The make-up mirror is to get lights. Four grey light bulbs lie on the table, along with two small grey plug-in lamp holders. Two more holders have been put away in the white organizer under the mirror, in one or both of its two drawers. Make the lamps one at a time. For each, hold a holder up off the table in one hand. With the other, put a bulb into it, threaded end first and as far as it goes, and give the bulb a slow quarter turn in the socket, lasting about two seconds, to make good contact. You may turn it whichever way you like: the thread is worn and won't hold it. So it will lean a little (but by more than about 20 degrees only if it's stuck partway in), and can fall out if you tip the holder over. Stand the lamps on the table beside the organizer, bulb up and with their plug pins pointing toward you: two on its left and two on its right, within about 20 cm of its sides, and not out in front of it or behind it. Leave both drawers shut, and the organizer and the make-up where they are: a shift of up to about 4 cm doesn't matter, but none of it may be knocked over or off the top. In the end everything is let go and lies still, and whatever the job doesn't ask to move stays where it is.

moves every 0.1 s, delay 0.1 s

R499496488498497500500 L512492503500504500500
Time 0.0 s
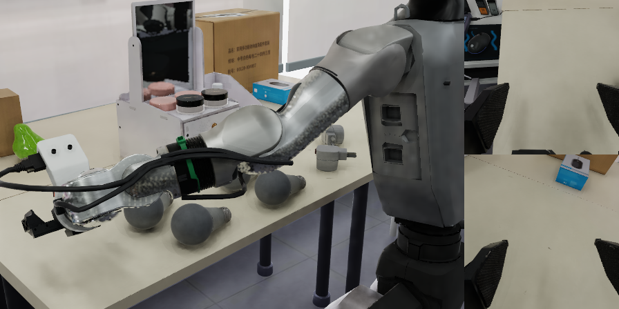C522 R586582563426543551547480586080e620560493 L439588416452550573582497556080e504555396

R499492477496495501500 L525484507500509500500
R497490479497495502500 L520479512503508502500
R495485478497494503500 L518471517505509504500
R496486473496493503500 L523471513504509503500
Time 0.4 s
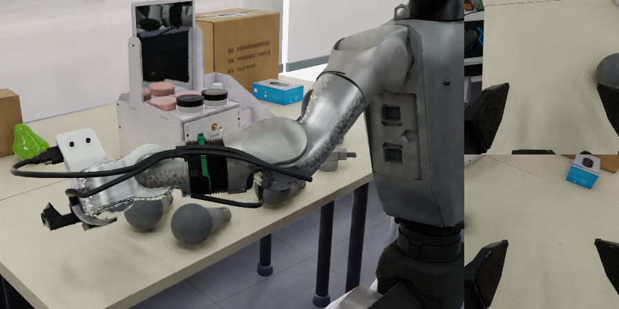C522 R586581556424545546543483589080e624560489 L447586416460553575587497549080e510556389

R497486470495493502500 L528472510503509502500
R496484469496493503500 L528469512504510503500
R496484468495493503500 L529468512503511503500
R497484469495493503500 L528470510503510502500
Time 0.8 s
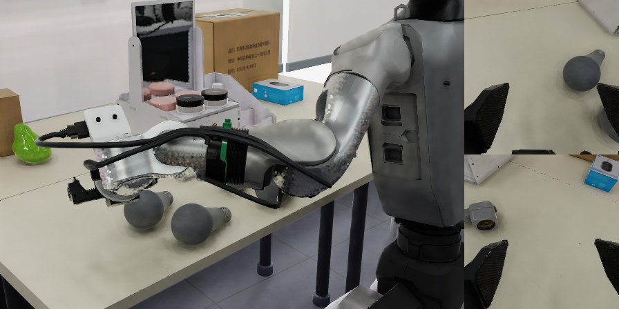C522 R585577546420547536536489593080e628558484 L457579419469553579593497538080e516554383

R497485470495493503500 L528471509503510502500
R498487472495494503500 L526473508503509502500
R499488475496495502500 L523475506502507502500
R499489479497496502500 L519478504502506502500
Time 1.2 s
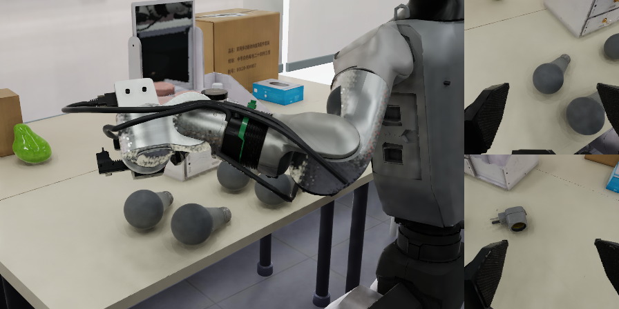C522 R584573536416547527528495596080e631556479 L467572423480553583597497525080e520552379

R500492483497497502500 L515481503502504502500
R500494487498498502500 L512484501502503502500
R501495490498498501500 L509487500502502502500
R502496492 L507489499502501502500
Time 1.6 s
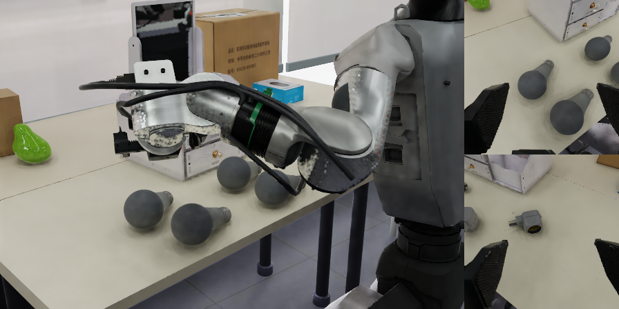C522 R583570531414547522523498597080e633554477 L473567424486552584598498518080e522551377

R502497493498499500500 L506490499502501501500
R502497493 L505490499e506492495
R502498493498500501500 L505490498502500501500e506491495
R502497493498500501500 L504489499502501502500
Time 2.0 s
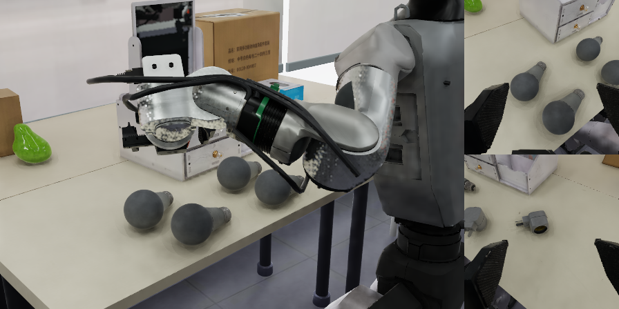C522 R583569528414547519521499598080e633554476 L476565425489552585599497514080e524550377

R502499495 L501489500502500503500
R502500497 L499493498
R502500499 L498494498
R503500500 L497495497
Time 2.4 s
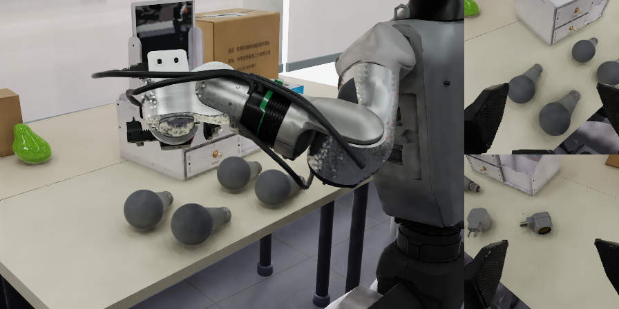C522 R583568526413547518520500598080e634553475 L478564426491551585599497512080e525548376

R503500500 L497495497
R502500500 L497495497
L498496497
L499498498
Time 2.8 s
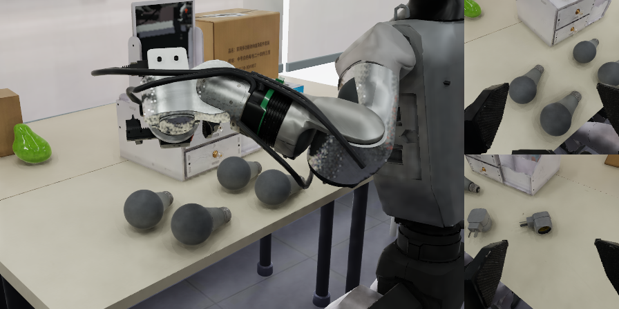C522 R583568526413546518521500598080e634553475 L477563425489551585599498513080e525548376

L499499498
hold
hold
hold
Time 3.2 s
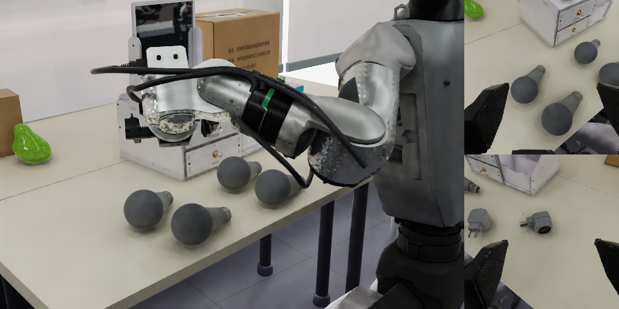C522 R583568526413546518521501598080e634553475 L477563425488551585599499514080e525548376

hold
R487505505503497503480 L504501503501503503477
R474510510506495505480 L507501507502506506477
R476511510506495504489 L507501507501507506487
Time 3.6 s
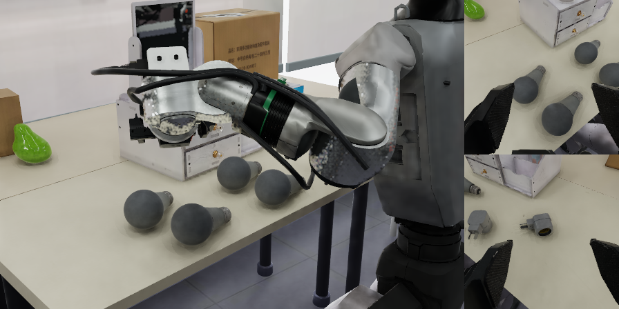C522 R581568527412544517519499598066e633554476 L477562425488549586599500514064e525548376

R478513505506491498500 L510504510500509508500
R476512503508486494500 L513506511501511510500
R474511502510481492500 L516507514502513512500
R477511501510480491500 L516507515502514512500
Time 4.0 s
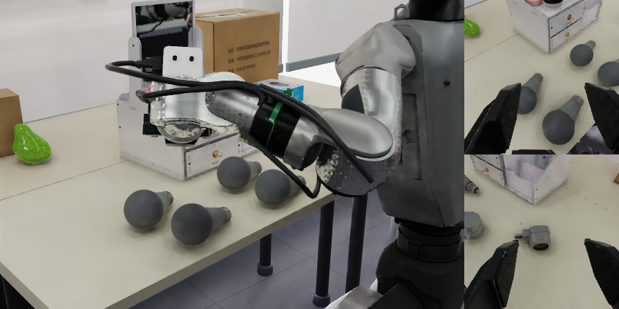C522 R573571530410542512510492599060e629557482 L480562427491546589599509506057e527551376

R481511500509480490500 L517507516501515512500e504504500
R483511500509481489500 L517507516501515513500e503503500
R485511500509481489500 L518506516502514513500
R487511499510481488500 L517505516503514513500
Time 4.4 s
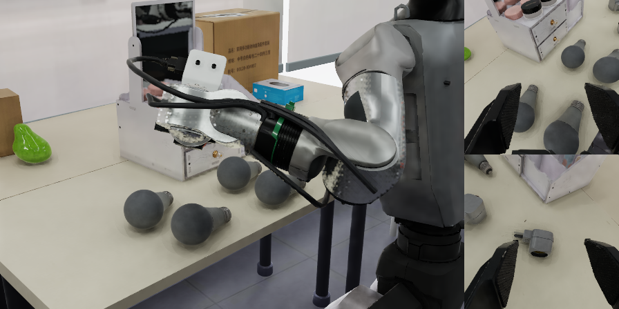C522 R565574530414551496484482597060e625556491 L485564432498542591597523491057e528553376

R489511500510480488500 L518506516502514512500
R490511500510480488500 L518507516502515512500
R491511501509481488500e483486520 L519507515502515512500
R493511500509481487500e483485518 L519507515502515513500e498502502
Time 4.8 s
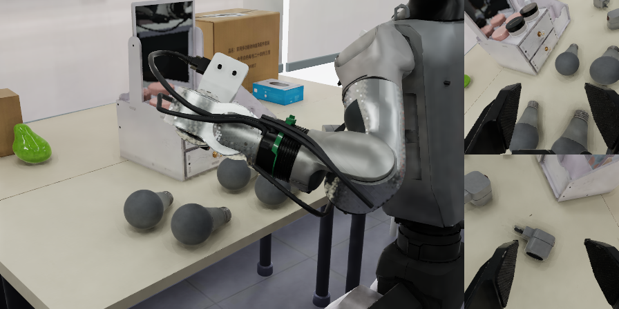C522 R560576530423562482460475588060e619554499 L490564436505537593590539479057e529557378

R495511500509481487500 L519507515501515513500e498500501
R494510500509481489500 L519507516502515513500
R496510502510481488500 L519506516503515512500
R497511502510481488500e478490513 L519506516503515512500
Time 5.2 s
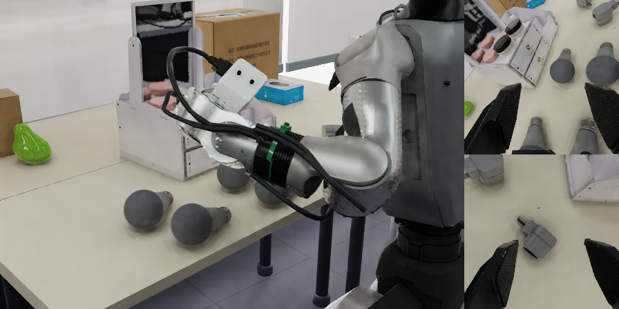C522 R556579530439574472435473571060e611550506 L496566441515535592577555467057e528559379

R498510503510481487500e478488512 L520507515502515512500
R500510502509480487500 L520508515502515512500e494501503
R500510503509481488500 L521508515502515512500e494500503
R500510503510481488500 L520507515502515512500
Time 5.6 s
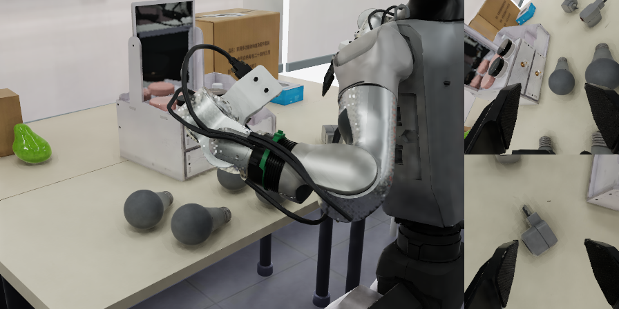C522 R555581530455583468419476553060e604547510 L500567445523534591564566460057e527561381

R501510504510481487500 L519506515503514512500
R501510503509480487500 L520506515503514512500
R502510504509480487500 L521506515502515512500
R503510504508481488500 L521507515502515512500
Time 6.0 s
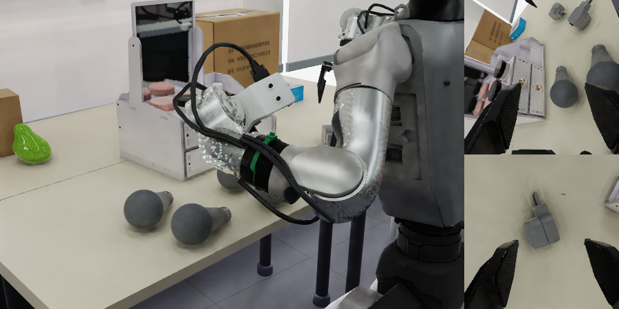C522 R554585531477592470405485527060e595543513 L506568450532535588544577454057e524563383

R503508504508482489500 L520507514502514512500
R504506505508485490500 L518506512502513510500e492502506
R503503505507487492500 L516505509501511508500e493500504
R503504505506491494500 L513505507500509506500
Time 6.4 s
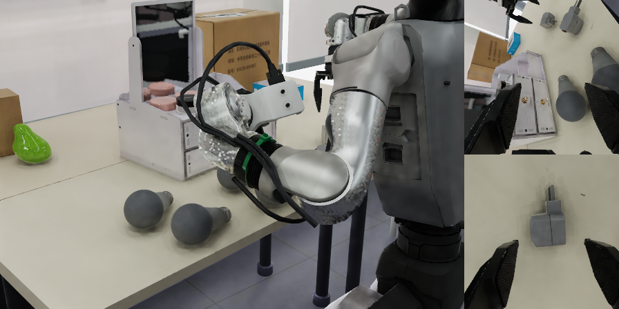C522 R554588531494596473400496506060e587541514 L510569454539536585526584452057e522565386

R502504505505494496500 L511504506501507504500
R501505504504496498500 L510503506501506503500
R499504503504496498500 L510503505501506503500
R500504503504496498500e493493500 L510502505500506503500
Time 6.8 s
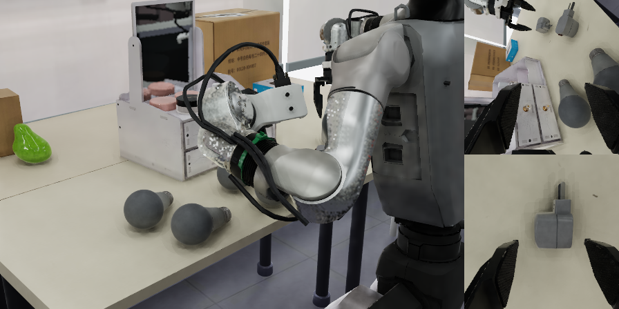C522 R555591531500597476400500498060e585541514 L512570456541538583519585452057e520565387

R500501504503497498500e494492500 L509502504500505502500
R499498503 L507502503500504501500
R500497504 L506502502
R498495504 L505502502
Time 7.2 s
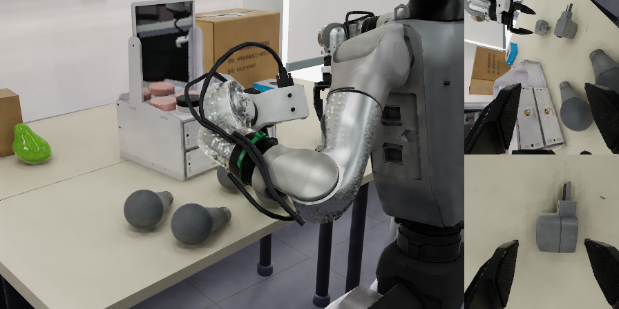C522 R556593531503597477400502495060e583540514 L513570457542538582516586452057e520566388

R498495504 L505502502
R497494504 L505502502
R498496504 L504501501
R500498503 L503500501
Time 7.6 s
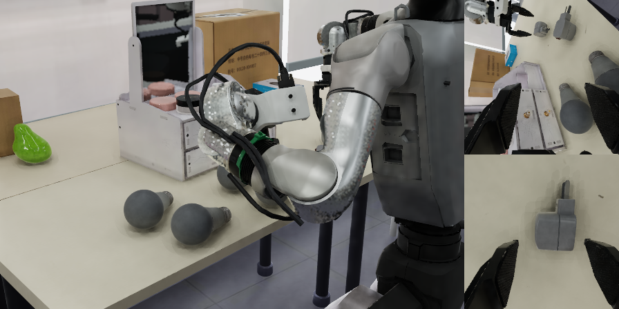C522 R555592531503597478400502495060e583539514 L514570457544538581515586451057e520566388

hold
hold
hold
hold
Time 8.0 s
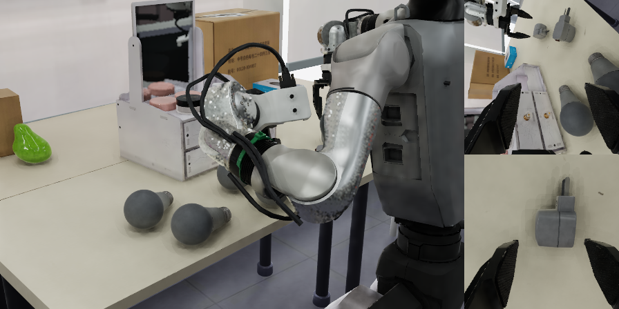C522 R555592532503598479400502495060e583539514 L515571457545538581514586451057e520566388

R498508499501501500500
R497515499
R498519499501502498500
R499514499
R502511500
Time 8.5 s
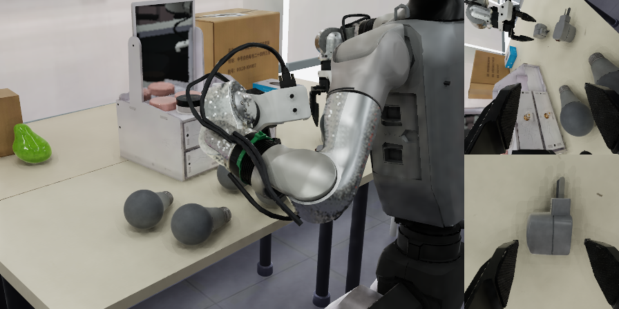C522 R553596532502598479400501496060e582541513 L515571457545538581515586451057e520566388

R503511499
R503512499
R502511498
R502510498
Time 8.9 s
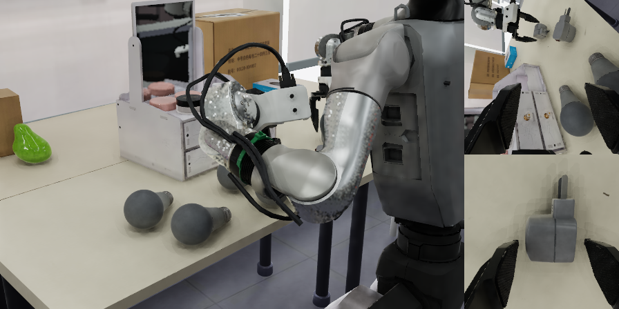C522 R553599531502598479400502497060e581542513 L515571457544538581515586451057e520566388

R503510499
R503509499
R502506499
R503504500
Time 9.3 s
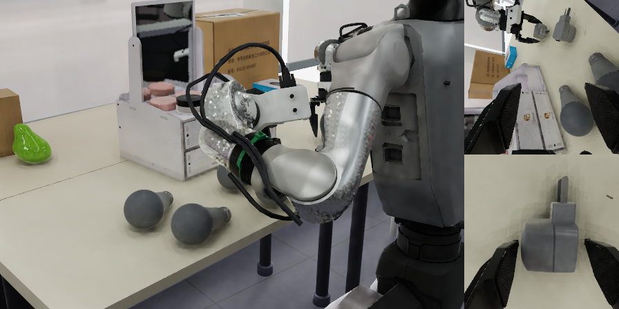C522 R553601531502598479400502497060e581543513 L515571457545538581515586451057e520566388

R503503500
R503503500
R503502500
R503502500
R502502500
R502501500
hold
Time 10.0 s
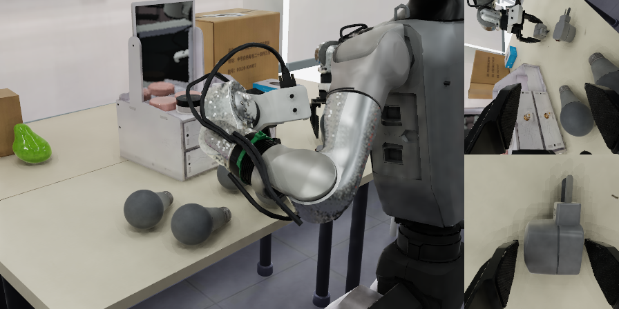C522 R554602531503598480400502497060e581544513 L515571457545538581515586451057e520566388

hold
hold
R500500500500500500460 L502502503
R500500500500500500460 L504504507
R500500500500500500460 L506506512
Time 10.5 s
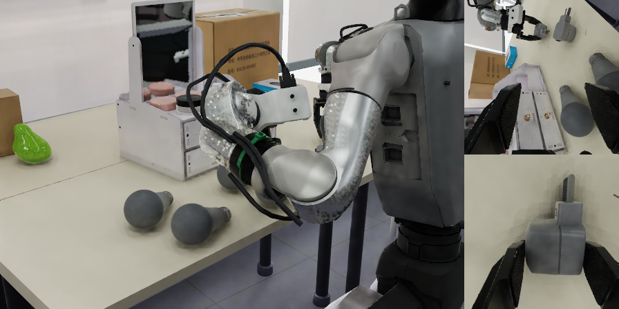C522 R554602531503598480400503497044e581544513 L515571458544538581515586452057e520567389

R500500500500500500460 L507507514
R499488499501502500460 L508508514
R498477499502504500460 L508509514
R487474487502511501490 L508508513
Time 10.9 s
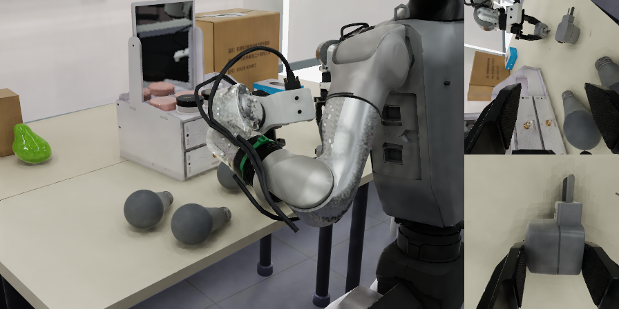C522 R555600531504598481400504499042e583542513 L517573462544538581515586452057e520569392

R477478475502517502490 L507508512
R473485465498519502490 L507507510
R472489461494518502490 L506506508
R475491466493515503490 L505504506
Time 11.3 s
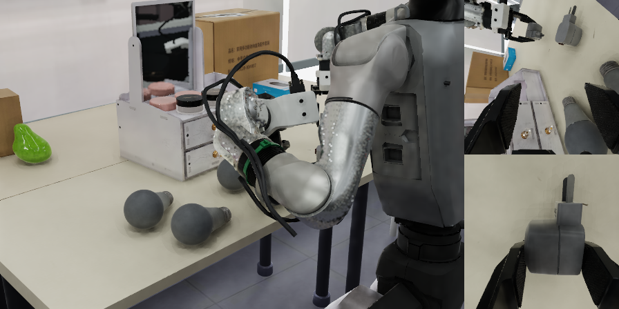C522 R551594526501599483401504516042e589536514 L519575466544538581515586452057e520572394

R476491467493514502490e492493500 L503502504
R475492465491512502490e489494500 L502501502
R477494464490512500490
R480495462489512499490
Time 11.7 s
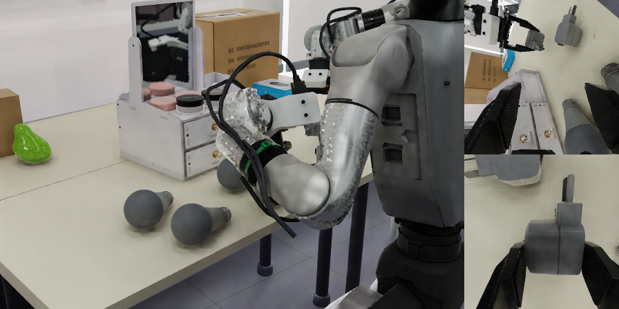C522 R542592513496596474406505534042e587535514 L520576468544539581515586451057e521573395

R478493462489511499490
R478491462488510499490
R478489462488510499490
R479487461488510497490
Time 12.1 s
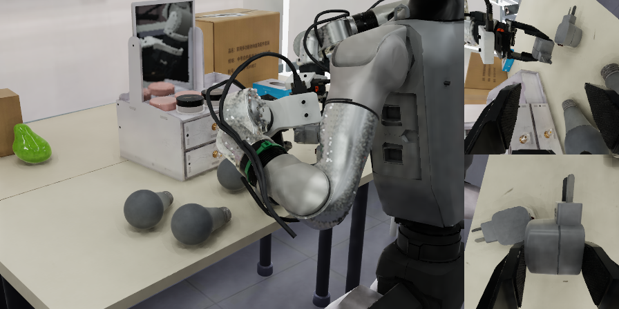C522 R536591500495592462412513545042e581536514 L521576468544538581515586451057e521573395

R480487463488509497490
R482485465488508496490
R485484468489507495490
R486484472491506495490
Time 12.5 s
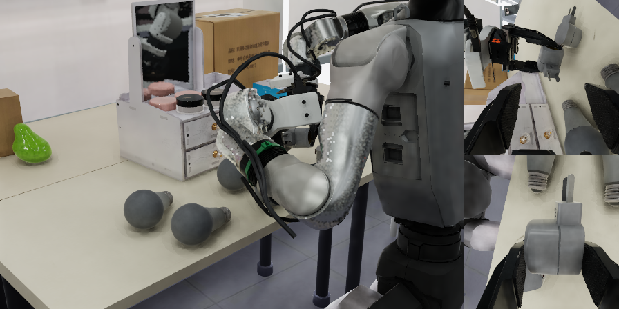C522 R530589487496586450417525550042e575537512 L521576468545538581514586451057e521573395

R488486477492506496490
R491489486495504499490
R492489488496503499490
R493489489496502499490
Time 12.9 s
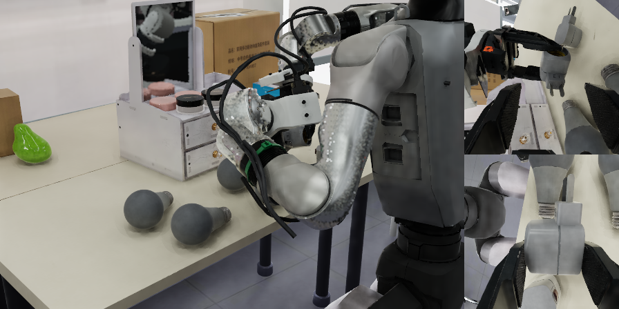C522 R528586481498583444422534553042e570537511 L521576468545538581514586451057e521573395

R493488488496501499490
R494489489496501499490
R494489489496501499490
R494490490496501499490
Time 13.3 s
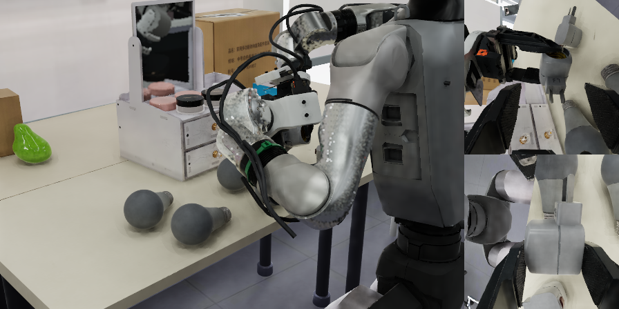C522 R527584478500581441425539553042e568537510 L521576468545538581514586451057e521573395

R494490490497501499490
R494490491
R495491493
R496493496
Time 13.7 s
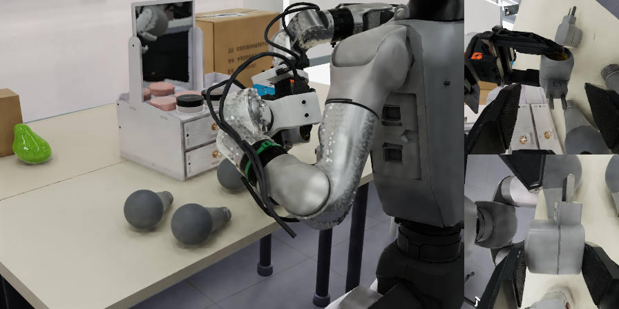C522 R526583475502579439427542553042e566536509 L521576468545538581514586451057e521573395

R496494496
R496494496
R496494497
R496494497
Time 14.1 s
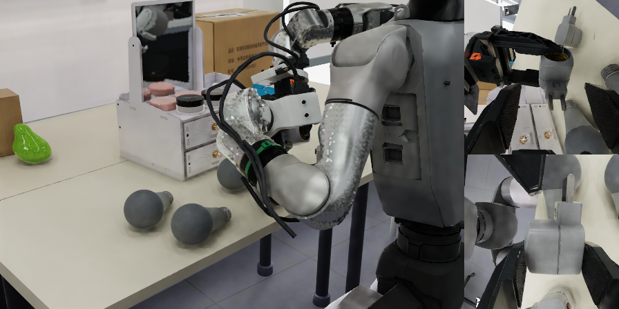C522 R526583475501579439427542554042e566536509 L521576468545538581514586451057e521573395

R497496498
R498497498
R499498498
hold
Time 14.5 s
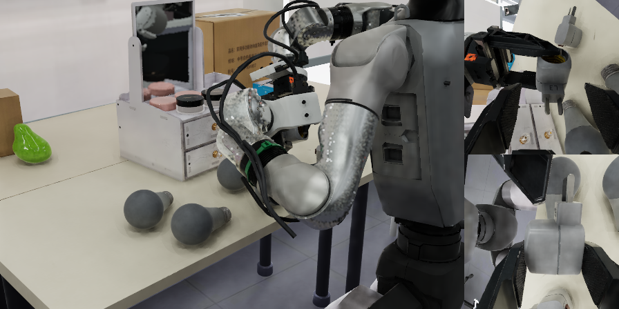C522 R525581475500579439426542553042e566536509 L521576468545538581514586451057e521573395

hold
hold
L503504507502500501500
L505507512503501502500
L506509513503501502500
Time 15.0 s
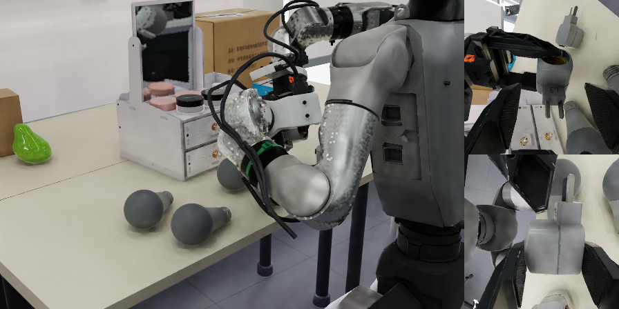C522 R525581474500579439426541553042e566536509 L521576469544537582514587453057e521573396

L504509509
L504507507
L504505507
L504505507
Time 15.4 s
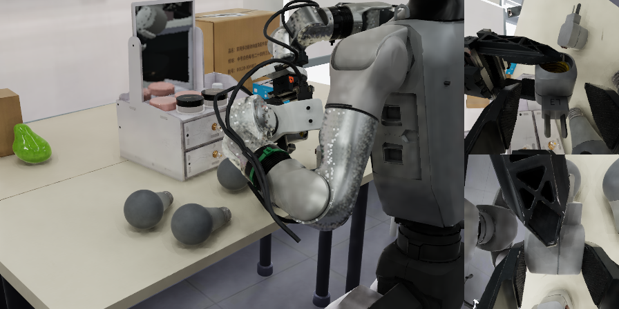C522 R525581474500579439426541553042e566536509 L523578473545536582512588455057e522576399

L504505507
L504505507
L503505507
L502504505
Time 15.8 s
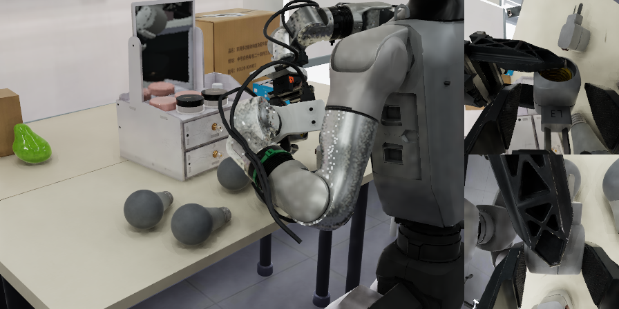C522 R525581474500579439426541553042e566536509 L525579475545536582512588455057e523577401

L501503503
L501502501
hold
hold
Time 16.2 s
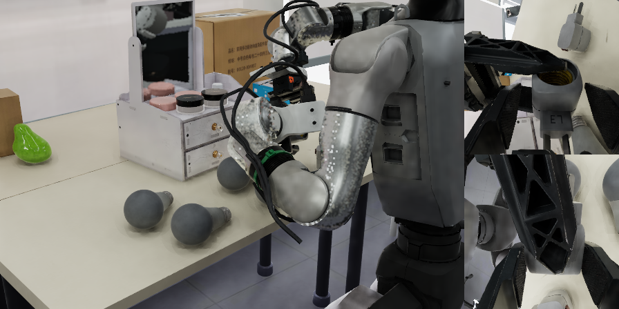C522 R525581474500579439426541553042e566536509 L525580476544536582512588454057e523578402

hold
L500500500500500500460
L500500500500500500460
L500500500500500500460
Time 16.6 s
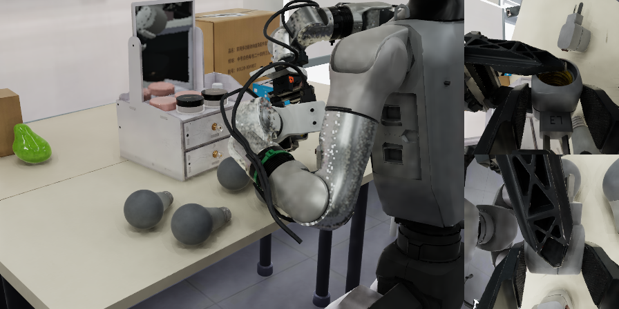C522 R525581474500579439426541553042e566536509 L525580476545536582512588454041e523578402

L500500500500500500463
L500500500500500500463
L500500500500500500463
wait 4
R500500500499500500521
R500500500499500500521
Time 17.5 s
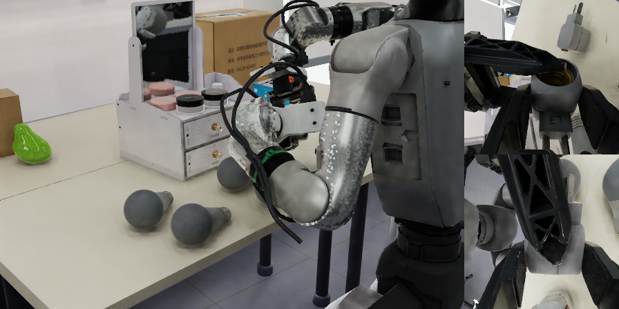C522 R525581474500579439426541553043e566536509 L525580476545537582512588454038e523578402

R500500500499500500518
hold
hold
hold
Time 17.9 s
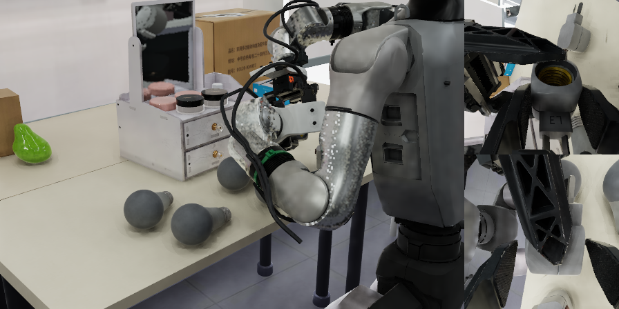C522 R525581474500578438426542553062e566536509 L525580476545537582512588454038e523578402

hold
R500497504
R500492507
R500489510
R500488511
R500489511
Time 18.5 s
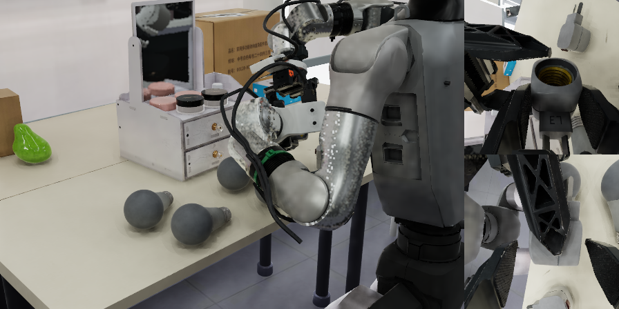C522 R525578476500577437426543552062e566534509 L525580476545537582512588454038e523578402

R499489512
R497493510503500501500 L490498489502499496490
R496496508505500502500 L481497477504497493490
R496498506505499502500 L479494476505497492490
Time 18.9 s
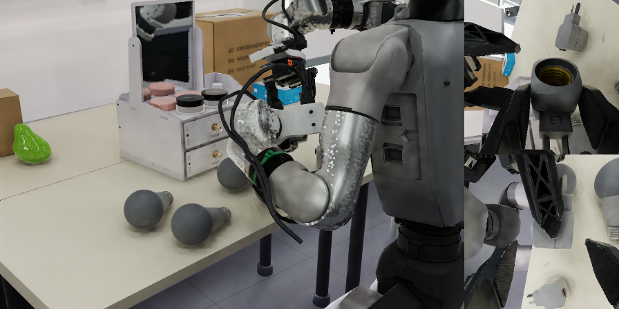C522 R525574479500578437426542552062e567532509 L524581474545536582514587454038e523577401

R493500505506499502500 L474491477506495490490
R491501504506499503500 L469490477505493487490
R490502503506499503500 L469491477504492487490
R487503503508500504500 L467490478504491485490
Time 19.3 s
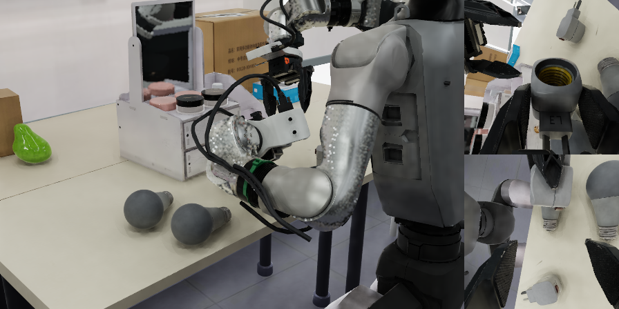C522 R523574480499580441424538553062e566531508 L517580467545529585526586457038e522573396

R483505502509499505500 L465492478502490483490
R487504503507500504500 L473493484502491488490
R486506503507500504500 L473493485501491487490
R482507501508499505500 L470494484500490485490
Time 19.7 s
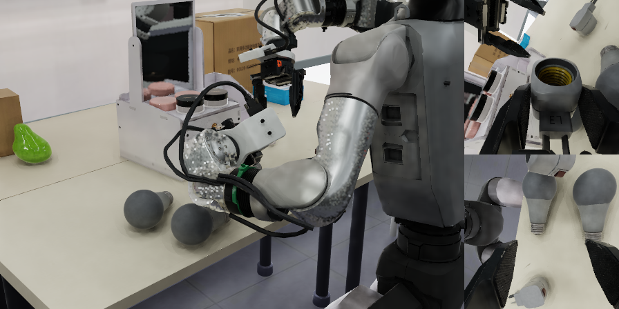C522 R518575479496585447422530555062e562531506 L506579460540519589547579462038e519569392

R478510498510499506500 L465495482498488482490
R477511499511499507500 L467496484497488480490
R478512499511499507500 L468497486496488480490
R478512499511499507500 L469498487495488480490
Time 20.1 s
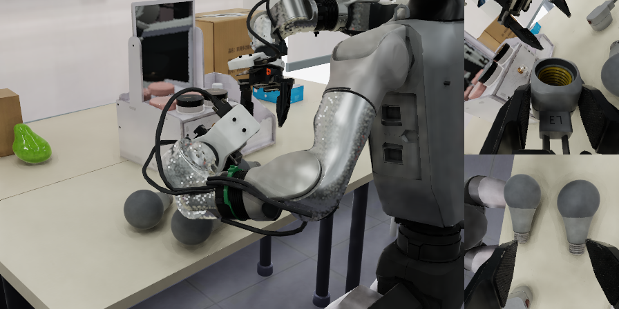C522 R512578478492588453419522555062e558532503 L497578455533516593564568465038e517567391

R479513498510499507500 L472500489493488481490
R482512499510499507500 L475500491493489483490
R487509501507500505500 L482499494495492488490
R491509501506500504500 L484499495496492489490
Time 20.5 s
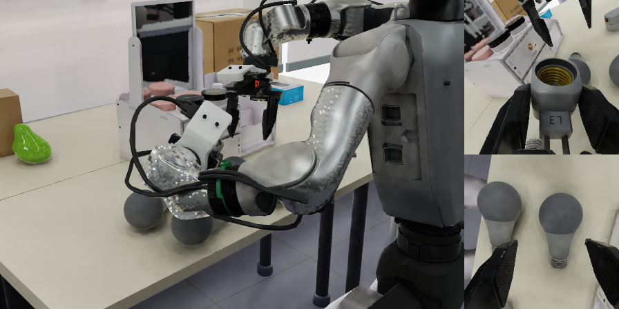C522 R504583475485592463417509555062e553534499 L488579452524518595583547470038e515563390

R492509501506500503500 L485499495495493490490
R493509500506499503500 L486500496494493490490
R495507502505500502500 L489498497496495493490
R497507502503500501500 L491498498497496495490
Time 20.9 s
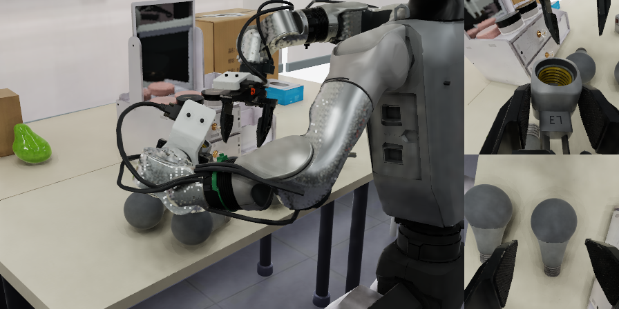C522 R502585474482593467416504554062e552535497 L484580451519522596591534474038e514561389

R498508501 L491497498497496495490
R498509501 L491498498496495495490
R498508502 L492497498496496495490
R498506502 L494497499498497498490
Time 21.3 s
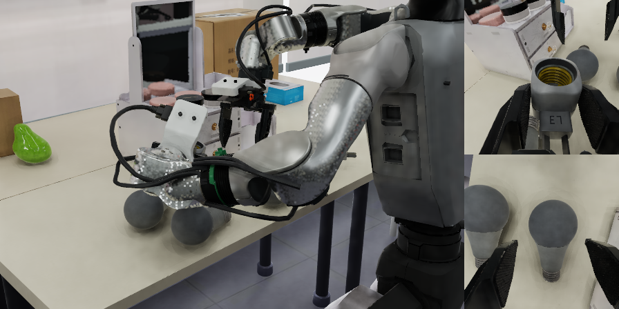C522 R501587474482593467416503554062e551536497 L482581451517525595593526476038e513560388

R499503502 L496495499
R500502503 L497495499
R500502503 L497495499
R500502503 L496494499
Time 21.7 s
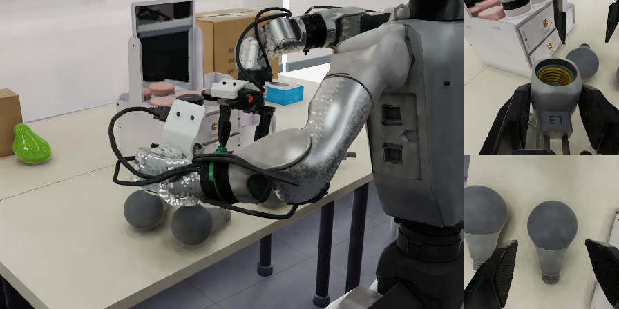C522 R501588473482593467416503555062e551537496 L481582451516527595595523477038e513559388

R500502503 L496495499
R500501502 L497495499
L497497499
L498498500
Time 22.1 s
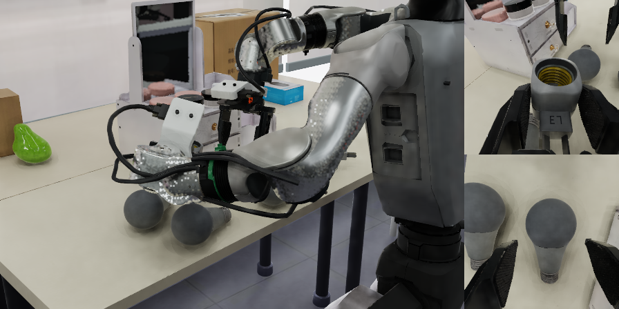C522 R501589474482593468416502555062e551537496 L481580450515526595595524478038e513558388

hold
hold
R497509497500500501518
R496517494499500501518
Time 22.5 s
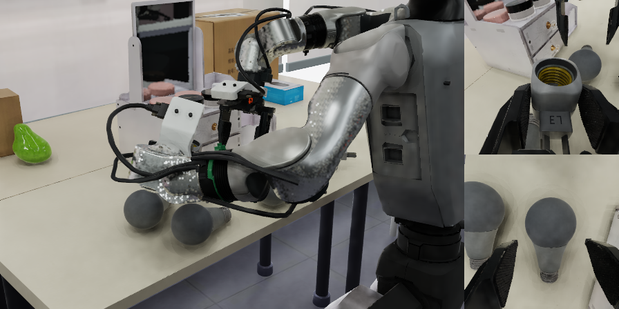C522 R501589474482593469416502554066e551537496 L480580450515526595595524478038e513558388

R495520494499500502510
R495513497
R496510498
R497509497
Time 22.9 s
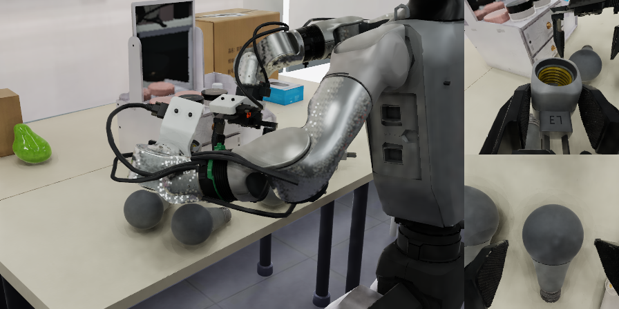C522 R500594472481593468416501554079e550541494 L480580450515526595595524478038e513558388

R498510497
R498509497
R498509498
R498508498
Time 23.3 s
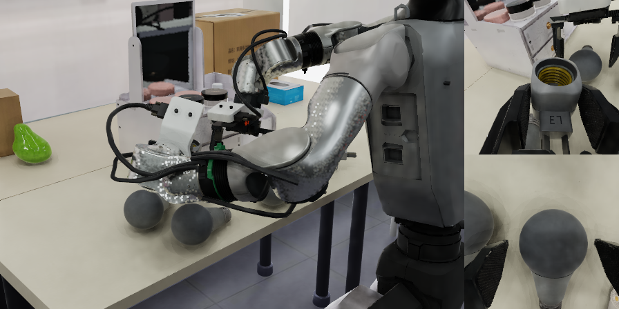C522 R499598471480593468416501554079e549543493 L480580450515526595595524478038e513558388

R498509498
R499506498
R500503499
hold
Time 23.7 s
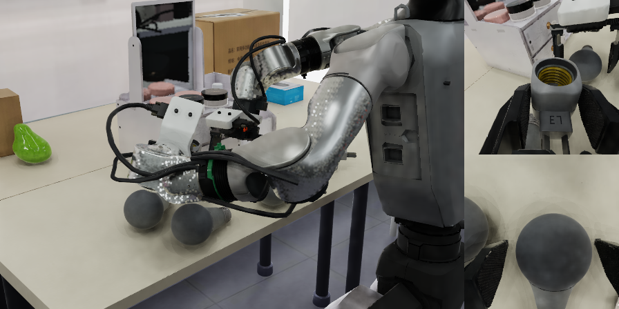C522 R498600470480593468416501555079e549544491 L480580450515526595595524478038e513558388

hold
hold
R500501500499500499460
R500501500499500499460
R500501500499500500460
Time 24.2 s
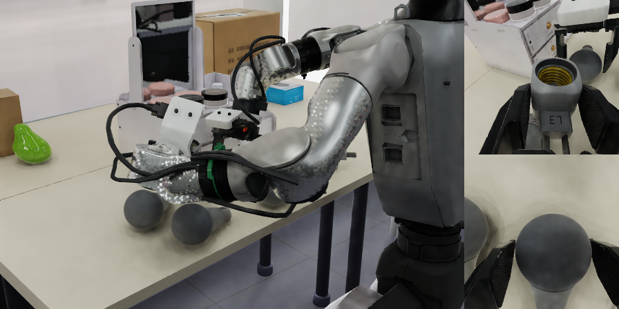C522 R498600470480593468416501554066e549544491 L480580450515526595595524478038e513558388

R501501500500500500460
R501501500500500500460
R501501500500501500460
hold
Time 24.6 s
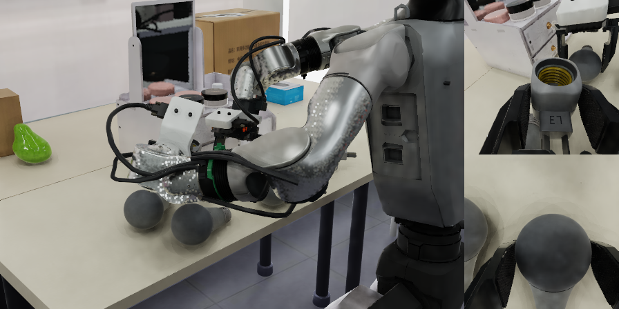C522 R498600470480592468416501554060e549544491 L480580450515526595595524478038e513558388

hold
R501486500501503499490
R502471499502506500490
R501471497501504501490
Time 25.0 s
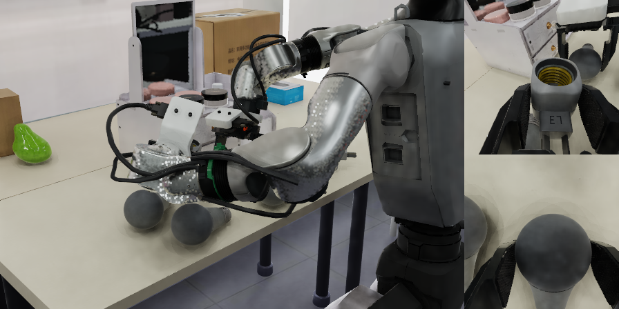C522 R498598472480593470418500557060e549543492 L480580450515526595595524478038e513558388

R501467493500505505490
R501462494501508508490
R501457493501509510490
R501455492500508513490
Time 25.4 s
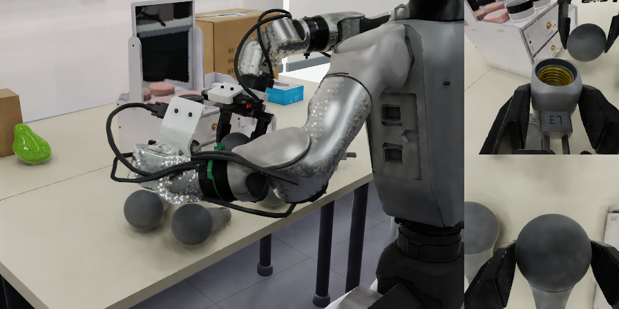C522 R499589472474593474423496564060e550539495 L480580450515526595595524478038e513558388

R501453494499508517490
R500465495499505514490
R501468495498505515490
R499465498498506519490
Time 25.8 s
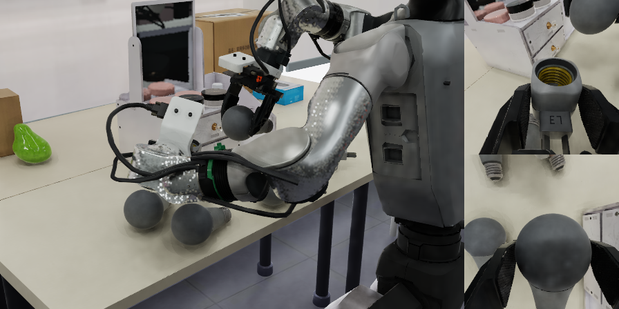C522 R500576471456587479432483572060e554539499 L480580450515526595595524478038e513558388

R500461498497507522490 L511499504498504495490
R500460500497507524490 L521497509496509491490
R501464498496506523490 L529500520496515489490
R502467498495505523490 L530507528497519489490
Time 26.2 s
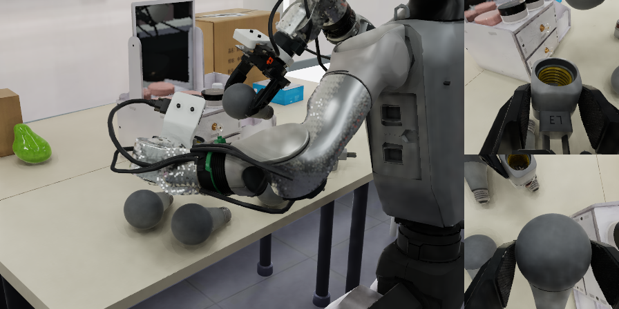C522 R500565471435574483446470578060e556544500 L484579452522528593594520472038e512557388

R501476497496503516490 L521508521498514492490
R501480498497503514490 L521513520498511493490
R500481499497503513490e508502506 L524513524500511494490
R502481498496504515490e511503508 L527510533502513495490
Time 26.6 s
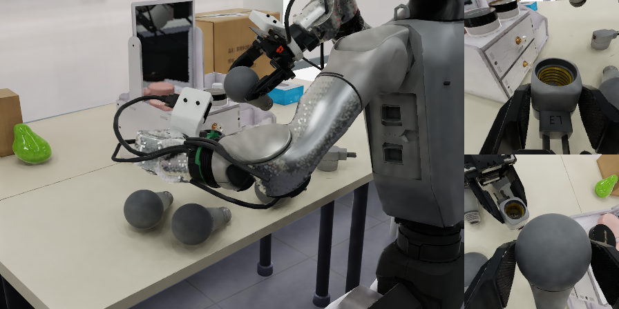C522 R500558472421560485457463582060e558548501 L491580461540526588589512456038e508559393

R500485497497502511490 L519509521500509496490
R501488494496501510490 L520507520501507496490
R501486498496503512490 L524504525504507496490
R501484499495505515490e512503507 L530501533506508496490
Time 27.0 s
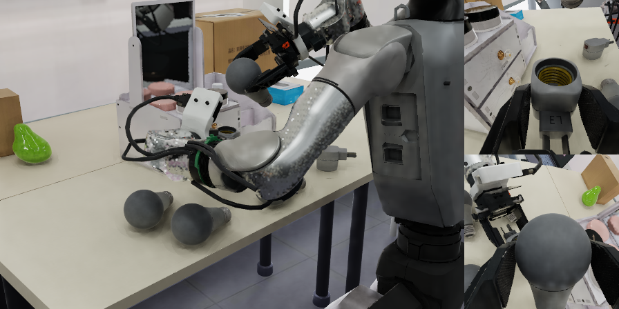C522 R500555472415551487464461585060e561549503 L496581468548523585585510449038e507563399

R500485499497504512490e510496509 L522501524504506497490
R501486498496504512490 L523500523504505497490
R501485495495504514490 L525497525506505497490
R501486499495505514490 L525496524506505497490
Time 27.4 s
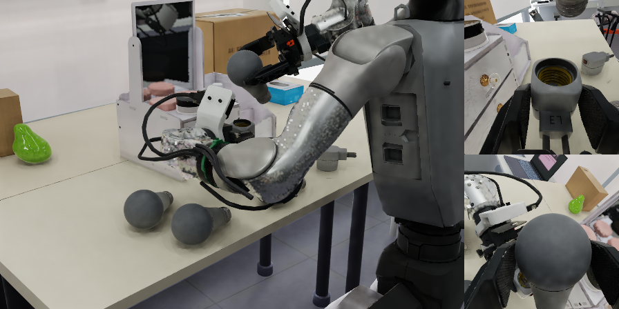C522 R501552473408538491475460588060e565550505 L503581477554515583582511444038e507567405

R501483501495507517490 L517498514503503499490
R502482502494509519490 L510500506
R503482502494511521490 L508500503
R503483502494512521490 L507501502
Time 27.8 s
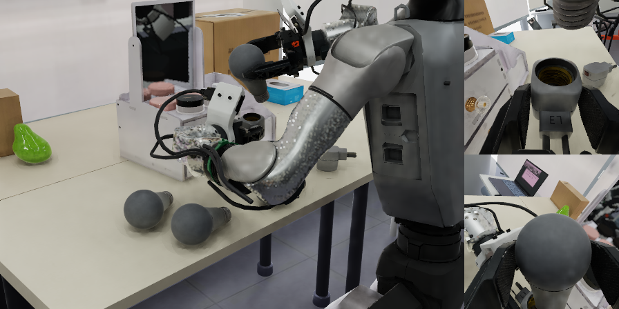C522 R502548474402520500492463592060e568557503 L508580483556510582582512443038e508570408

R504485503494513521490 L507501502
R504486503494513521490 L507501502
R505488503495514520490 L505500501
R506490502496515520490 L503500501
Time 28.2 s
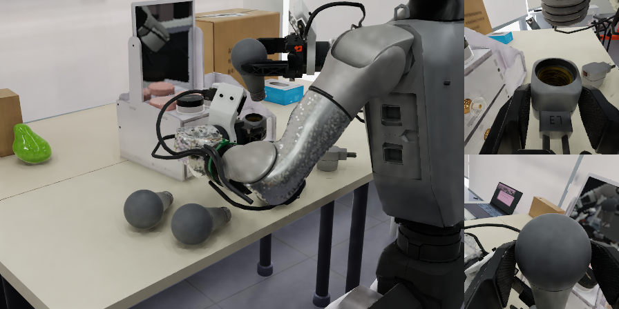C522 R503546476401499516516469594060e570565498 L509580483557510582581512442038e508570408

R506493502496516518490 L502500501
R506497504496517517490
R505500503498512512490
R504502502499506508490
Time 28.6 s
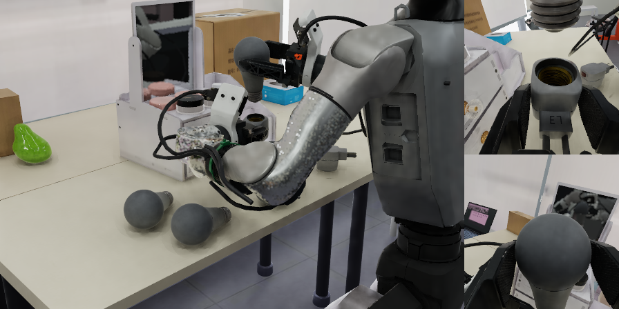C522 R504545477407484533537477590060e571570493 L510580483557510581581511442038e508570408

R503503500499502505490
R502504500499502504490
R502504499499502504490
R502502499499501504490
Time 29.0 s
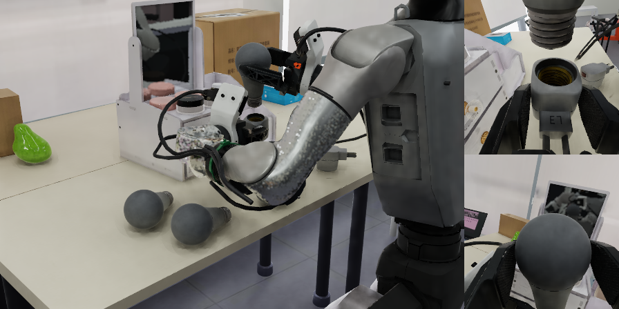C522 R505548478411478540544479587060e573572492 L510580483557510581581511442038e508570408

R502499498499500503490
R502497498
R501496497
R501496497
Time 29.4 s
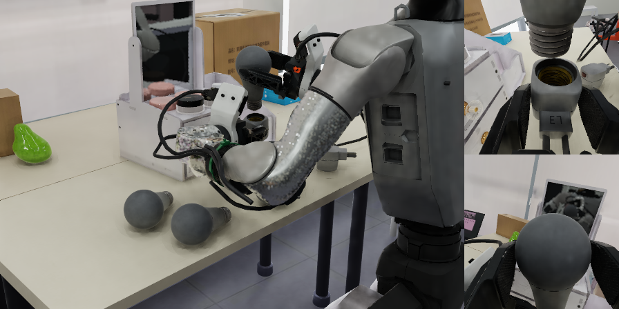C522 R505549479412477541546479586060e573572492 L510580483557510581581511442038e508570408

R501496497
R501497498
R501497498
R501498499
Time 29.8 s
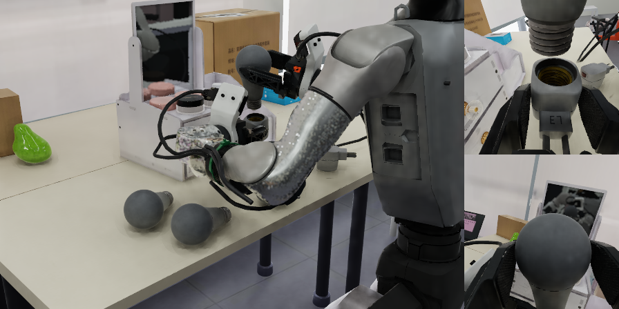C522 R505548479412477541546480587060e573572492 L510580483557510581581511442038e508570408

hold
hold
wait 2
R501502500
R502505500
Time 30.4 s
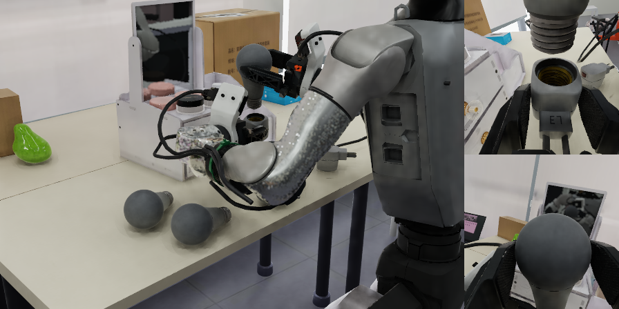C522 R505548478412476541546481587060e573573491 L510580483557510581581511442038e508570408

R502506499
R502506499
R501508501
R500510502
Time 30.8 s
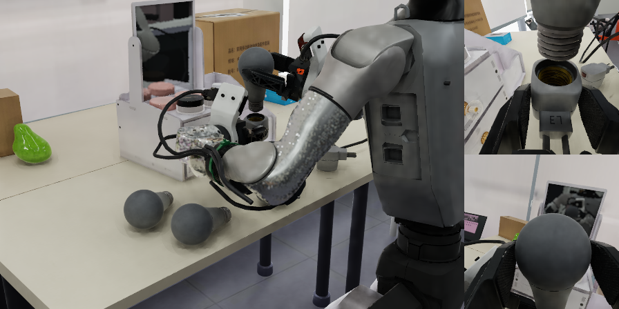C522 R506549478412476541545482587060e574573491 L510580483557510581581511442038e508570408

R499509502
R499508501
R499509502
R499509502
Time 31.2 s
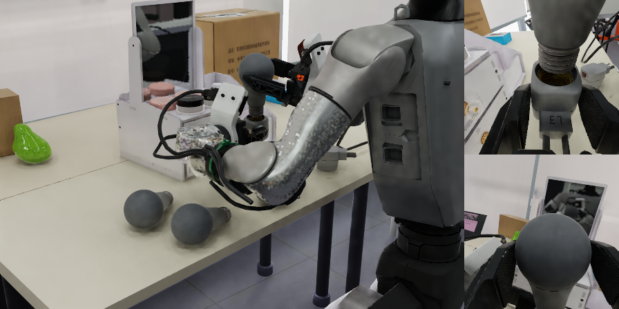C522 R506552478412476541545482587060e576573492 L510580483557510581581511442038e508570408

R499509502
R499509502
R500508502
R500508502
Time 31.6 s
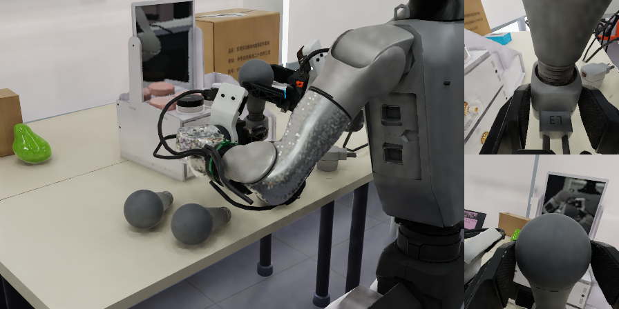C522 R506555479412476541545481587060e578574492 L510580483557510581581511442038e508570408

R500509502
R499509502
R499509502
R499509502e506504497
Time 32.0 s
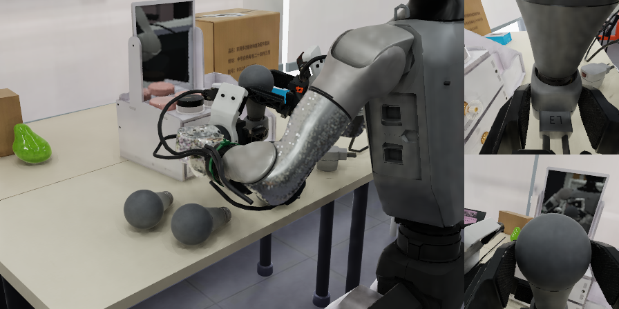C522 R506557479412476541545481587060e579574492 L510580483557510581581511442038e508570408

R500509502e506504497
R499507502
R499506502 L500497500
R499506502 L500498500
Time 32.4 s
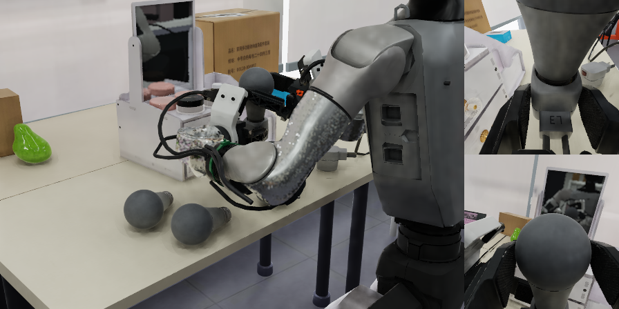C522 R506558480412474541546483587060e580575491 L510581483557511581581511442038e508570408

R499506502 L500498500
R499506502 L500498500
R499507502
R499506501
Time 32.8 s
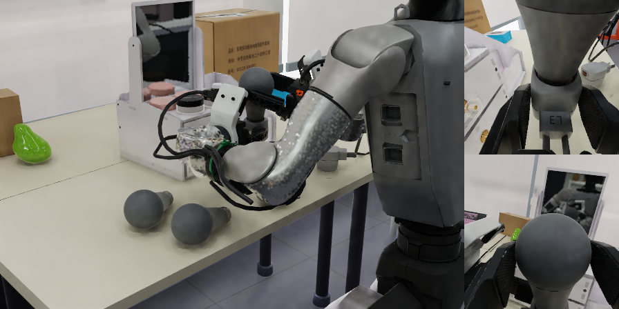C522 R506558480412474540545483587060e580575491 L510581483557511582581511442038e508570408

R500500500500500500490 L500498500
L500498500
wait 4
R499503499501493497490
R499505499501485494490
R499504498500480493490
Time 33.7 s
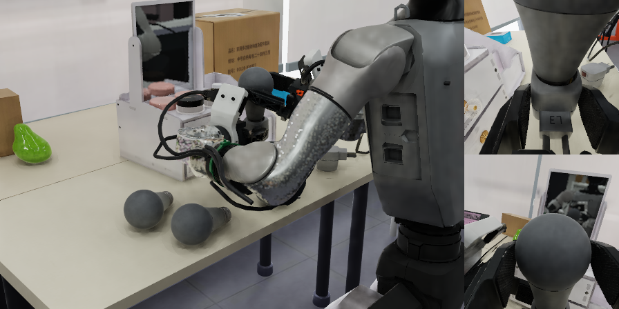C522 R506558479410474535541481589060e581574493 L510581483557510581581511442038e508570408

R499504498499479493490
R499504497499479493490
R499504497499479494490
R499504497499479494490
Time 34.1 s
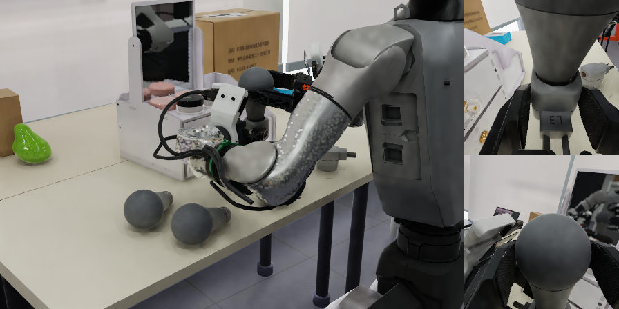C522 R506558478403480510515479597060e587568501 L510581483557510581581511442038e508570408

R499504498499479494490
R499505499499479493490
R499505499499479493490
R499505499500479493490
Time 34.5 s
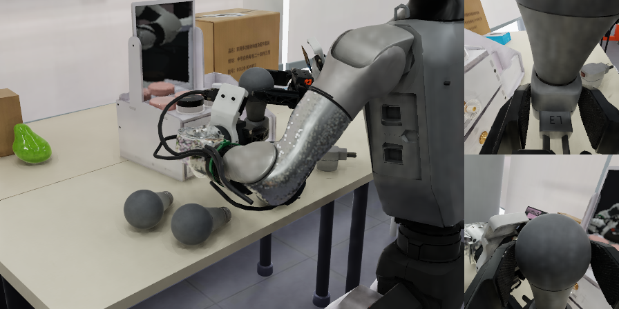C522 R506558477402485484488478597060e590562506 L510580483558510581580511442038e508570408

R499505499500479493490e502492505
R500505499500479493490e499494504
R500505499499479493490
R500505499500478493490
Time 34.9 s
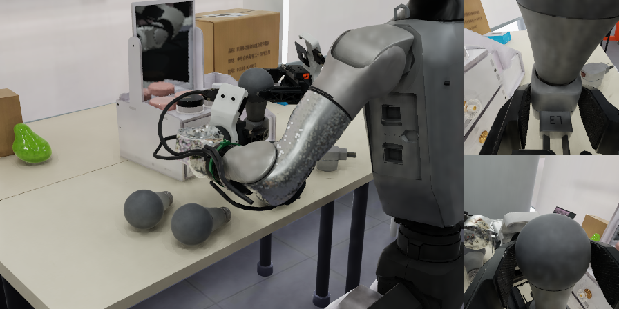C522 R506558476409491460462479590060e590558508 L510581483557510581581511442038e508570408

R501505500500478493490
R501505500500479493490
R501505501499479493490
R501505501499479493490
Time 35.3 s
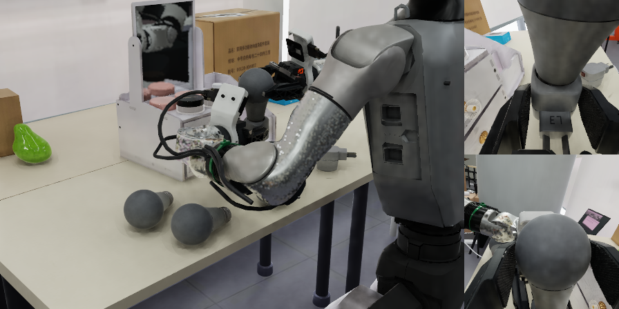C522 R506559475423496436438481576060e586555509 L510581483558510581580511442038e508570408

R502505501499479493490
R502505501500479493490
R503504502500479492490
R503504503500480492490
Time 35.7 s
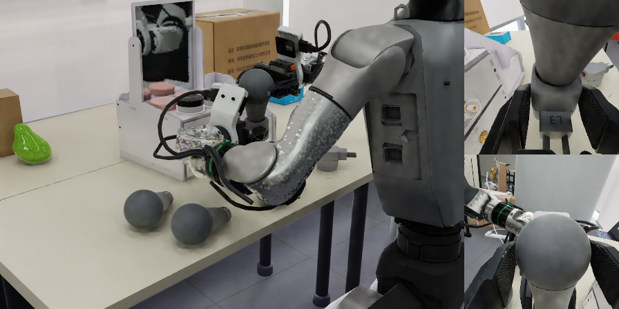C522 R507559474443499418419485556060e578554509 L510581483558510581580511442038e508570408

R502504503500480492490
R502504504500488494490
R501504505500495496490
R501503504
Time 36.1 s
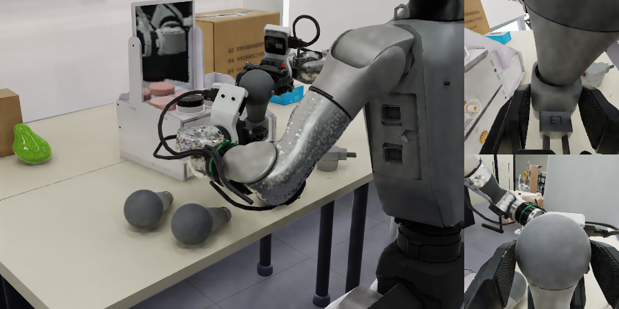C522 R508559473461502408408490538060e570552507 L510581483557510581581511442038e508570408

R500503504
R500503504
R500502504
R500502504
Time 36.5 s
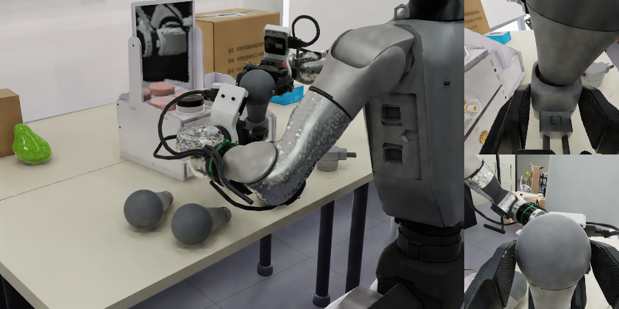C522 R508559473463501407408490537060e569552507 L510581483557510581581511442038e508570408

R500502504
R500502504501501498515
R500502504501501498515
R500502504501501498512
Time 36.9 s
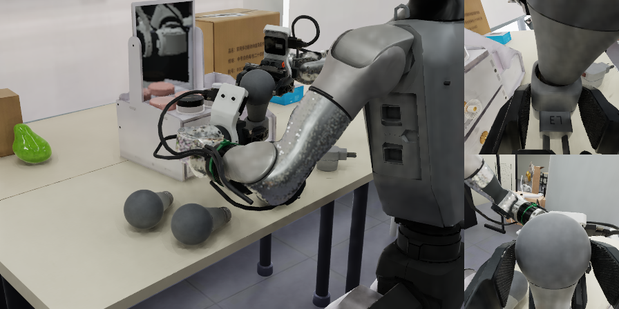C522 R508561473463503407407492537067e569552507 L510579484557509581580513442038e508570408

R497494503 L501508497497501499490
R497494502 L501508497497500498490
R498495502 L501507498497500499490
R499496501 L501504499
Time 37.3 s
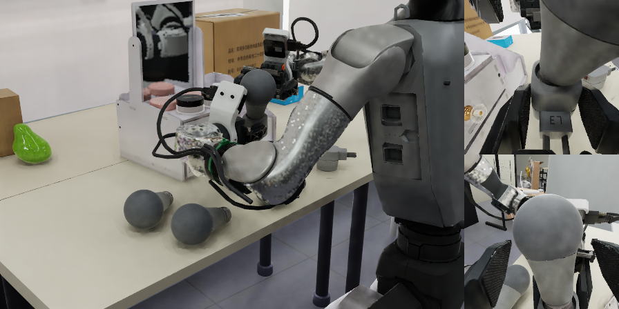C522 R508561474462504408408493537073e570552507 L509579484557508582581513442038e508570409

R503497512 L501503500
R508498522 L501502500
R510498528499501500500
R511498527498502500500
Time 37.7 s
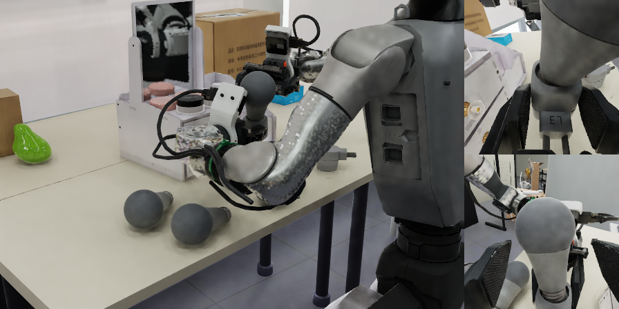C522 R509561477462504408408493538073e570552507 L509580483557509582581512442038e508570408

R508499520493505497500
R506500515488508494500
R506501510484509492500 L495502486499495502490
R506499508483509492500 L489504473499489504490
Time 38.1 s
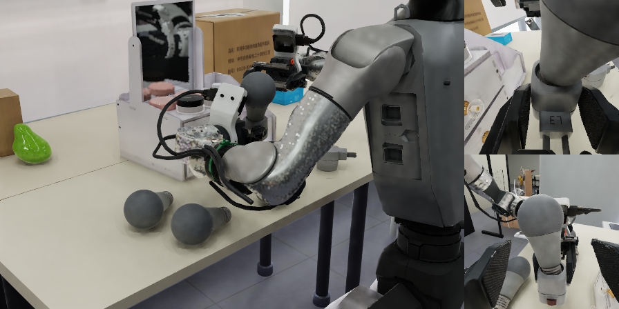C522 R512560486456499410410498544073e573552508 L509580483557510582581511442038e508570409

R504499504488506495500 L489500476500490504490
R504499504488506495500 L482492480502488505490
R505500505487507495500 L476492476501485505490
R506501505489506495500 L477494477501486504490
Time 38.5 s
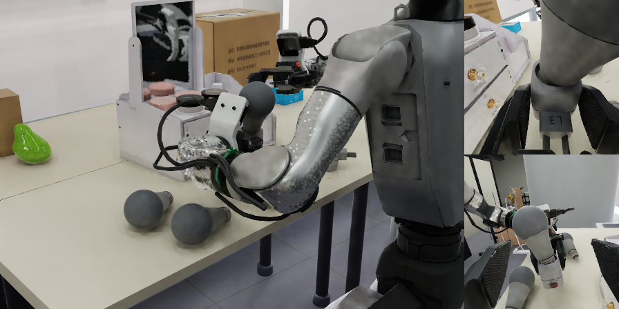C522 R514560489446486417416514553073e580555509 L506583474546516588587512452038e512568399

R506500505487506495500 L472489482502484504490
R508501507485508493500 L465488483502480503490
R506501505488506495500 L473491486501485502490
R507499504488505495500 L469489491501484500490
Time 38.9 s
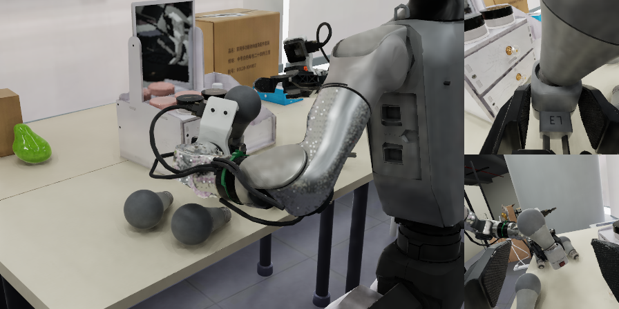C522 R516561492437479425422526557073e585557509 L498583467530518594593515468038e514565392

R508501506486507494500 L463489494500481499490
R513503508482509492500 L455489496499477497490
R513502508482509492500 L454489500499477497490
R509500504488505495500 L467491500499484498490
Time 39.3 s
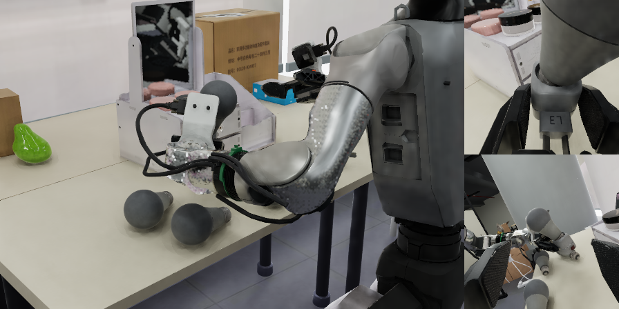C522 R519561495429472436431541559073e592558508 L487581466510518598598514487038e514563390

R509500504488505496500 L467492503499485497490
R511503507486506494500 L463492507499482496490
R510503506488505495500 L469493505499485497490
R511502505487505495500e518507491 L469499506498484496490
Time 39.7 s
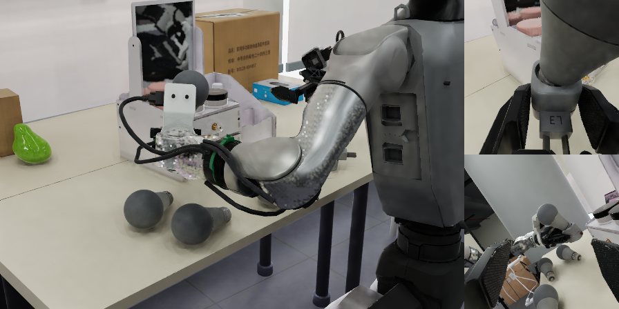C522 R523562498422468447439555557073e598558507 L475578469491519598599511507038e512563393

R514504507485507494500e522509488 L465501509497482495490
R512503505489505495500 L472500508498486496490
R512500505489505496500 L474506508497485495490
R516503507486506494500 L469507511498481495490
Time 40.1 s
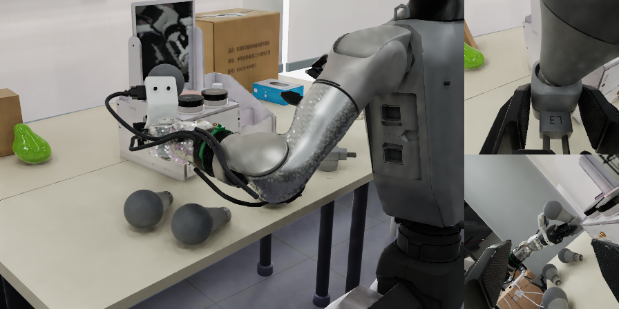C522 R527563501415465460448568552073e606560503 L464577473473522594596507526038e508564399

R521507509481508492500 L464509516499478495490
R522507510480508492500e525503483 L464515514497477494490
R523507510480507493500e525504480 L467521512496477496490
R525507511481507493500 L470524511497476497490
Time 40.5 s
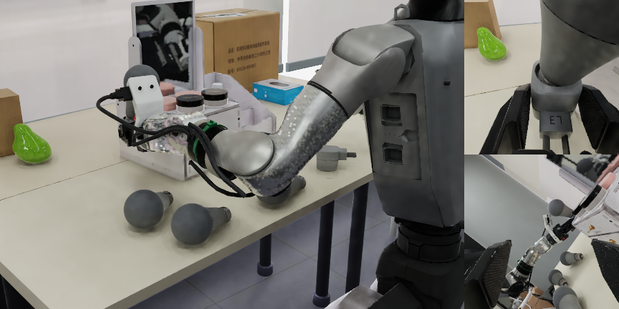C522 R535566505409466478460582540073e613560499 L453580480453525584587500549038e506567409

R526506512482506493500 L474528508498476499490
R528508512482506492500 L476529506498476500490
R530509513481505492500 L481527502499479502490
R533512514481505492500 L485525500499483503490
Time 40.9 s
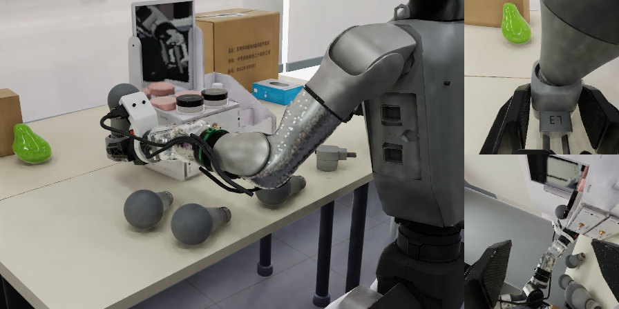C522 R544569510405470494470593523073e620563490 L446590485432529568570497571038e507570421

R534514515482504492500 L491518498499490504490
R532514512485503493500 L495512499499496503490
R527514510487502493500 L497507500499499503490
R520512505490501495500 L499503503
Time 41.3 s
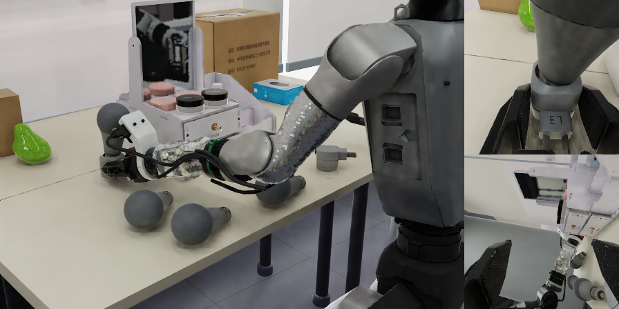C522 R554573515403477505477597506073e623566483 L443598484424529558560499580038e509572427

R516511503492500496500 L500501504
R515511502493499496500 L500501504
R514511502494499496500e498504497 L500501504
R512511501494499496500e495507496 L501502503
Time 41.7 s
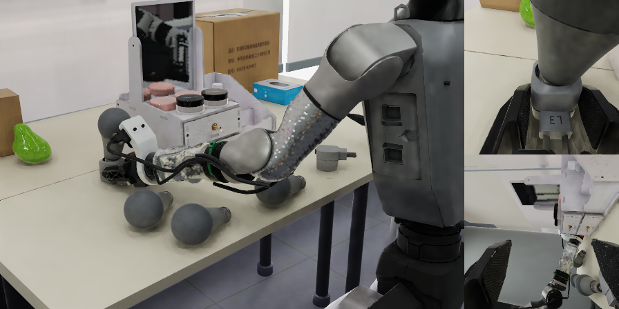C522 R559575518402480508479598498073e623566483 L442600484423528558560499580038e509571429

R511510501495499497500 L501503503
R511510500496499495500 L501504503
R510510499495499496500 L502505502
R510509500496499497500 L503506501
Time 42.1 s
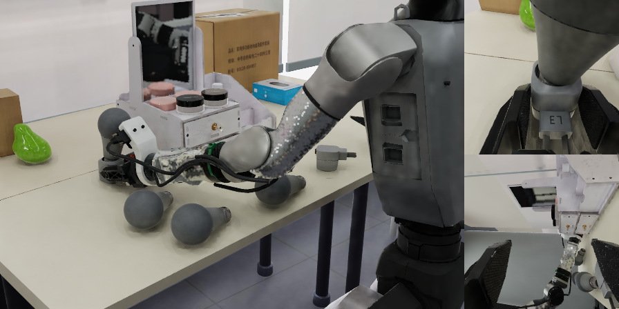C522 R562576519402481508480598494073e621567483 L442600485423526558560499580038e509571430

R508509499496499497500e499502498 L503506501
R505508496497499497500e499503497 L503506501
R504506496498500497500 L503506502
R503506496498499497500 L503506501
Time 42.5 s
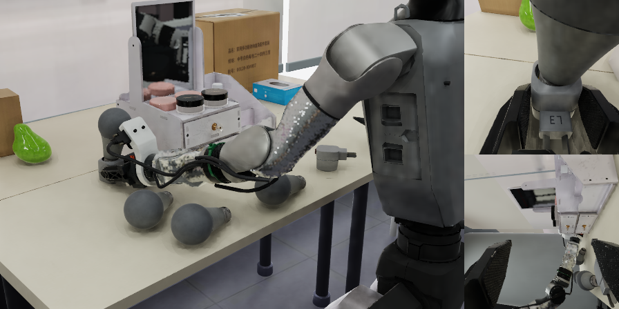C522 R564577520402482509481598491073e620568484 L442600485423525558560499580038e509571430

R503505495498499498500 L503506501
R503505495 L503506501
R502504496 L503506501
R500502497 L503505501
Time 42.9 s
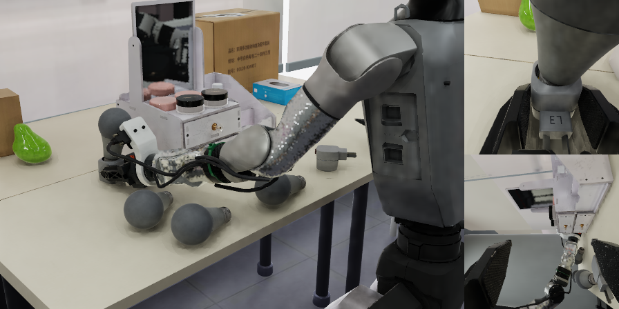C522 R564578520402483509482598490073e621568483 L442600485423525558560500580038e509571431

R500501498 L502504500
L502504500
L502504500
L502504500
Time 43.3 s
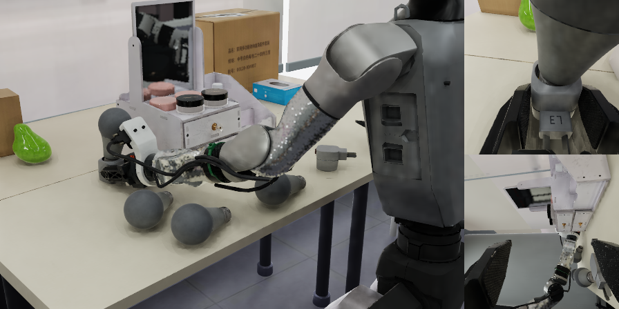C522 R564579519402484508483598490073e621568483 L442600485423525558560500580038e509571431

L502504500
L502504500499501499519
L502504500499501499519
L502504500499500499515
L498494501
L498494501
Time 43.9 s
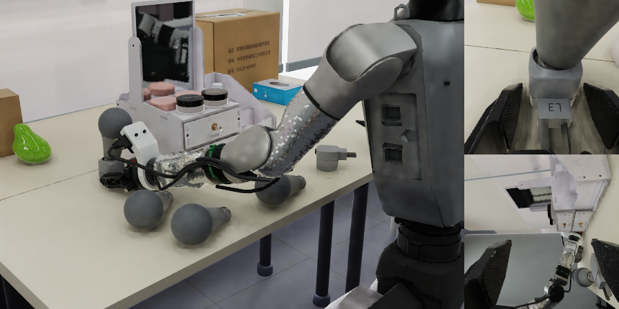C522 R564579519402484508483598490073e621568483 L443603484424529558561500579055e509571431

L499494502
L499495501
L508490494
L517487486
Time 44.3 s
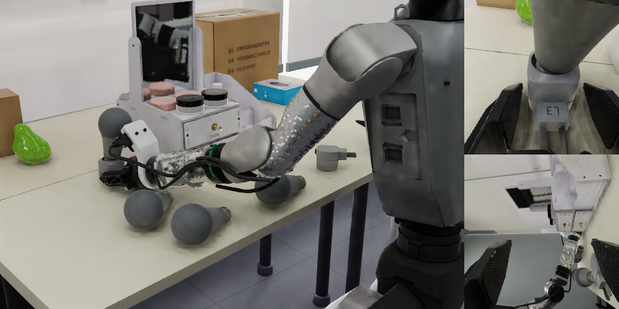C522 R564579519402484508483598490073e621568483 L443602484424528558561500579055e510572429

L524481486
L523476488502502500500
L517481491497507501500
L510487493492512502500
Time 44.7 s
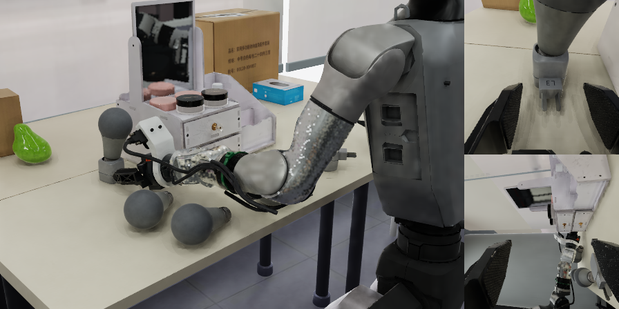C522 R564579519402484508483598490073e621568483 L450599479424528559561502579055e514576418

L508492494488515502500
L511497494486517500500
L513498493486517500500
L514498493486517499500
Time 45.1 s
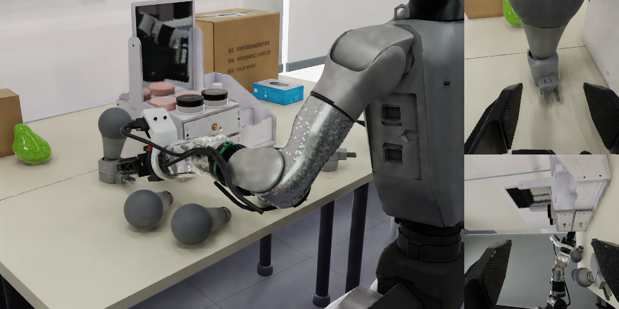C522 R564579519402484508483598490073e621567483 L454595476435535568575516564055e510572409

L518497493485517499500
L519496492485517499500
L523496493485518498500
L525496494486517498500
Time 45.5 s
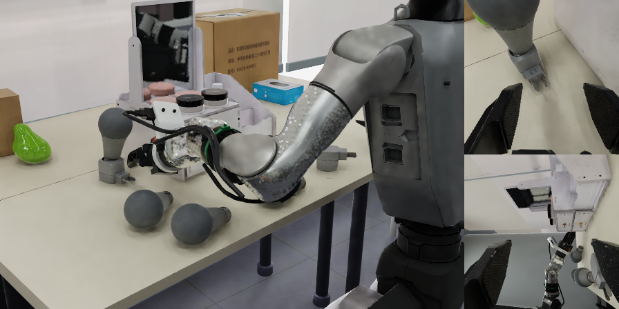C522 R564579519402484508483598490073e621567483 L460593474451548573587526541055e506565403

L529495495486517497500
L532494496486517497500
L535494497486517496500
L538492499487517496500
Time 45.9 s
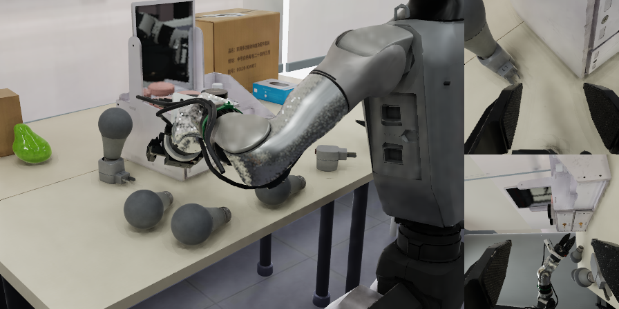C522 R564579519402484508483598490073e621567483 L471592473469561573594530515055e503559400

L526495498491510496500
L527496499492510496500
L530495500492511496500
L529494501493511497500
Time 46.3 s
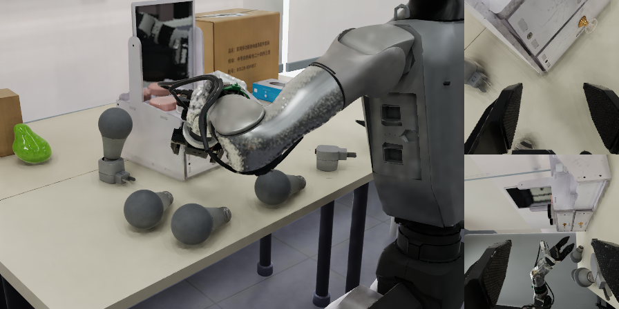C522 R564579519402484508483598490073e621567483 L483590473484570569596527495055e501554401

L531496501493511497500
L533496503493512497500
L532496503493511497500
L534497504493512496500
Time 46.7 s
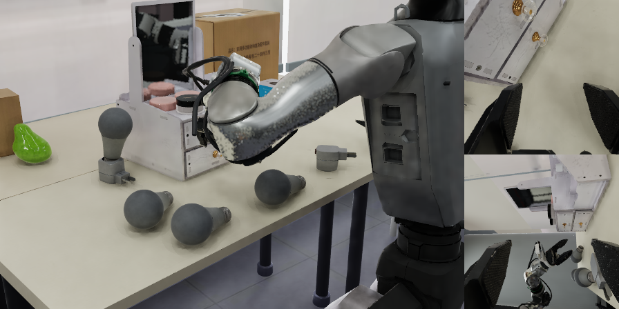C522 R564579519402484508483598490073e621567483 L495587475497576565594524477055e499552404

L537498505493514496500
L532498505494513497500
L532500505494514497500
L534500507494516498500
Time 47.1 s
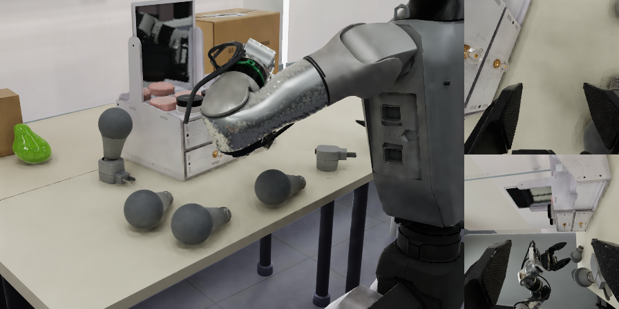C522 R564579519402484508483598490073e621567483 L508586478511580560589519458055e496552412

L526500506496512498500
L524500506495513500500
L526500509495516500500
L528498513495520502500e496485531
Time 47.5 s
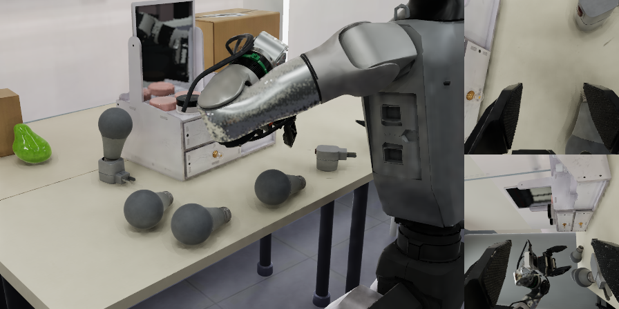C522 R564579519402484508483598490073e621567483 L520585480523582552578516440055e495551420

L523501512495519503500e498483529
L521501512495520503500
L520502512495520503500
L515501513495519505500
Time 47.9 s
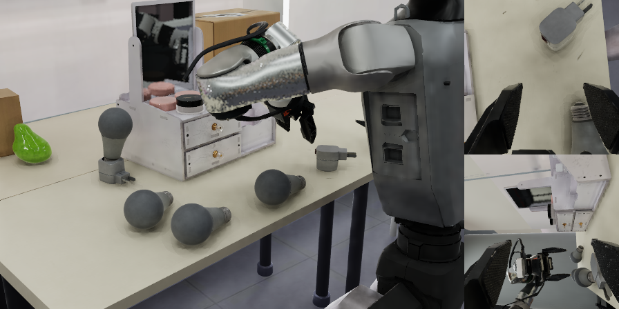C522 R564579519402484508483598490073e621567483 L530585484533586539557515419055e495546431

L513500513495519505500
L510500514495519506500
L508499515496519506500
L506499514496519507500
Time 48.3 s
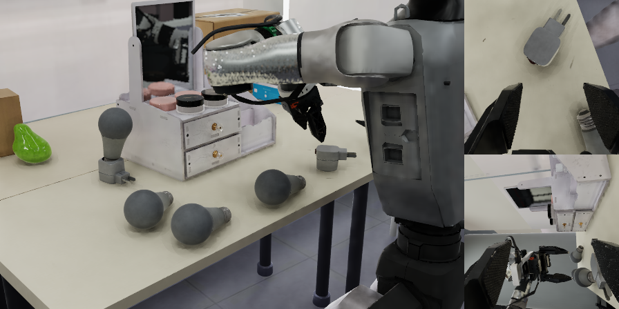C522 R564579519402484508483598490073e621567483 L536585486536590526536512407055e497541440

L505499514496519507500
L504498514495519508500
L503498515495518508500
L501497515496518508500
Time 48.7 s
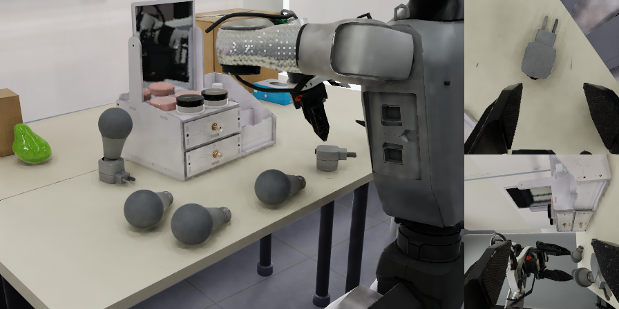C522 R564579519402484508483598490073e621567483 L540586490531595508505507400055e502536450

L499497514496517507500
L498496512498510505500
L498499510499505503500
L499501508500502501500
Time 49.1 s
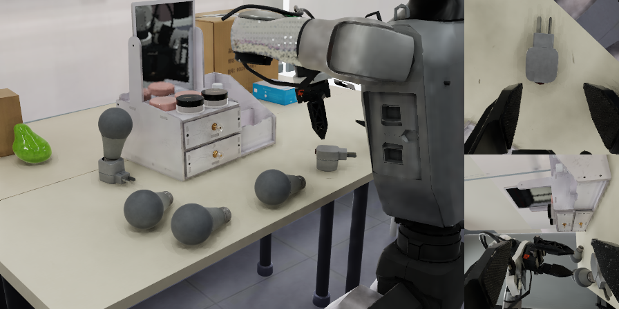C522 R564579519402484508483598490073e621567483 L541586492524597497485501401055e507534456

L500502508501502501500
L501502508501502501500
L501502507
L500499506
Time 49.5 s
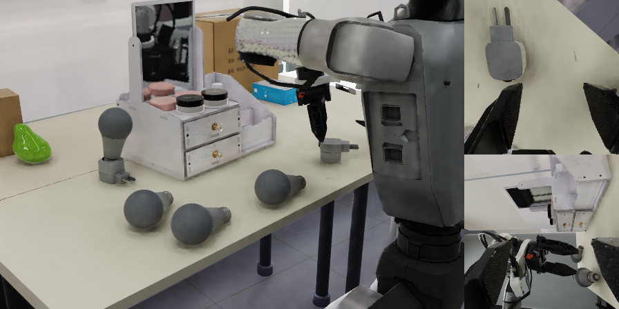C522 R564579519402484508483598490073e621567483 L541589493521598494479499402055e509535457

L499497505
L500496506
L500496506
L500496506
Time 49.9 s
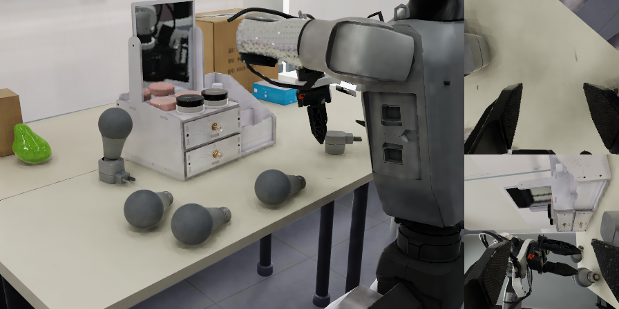C522 R564579519402484508483598490073e621567483 L541589493520598494479498402055e509535458

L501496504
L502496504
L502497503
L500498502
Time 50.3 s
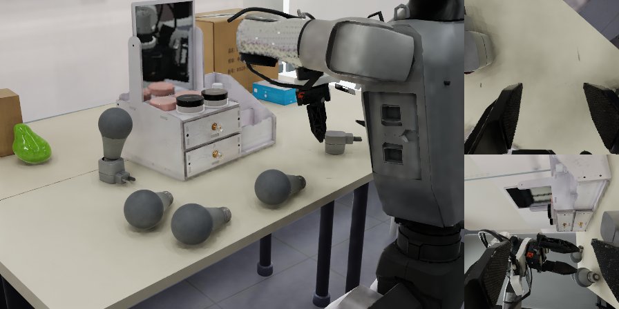C522 R564579519402484508483598490073e621567483 L541589494521598495480499402055e510535458

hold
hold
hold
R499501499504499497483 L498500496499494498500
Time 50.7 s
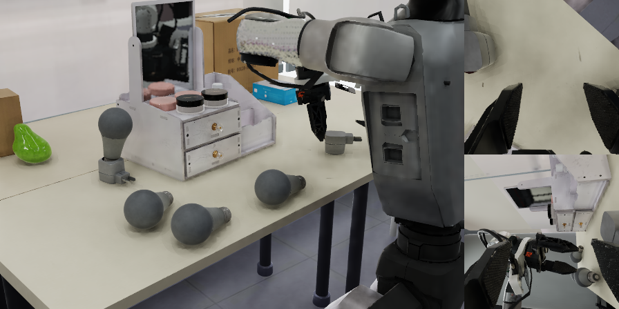C522 R564579519402484508483598490073e621567483 L541588494521598495480500402055e509535457

R499501499507497495483 L496501493499488495500
R499503499511496492490 L495501489499482493500
R499503499513495492500 L496500487499480491500
R498503499515495491500 L495499487500479491500
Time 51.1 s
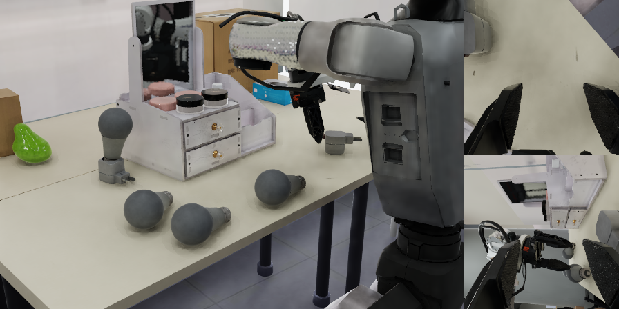C522 R564579518401489503489599497057e622566484 L538589492526596498496499400055e506536454

R498503499515495491500 L496499487501479491500
R498502499515495491500 L496498488502479491500
R499502499515495491500 L495497489502479491500
R499503499515495491500 L494496489503479492500
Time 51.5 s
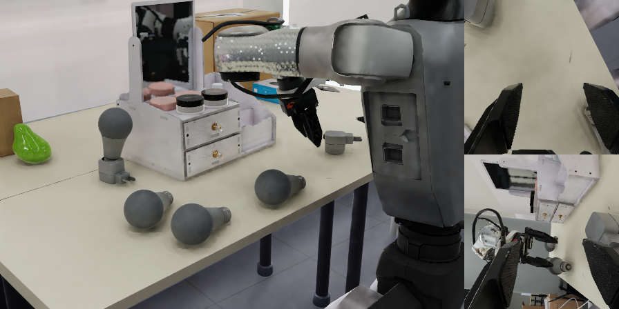C522 R563580518400500495500599513057e623564486 L535589488535593508523500403055e500539447

R499503499515495491500 L494496490503479492500
R499502500515495491500 L494495490504480492500
R499502500515495491500 L493495491505480493500
R499502500515495491500 L493493491506480493500
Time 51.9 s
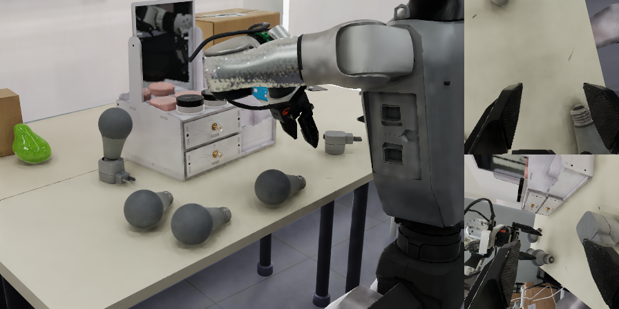C522 R563580517401512489509595529057e624561487 L532588485539589522549500413055e496543438

R500503500515495491500 L493493491506480493500
R500502501516496491500 L491492492507480493500
R499502502516496491500 L491491493508480494500
R499501502516495491500 L490491493509480494500
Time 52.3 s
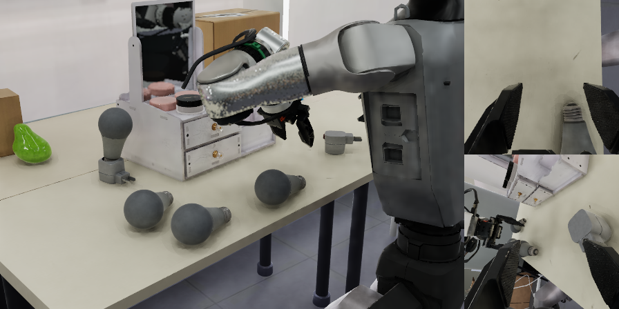C522 R563581516404525485516588545057e625559488 L528587482538584538571500429055e495549428

R499502502516495491500 L490490493509481494500
R500502502516495491500 L488490493510481494500
R500502502516496491500 L489489494510481493500
R500502502516496491500 L489488494511481493500
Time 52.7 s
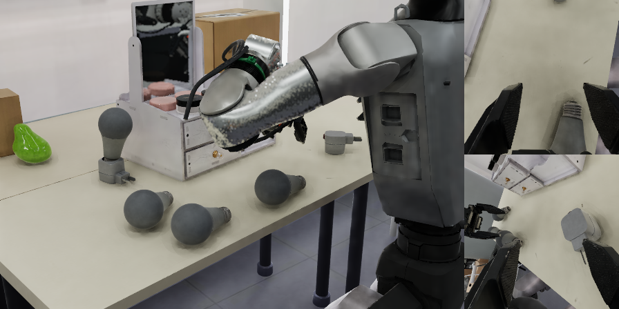C522 R562582515409538484521577561057e626557489 L523585480532577556587500450055e496554417

R499501502516496491500 L489487495512482493500
R499501503516495491500 L488487495512482493500
R499501504516495491500 L488486495513482493500
R500502504516496491500 L488486495513483493500
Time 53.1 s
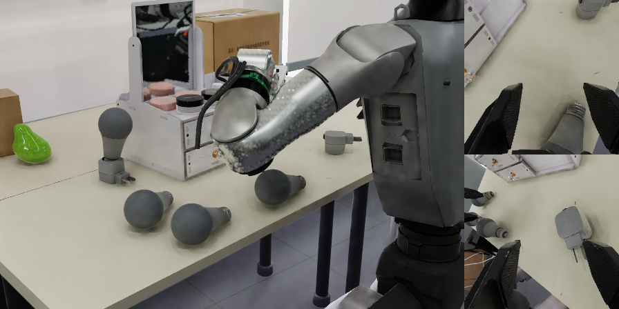C522 R562583515415551485525563574057e626554490 L517582477522567571596497473055e501558406

R499502504516496492500 L487486495514483493500
R499502504516496492500 L487485495514484493500
R499502505516496492500 L487485494515484492500
R499502505516495491500 L486485494516484492500
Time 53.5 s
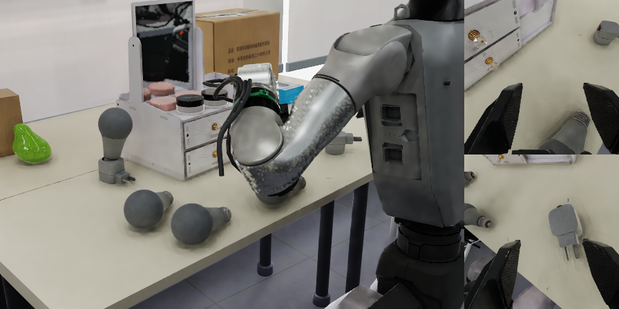C522 R562584514422562489525547585057e627552491 L512579475510554584599490495055e507561396

R499502505516495491500 L485486493516484492500e525504477
R499503504516495491500 L485485492516486493500e526503479
R499503504516496491500 L486486490517487492500
R499503505516496491500 L485487488518487492500
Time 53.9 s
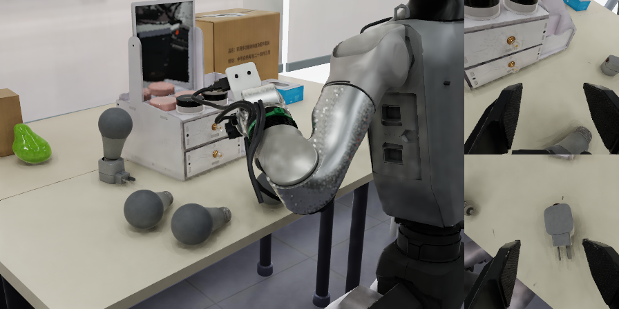C522 R561584514430571494522529593057e626550493 L506575472497538593597478513055e517563388

R499504505516496491500 L485490485518488492500
R499504505515496492500 L487492481518491493500
R499503505513496493500 L489494480516493494500
R499502506511497494500 L492496482513495496500
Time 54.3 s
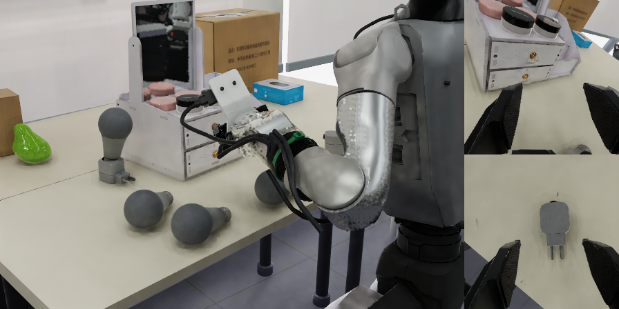C522 R560586514438578502518512598057e625549495 L499572467485518597591464521055e528567384

R499503506508499496500 L497498486511498498500
R498505506505500498500 L500500488508500499500
R497505506504501499500 L502502489506501499500
R497503507504501500500 L503502491504501499500
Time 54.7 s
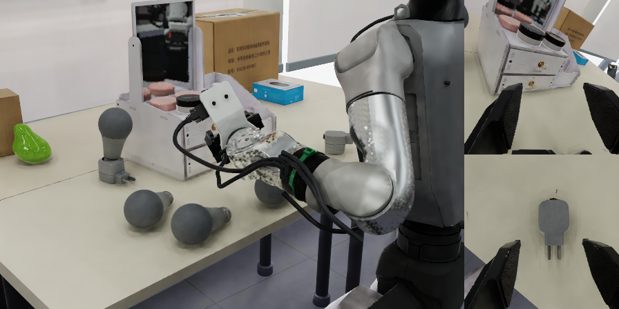C522 R560587514442581505515505599057e624548496 L496572462480507598589459521055e534567383

R497502507503501500500 L503501492504501499500
R497502506503501500500 L503501492504501499500
R496502507503501500500 L503502492504500499500
R497502507503502500500 L504502494503500499500
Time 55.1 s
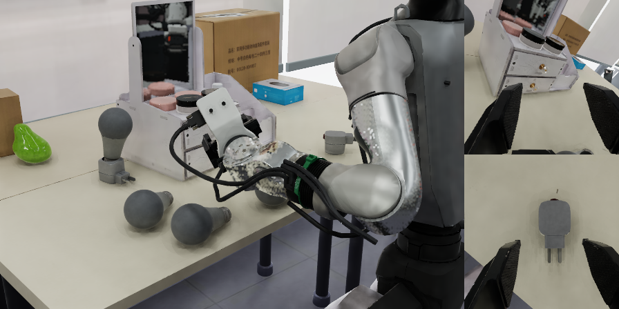C522 R559588514443582506514503599057e623549497 L495572459480501598589458518055e537568383

R498501507503502501500 L505501497
R500500507502502501500 L506501499
R500499507 L506501499
R498498507 L506501500
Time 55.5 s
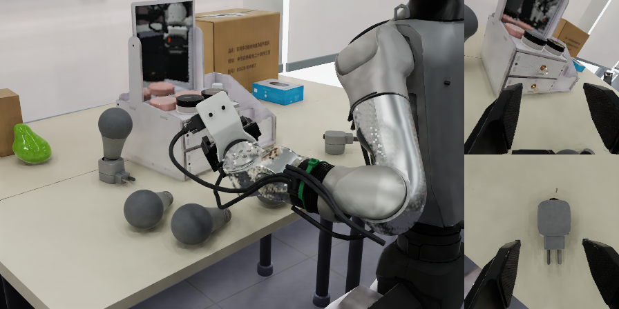C522 R559589514443582506514502599057e623549497 L495572457479499598589458518055e538568383

R499498507502502501500 L506501500
R499498506 L505500501
R500499503 L504500501
R500499502 L503500501
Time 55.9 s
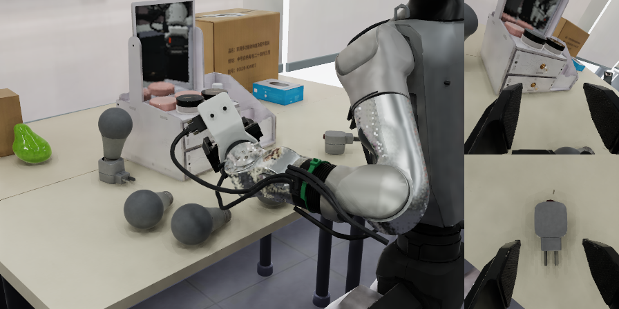C522 R559589515443582508515501599057e622550497 L495572457480499598589458518055e538567383

L503501501
L502500501
hold
hold
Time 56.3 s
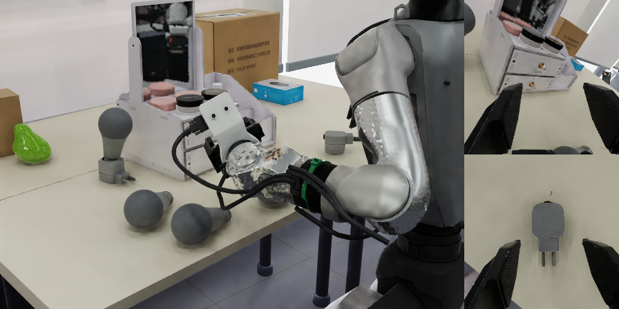C522 R558589516442581509516501599057e622550497 L496572457480499598589458518055e538567382

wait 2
R495507500
R491513500
R490516500498500499500
R494514500
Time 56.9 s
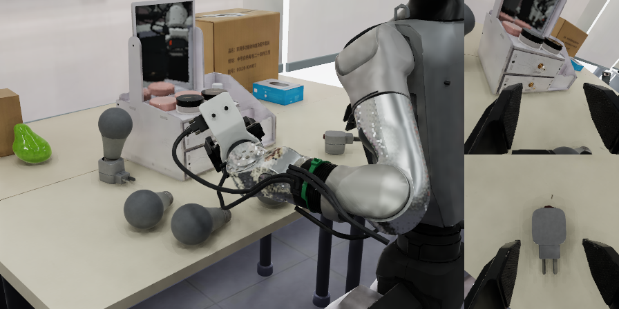C522 R556591516442581509516501599057e621551498 L496572457480499598589458518055e539567382

R496512500
R496511500
R495509500
R495508501
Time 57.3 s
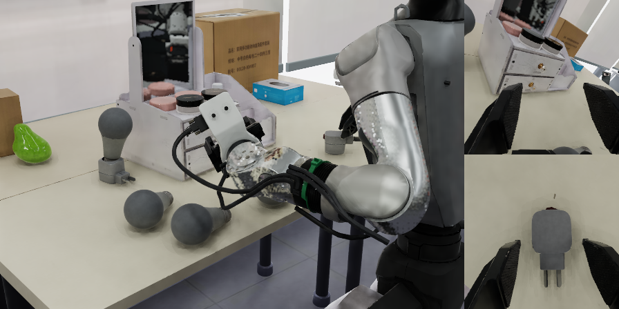C522 R554595516443582507516502599057e619554499 L496572457480499598589458518055e539567382

R496508501
R495508501
R496506500
R498503500
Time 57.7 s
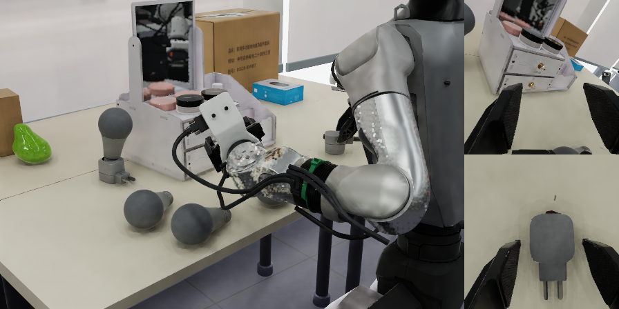C522 R553597516443582507516502599057e617555499 L496572457480499598589457518055e539567382

hold
hold
hold
R499500499501499500460
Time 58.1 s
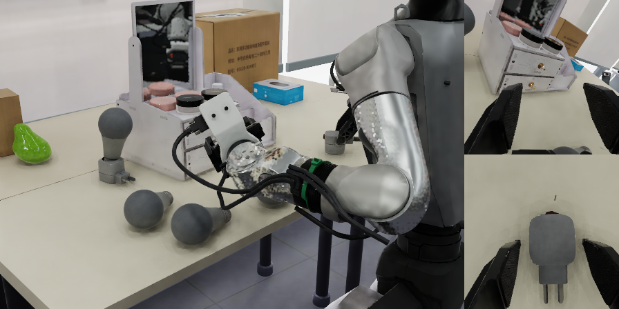C522 R553598516443582507516502599057e617556499 L496572457480499598589457518055e539567382

R499500499501499500460
R499500500500500500460
R499499499500500500462
R500500499500500500462
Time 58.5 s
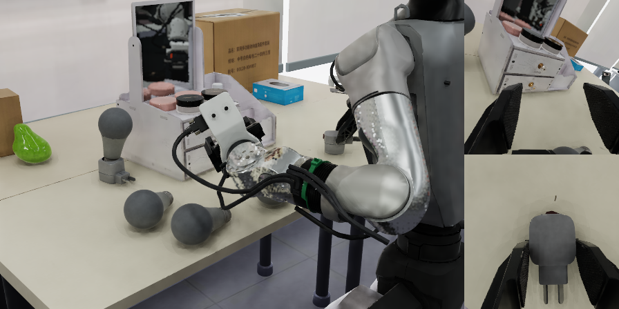C522 R552598517443582508516502599038e617556499 L496572457480499598589457518055e539567382

R500500499500500500463
hold
hold
R500489500498500501490
R500478500496500503490
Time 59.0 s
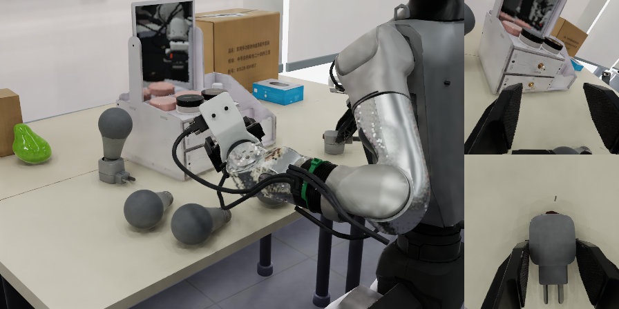C522 R552598516443582508516501599038e617556499 L496572457480499598589457518055e539567382

R498475497490499507490
R495477496485498511490
R492481496482499514490
R489481496481499515490
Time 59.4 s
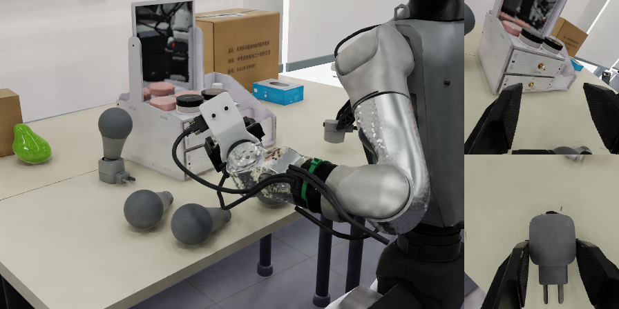C522 R552591515438578499514512598038e618553500 L496572457480499598589457518055e539567382

R486481494481499515490
R484482492481499514490
R482482490481499515490
R481483489480499515490
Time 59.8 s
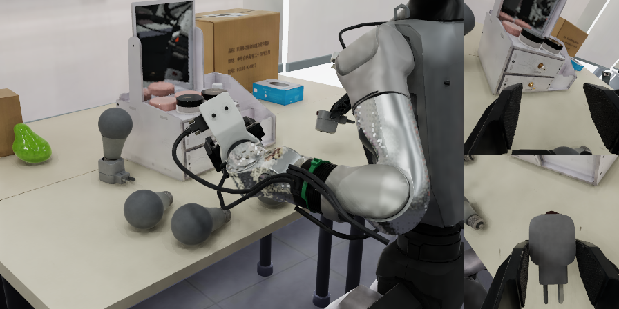C522 R547585513424562481507538592038e617555500 L496572457480499598589457518055e538567382

R479484487480499514490
R477485485480499514490
R476485483480499514490
R476486483480498513490
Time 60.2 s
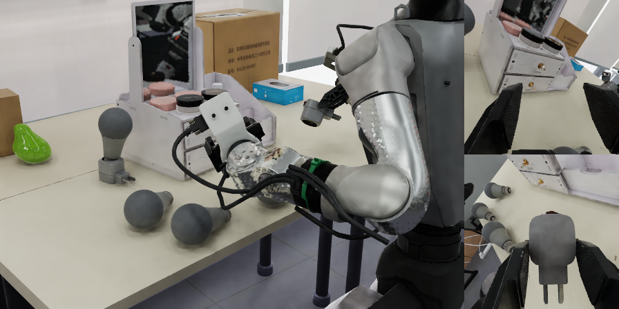C522 R539579508415541468498558581038e612560500 L496572457480499598589457518055e538567382

R475485483480498513490
R474486483481498514490
R473486482480498514490
R472485482481498514490
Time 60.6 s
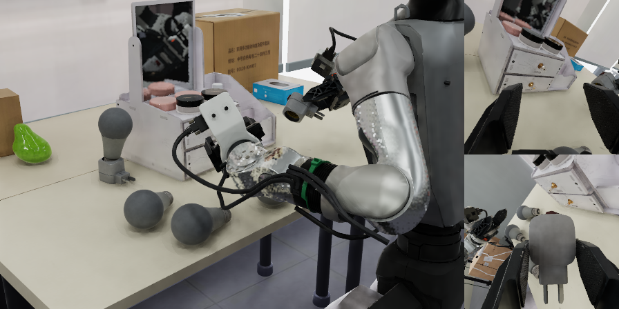C522 R529575502410518460485574566038e606567498 L496572457480499598589457518055e538567382

R472485481481498514490
R472485481481498514490
R472485481481498514490
R472485481481497514490
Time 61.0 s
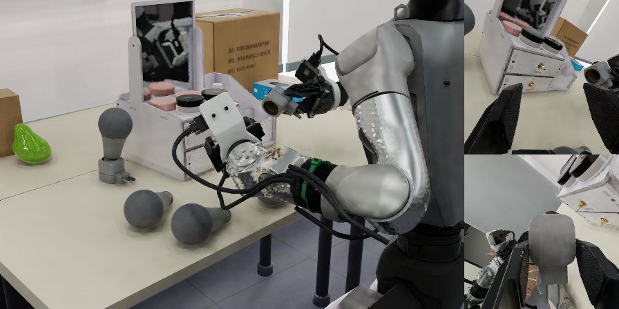C522 R520571497410496457473582550038e598572495 L496572457480499598589457518055e538567382

R473485481481497514490
R475486482482498513490
R483490487488498509490
R486491488490498508490
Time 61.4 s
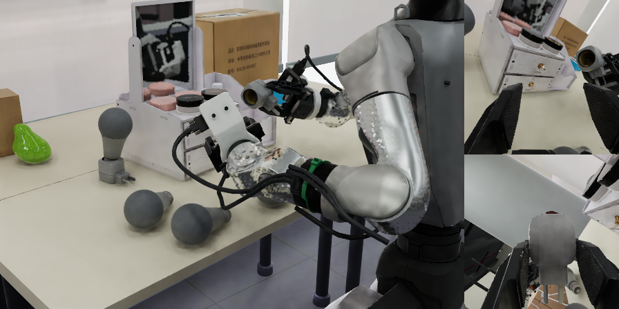C522 R510566491413469461457586529038e588577490 L496572457480499598589457518055e538567382

R487491488491497508490
R486491487491497509490
R489493489493497507490
R493495490496498504490
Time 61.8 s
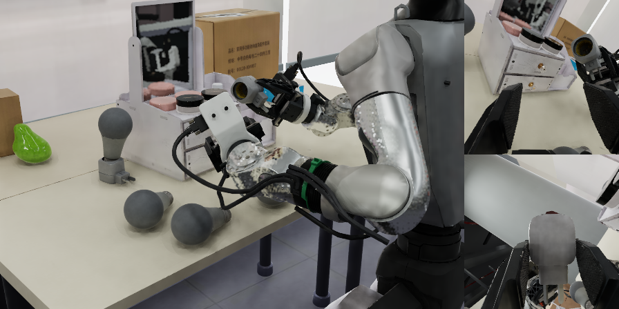C522 R506564489417457465449584519038e583578487 L496572457480499598589457518055e538567382

R494494490496498504490
R493493490496497505490
R492493489495497505490
R493493489495497505490
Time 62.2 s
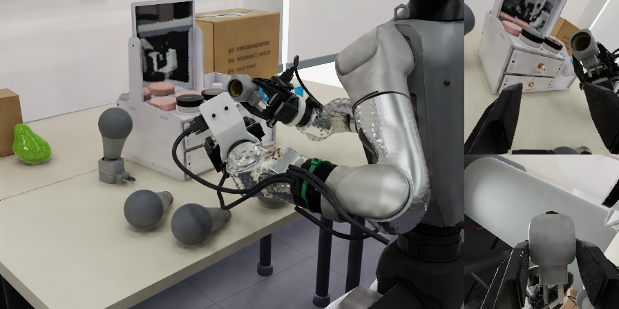C522 R503563488418452467446583515038e581578485 L496572457480499598589457518055e538567382

R493493489495497505490
R495494490497497504490
R497495491499497503490
R498496492500497502490
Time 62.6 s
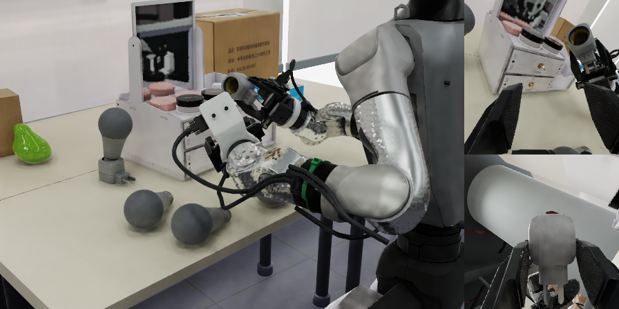C522 R502562487420448470443581510038e578578484 L496572457480499598589457518055e538567382

R498496492501497502490
R498496492501497502490
R498495491501497502490
R499497494
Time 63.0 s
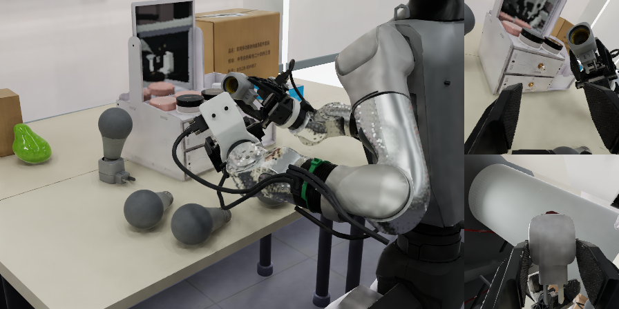C522 R502562486421447469442581510038e578578484 L496572457480499598589457518055e538567382

R500498496
R500498498
R500498499
R500498499
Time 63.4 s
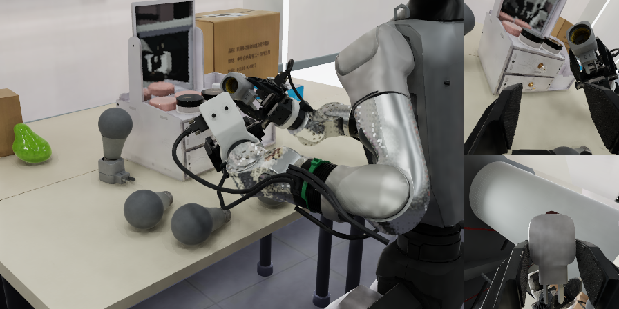C522 R501561485422447468441580509038e578578484 L496572457480499598589457518055e538567382

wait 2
L500500502502500499500e501502502
L503498507508498496500e503507506
L506496515515496491500e508513512
L508492522522494486500e512518518
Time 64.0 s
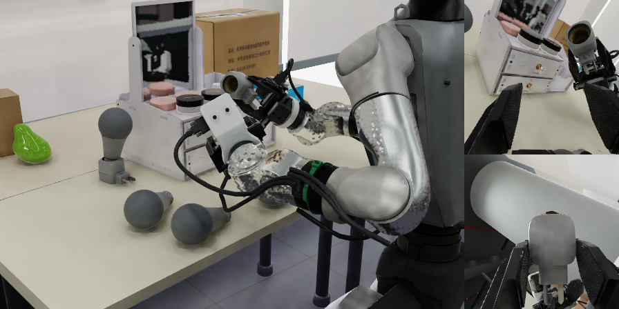C522 R501561485422446467441580509038e577578484 L496572458480497598588456517055e539568383

L511488526527493482500e513520523
L513486528528493479500e515520526
L514485528528494478500e515518528
L514485526525496480500e513515527
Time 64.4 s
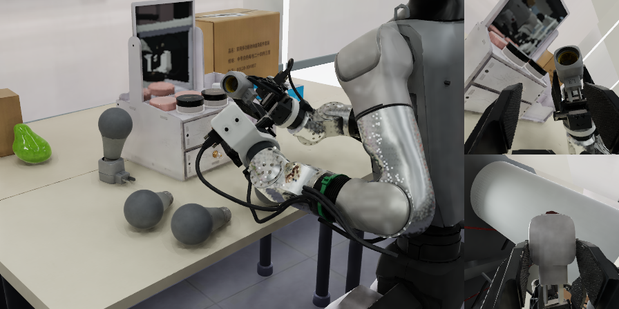C522 R501561485422446467441580509038e577578484 L500567467466472590574433507055e544575391

L513487521520498483500e510511522
L511491515513499488500e507507515
L507495509507500493500e503503508
L505497505503501497500
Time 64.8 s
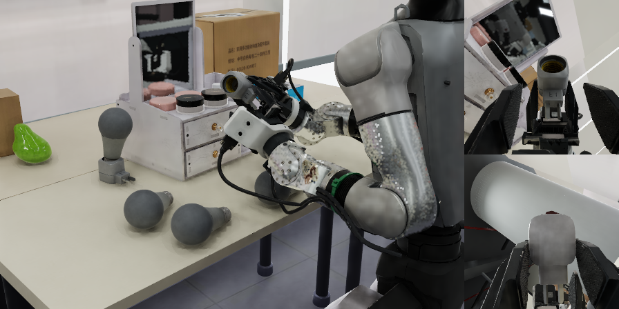C522 R501561485422446467441580509038e577578484 L503564473457461581561421495055e548579398

L504498504
L504498503
L503498503
L503497503
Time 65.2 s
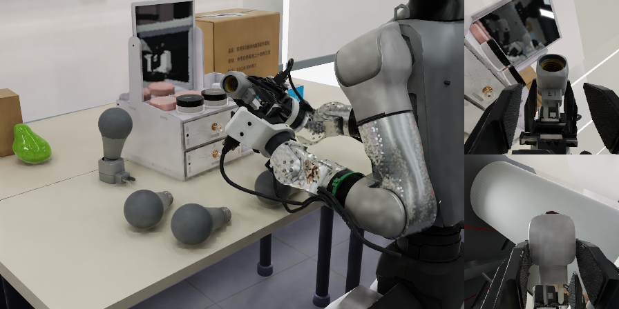C522 R501561485422446467441580509038e577578484 L503564473456461581560420494055e548579398

L502498502
L502499501
hold
hold
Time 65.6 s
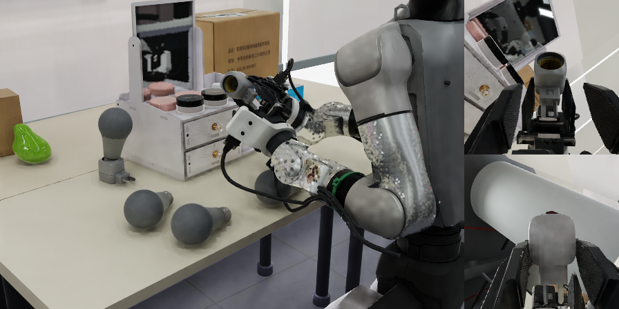C522 R501561485422446467441580509038e577578484 L504563474457461581559420493055e548579398

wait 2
L497496507502502501500
L494494513503503502500
L492496515503504501500
L493501510
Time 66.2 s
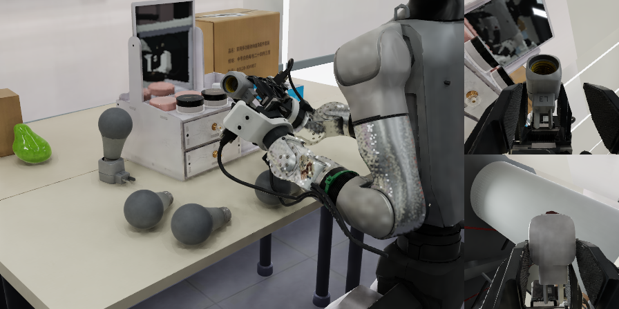C522 R501561485422446467441580509038e577578484 L503561477460457581561421488055e545580401

L493500507
L493499505
L493498506
L492499506
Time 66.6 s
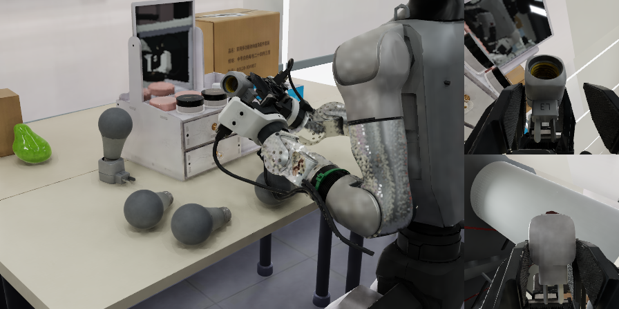C522 R501561485422446467441580509038e577578484 L502560480462456581560421486055e542582404

L492499506
L492499506
L494499504
L495501501
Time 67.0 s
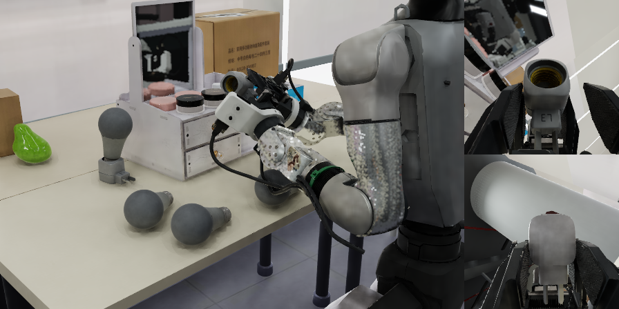C522 R501561485422446467441580509038e577578484 L501559483462456581560421486055e541582406

L496502500
L496501499
L496501499
L496501499
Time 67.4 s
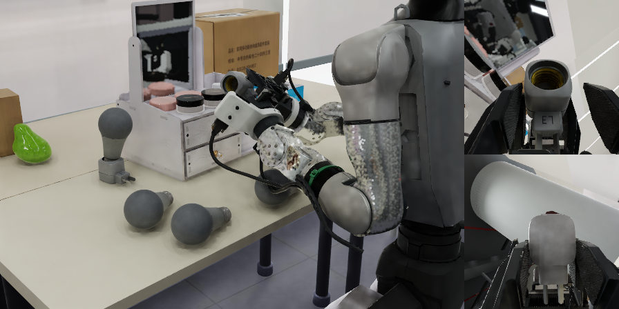C522 R501561485422446467441580509038e577578484 L501559483461457581560421486055e540582406

L497501500
hold
hold
hold
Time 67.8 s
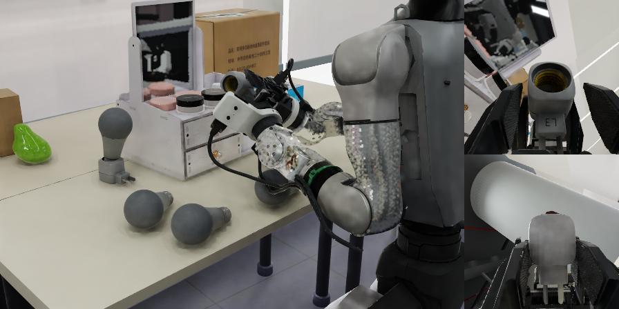C522 R501561485422446467441580509038e577578484 L500559483461457581560421487055e540582406

L500500500500500500460
L500500500500500500460
L500500500500500500460
L501499500501501500463
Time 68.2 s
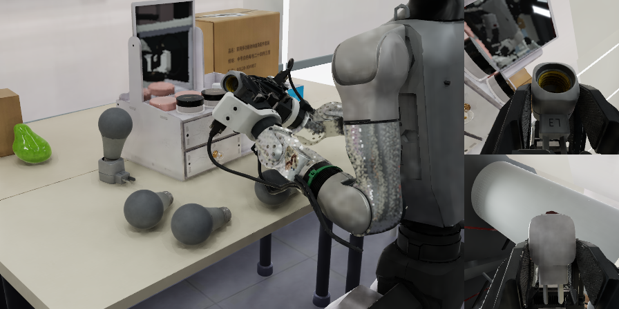C522 R501561485423446467440580509038e577578484 L500559483460458581560421488037e540582406

L501499500501501500463
L501499500501501500463
L501498500
L501498500
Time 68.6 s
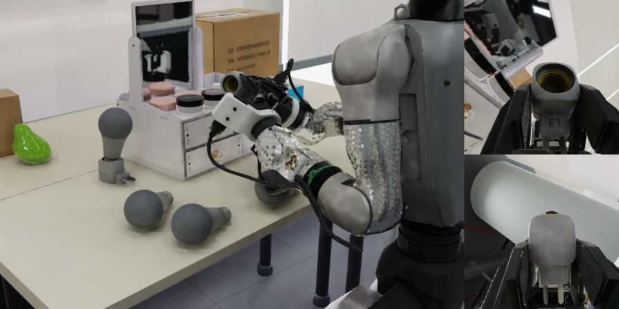C522 R501561485422446467441580509038e577578484 L500560483460458581559421488037e540582406

L501498500
L501498500
L501498500
L501498500
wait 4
R500500501500500500521
R500500501500500500521
R500501500500500499517
L497506500497498499490
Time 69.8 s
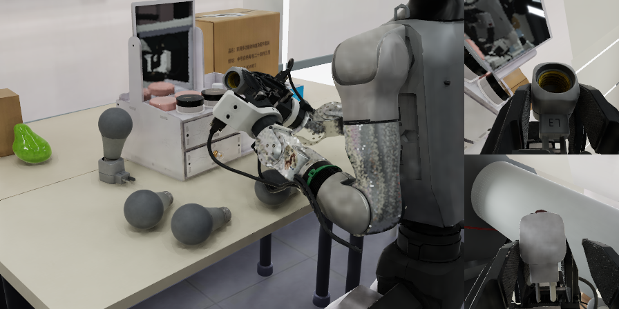C522 R501561485422446467440580509056e577578484 L501558483463454581560422484037e540582407

L497506500497498499490
L498504500
L499504500
R510506504 L500503500
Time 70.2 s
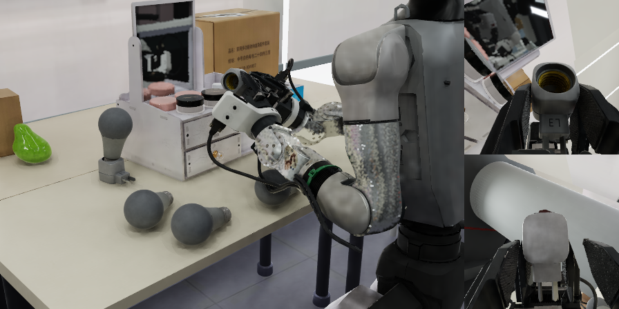C522 R501561485422447468441580509058e578578484 L500558483461456581559421486037e540582407

R519513509
R522515509504499499500
R519513507508498498500
R517512503514497495500
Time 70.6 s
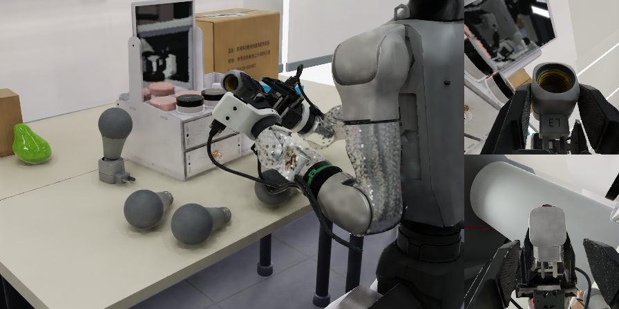C522 R507565488422448467442581511058e582578486 L500559483461457581560421487037e540582406

R516512500518496493500
R515510496521495492500 L501500500499502504490
R514510495522495492500 L501500500498505508490
R514510492522495492500 L501500500496508512490
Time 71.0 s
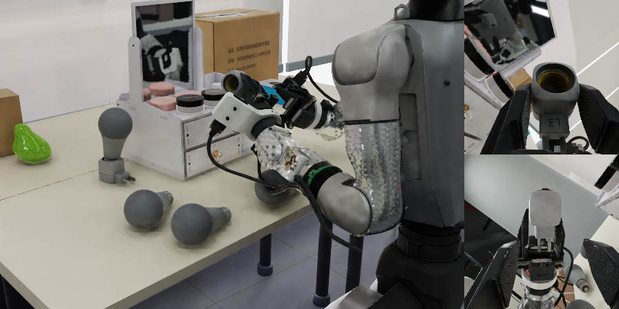C522 R513568488420463453448581526058e588576491 L500559483463457582561422486037e539582406

R513510490522495492500 L499500498495508514490
R513509488522495492500 L499500498496508514490
R512508488522496493500 L498500498496508514490
R512508487523496493500 L497499498496508514490
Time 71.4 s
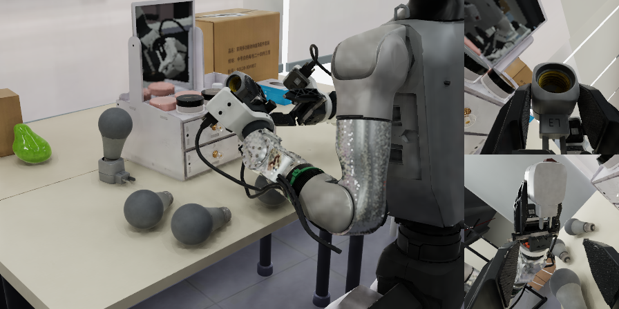C522 R517571485420482442453578541058e593574494 L501560483477457587571431484037e534581403

R511508486523496493500 L497499497495508514490
R510508485523495493500 L497499498495508514490
R509509484522495494500 L496499498495508515490
R508509485523495494500 L496499499495508515490
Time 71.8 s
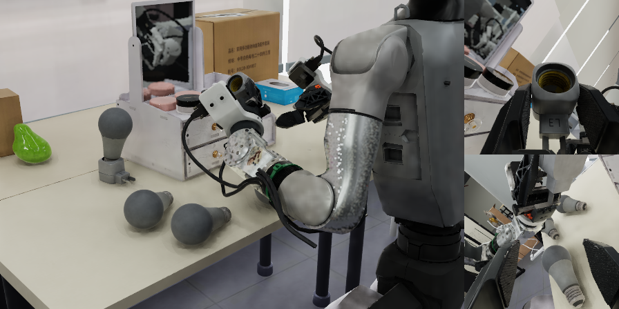C522 R522574479424508435456567560058e597571497 L502560483498460592580445478037e525578401

R506509485523496494500 L495499498494507515490
R505509485524496494500 L495498499494507515490
R505510485523496494500 L495497499495507516490
R504510485523495494500 L495497500495507515490
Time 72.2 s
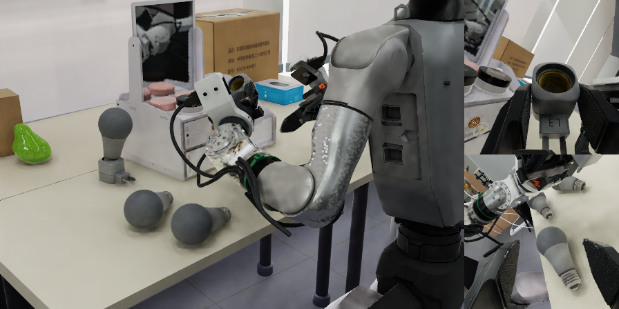C522 R523576472430532436456552573058e596569499 L503561483515468593586458472037e519574401

R503511485522495494500 L494497500495507515490
R502512486522495495500 L494497500494507515490
R501514487522496495500 L494496501494507515490
R499515489523496495500 L495496502494507515490
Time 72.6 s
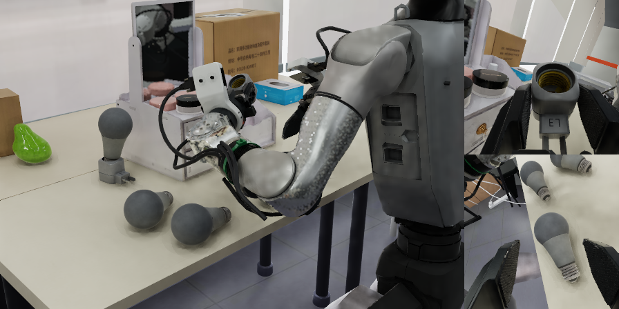C522 R524579466437552442453533582058e589568501 L503561484530478593589472464037e512571402

R498516489523496494500e469491502 L496497503494507515490
R497518492523496494500e470487504 L496497503494507514490
R497518494519496494500 L495497503494506513490
R496514496513498495500 L495496502496504510490
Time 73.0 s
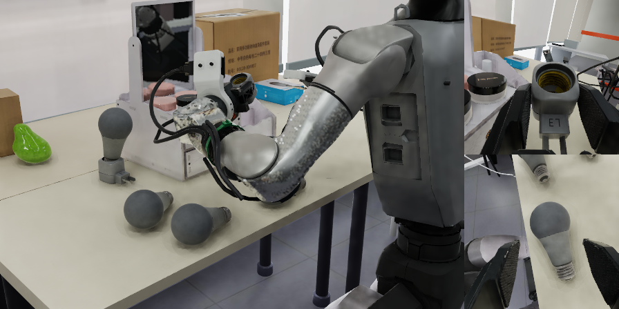C522 R523584462444570456447511584058e578566502 L503561485543491590589485456037e507566404

R495512499508500497500 L495496501498502507490
R495510501505501498500e494490505 L494495500499501505490
R493509502504502499500e495488508 L494494500499500504490
R491507502504502500500 L494494501499500504490
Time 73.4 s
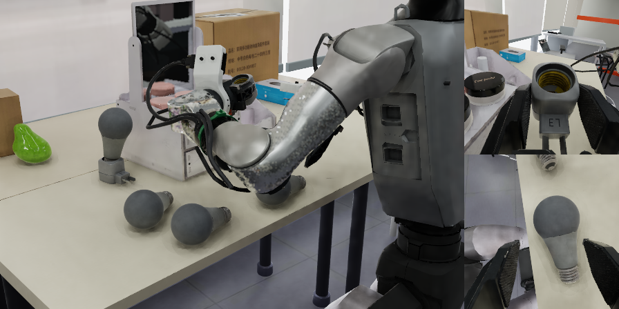C522 R523587459448576460444506583058e573564501 L504561485548498588587490452037e504564406

R491507499502502500500 L494493501500500504490
R490506501503502500500 L494492501500500504490
R491504503503503500500e495492503 L493494500500499503490
R493501505502503501500e497491505 L493494500
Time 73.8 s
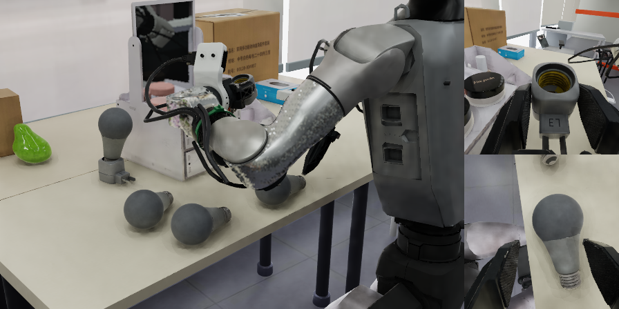C522 R521590458450578463443503582058e571562502 L504562486549502587587492451037e503563406

R495500504500503501500 L493493500
R496499502 L493492500
R495498503 L495493500
R495498504 L496494500
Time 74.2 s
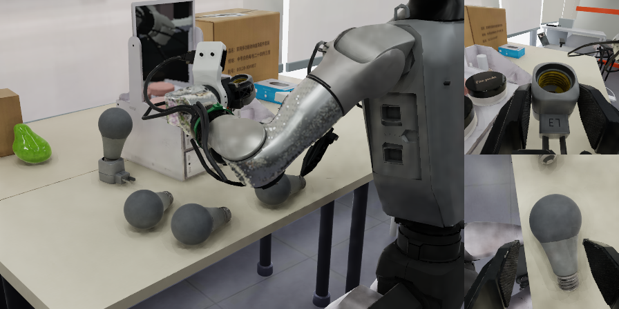C522 R521591458450579464444502583058e571560503 L503562486549503587587493451037e503563407

R495498504 L497495500
R495499504 L498496500
R497499503 L499498500
R498500501
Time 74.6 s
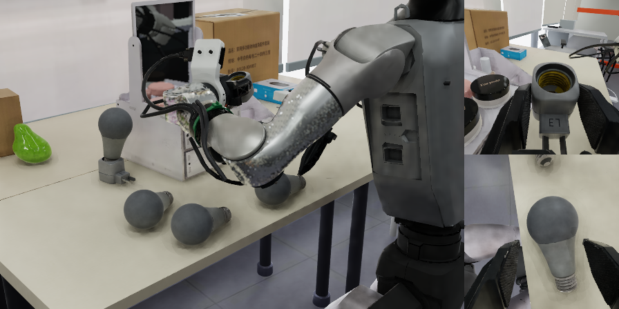C522 R520590459449578465445502583058e571560503 L502560486549502587587493452037e503562407

hold
hold
hold
hold
R495508496499500501522
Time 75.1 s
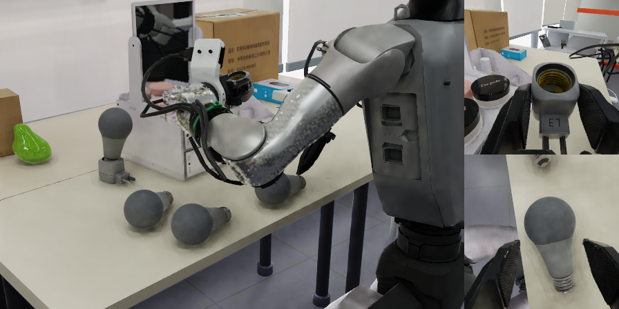C522 R520590459448578465445501584058e571560503 L502560486548502587587493452037e503562407

R491514493499501501522
R489517493499501502512
R492513495
R494511496
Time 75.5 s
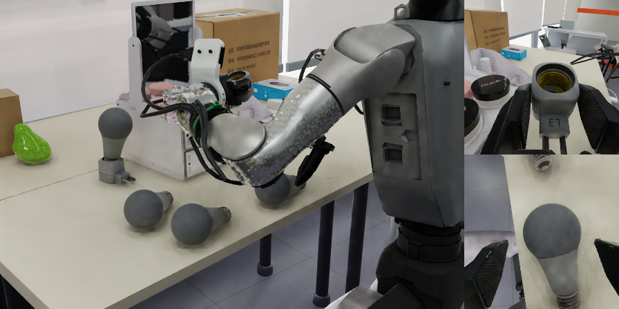C522 R517594457447577464446502584079e570562501 L502560486548502587587493452037e503562407

R495510496
R495510495
R496509496
R497508496
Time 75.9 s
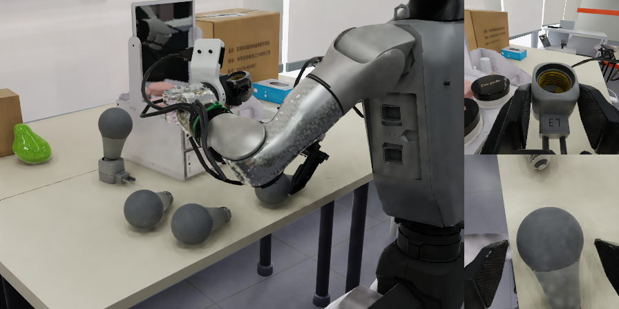C522 R514597457446576465446501584079e569563500 L502560486548502587587493452037e503562407

R497508496
R497508495
R498506496
R500503498
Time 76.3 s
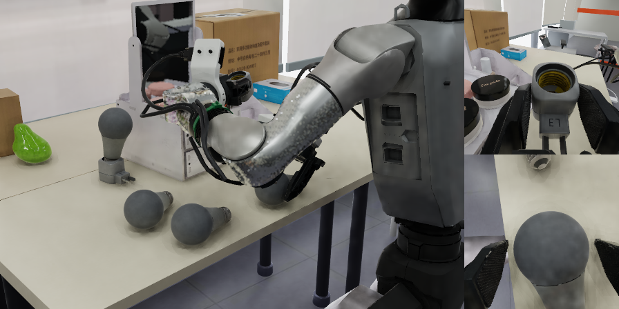C522 R513600456446577465446501584079e568564499 L502560486548502587587493452037e503562407

R501502499
R501501498
R501501499
hold
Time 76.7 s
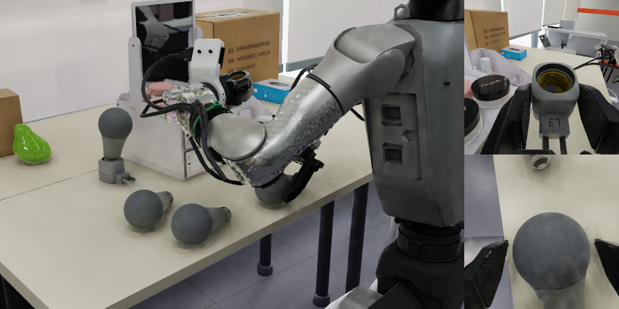C522 R513600455446577465446501584079e568564498 L502560486548502587587493452037e503562407

R501501498
hold
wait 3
R500499500500500500460
R500500500500500500460
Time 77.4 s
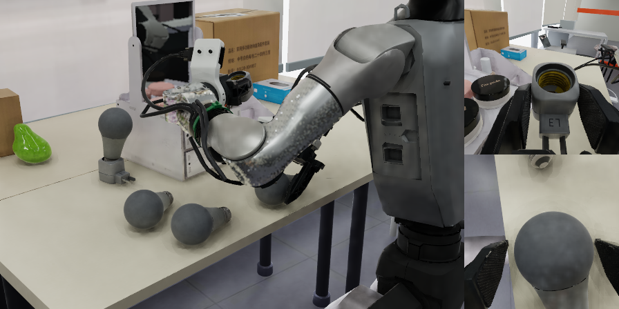C522 R513600455446577464446501584073e568564498 L502560486548502587587493452037e503562407

R500500500500500500460
R500500500500500500460
R500500500500500500460
R500500500500500500460
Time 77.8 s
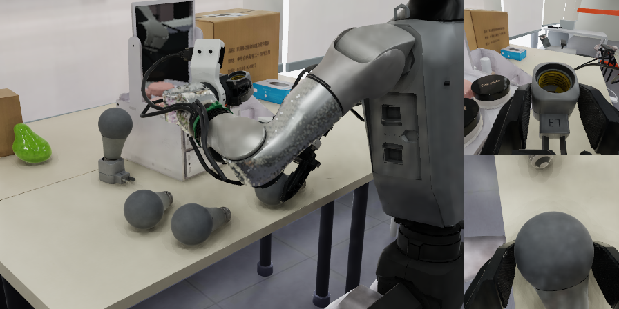C522 R513600455446577464446501584060e568564498 L502560486548502587587493452037e503562407

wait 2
R502487502499500503490
R504475503498499505490
R507462505494498511490
R508459508492498516490
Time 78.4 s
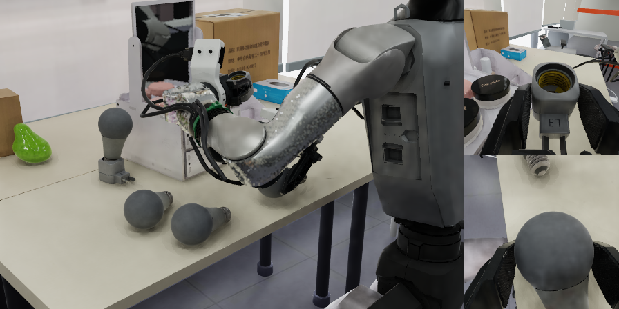C522 R514596456443574464446500584060e570563500 L502560486548502587587493452037e503562407

R505468505493499514490
R501465502493500515490
R500461505493501516490
R500467507494501514490
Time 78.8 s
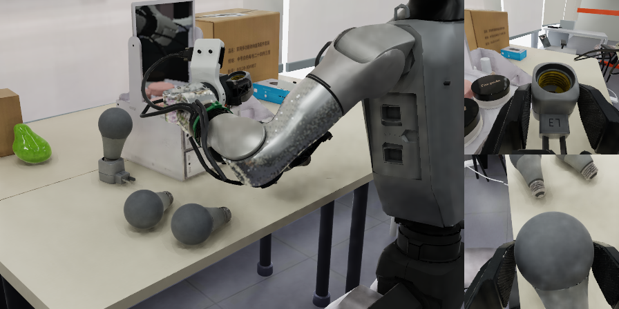C522 R516585459433561458446498584060e578562504 L502560486548502587587493452037e503562407

R499464506494502515490
R497460507494503516490
R497464508494504514490
R496462506494504514490
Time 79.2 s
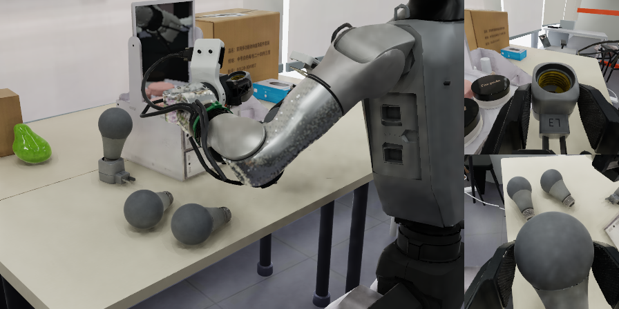C522 R516573461422546457449494586060e584560507 L502560486548502587587493452037e503562407

R495460507493505514490
R495464507494505513490
R494464508494507513490
R493461509494508513490
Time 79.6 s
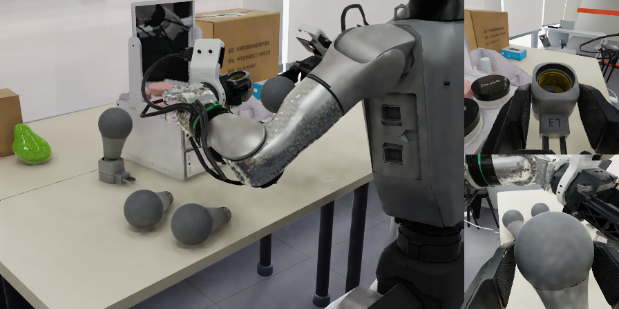C522 R514560463414529459455492589060e586560507 L502560486548502587587493452037e503562407

R494466508494507511490
R493465508494508512490
R491462509494510514490
R492469507495508512490
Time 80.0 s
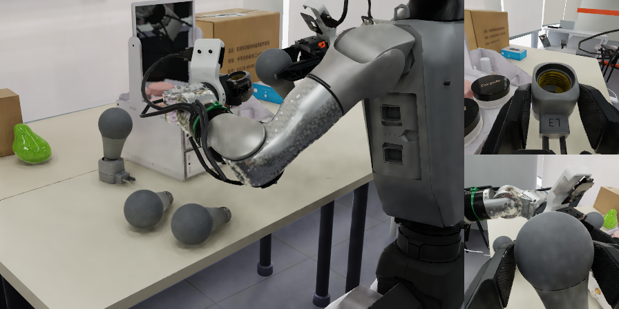C522 R511548466407514466465493593060e584560507 L502560486548502587587493452037e503562407

R491470509495510512490 L511503501499503504490
R490467511495513513490 L522506503497505507490
R488463512495515515490 L530510503496507510490
R488465514495517515490 L531513503495508510490
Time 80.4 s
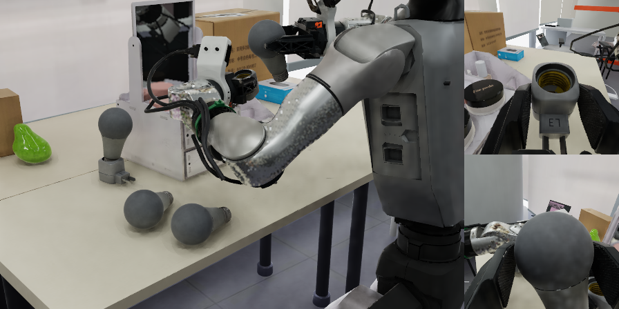C522 R509538468403500475475494597060e579561506 L505559486550503586586496450037e503562407

R489472515495518514490 L520511501496505507490
R489478516496519513490 L510508500497503504490
R490484517497520513490 L504506500498501502490
R492487517498520513490 L503505500
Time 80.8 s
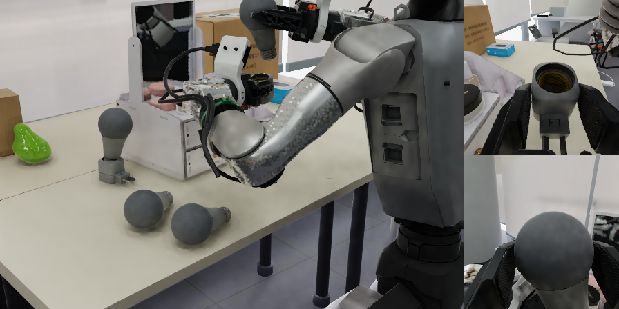C522 R505527472402479498498498600060e571562501 L512562487555509583583502445037e503562407

R495495516499521512490 L502505500
R497501516499521511490 L502504499
R500508516500521510490 L501503499
R502511514501519509490 L501502500
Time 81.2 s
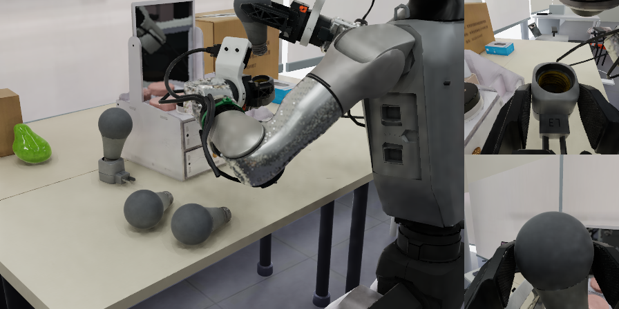C522 R503525478408466521522502598060e568566496 L512562487555511583583502444037e502562407

R503510509502514507490
R503509505502508505490
R502508503501505503490
R502509502501503502490
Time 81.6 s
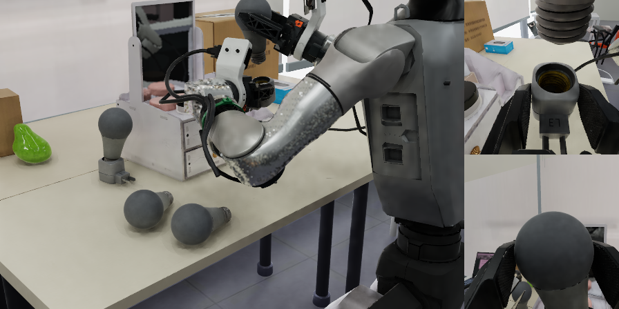C522 R504529481415460535537503593060e570569494 L512563487555511582583502444037e502562407

R502508502501502502490
R502508501501502502490
R501507501
R501506501501502501490
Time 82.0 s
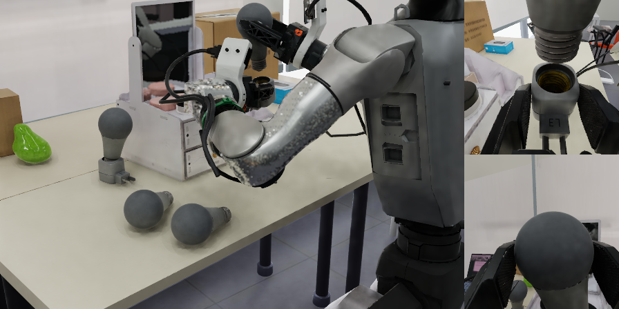C522 R505532482417458538540504592060e572571493 L512563487555511582583502444037e502562407

R501504500
R501502499
hold
hold
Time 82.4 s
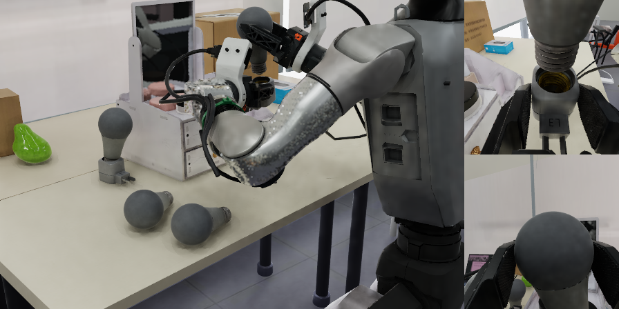C522 R505533482418458538541504591060e573571493 L512563487555511582583502444037e502562407

hold
R501502499
R502504500502500501490
R503505500
R503505500503500500490
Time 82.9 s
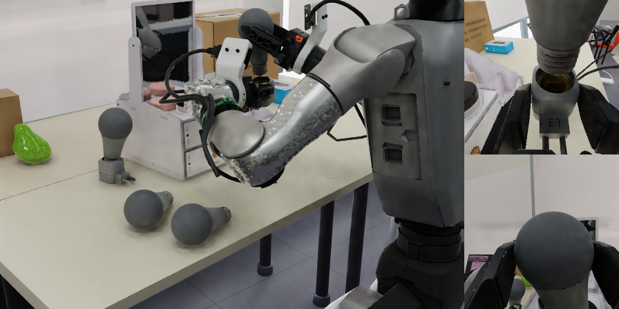C522 R505534482418457538541503591060e574572493 L512563487555511582583502444037e502562407

R502505499
R501507500
R501506500
R501507501
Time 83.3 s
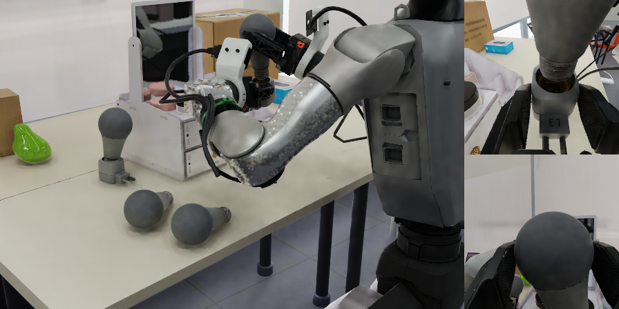C522 R506536483418457538541502591060e576572494 L512563487555511582583502444037e502562407

R501507501
R500507501
R500507501
R501508501
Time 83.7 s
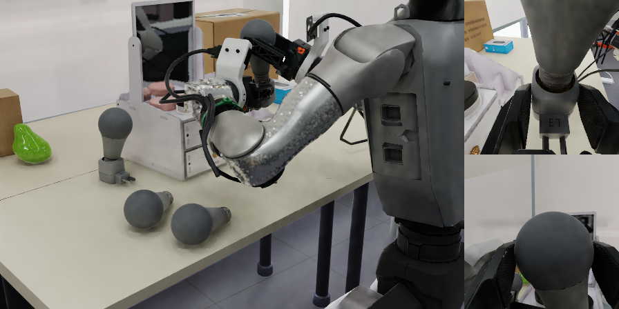C522 R506538483418457538541501591060e577573493 L512563487555512582583502444037e502562407

R501507501
R501507501
R501507501
R501507501
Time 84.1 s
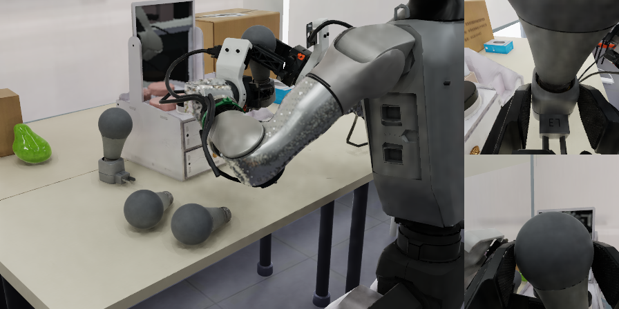C522 R507541484418457538541501591060e579573493 L512563487555512582583502444037e502562407

R501507501
R500509501
R500510501
R499509501
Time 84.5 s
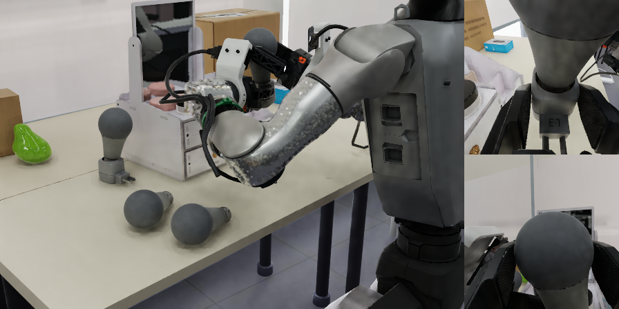C522 R507542484419454537540503591060e580574493 L512563487555512582583502444037e502562407

R499509501 L500498500
R499508501 L500498500
R499508501 L500498500
R499508501500501497490 L500498500
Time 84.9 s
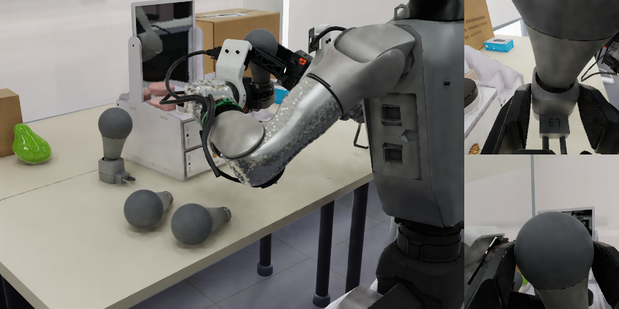C522 R507542484419454537540503592060e580574493 L512564487555512583583501444037e503562407

R499508501500500497490 L500498500
R500500500500500500490 L500498500
hold
hold
R500502501
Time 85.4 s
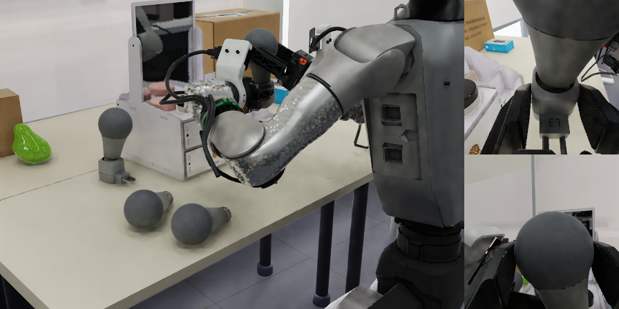C522 R507542483419453536540503592060e581574493 L512563487555512583583502444037e503562407

R500502501
R498504500499493496490
R497506500499486492490
R497505499498480492490
R497505500497480493490
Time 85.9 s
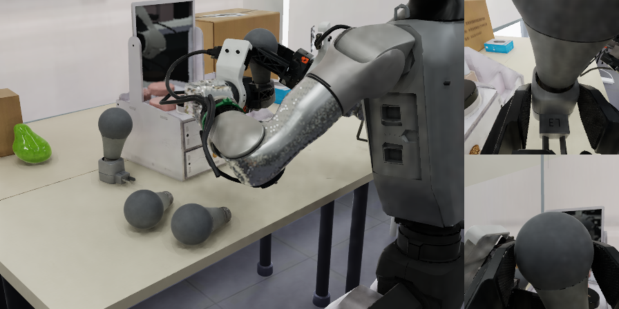C522 R507542483414456527529501596060e583572496 L512563487555512583583502444037e503562407

R498505500496479493490
R498505500496479493490
R499504500497479493490
R498505500497479494490
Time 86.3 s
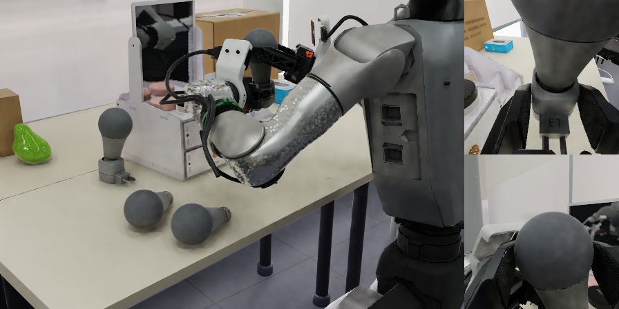C522 R507542482408461504503502600060e588567502 L512563487555512582583502444037e503562407

R498505501497480493490
R498505502497480493490
R499505502497480493490
R499505502497480493490
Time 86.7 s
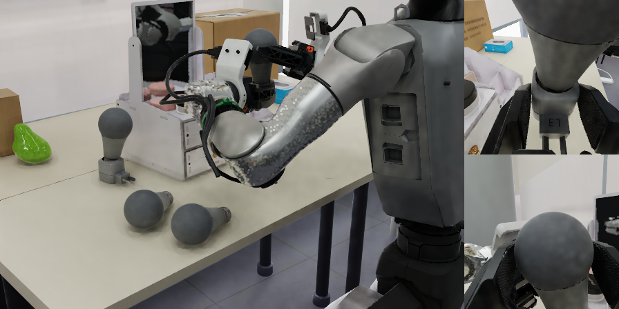C522 R507542481408466483480505598060e591562506 L513563487556512582583502444037e503562407

R499505503497480493490
R499505503497480493490
R499505503498480493490
R499505503498480493490
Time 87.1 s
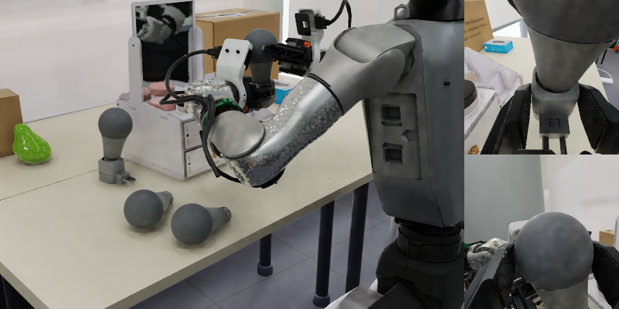C522 R507542480415470457453510588060e591557509 L513563487556512582583502444037e503562407

R499505503498480493490e490495503
R499505504498480493490
R500505504498479492490
R500505503498479492490
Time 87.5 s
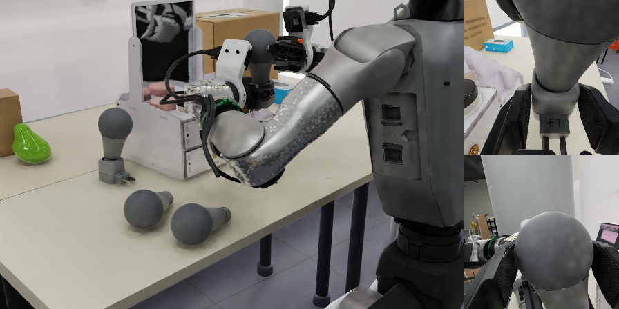C522 R507543479428473436432514572060e586555510 L512563487555512583583501444037e503562406

R501504504497480492490
R501505504497480493490
R501505504498480493490
R501505504498480493490
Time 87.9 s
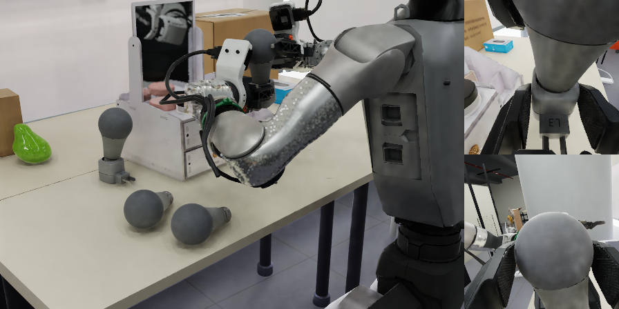C522 R508543478446475420416519550060e579552510 L512563487555512582583501444037e503562406

R500504505499488494490
R499504506499496495490
R500504505500500497490
R499504505500501497490
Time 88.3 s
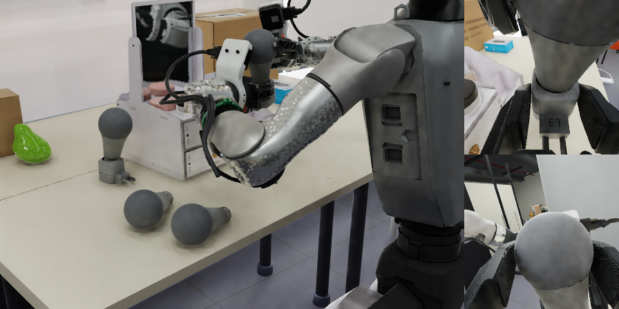C522 R509543478458475413410523537060e573550509 L512563487555512582583501444037e503562406

R499504505501501497490
R499504504501502497490
R499504504501502497490
R499504505501502498490
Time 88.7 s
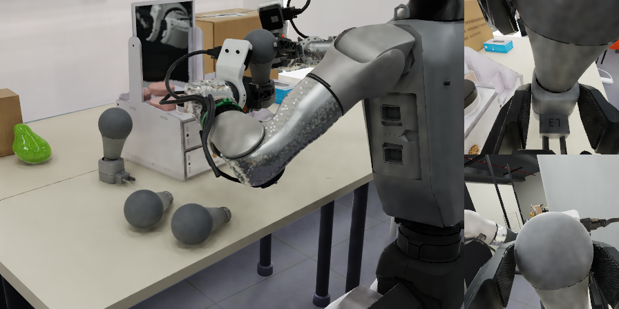C522 R509543478459475413410523536060e572550509 L512563486556512582583501444037e503562406

R499504505
R499504505500502498515
R499504505500501498515
R499503505500502498512
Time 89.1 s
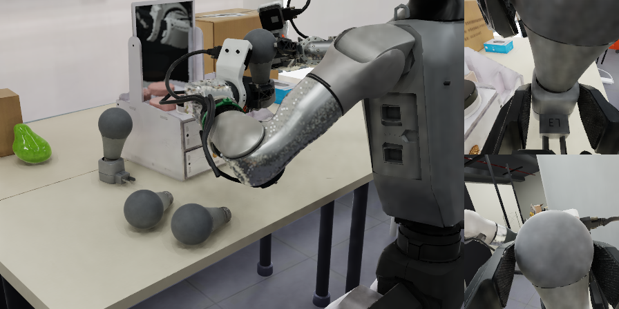C522 R509545478457476413411526537066e573550509 L512562487555510583583504444037e503562407

R499493504 L500509499495500498490
R499492501 L500509499495500498490
R499493501 L500507499497500498490
R500495500 L501505499
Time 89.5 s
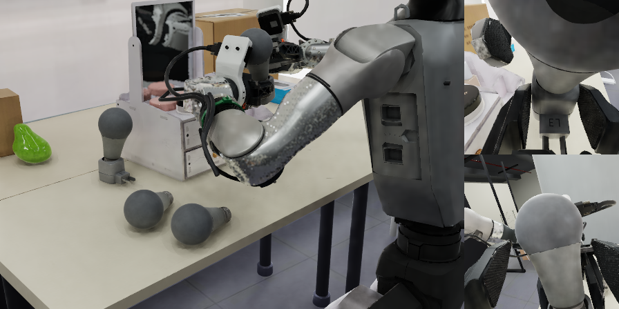C522 R508545479456477413411527538073e573550509 L512562487555511583583503444037e502562407

R504500510 L501503499
R509504519
R511507526
R512508527501501500500
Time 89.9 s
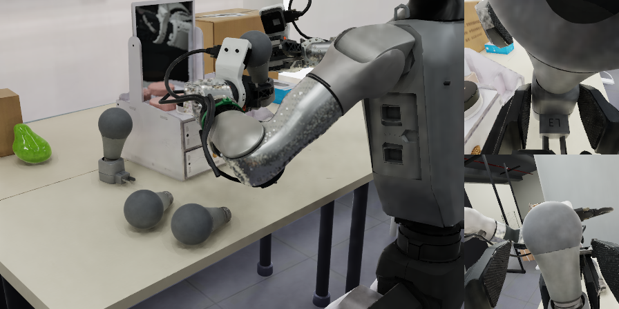C522 R510545483457476413411525537073e574550509 L512563487555511583583502444037e502562407

R509509521506503502500
R507510515511505505500
R505511510513506507500 L491500488500497501490
R505511507513506508500 L482500476501494502490
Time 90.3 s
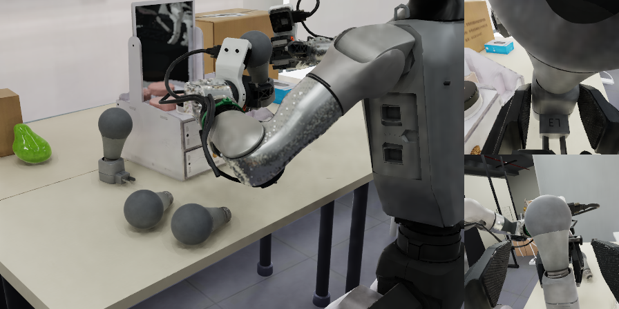C522 R513547490454480413411519542073e576549510 L512563486555512583583501444037e503562406

R503509504511505507500 L480496475503493503490
R503509503511504506500 L476492477504492503490
R502510503510504506500 L472494476503491502490
R503511504511505506500 L466497473502488501490
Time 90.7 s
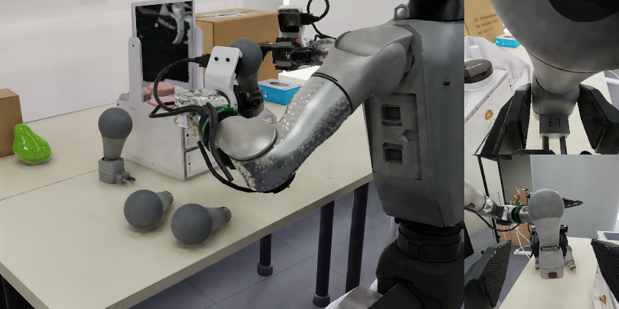C522 R515549491451487414413506548073e578549511 L507565479549512586587501450037e505560399

R502509503508504504500 L474496482502491502490
R502509503508503504500 L473497484501491502490
R501510503509504505500 L468500482499489501490
R502513504510505506500 L462505477498486499490
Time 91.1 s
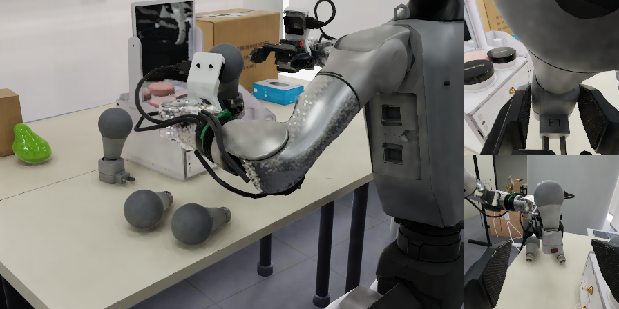C522 R515552493448493415415494553073e580550511 L497566471538512592592501461037e508558393

R502510502508503504500 L472502484499490500490
R501510502508503504500 L471502485499489500490
R501512503509504505500 L467505484497487500490
R501514503510505506500 L461507481496485499490
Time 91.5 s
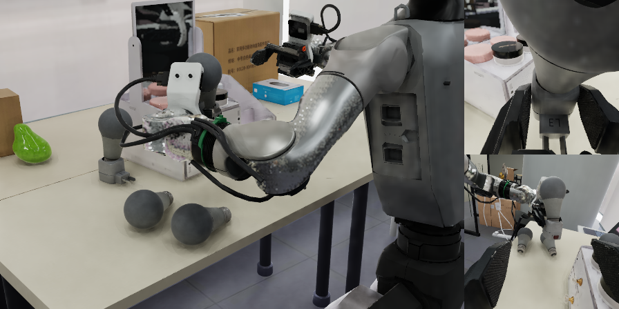C522 R515555494444498417418483555073e582551511 L487569465526514595596498474037e509558391

R501514502512505507500 L459508482495484499490
R501515502513506508500 L458510483495483499490
R501514502511505507500 L463508485495484499490
R500516501511505507500 L462510486494483499490
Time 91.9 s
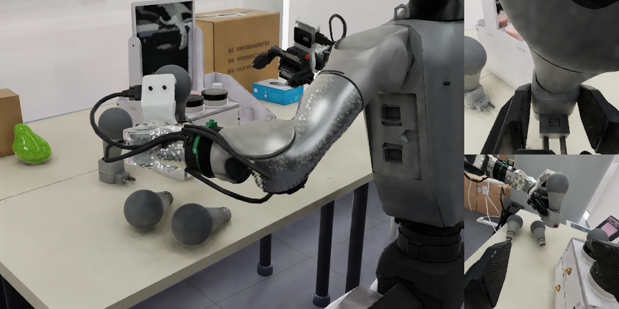C522 R516559495439503421424469558073e583552511 L474572460509519598599493492037e508557392

R500517501512506507500 L460512486493482499490
R500516501511505506500 L466510489494485500490
R500517500512504506500 L467514489493484499490
R499519500513505508500 L465517490492483498490
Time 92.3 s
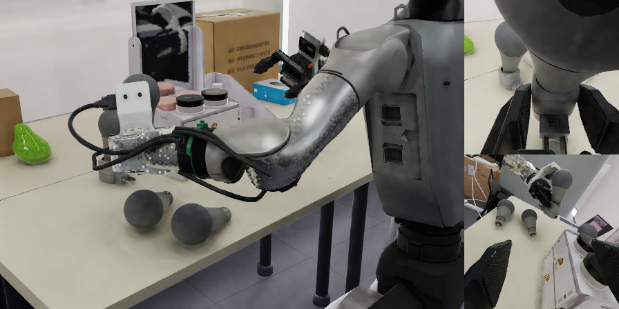C522 R515563495433508426432454557073e585554510 L462576457491524597599492511037e507557393

R500518500510505505500 L471514492493486499490
R499518500511505506500 L471516492493485499490
R498519500513506507500 L468518492492482499490
R498522500515507509500 L462518494492478499490
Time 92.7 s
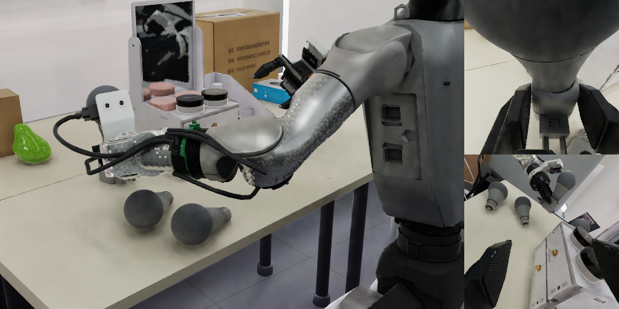C522 R514567496428511432440441554073e586556509 L452580455475530592595491529037e505558396

R497524499516507509500 L463519495491477499490
R496522499516507510500 L466519497492477499490
R495521499516507510500 L468519498492477500490
R495520499516507510500 L471517501493477501490
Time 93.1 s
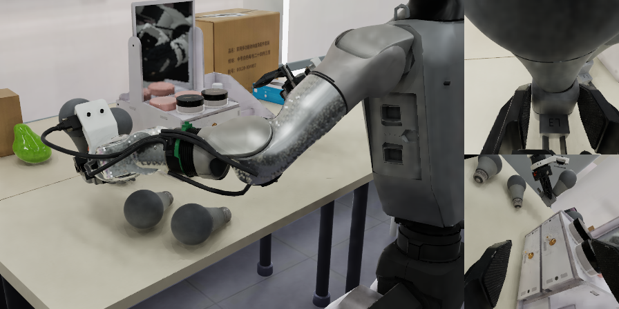C522 R513574496420513441453425546073e587558508 L440586456452537580584492554037e503560402

R495519499516507510500 L473515502493476502490
R494518499516507510500 L477512505495477503490
R493516498516507511500 L480509508496477504490
R492515498516508511500 L484506511497477505490
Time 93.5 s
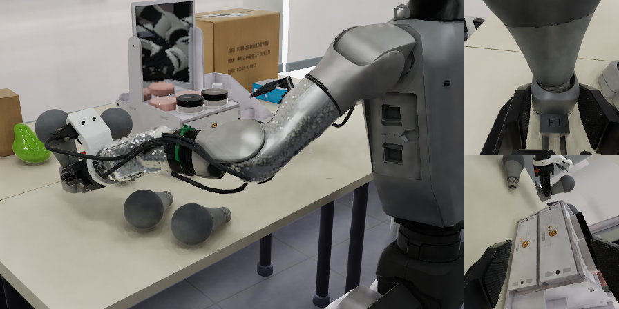C522 R510579496414513451467412535073e588562506 L432591459432540561565495576037e502563411

R491513498516508511500 L487503514498477506490
R490511499516508511500 L492499514499480507490
R490509499516508511500 L495496513500483507490
R490507499515507510500 L496499507499490506490
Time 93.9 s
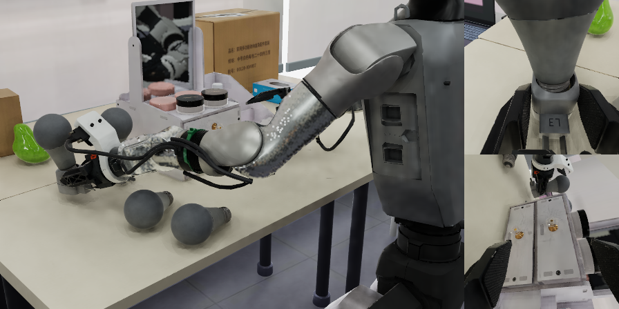C522 R507583496408509462483403520073e588565503 L429595464417537541543496590037e503567420

R491505498513506509500 L497503504499496505490
R493504498511505507500e500510491 L497504501498499505490
R494504497507504504500e499509492 L498503504498501504490
R494502497505503503500 L499501506498502504490
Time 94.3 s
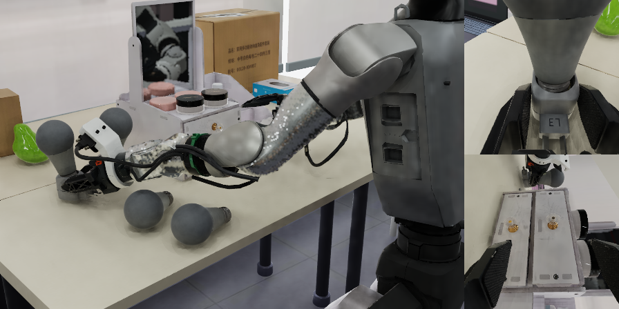C522 R504584496405505469493400507073e588568501 L428597465413535534535497594037e504568424

R493501497504502502500 L499501505498502503490
R493502495503501502500 L500503505497502503490
R493502495503501502500 L500504505497503502490
R496503496 L501503505497503501490
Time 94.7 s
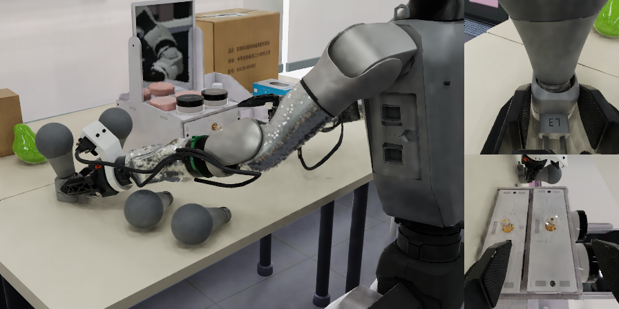C522 R501583495404502472497400502073e586569500 L428598465412533534535496594037e504567427

R499505497 L502503504497503500490
R501504497 L503503504497502500490
R501504496 L503503505496502500490
R501503496 L503503505496502500490
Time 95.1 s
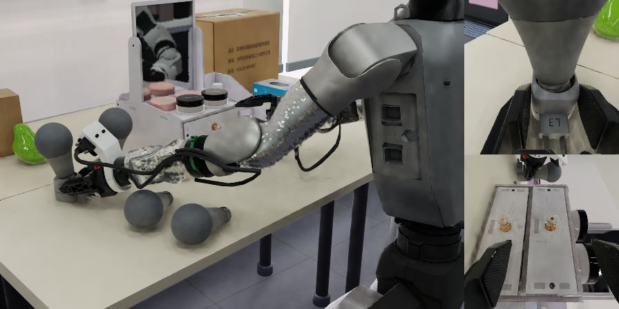C522 R500583496404502473498400500073e586569499 L427598465412532534535497594037e504567428

R501503496 L503503504497502500490
R501503496 L502503503
R501502497 L502503503
R500501498 L502503502
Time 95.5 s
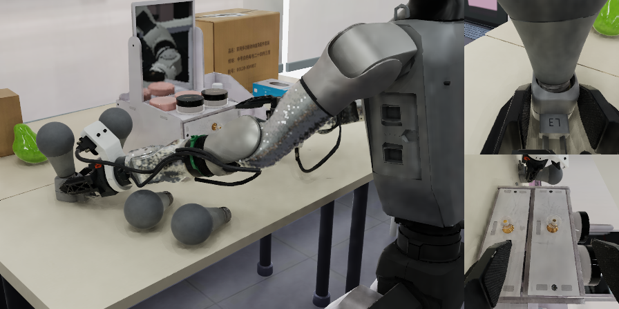C522 R500584495404503473497400500073e586570499 L427598465412532534536499593037e504567428

L502502501
L502502501
L501502500
L500502499
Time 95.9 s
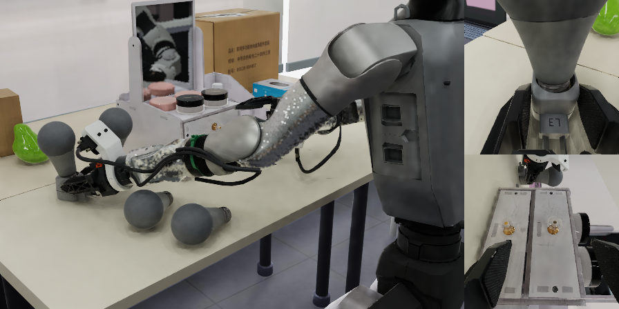C522 R500584495404503473497400500073e586570499 L428598466412532535537499593037e504567428

L501502499
L501502499
hold
L500502499500500499523
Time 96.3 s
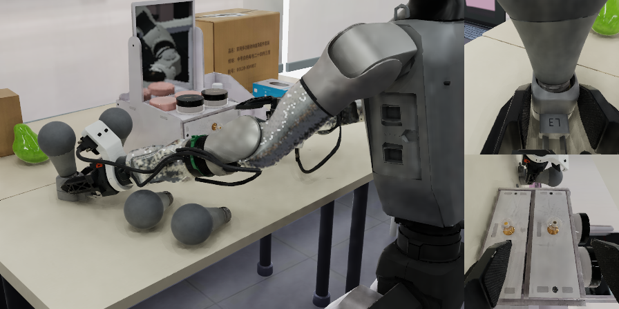C522 R500584495404503473497400500073e586570499 L428598466412532535537499593037e504567428

L500501499500500500523
L500500499500500500519
L495489500502499504500
L494488500502499504500
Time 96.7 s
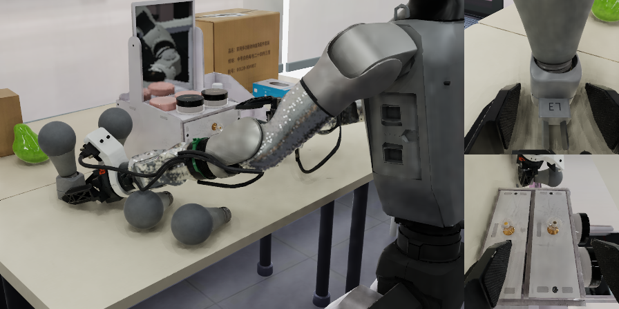C522 R500584495404503472497400500073e586570499 L429602466414536535538500593058e505567428

L495491500
L497496500
L508492495
L519487492
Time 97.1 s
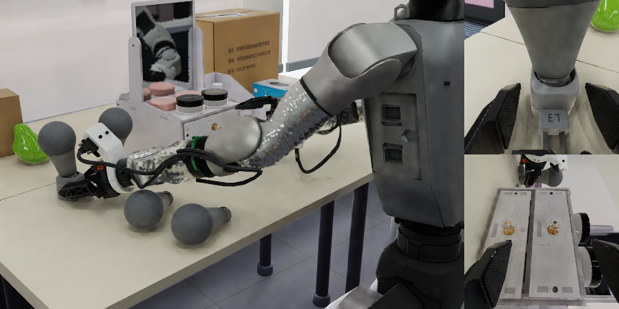C522 R500584495404503473497400500073e586570499 L429600466412533535537500593058e505567427

L528479494
L528474498
L526472496502508500500
L523470494501514499500
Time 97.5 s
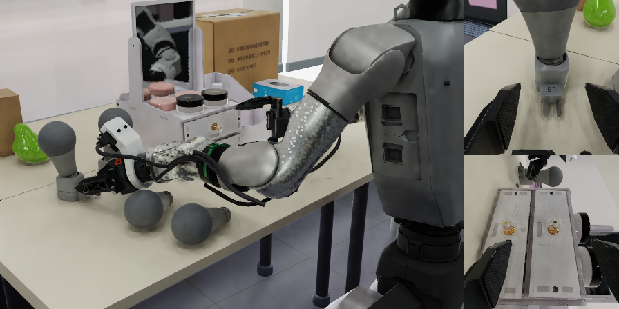C522 R500584495404503473497400500073e586570499 L438595462413534536539501592058e509572414

L525470494501519499500
L530471496501521498500
L532472495501522498500
L533472495501522498500
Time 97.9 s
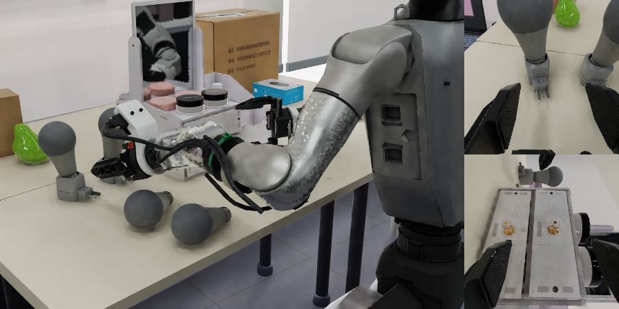C522 R500584495404503473497400500073e586570499 L447587459424536554559502581058e511568400

L535475495502522498500
L535476495502521499500
L535478494502521500500
L535479494502521500500
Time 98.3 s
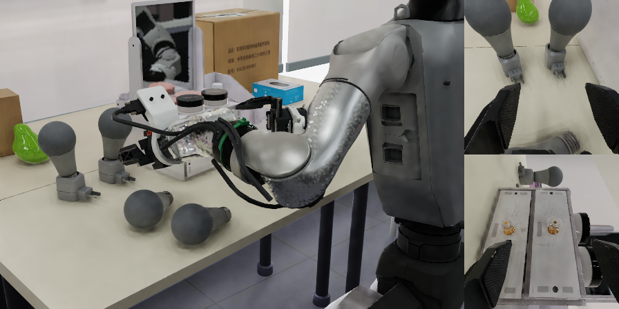C522 R500584495404503473497400500073e586570499 L459582458441539571577501564058e513561390

L535480494502521501500
L532482494502520501500
L520485495501513502500
L515488495501511502500
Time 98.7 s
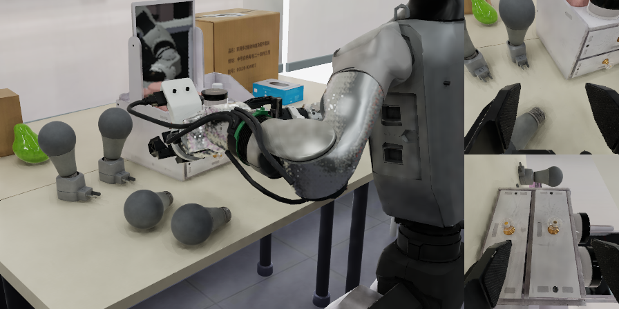C522 R500584495404503473497400500073e586570499 L475578455466540585592497539058e518554382

L514491494500510502500
L514494493499510502500
L511494494499509503500
L504495495500504503500
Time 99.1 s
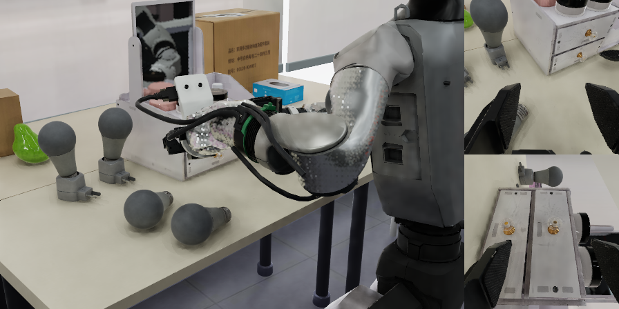C522 R500584495404503473497400500073e586570499 L481576455477540589596497526058e520552380

L502496494500503502500
L502497494500503502500
L503498493499503501500
L502498493499503502500
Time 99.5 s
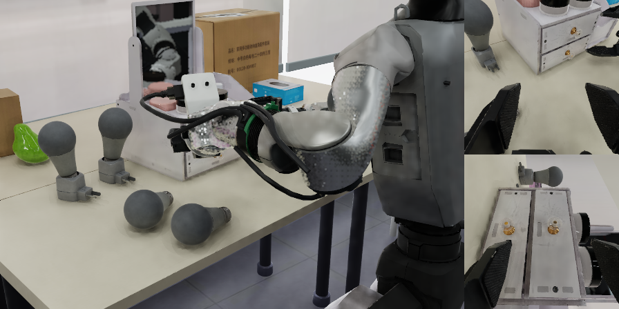C522 R500584495404503473497400500073e586570499 L485575454484539591598497518058e520551379

L503498494499503502500
L503497494500503502500
L500498494
L497497495
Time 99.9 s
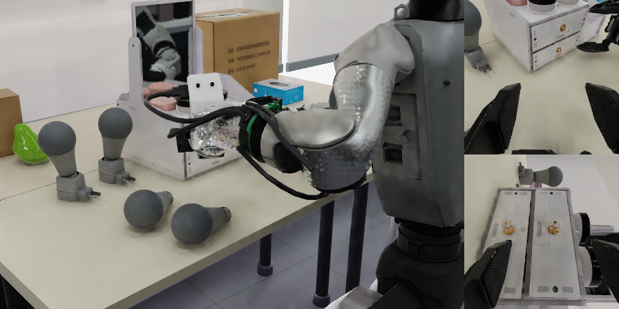C522 R500584495404503473497400500073e586570499 L488575454490540591599497512058e521551378

L495498495
L494498495
L494498495
L494498495
L495499496
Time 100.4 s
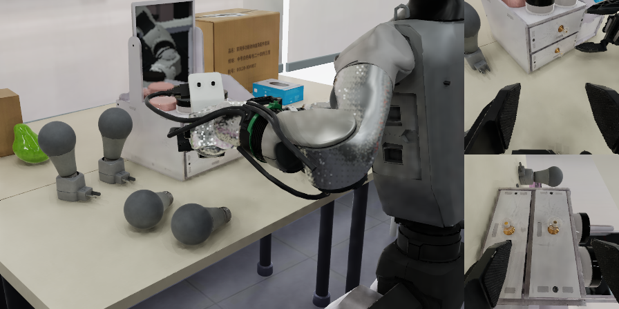C522 R500584495404503473497400500073e586570499 L488575453490539591599498511058e521550378

L497500497
L498500498
hold
hold
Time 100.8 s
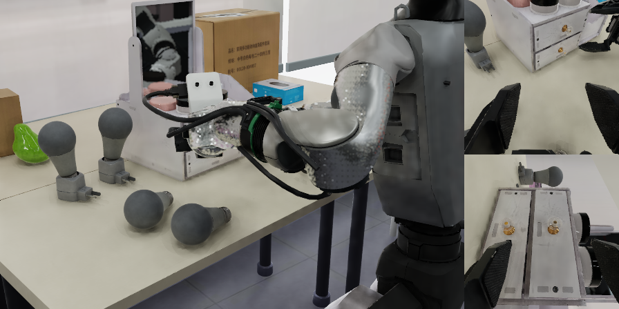C522 R500584495404503473497400500073e586570499 L487575452489539591599499513058e522550378

hold
hold
R493499497500500500463
R487498495500500500463
R484499495500500499477
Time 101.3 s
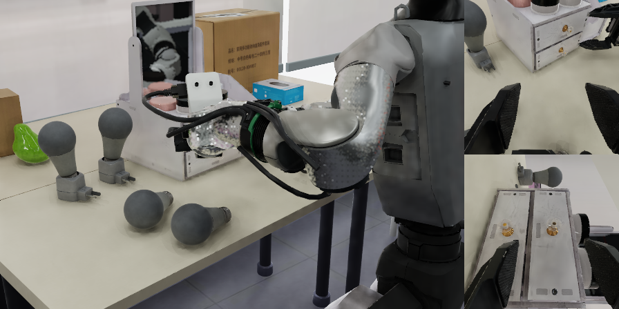C522 R499583494404502472498400500051e585570499 L487575452489539591599499513058e522550378

R489501498501500499495
R491502498
R492502498
R491501498
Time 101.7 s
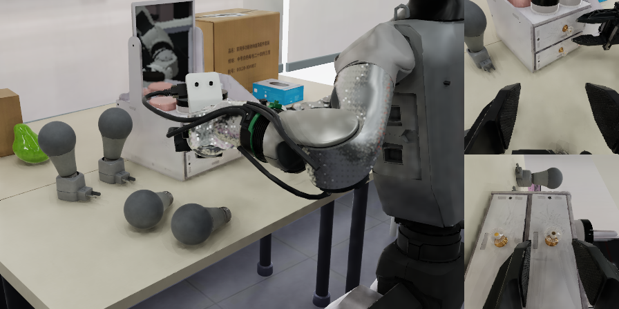C522 R494583493404502472497400500037e580570498 L487575452489539591599499513058e522550378

R492501499
R492501498
R492501498
R495501499
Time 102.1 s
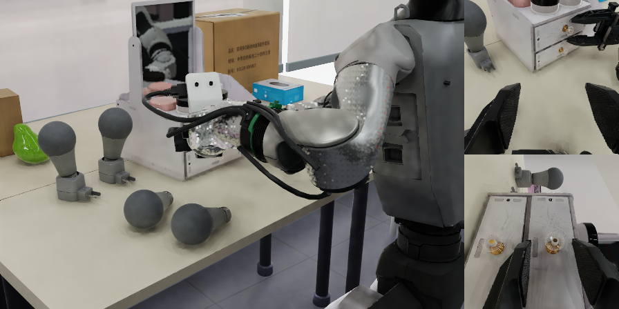C522 R492583492404503472497400500037e578569498 L487575452489539591599499513058e522550378

R498501500
hold
hold
hold
R499500499500500500473 L502497506502506499500
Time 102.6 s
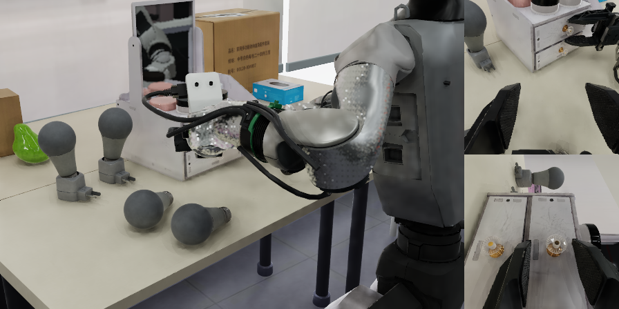C522 R490584492404503472497400500037e576569498 L487575452489539591599499513058e521550378

R499500499500500500473 L504493513504511498500
R500500500500500500486 L506492517504517498500
R500503499500500498493 L509495517503519497500
R511501489500500499493 L509497515502520499500
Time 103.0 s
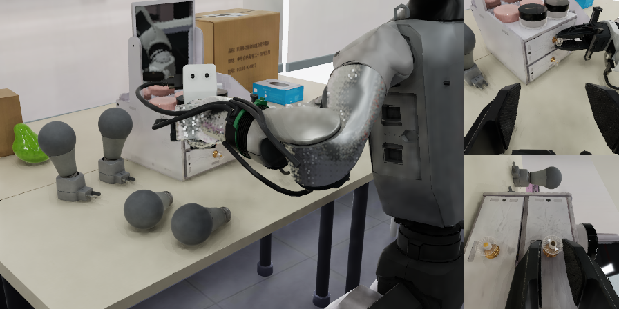C522 R490583492404501472499400500018e577569497 L487571457502535594600499499058e517551381

R522500479500500499493 L509499514501520499500
R521499479 L507502508500514500500
R521498478 L506504506498513500500
R524498475 L506504507498515502500
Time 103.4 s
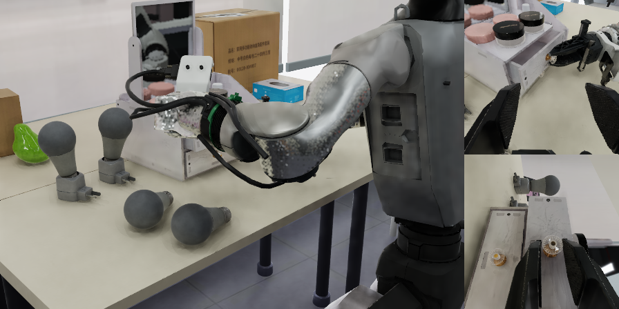C522 R496582486404501473498400501018e584573496 L489569462521532592597500478058e510551386

R524497475 L505502508498514502500
R525497474 L505505506497514502500
R527496472 L506504506496515502500
R525496474 L505503506497513503500
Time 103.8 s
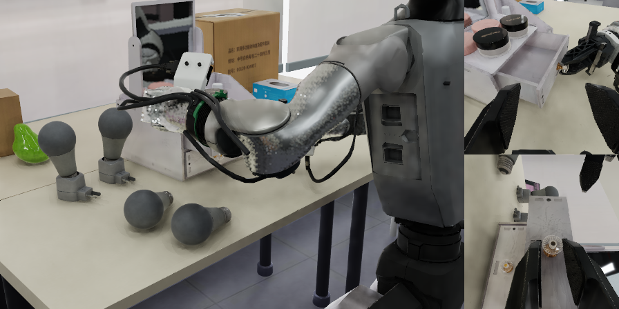C522 R504582478404502474498400501018e593575492 L491569465536533587592503461058e506551391

R522496476 L506505506495513502500
R519496478 L506505506495512502500
R518496479 L504503507496511502500
R514496483501498502490 L504505504496509501500
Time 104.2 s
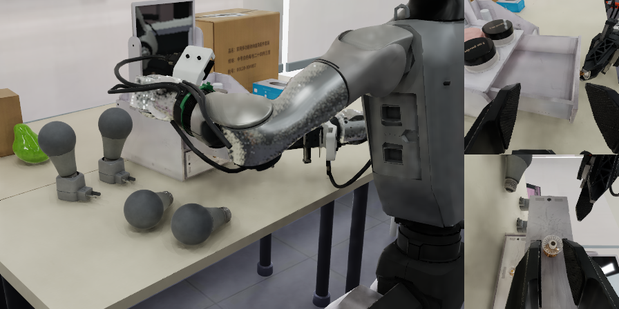C522 R510581472404503474497400501018e600577488 L492568467546537581585506448058e502551396

R509497488500497502490 L504504506495511501500
R505497491500498502490 L505504508493512502500
R504497493 L505504508493511502500
R503497493 L504505504494507501500
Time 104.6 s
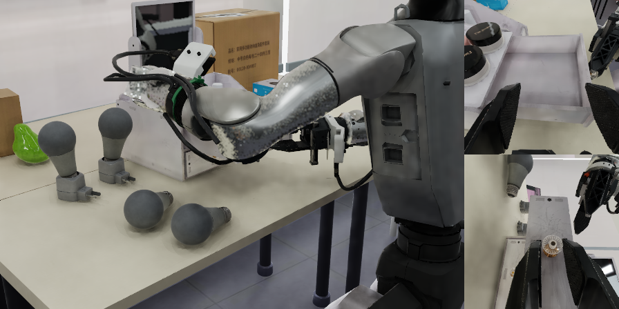C522 R513581469404503474497400500018e603577487 L494568470556542571577506436058e499552403

R503497494 L504504504495505500500
R502498494 L504502506494505499500e493490511
R502498495 L504501508494506499500e492489514
R502498496 L504501507494506498500
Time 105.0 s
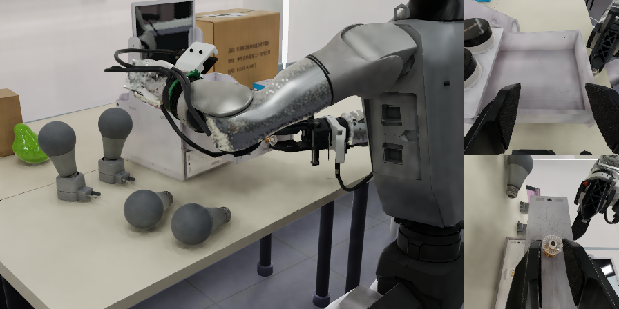C522 R513581469404503474497400499018e603577486 L495569471560547565572503431058e497551407

R501498497 L504501505496504498500
R501499498 L503501503498502499500
R500499498
hold
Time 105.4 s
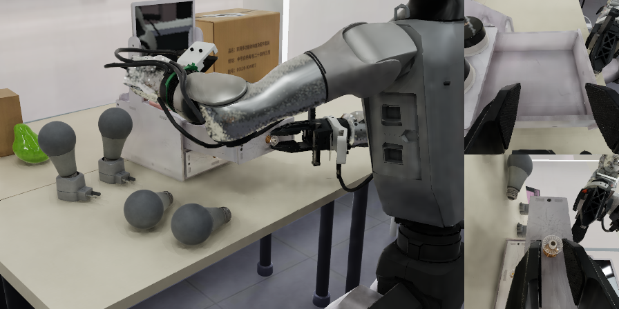C522 R514581468404503473498400499018e603577486 L496570473564549560569498428058e496549410

hold
hold
L500498501
hold
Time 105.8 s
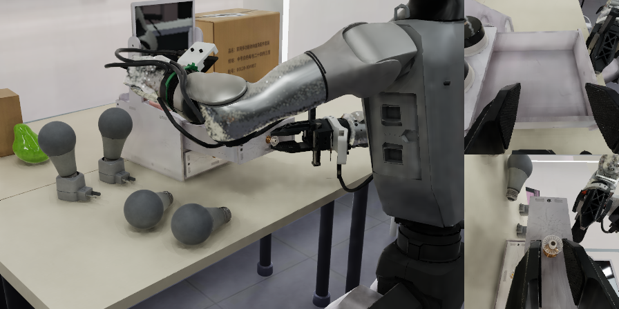C522 R514581468404502472498400499018e603577486 L496570473564549559569498428058e495549410

hold
hold
hold
R489500511
R478501521
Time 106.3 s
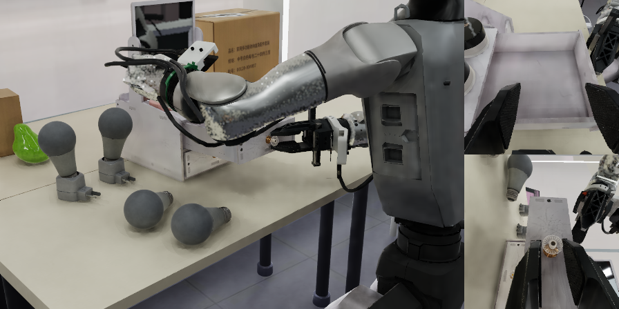C522 R514581468404502472498400499018e603577486 L496570473564549559569498427058e495549410

R477502525
R475502530
R473502532
R470503535
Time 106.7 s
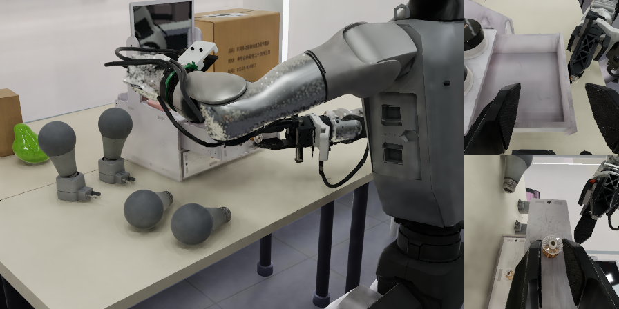C522 R507581473405502470498400498018e596576490 L496570473564549559569498427058e495549410

R472503534
R476502531
R480502528
R483502525
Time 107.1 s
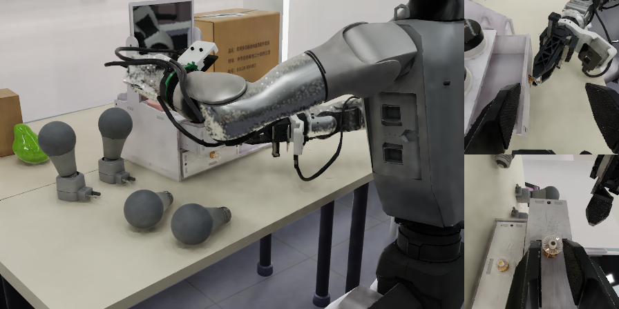C522 R498582482405502470498400498018e586573495 L496570473564549559569498427058e495549410

R487502521
R489501519
R491501517
R491501516
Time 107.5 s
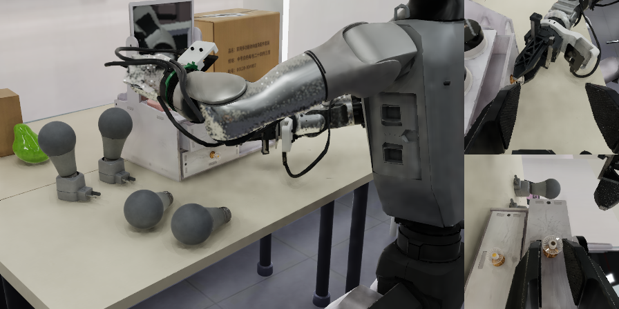C522 R493582487405502470499400499018e580571497 L496570473564549559569498427058e495549410

R492501516
R494501514
R494501514
R493501514
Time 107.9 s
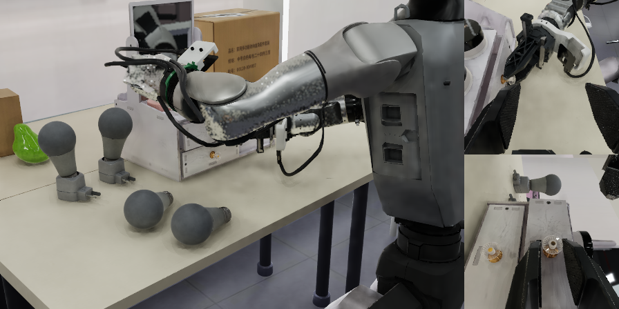C522 R491583489405501470499400499018e577570497 L496570473564549559569498427058e495549410

R494501514
R497501512
R498501510
R498500509
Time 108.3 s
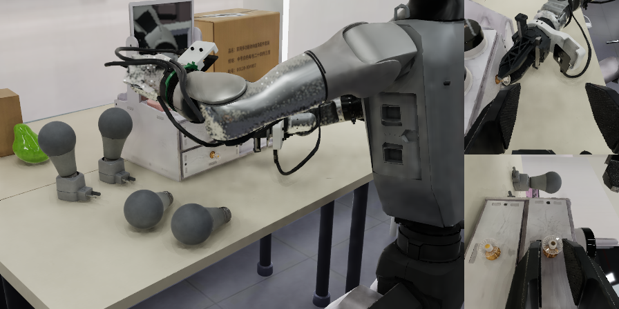C522 R489583490405501470499400499018e575569498 L496570473564549559569498427058e495549410

R498500509
R499501509
R499500508
R499500507
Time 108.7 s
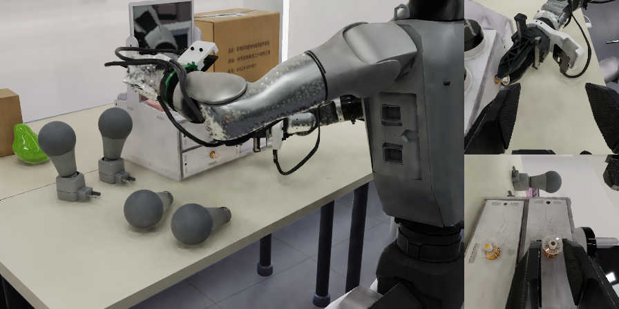C522 R489583490405501470499400500018e575569498 L496570473564549559569498427058e495549410

R499500506
R499500505
R500500505
R500500504
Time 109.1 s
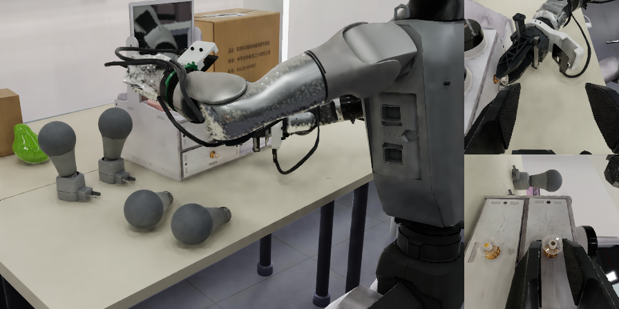C522 R489583491404502471498400501018e575568498 L496570473564549559569498427058e495548410

R500500503
R500500503
R500500503501500500533 L500501508496497504500
R500500502500500500533 L501502515493495508500
R513499500500498500523 L504506520488492510500
R524497500499498501505 L505508520485490510500
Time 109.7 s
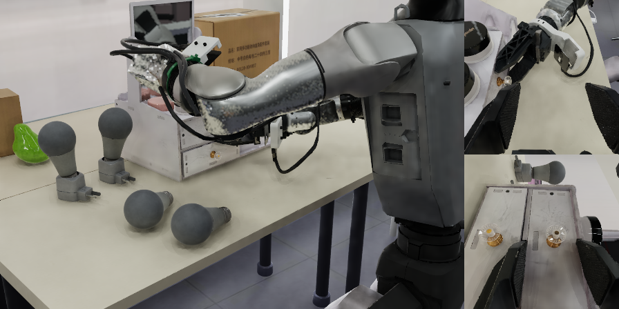C522 R490584494404503474497400499047e576568498 L496569476559555559571499430058e495547412

R528499501503495497500 L511509512482489506500
R523499498506492493500 L516511504481488503500
R519506498510489489500 L518516492484485500500
R516512498510488487500 L518516486489483499500
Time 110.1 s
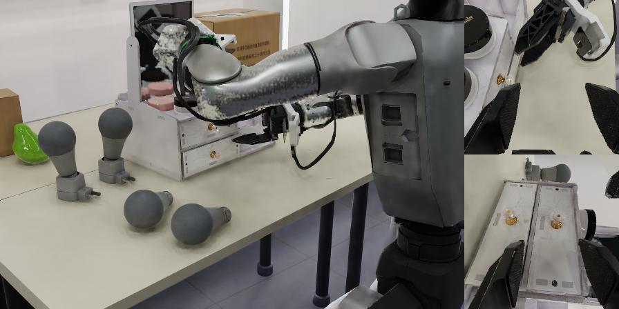C522 R499585497405511471490401493049e583567501 L499571480546571554581493441058e494544415

R510511496507491490500 L513511488494488499500
R505517495508492488500 L507507493499488503500
R502518496509492488500 L501508495501487506500
R501517497509492489500 L501509495501488505500e504505488
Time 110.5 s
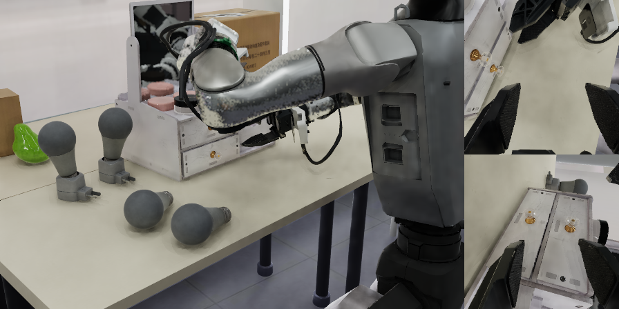C522 R501588497411526464479404481049e584564504 L504577476536576554589489457058e494545411

R499515495506495492500 L499503499502492505500e503502492
R497512493504496494500 L499502500502494503500
R495509493503497495500 L500503500502495503500
R495508494503497496500 L500502501502496503500
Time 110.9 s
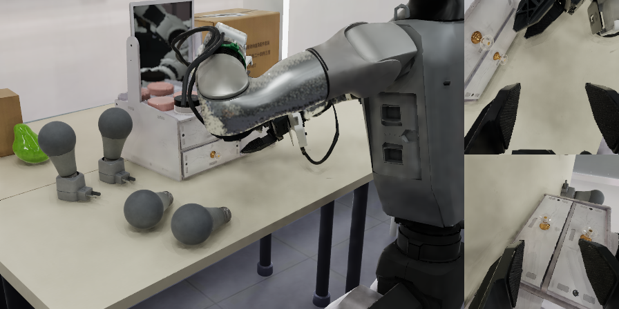C522 R500592496415537462472408474049e580562505 L503579474526577558594494466058e495547408

R495508494502497496500 L500502502502497502500
R495507495502497496500 L500502502502496502500
R497506496502498497500 L500502501501497501500
R500505497501498498500
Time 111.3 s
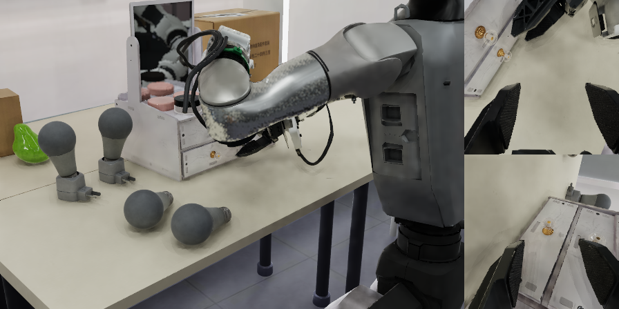C522 R498593495417540461470409471049e577561505 L503580474521577560595497470058e496548407

R501503497
R501502497
R500501496
R500501496
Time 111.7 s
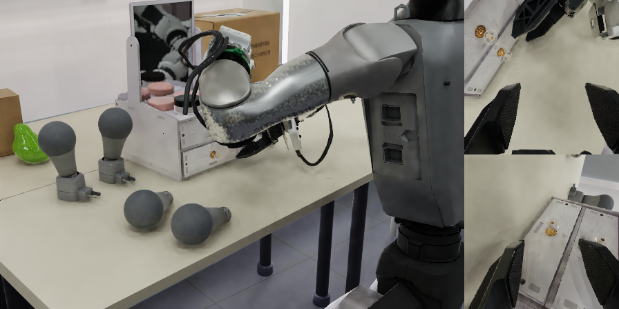C522 R498594495418541461469410471049e576561504 L503580474520577560596498471058e496548407

R500501497
hold
hold
hold
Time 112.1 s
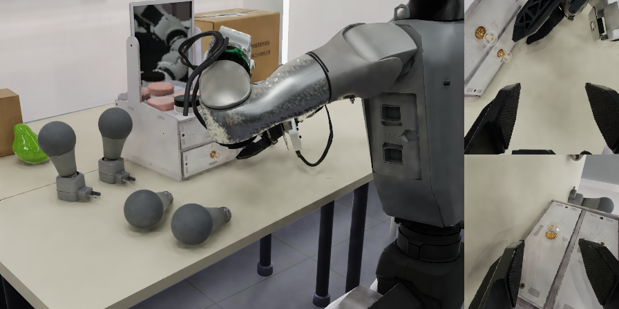C522 R498594494418542460469410470049e575561504 L503580475520577560596498471058e496549407

R493502497500500500487
R488503495500500500487
R486505495501501500492
R491505499
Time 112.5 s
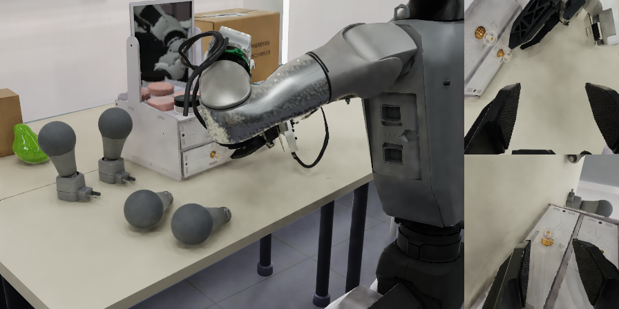C522 R495595492419541459469410470037e573561503 L503580475520577560596497471058e496549407

R493505500
R493504499
R493504498
R493504499
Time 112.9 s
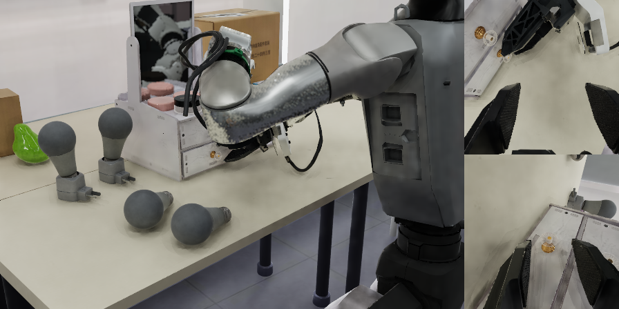C522 R493596492419542460469410470036e570561502 L503580475520577560596497471058e496549407

R493504499
R494505499
R497504500
R499503501
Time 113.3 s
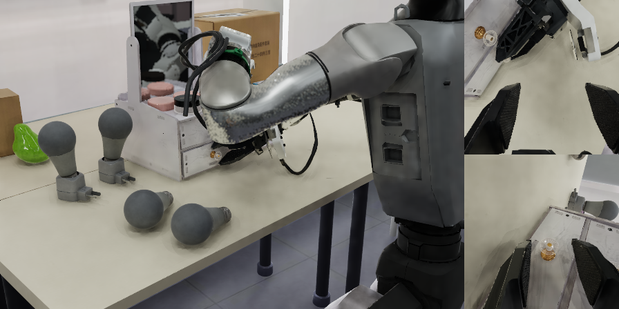C522 R490597490418542460469410470036e566560500 L503580475520577560596497471058e496549407

hold
hold
hold
hold
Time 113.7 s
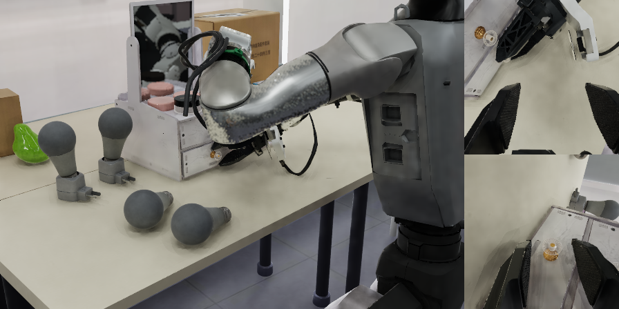C522 R490597491418542460469410470036e566560500 L503580475520577560596497471058e496549407

R499500500500500500474
R500500500500500500474
R500500500500500500486
R500499500500500500493
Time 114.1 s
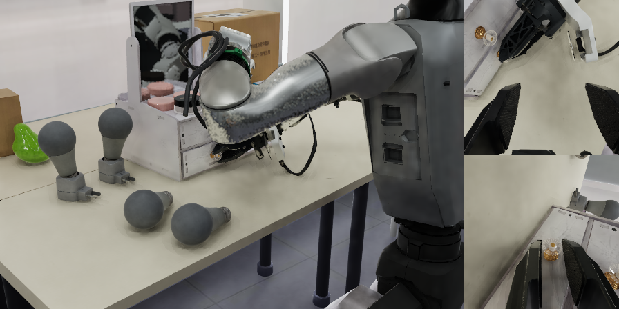C522 R490598491418542460469410469017e566560500 L503580475520577560596497471058e496549407

R500499500500500500493
R500500500499500500493
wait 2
R511499490
R522499480
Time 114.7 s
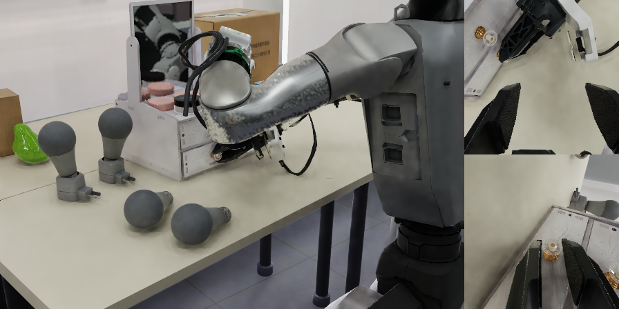C522 R490598490418542460469410470017e567561500 L503580475520577560596497471058e496549407

R520498479
R520497477
R523498475
R523497475
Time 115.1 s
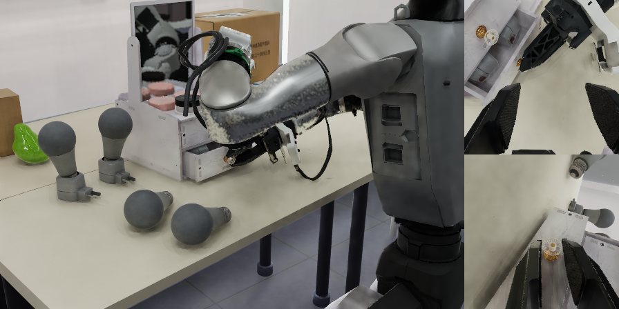C522 R498597484418541461469410470017e578566501 L503580475520577560596497471059e496549407

R523497475
R522497476
R521497477
R515497483
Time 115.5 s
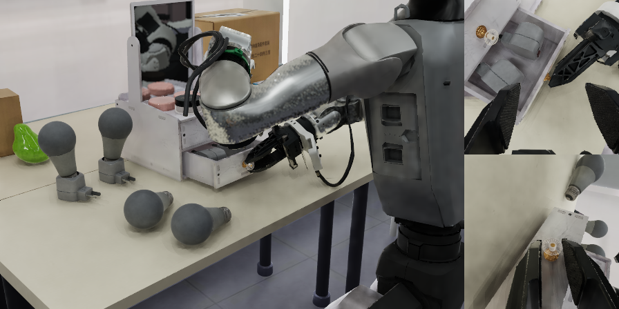C522 R506597476418542461468410470017e587570499 L503580475520577560596497471059e496549407

R513497485
R511498487
R510498488
R508498490
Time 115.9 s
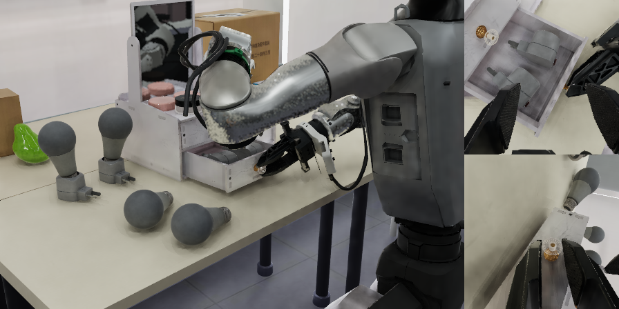C522 R510597472418542461468410470017e591572497 L503580475520577560596497471059e496549407

R507498490
R507498491
R507498491
R507498490
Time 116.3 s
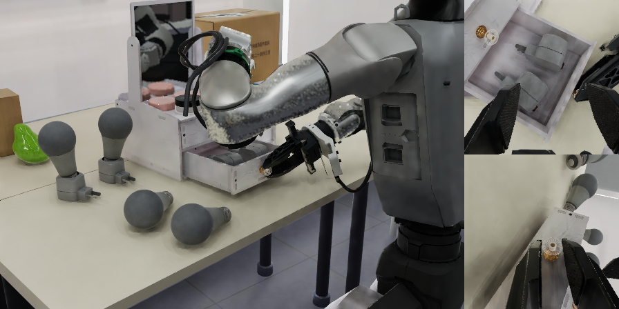C522 R512597469418542461468410470017e594572496 L503580475520577560596497471059e496549407

R505498492
R503498494
R502498496
R502498496
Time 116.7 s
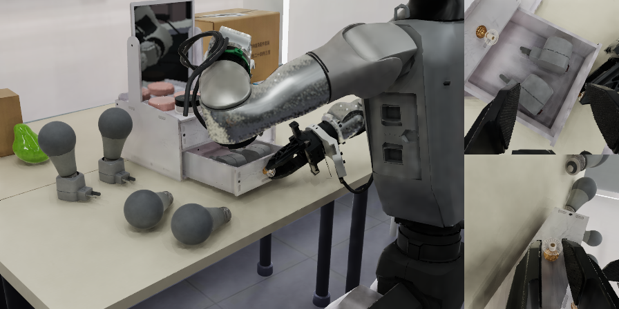C522 R514597468418543461468410470017e595573495 L503580475520577560596497471059e496549407

R501498496
R501498497
R500498497
R500498497
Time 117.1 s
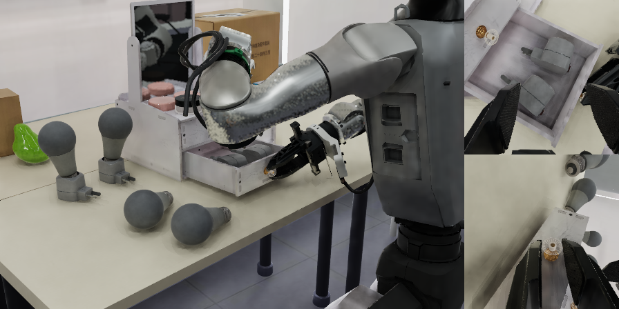C522 R514597468418543461468410469017e596573495 L503580475520577560596497471059e496549407

R500499498
hold
R500499499500499500540 L500500500500506503493
R500499499500499500540 L501501501499512505493
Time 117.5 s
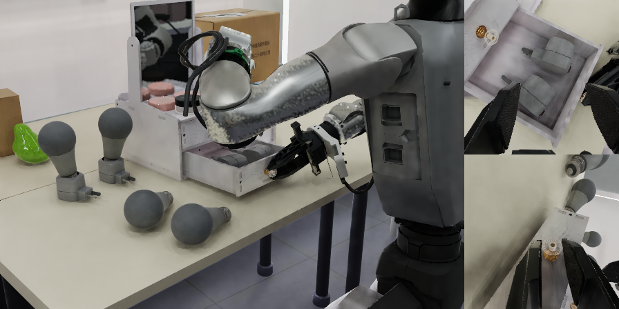C522 R514596467418542460469410470023e596573495 L503580475521577560595498470057e496548408

R504499503501500498528 L500503501498518508500
R509497506501501498508 L500505500496520509500
R511492507 L498505498496521510500
R511491508 L499505498496521510500
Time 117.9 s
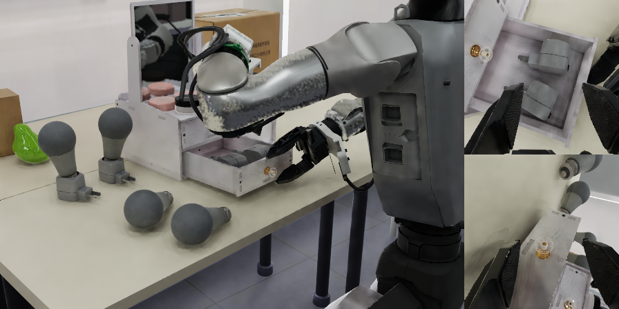C522 R515594467418541460470410469056e597572496 L504580476526579555587506451053e495545409

R511490508 L498505497497521510500
R512490507 L498504497497521510500
R510488506500498496500 L498503497497521511500
R509486505501496494500 L497503497498521511500
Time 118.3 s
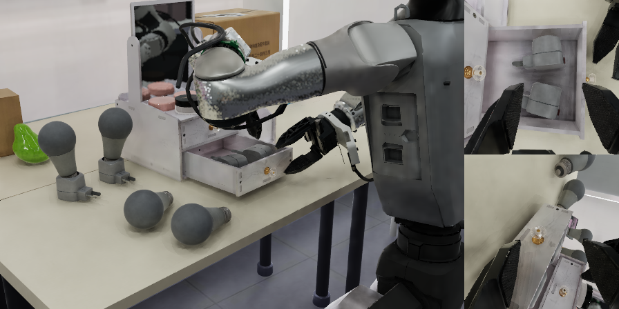C522 R519590469419542460470410469056e601569498 L504580475530583546570513430053e494543411

R510483505501494493500 L498503497498521511500
R511481506501494492500 L498502498498522510500
R512479508501494491500 L498501499498522510500
R512478508501494491500 L498502498498522511500
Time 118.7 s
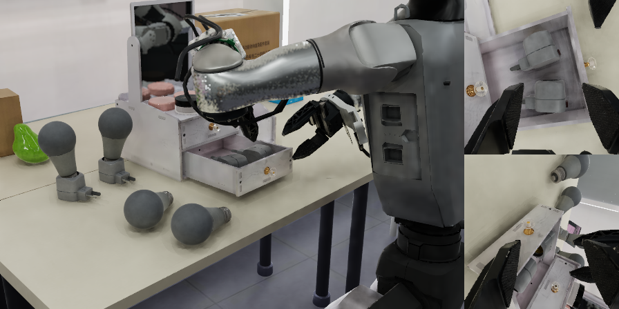C522 R523584471425548454466413464056e601564503 L504580475531587538548520414053e494541413

R513477510500494491500 L498502497499521511500
R513476512499494491500 L498502497499521511500
R514476516498494492500 L498501498499521511500
R513477519498495492500 L498501498499522511500
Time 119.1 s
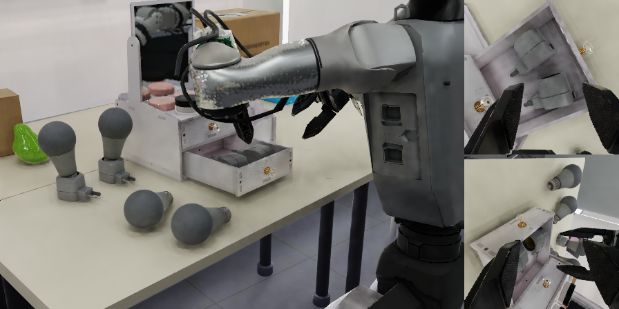C522 R527575473435555448461417460056e600555508 L503580474528591530522524405053e493541415

R513479522497496493500 L497501497499522511500
R512479523496496495500 L497502497499521511500
R512481527495497497500 L497502497499521512500e499491506
R511482529495497499500 L497502498499521512500e499489506
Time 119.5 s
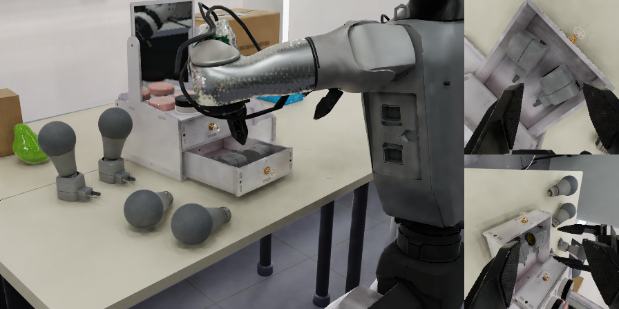C522 R533569479444558442458419459056e601547511 L503580474523594524493526404053e493540417

R512485531495498502500 L497503497499521512500
R512487532495498505500 L496505496498520511500
R512491531496498507500 L497504497499521511500
R511492530497498508500 L497503497499520512500
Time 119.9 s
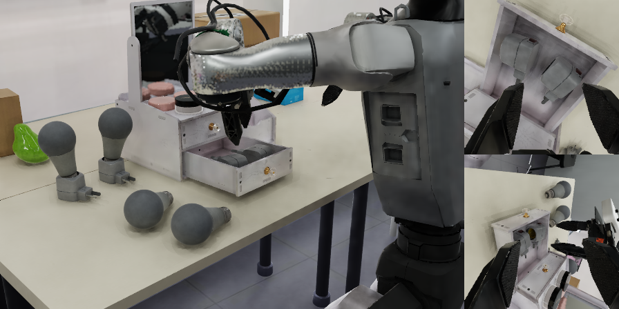C522 R538565487447554435462416462056e601545511 L502581473515597519466524409053e493538419

R507494521498500506500 L497503497499513509500
R505495518499501505500 L497503498499513509500e500491504
R504496516499501506500 L498503498499517510500e500490505
R502497514499501504500 L497505497498520512500
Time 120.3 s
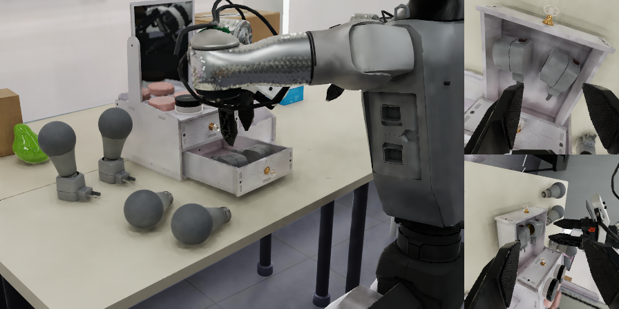C522 R541564492446548431469412463056e600545511 L501581473507598518447519417053e492537421

R500497511500502502500 L497507495497520512500
R500498508 L497506498498520513500
R499498506e500503499 L497506498499520513500
R499498506500503501500e500504499 L497507499499514510500
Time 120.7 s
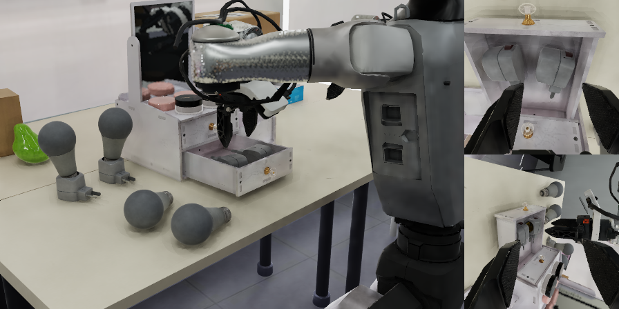C522 R541564494446547430471412463056e599546511 L500583473497599516427509432053e492536422

R498495506500503502500 L497508500499509506500
R499497506 L498510500499505504500
R499499504 L498510499498504503500e500498503
R500499502 L497509499499503503500e500498503
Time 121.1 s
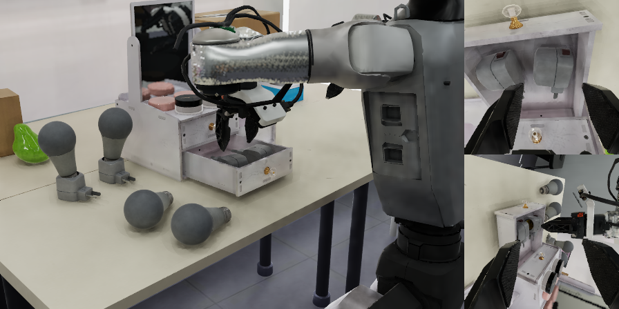C522 R541564494444546431471411464056e600547511 L499585473492598517419504441053e492537423

L498506499499502502500
L499504499
L500502499
hold
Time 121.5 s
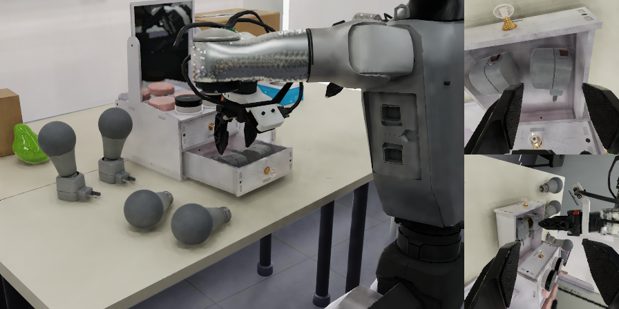C522 R541563495443546432471411464056e600547511 L499587473490598517418501443053e492536424

hold
hold
hold
hold
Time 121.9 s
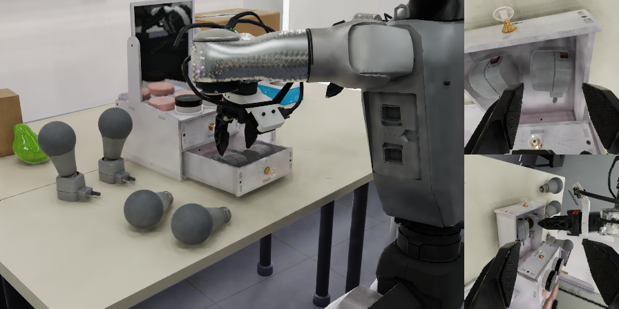C522 R541563495443546432471411464056e600547511 L499587473490598516417501444053e492536424

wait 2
L500501501
L501503503500501499500
L501504504
L501505503
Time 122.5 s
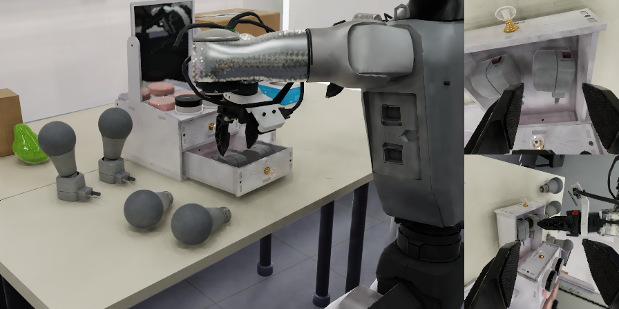C522 R541563495443546432471411464056e600547511 L499588473491598517417502444053e493536425

L500507502
L499509501
L498508501
L499508500
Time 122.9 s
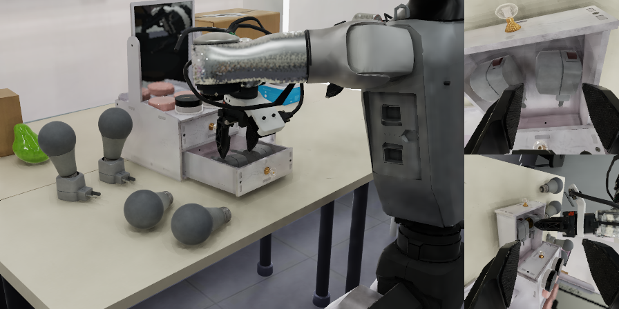C522 R541563495443546432471411464056e600547511 L499590474491598517417502445053e493538426

L499508500
L499508500
L499508501
L499509500
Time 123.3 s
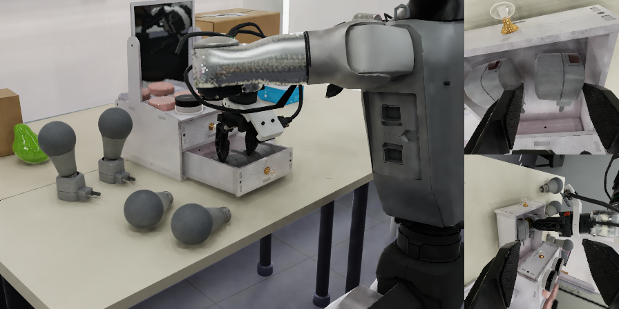C522 R541563495443546432471411464056e600547511 L499592475491598517417502445053e493539426

L499508500
L499505500
L499502500
hold
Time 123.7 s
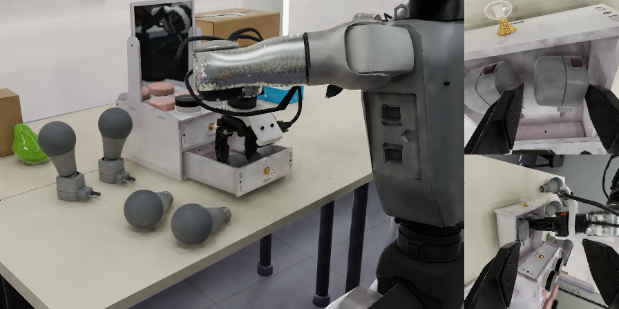C522 R541563495443546432471411464056e600547511 L499594475491598517417502444053e493540427

hold
hold
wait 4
R498503496 L500500500499500499460
R497505492501499499500 L500500500499500499460
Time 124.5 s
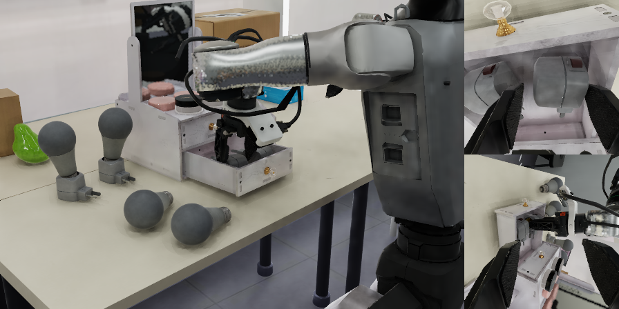C522 R541563495443546432471411464056e600547511 L499594475491598517417502444053e493540427

R494508488502499499500 L501500500499500500460
R492509486 L502500499500500499460
R489509488 L501486499500500499460
R487506492500501501500 L501472499
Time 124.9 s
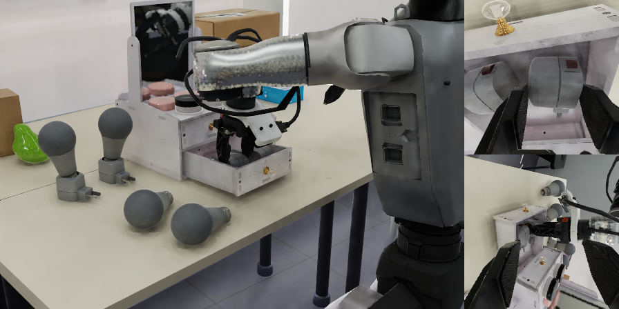C522 R539566491444547432470412463056e600550510 L499594475491598516417502444042e493539427

R487506492 L501465499501502500490
R489507491 L503466499502504500490
R491507490 L504475497505510501490
R492507491 L504482495507516502490
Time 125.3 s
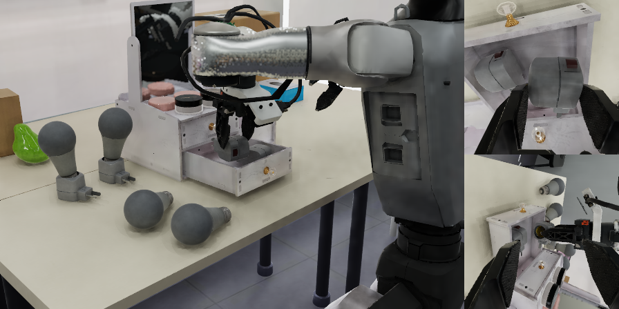C522 R535568488443546432471411464056e598553509 L499585474491598516416501446042e493535426

R495504494 L505487494509520503490
R498502497 L504488494509521504490
L506488495509522503490
L508488496508522502490
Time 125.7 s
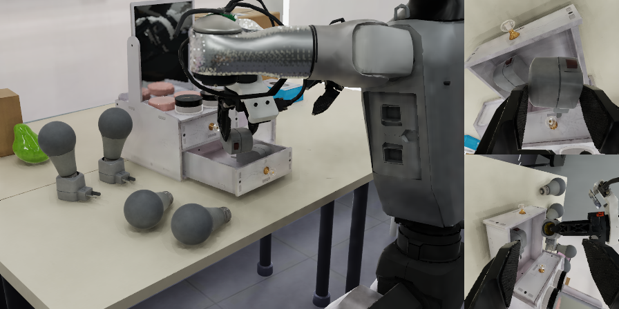C522 R534569486443546432471411464056e597555509 L501580471495596526406504467042e493532420

L516490499507522498490
L522491502505521495490
L529494509505517492490
L535496515505513490490
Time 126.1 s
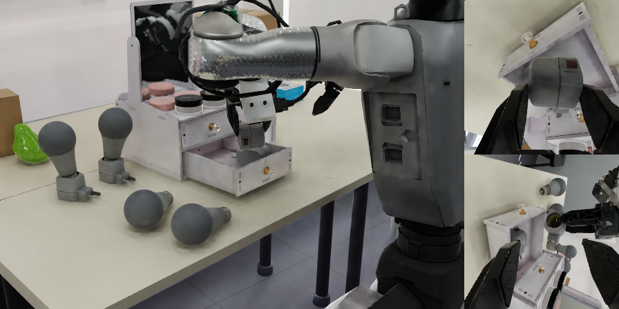C522 R534569486443547432471412464056e597555509 L507578470507594532401510492042e493533418

L531497516505508491490
L527495516509509493490
L524494514511510494490
L517494513511509497490
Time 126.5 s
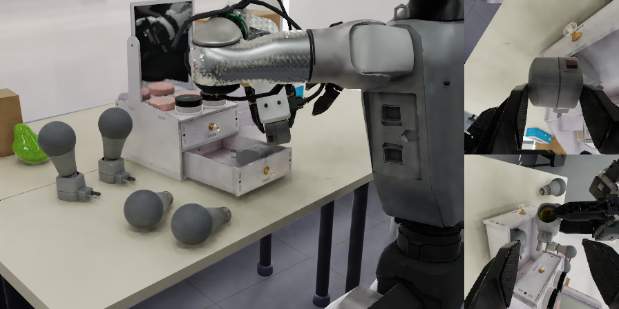C522 R534569486443547432471412464056e597555509 L519578474522591535403522507042e492536422

L513491512513510500490
L511491510513511501490
L509491508512510502490
L506491507511509502490
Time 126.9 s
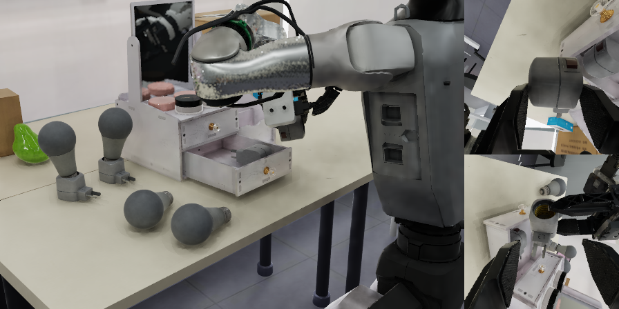C522 R534569486443547432471412464056e597555509 L524577476529586542405523520042e493539422

L506492506510509502490
L506492506510510503490
L504493506509507503490
L503493505509508503490
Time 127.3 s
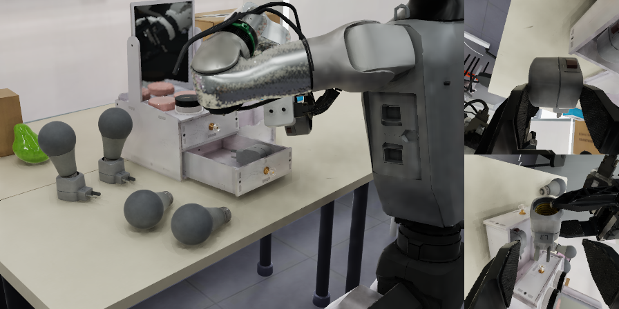C522 R534569486443547432471412464056e597555509 L527575478534581547408519535042e493542422

L504493505510509503490
L502494504508507503490
L498495504505503502490
L497496503e499495497
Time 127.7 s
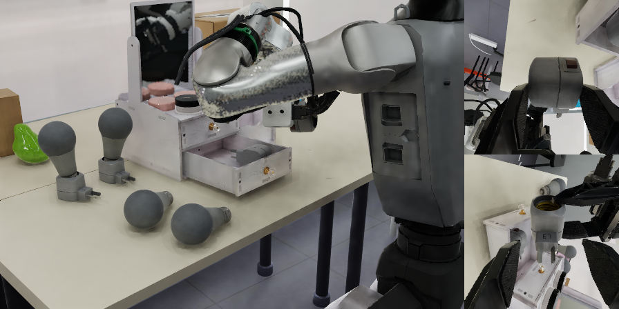C522 R534569486443547432471412464056e597555509 L529573478537578550412514545042e493545422

L498497503e499495497
L498498503
hold
hold
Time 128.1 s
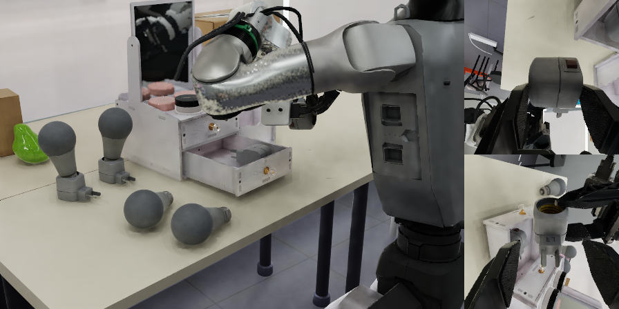C522 R534569486443547432471412464056e597555509 L529572479537578551412513545042e493544422

hold
hold
hold
hold
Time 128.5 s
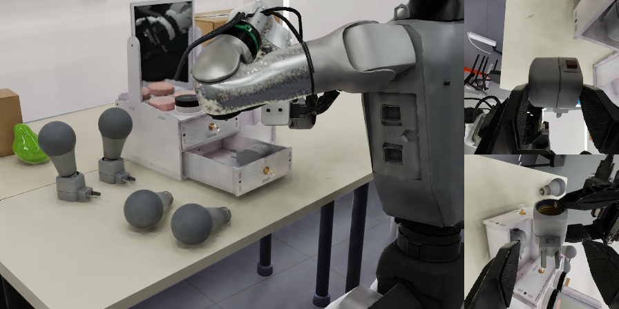C522 R534569486443547432471412464056e597556509 L529572479537577551412513545042e493544422

R496504494498500501500
R493506489497500502500
R492507487497500502500
R495504493
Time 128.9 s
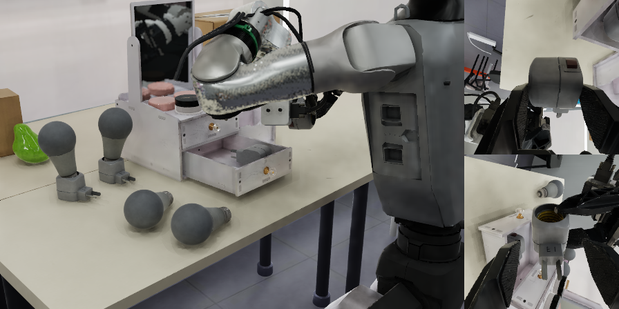C522 R532571483443544430472410466056e596558508 L528572479537577551412513545042e493544422

R495504494
R495504495
R495504494
R495504494
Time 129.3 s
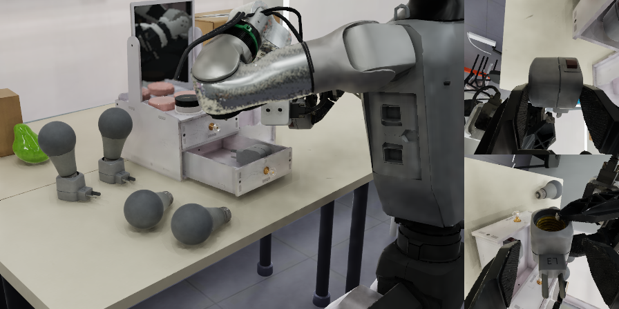C522 R530572481442543430473410467056e595561506 L528572479537577551412513545042e493544422

R495503494
R496503494
R498503496
R499502497
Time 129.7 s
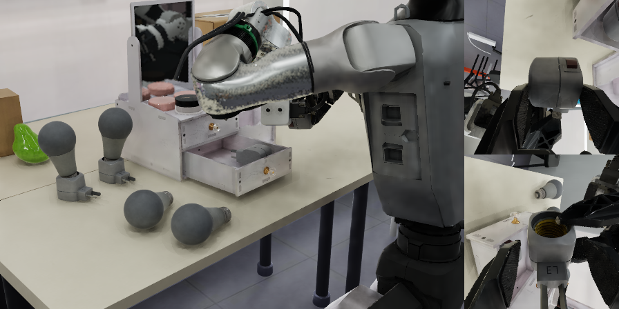C522 R528573479442543431473409467056e594562506 L528572479537577551412513545042e493544422

hold
hold
hold
hold
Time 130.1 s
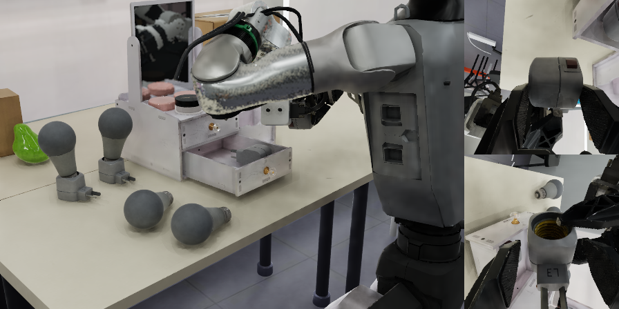C522 R528573479442543431473410467056e593562505 L528572479537577551412513545042e493544422

hold
hold
R500501500500500500460
R500500500500500501460
R500500500500500501460
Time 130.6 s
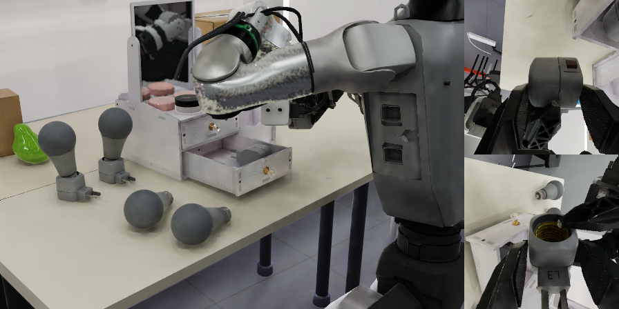C522 R528574479442543431473410467040e593562505 L528572479537577551412512545042e493544422

R500500500500500501463
R500499501500500500463
R500499501500500500463
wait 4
L500500500500500500520
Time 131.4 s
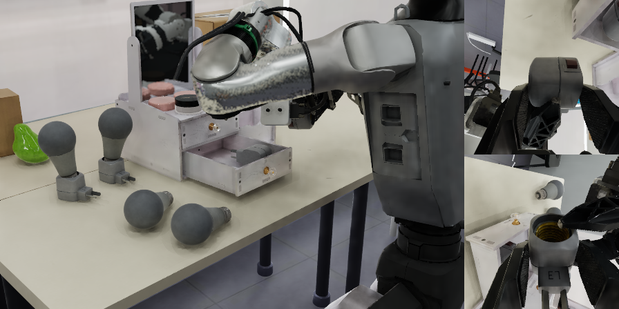C522 R528574479442543431473410467038e593563505 L528572479537577552411512545042e493544422

L500501499500500500520
L500501499500500500517
hold
hold
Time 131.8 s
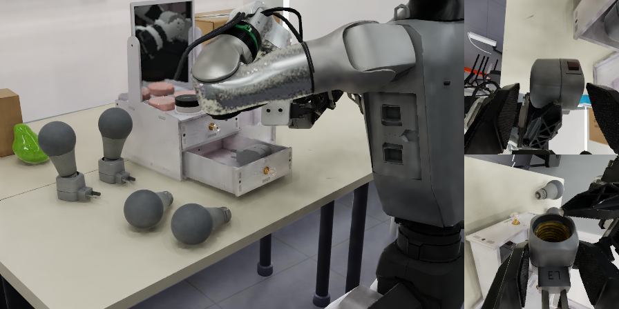C522 R528574479442543431473410467038e593562505 L529573479537577551412513545060e493543421

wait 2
L495490494
L491480487
L493477488502498498500
L499480493504496495500
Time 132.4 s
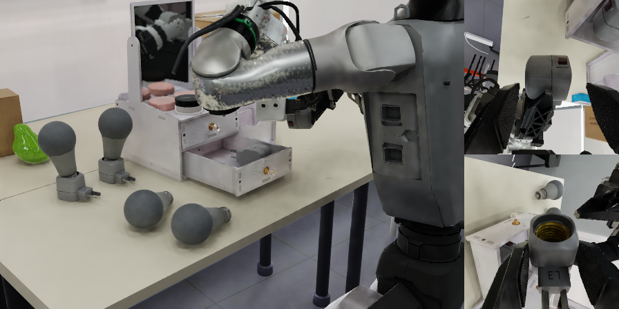C522 R528574479442543431473410467038e593562505 L526570477535578552411511543060e493541419

L503484501508492491500
L504486507510489489500
R500501501498502499490 L504486510512487487500
R500501502497504497490 L503484512513487487500
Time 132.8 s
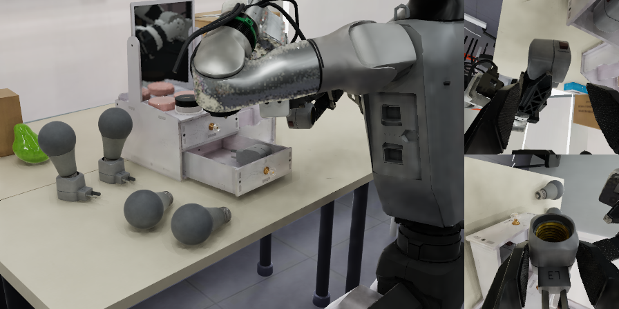C522 R528574479442543431473410467038e593562505 L525565477536570562407517534060e494541412

R500502504495506496490 L502485511513486486500
R501502505494506495490 L501484512514486485500
R501502505493507494490 L500484510513486485500
R501502506492508494490 L498484510514487485500e508511486
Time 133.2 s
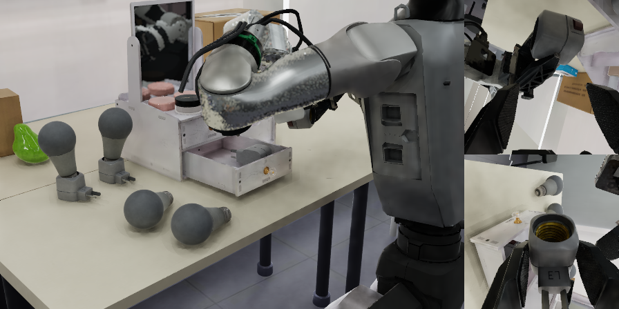C522 R528574480440541432468409473038e595563505 L525562480534556575406527522060e496544406

R501503505492508494490 L498484509513487484500
R501503505492507494490 L496486509513487484500
R500502505493507494490 L495486508513487484500
R501503505492508494490 L494487507512488484500
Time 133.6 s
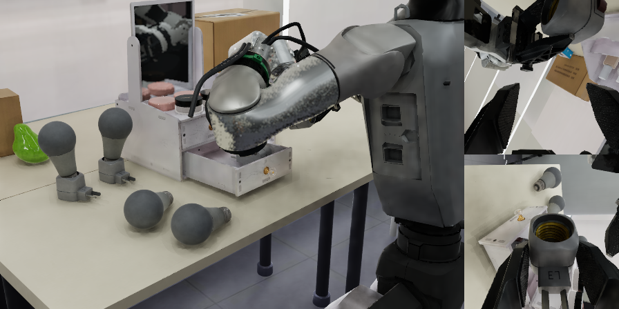C522 R528575482436539434459410486038e598563504 L525558483529537588412546510060e499550401

R501503505492508494490 L492488506511488483500
R501503505492508494490 L491490505511488483500
R501502506493507494490 L491492503510489482500e517527496
R501503505492507494490 L491492502509489482500
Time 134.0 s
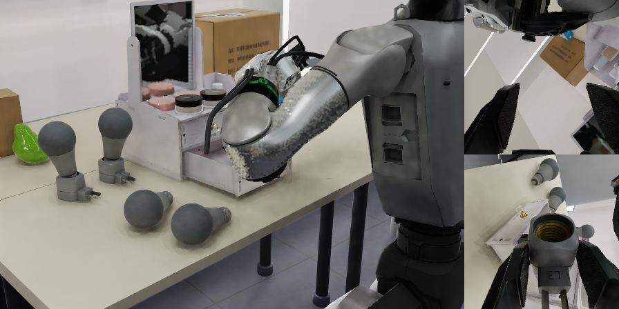C522 R529576485432538437452412499038e600563504 L522555485521520596423563504060e504557399

R501503505492507494490 L489493500508490482500
R502503505492507494490 L488495499508490482500
R502503506492507494490 L488496498508491480500
R502503505492507494490 L487497497508491480500
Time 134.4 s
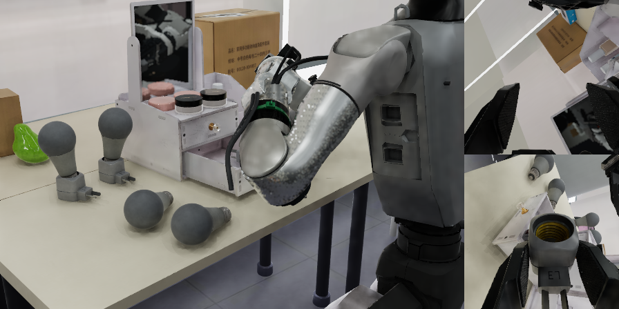C522 R529577487429536440447416512038e603562503 L518553485511507599439579502060e510565397

R502504505492507494490 L485498496507491479500
R502504505492507494490 L485499495506492478500
R502504505492507494490 L484500493505492477500
R502503505492507494490 L483502491505492477500e519511497
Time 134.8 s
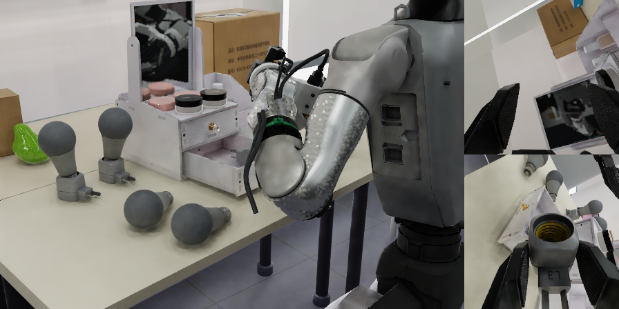C522 R529578489426535443443422525038e605562503 L512553484500499600459591501060e515569395

R502503505492507494490 L482503490505492477500e519510496
R502503506491507495490 L481504489504492477500
R502504506491506495490 L480506487502492478500
R502504506491506494490 L479507486502491477500
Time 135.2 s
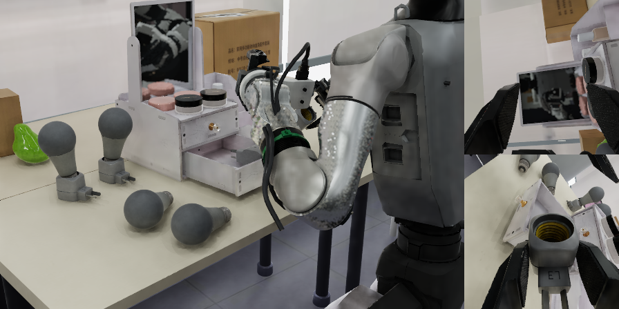C522 R530579491424534445441429538038e606562502 L504555480487496599483599502060e521572393

R502505507492507493490 L478509485501491477500
R503506507492507493490 L478510484501491476500
R503504505492506493490 L477511482501491477500
R503504505491506494490 L476512481500491477500
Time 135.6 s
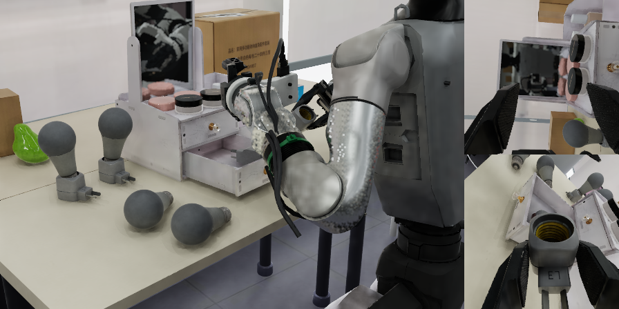C522 R530580494422534448440437550038e608561502 L495558475474501597509600501060e524571391

R503504505491506493490 L475514479499490477500
R503505505491506493490 L475514478499490477500
R503505506492506493490 L476516477498490477500
R503505505492506493490 L476517476497490478500
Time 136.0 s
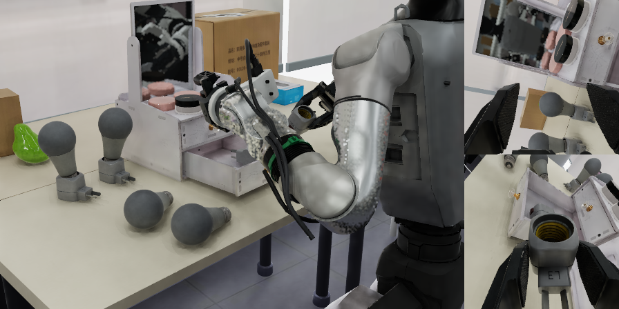C522 R531581496420534451440448561038e609561502 L485562467462511592533594502060e526570389

R503504505492506493490 L476518475496489478500
R503504505492505493490 L476518475496489478500e500498498
R503504505491505493490 L477519474496489478500
R503504506491505493490 L478519473495490479500
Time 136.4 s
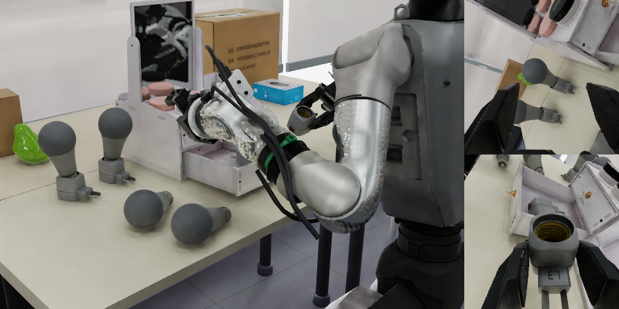C522 R531582498419535453442459570038e609560502 L476568459454527585555583504060e526569388

R503505507492506493490 L480520473495490479500
R503505508492506492490 L481519473495490479500
R503505508492506492490 L483520473495491478500
R503504507492506492490e501501499 L485519473494492478500
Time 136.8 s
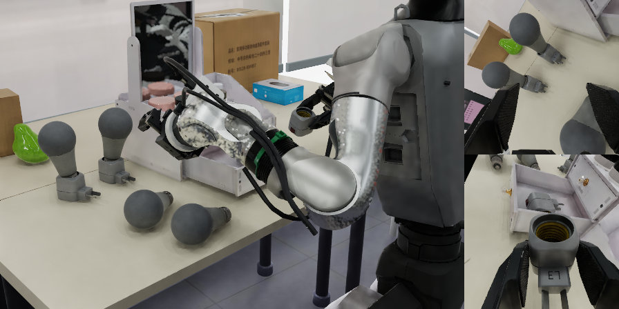C522 R532583501419537455444471578038e610559502 L468575449452544576573568507060e523568387

R503504507492505492490e501501499 L488519474494492477500
R503502508493506493490 L490518474495493477500
R503502507493505493490 L494517475495494477500
R502501508493506493490 L496516476496496477500
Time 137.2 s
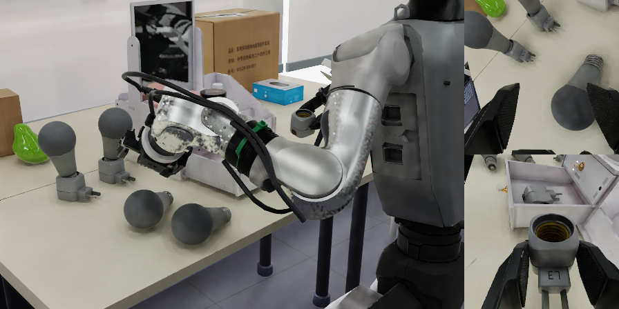C522 R532585503419540457448485584038e610559502 L463581440460562568588547510060e519564387

R502501508493505493490 L500513479497498476500
R502501508493505492490 L503512482498499477500
R502501506496504495490 L504508488499499484500
R503502506496504495490 L507508491499501485500
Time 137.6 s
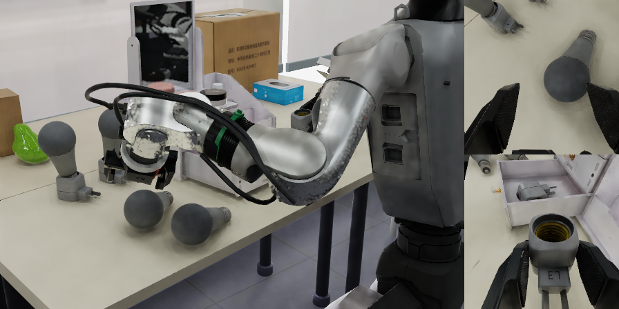C522 R533585505420542458452496588038e609558503 L462585433474573563596524512060e514559387

R502501505497503495490 L509507493499502484500
R502501505497503495490 L508506493499502484500
R502500504498502497490 L507505496499502489500
R502501504498502498490 L506507499499502492500
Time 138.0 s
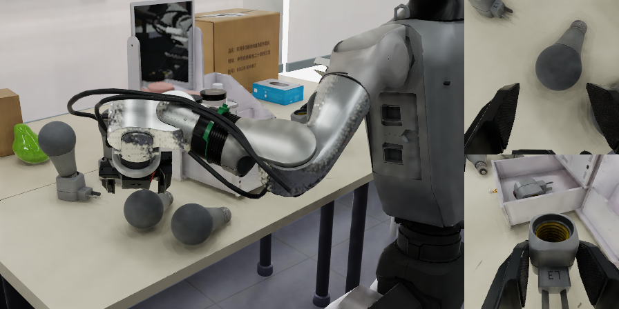C522 R533586506420544459455503589038e609557504 L463587430486577563599508511060e511557388

R502501504499502498490 L506507502500502494500
R502500505499502497490 L505508504500502494500e496493500
R501500504499501497490 L505508504500503494500e496492500
R501499503 L505507503500502496500
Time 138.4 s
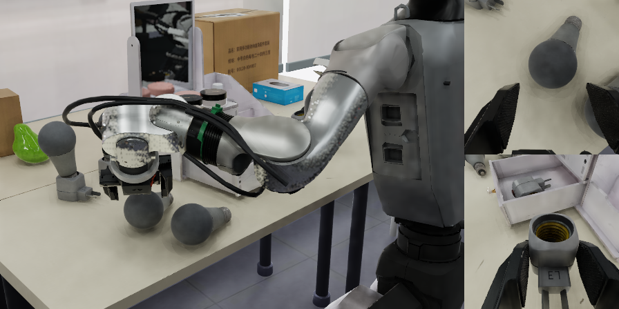C522 R533586507421545459457506590038e609557504 L464589430493578562599501510060e510556388

R501500502 L504504502500502497500
R502501501 L503501501
R502500501 L503501501
R501500501 L502500501
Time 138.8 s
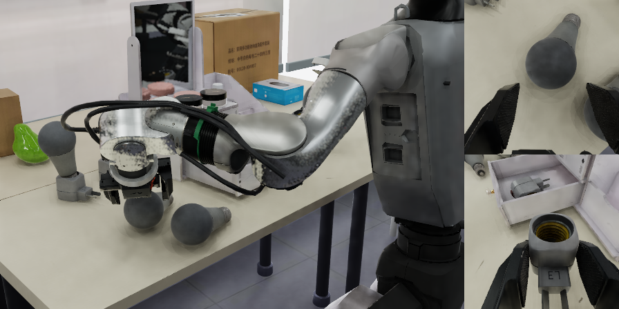C522 R533586508421546459458508590038e609557504 L464590430495578562599499510060e509554388

L502500501
L502500501
hold
hold
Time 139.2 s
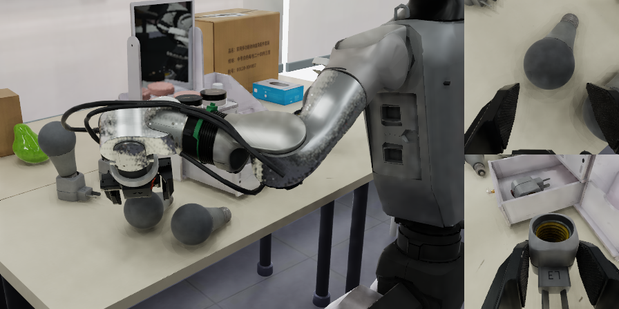C522 R533586508421546459458508590038e609556504 L465590430496578562600498509060e509554388

hold
hold
L499507508499500501519
L498513513499499501519
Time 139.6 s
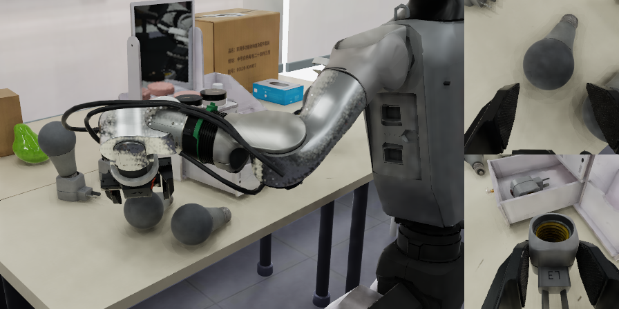C522 R533586508421546460458507590038e609556504 L465590430496578562600498509060e509554388

L497516516498499501510
L498515509
L499514506
L499513504
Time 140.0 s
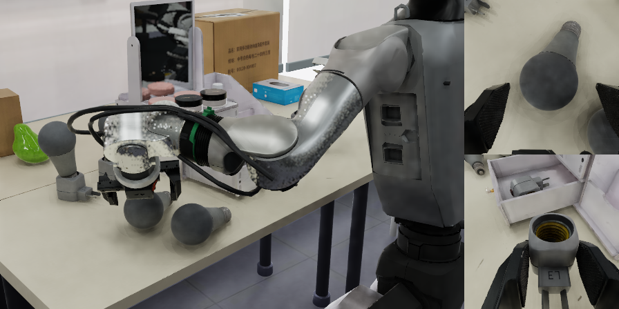C522 R533586508421546460458507590038e609556504 L465594436496578562600499508079e508556391

L498512505
L498510505
L498510504
L499509504
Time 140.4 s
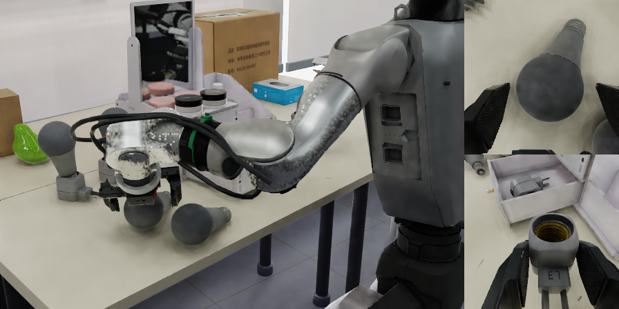C522 R533586508421546460458507590038e609556504 L465597438496579561600498508079e508558393

L498509504
L499507503
L499505502
L499503501
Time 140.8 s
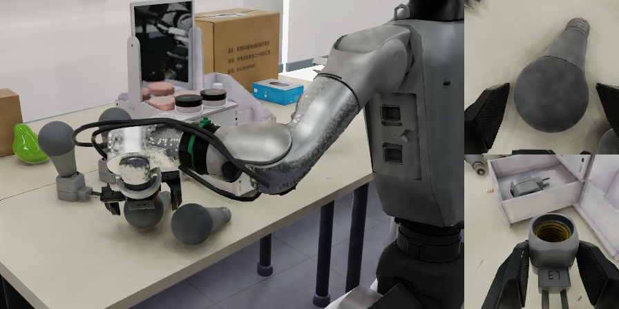C522 R533586508421546460458507590038e609556504 L464599439496579561600498508079e507559394

L499502501
L499502500
L499502500
hold
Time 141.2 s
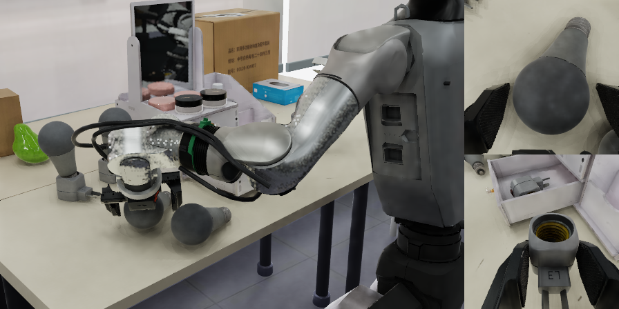C522 R533586508421546460458507590038e609556504 L464600439496579561600498508079e507559394

hold
hold
hold
L500500500500500500460
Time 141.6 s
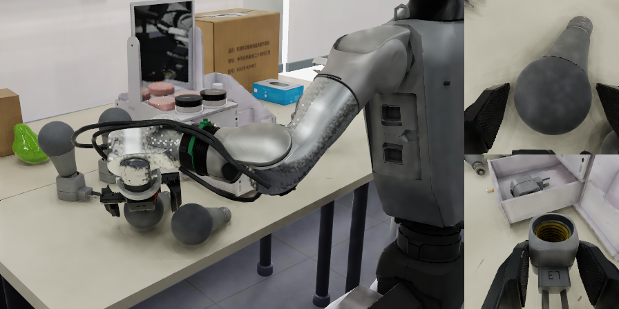C522 R533586508421546460458507590038e609556504 L464600439496579561600499509079e507559394

L500500500500500500460
L500500500500500500460
L500500500500500500460
L500500500500500500460
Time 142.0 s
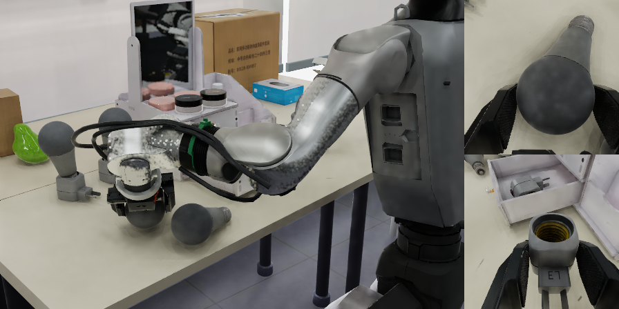C522 R533586508421546460458507590038e609556504 L464600439496579561600499509060e507559394

L500500500500500500460
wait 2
L500491501502502499490
L501483502504505499490
L503479506508511498490
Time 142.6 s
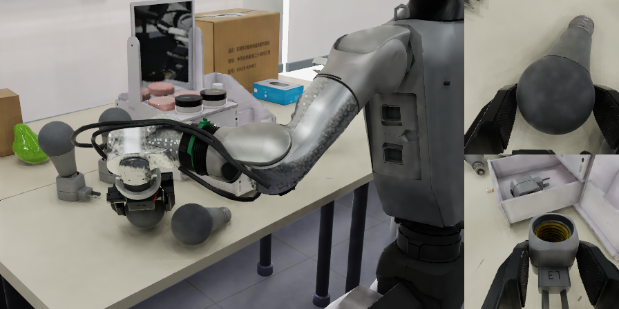C522 R533586508421546460458507590038e609556504 L464600439496579561600499509060e507559394

L504478511512515498490
L509476518513518500490
L515476521512520501490
L523474527510521504490
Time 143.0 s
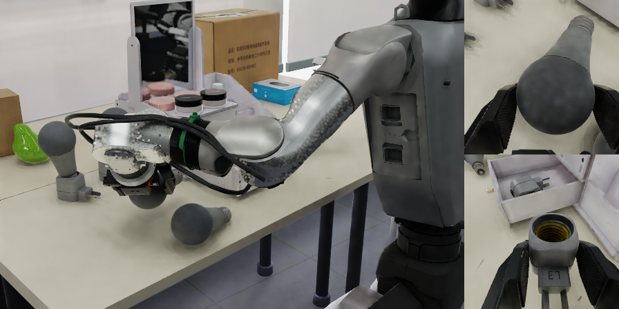C522 R533586508421546460458507590038e609556504 L466592444509571570599497490060e505557396

L527471532510521506490e497490497
L529472534508519508490e497488495
L529475532506516508490
L527478530505513507490
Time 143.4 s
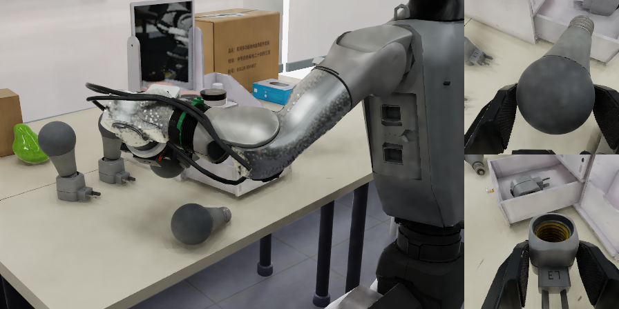C522 R533586508421546460458507590038e609556504 L473584452520566573595506469060e504555396

L525478528503512508490
L525478528503512510490
L525479527502511510490
L525480527502511510490
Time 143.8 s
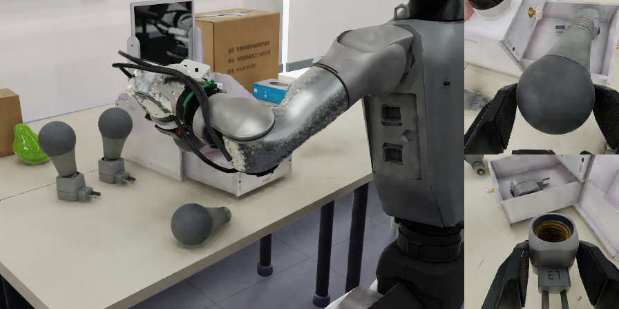C522 R533586508421546460458507590038e609556504 L483576464524565572586519454060e502554398

L525481527501510511490
L523484524500509511490
L523485523499509512490
L523485524499509513490
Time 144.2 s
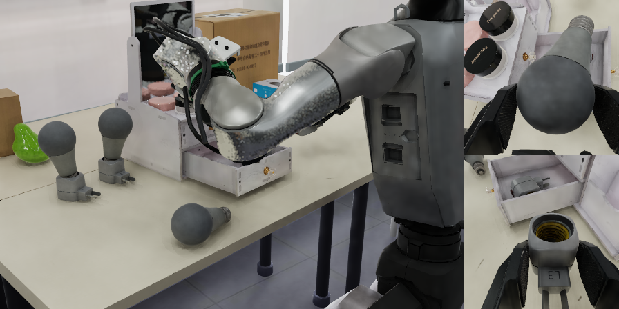C522 R533586508421546460458507590038e609556504 L492569473525566571576532443060e499551403

L521488522499508512490
L522490522498508512490
L523490524498509513490
L518491520498507511490
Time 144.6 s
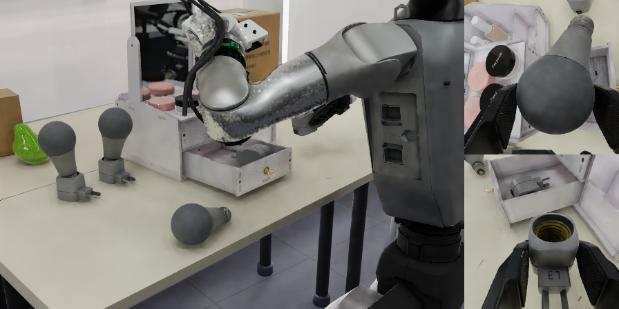C522 R533586508421546460458507590038e609556504 L499563481523569569565542436060e496549409

L518493519497507512490
L520492522497508514490
L516493518498507512490
L515496517498506513490
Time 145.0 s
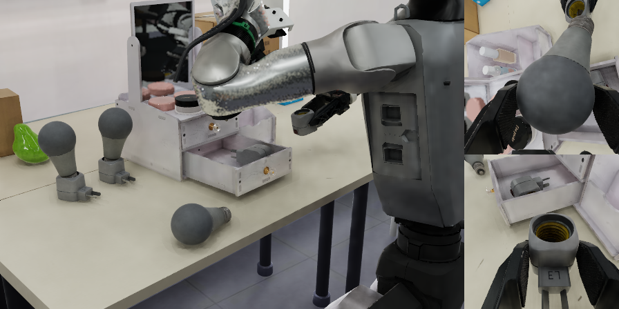C522 R533586508421546460458507590038e609556504 L508558490519573565546552428060e493543422

L517493520498508515490
L521489525499510519490
L518492523497509520490
L515495521497508520490
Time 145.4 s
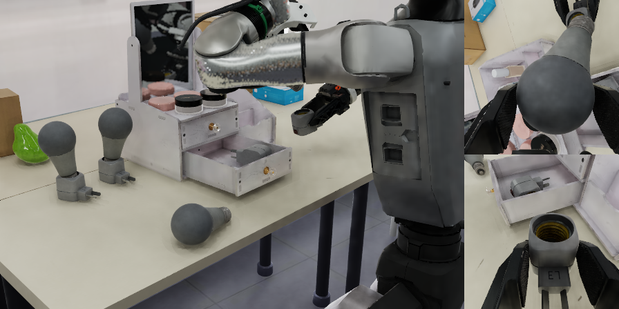C522 R533586508421546460458507590038e609556504 L515555496514576563529558424060e494538432

L514495520498508520490
L512497518498508520490
L511497517499509520490
L509499515499509521490
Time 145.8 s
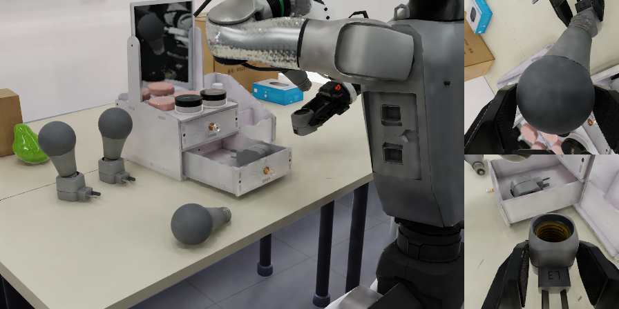C522 R533586508421546460458507590038e609556504 L523553503501580560501560420060e498529443

L508499513499508521490e514478515
L506501511499508522490e514478513
L505504509499508521490
L503509505498505514490
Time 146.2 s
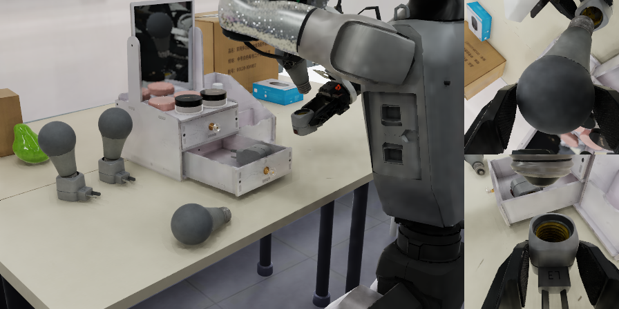C522 R533586508421546460458507590038e609556504 L526554507487579559476556420060e503523448

L500505505501502508490
L500504504502500504490
L501503504502501503490
L502504504502501503490
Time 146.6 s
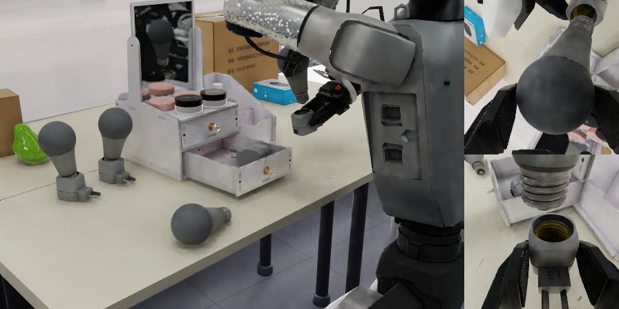C522 R533586508421546460458507590038e609556504 L527557507482579558467551421060e505522451

L501503504502500503490
L501500503
L500497503
L500496503
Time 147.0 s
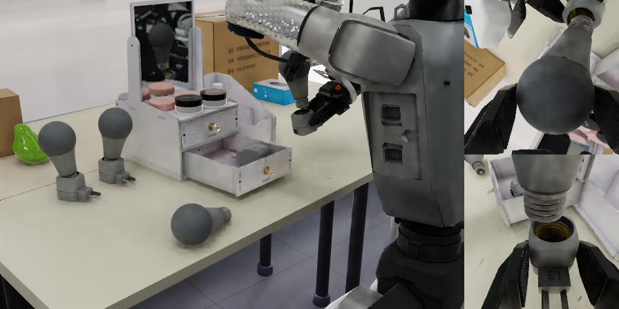C522 R533586508421546460458507590038e609556504 L527559508480579558465550421060e505522452

L500496503
L500496503
L500496503
L500497502
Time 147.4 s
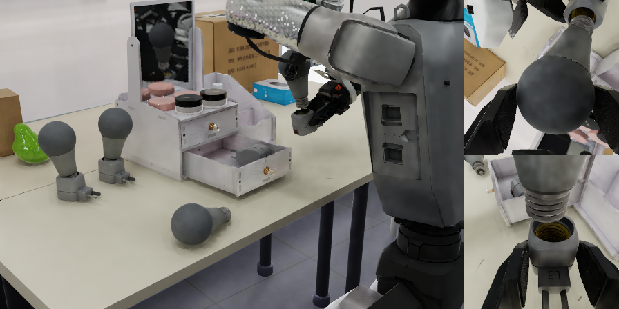C522 R533586508421546460458507590038e609556504 L528559508480578559465551421060e505522452

L499498501
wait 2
L499502501
L499505501
L498506501
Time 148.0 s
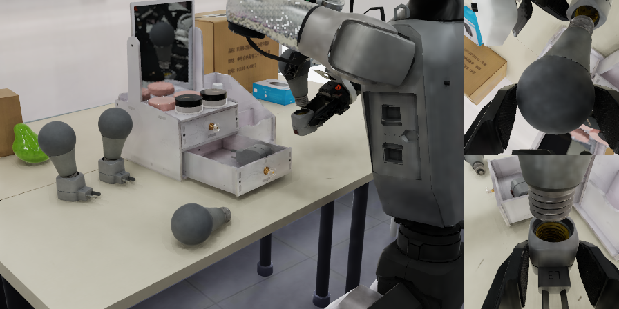C522 R533586508421546460458507590038e609556504 L528558508480577560465552422060e505522452

L499509500
L501510500
L502510499
L502510499
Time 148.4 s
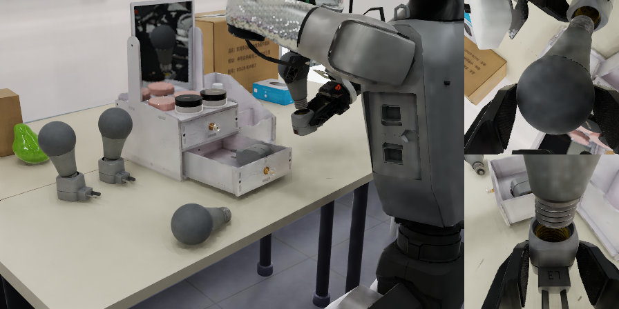C522 R533586508421546460458507590038e609556504 L527560509479577560465552422060e505524452

L502511499
L502510499
L502510499
L503510499
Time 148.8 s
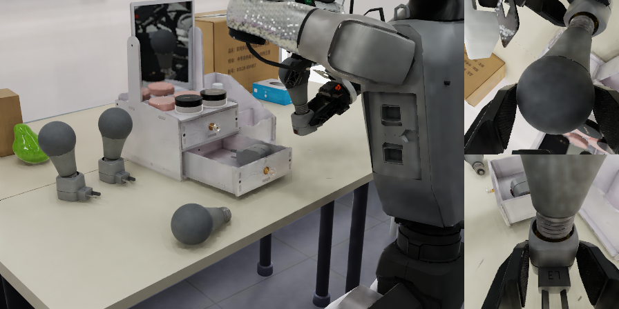C522 R533586508421546460458507590038e609556504 L528563509479577560465552422060e506525453

L503510499
L503510499
L502511499
L502510499
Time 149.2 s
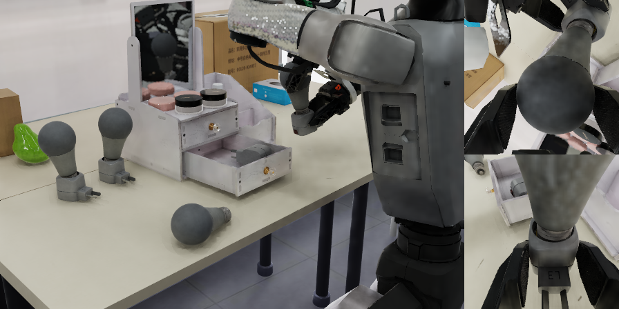C522 R533586508421546460458507590038e609556504 L528565509479577560465552422060e506526454

L502510499
L503511499
L503511498
L502509498
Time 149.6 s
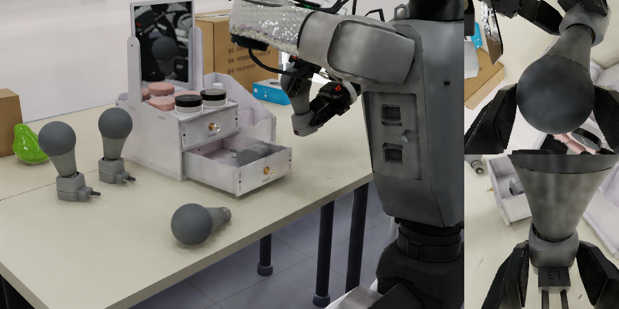C522 R534586508421547460459508591038e609556504 L529567509479576561465553422060e507528454

R499497499 L500500500500500500490
R499497499
R499497499
R499498499
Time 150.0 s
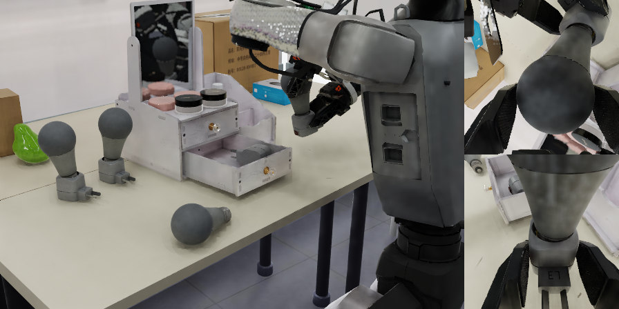C522 R534586508421547460459508591038e609556504 L529567510479576561465553423060e507528454

R499498499
R499498499 L500503499500508500490
L500505499501517501490
L503505498503523501490
L506504498503525501490
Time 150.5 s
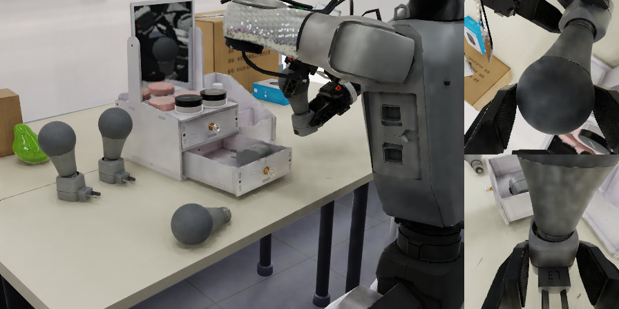C522 R534586508421547460458507591038e609556504 L528567510485574565457555428060e504528451

L508504497503525501490
L509504497503526501490
L508504498503526501490
L508505497503526501490
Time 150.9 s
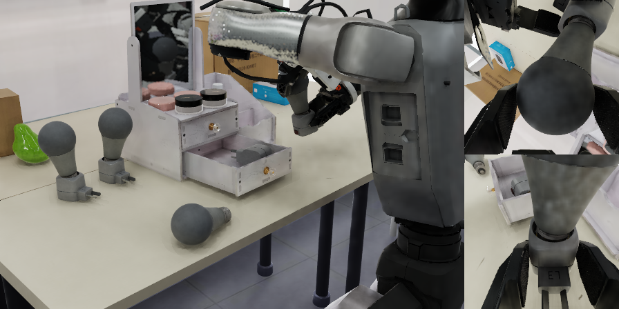C522 R534586508422547459458508590038e609556504 L528567510501570572441558444060e499529444

L508505497503526501490
L507506496502526501490
L507507496502525502490
L506507495502525502490
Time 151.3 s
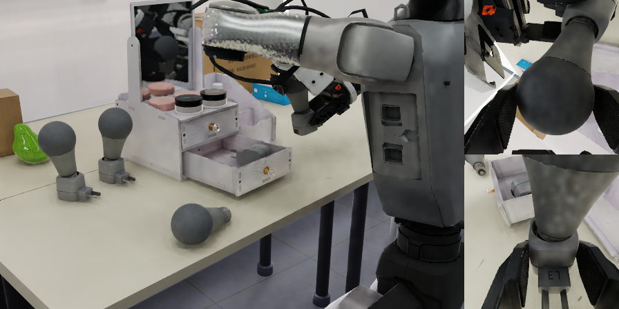C522 R534586508421546459458507590038e609556504 L529566511524564573425560472060e496529439

L505506494502525502490
L504506494502525501490
L504506494502525501490
L504506494502525502490
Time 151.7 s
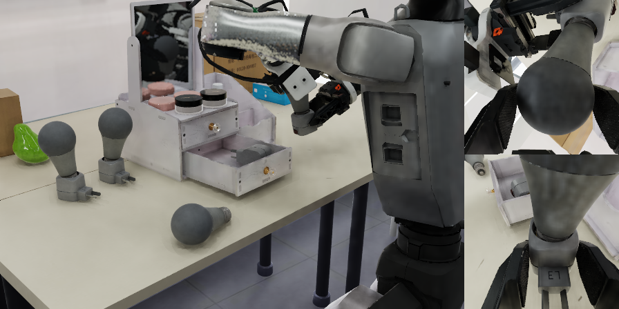C522 R533586508421546459458507590038e609556504 L530566511544560567420560499060e497528440

L504506494502524502490
L503507494502524502490
L502506494502524502490
L501506494502524502490
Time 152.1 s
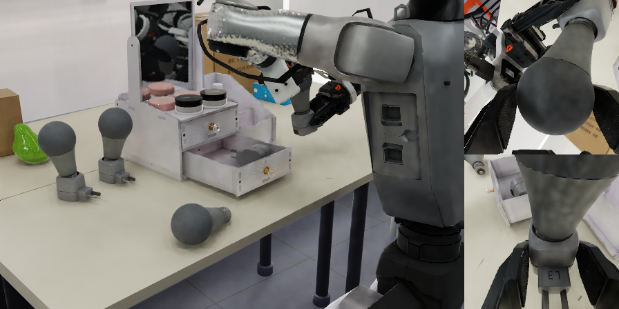C522 R534586508421547459458507590038e609556504 L532566511561556556423558527060e499528444

L500506494502523502490
L499506495502523503490
L498506496501515502490
L497506497499506502490
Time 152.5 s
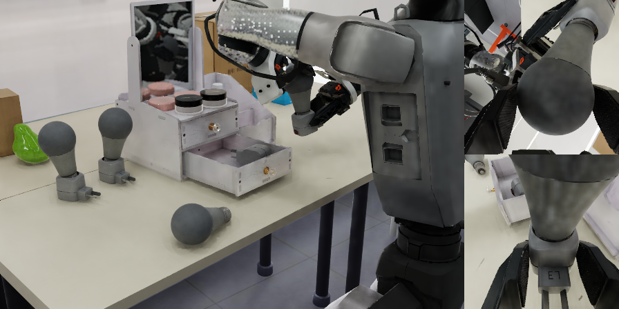C522 R534586508421547459458508590038e609556504 L533566510574554539433555550060e502528450

L498506497
L499506497
L499506498
L498506498
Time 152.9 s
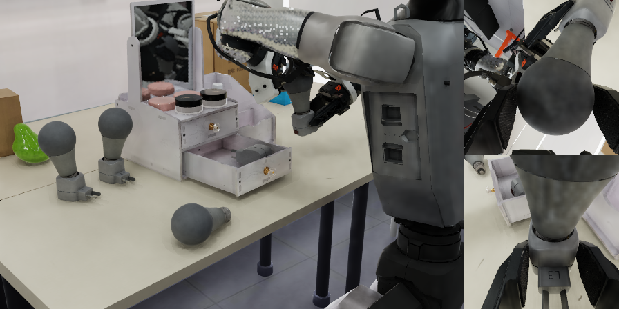C522 R534586508421547459458507590038e609556504 L533566510575554537435554553060e503528451

L499505498
L499504498
L500503499
L500503499
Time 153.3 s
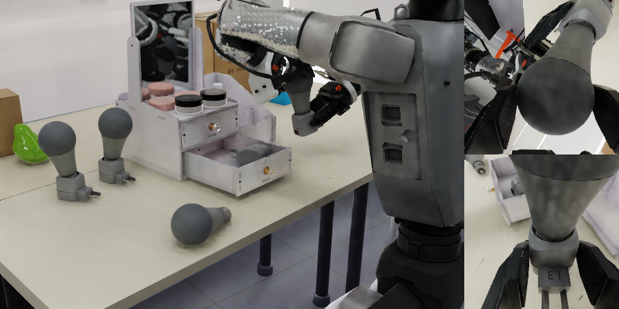C522 R534586508422547459458508590038e609556504 L533566510576554537435554553060e503528451

L500503499499499500515
L500503499499500500515
L500503499499500500512
R502504499 L501494502
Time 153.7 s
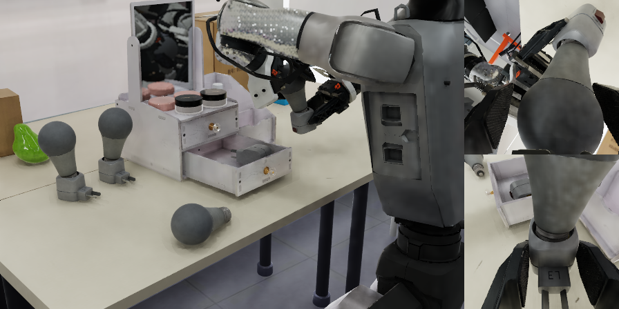C522 R533585508421546460458506590038e609556504 L532569509574557536433555550072e503529451

R502504499 L501494502
R502504499 L501495502
R502504499 L501496502
R502503499 L492491497
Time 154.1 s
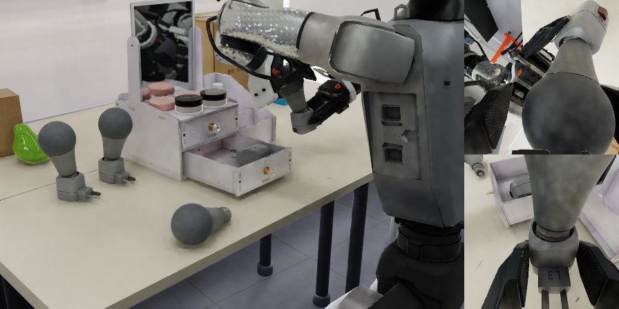C522 R533585508421546460458507590038e609556504 L532569509575556536434555551073e503528451

L484485492
L478483489
L477485487499499501500
L479490487501493504500
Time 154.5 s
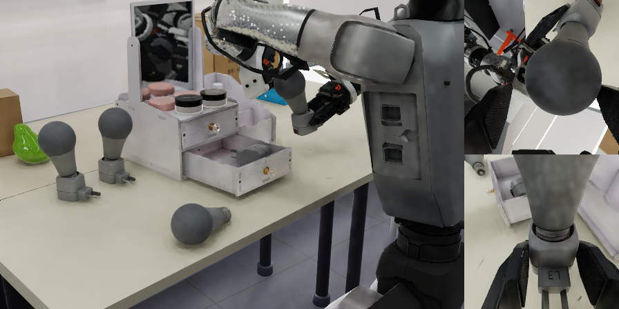C522 R534586508421546459458507590038e609556504 L528563507575554537435554553073e502526449

L482493487503488505500
R501501510501506503490 L491497487503484504500
R501503520502512506490 L500498489502484502500
R500501532503518509490 L502502488500483501500
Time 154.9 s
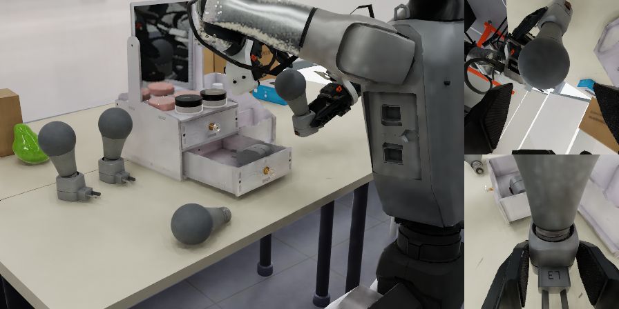C522 R534587509420546462461507592038e609557503 L518560503563559551422547542073e497523438

R498497537503520511490 L503505487498482501500
R499496541503521510490 L504506488498481500500
R499496542502522510490 L504507489497481500500
R499495542502523509490 L504509489496481500500
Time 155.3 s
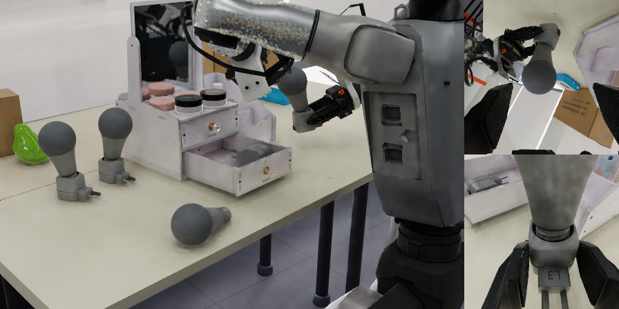C522 R535588521409539484483501599038e611560501 L517562498546562563413544522073e495522427

R500495542501523508490 L503509489495481500500
R501495542501523507490 L503511488494481499500
R501496542500523506490 L503512488494481499500
R500495541500523506490 L502514488492481499500
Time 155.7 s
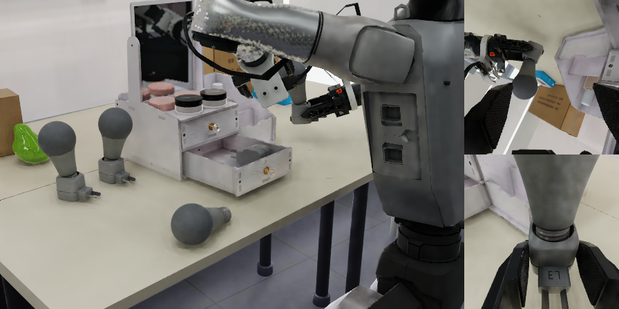C522 R536588535406533510511500599038e610563499 L516565495529566569409541498073e494522422

R500495540500523506490 L501516488491481499500
R501497539500524505490 L499518487489481499500
R502498538500524504490 L498518487489480499500
R502499536500523503490 L498519488488481499500e498509506
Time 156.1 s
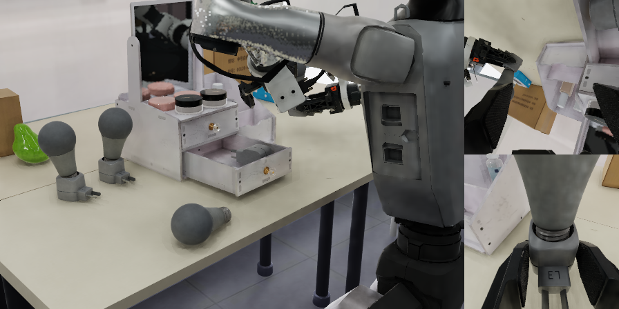C522 R536588549411528536538501593038e607565499 L515569491512572568411539474073e494523420

R502501535500523502490 L500519488487482500500e497510510
R503503532500523501490 L500516490487483500500
R503505530500523501490 L499513492488483501500
R503507527500523500490 L498516492487483501500
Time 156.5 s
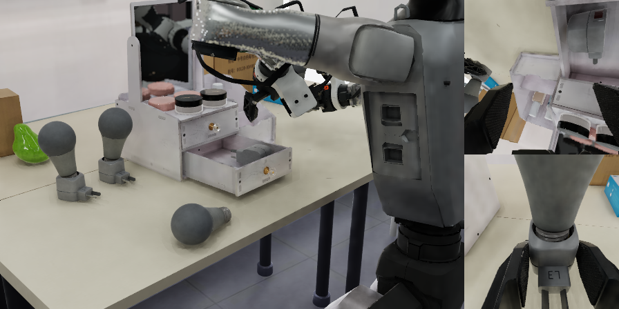C522 R537590561424526560562503578038e601568499 L514574488496582557419531450073e494525424

R503509525501523499490 L498517492485484501500
R503510519502521498490 L497518491483485501500
R503510514502518498490 L494518491482485502500
R501510507502510499490 L493517493483487502500
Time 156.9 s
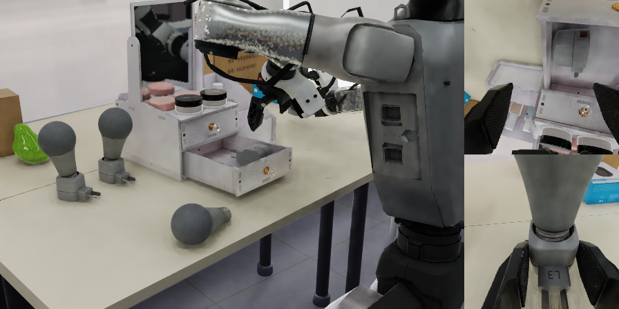C522 R539595568444528577581502558038e594570499 L514579487485590542428519433073e494526432

R499509503502504500490 L494515494484489502500
R497506501 L495512495487491502500
R494503500 L496511496490494501500
R493502499503499501490 L496511497493497501500
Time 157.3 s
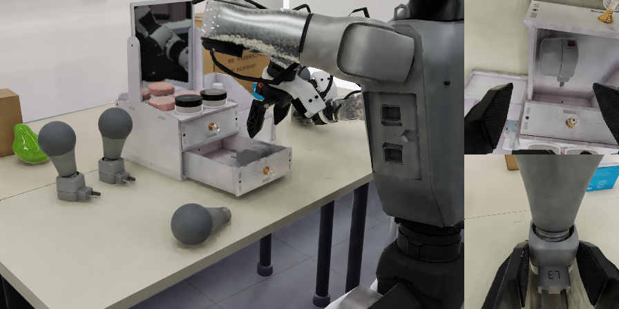C522 R541599570450529582586501552038e591571498 L513582486478594526436507424073e496527439

R493502499502498501490 L497511497495498500500
R493504498 L498512497495499500500
R494506497 L498512497495499500500
R495506497 L499510497496500500500
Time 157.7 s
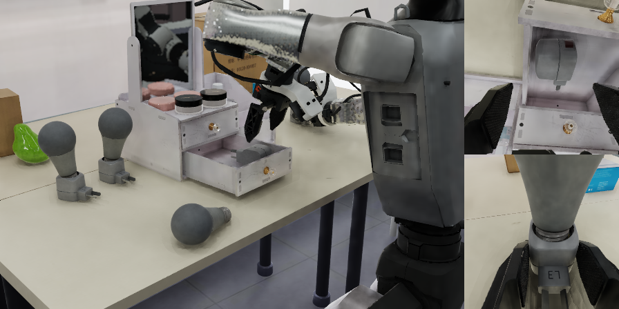C522 R540600570450526582586502552038e588571498 L511585486476595520439502421073e497528441

R495506496 L500507496497500500500
R495506495 L501505496
R495506495 L502505497
R495506495 L502505497
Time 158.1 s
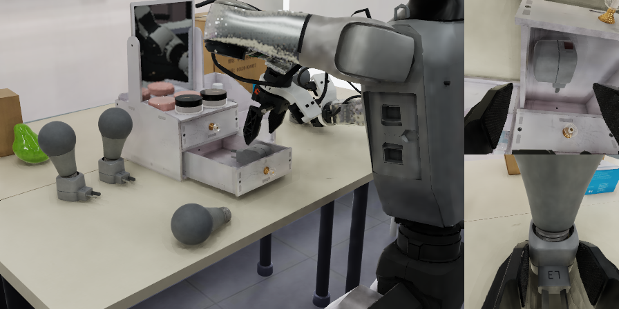C522 R540600571449525582585502552038e588571498 L511586486476595519439500421073e497529442

R495506495 L501504496
R496506495 L500503497
R497506495 L500501498
R497505496 L500501499
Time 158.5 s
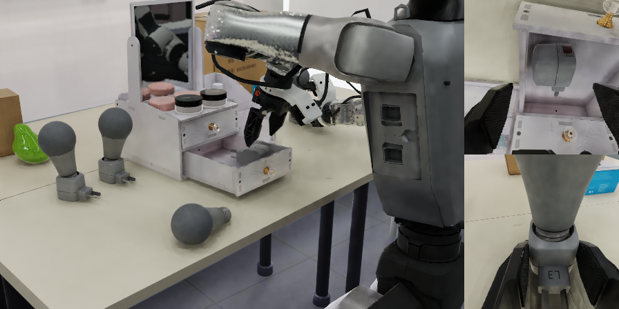C522 R540600571449525583585502552038e587571498 L511587486476595518439499421073e497529442

R498504497
R498504497
R499504497
R499504497
R499504497499499499520
R499504497499500499520
R499504498499500499517
R500493503
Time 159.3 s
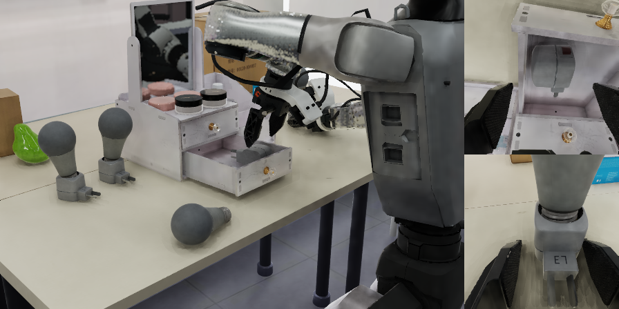C522 R539603569449529581585501553055e587571498 L511587486476596517439499421073e497529442

R500493503
R500493503
R499494503
R505489494
R511484485
R512481476
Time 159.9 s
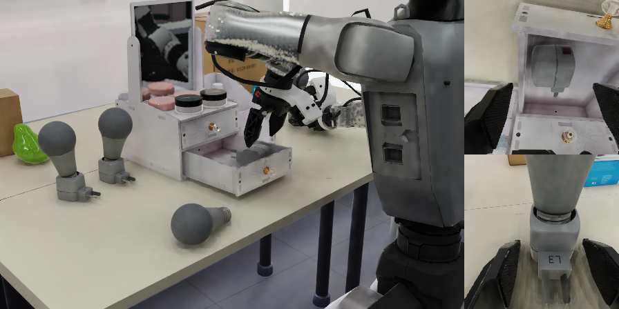C522 R540602569450528582585500552057e588572497 L511587486476596517439499421073e497529442

R509478474
R507480476503493501500
R506482478506488500500
R504486474509484499500
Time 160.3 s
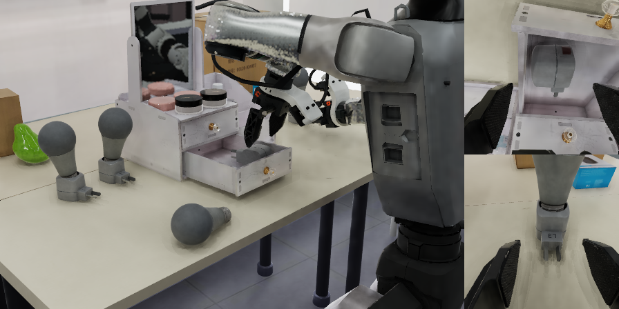C522 R546597559446527580583498556057e603573492 L511587486476596517439499421073e497529442

R501487468510482499500
R497488462510481498500
R496489460510481498500
R496492471508487499500
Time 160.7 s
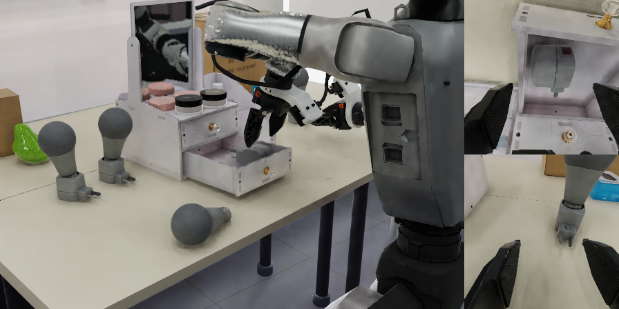C522 R547594549433523571571490570057e611571489 L511587486476596517439499421073e497529442

R495494471508488499500
R495495466508487498500
R496497467507487498500
R494496465507487498500
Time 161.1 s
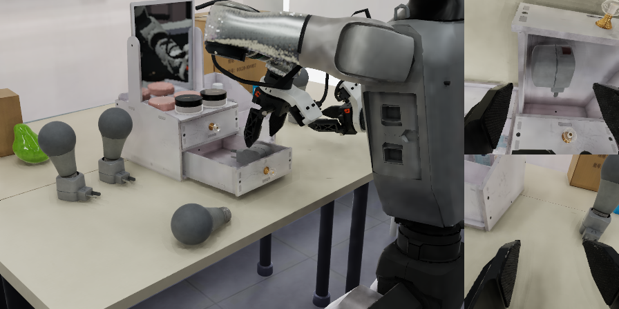C522 R544593536421519559556481581057e617570486 L511587486476596517439499421073e497529442

R493498463507487498500
R494499462507488498500
R494499462507488498500
R494500460507487498500
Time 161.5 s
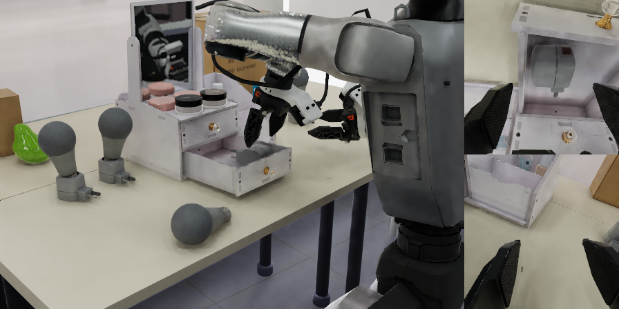C522 R541592525414517548544474586057e619569484 L511587486476596517439499421073e497529442

R493500460507487498500
R493500459506487497500
R493501458507487497500
R494502459506487497500
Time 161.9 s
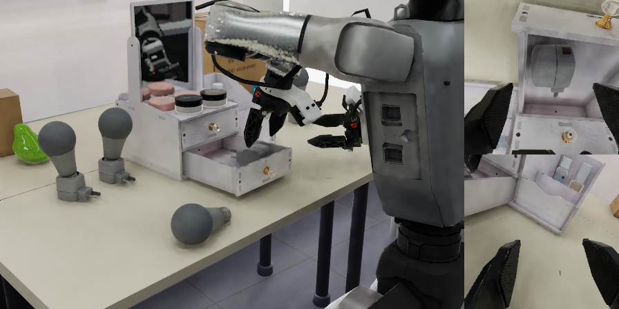C522 R538592511408515535529466590057e621568482 L511587486476596517439499421073e497529442

R495503461506488497500
R496502463505489497500
R497503468504490497500
R498503473503492497500
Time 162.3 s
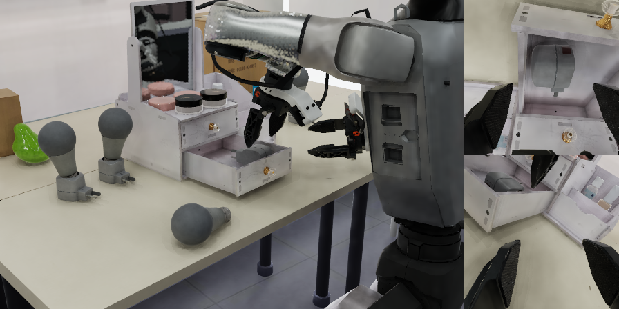C522 R535591497403516521512457590057e621568481 L511587486476596517439499421073e497529442

R499503482502495498500e501502492
R500502485501496498500
R501502487501496498500
R501501488502496498500
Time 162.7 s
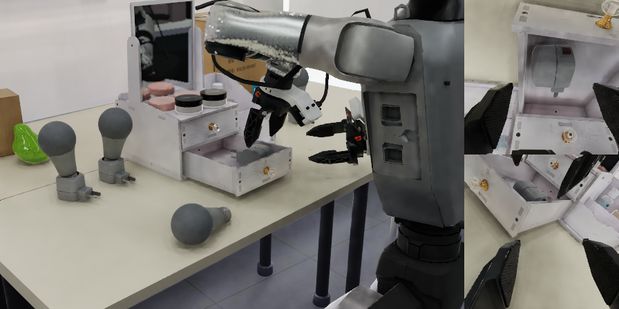C522 R534592491402517514505454589057e621569480 L511587486476596517439499421073e497529442

R501502487501496498500
R501502488500497499500
R501502488500497499500
R501502488500497499500
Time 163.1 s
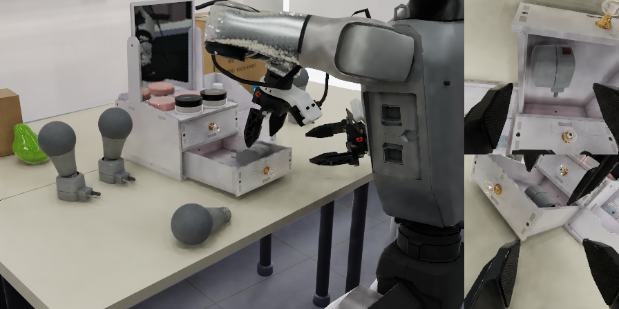C522 R533592487402518510500451587057e621569480 L511587486476596517439499421073e497529442

R500501490
R501502493
R501502495
R501501496
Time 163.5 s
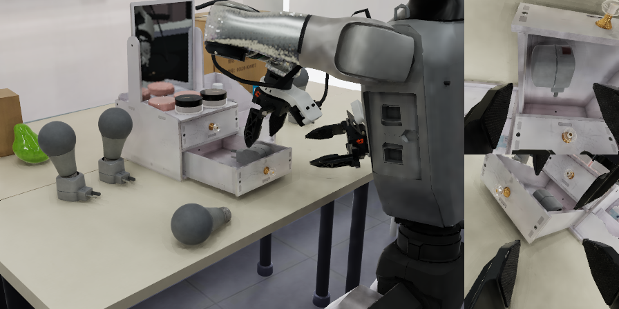C522 R533592485402518508498450587057e621569479 L511587486476596517439499421073e497529442

R501501497
R501501497
R502502498
R501501499
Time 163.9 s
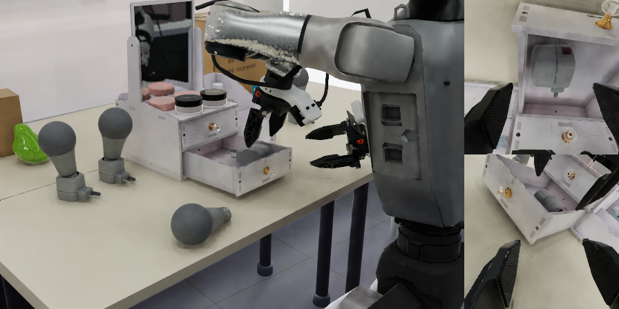C522 R533592485402518508498451587057e621569479 L511587486476596517439499421073e497529442

hold
hold
hold
L499502500500500499479
L497504499501500499479
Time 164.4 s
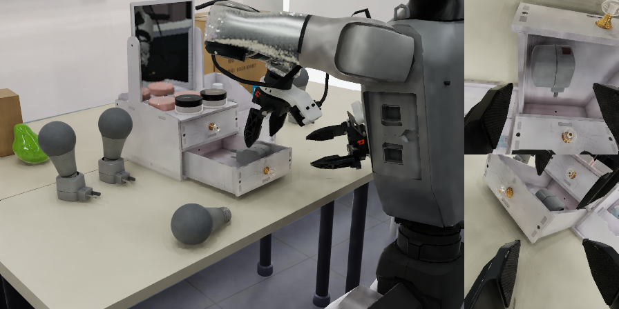C522 R533592485402518508498451587057e622569479 L511587486476596517439499421073e497529442

L496506499501500498488
L495505500
L498503501
L498501501
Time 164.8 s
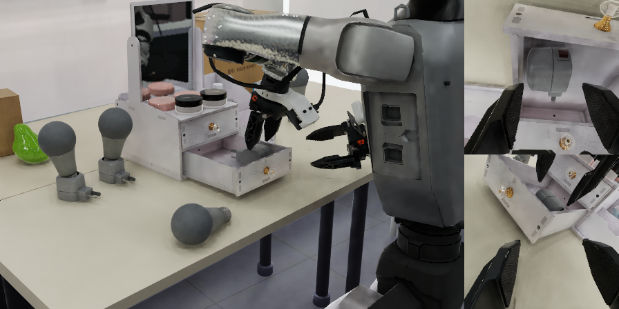C522 R533592485402518508498452587057e622569479 L510589485478596518439501421053e497530441

hold
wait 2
L499504501
L498506501
L498506502
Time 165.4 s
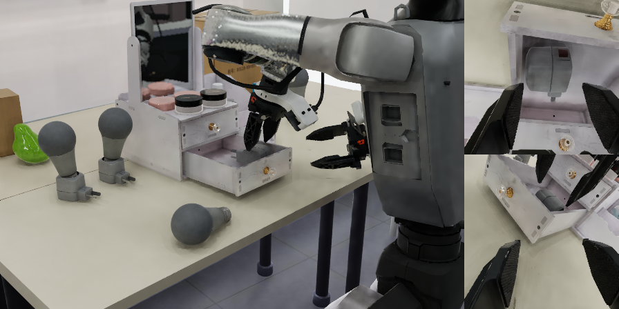C522 R533592485402518508498452587057e622569479 L509590485478596518439501421053e497530441

L499506503
L500508502
L500509500
L500500500500500500500
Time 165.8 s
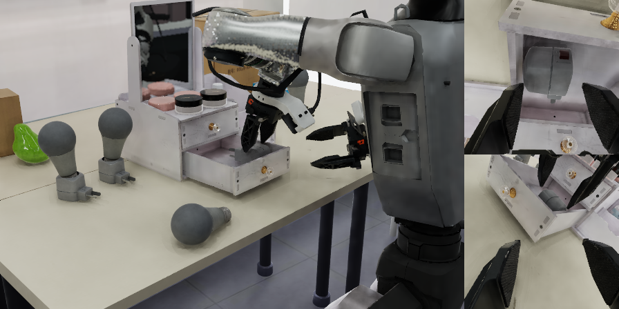C522 R533592485402518508498452587057e622569479 L508591487477595520440502420053e497531441

L500500500500500500500
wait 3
L500501498
L499502497
L497502496
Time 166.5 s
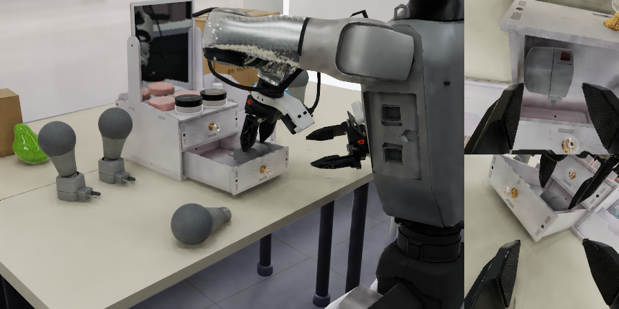C522 R533592485402518508498451587057e622569479 L508591487477595521440503420053e497531441

L496501495
L497499496
L499498497
L502496500
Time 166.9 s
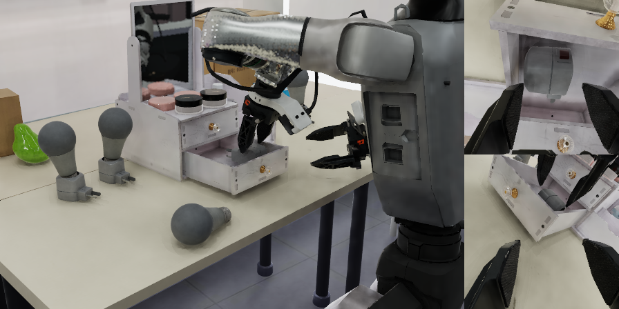C522 R533592485402518508498451587057e622569479 L507591486477595521440503420053e496531440

L503495502
L503495503
L503496503
L502496503
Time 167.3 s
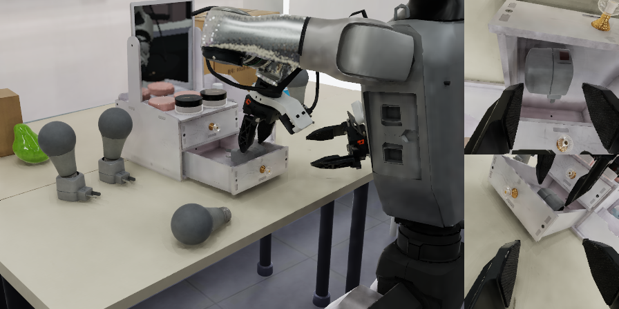C522 R533592485402518508498451587057e622569479 L507591486477595520439501420053e496531440

L502496503
L502496503
L502496503
L502497503
L502498502
L501499501
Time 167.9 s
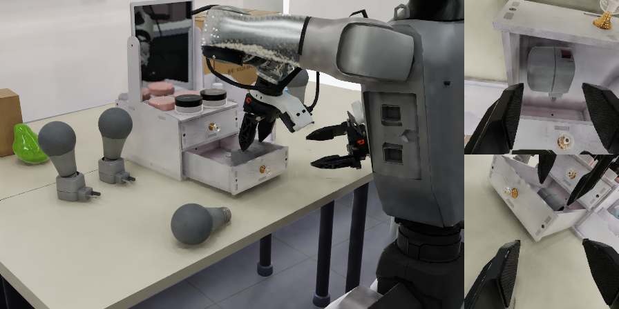C522 R533592485402518508498451587057e622569479 L507590486477595520440502420053e496531440

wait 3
L500503501
L499506502499501500500
L498506501
L497508500
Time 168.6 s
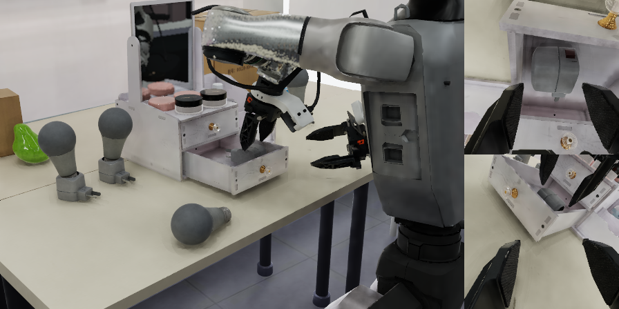C522 R533592485402518508498451587057e622569479 L508590487477595520439503421053e497531441

L497510499498501500500
L496509499
L495510499497502501500
L496511499497502500500
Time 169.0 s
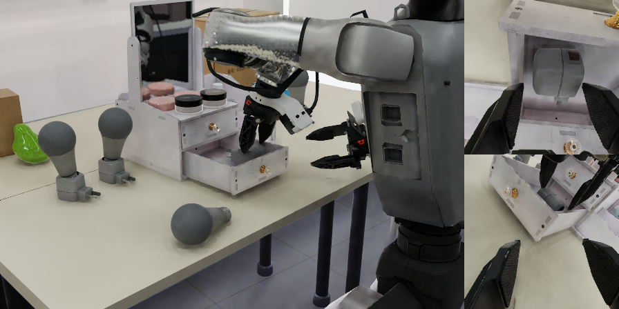C522 R533592485402518508498451587057e622569479 L507592488478596520439502421053e497532441

L496510499
L498508498
L500506498
L500505498
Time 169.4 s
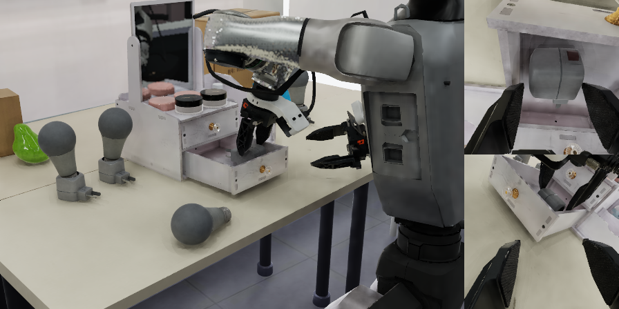C522 R533592485402518508498451587057e622569479 L506593488479596519438501421052e497532442

L500505498
L500505498
L500504498
L501503498
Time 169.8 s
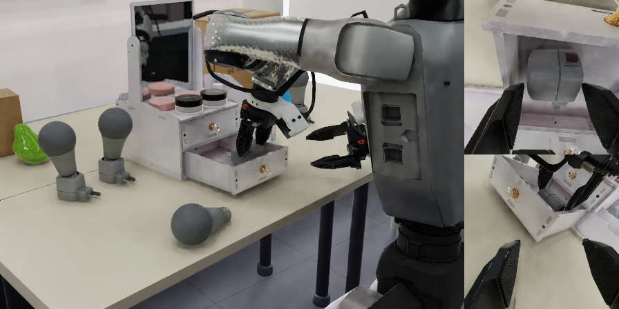C522 R533592485402518508498451587057e622569479 L506594488478596518438501422052e497532442

L501501499
hold
hold
hold
R500500500501500500460 L500500500500500501460
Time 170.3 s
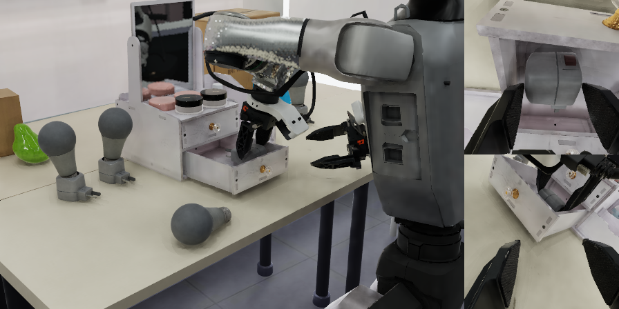C522 R533592485402518508498451587057e622569479 L506594488479596518438501422052e497533442

R500500500501500500460 L500500500500500501460
R500500500500500500460 L498499500500499501460
R500500500500500500476 L498499500500499500460
R500500500500500500492 L498499500500499500460
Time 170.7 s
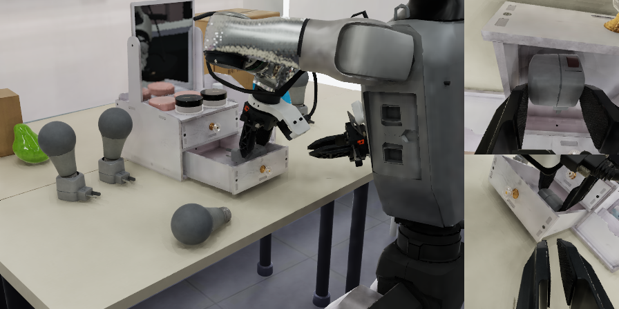C522 R533592485402518508498451587004e622569479 L507594488479596518437501422042e497533442

hold
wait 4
L502486498
L505472495
L509465494501502499490
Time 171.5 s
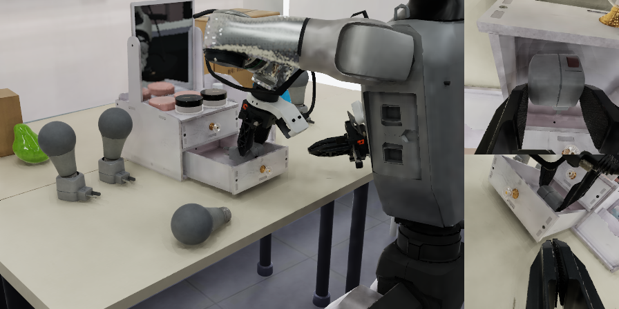C522 R533592485402518508498451587000e622569479 L506592487477596518438500422042e497531441

L512466494502505497490
L510475493504511494490
L509483492506517491490
R487505494 L508489493507519490490
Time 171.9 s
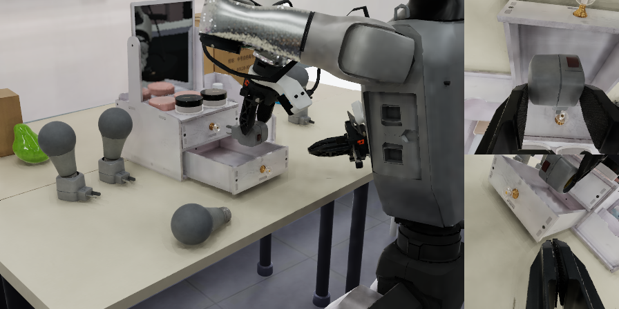C522 R533592485402518508498451587000e621569479 L507581484482596521433504426042e496525436

R475511487 L507492494507519491490
R473515486 L505495495505516494490
R473516497500500496500 L503496495505516494490
R469512508501499497500 L501495495506517493490
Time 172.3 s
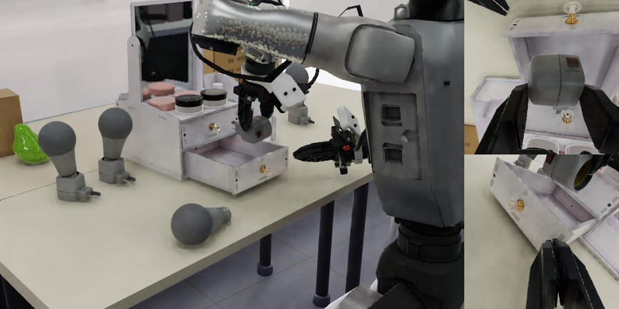C522 R525593482402516508499451587000e615575478 L508579481497595530421516440042e494524427

R475509510 L500496495505514494490
R478509516 L500496496504514495490
R476507523 L501496496504515494490
R474504526 L499496496504514494490
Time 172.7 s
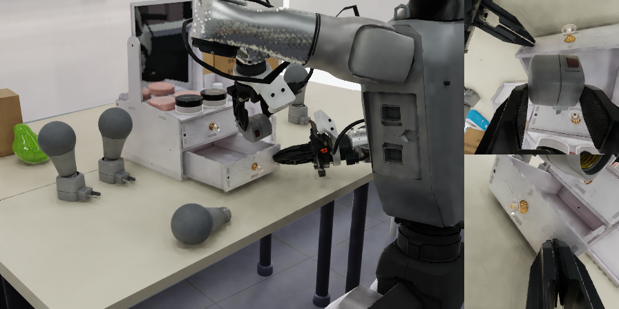C522 R516596486402518507497450586000e606578481 L508577479510593535414526456042e494524423

R475504527 L498495496503514494490
R476503526 L499495497503513494490
R477503525 L498495498503512495490
R483502520 L500496499502509496490
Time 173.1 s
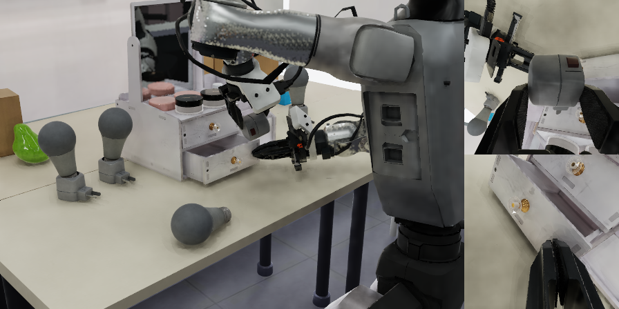C522 R507597494402519507496450586000e597579485 L507576478523591535410534471042e494525422

R486502517 L500496500502507497490
R488500514 L501496501502506497490
R488499514 L501497501502505498490
R490497511 L502497502501505498490
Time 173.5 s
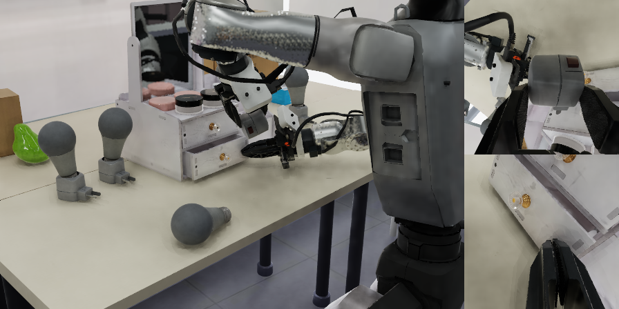C522 R502598499402520507496450587000e591578488 L507575477528589535410537479042e493526423

R491497511 L502498502501504498490
R491497509 L501498502501503498490
R491497510 L501498501501503499490
R491497510 L501498501501503499490
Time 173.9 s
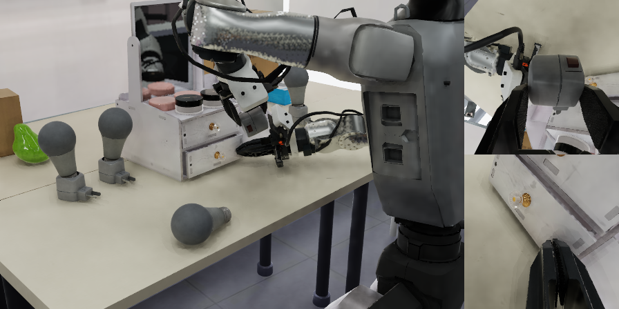C522 R500598501402520507496451587000e588577489 L507574478531589534409539482042e493526423

R492496508 L502498502501503498490
R494495506 L502499502
R496495505 L502499502
R496494505
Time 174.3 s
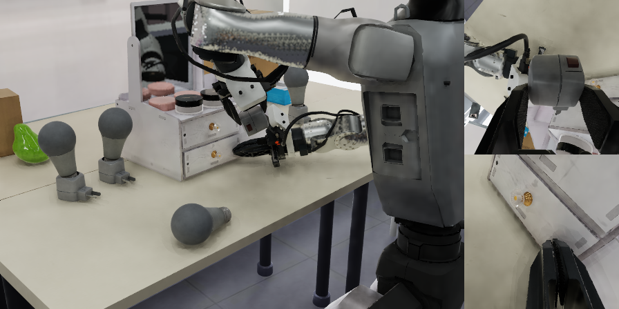C522 R499599503402520506495451587000e586577489 L507574478533588534409540485042e493526424

R496494505
R496494505
R497495505
R498495504
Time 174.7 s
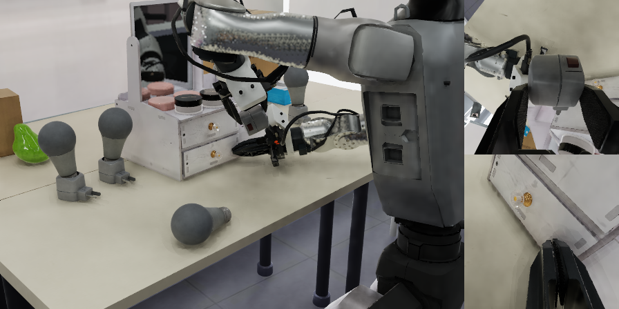C522 R498599503402520506495451587000e586577490 L507574478534588534410540485042e493526424

R499496502
R499497501
R499498501
hold
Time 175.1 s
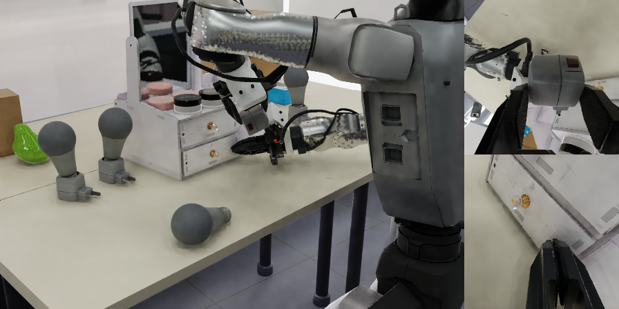C522 R498598504402520507496451587000e586577490 L507574478534588534410541486042e493526424

hold
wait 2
R511499494500500500540 L505501501502501500490
R522498489500500500540 L510501501504502500490
R525494486501494501540 L515500502506504500490
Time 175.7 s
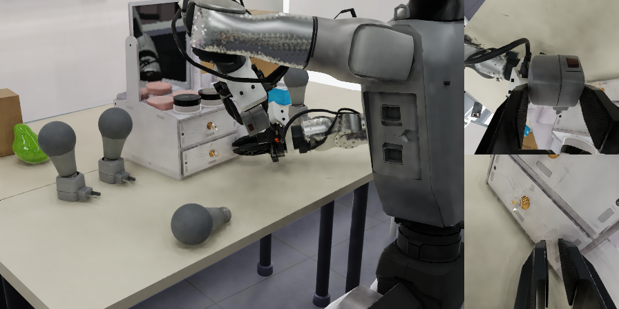C522 R500597504402518508498451587020e587577490 L508574478534587534410541487042e493527424

R521493483502487502527 L518498502507505500490
R520489483503481503513 L519497501507507499490
R522487483502478504500 L518497500506508499490
R524485486503477503500 L515496499505508499490
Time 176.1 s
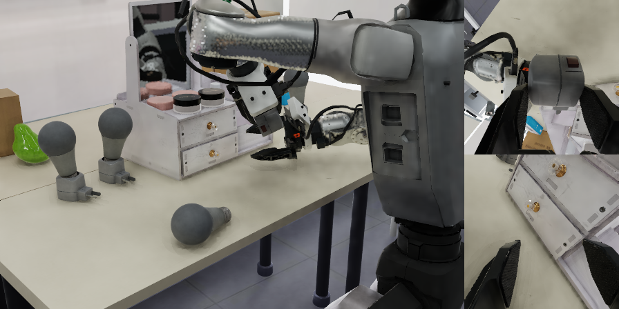C522 R506594501401516498490448585056e595576491 L513574478537585538410542494042e493528422

R524485487503477503500 L513496499504508499490
R523485490505478502500 L511495498504509498490
R523483491505478502500 L510496497503509498490
R523483493506478501500 L509496496502510497490
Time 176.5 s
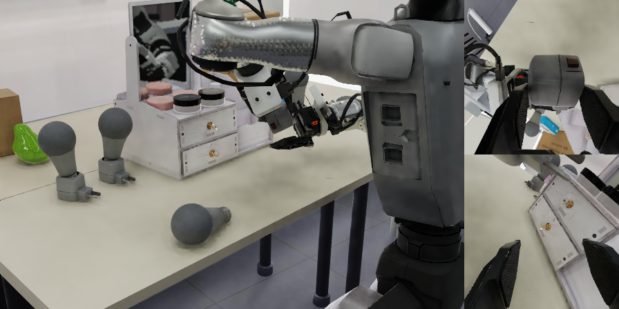C522 R514586496406512469468441574056e599571497 L519573478544582538411545507042e493528421

R523483495506479501500 L510495496501510497490
R522483496506479501500 L508495496501510497490
R522483496506480501500 L506495497500509497490
R522483496506480501500 L505494498500509496490
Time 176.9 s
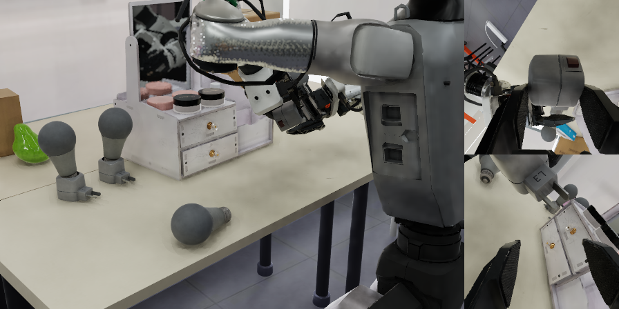C522 R520579494415513449454435560056e599566501 L522571477551579534414548517042e493529422

R522485496507480500500 L505494497499508496490
R520485497508480500500 L503494498499507496490
R518485497508481500500 L503494499499506495490
R516487496509482501500 L502495500499505496490
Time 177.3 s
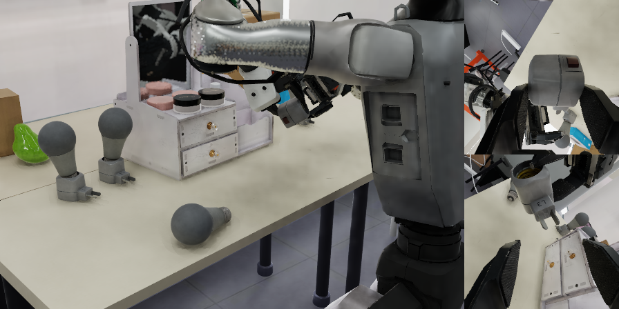C522 R527570491433517428442427537056e596561506 L524569476560576527420554526042e493529425

R515488495509482502500 L501495501499504497490
R511491493510483503500 L500497500
R507494492511484504500 L499498501e501491500
R504499495507491502500 Le501490499
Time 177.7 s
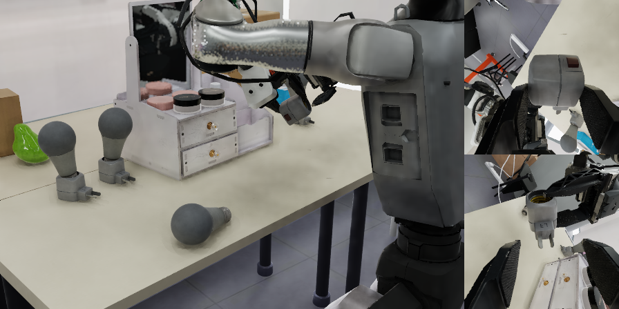C522 R531564488450524417441421513056e591557509 L525568476564574523423557529042e493529427

R501503496504496500500
R499506496e500493503 L501503497
R498507494e500493503 L501501498
R499509494 L501501498
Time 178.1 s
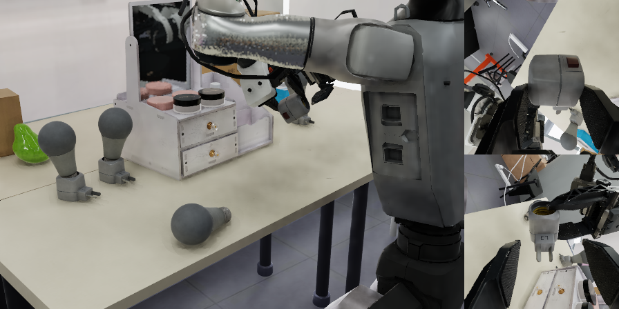C522 R530563486455526415442418506056e589556509 L524567476563574523423556529042e493527427

R499508494
R498507495502500498500
R498508495
R499507498
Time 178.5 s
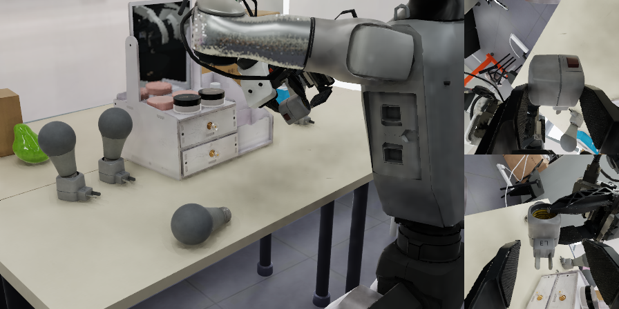C522 R529564483456527415443418504056e589555510 L525568476564574523423557529042e493527427

R500505501
R500505503
R501505502
R501505503
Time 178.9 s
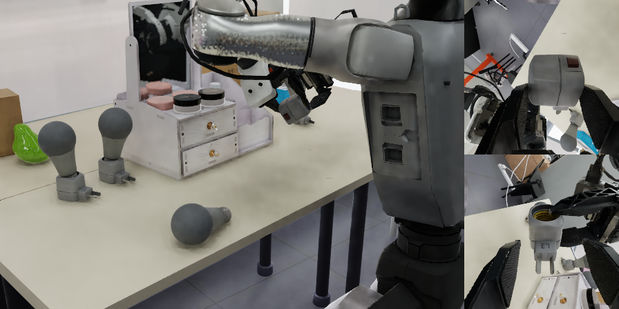C522 R529565482456527414442418503056e588555510 L525568476563574523423557529042e493527427

R501505503
R501504503
R500503503
R500502502
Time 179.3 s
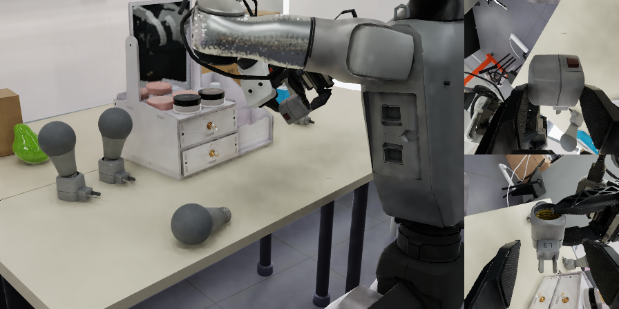C522 R529566482456528415441419504056e588555510 L525568476563574523423557529042e493527427

hold
hold
hold
R497502493499501501500
R494504487498502502500
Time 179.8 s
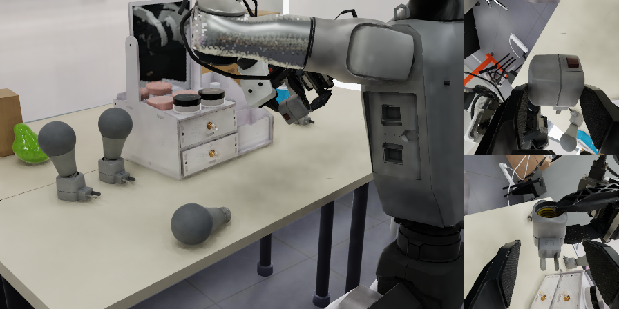C522 R529566483455528415441419504056e589555510 L525568476563574523423557529042e493527427

R493504484498502503500
R495500488499501503500
R495499490
R495499491
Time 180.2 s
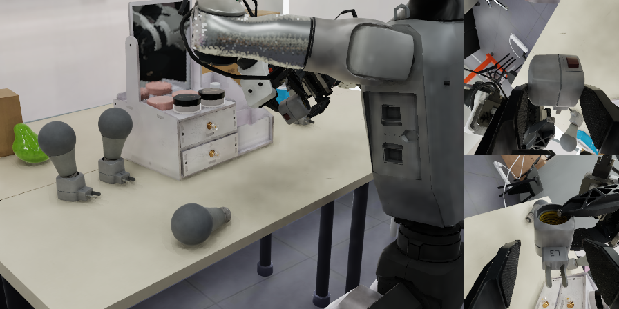C522 R527568479453526416442419507056e589558508 L525568476563574523423557529042e493527427

R495500491
R496500491
R496500491
R496500491
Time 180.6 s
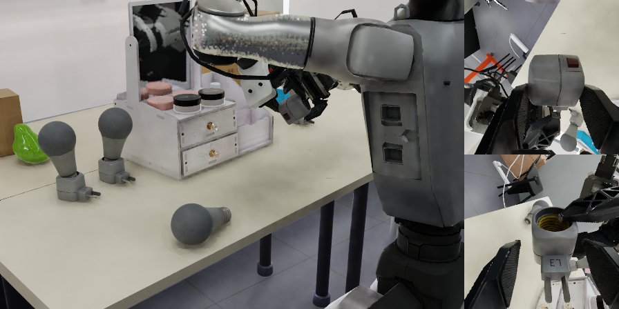C522 R526569476453526416442419507056e588558508 L525568476563574523423557529042e493527427

R497499493
R499498496
R500497497
R500497497
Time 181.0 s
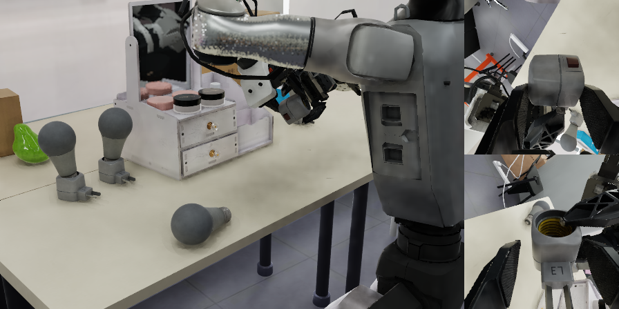C522 R525569475453527416442419507056e588559508 L525568476563574523423557529042e493527427

R500497498
R500498498
R500498499
hold
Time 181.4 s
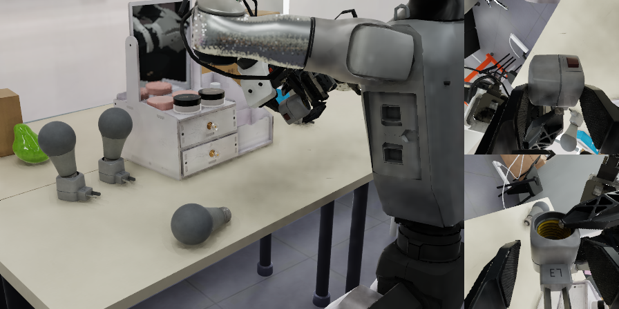C522 R525569474453526416442419507056e588559508 L525568476563574523423557529042e493527427

hold
R500499499500500500460
R500499499500500500460
R500500500500500500460
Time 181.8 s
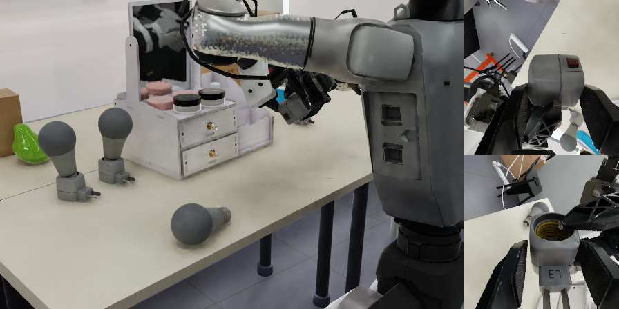C522 R525569474453526416443418507040e588559508 L525568476563574523423557529042e493527427

R499500500500500500463
R499500500500500500463
R500500500500500500463
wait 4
L500500500500500500521
L500500500500500500521
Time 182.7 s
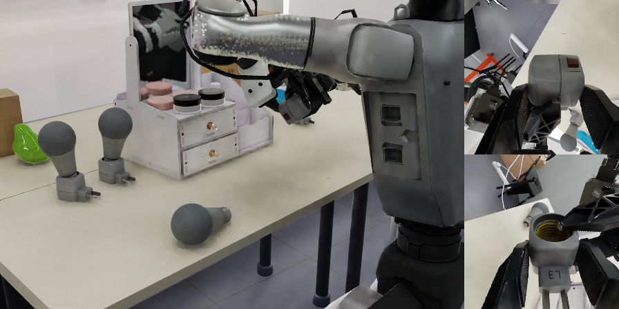C522 R525569474453526416443418507038e588559508 L525568476563574523423557529042e493527427

L500500500500500500518
hold
hold
hold
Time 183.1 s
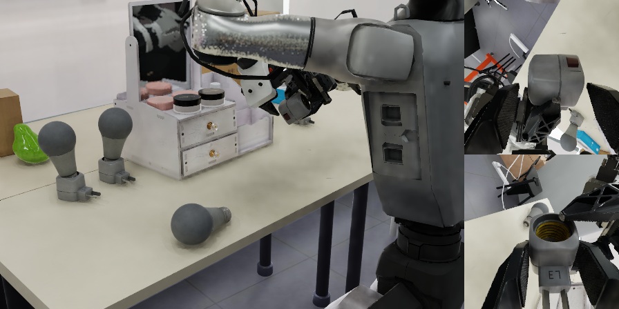C522 R525569474453526416443418507038e588559508 L525568476563574523423557529061e493527426

hold
L493491497
L485482494
L479483495499496499500
L480487499499492497500
L485494503499487493500
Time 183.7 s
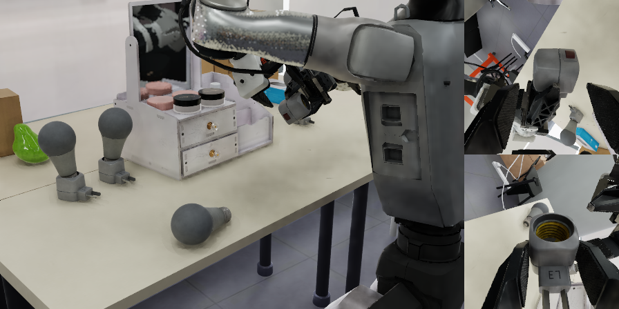C522 R525569474453526416443418507038e588559508 L521563474565573523424559527061e494525425

L487498506500484490500
R499501501499501498490 L490500507500482487500e500502491
R498502502498502496490 L490500509500482486500e500501491
R496502503497504494490 L489502507499481485500
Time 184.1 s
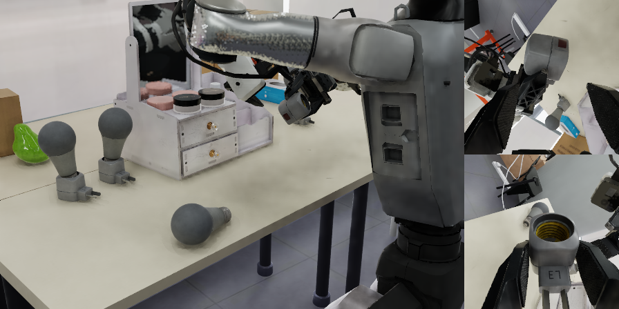C522 R525569474453526416442419508038e588559508 L517562476567566534427567513061e493526423

R496503504496505493490 L488504506499481484500
R496503504495505492490 L488503505499481484500
R496503503494505492490 L488502506499481484500
R496504503494505491490 L488502505499482484500
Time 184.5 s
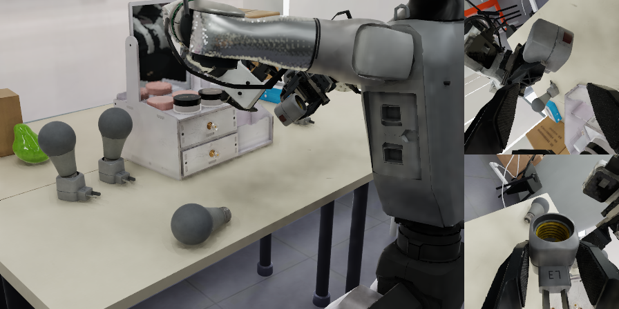C522 R523570475450526417437423513038e588559508 L514564478569556546437578499061e493527420

R496504503495505491490 L488502504500482483500
R496504503495505491490 L487502502500482483500
R496503503495505491490 L487502502500482483500
R496503503495505492490 L487502501500483482500
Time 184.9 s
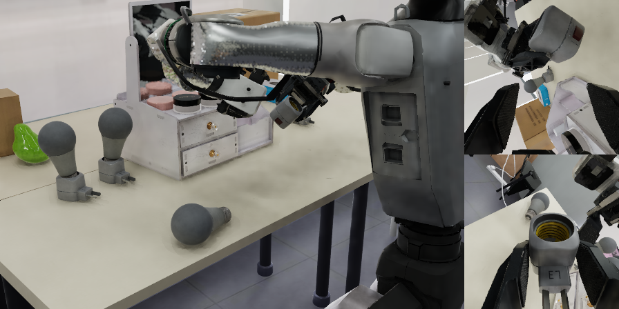C522 R521571477448526419430432523038e589559508 L510565479567542562458589485061e493531416

R496503503495505492490 L487502500500484482500
R496503503494505492490 L486502498500484482500
R496503503494505491490 L486502498500484481500
R496503503495505491490 L486503496500484481500
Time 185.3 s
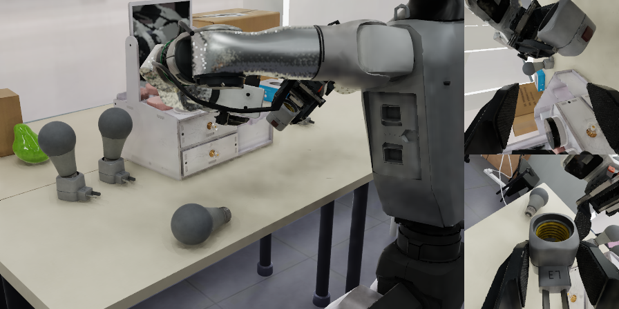C522 R520573478445527421426441531038e589559508 L506567479562529573480596478061e493533414

R496503503495505491490 L486503495500484481500
R496503503495505492490 L485503493500485480500
R496503503495505492490 L485502493500485480500
R496502503495505492490 L485503490499486480500
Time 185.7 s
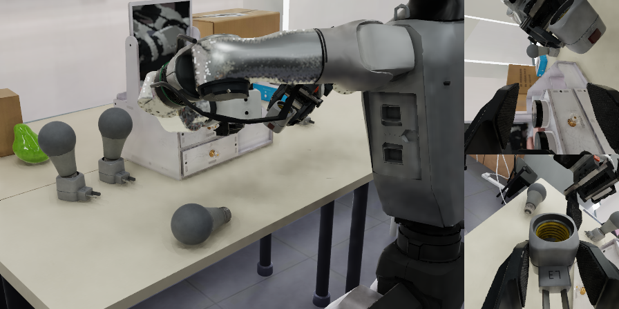C522 R518574479443528423423451540038e589558508 L502568478553517583506597476061e494536411

R496502503495505492490 L487504489499487479500
R496503503495505492490 L485505486499487479500
R496503503495504492490 L485505485499487479500
R496503503495504492490 L486505483498488478500
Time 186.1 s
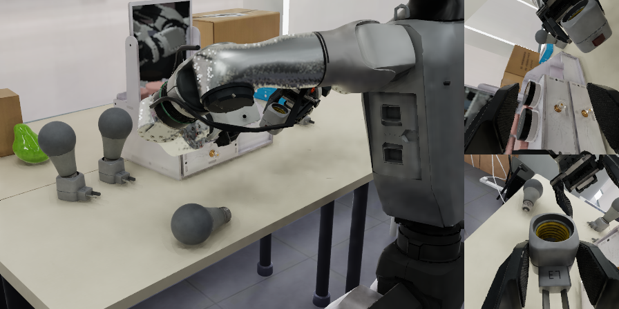C522 R517575480441529425421461547038e589558508 L498570474543507590532592477061e494539409

R495503503495505491490 L486505482498489478500
R495504504495505491490 L485506479497489478500
R495503503495505491490 L486507477497490478500
R496502503495505492490 L487508475496490477500
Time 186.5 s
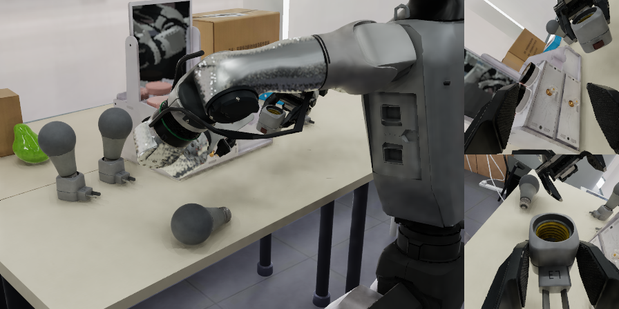C522 R515577482439530427421471554038e588557509 L494571468532500595557580480061e495541407

R496503503495505492490 L487509473495491477500
R496503502495505492490 L487510469494491478500
R495503502495505492490 L487511466493492478500
R495503502495504492490 L485508464494493478500e519516468
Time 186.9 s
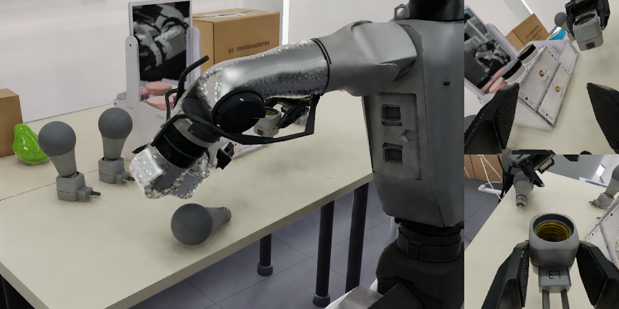C522 R513578483437532429423483561038e587557509 L491576459523502597577560480061e496545405

R496502502495504492490 L476497466499491480500
R496503504495505492490 L477499460496490480500
R496503504495505492490 L479505456492490480500
R497502503496503494490 L487504469494494487500
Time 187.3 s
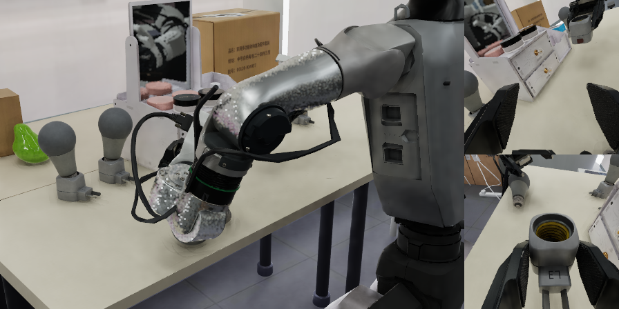C522 R512579484436534431425493566038e586557509 L487579447517505598591537483061e502548396

R497502502496503495490 L490504471494496489500
R497502502496504494490 L492507466491496489500
R497501502497503495490 L492507468491496490500
R496501502497503495490 L491505470491497492500
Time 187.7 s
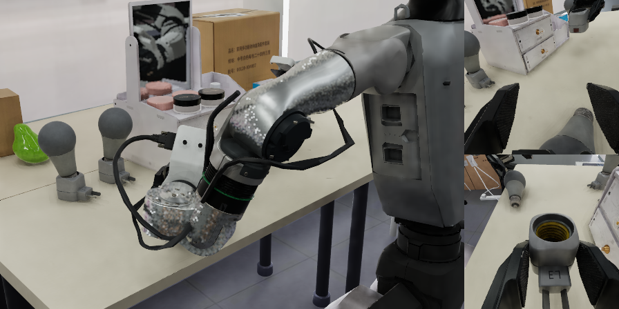C522 R511580485436535432427501569038e585556509 L485582437513511599597520485061e505548390

R496501502497503495490 L492509466488497492500
R497502503497503495490 L494511464487497491500
R498502502497503495490 L496511468488497494500
R498501502498502496490 L498512471489497495500
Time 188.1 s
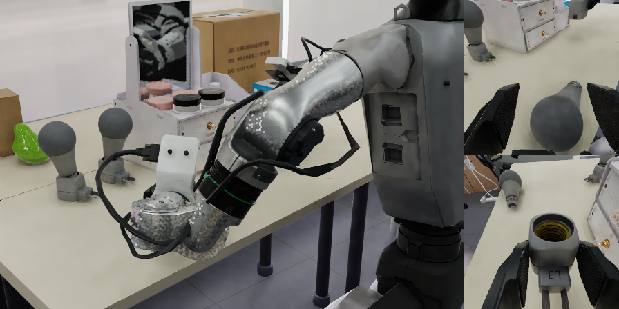C522 R510581486435537433431508572038e584556509 L482585426511522597599507487061e509548387

R498500501498502497490 L499512473489497496500
R498500501498501498490e498503498 L499510477490498497500e513506490
R498500501498501498490 L499508479492499497500e514508490
R498499502 L498506482492500499500
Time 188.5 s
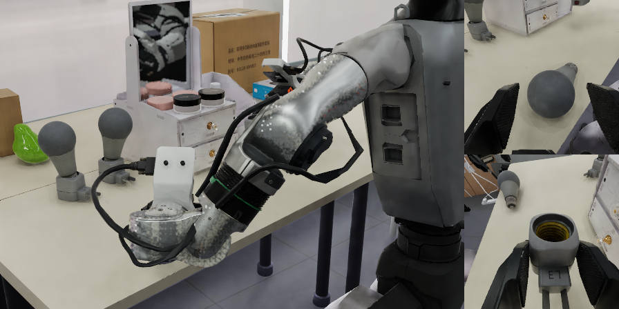C522 R509582486435538434433513573038e584556509 L482588420509528595599502490061e510549385

R499500503500501498490 L497504489493501500500
R499500502 L500509491493500499500
R498499502500501499490 L503512492493499499500
R498498501499501499490 L503512493493499499500
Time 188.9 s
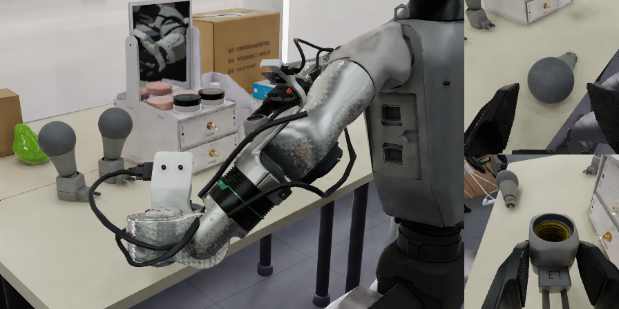C522 R509582486435539434434515574038e583556509 L481590417509535593600500490061e513551384

R498498501 L504511493493499499500
R498497501 L505509494493500498500
R499497501 L505507494495500498500
R499498501 L505505494495501499500
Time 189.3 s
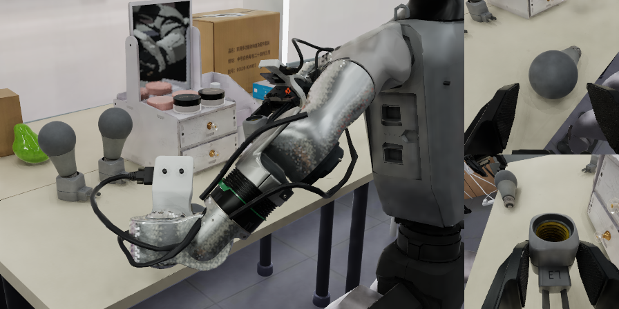C522 R509582487435539434435516574038e583556509 L481592417507537592600500492061e513552384

L504504493496501499500
L504504493496501499500
L504504493496501499500
L503504495497501499500
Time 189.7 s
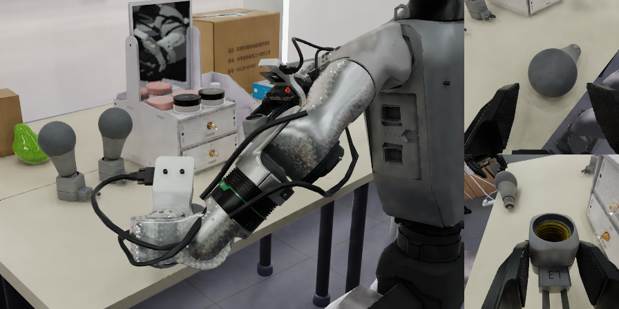C522 R509582487435539434435516574038e583556509 L481592416507538592600500492061e513551384

L502502497
L501501498
hold
hold
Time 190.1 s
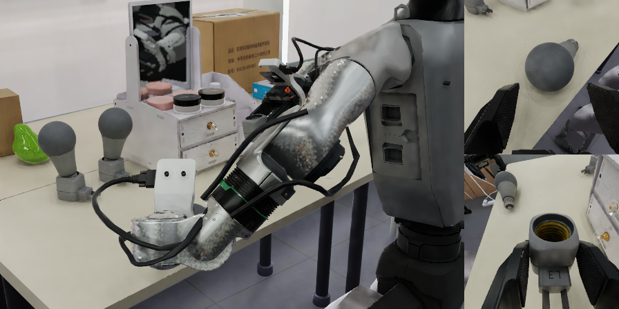C522 R509582487435539434435517574038e582556509 L482593415508540591600499492061e513551383

L501504510499500500518
L501508518498500501518
L502509521498501501510
L502507516
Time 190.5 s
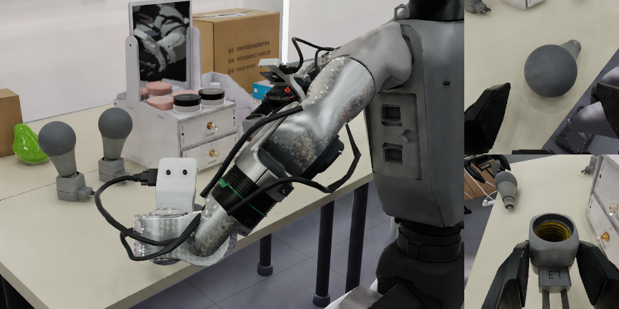C522 R509582487435539434435516574038e582556509 L482594418508542590600500491078e513550383

L501506513
L500504512
L500504511
L501504509
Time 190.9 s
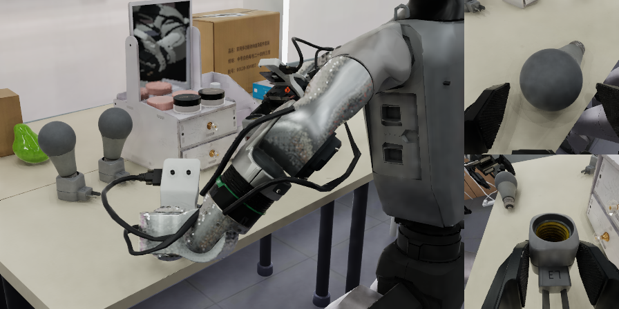C522 R509582487435539434435516574038e582556509 L483596422508543590600500491079e512550384

L500504509
L501504509
L500504509
L501503508
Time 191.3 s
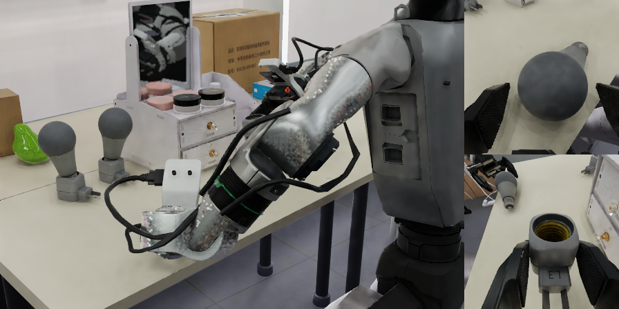C522 R509582487435539434435516574038e582556509 L483598425508544590600501491079e512550384

L500501505
L501501503
L500500502
L500500502
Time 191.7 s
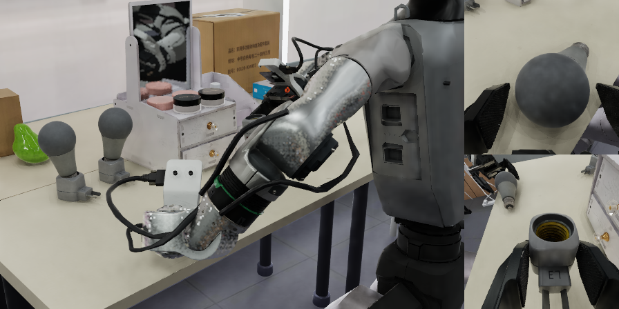C522 R509582487435539434435516574038e582556509 L483599426508544590600500491079e512550384

L500500502
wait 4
L500500501500500500460
L500500501500500500460
L500500500500500500460
L500500500500500500460
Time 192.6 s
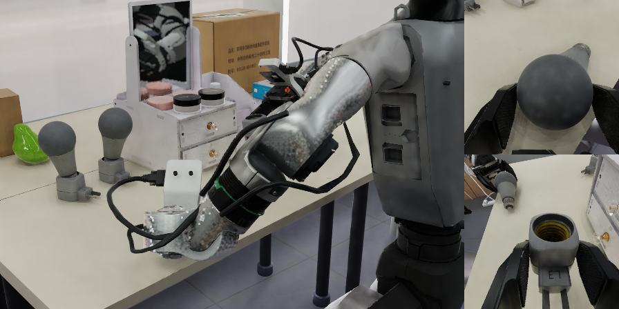C522 R509582487435539434435516574038e582556509 L483599427508543590600500491061e512550385

L500500500500500500460
L500500500500500500460
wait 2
L500491503501503501490
L500482506502506502490
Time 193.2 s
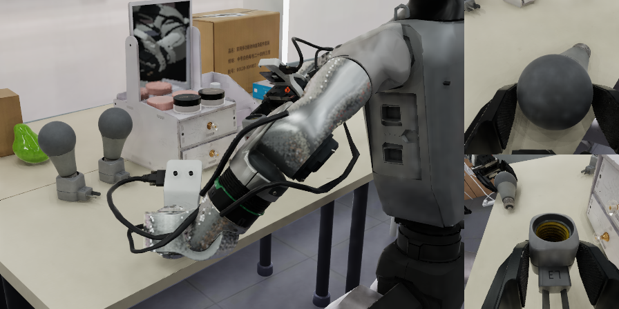C522 R509582487435539434435516574038e582556509 L483599427508543590600500491061e512550385

L500480513504512505490
L498482519507516507490
L499484523508519509490
L503486521506520509490
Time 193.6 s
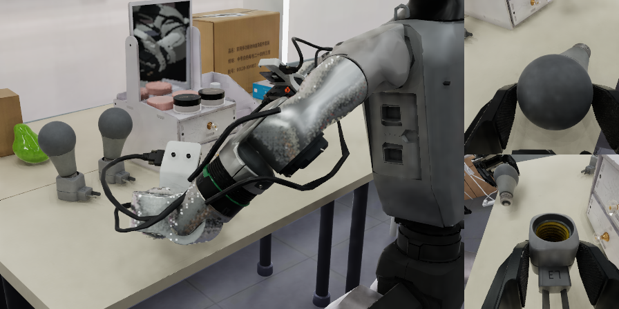C522 R509582487435539434435516574038e582556509 L484593432518539590598505478061e510549386

L505484523505520510490
L506482526506520511490
L508480528506520512490
L510478530506519512490
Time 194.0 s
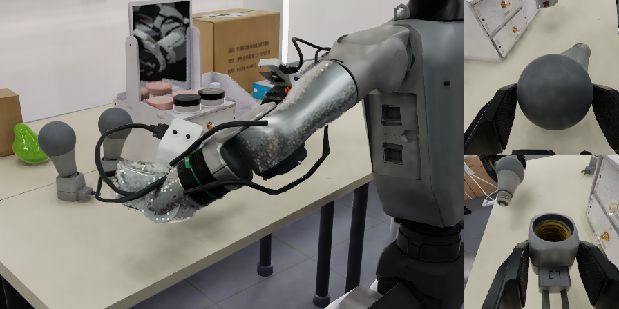C522 R509582487435539434435516574038e582556509 L485587442538535586586520453061e505552392

L512476532506519512490
L512474533505519513490
L511473534505518514490
L512473533505517515490
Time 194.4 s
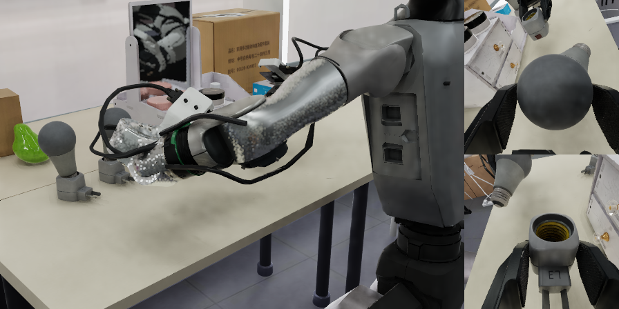C522 R509582487435539434435516574038e582556509 L489578454552535578569536437061e501551397

L513473533505516516490
L514473533505516516490
L514473533505516516490
L513474532505516516490
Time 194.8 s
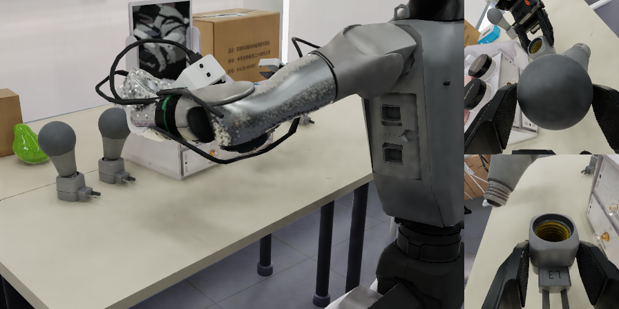C522 R509582487435539434435516574038e582556509 L493568465560541569547552429061e497548404

L512476529505516517490e489486526
L512477527505515518490e490484526
L510480523504514518490
L510482522504514517490
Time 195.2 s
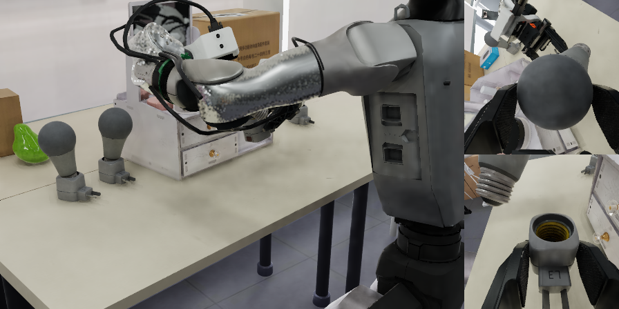C522 R509582487435539434435516574038e582556509 L498560476563550560520564426061e494544414

L509483521504514518490
L507483519505514519490
L506485517505514520490
L505486516505514520490e500478524
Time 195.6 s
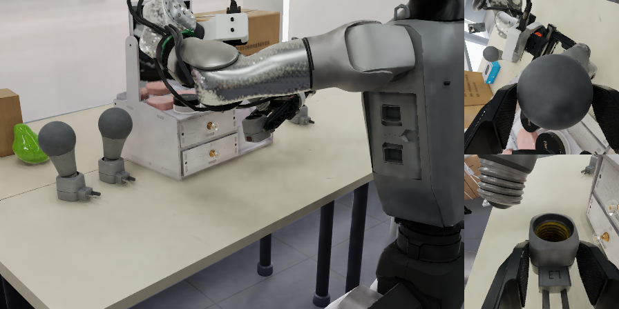C522 R509582487435539434435516574038e582556509 L501555482562559552496569427061e493541422

L504488513505513520490e502477521
L505490511504514519490
L506492510504514517490
L504492510504514519490
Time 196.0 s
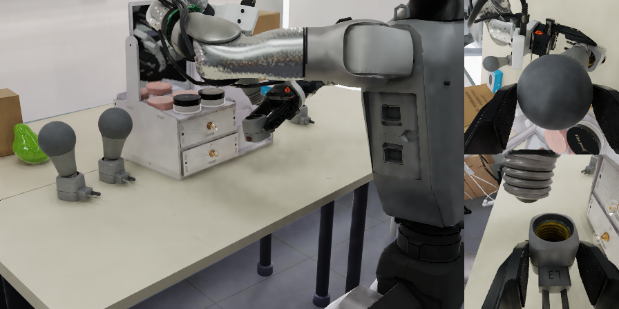C522 R509582487435539434435516574038e582556509 L503551488554571545465567435061e493534431

L502498506503510514490
L503502503503507509490
L504504502502504505490
L505504502502504504490
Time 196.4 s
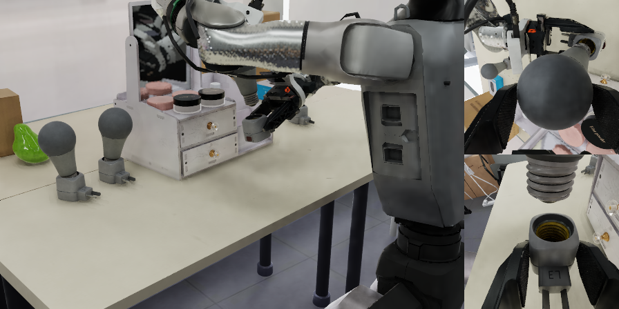C522 R509582487435539434435516574038e582556509 L503552489547577542450563441061e494531435

L504502502502503503490e501489498
L503499502502502502490e501488498
L502497501
L503496502
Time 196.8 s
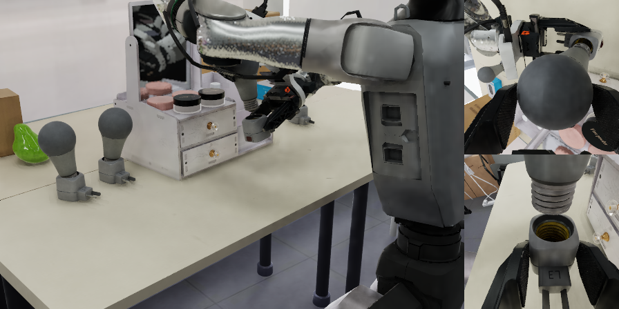C522 R509582487435539434435516574038e582556509 L503554489545579541445561442061e494529434

L502493503503501500490
L503492503503501500490
L502493503
L502495502
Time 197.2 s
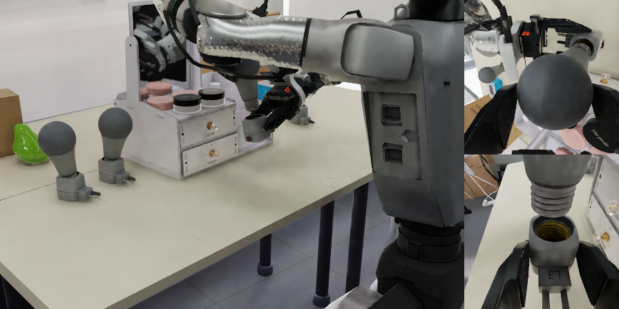C522 R509582487435539434435516574038e582556509 L504554489545579541445561443061e494529434

L501497501
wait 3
L501503500
L502506501500500501490
L503507501
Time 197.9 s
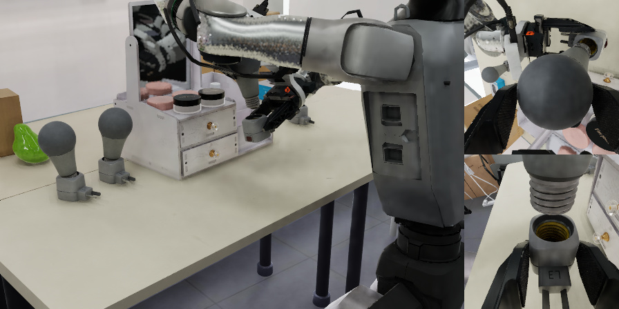C522 R509582487435539434435516574038e582556509 L504553490546578542445562444061e495528434

L501509500
L500509499
L500508499e499498496
L500507500e500498496
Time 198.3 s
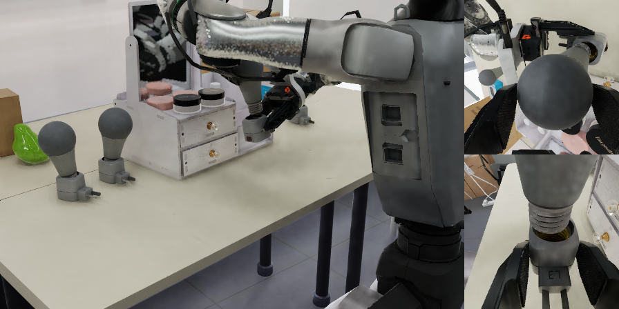C522 R509582487435539434435516574038e582556509 L505556490546579541445561444061e494529433

L499510498
L500511498
L500511498
L500512498
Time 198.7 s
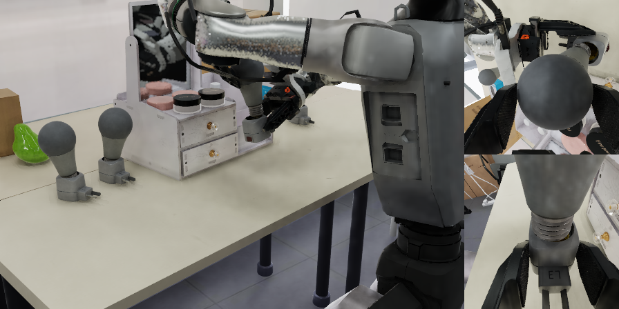C522 R509582487435539434435517574038e582556509 L506557490545578543445562444061e494529432

L501511498
R499497499 L502511499
R499496499 L503511499
R499496499 L503511499
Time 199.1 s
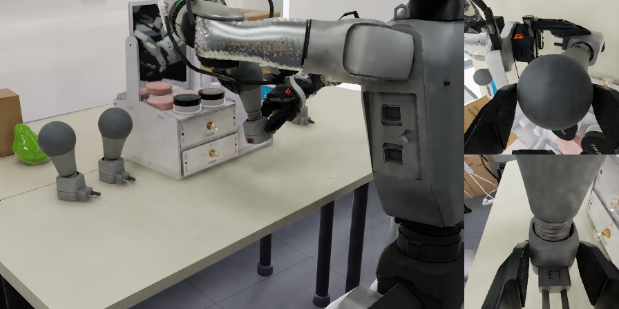C522 R509582487435539434435517574038e583556509 L506561490544579542445561443061e494530432

L503507501
L503507501
L503508500
R500499498 L500500500
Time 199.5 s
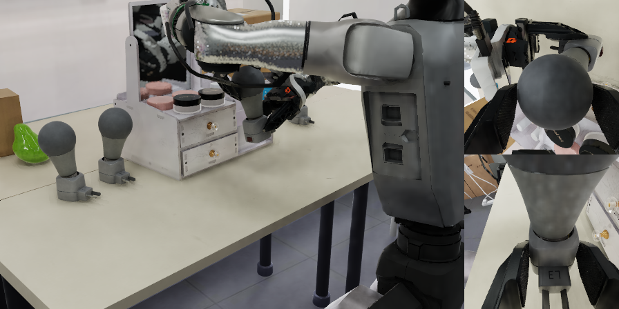C522 R509582487435539435435517574038e583556509 L506563490544579542445561443061e494531431

R499498498 L500500500
R499498498
L501502500
L501502500
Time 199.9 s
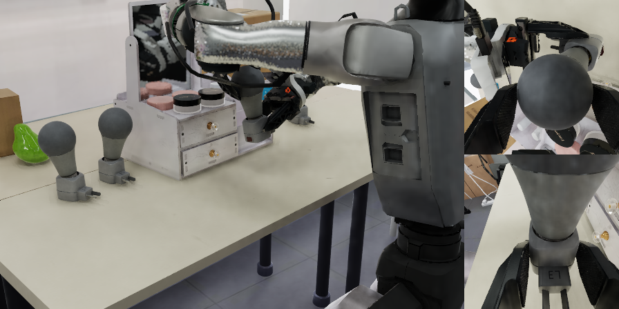C522 R509582487435539435435516574038e583556509 L506563490544579542444561444061e494531431

L502503500498492499490
L502505499497484499490
L503506500496479500490
L503506501495479500490
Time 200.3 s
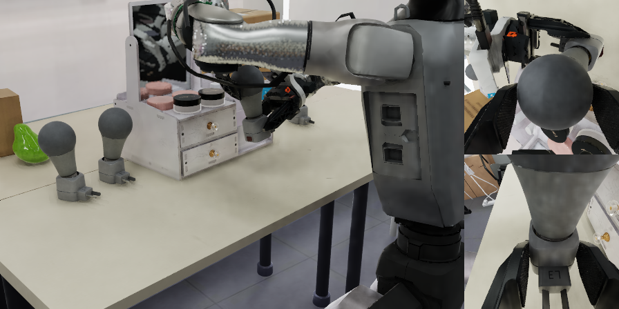C522 R509582487435539434435516574038e583556509 L506562489541579545450561438061e493530428

L502506501494479500490
L502505500494479500490
L501505500495478499490
L501505499495478499490
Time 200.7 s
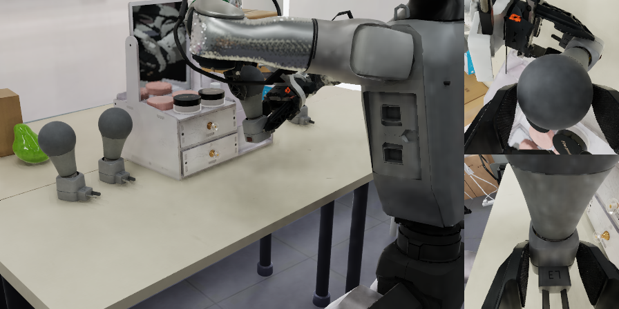C522 R509582487435539434435517574038e583556509 L506563490527583550467556424061e493528422

L501505499495478499490
L501505499495478500490
L501505499495478500490
L501505499495478500490
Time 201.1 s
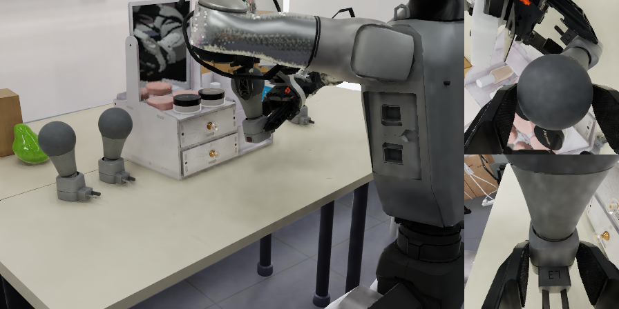C522 R509582487435539434435516574038e583556509 L505563489511586550492551414061e494525422

L500505499494478500490
L500505499495478499490
L499504498495478499490
L499504498495478500490
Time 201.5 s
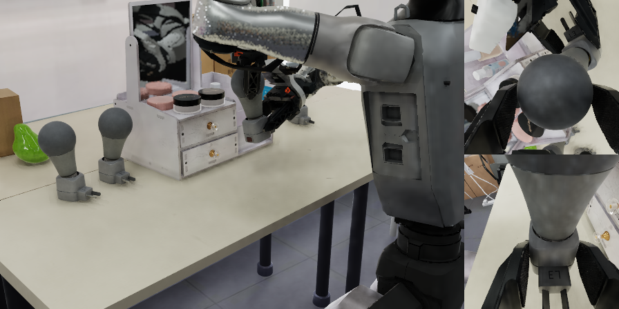C522 R509582487435539434435517574038e583556509 L505563489499588547512547412061e494523425

L499504498495479500490
L499504498495478501490
L499504498495478500490
L498504498495478500490
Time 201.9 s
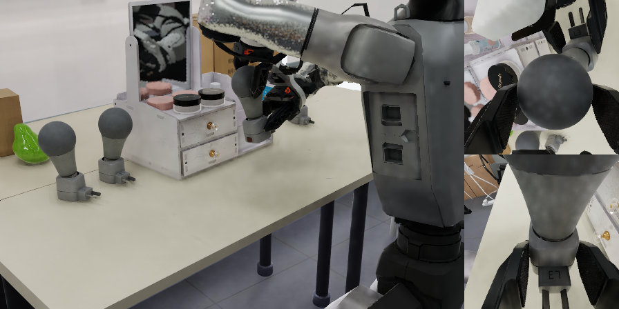C522 R509582487435539434435517574038e583556509 L505563489485591539538542417061e496520433

L498504498494478500490
L498503497494477500490
L498503497495477500490
L498503497495477500490
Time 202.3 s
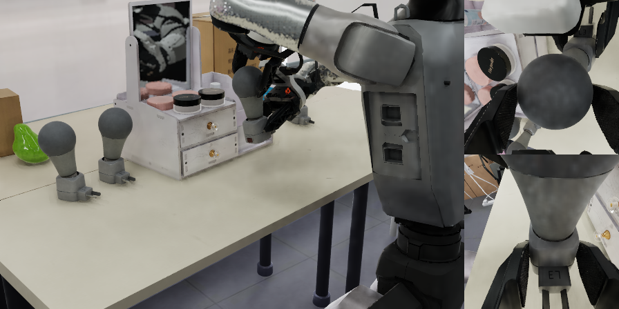C522 R509582487435539434435517574038e583556509 L505563489477592530555538426061e500519441

L498504497496485499490
L499505497497492498490
L500506499
L500505499
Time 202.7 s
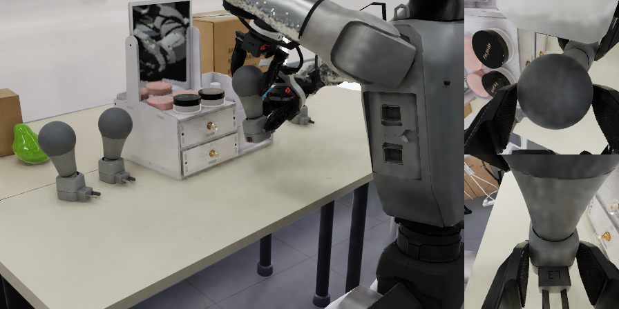C522 R509582487435539434435517574038e583556509 L505563489471593522568536436061e504515446

L500505499
L500504499
L500504499
L500504499
L500504499499500500514
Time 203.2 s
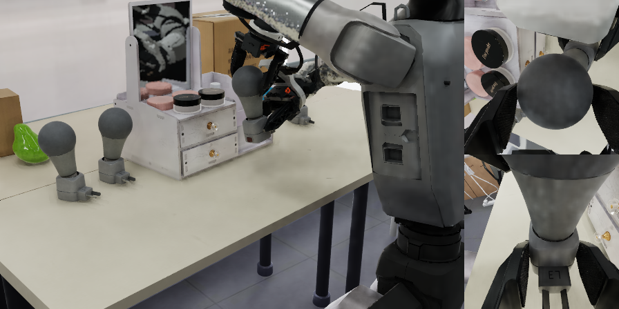C522 R509582487435539434435517574038e583556509 L505563488471593522568536437061e504515446

L500504499499500500514
L500504499499500500511
R502505501500501497490 L497498502
R503506501500501497490 L497497503
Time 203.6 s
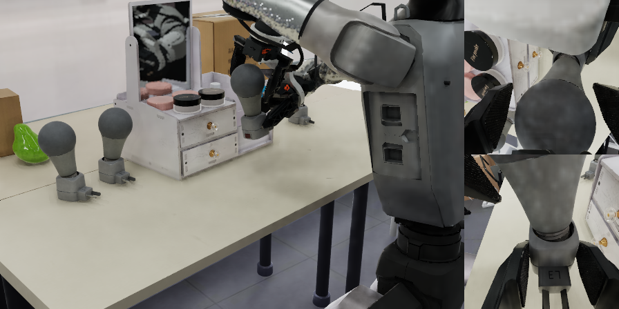C522 R508580487435537434434515574038e582556509 L506565487473594519569533435073e504515446

R502505501500501497490 L497497502
R502504501 L498497502
R502503501 L502486499
R501502501 L505475496
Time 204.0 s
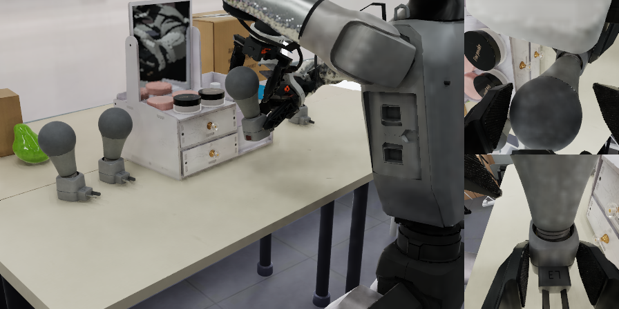C522 R508581487435539434435516574038e582556509 L506564488472594520568534436073e505514446

L508472493500499498500
L510477492499498495500
L509484496502496489500
L507489500504493484500
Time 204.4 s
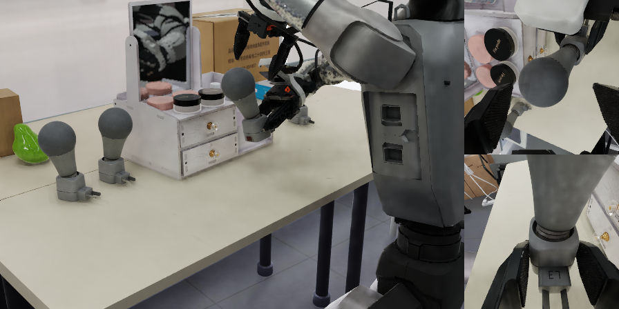C522 R509582487435539435435516574038e583556509 L508554487472593522568536437073e507508444

R508502511501506500490 L506492502506491481500e497495487
R517503522503511499490 L508490505508491479500e498495488
R522500530505515501490 L507492504508490479500
R519495531505516504490 L505494503507490479500
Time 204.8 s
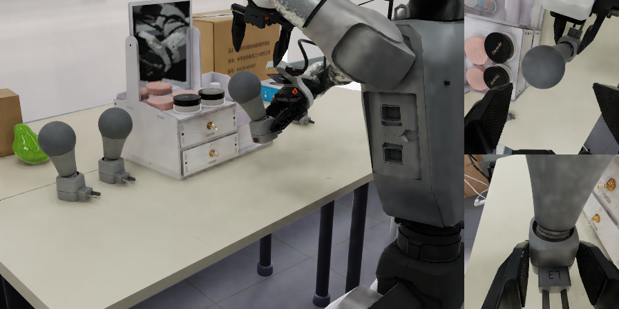C522 R513584492430542442443516580038e588556509 L509550488489595528582524448073e506506439

R510494520503511504490 L505495502505494486500
R507492520503512506490 L505493503506494486500
R509492525504515506490 L505494503506492484500e497498490
R512493532505518507490 L502494503507489480500e496499487
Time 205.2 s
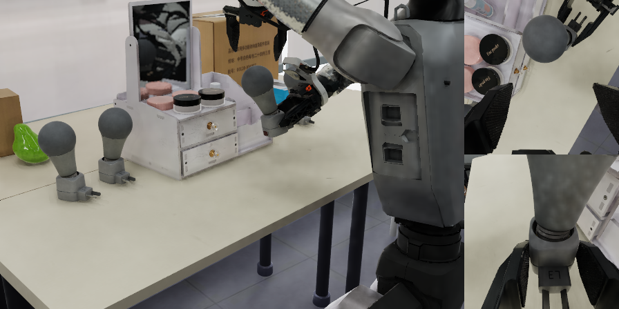C522 R518584500422543454454512588038e597555509 L509549489500595532589514456073e504507437

R509489531505518509490 L501496502507489479500
R507488530504519510490 L499500500507489479500
R507488530504519509490 L498501500507488480500
R506488530504519509490 L497500500508488481500
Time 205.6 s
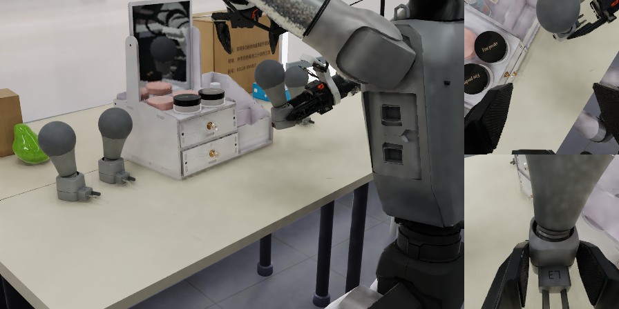C522 R523583511412540475475506597038e605554507 L507547489515590541596497471073e502508432

R506488530504519509490 L497500500509488481500
R505489530503520510490 L493503497509487482500
R505489530503520510490e508509491 L491506496509487483500
R504490530502520509490 L488510492509486485500
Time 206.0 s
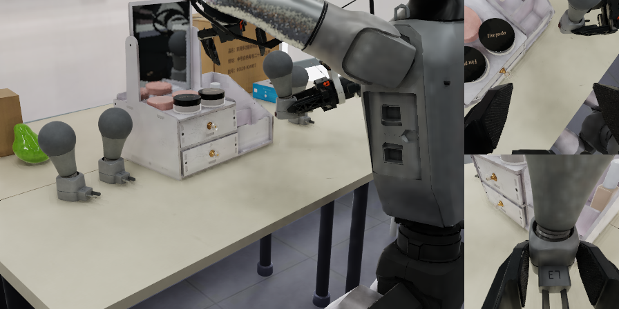C522 R526581522405531501502501600038e610555504 L502550487524582553597477491073e497515425

R503491529502520508490 L485513490508485487500
R503492528503519507490 L484513488509484491500
R503495526502518507490 L484508488510484495500
R503496520502513505490 L488498492510488498500
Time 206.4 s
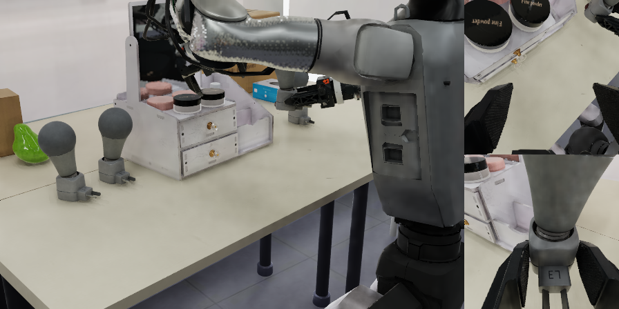C522 R527580530405523521522502597038e611558502 L495560482525577559593463509073e493526418

R503498521502514504490 L488495491510488502500
R503499522502516504490 L486501487510486504500
R502500518501513503490 L490503487508488503500
R502501521501515503490 L486498488510487506500
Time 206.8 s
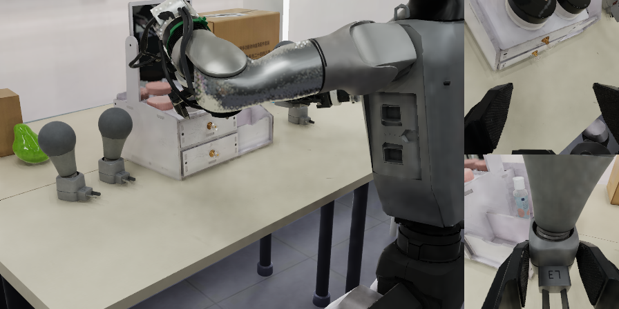C522 R528580537410518539541504591038e609561501 L487569475513573567588461525073e494540409

R501499515502510502490 L492492495509492505500
R501498509502506501490 L498492498506497503500e504510494
R502497504503502500490 L501485505506501502500e500506503
R501497502 L503492502
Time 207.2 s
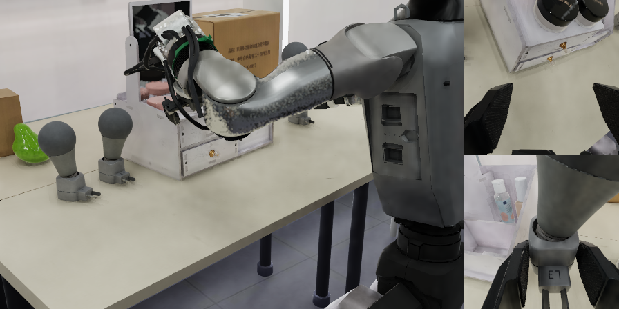C522 R528581541414517549550506586038e608564500 L484569473503569572587463532073e496545404

R500497502 L501494500
R500497501 L502495500
R501497501 L502496500
R500498501 L502498500
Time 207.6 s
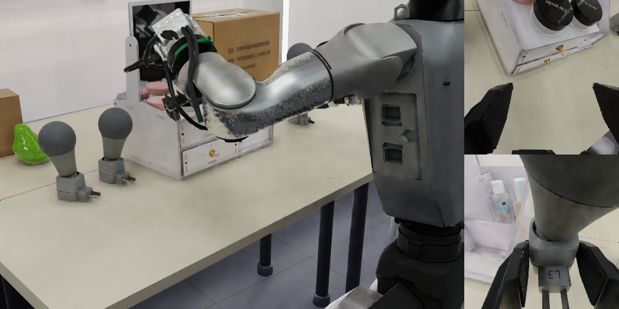C522 R528580542415516549551504586038e608564500 L484568473503567574588463531073e496546405

L502499500
L502500500
hold
hold
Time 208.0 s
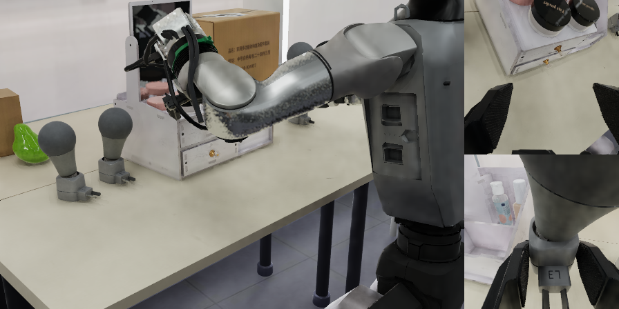C522 R528580542415516550551504586038e608564500 L484567473503567574588463530073e496546405

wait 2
R498508508499506498490 L499501494500497503500
R495517516498511496490 L497503488500495505500
R492528523497517493490 L495503482502492508500
R493535524496519491490 L494500481504492510500
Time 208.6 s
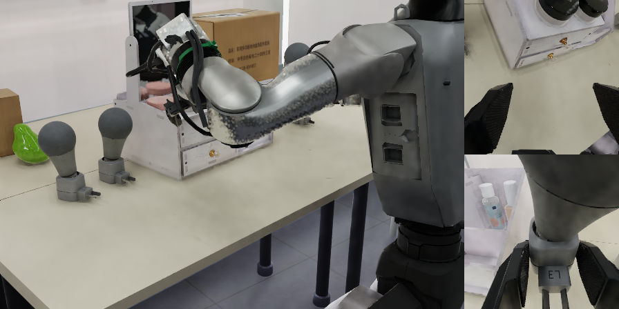C522 R526582545419516557558505581038e604565500 L484570469500568573587465534073e498547401

R497527516498513492490 L494496487504494509500
R499526510499511492490 L491494487504493511500
R498525506499510493490 L491498484503492510500
R496520503499507495490 L492501485502493508500
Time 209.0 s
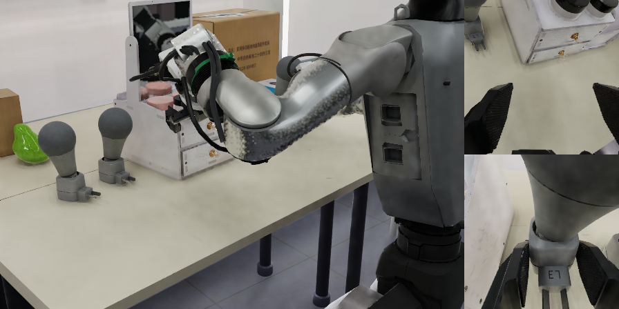C522 R525590551432524569572502570038e596569500 L484571463489566575587470539073e503549394

R500516502500503496490 L491497488502494509500
R500513500 L492499488502494508500
R498511498 L493502486501494507500
R497509498 L493501488501495507500
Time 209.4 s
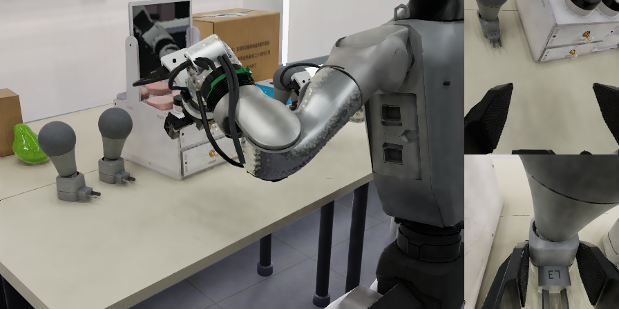C522 R525596552437527573575500566038e593571498 L482571458479562575586476544073e508553390

R497508498 L494502490500496505500
R497509497 L495503491500496504500
R497509497 L496503491499496504500
R497509497 L496504491499496504500
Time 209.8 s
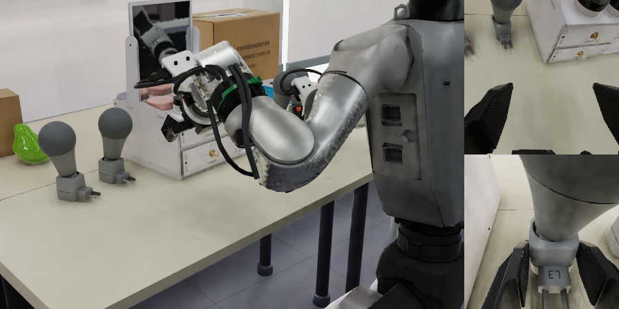C522 R525598552437527573576500565038e592571498 L481571456473560575586479547073e511556388

R497508497 L497503493499497503500
R497505497 L497503495
R497505496 L498503497
R497505495 L498503497
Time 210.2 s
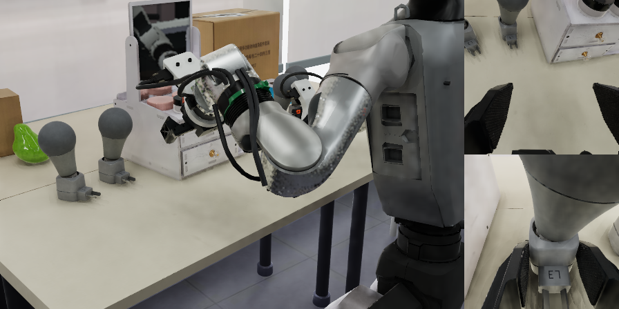C522 R525600553437526573576501565038e590572497 L481571454469559575585482549073e512557387

R497505495 L498504497
R498505495 L498504498
R498505496 L499503498
R499505496 L500502499
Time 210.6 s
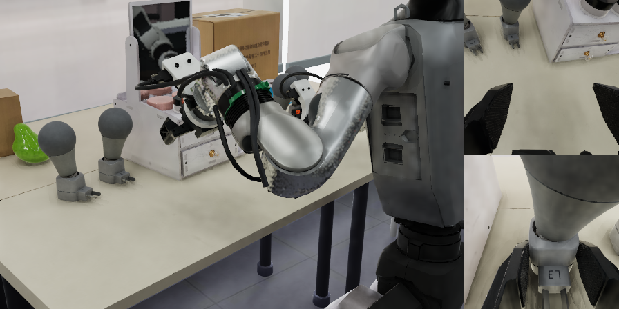C522 R524600552436525573575500566038e590572497 L480572454469559574585482550073e513557387

R500505497
R500504498
R500504498
R500504498
R500504498499500499525
R501503499499500499525
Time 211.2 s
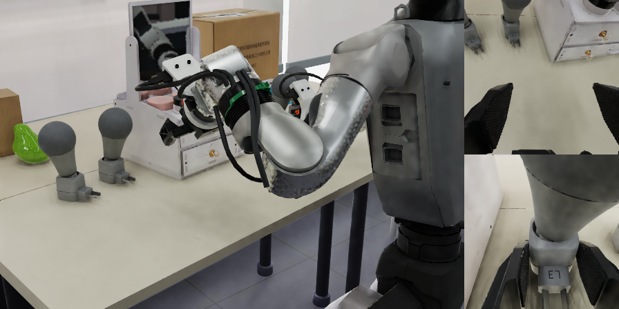C522 R524600552436526572575500566039e590572497 L480572453468559574585482550073e513557387

R501502499499500499521
R500491505502502503500
R500491505502502503500
R500492504501501503500
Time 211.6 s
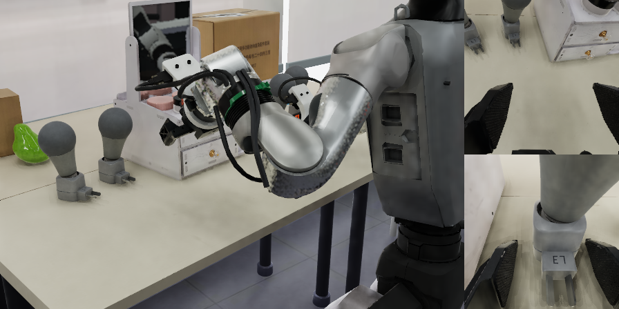C522 R524603551436529571574499567062e590572497 L480572453468559574585482550073e513557387

R500495503
R506491494
R513487485
R518485477
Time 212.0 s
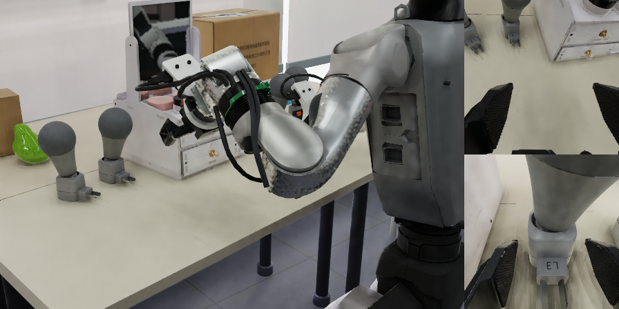C522 R526600551436527572575499566062e593572497 L480572453468560574585482550073e513557387

R516484475
R520479479496504498500
R524475484492508496500
R530472486485509498500
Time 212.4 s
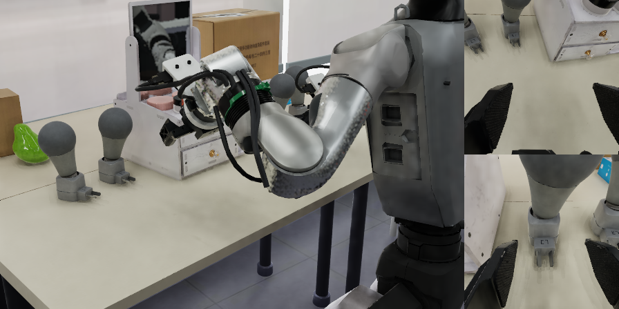C522 R532595544438528573576499565062e603570496 L480572453468560574585482550073e513557387

R534472486481509501500
R541471485481506505500
R544469483482503508500
R533476487490500507500
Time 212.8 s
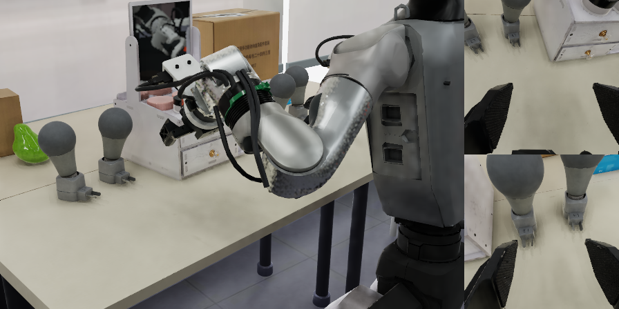C522 R545586540447542573583510555062e614563496 L480572453468560574585482550073e513557387

R516481491497497506500
R508487497502497503500
R509493498e510496491
R509495498502499500500e508498491
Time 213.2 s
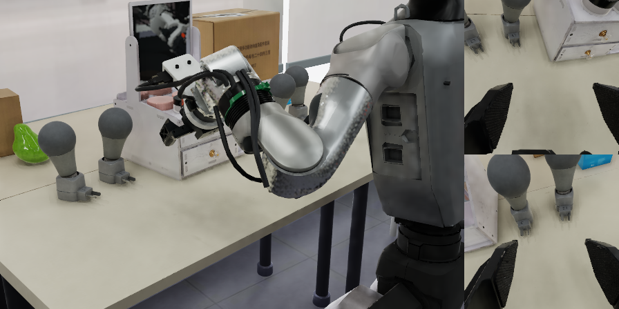C522 R555580536443546569581519555062e624555492 L480572453468560574585482550073e513557387

R510498498502498500500
R510498499502498499500
R509497499503498499500
R506497500
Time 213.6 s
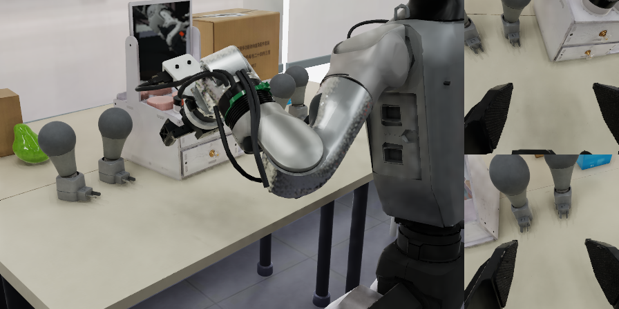C522 R557579534441545567580519557062e627554489 L480572453468560574585482550073e513557387

R504498501
R503499502
R503501502
R503501501
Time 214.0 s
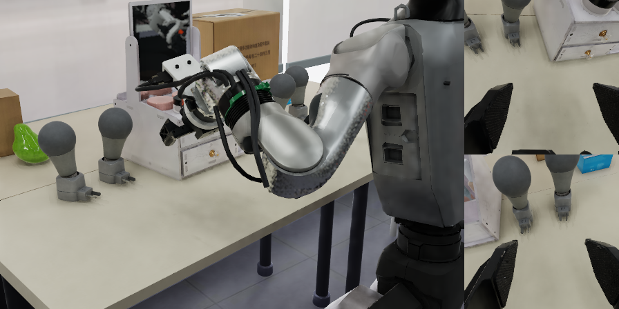C522 R558578534440543568579519558062e628553488 L480572453468560574585482550073e513557387

R503502501
R503501501
R502500501
hold
hold
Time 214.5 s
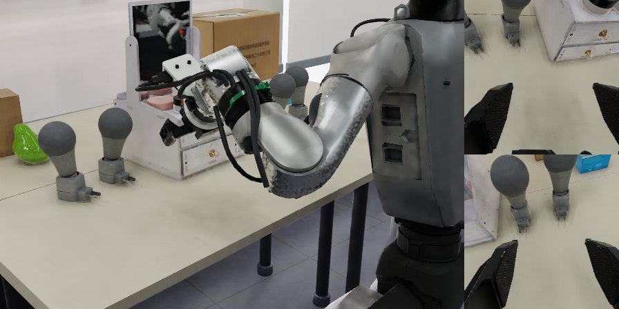C522 R559578534441543568580518558062e628552488 L480572453468560574585482550073e513557387

hold
hold
hold
hold
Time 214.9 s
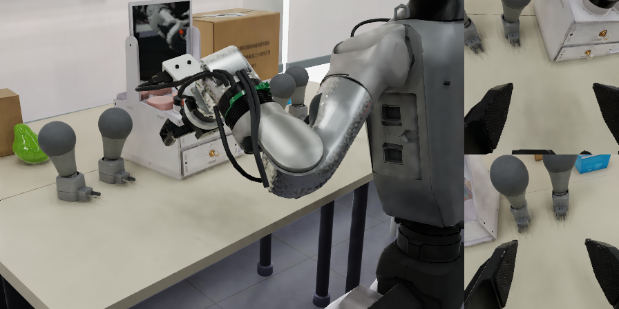C522 R559578534441543568580518558062e628552488 L480572453468560574585482550073e513557387

hold
hold
hold
hold
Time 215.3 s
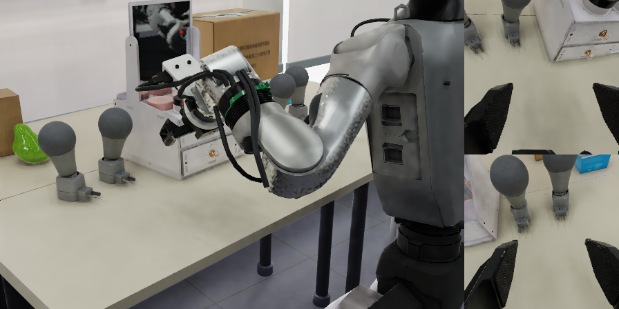C522 R559578534441543568580517558062e628552488 L480572453468560574585482550073e513557387

hold
hold
hold
hold
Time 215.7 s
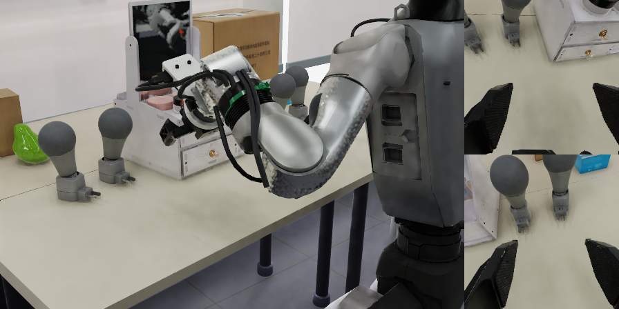C522 R559578534441543568580517558062e628552488 L480572453468560574585482550073e513557387

done
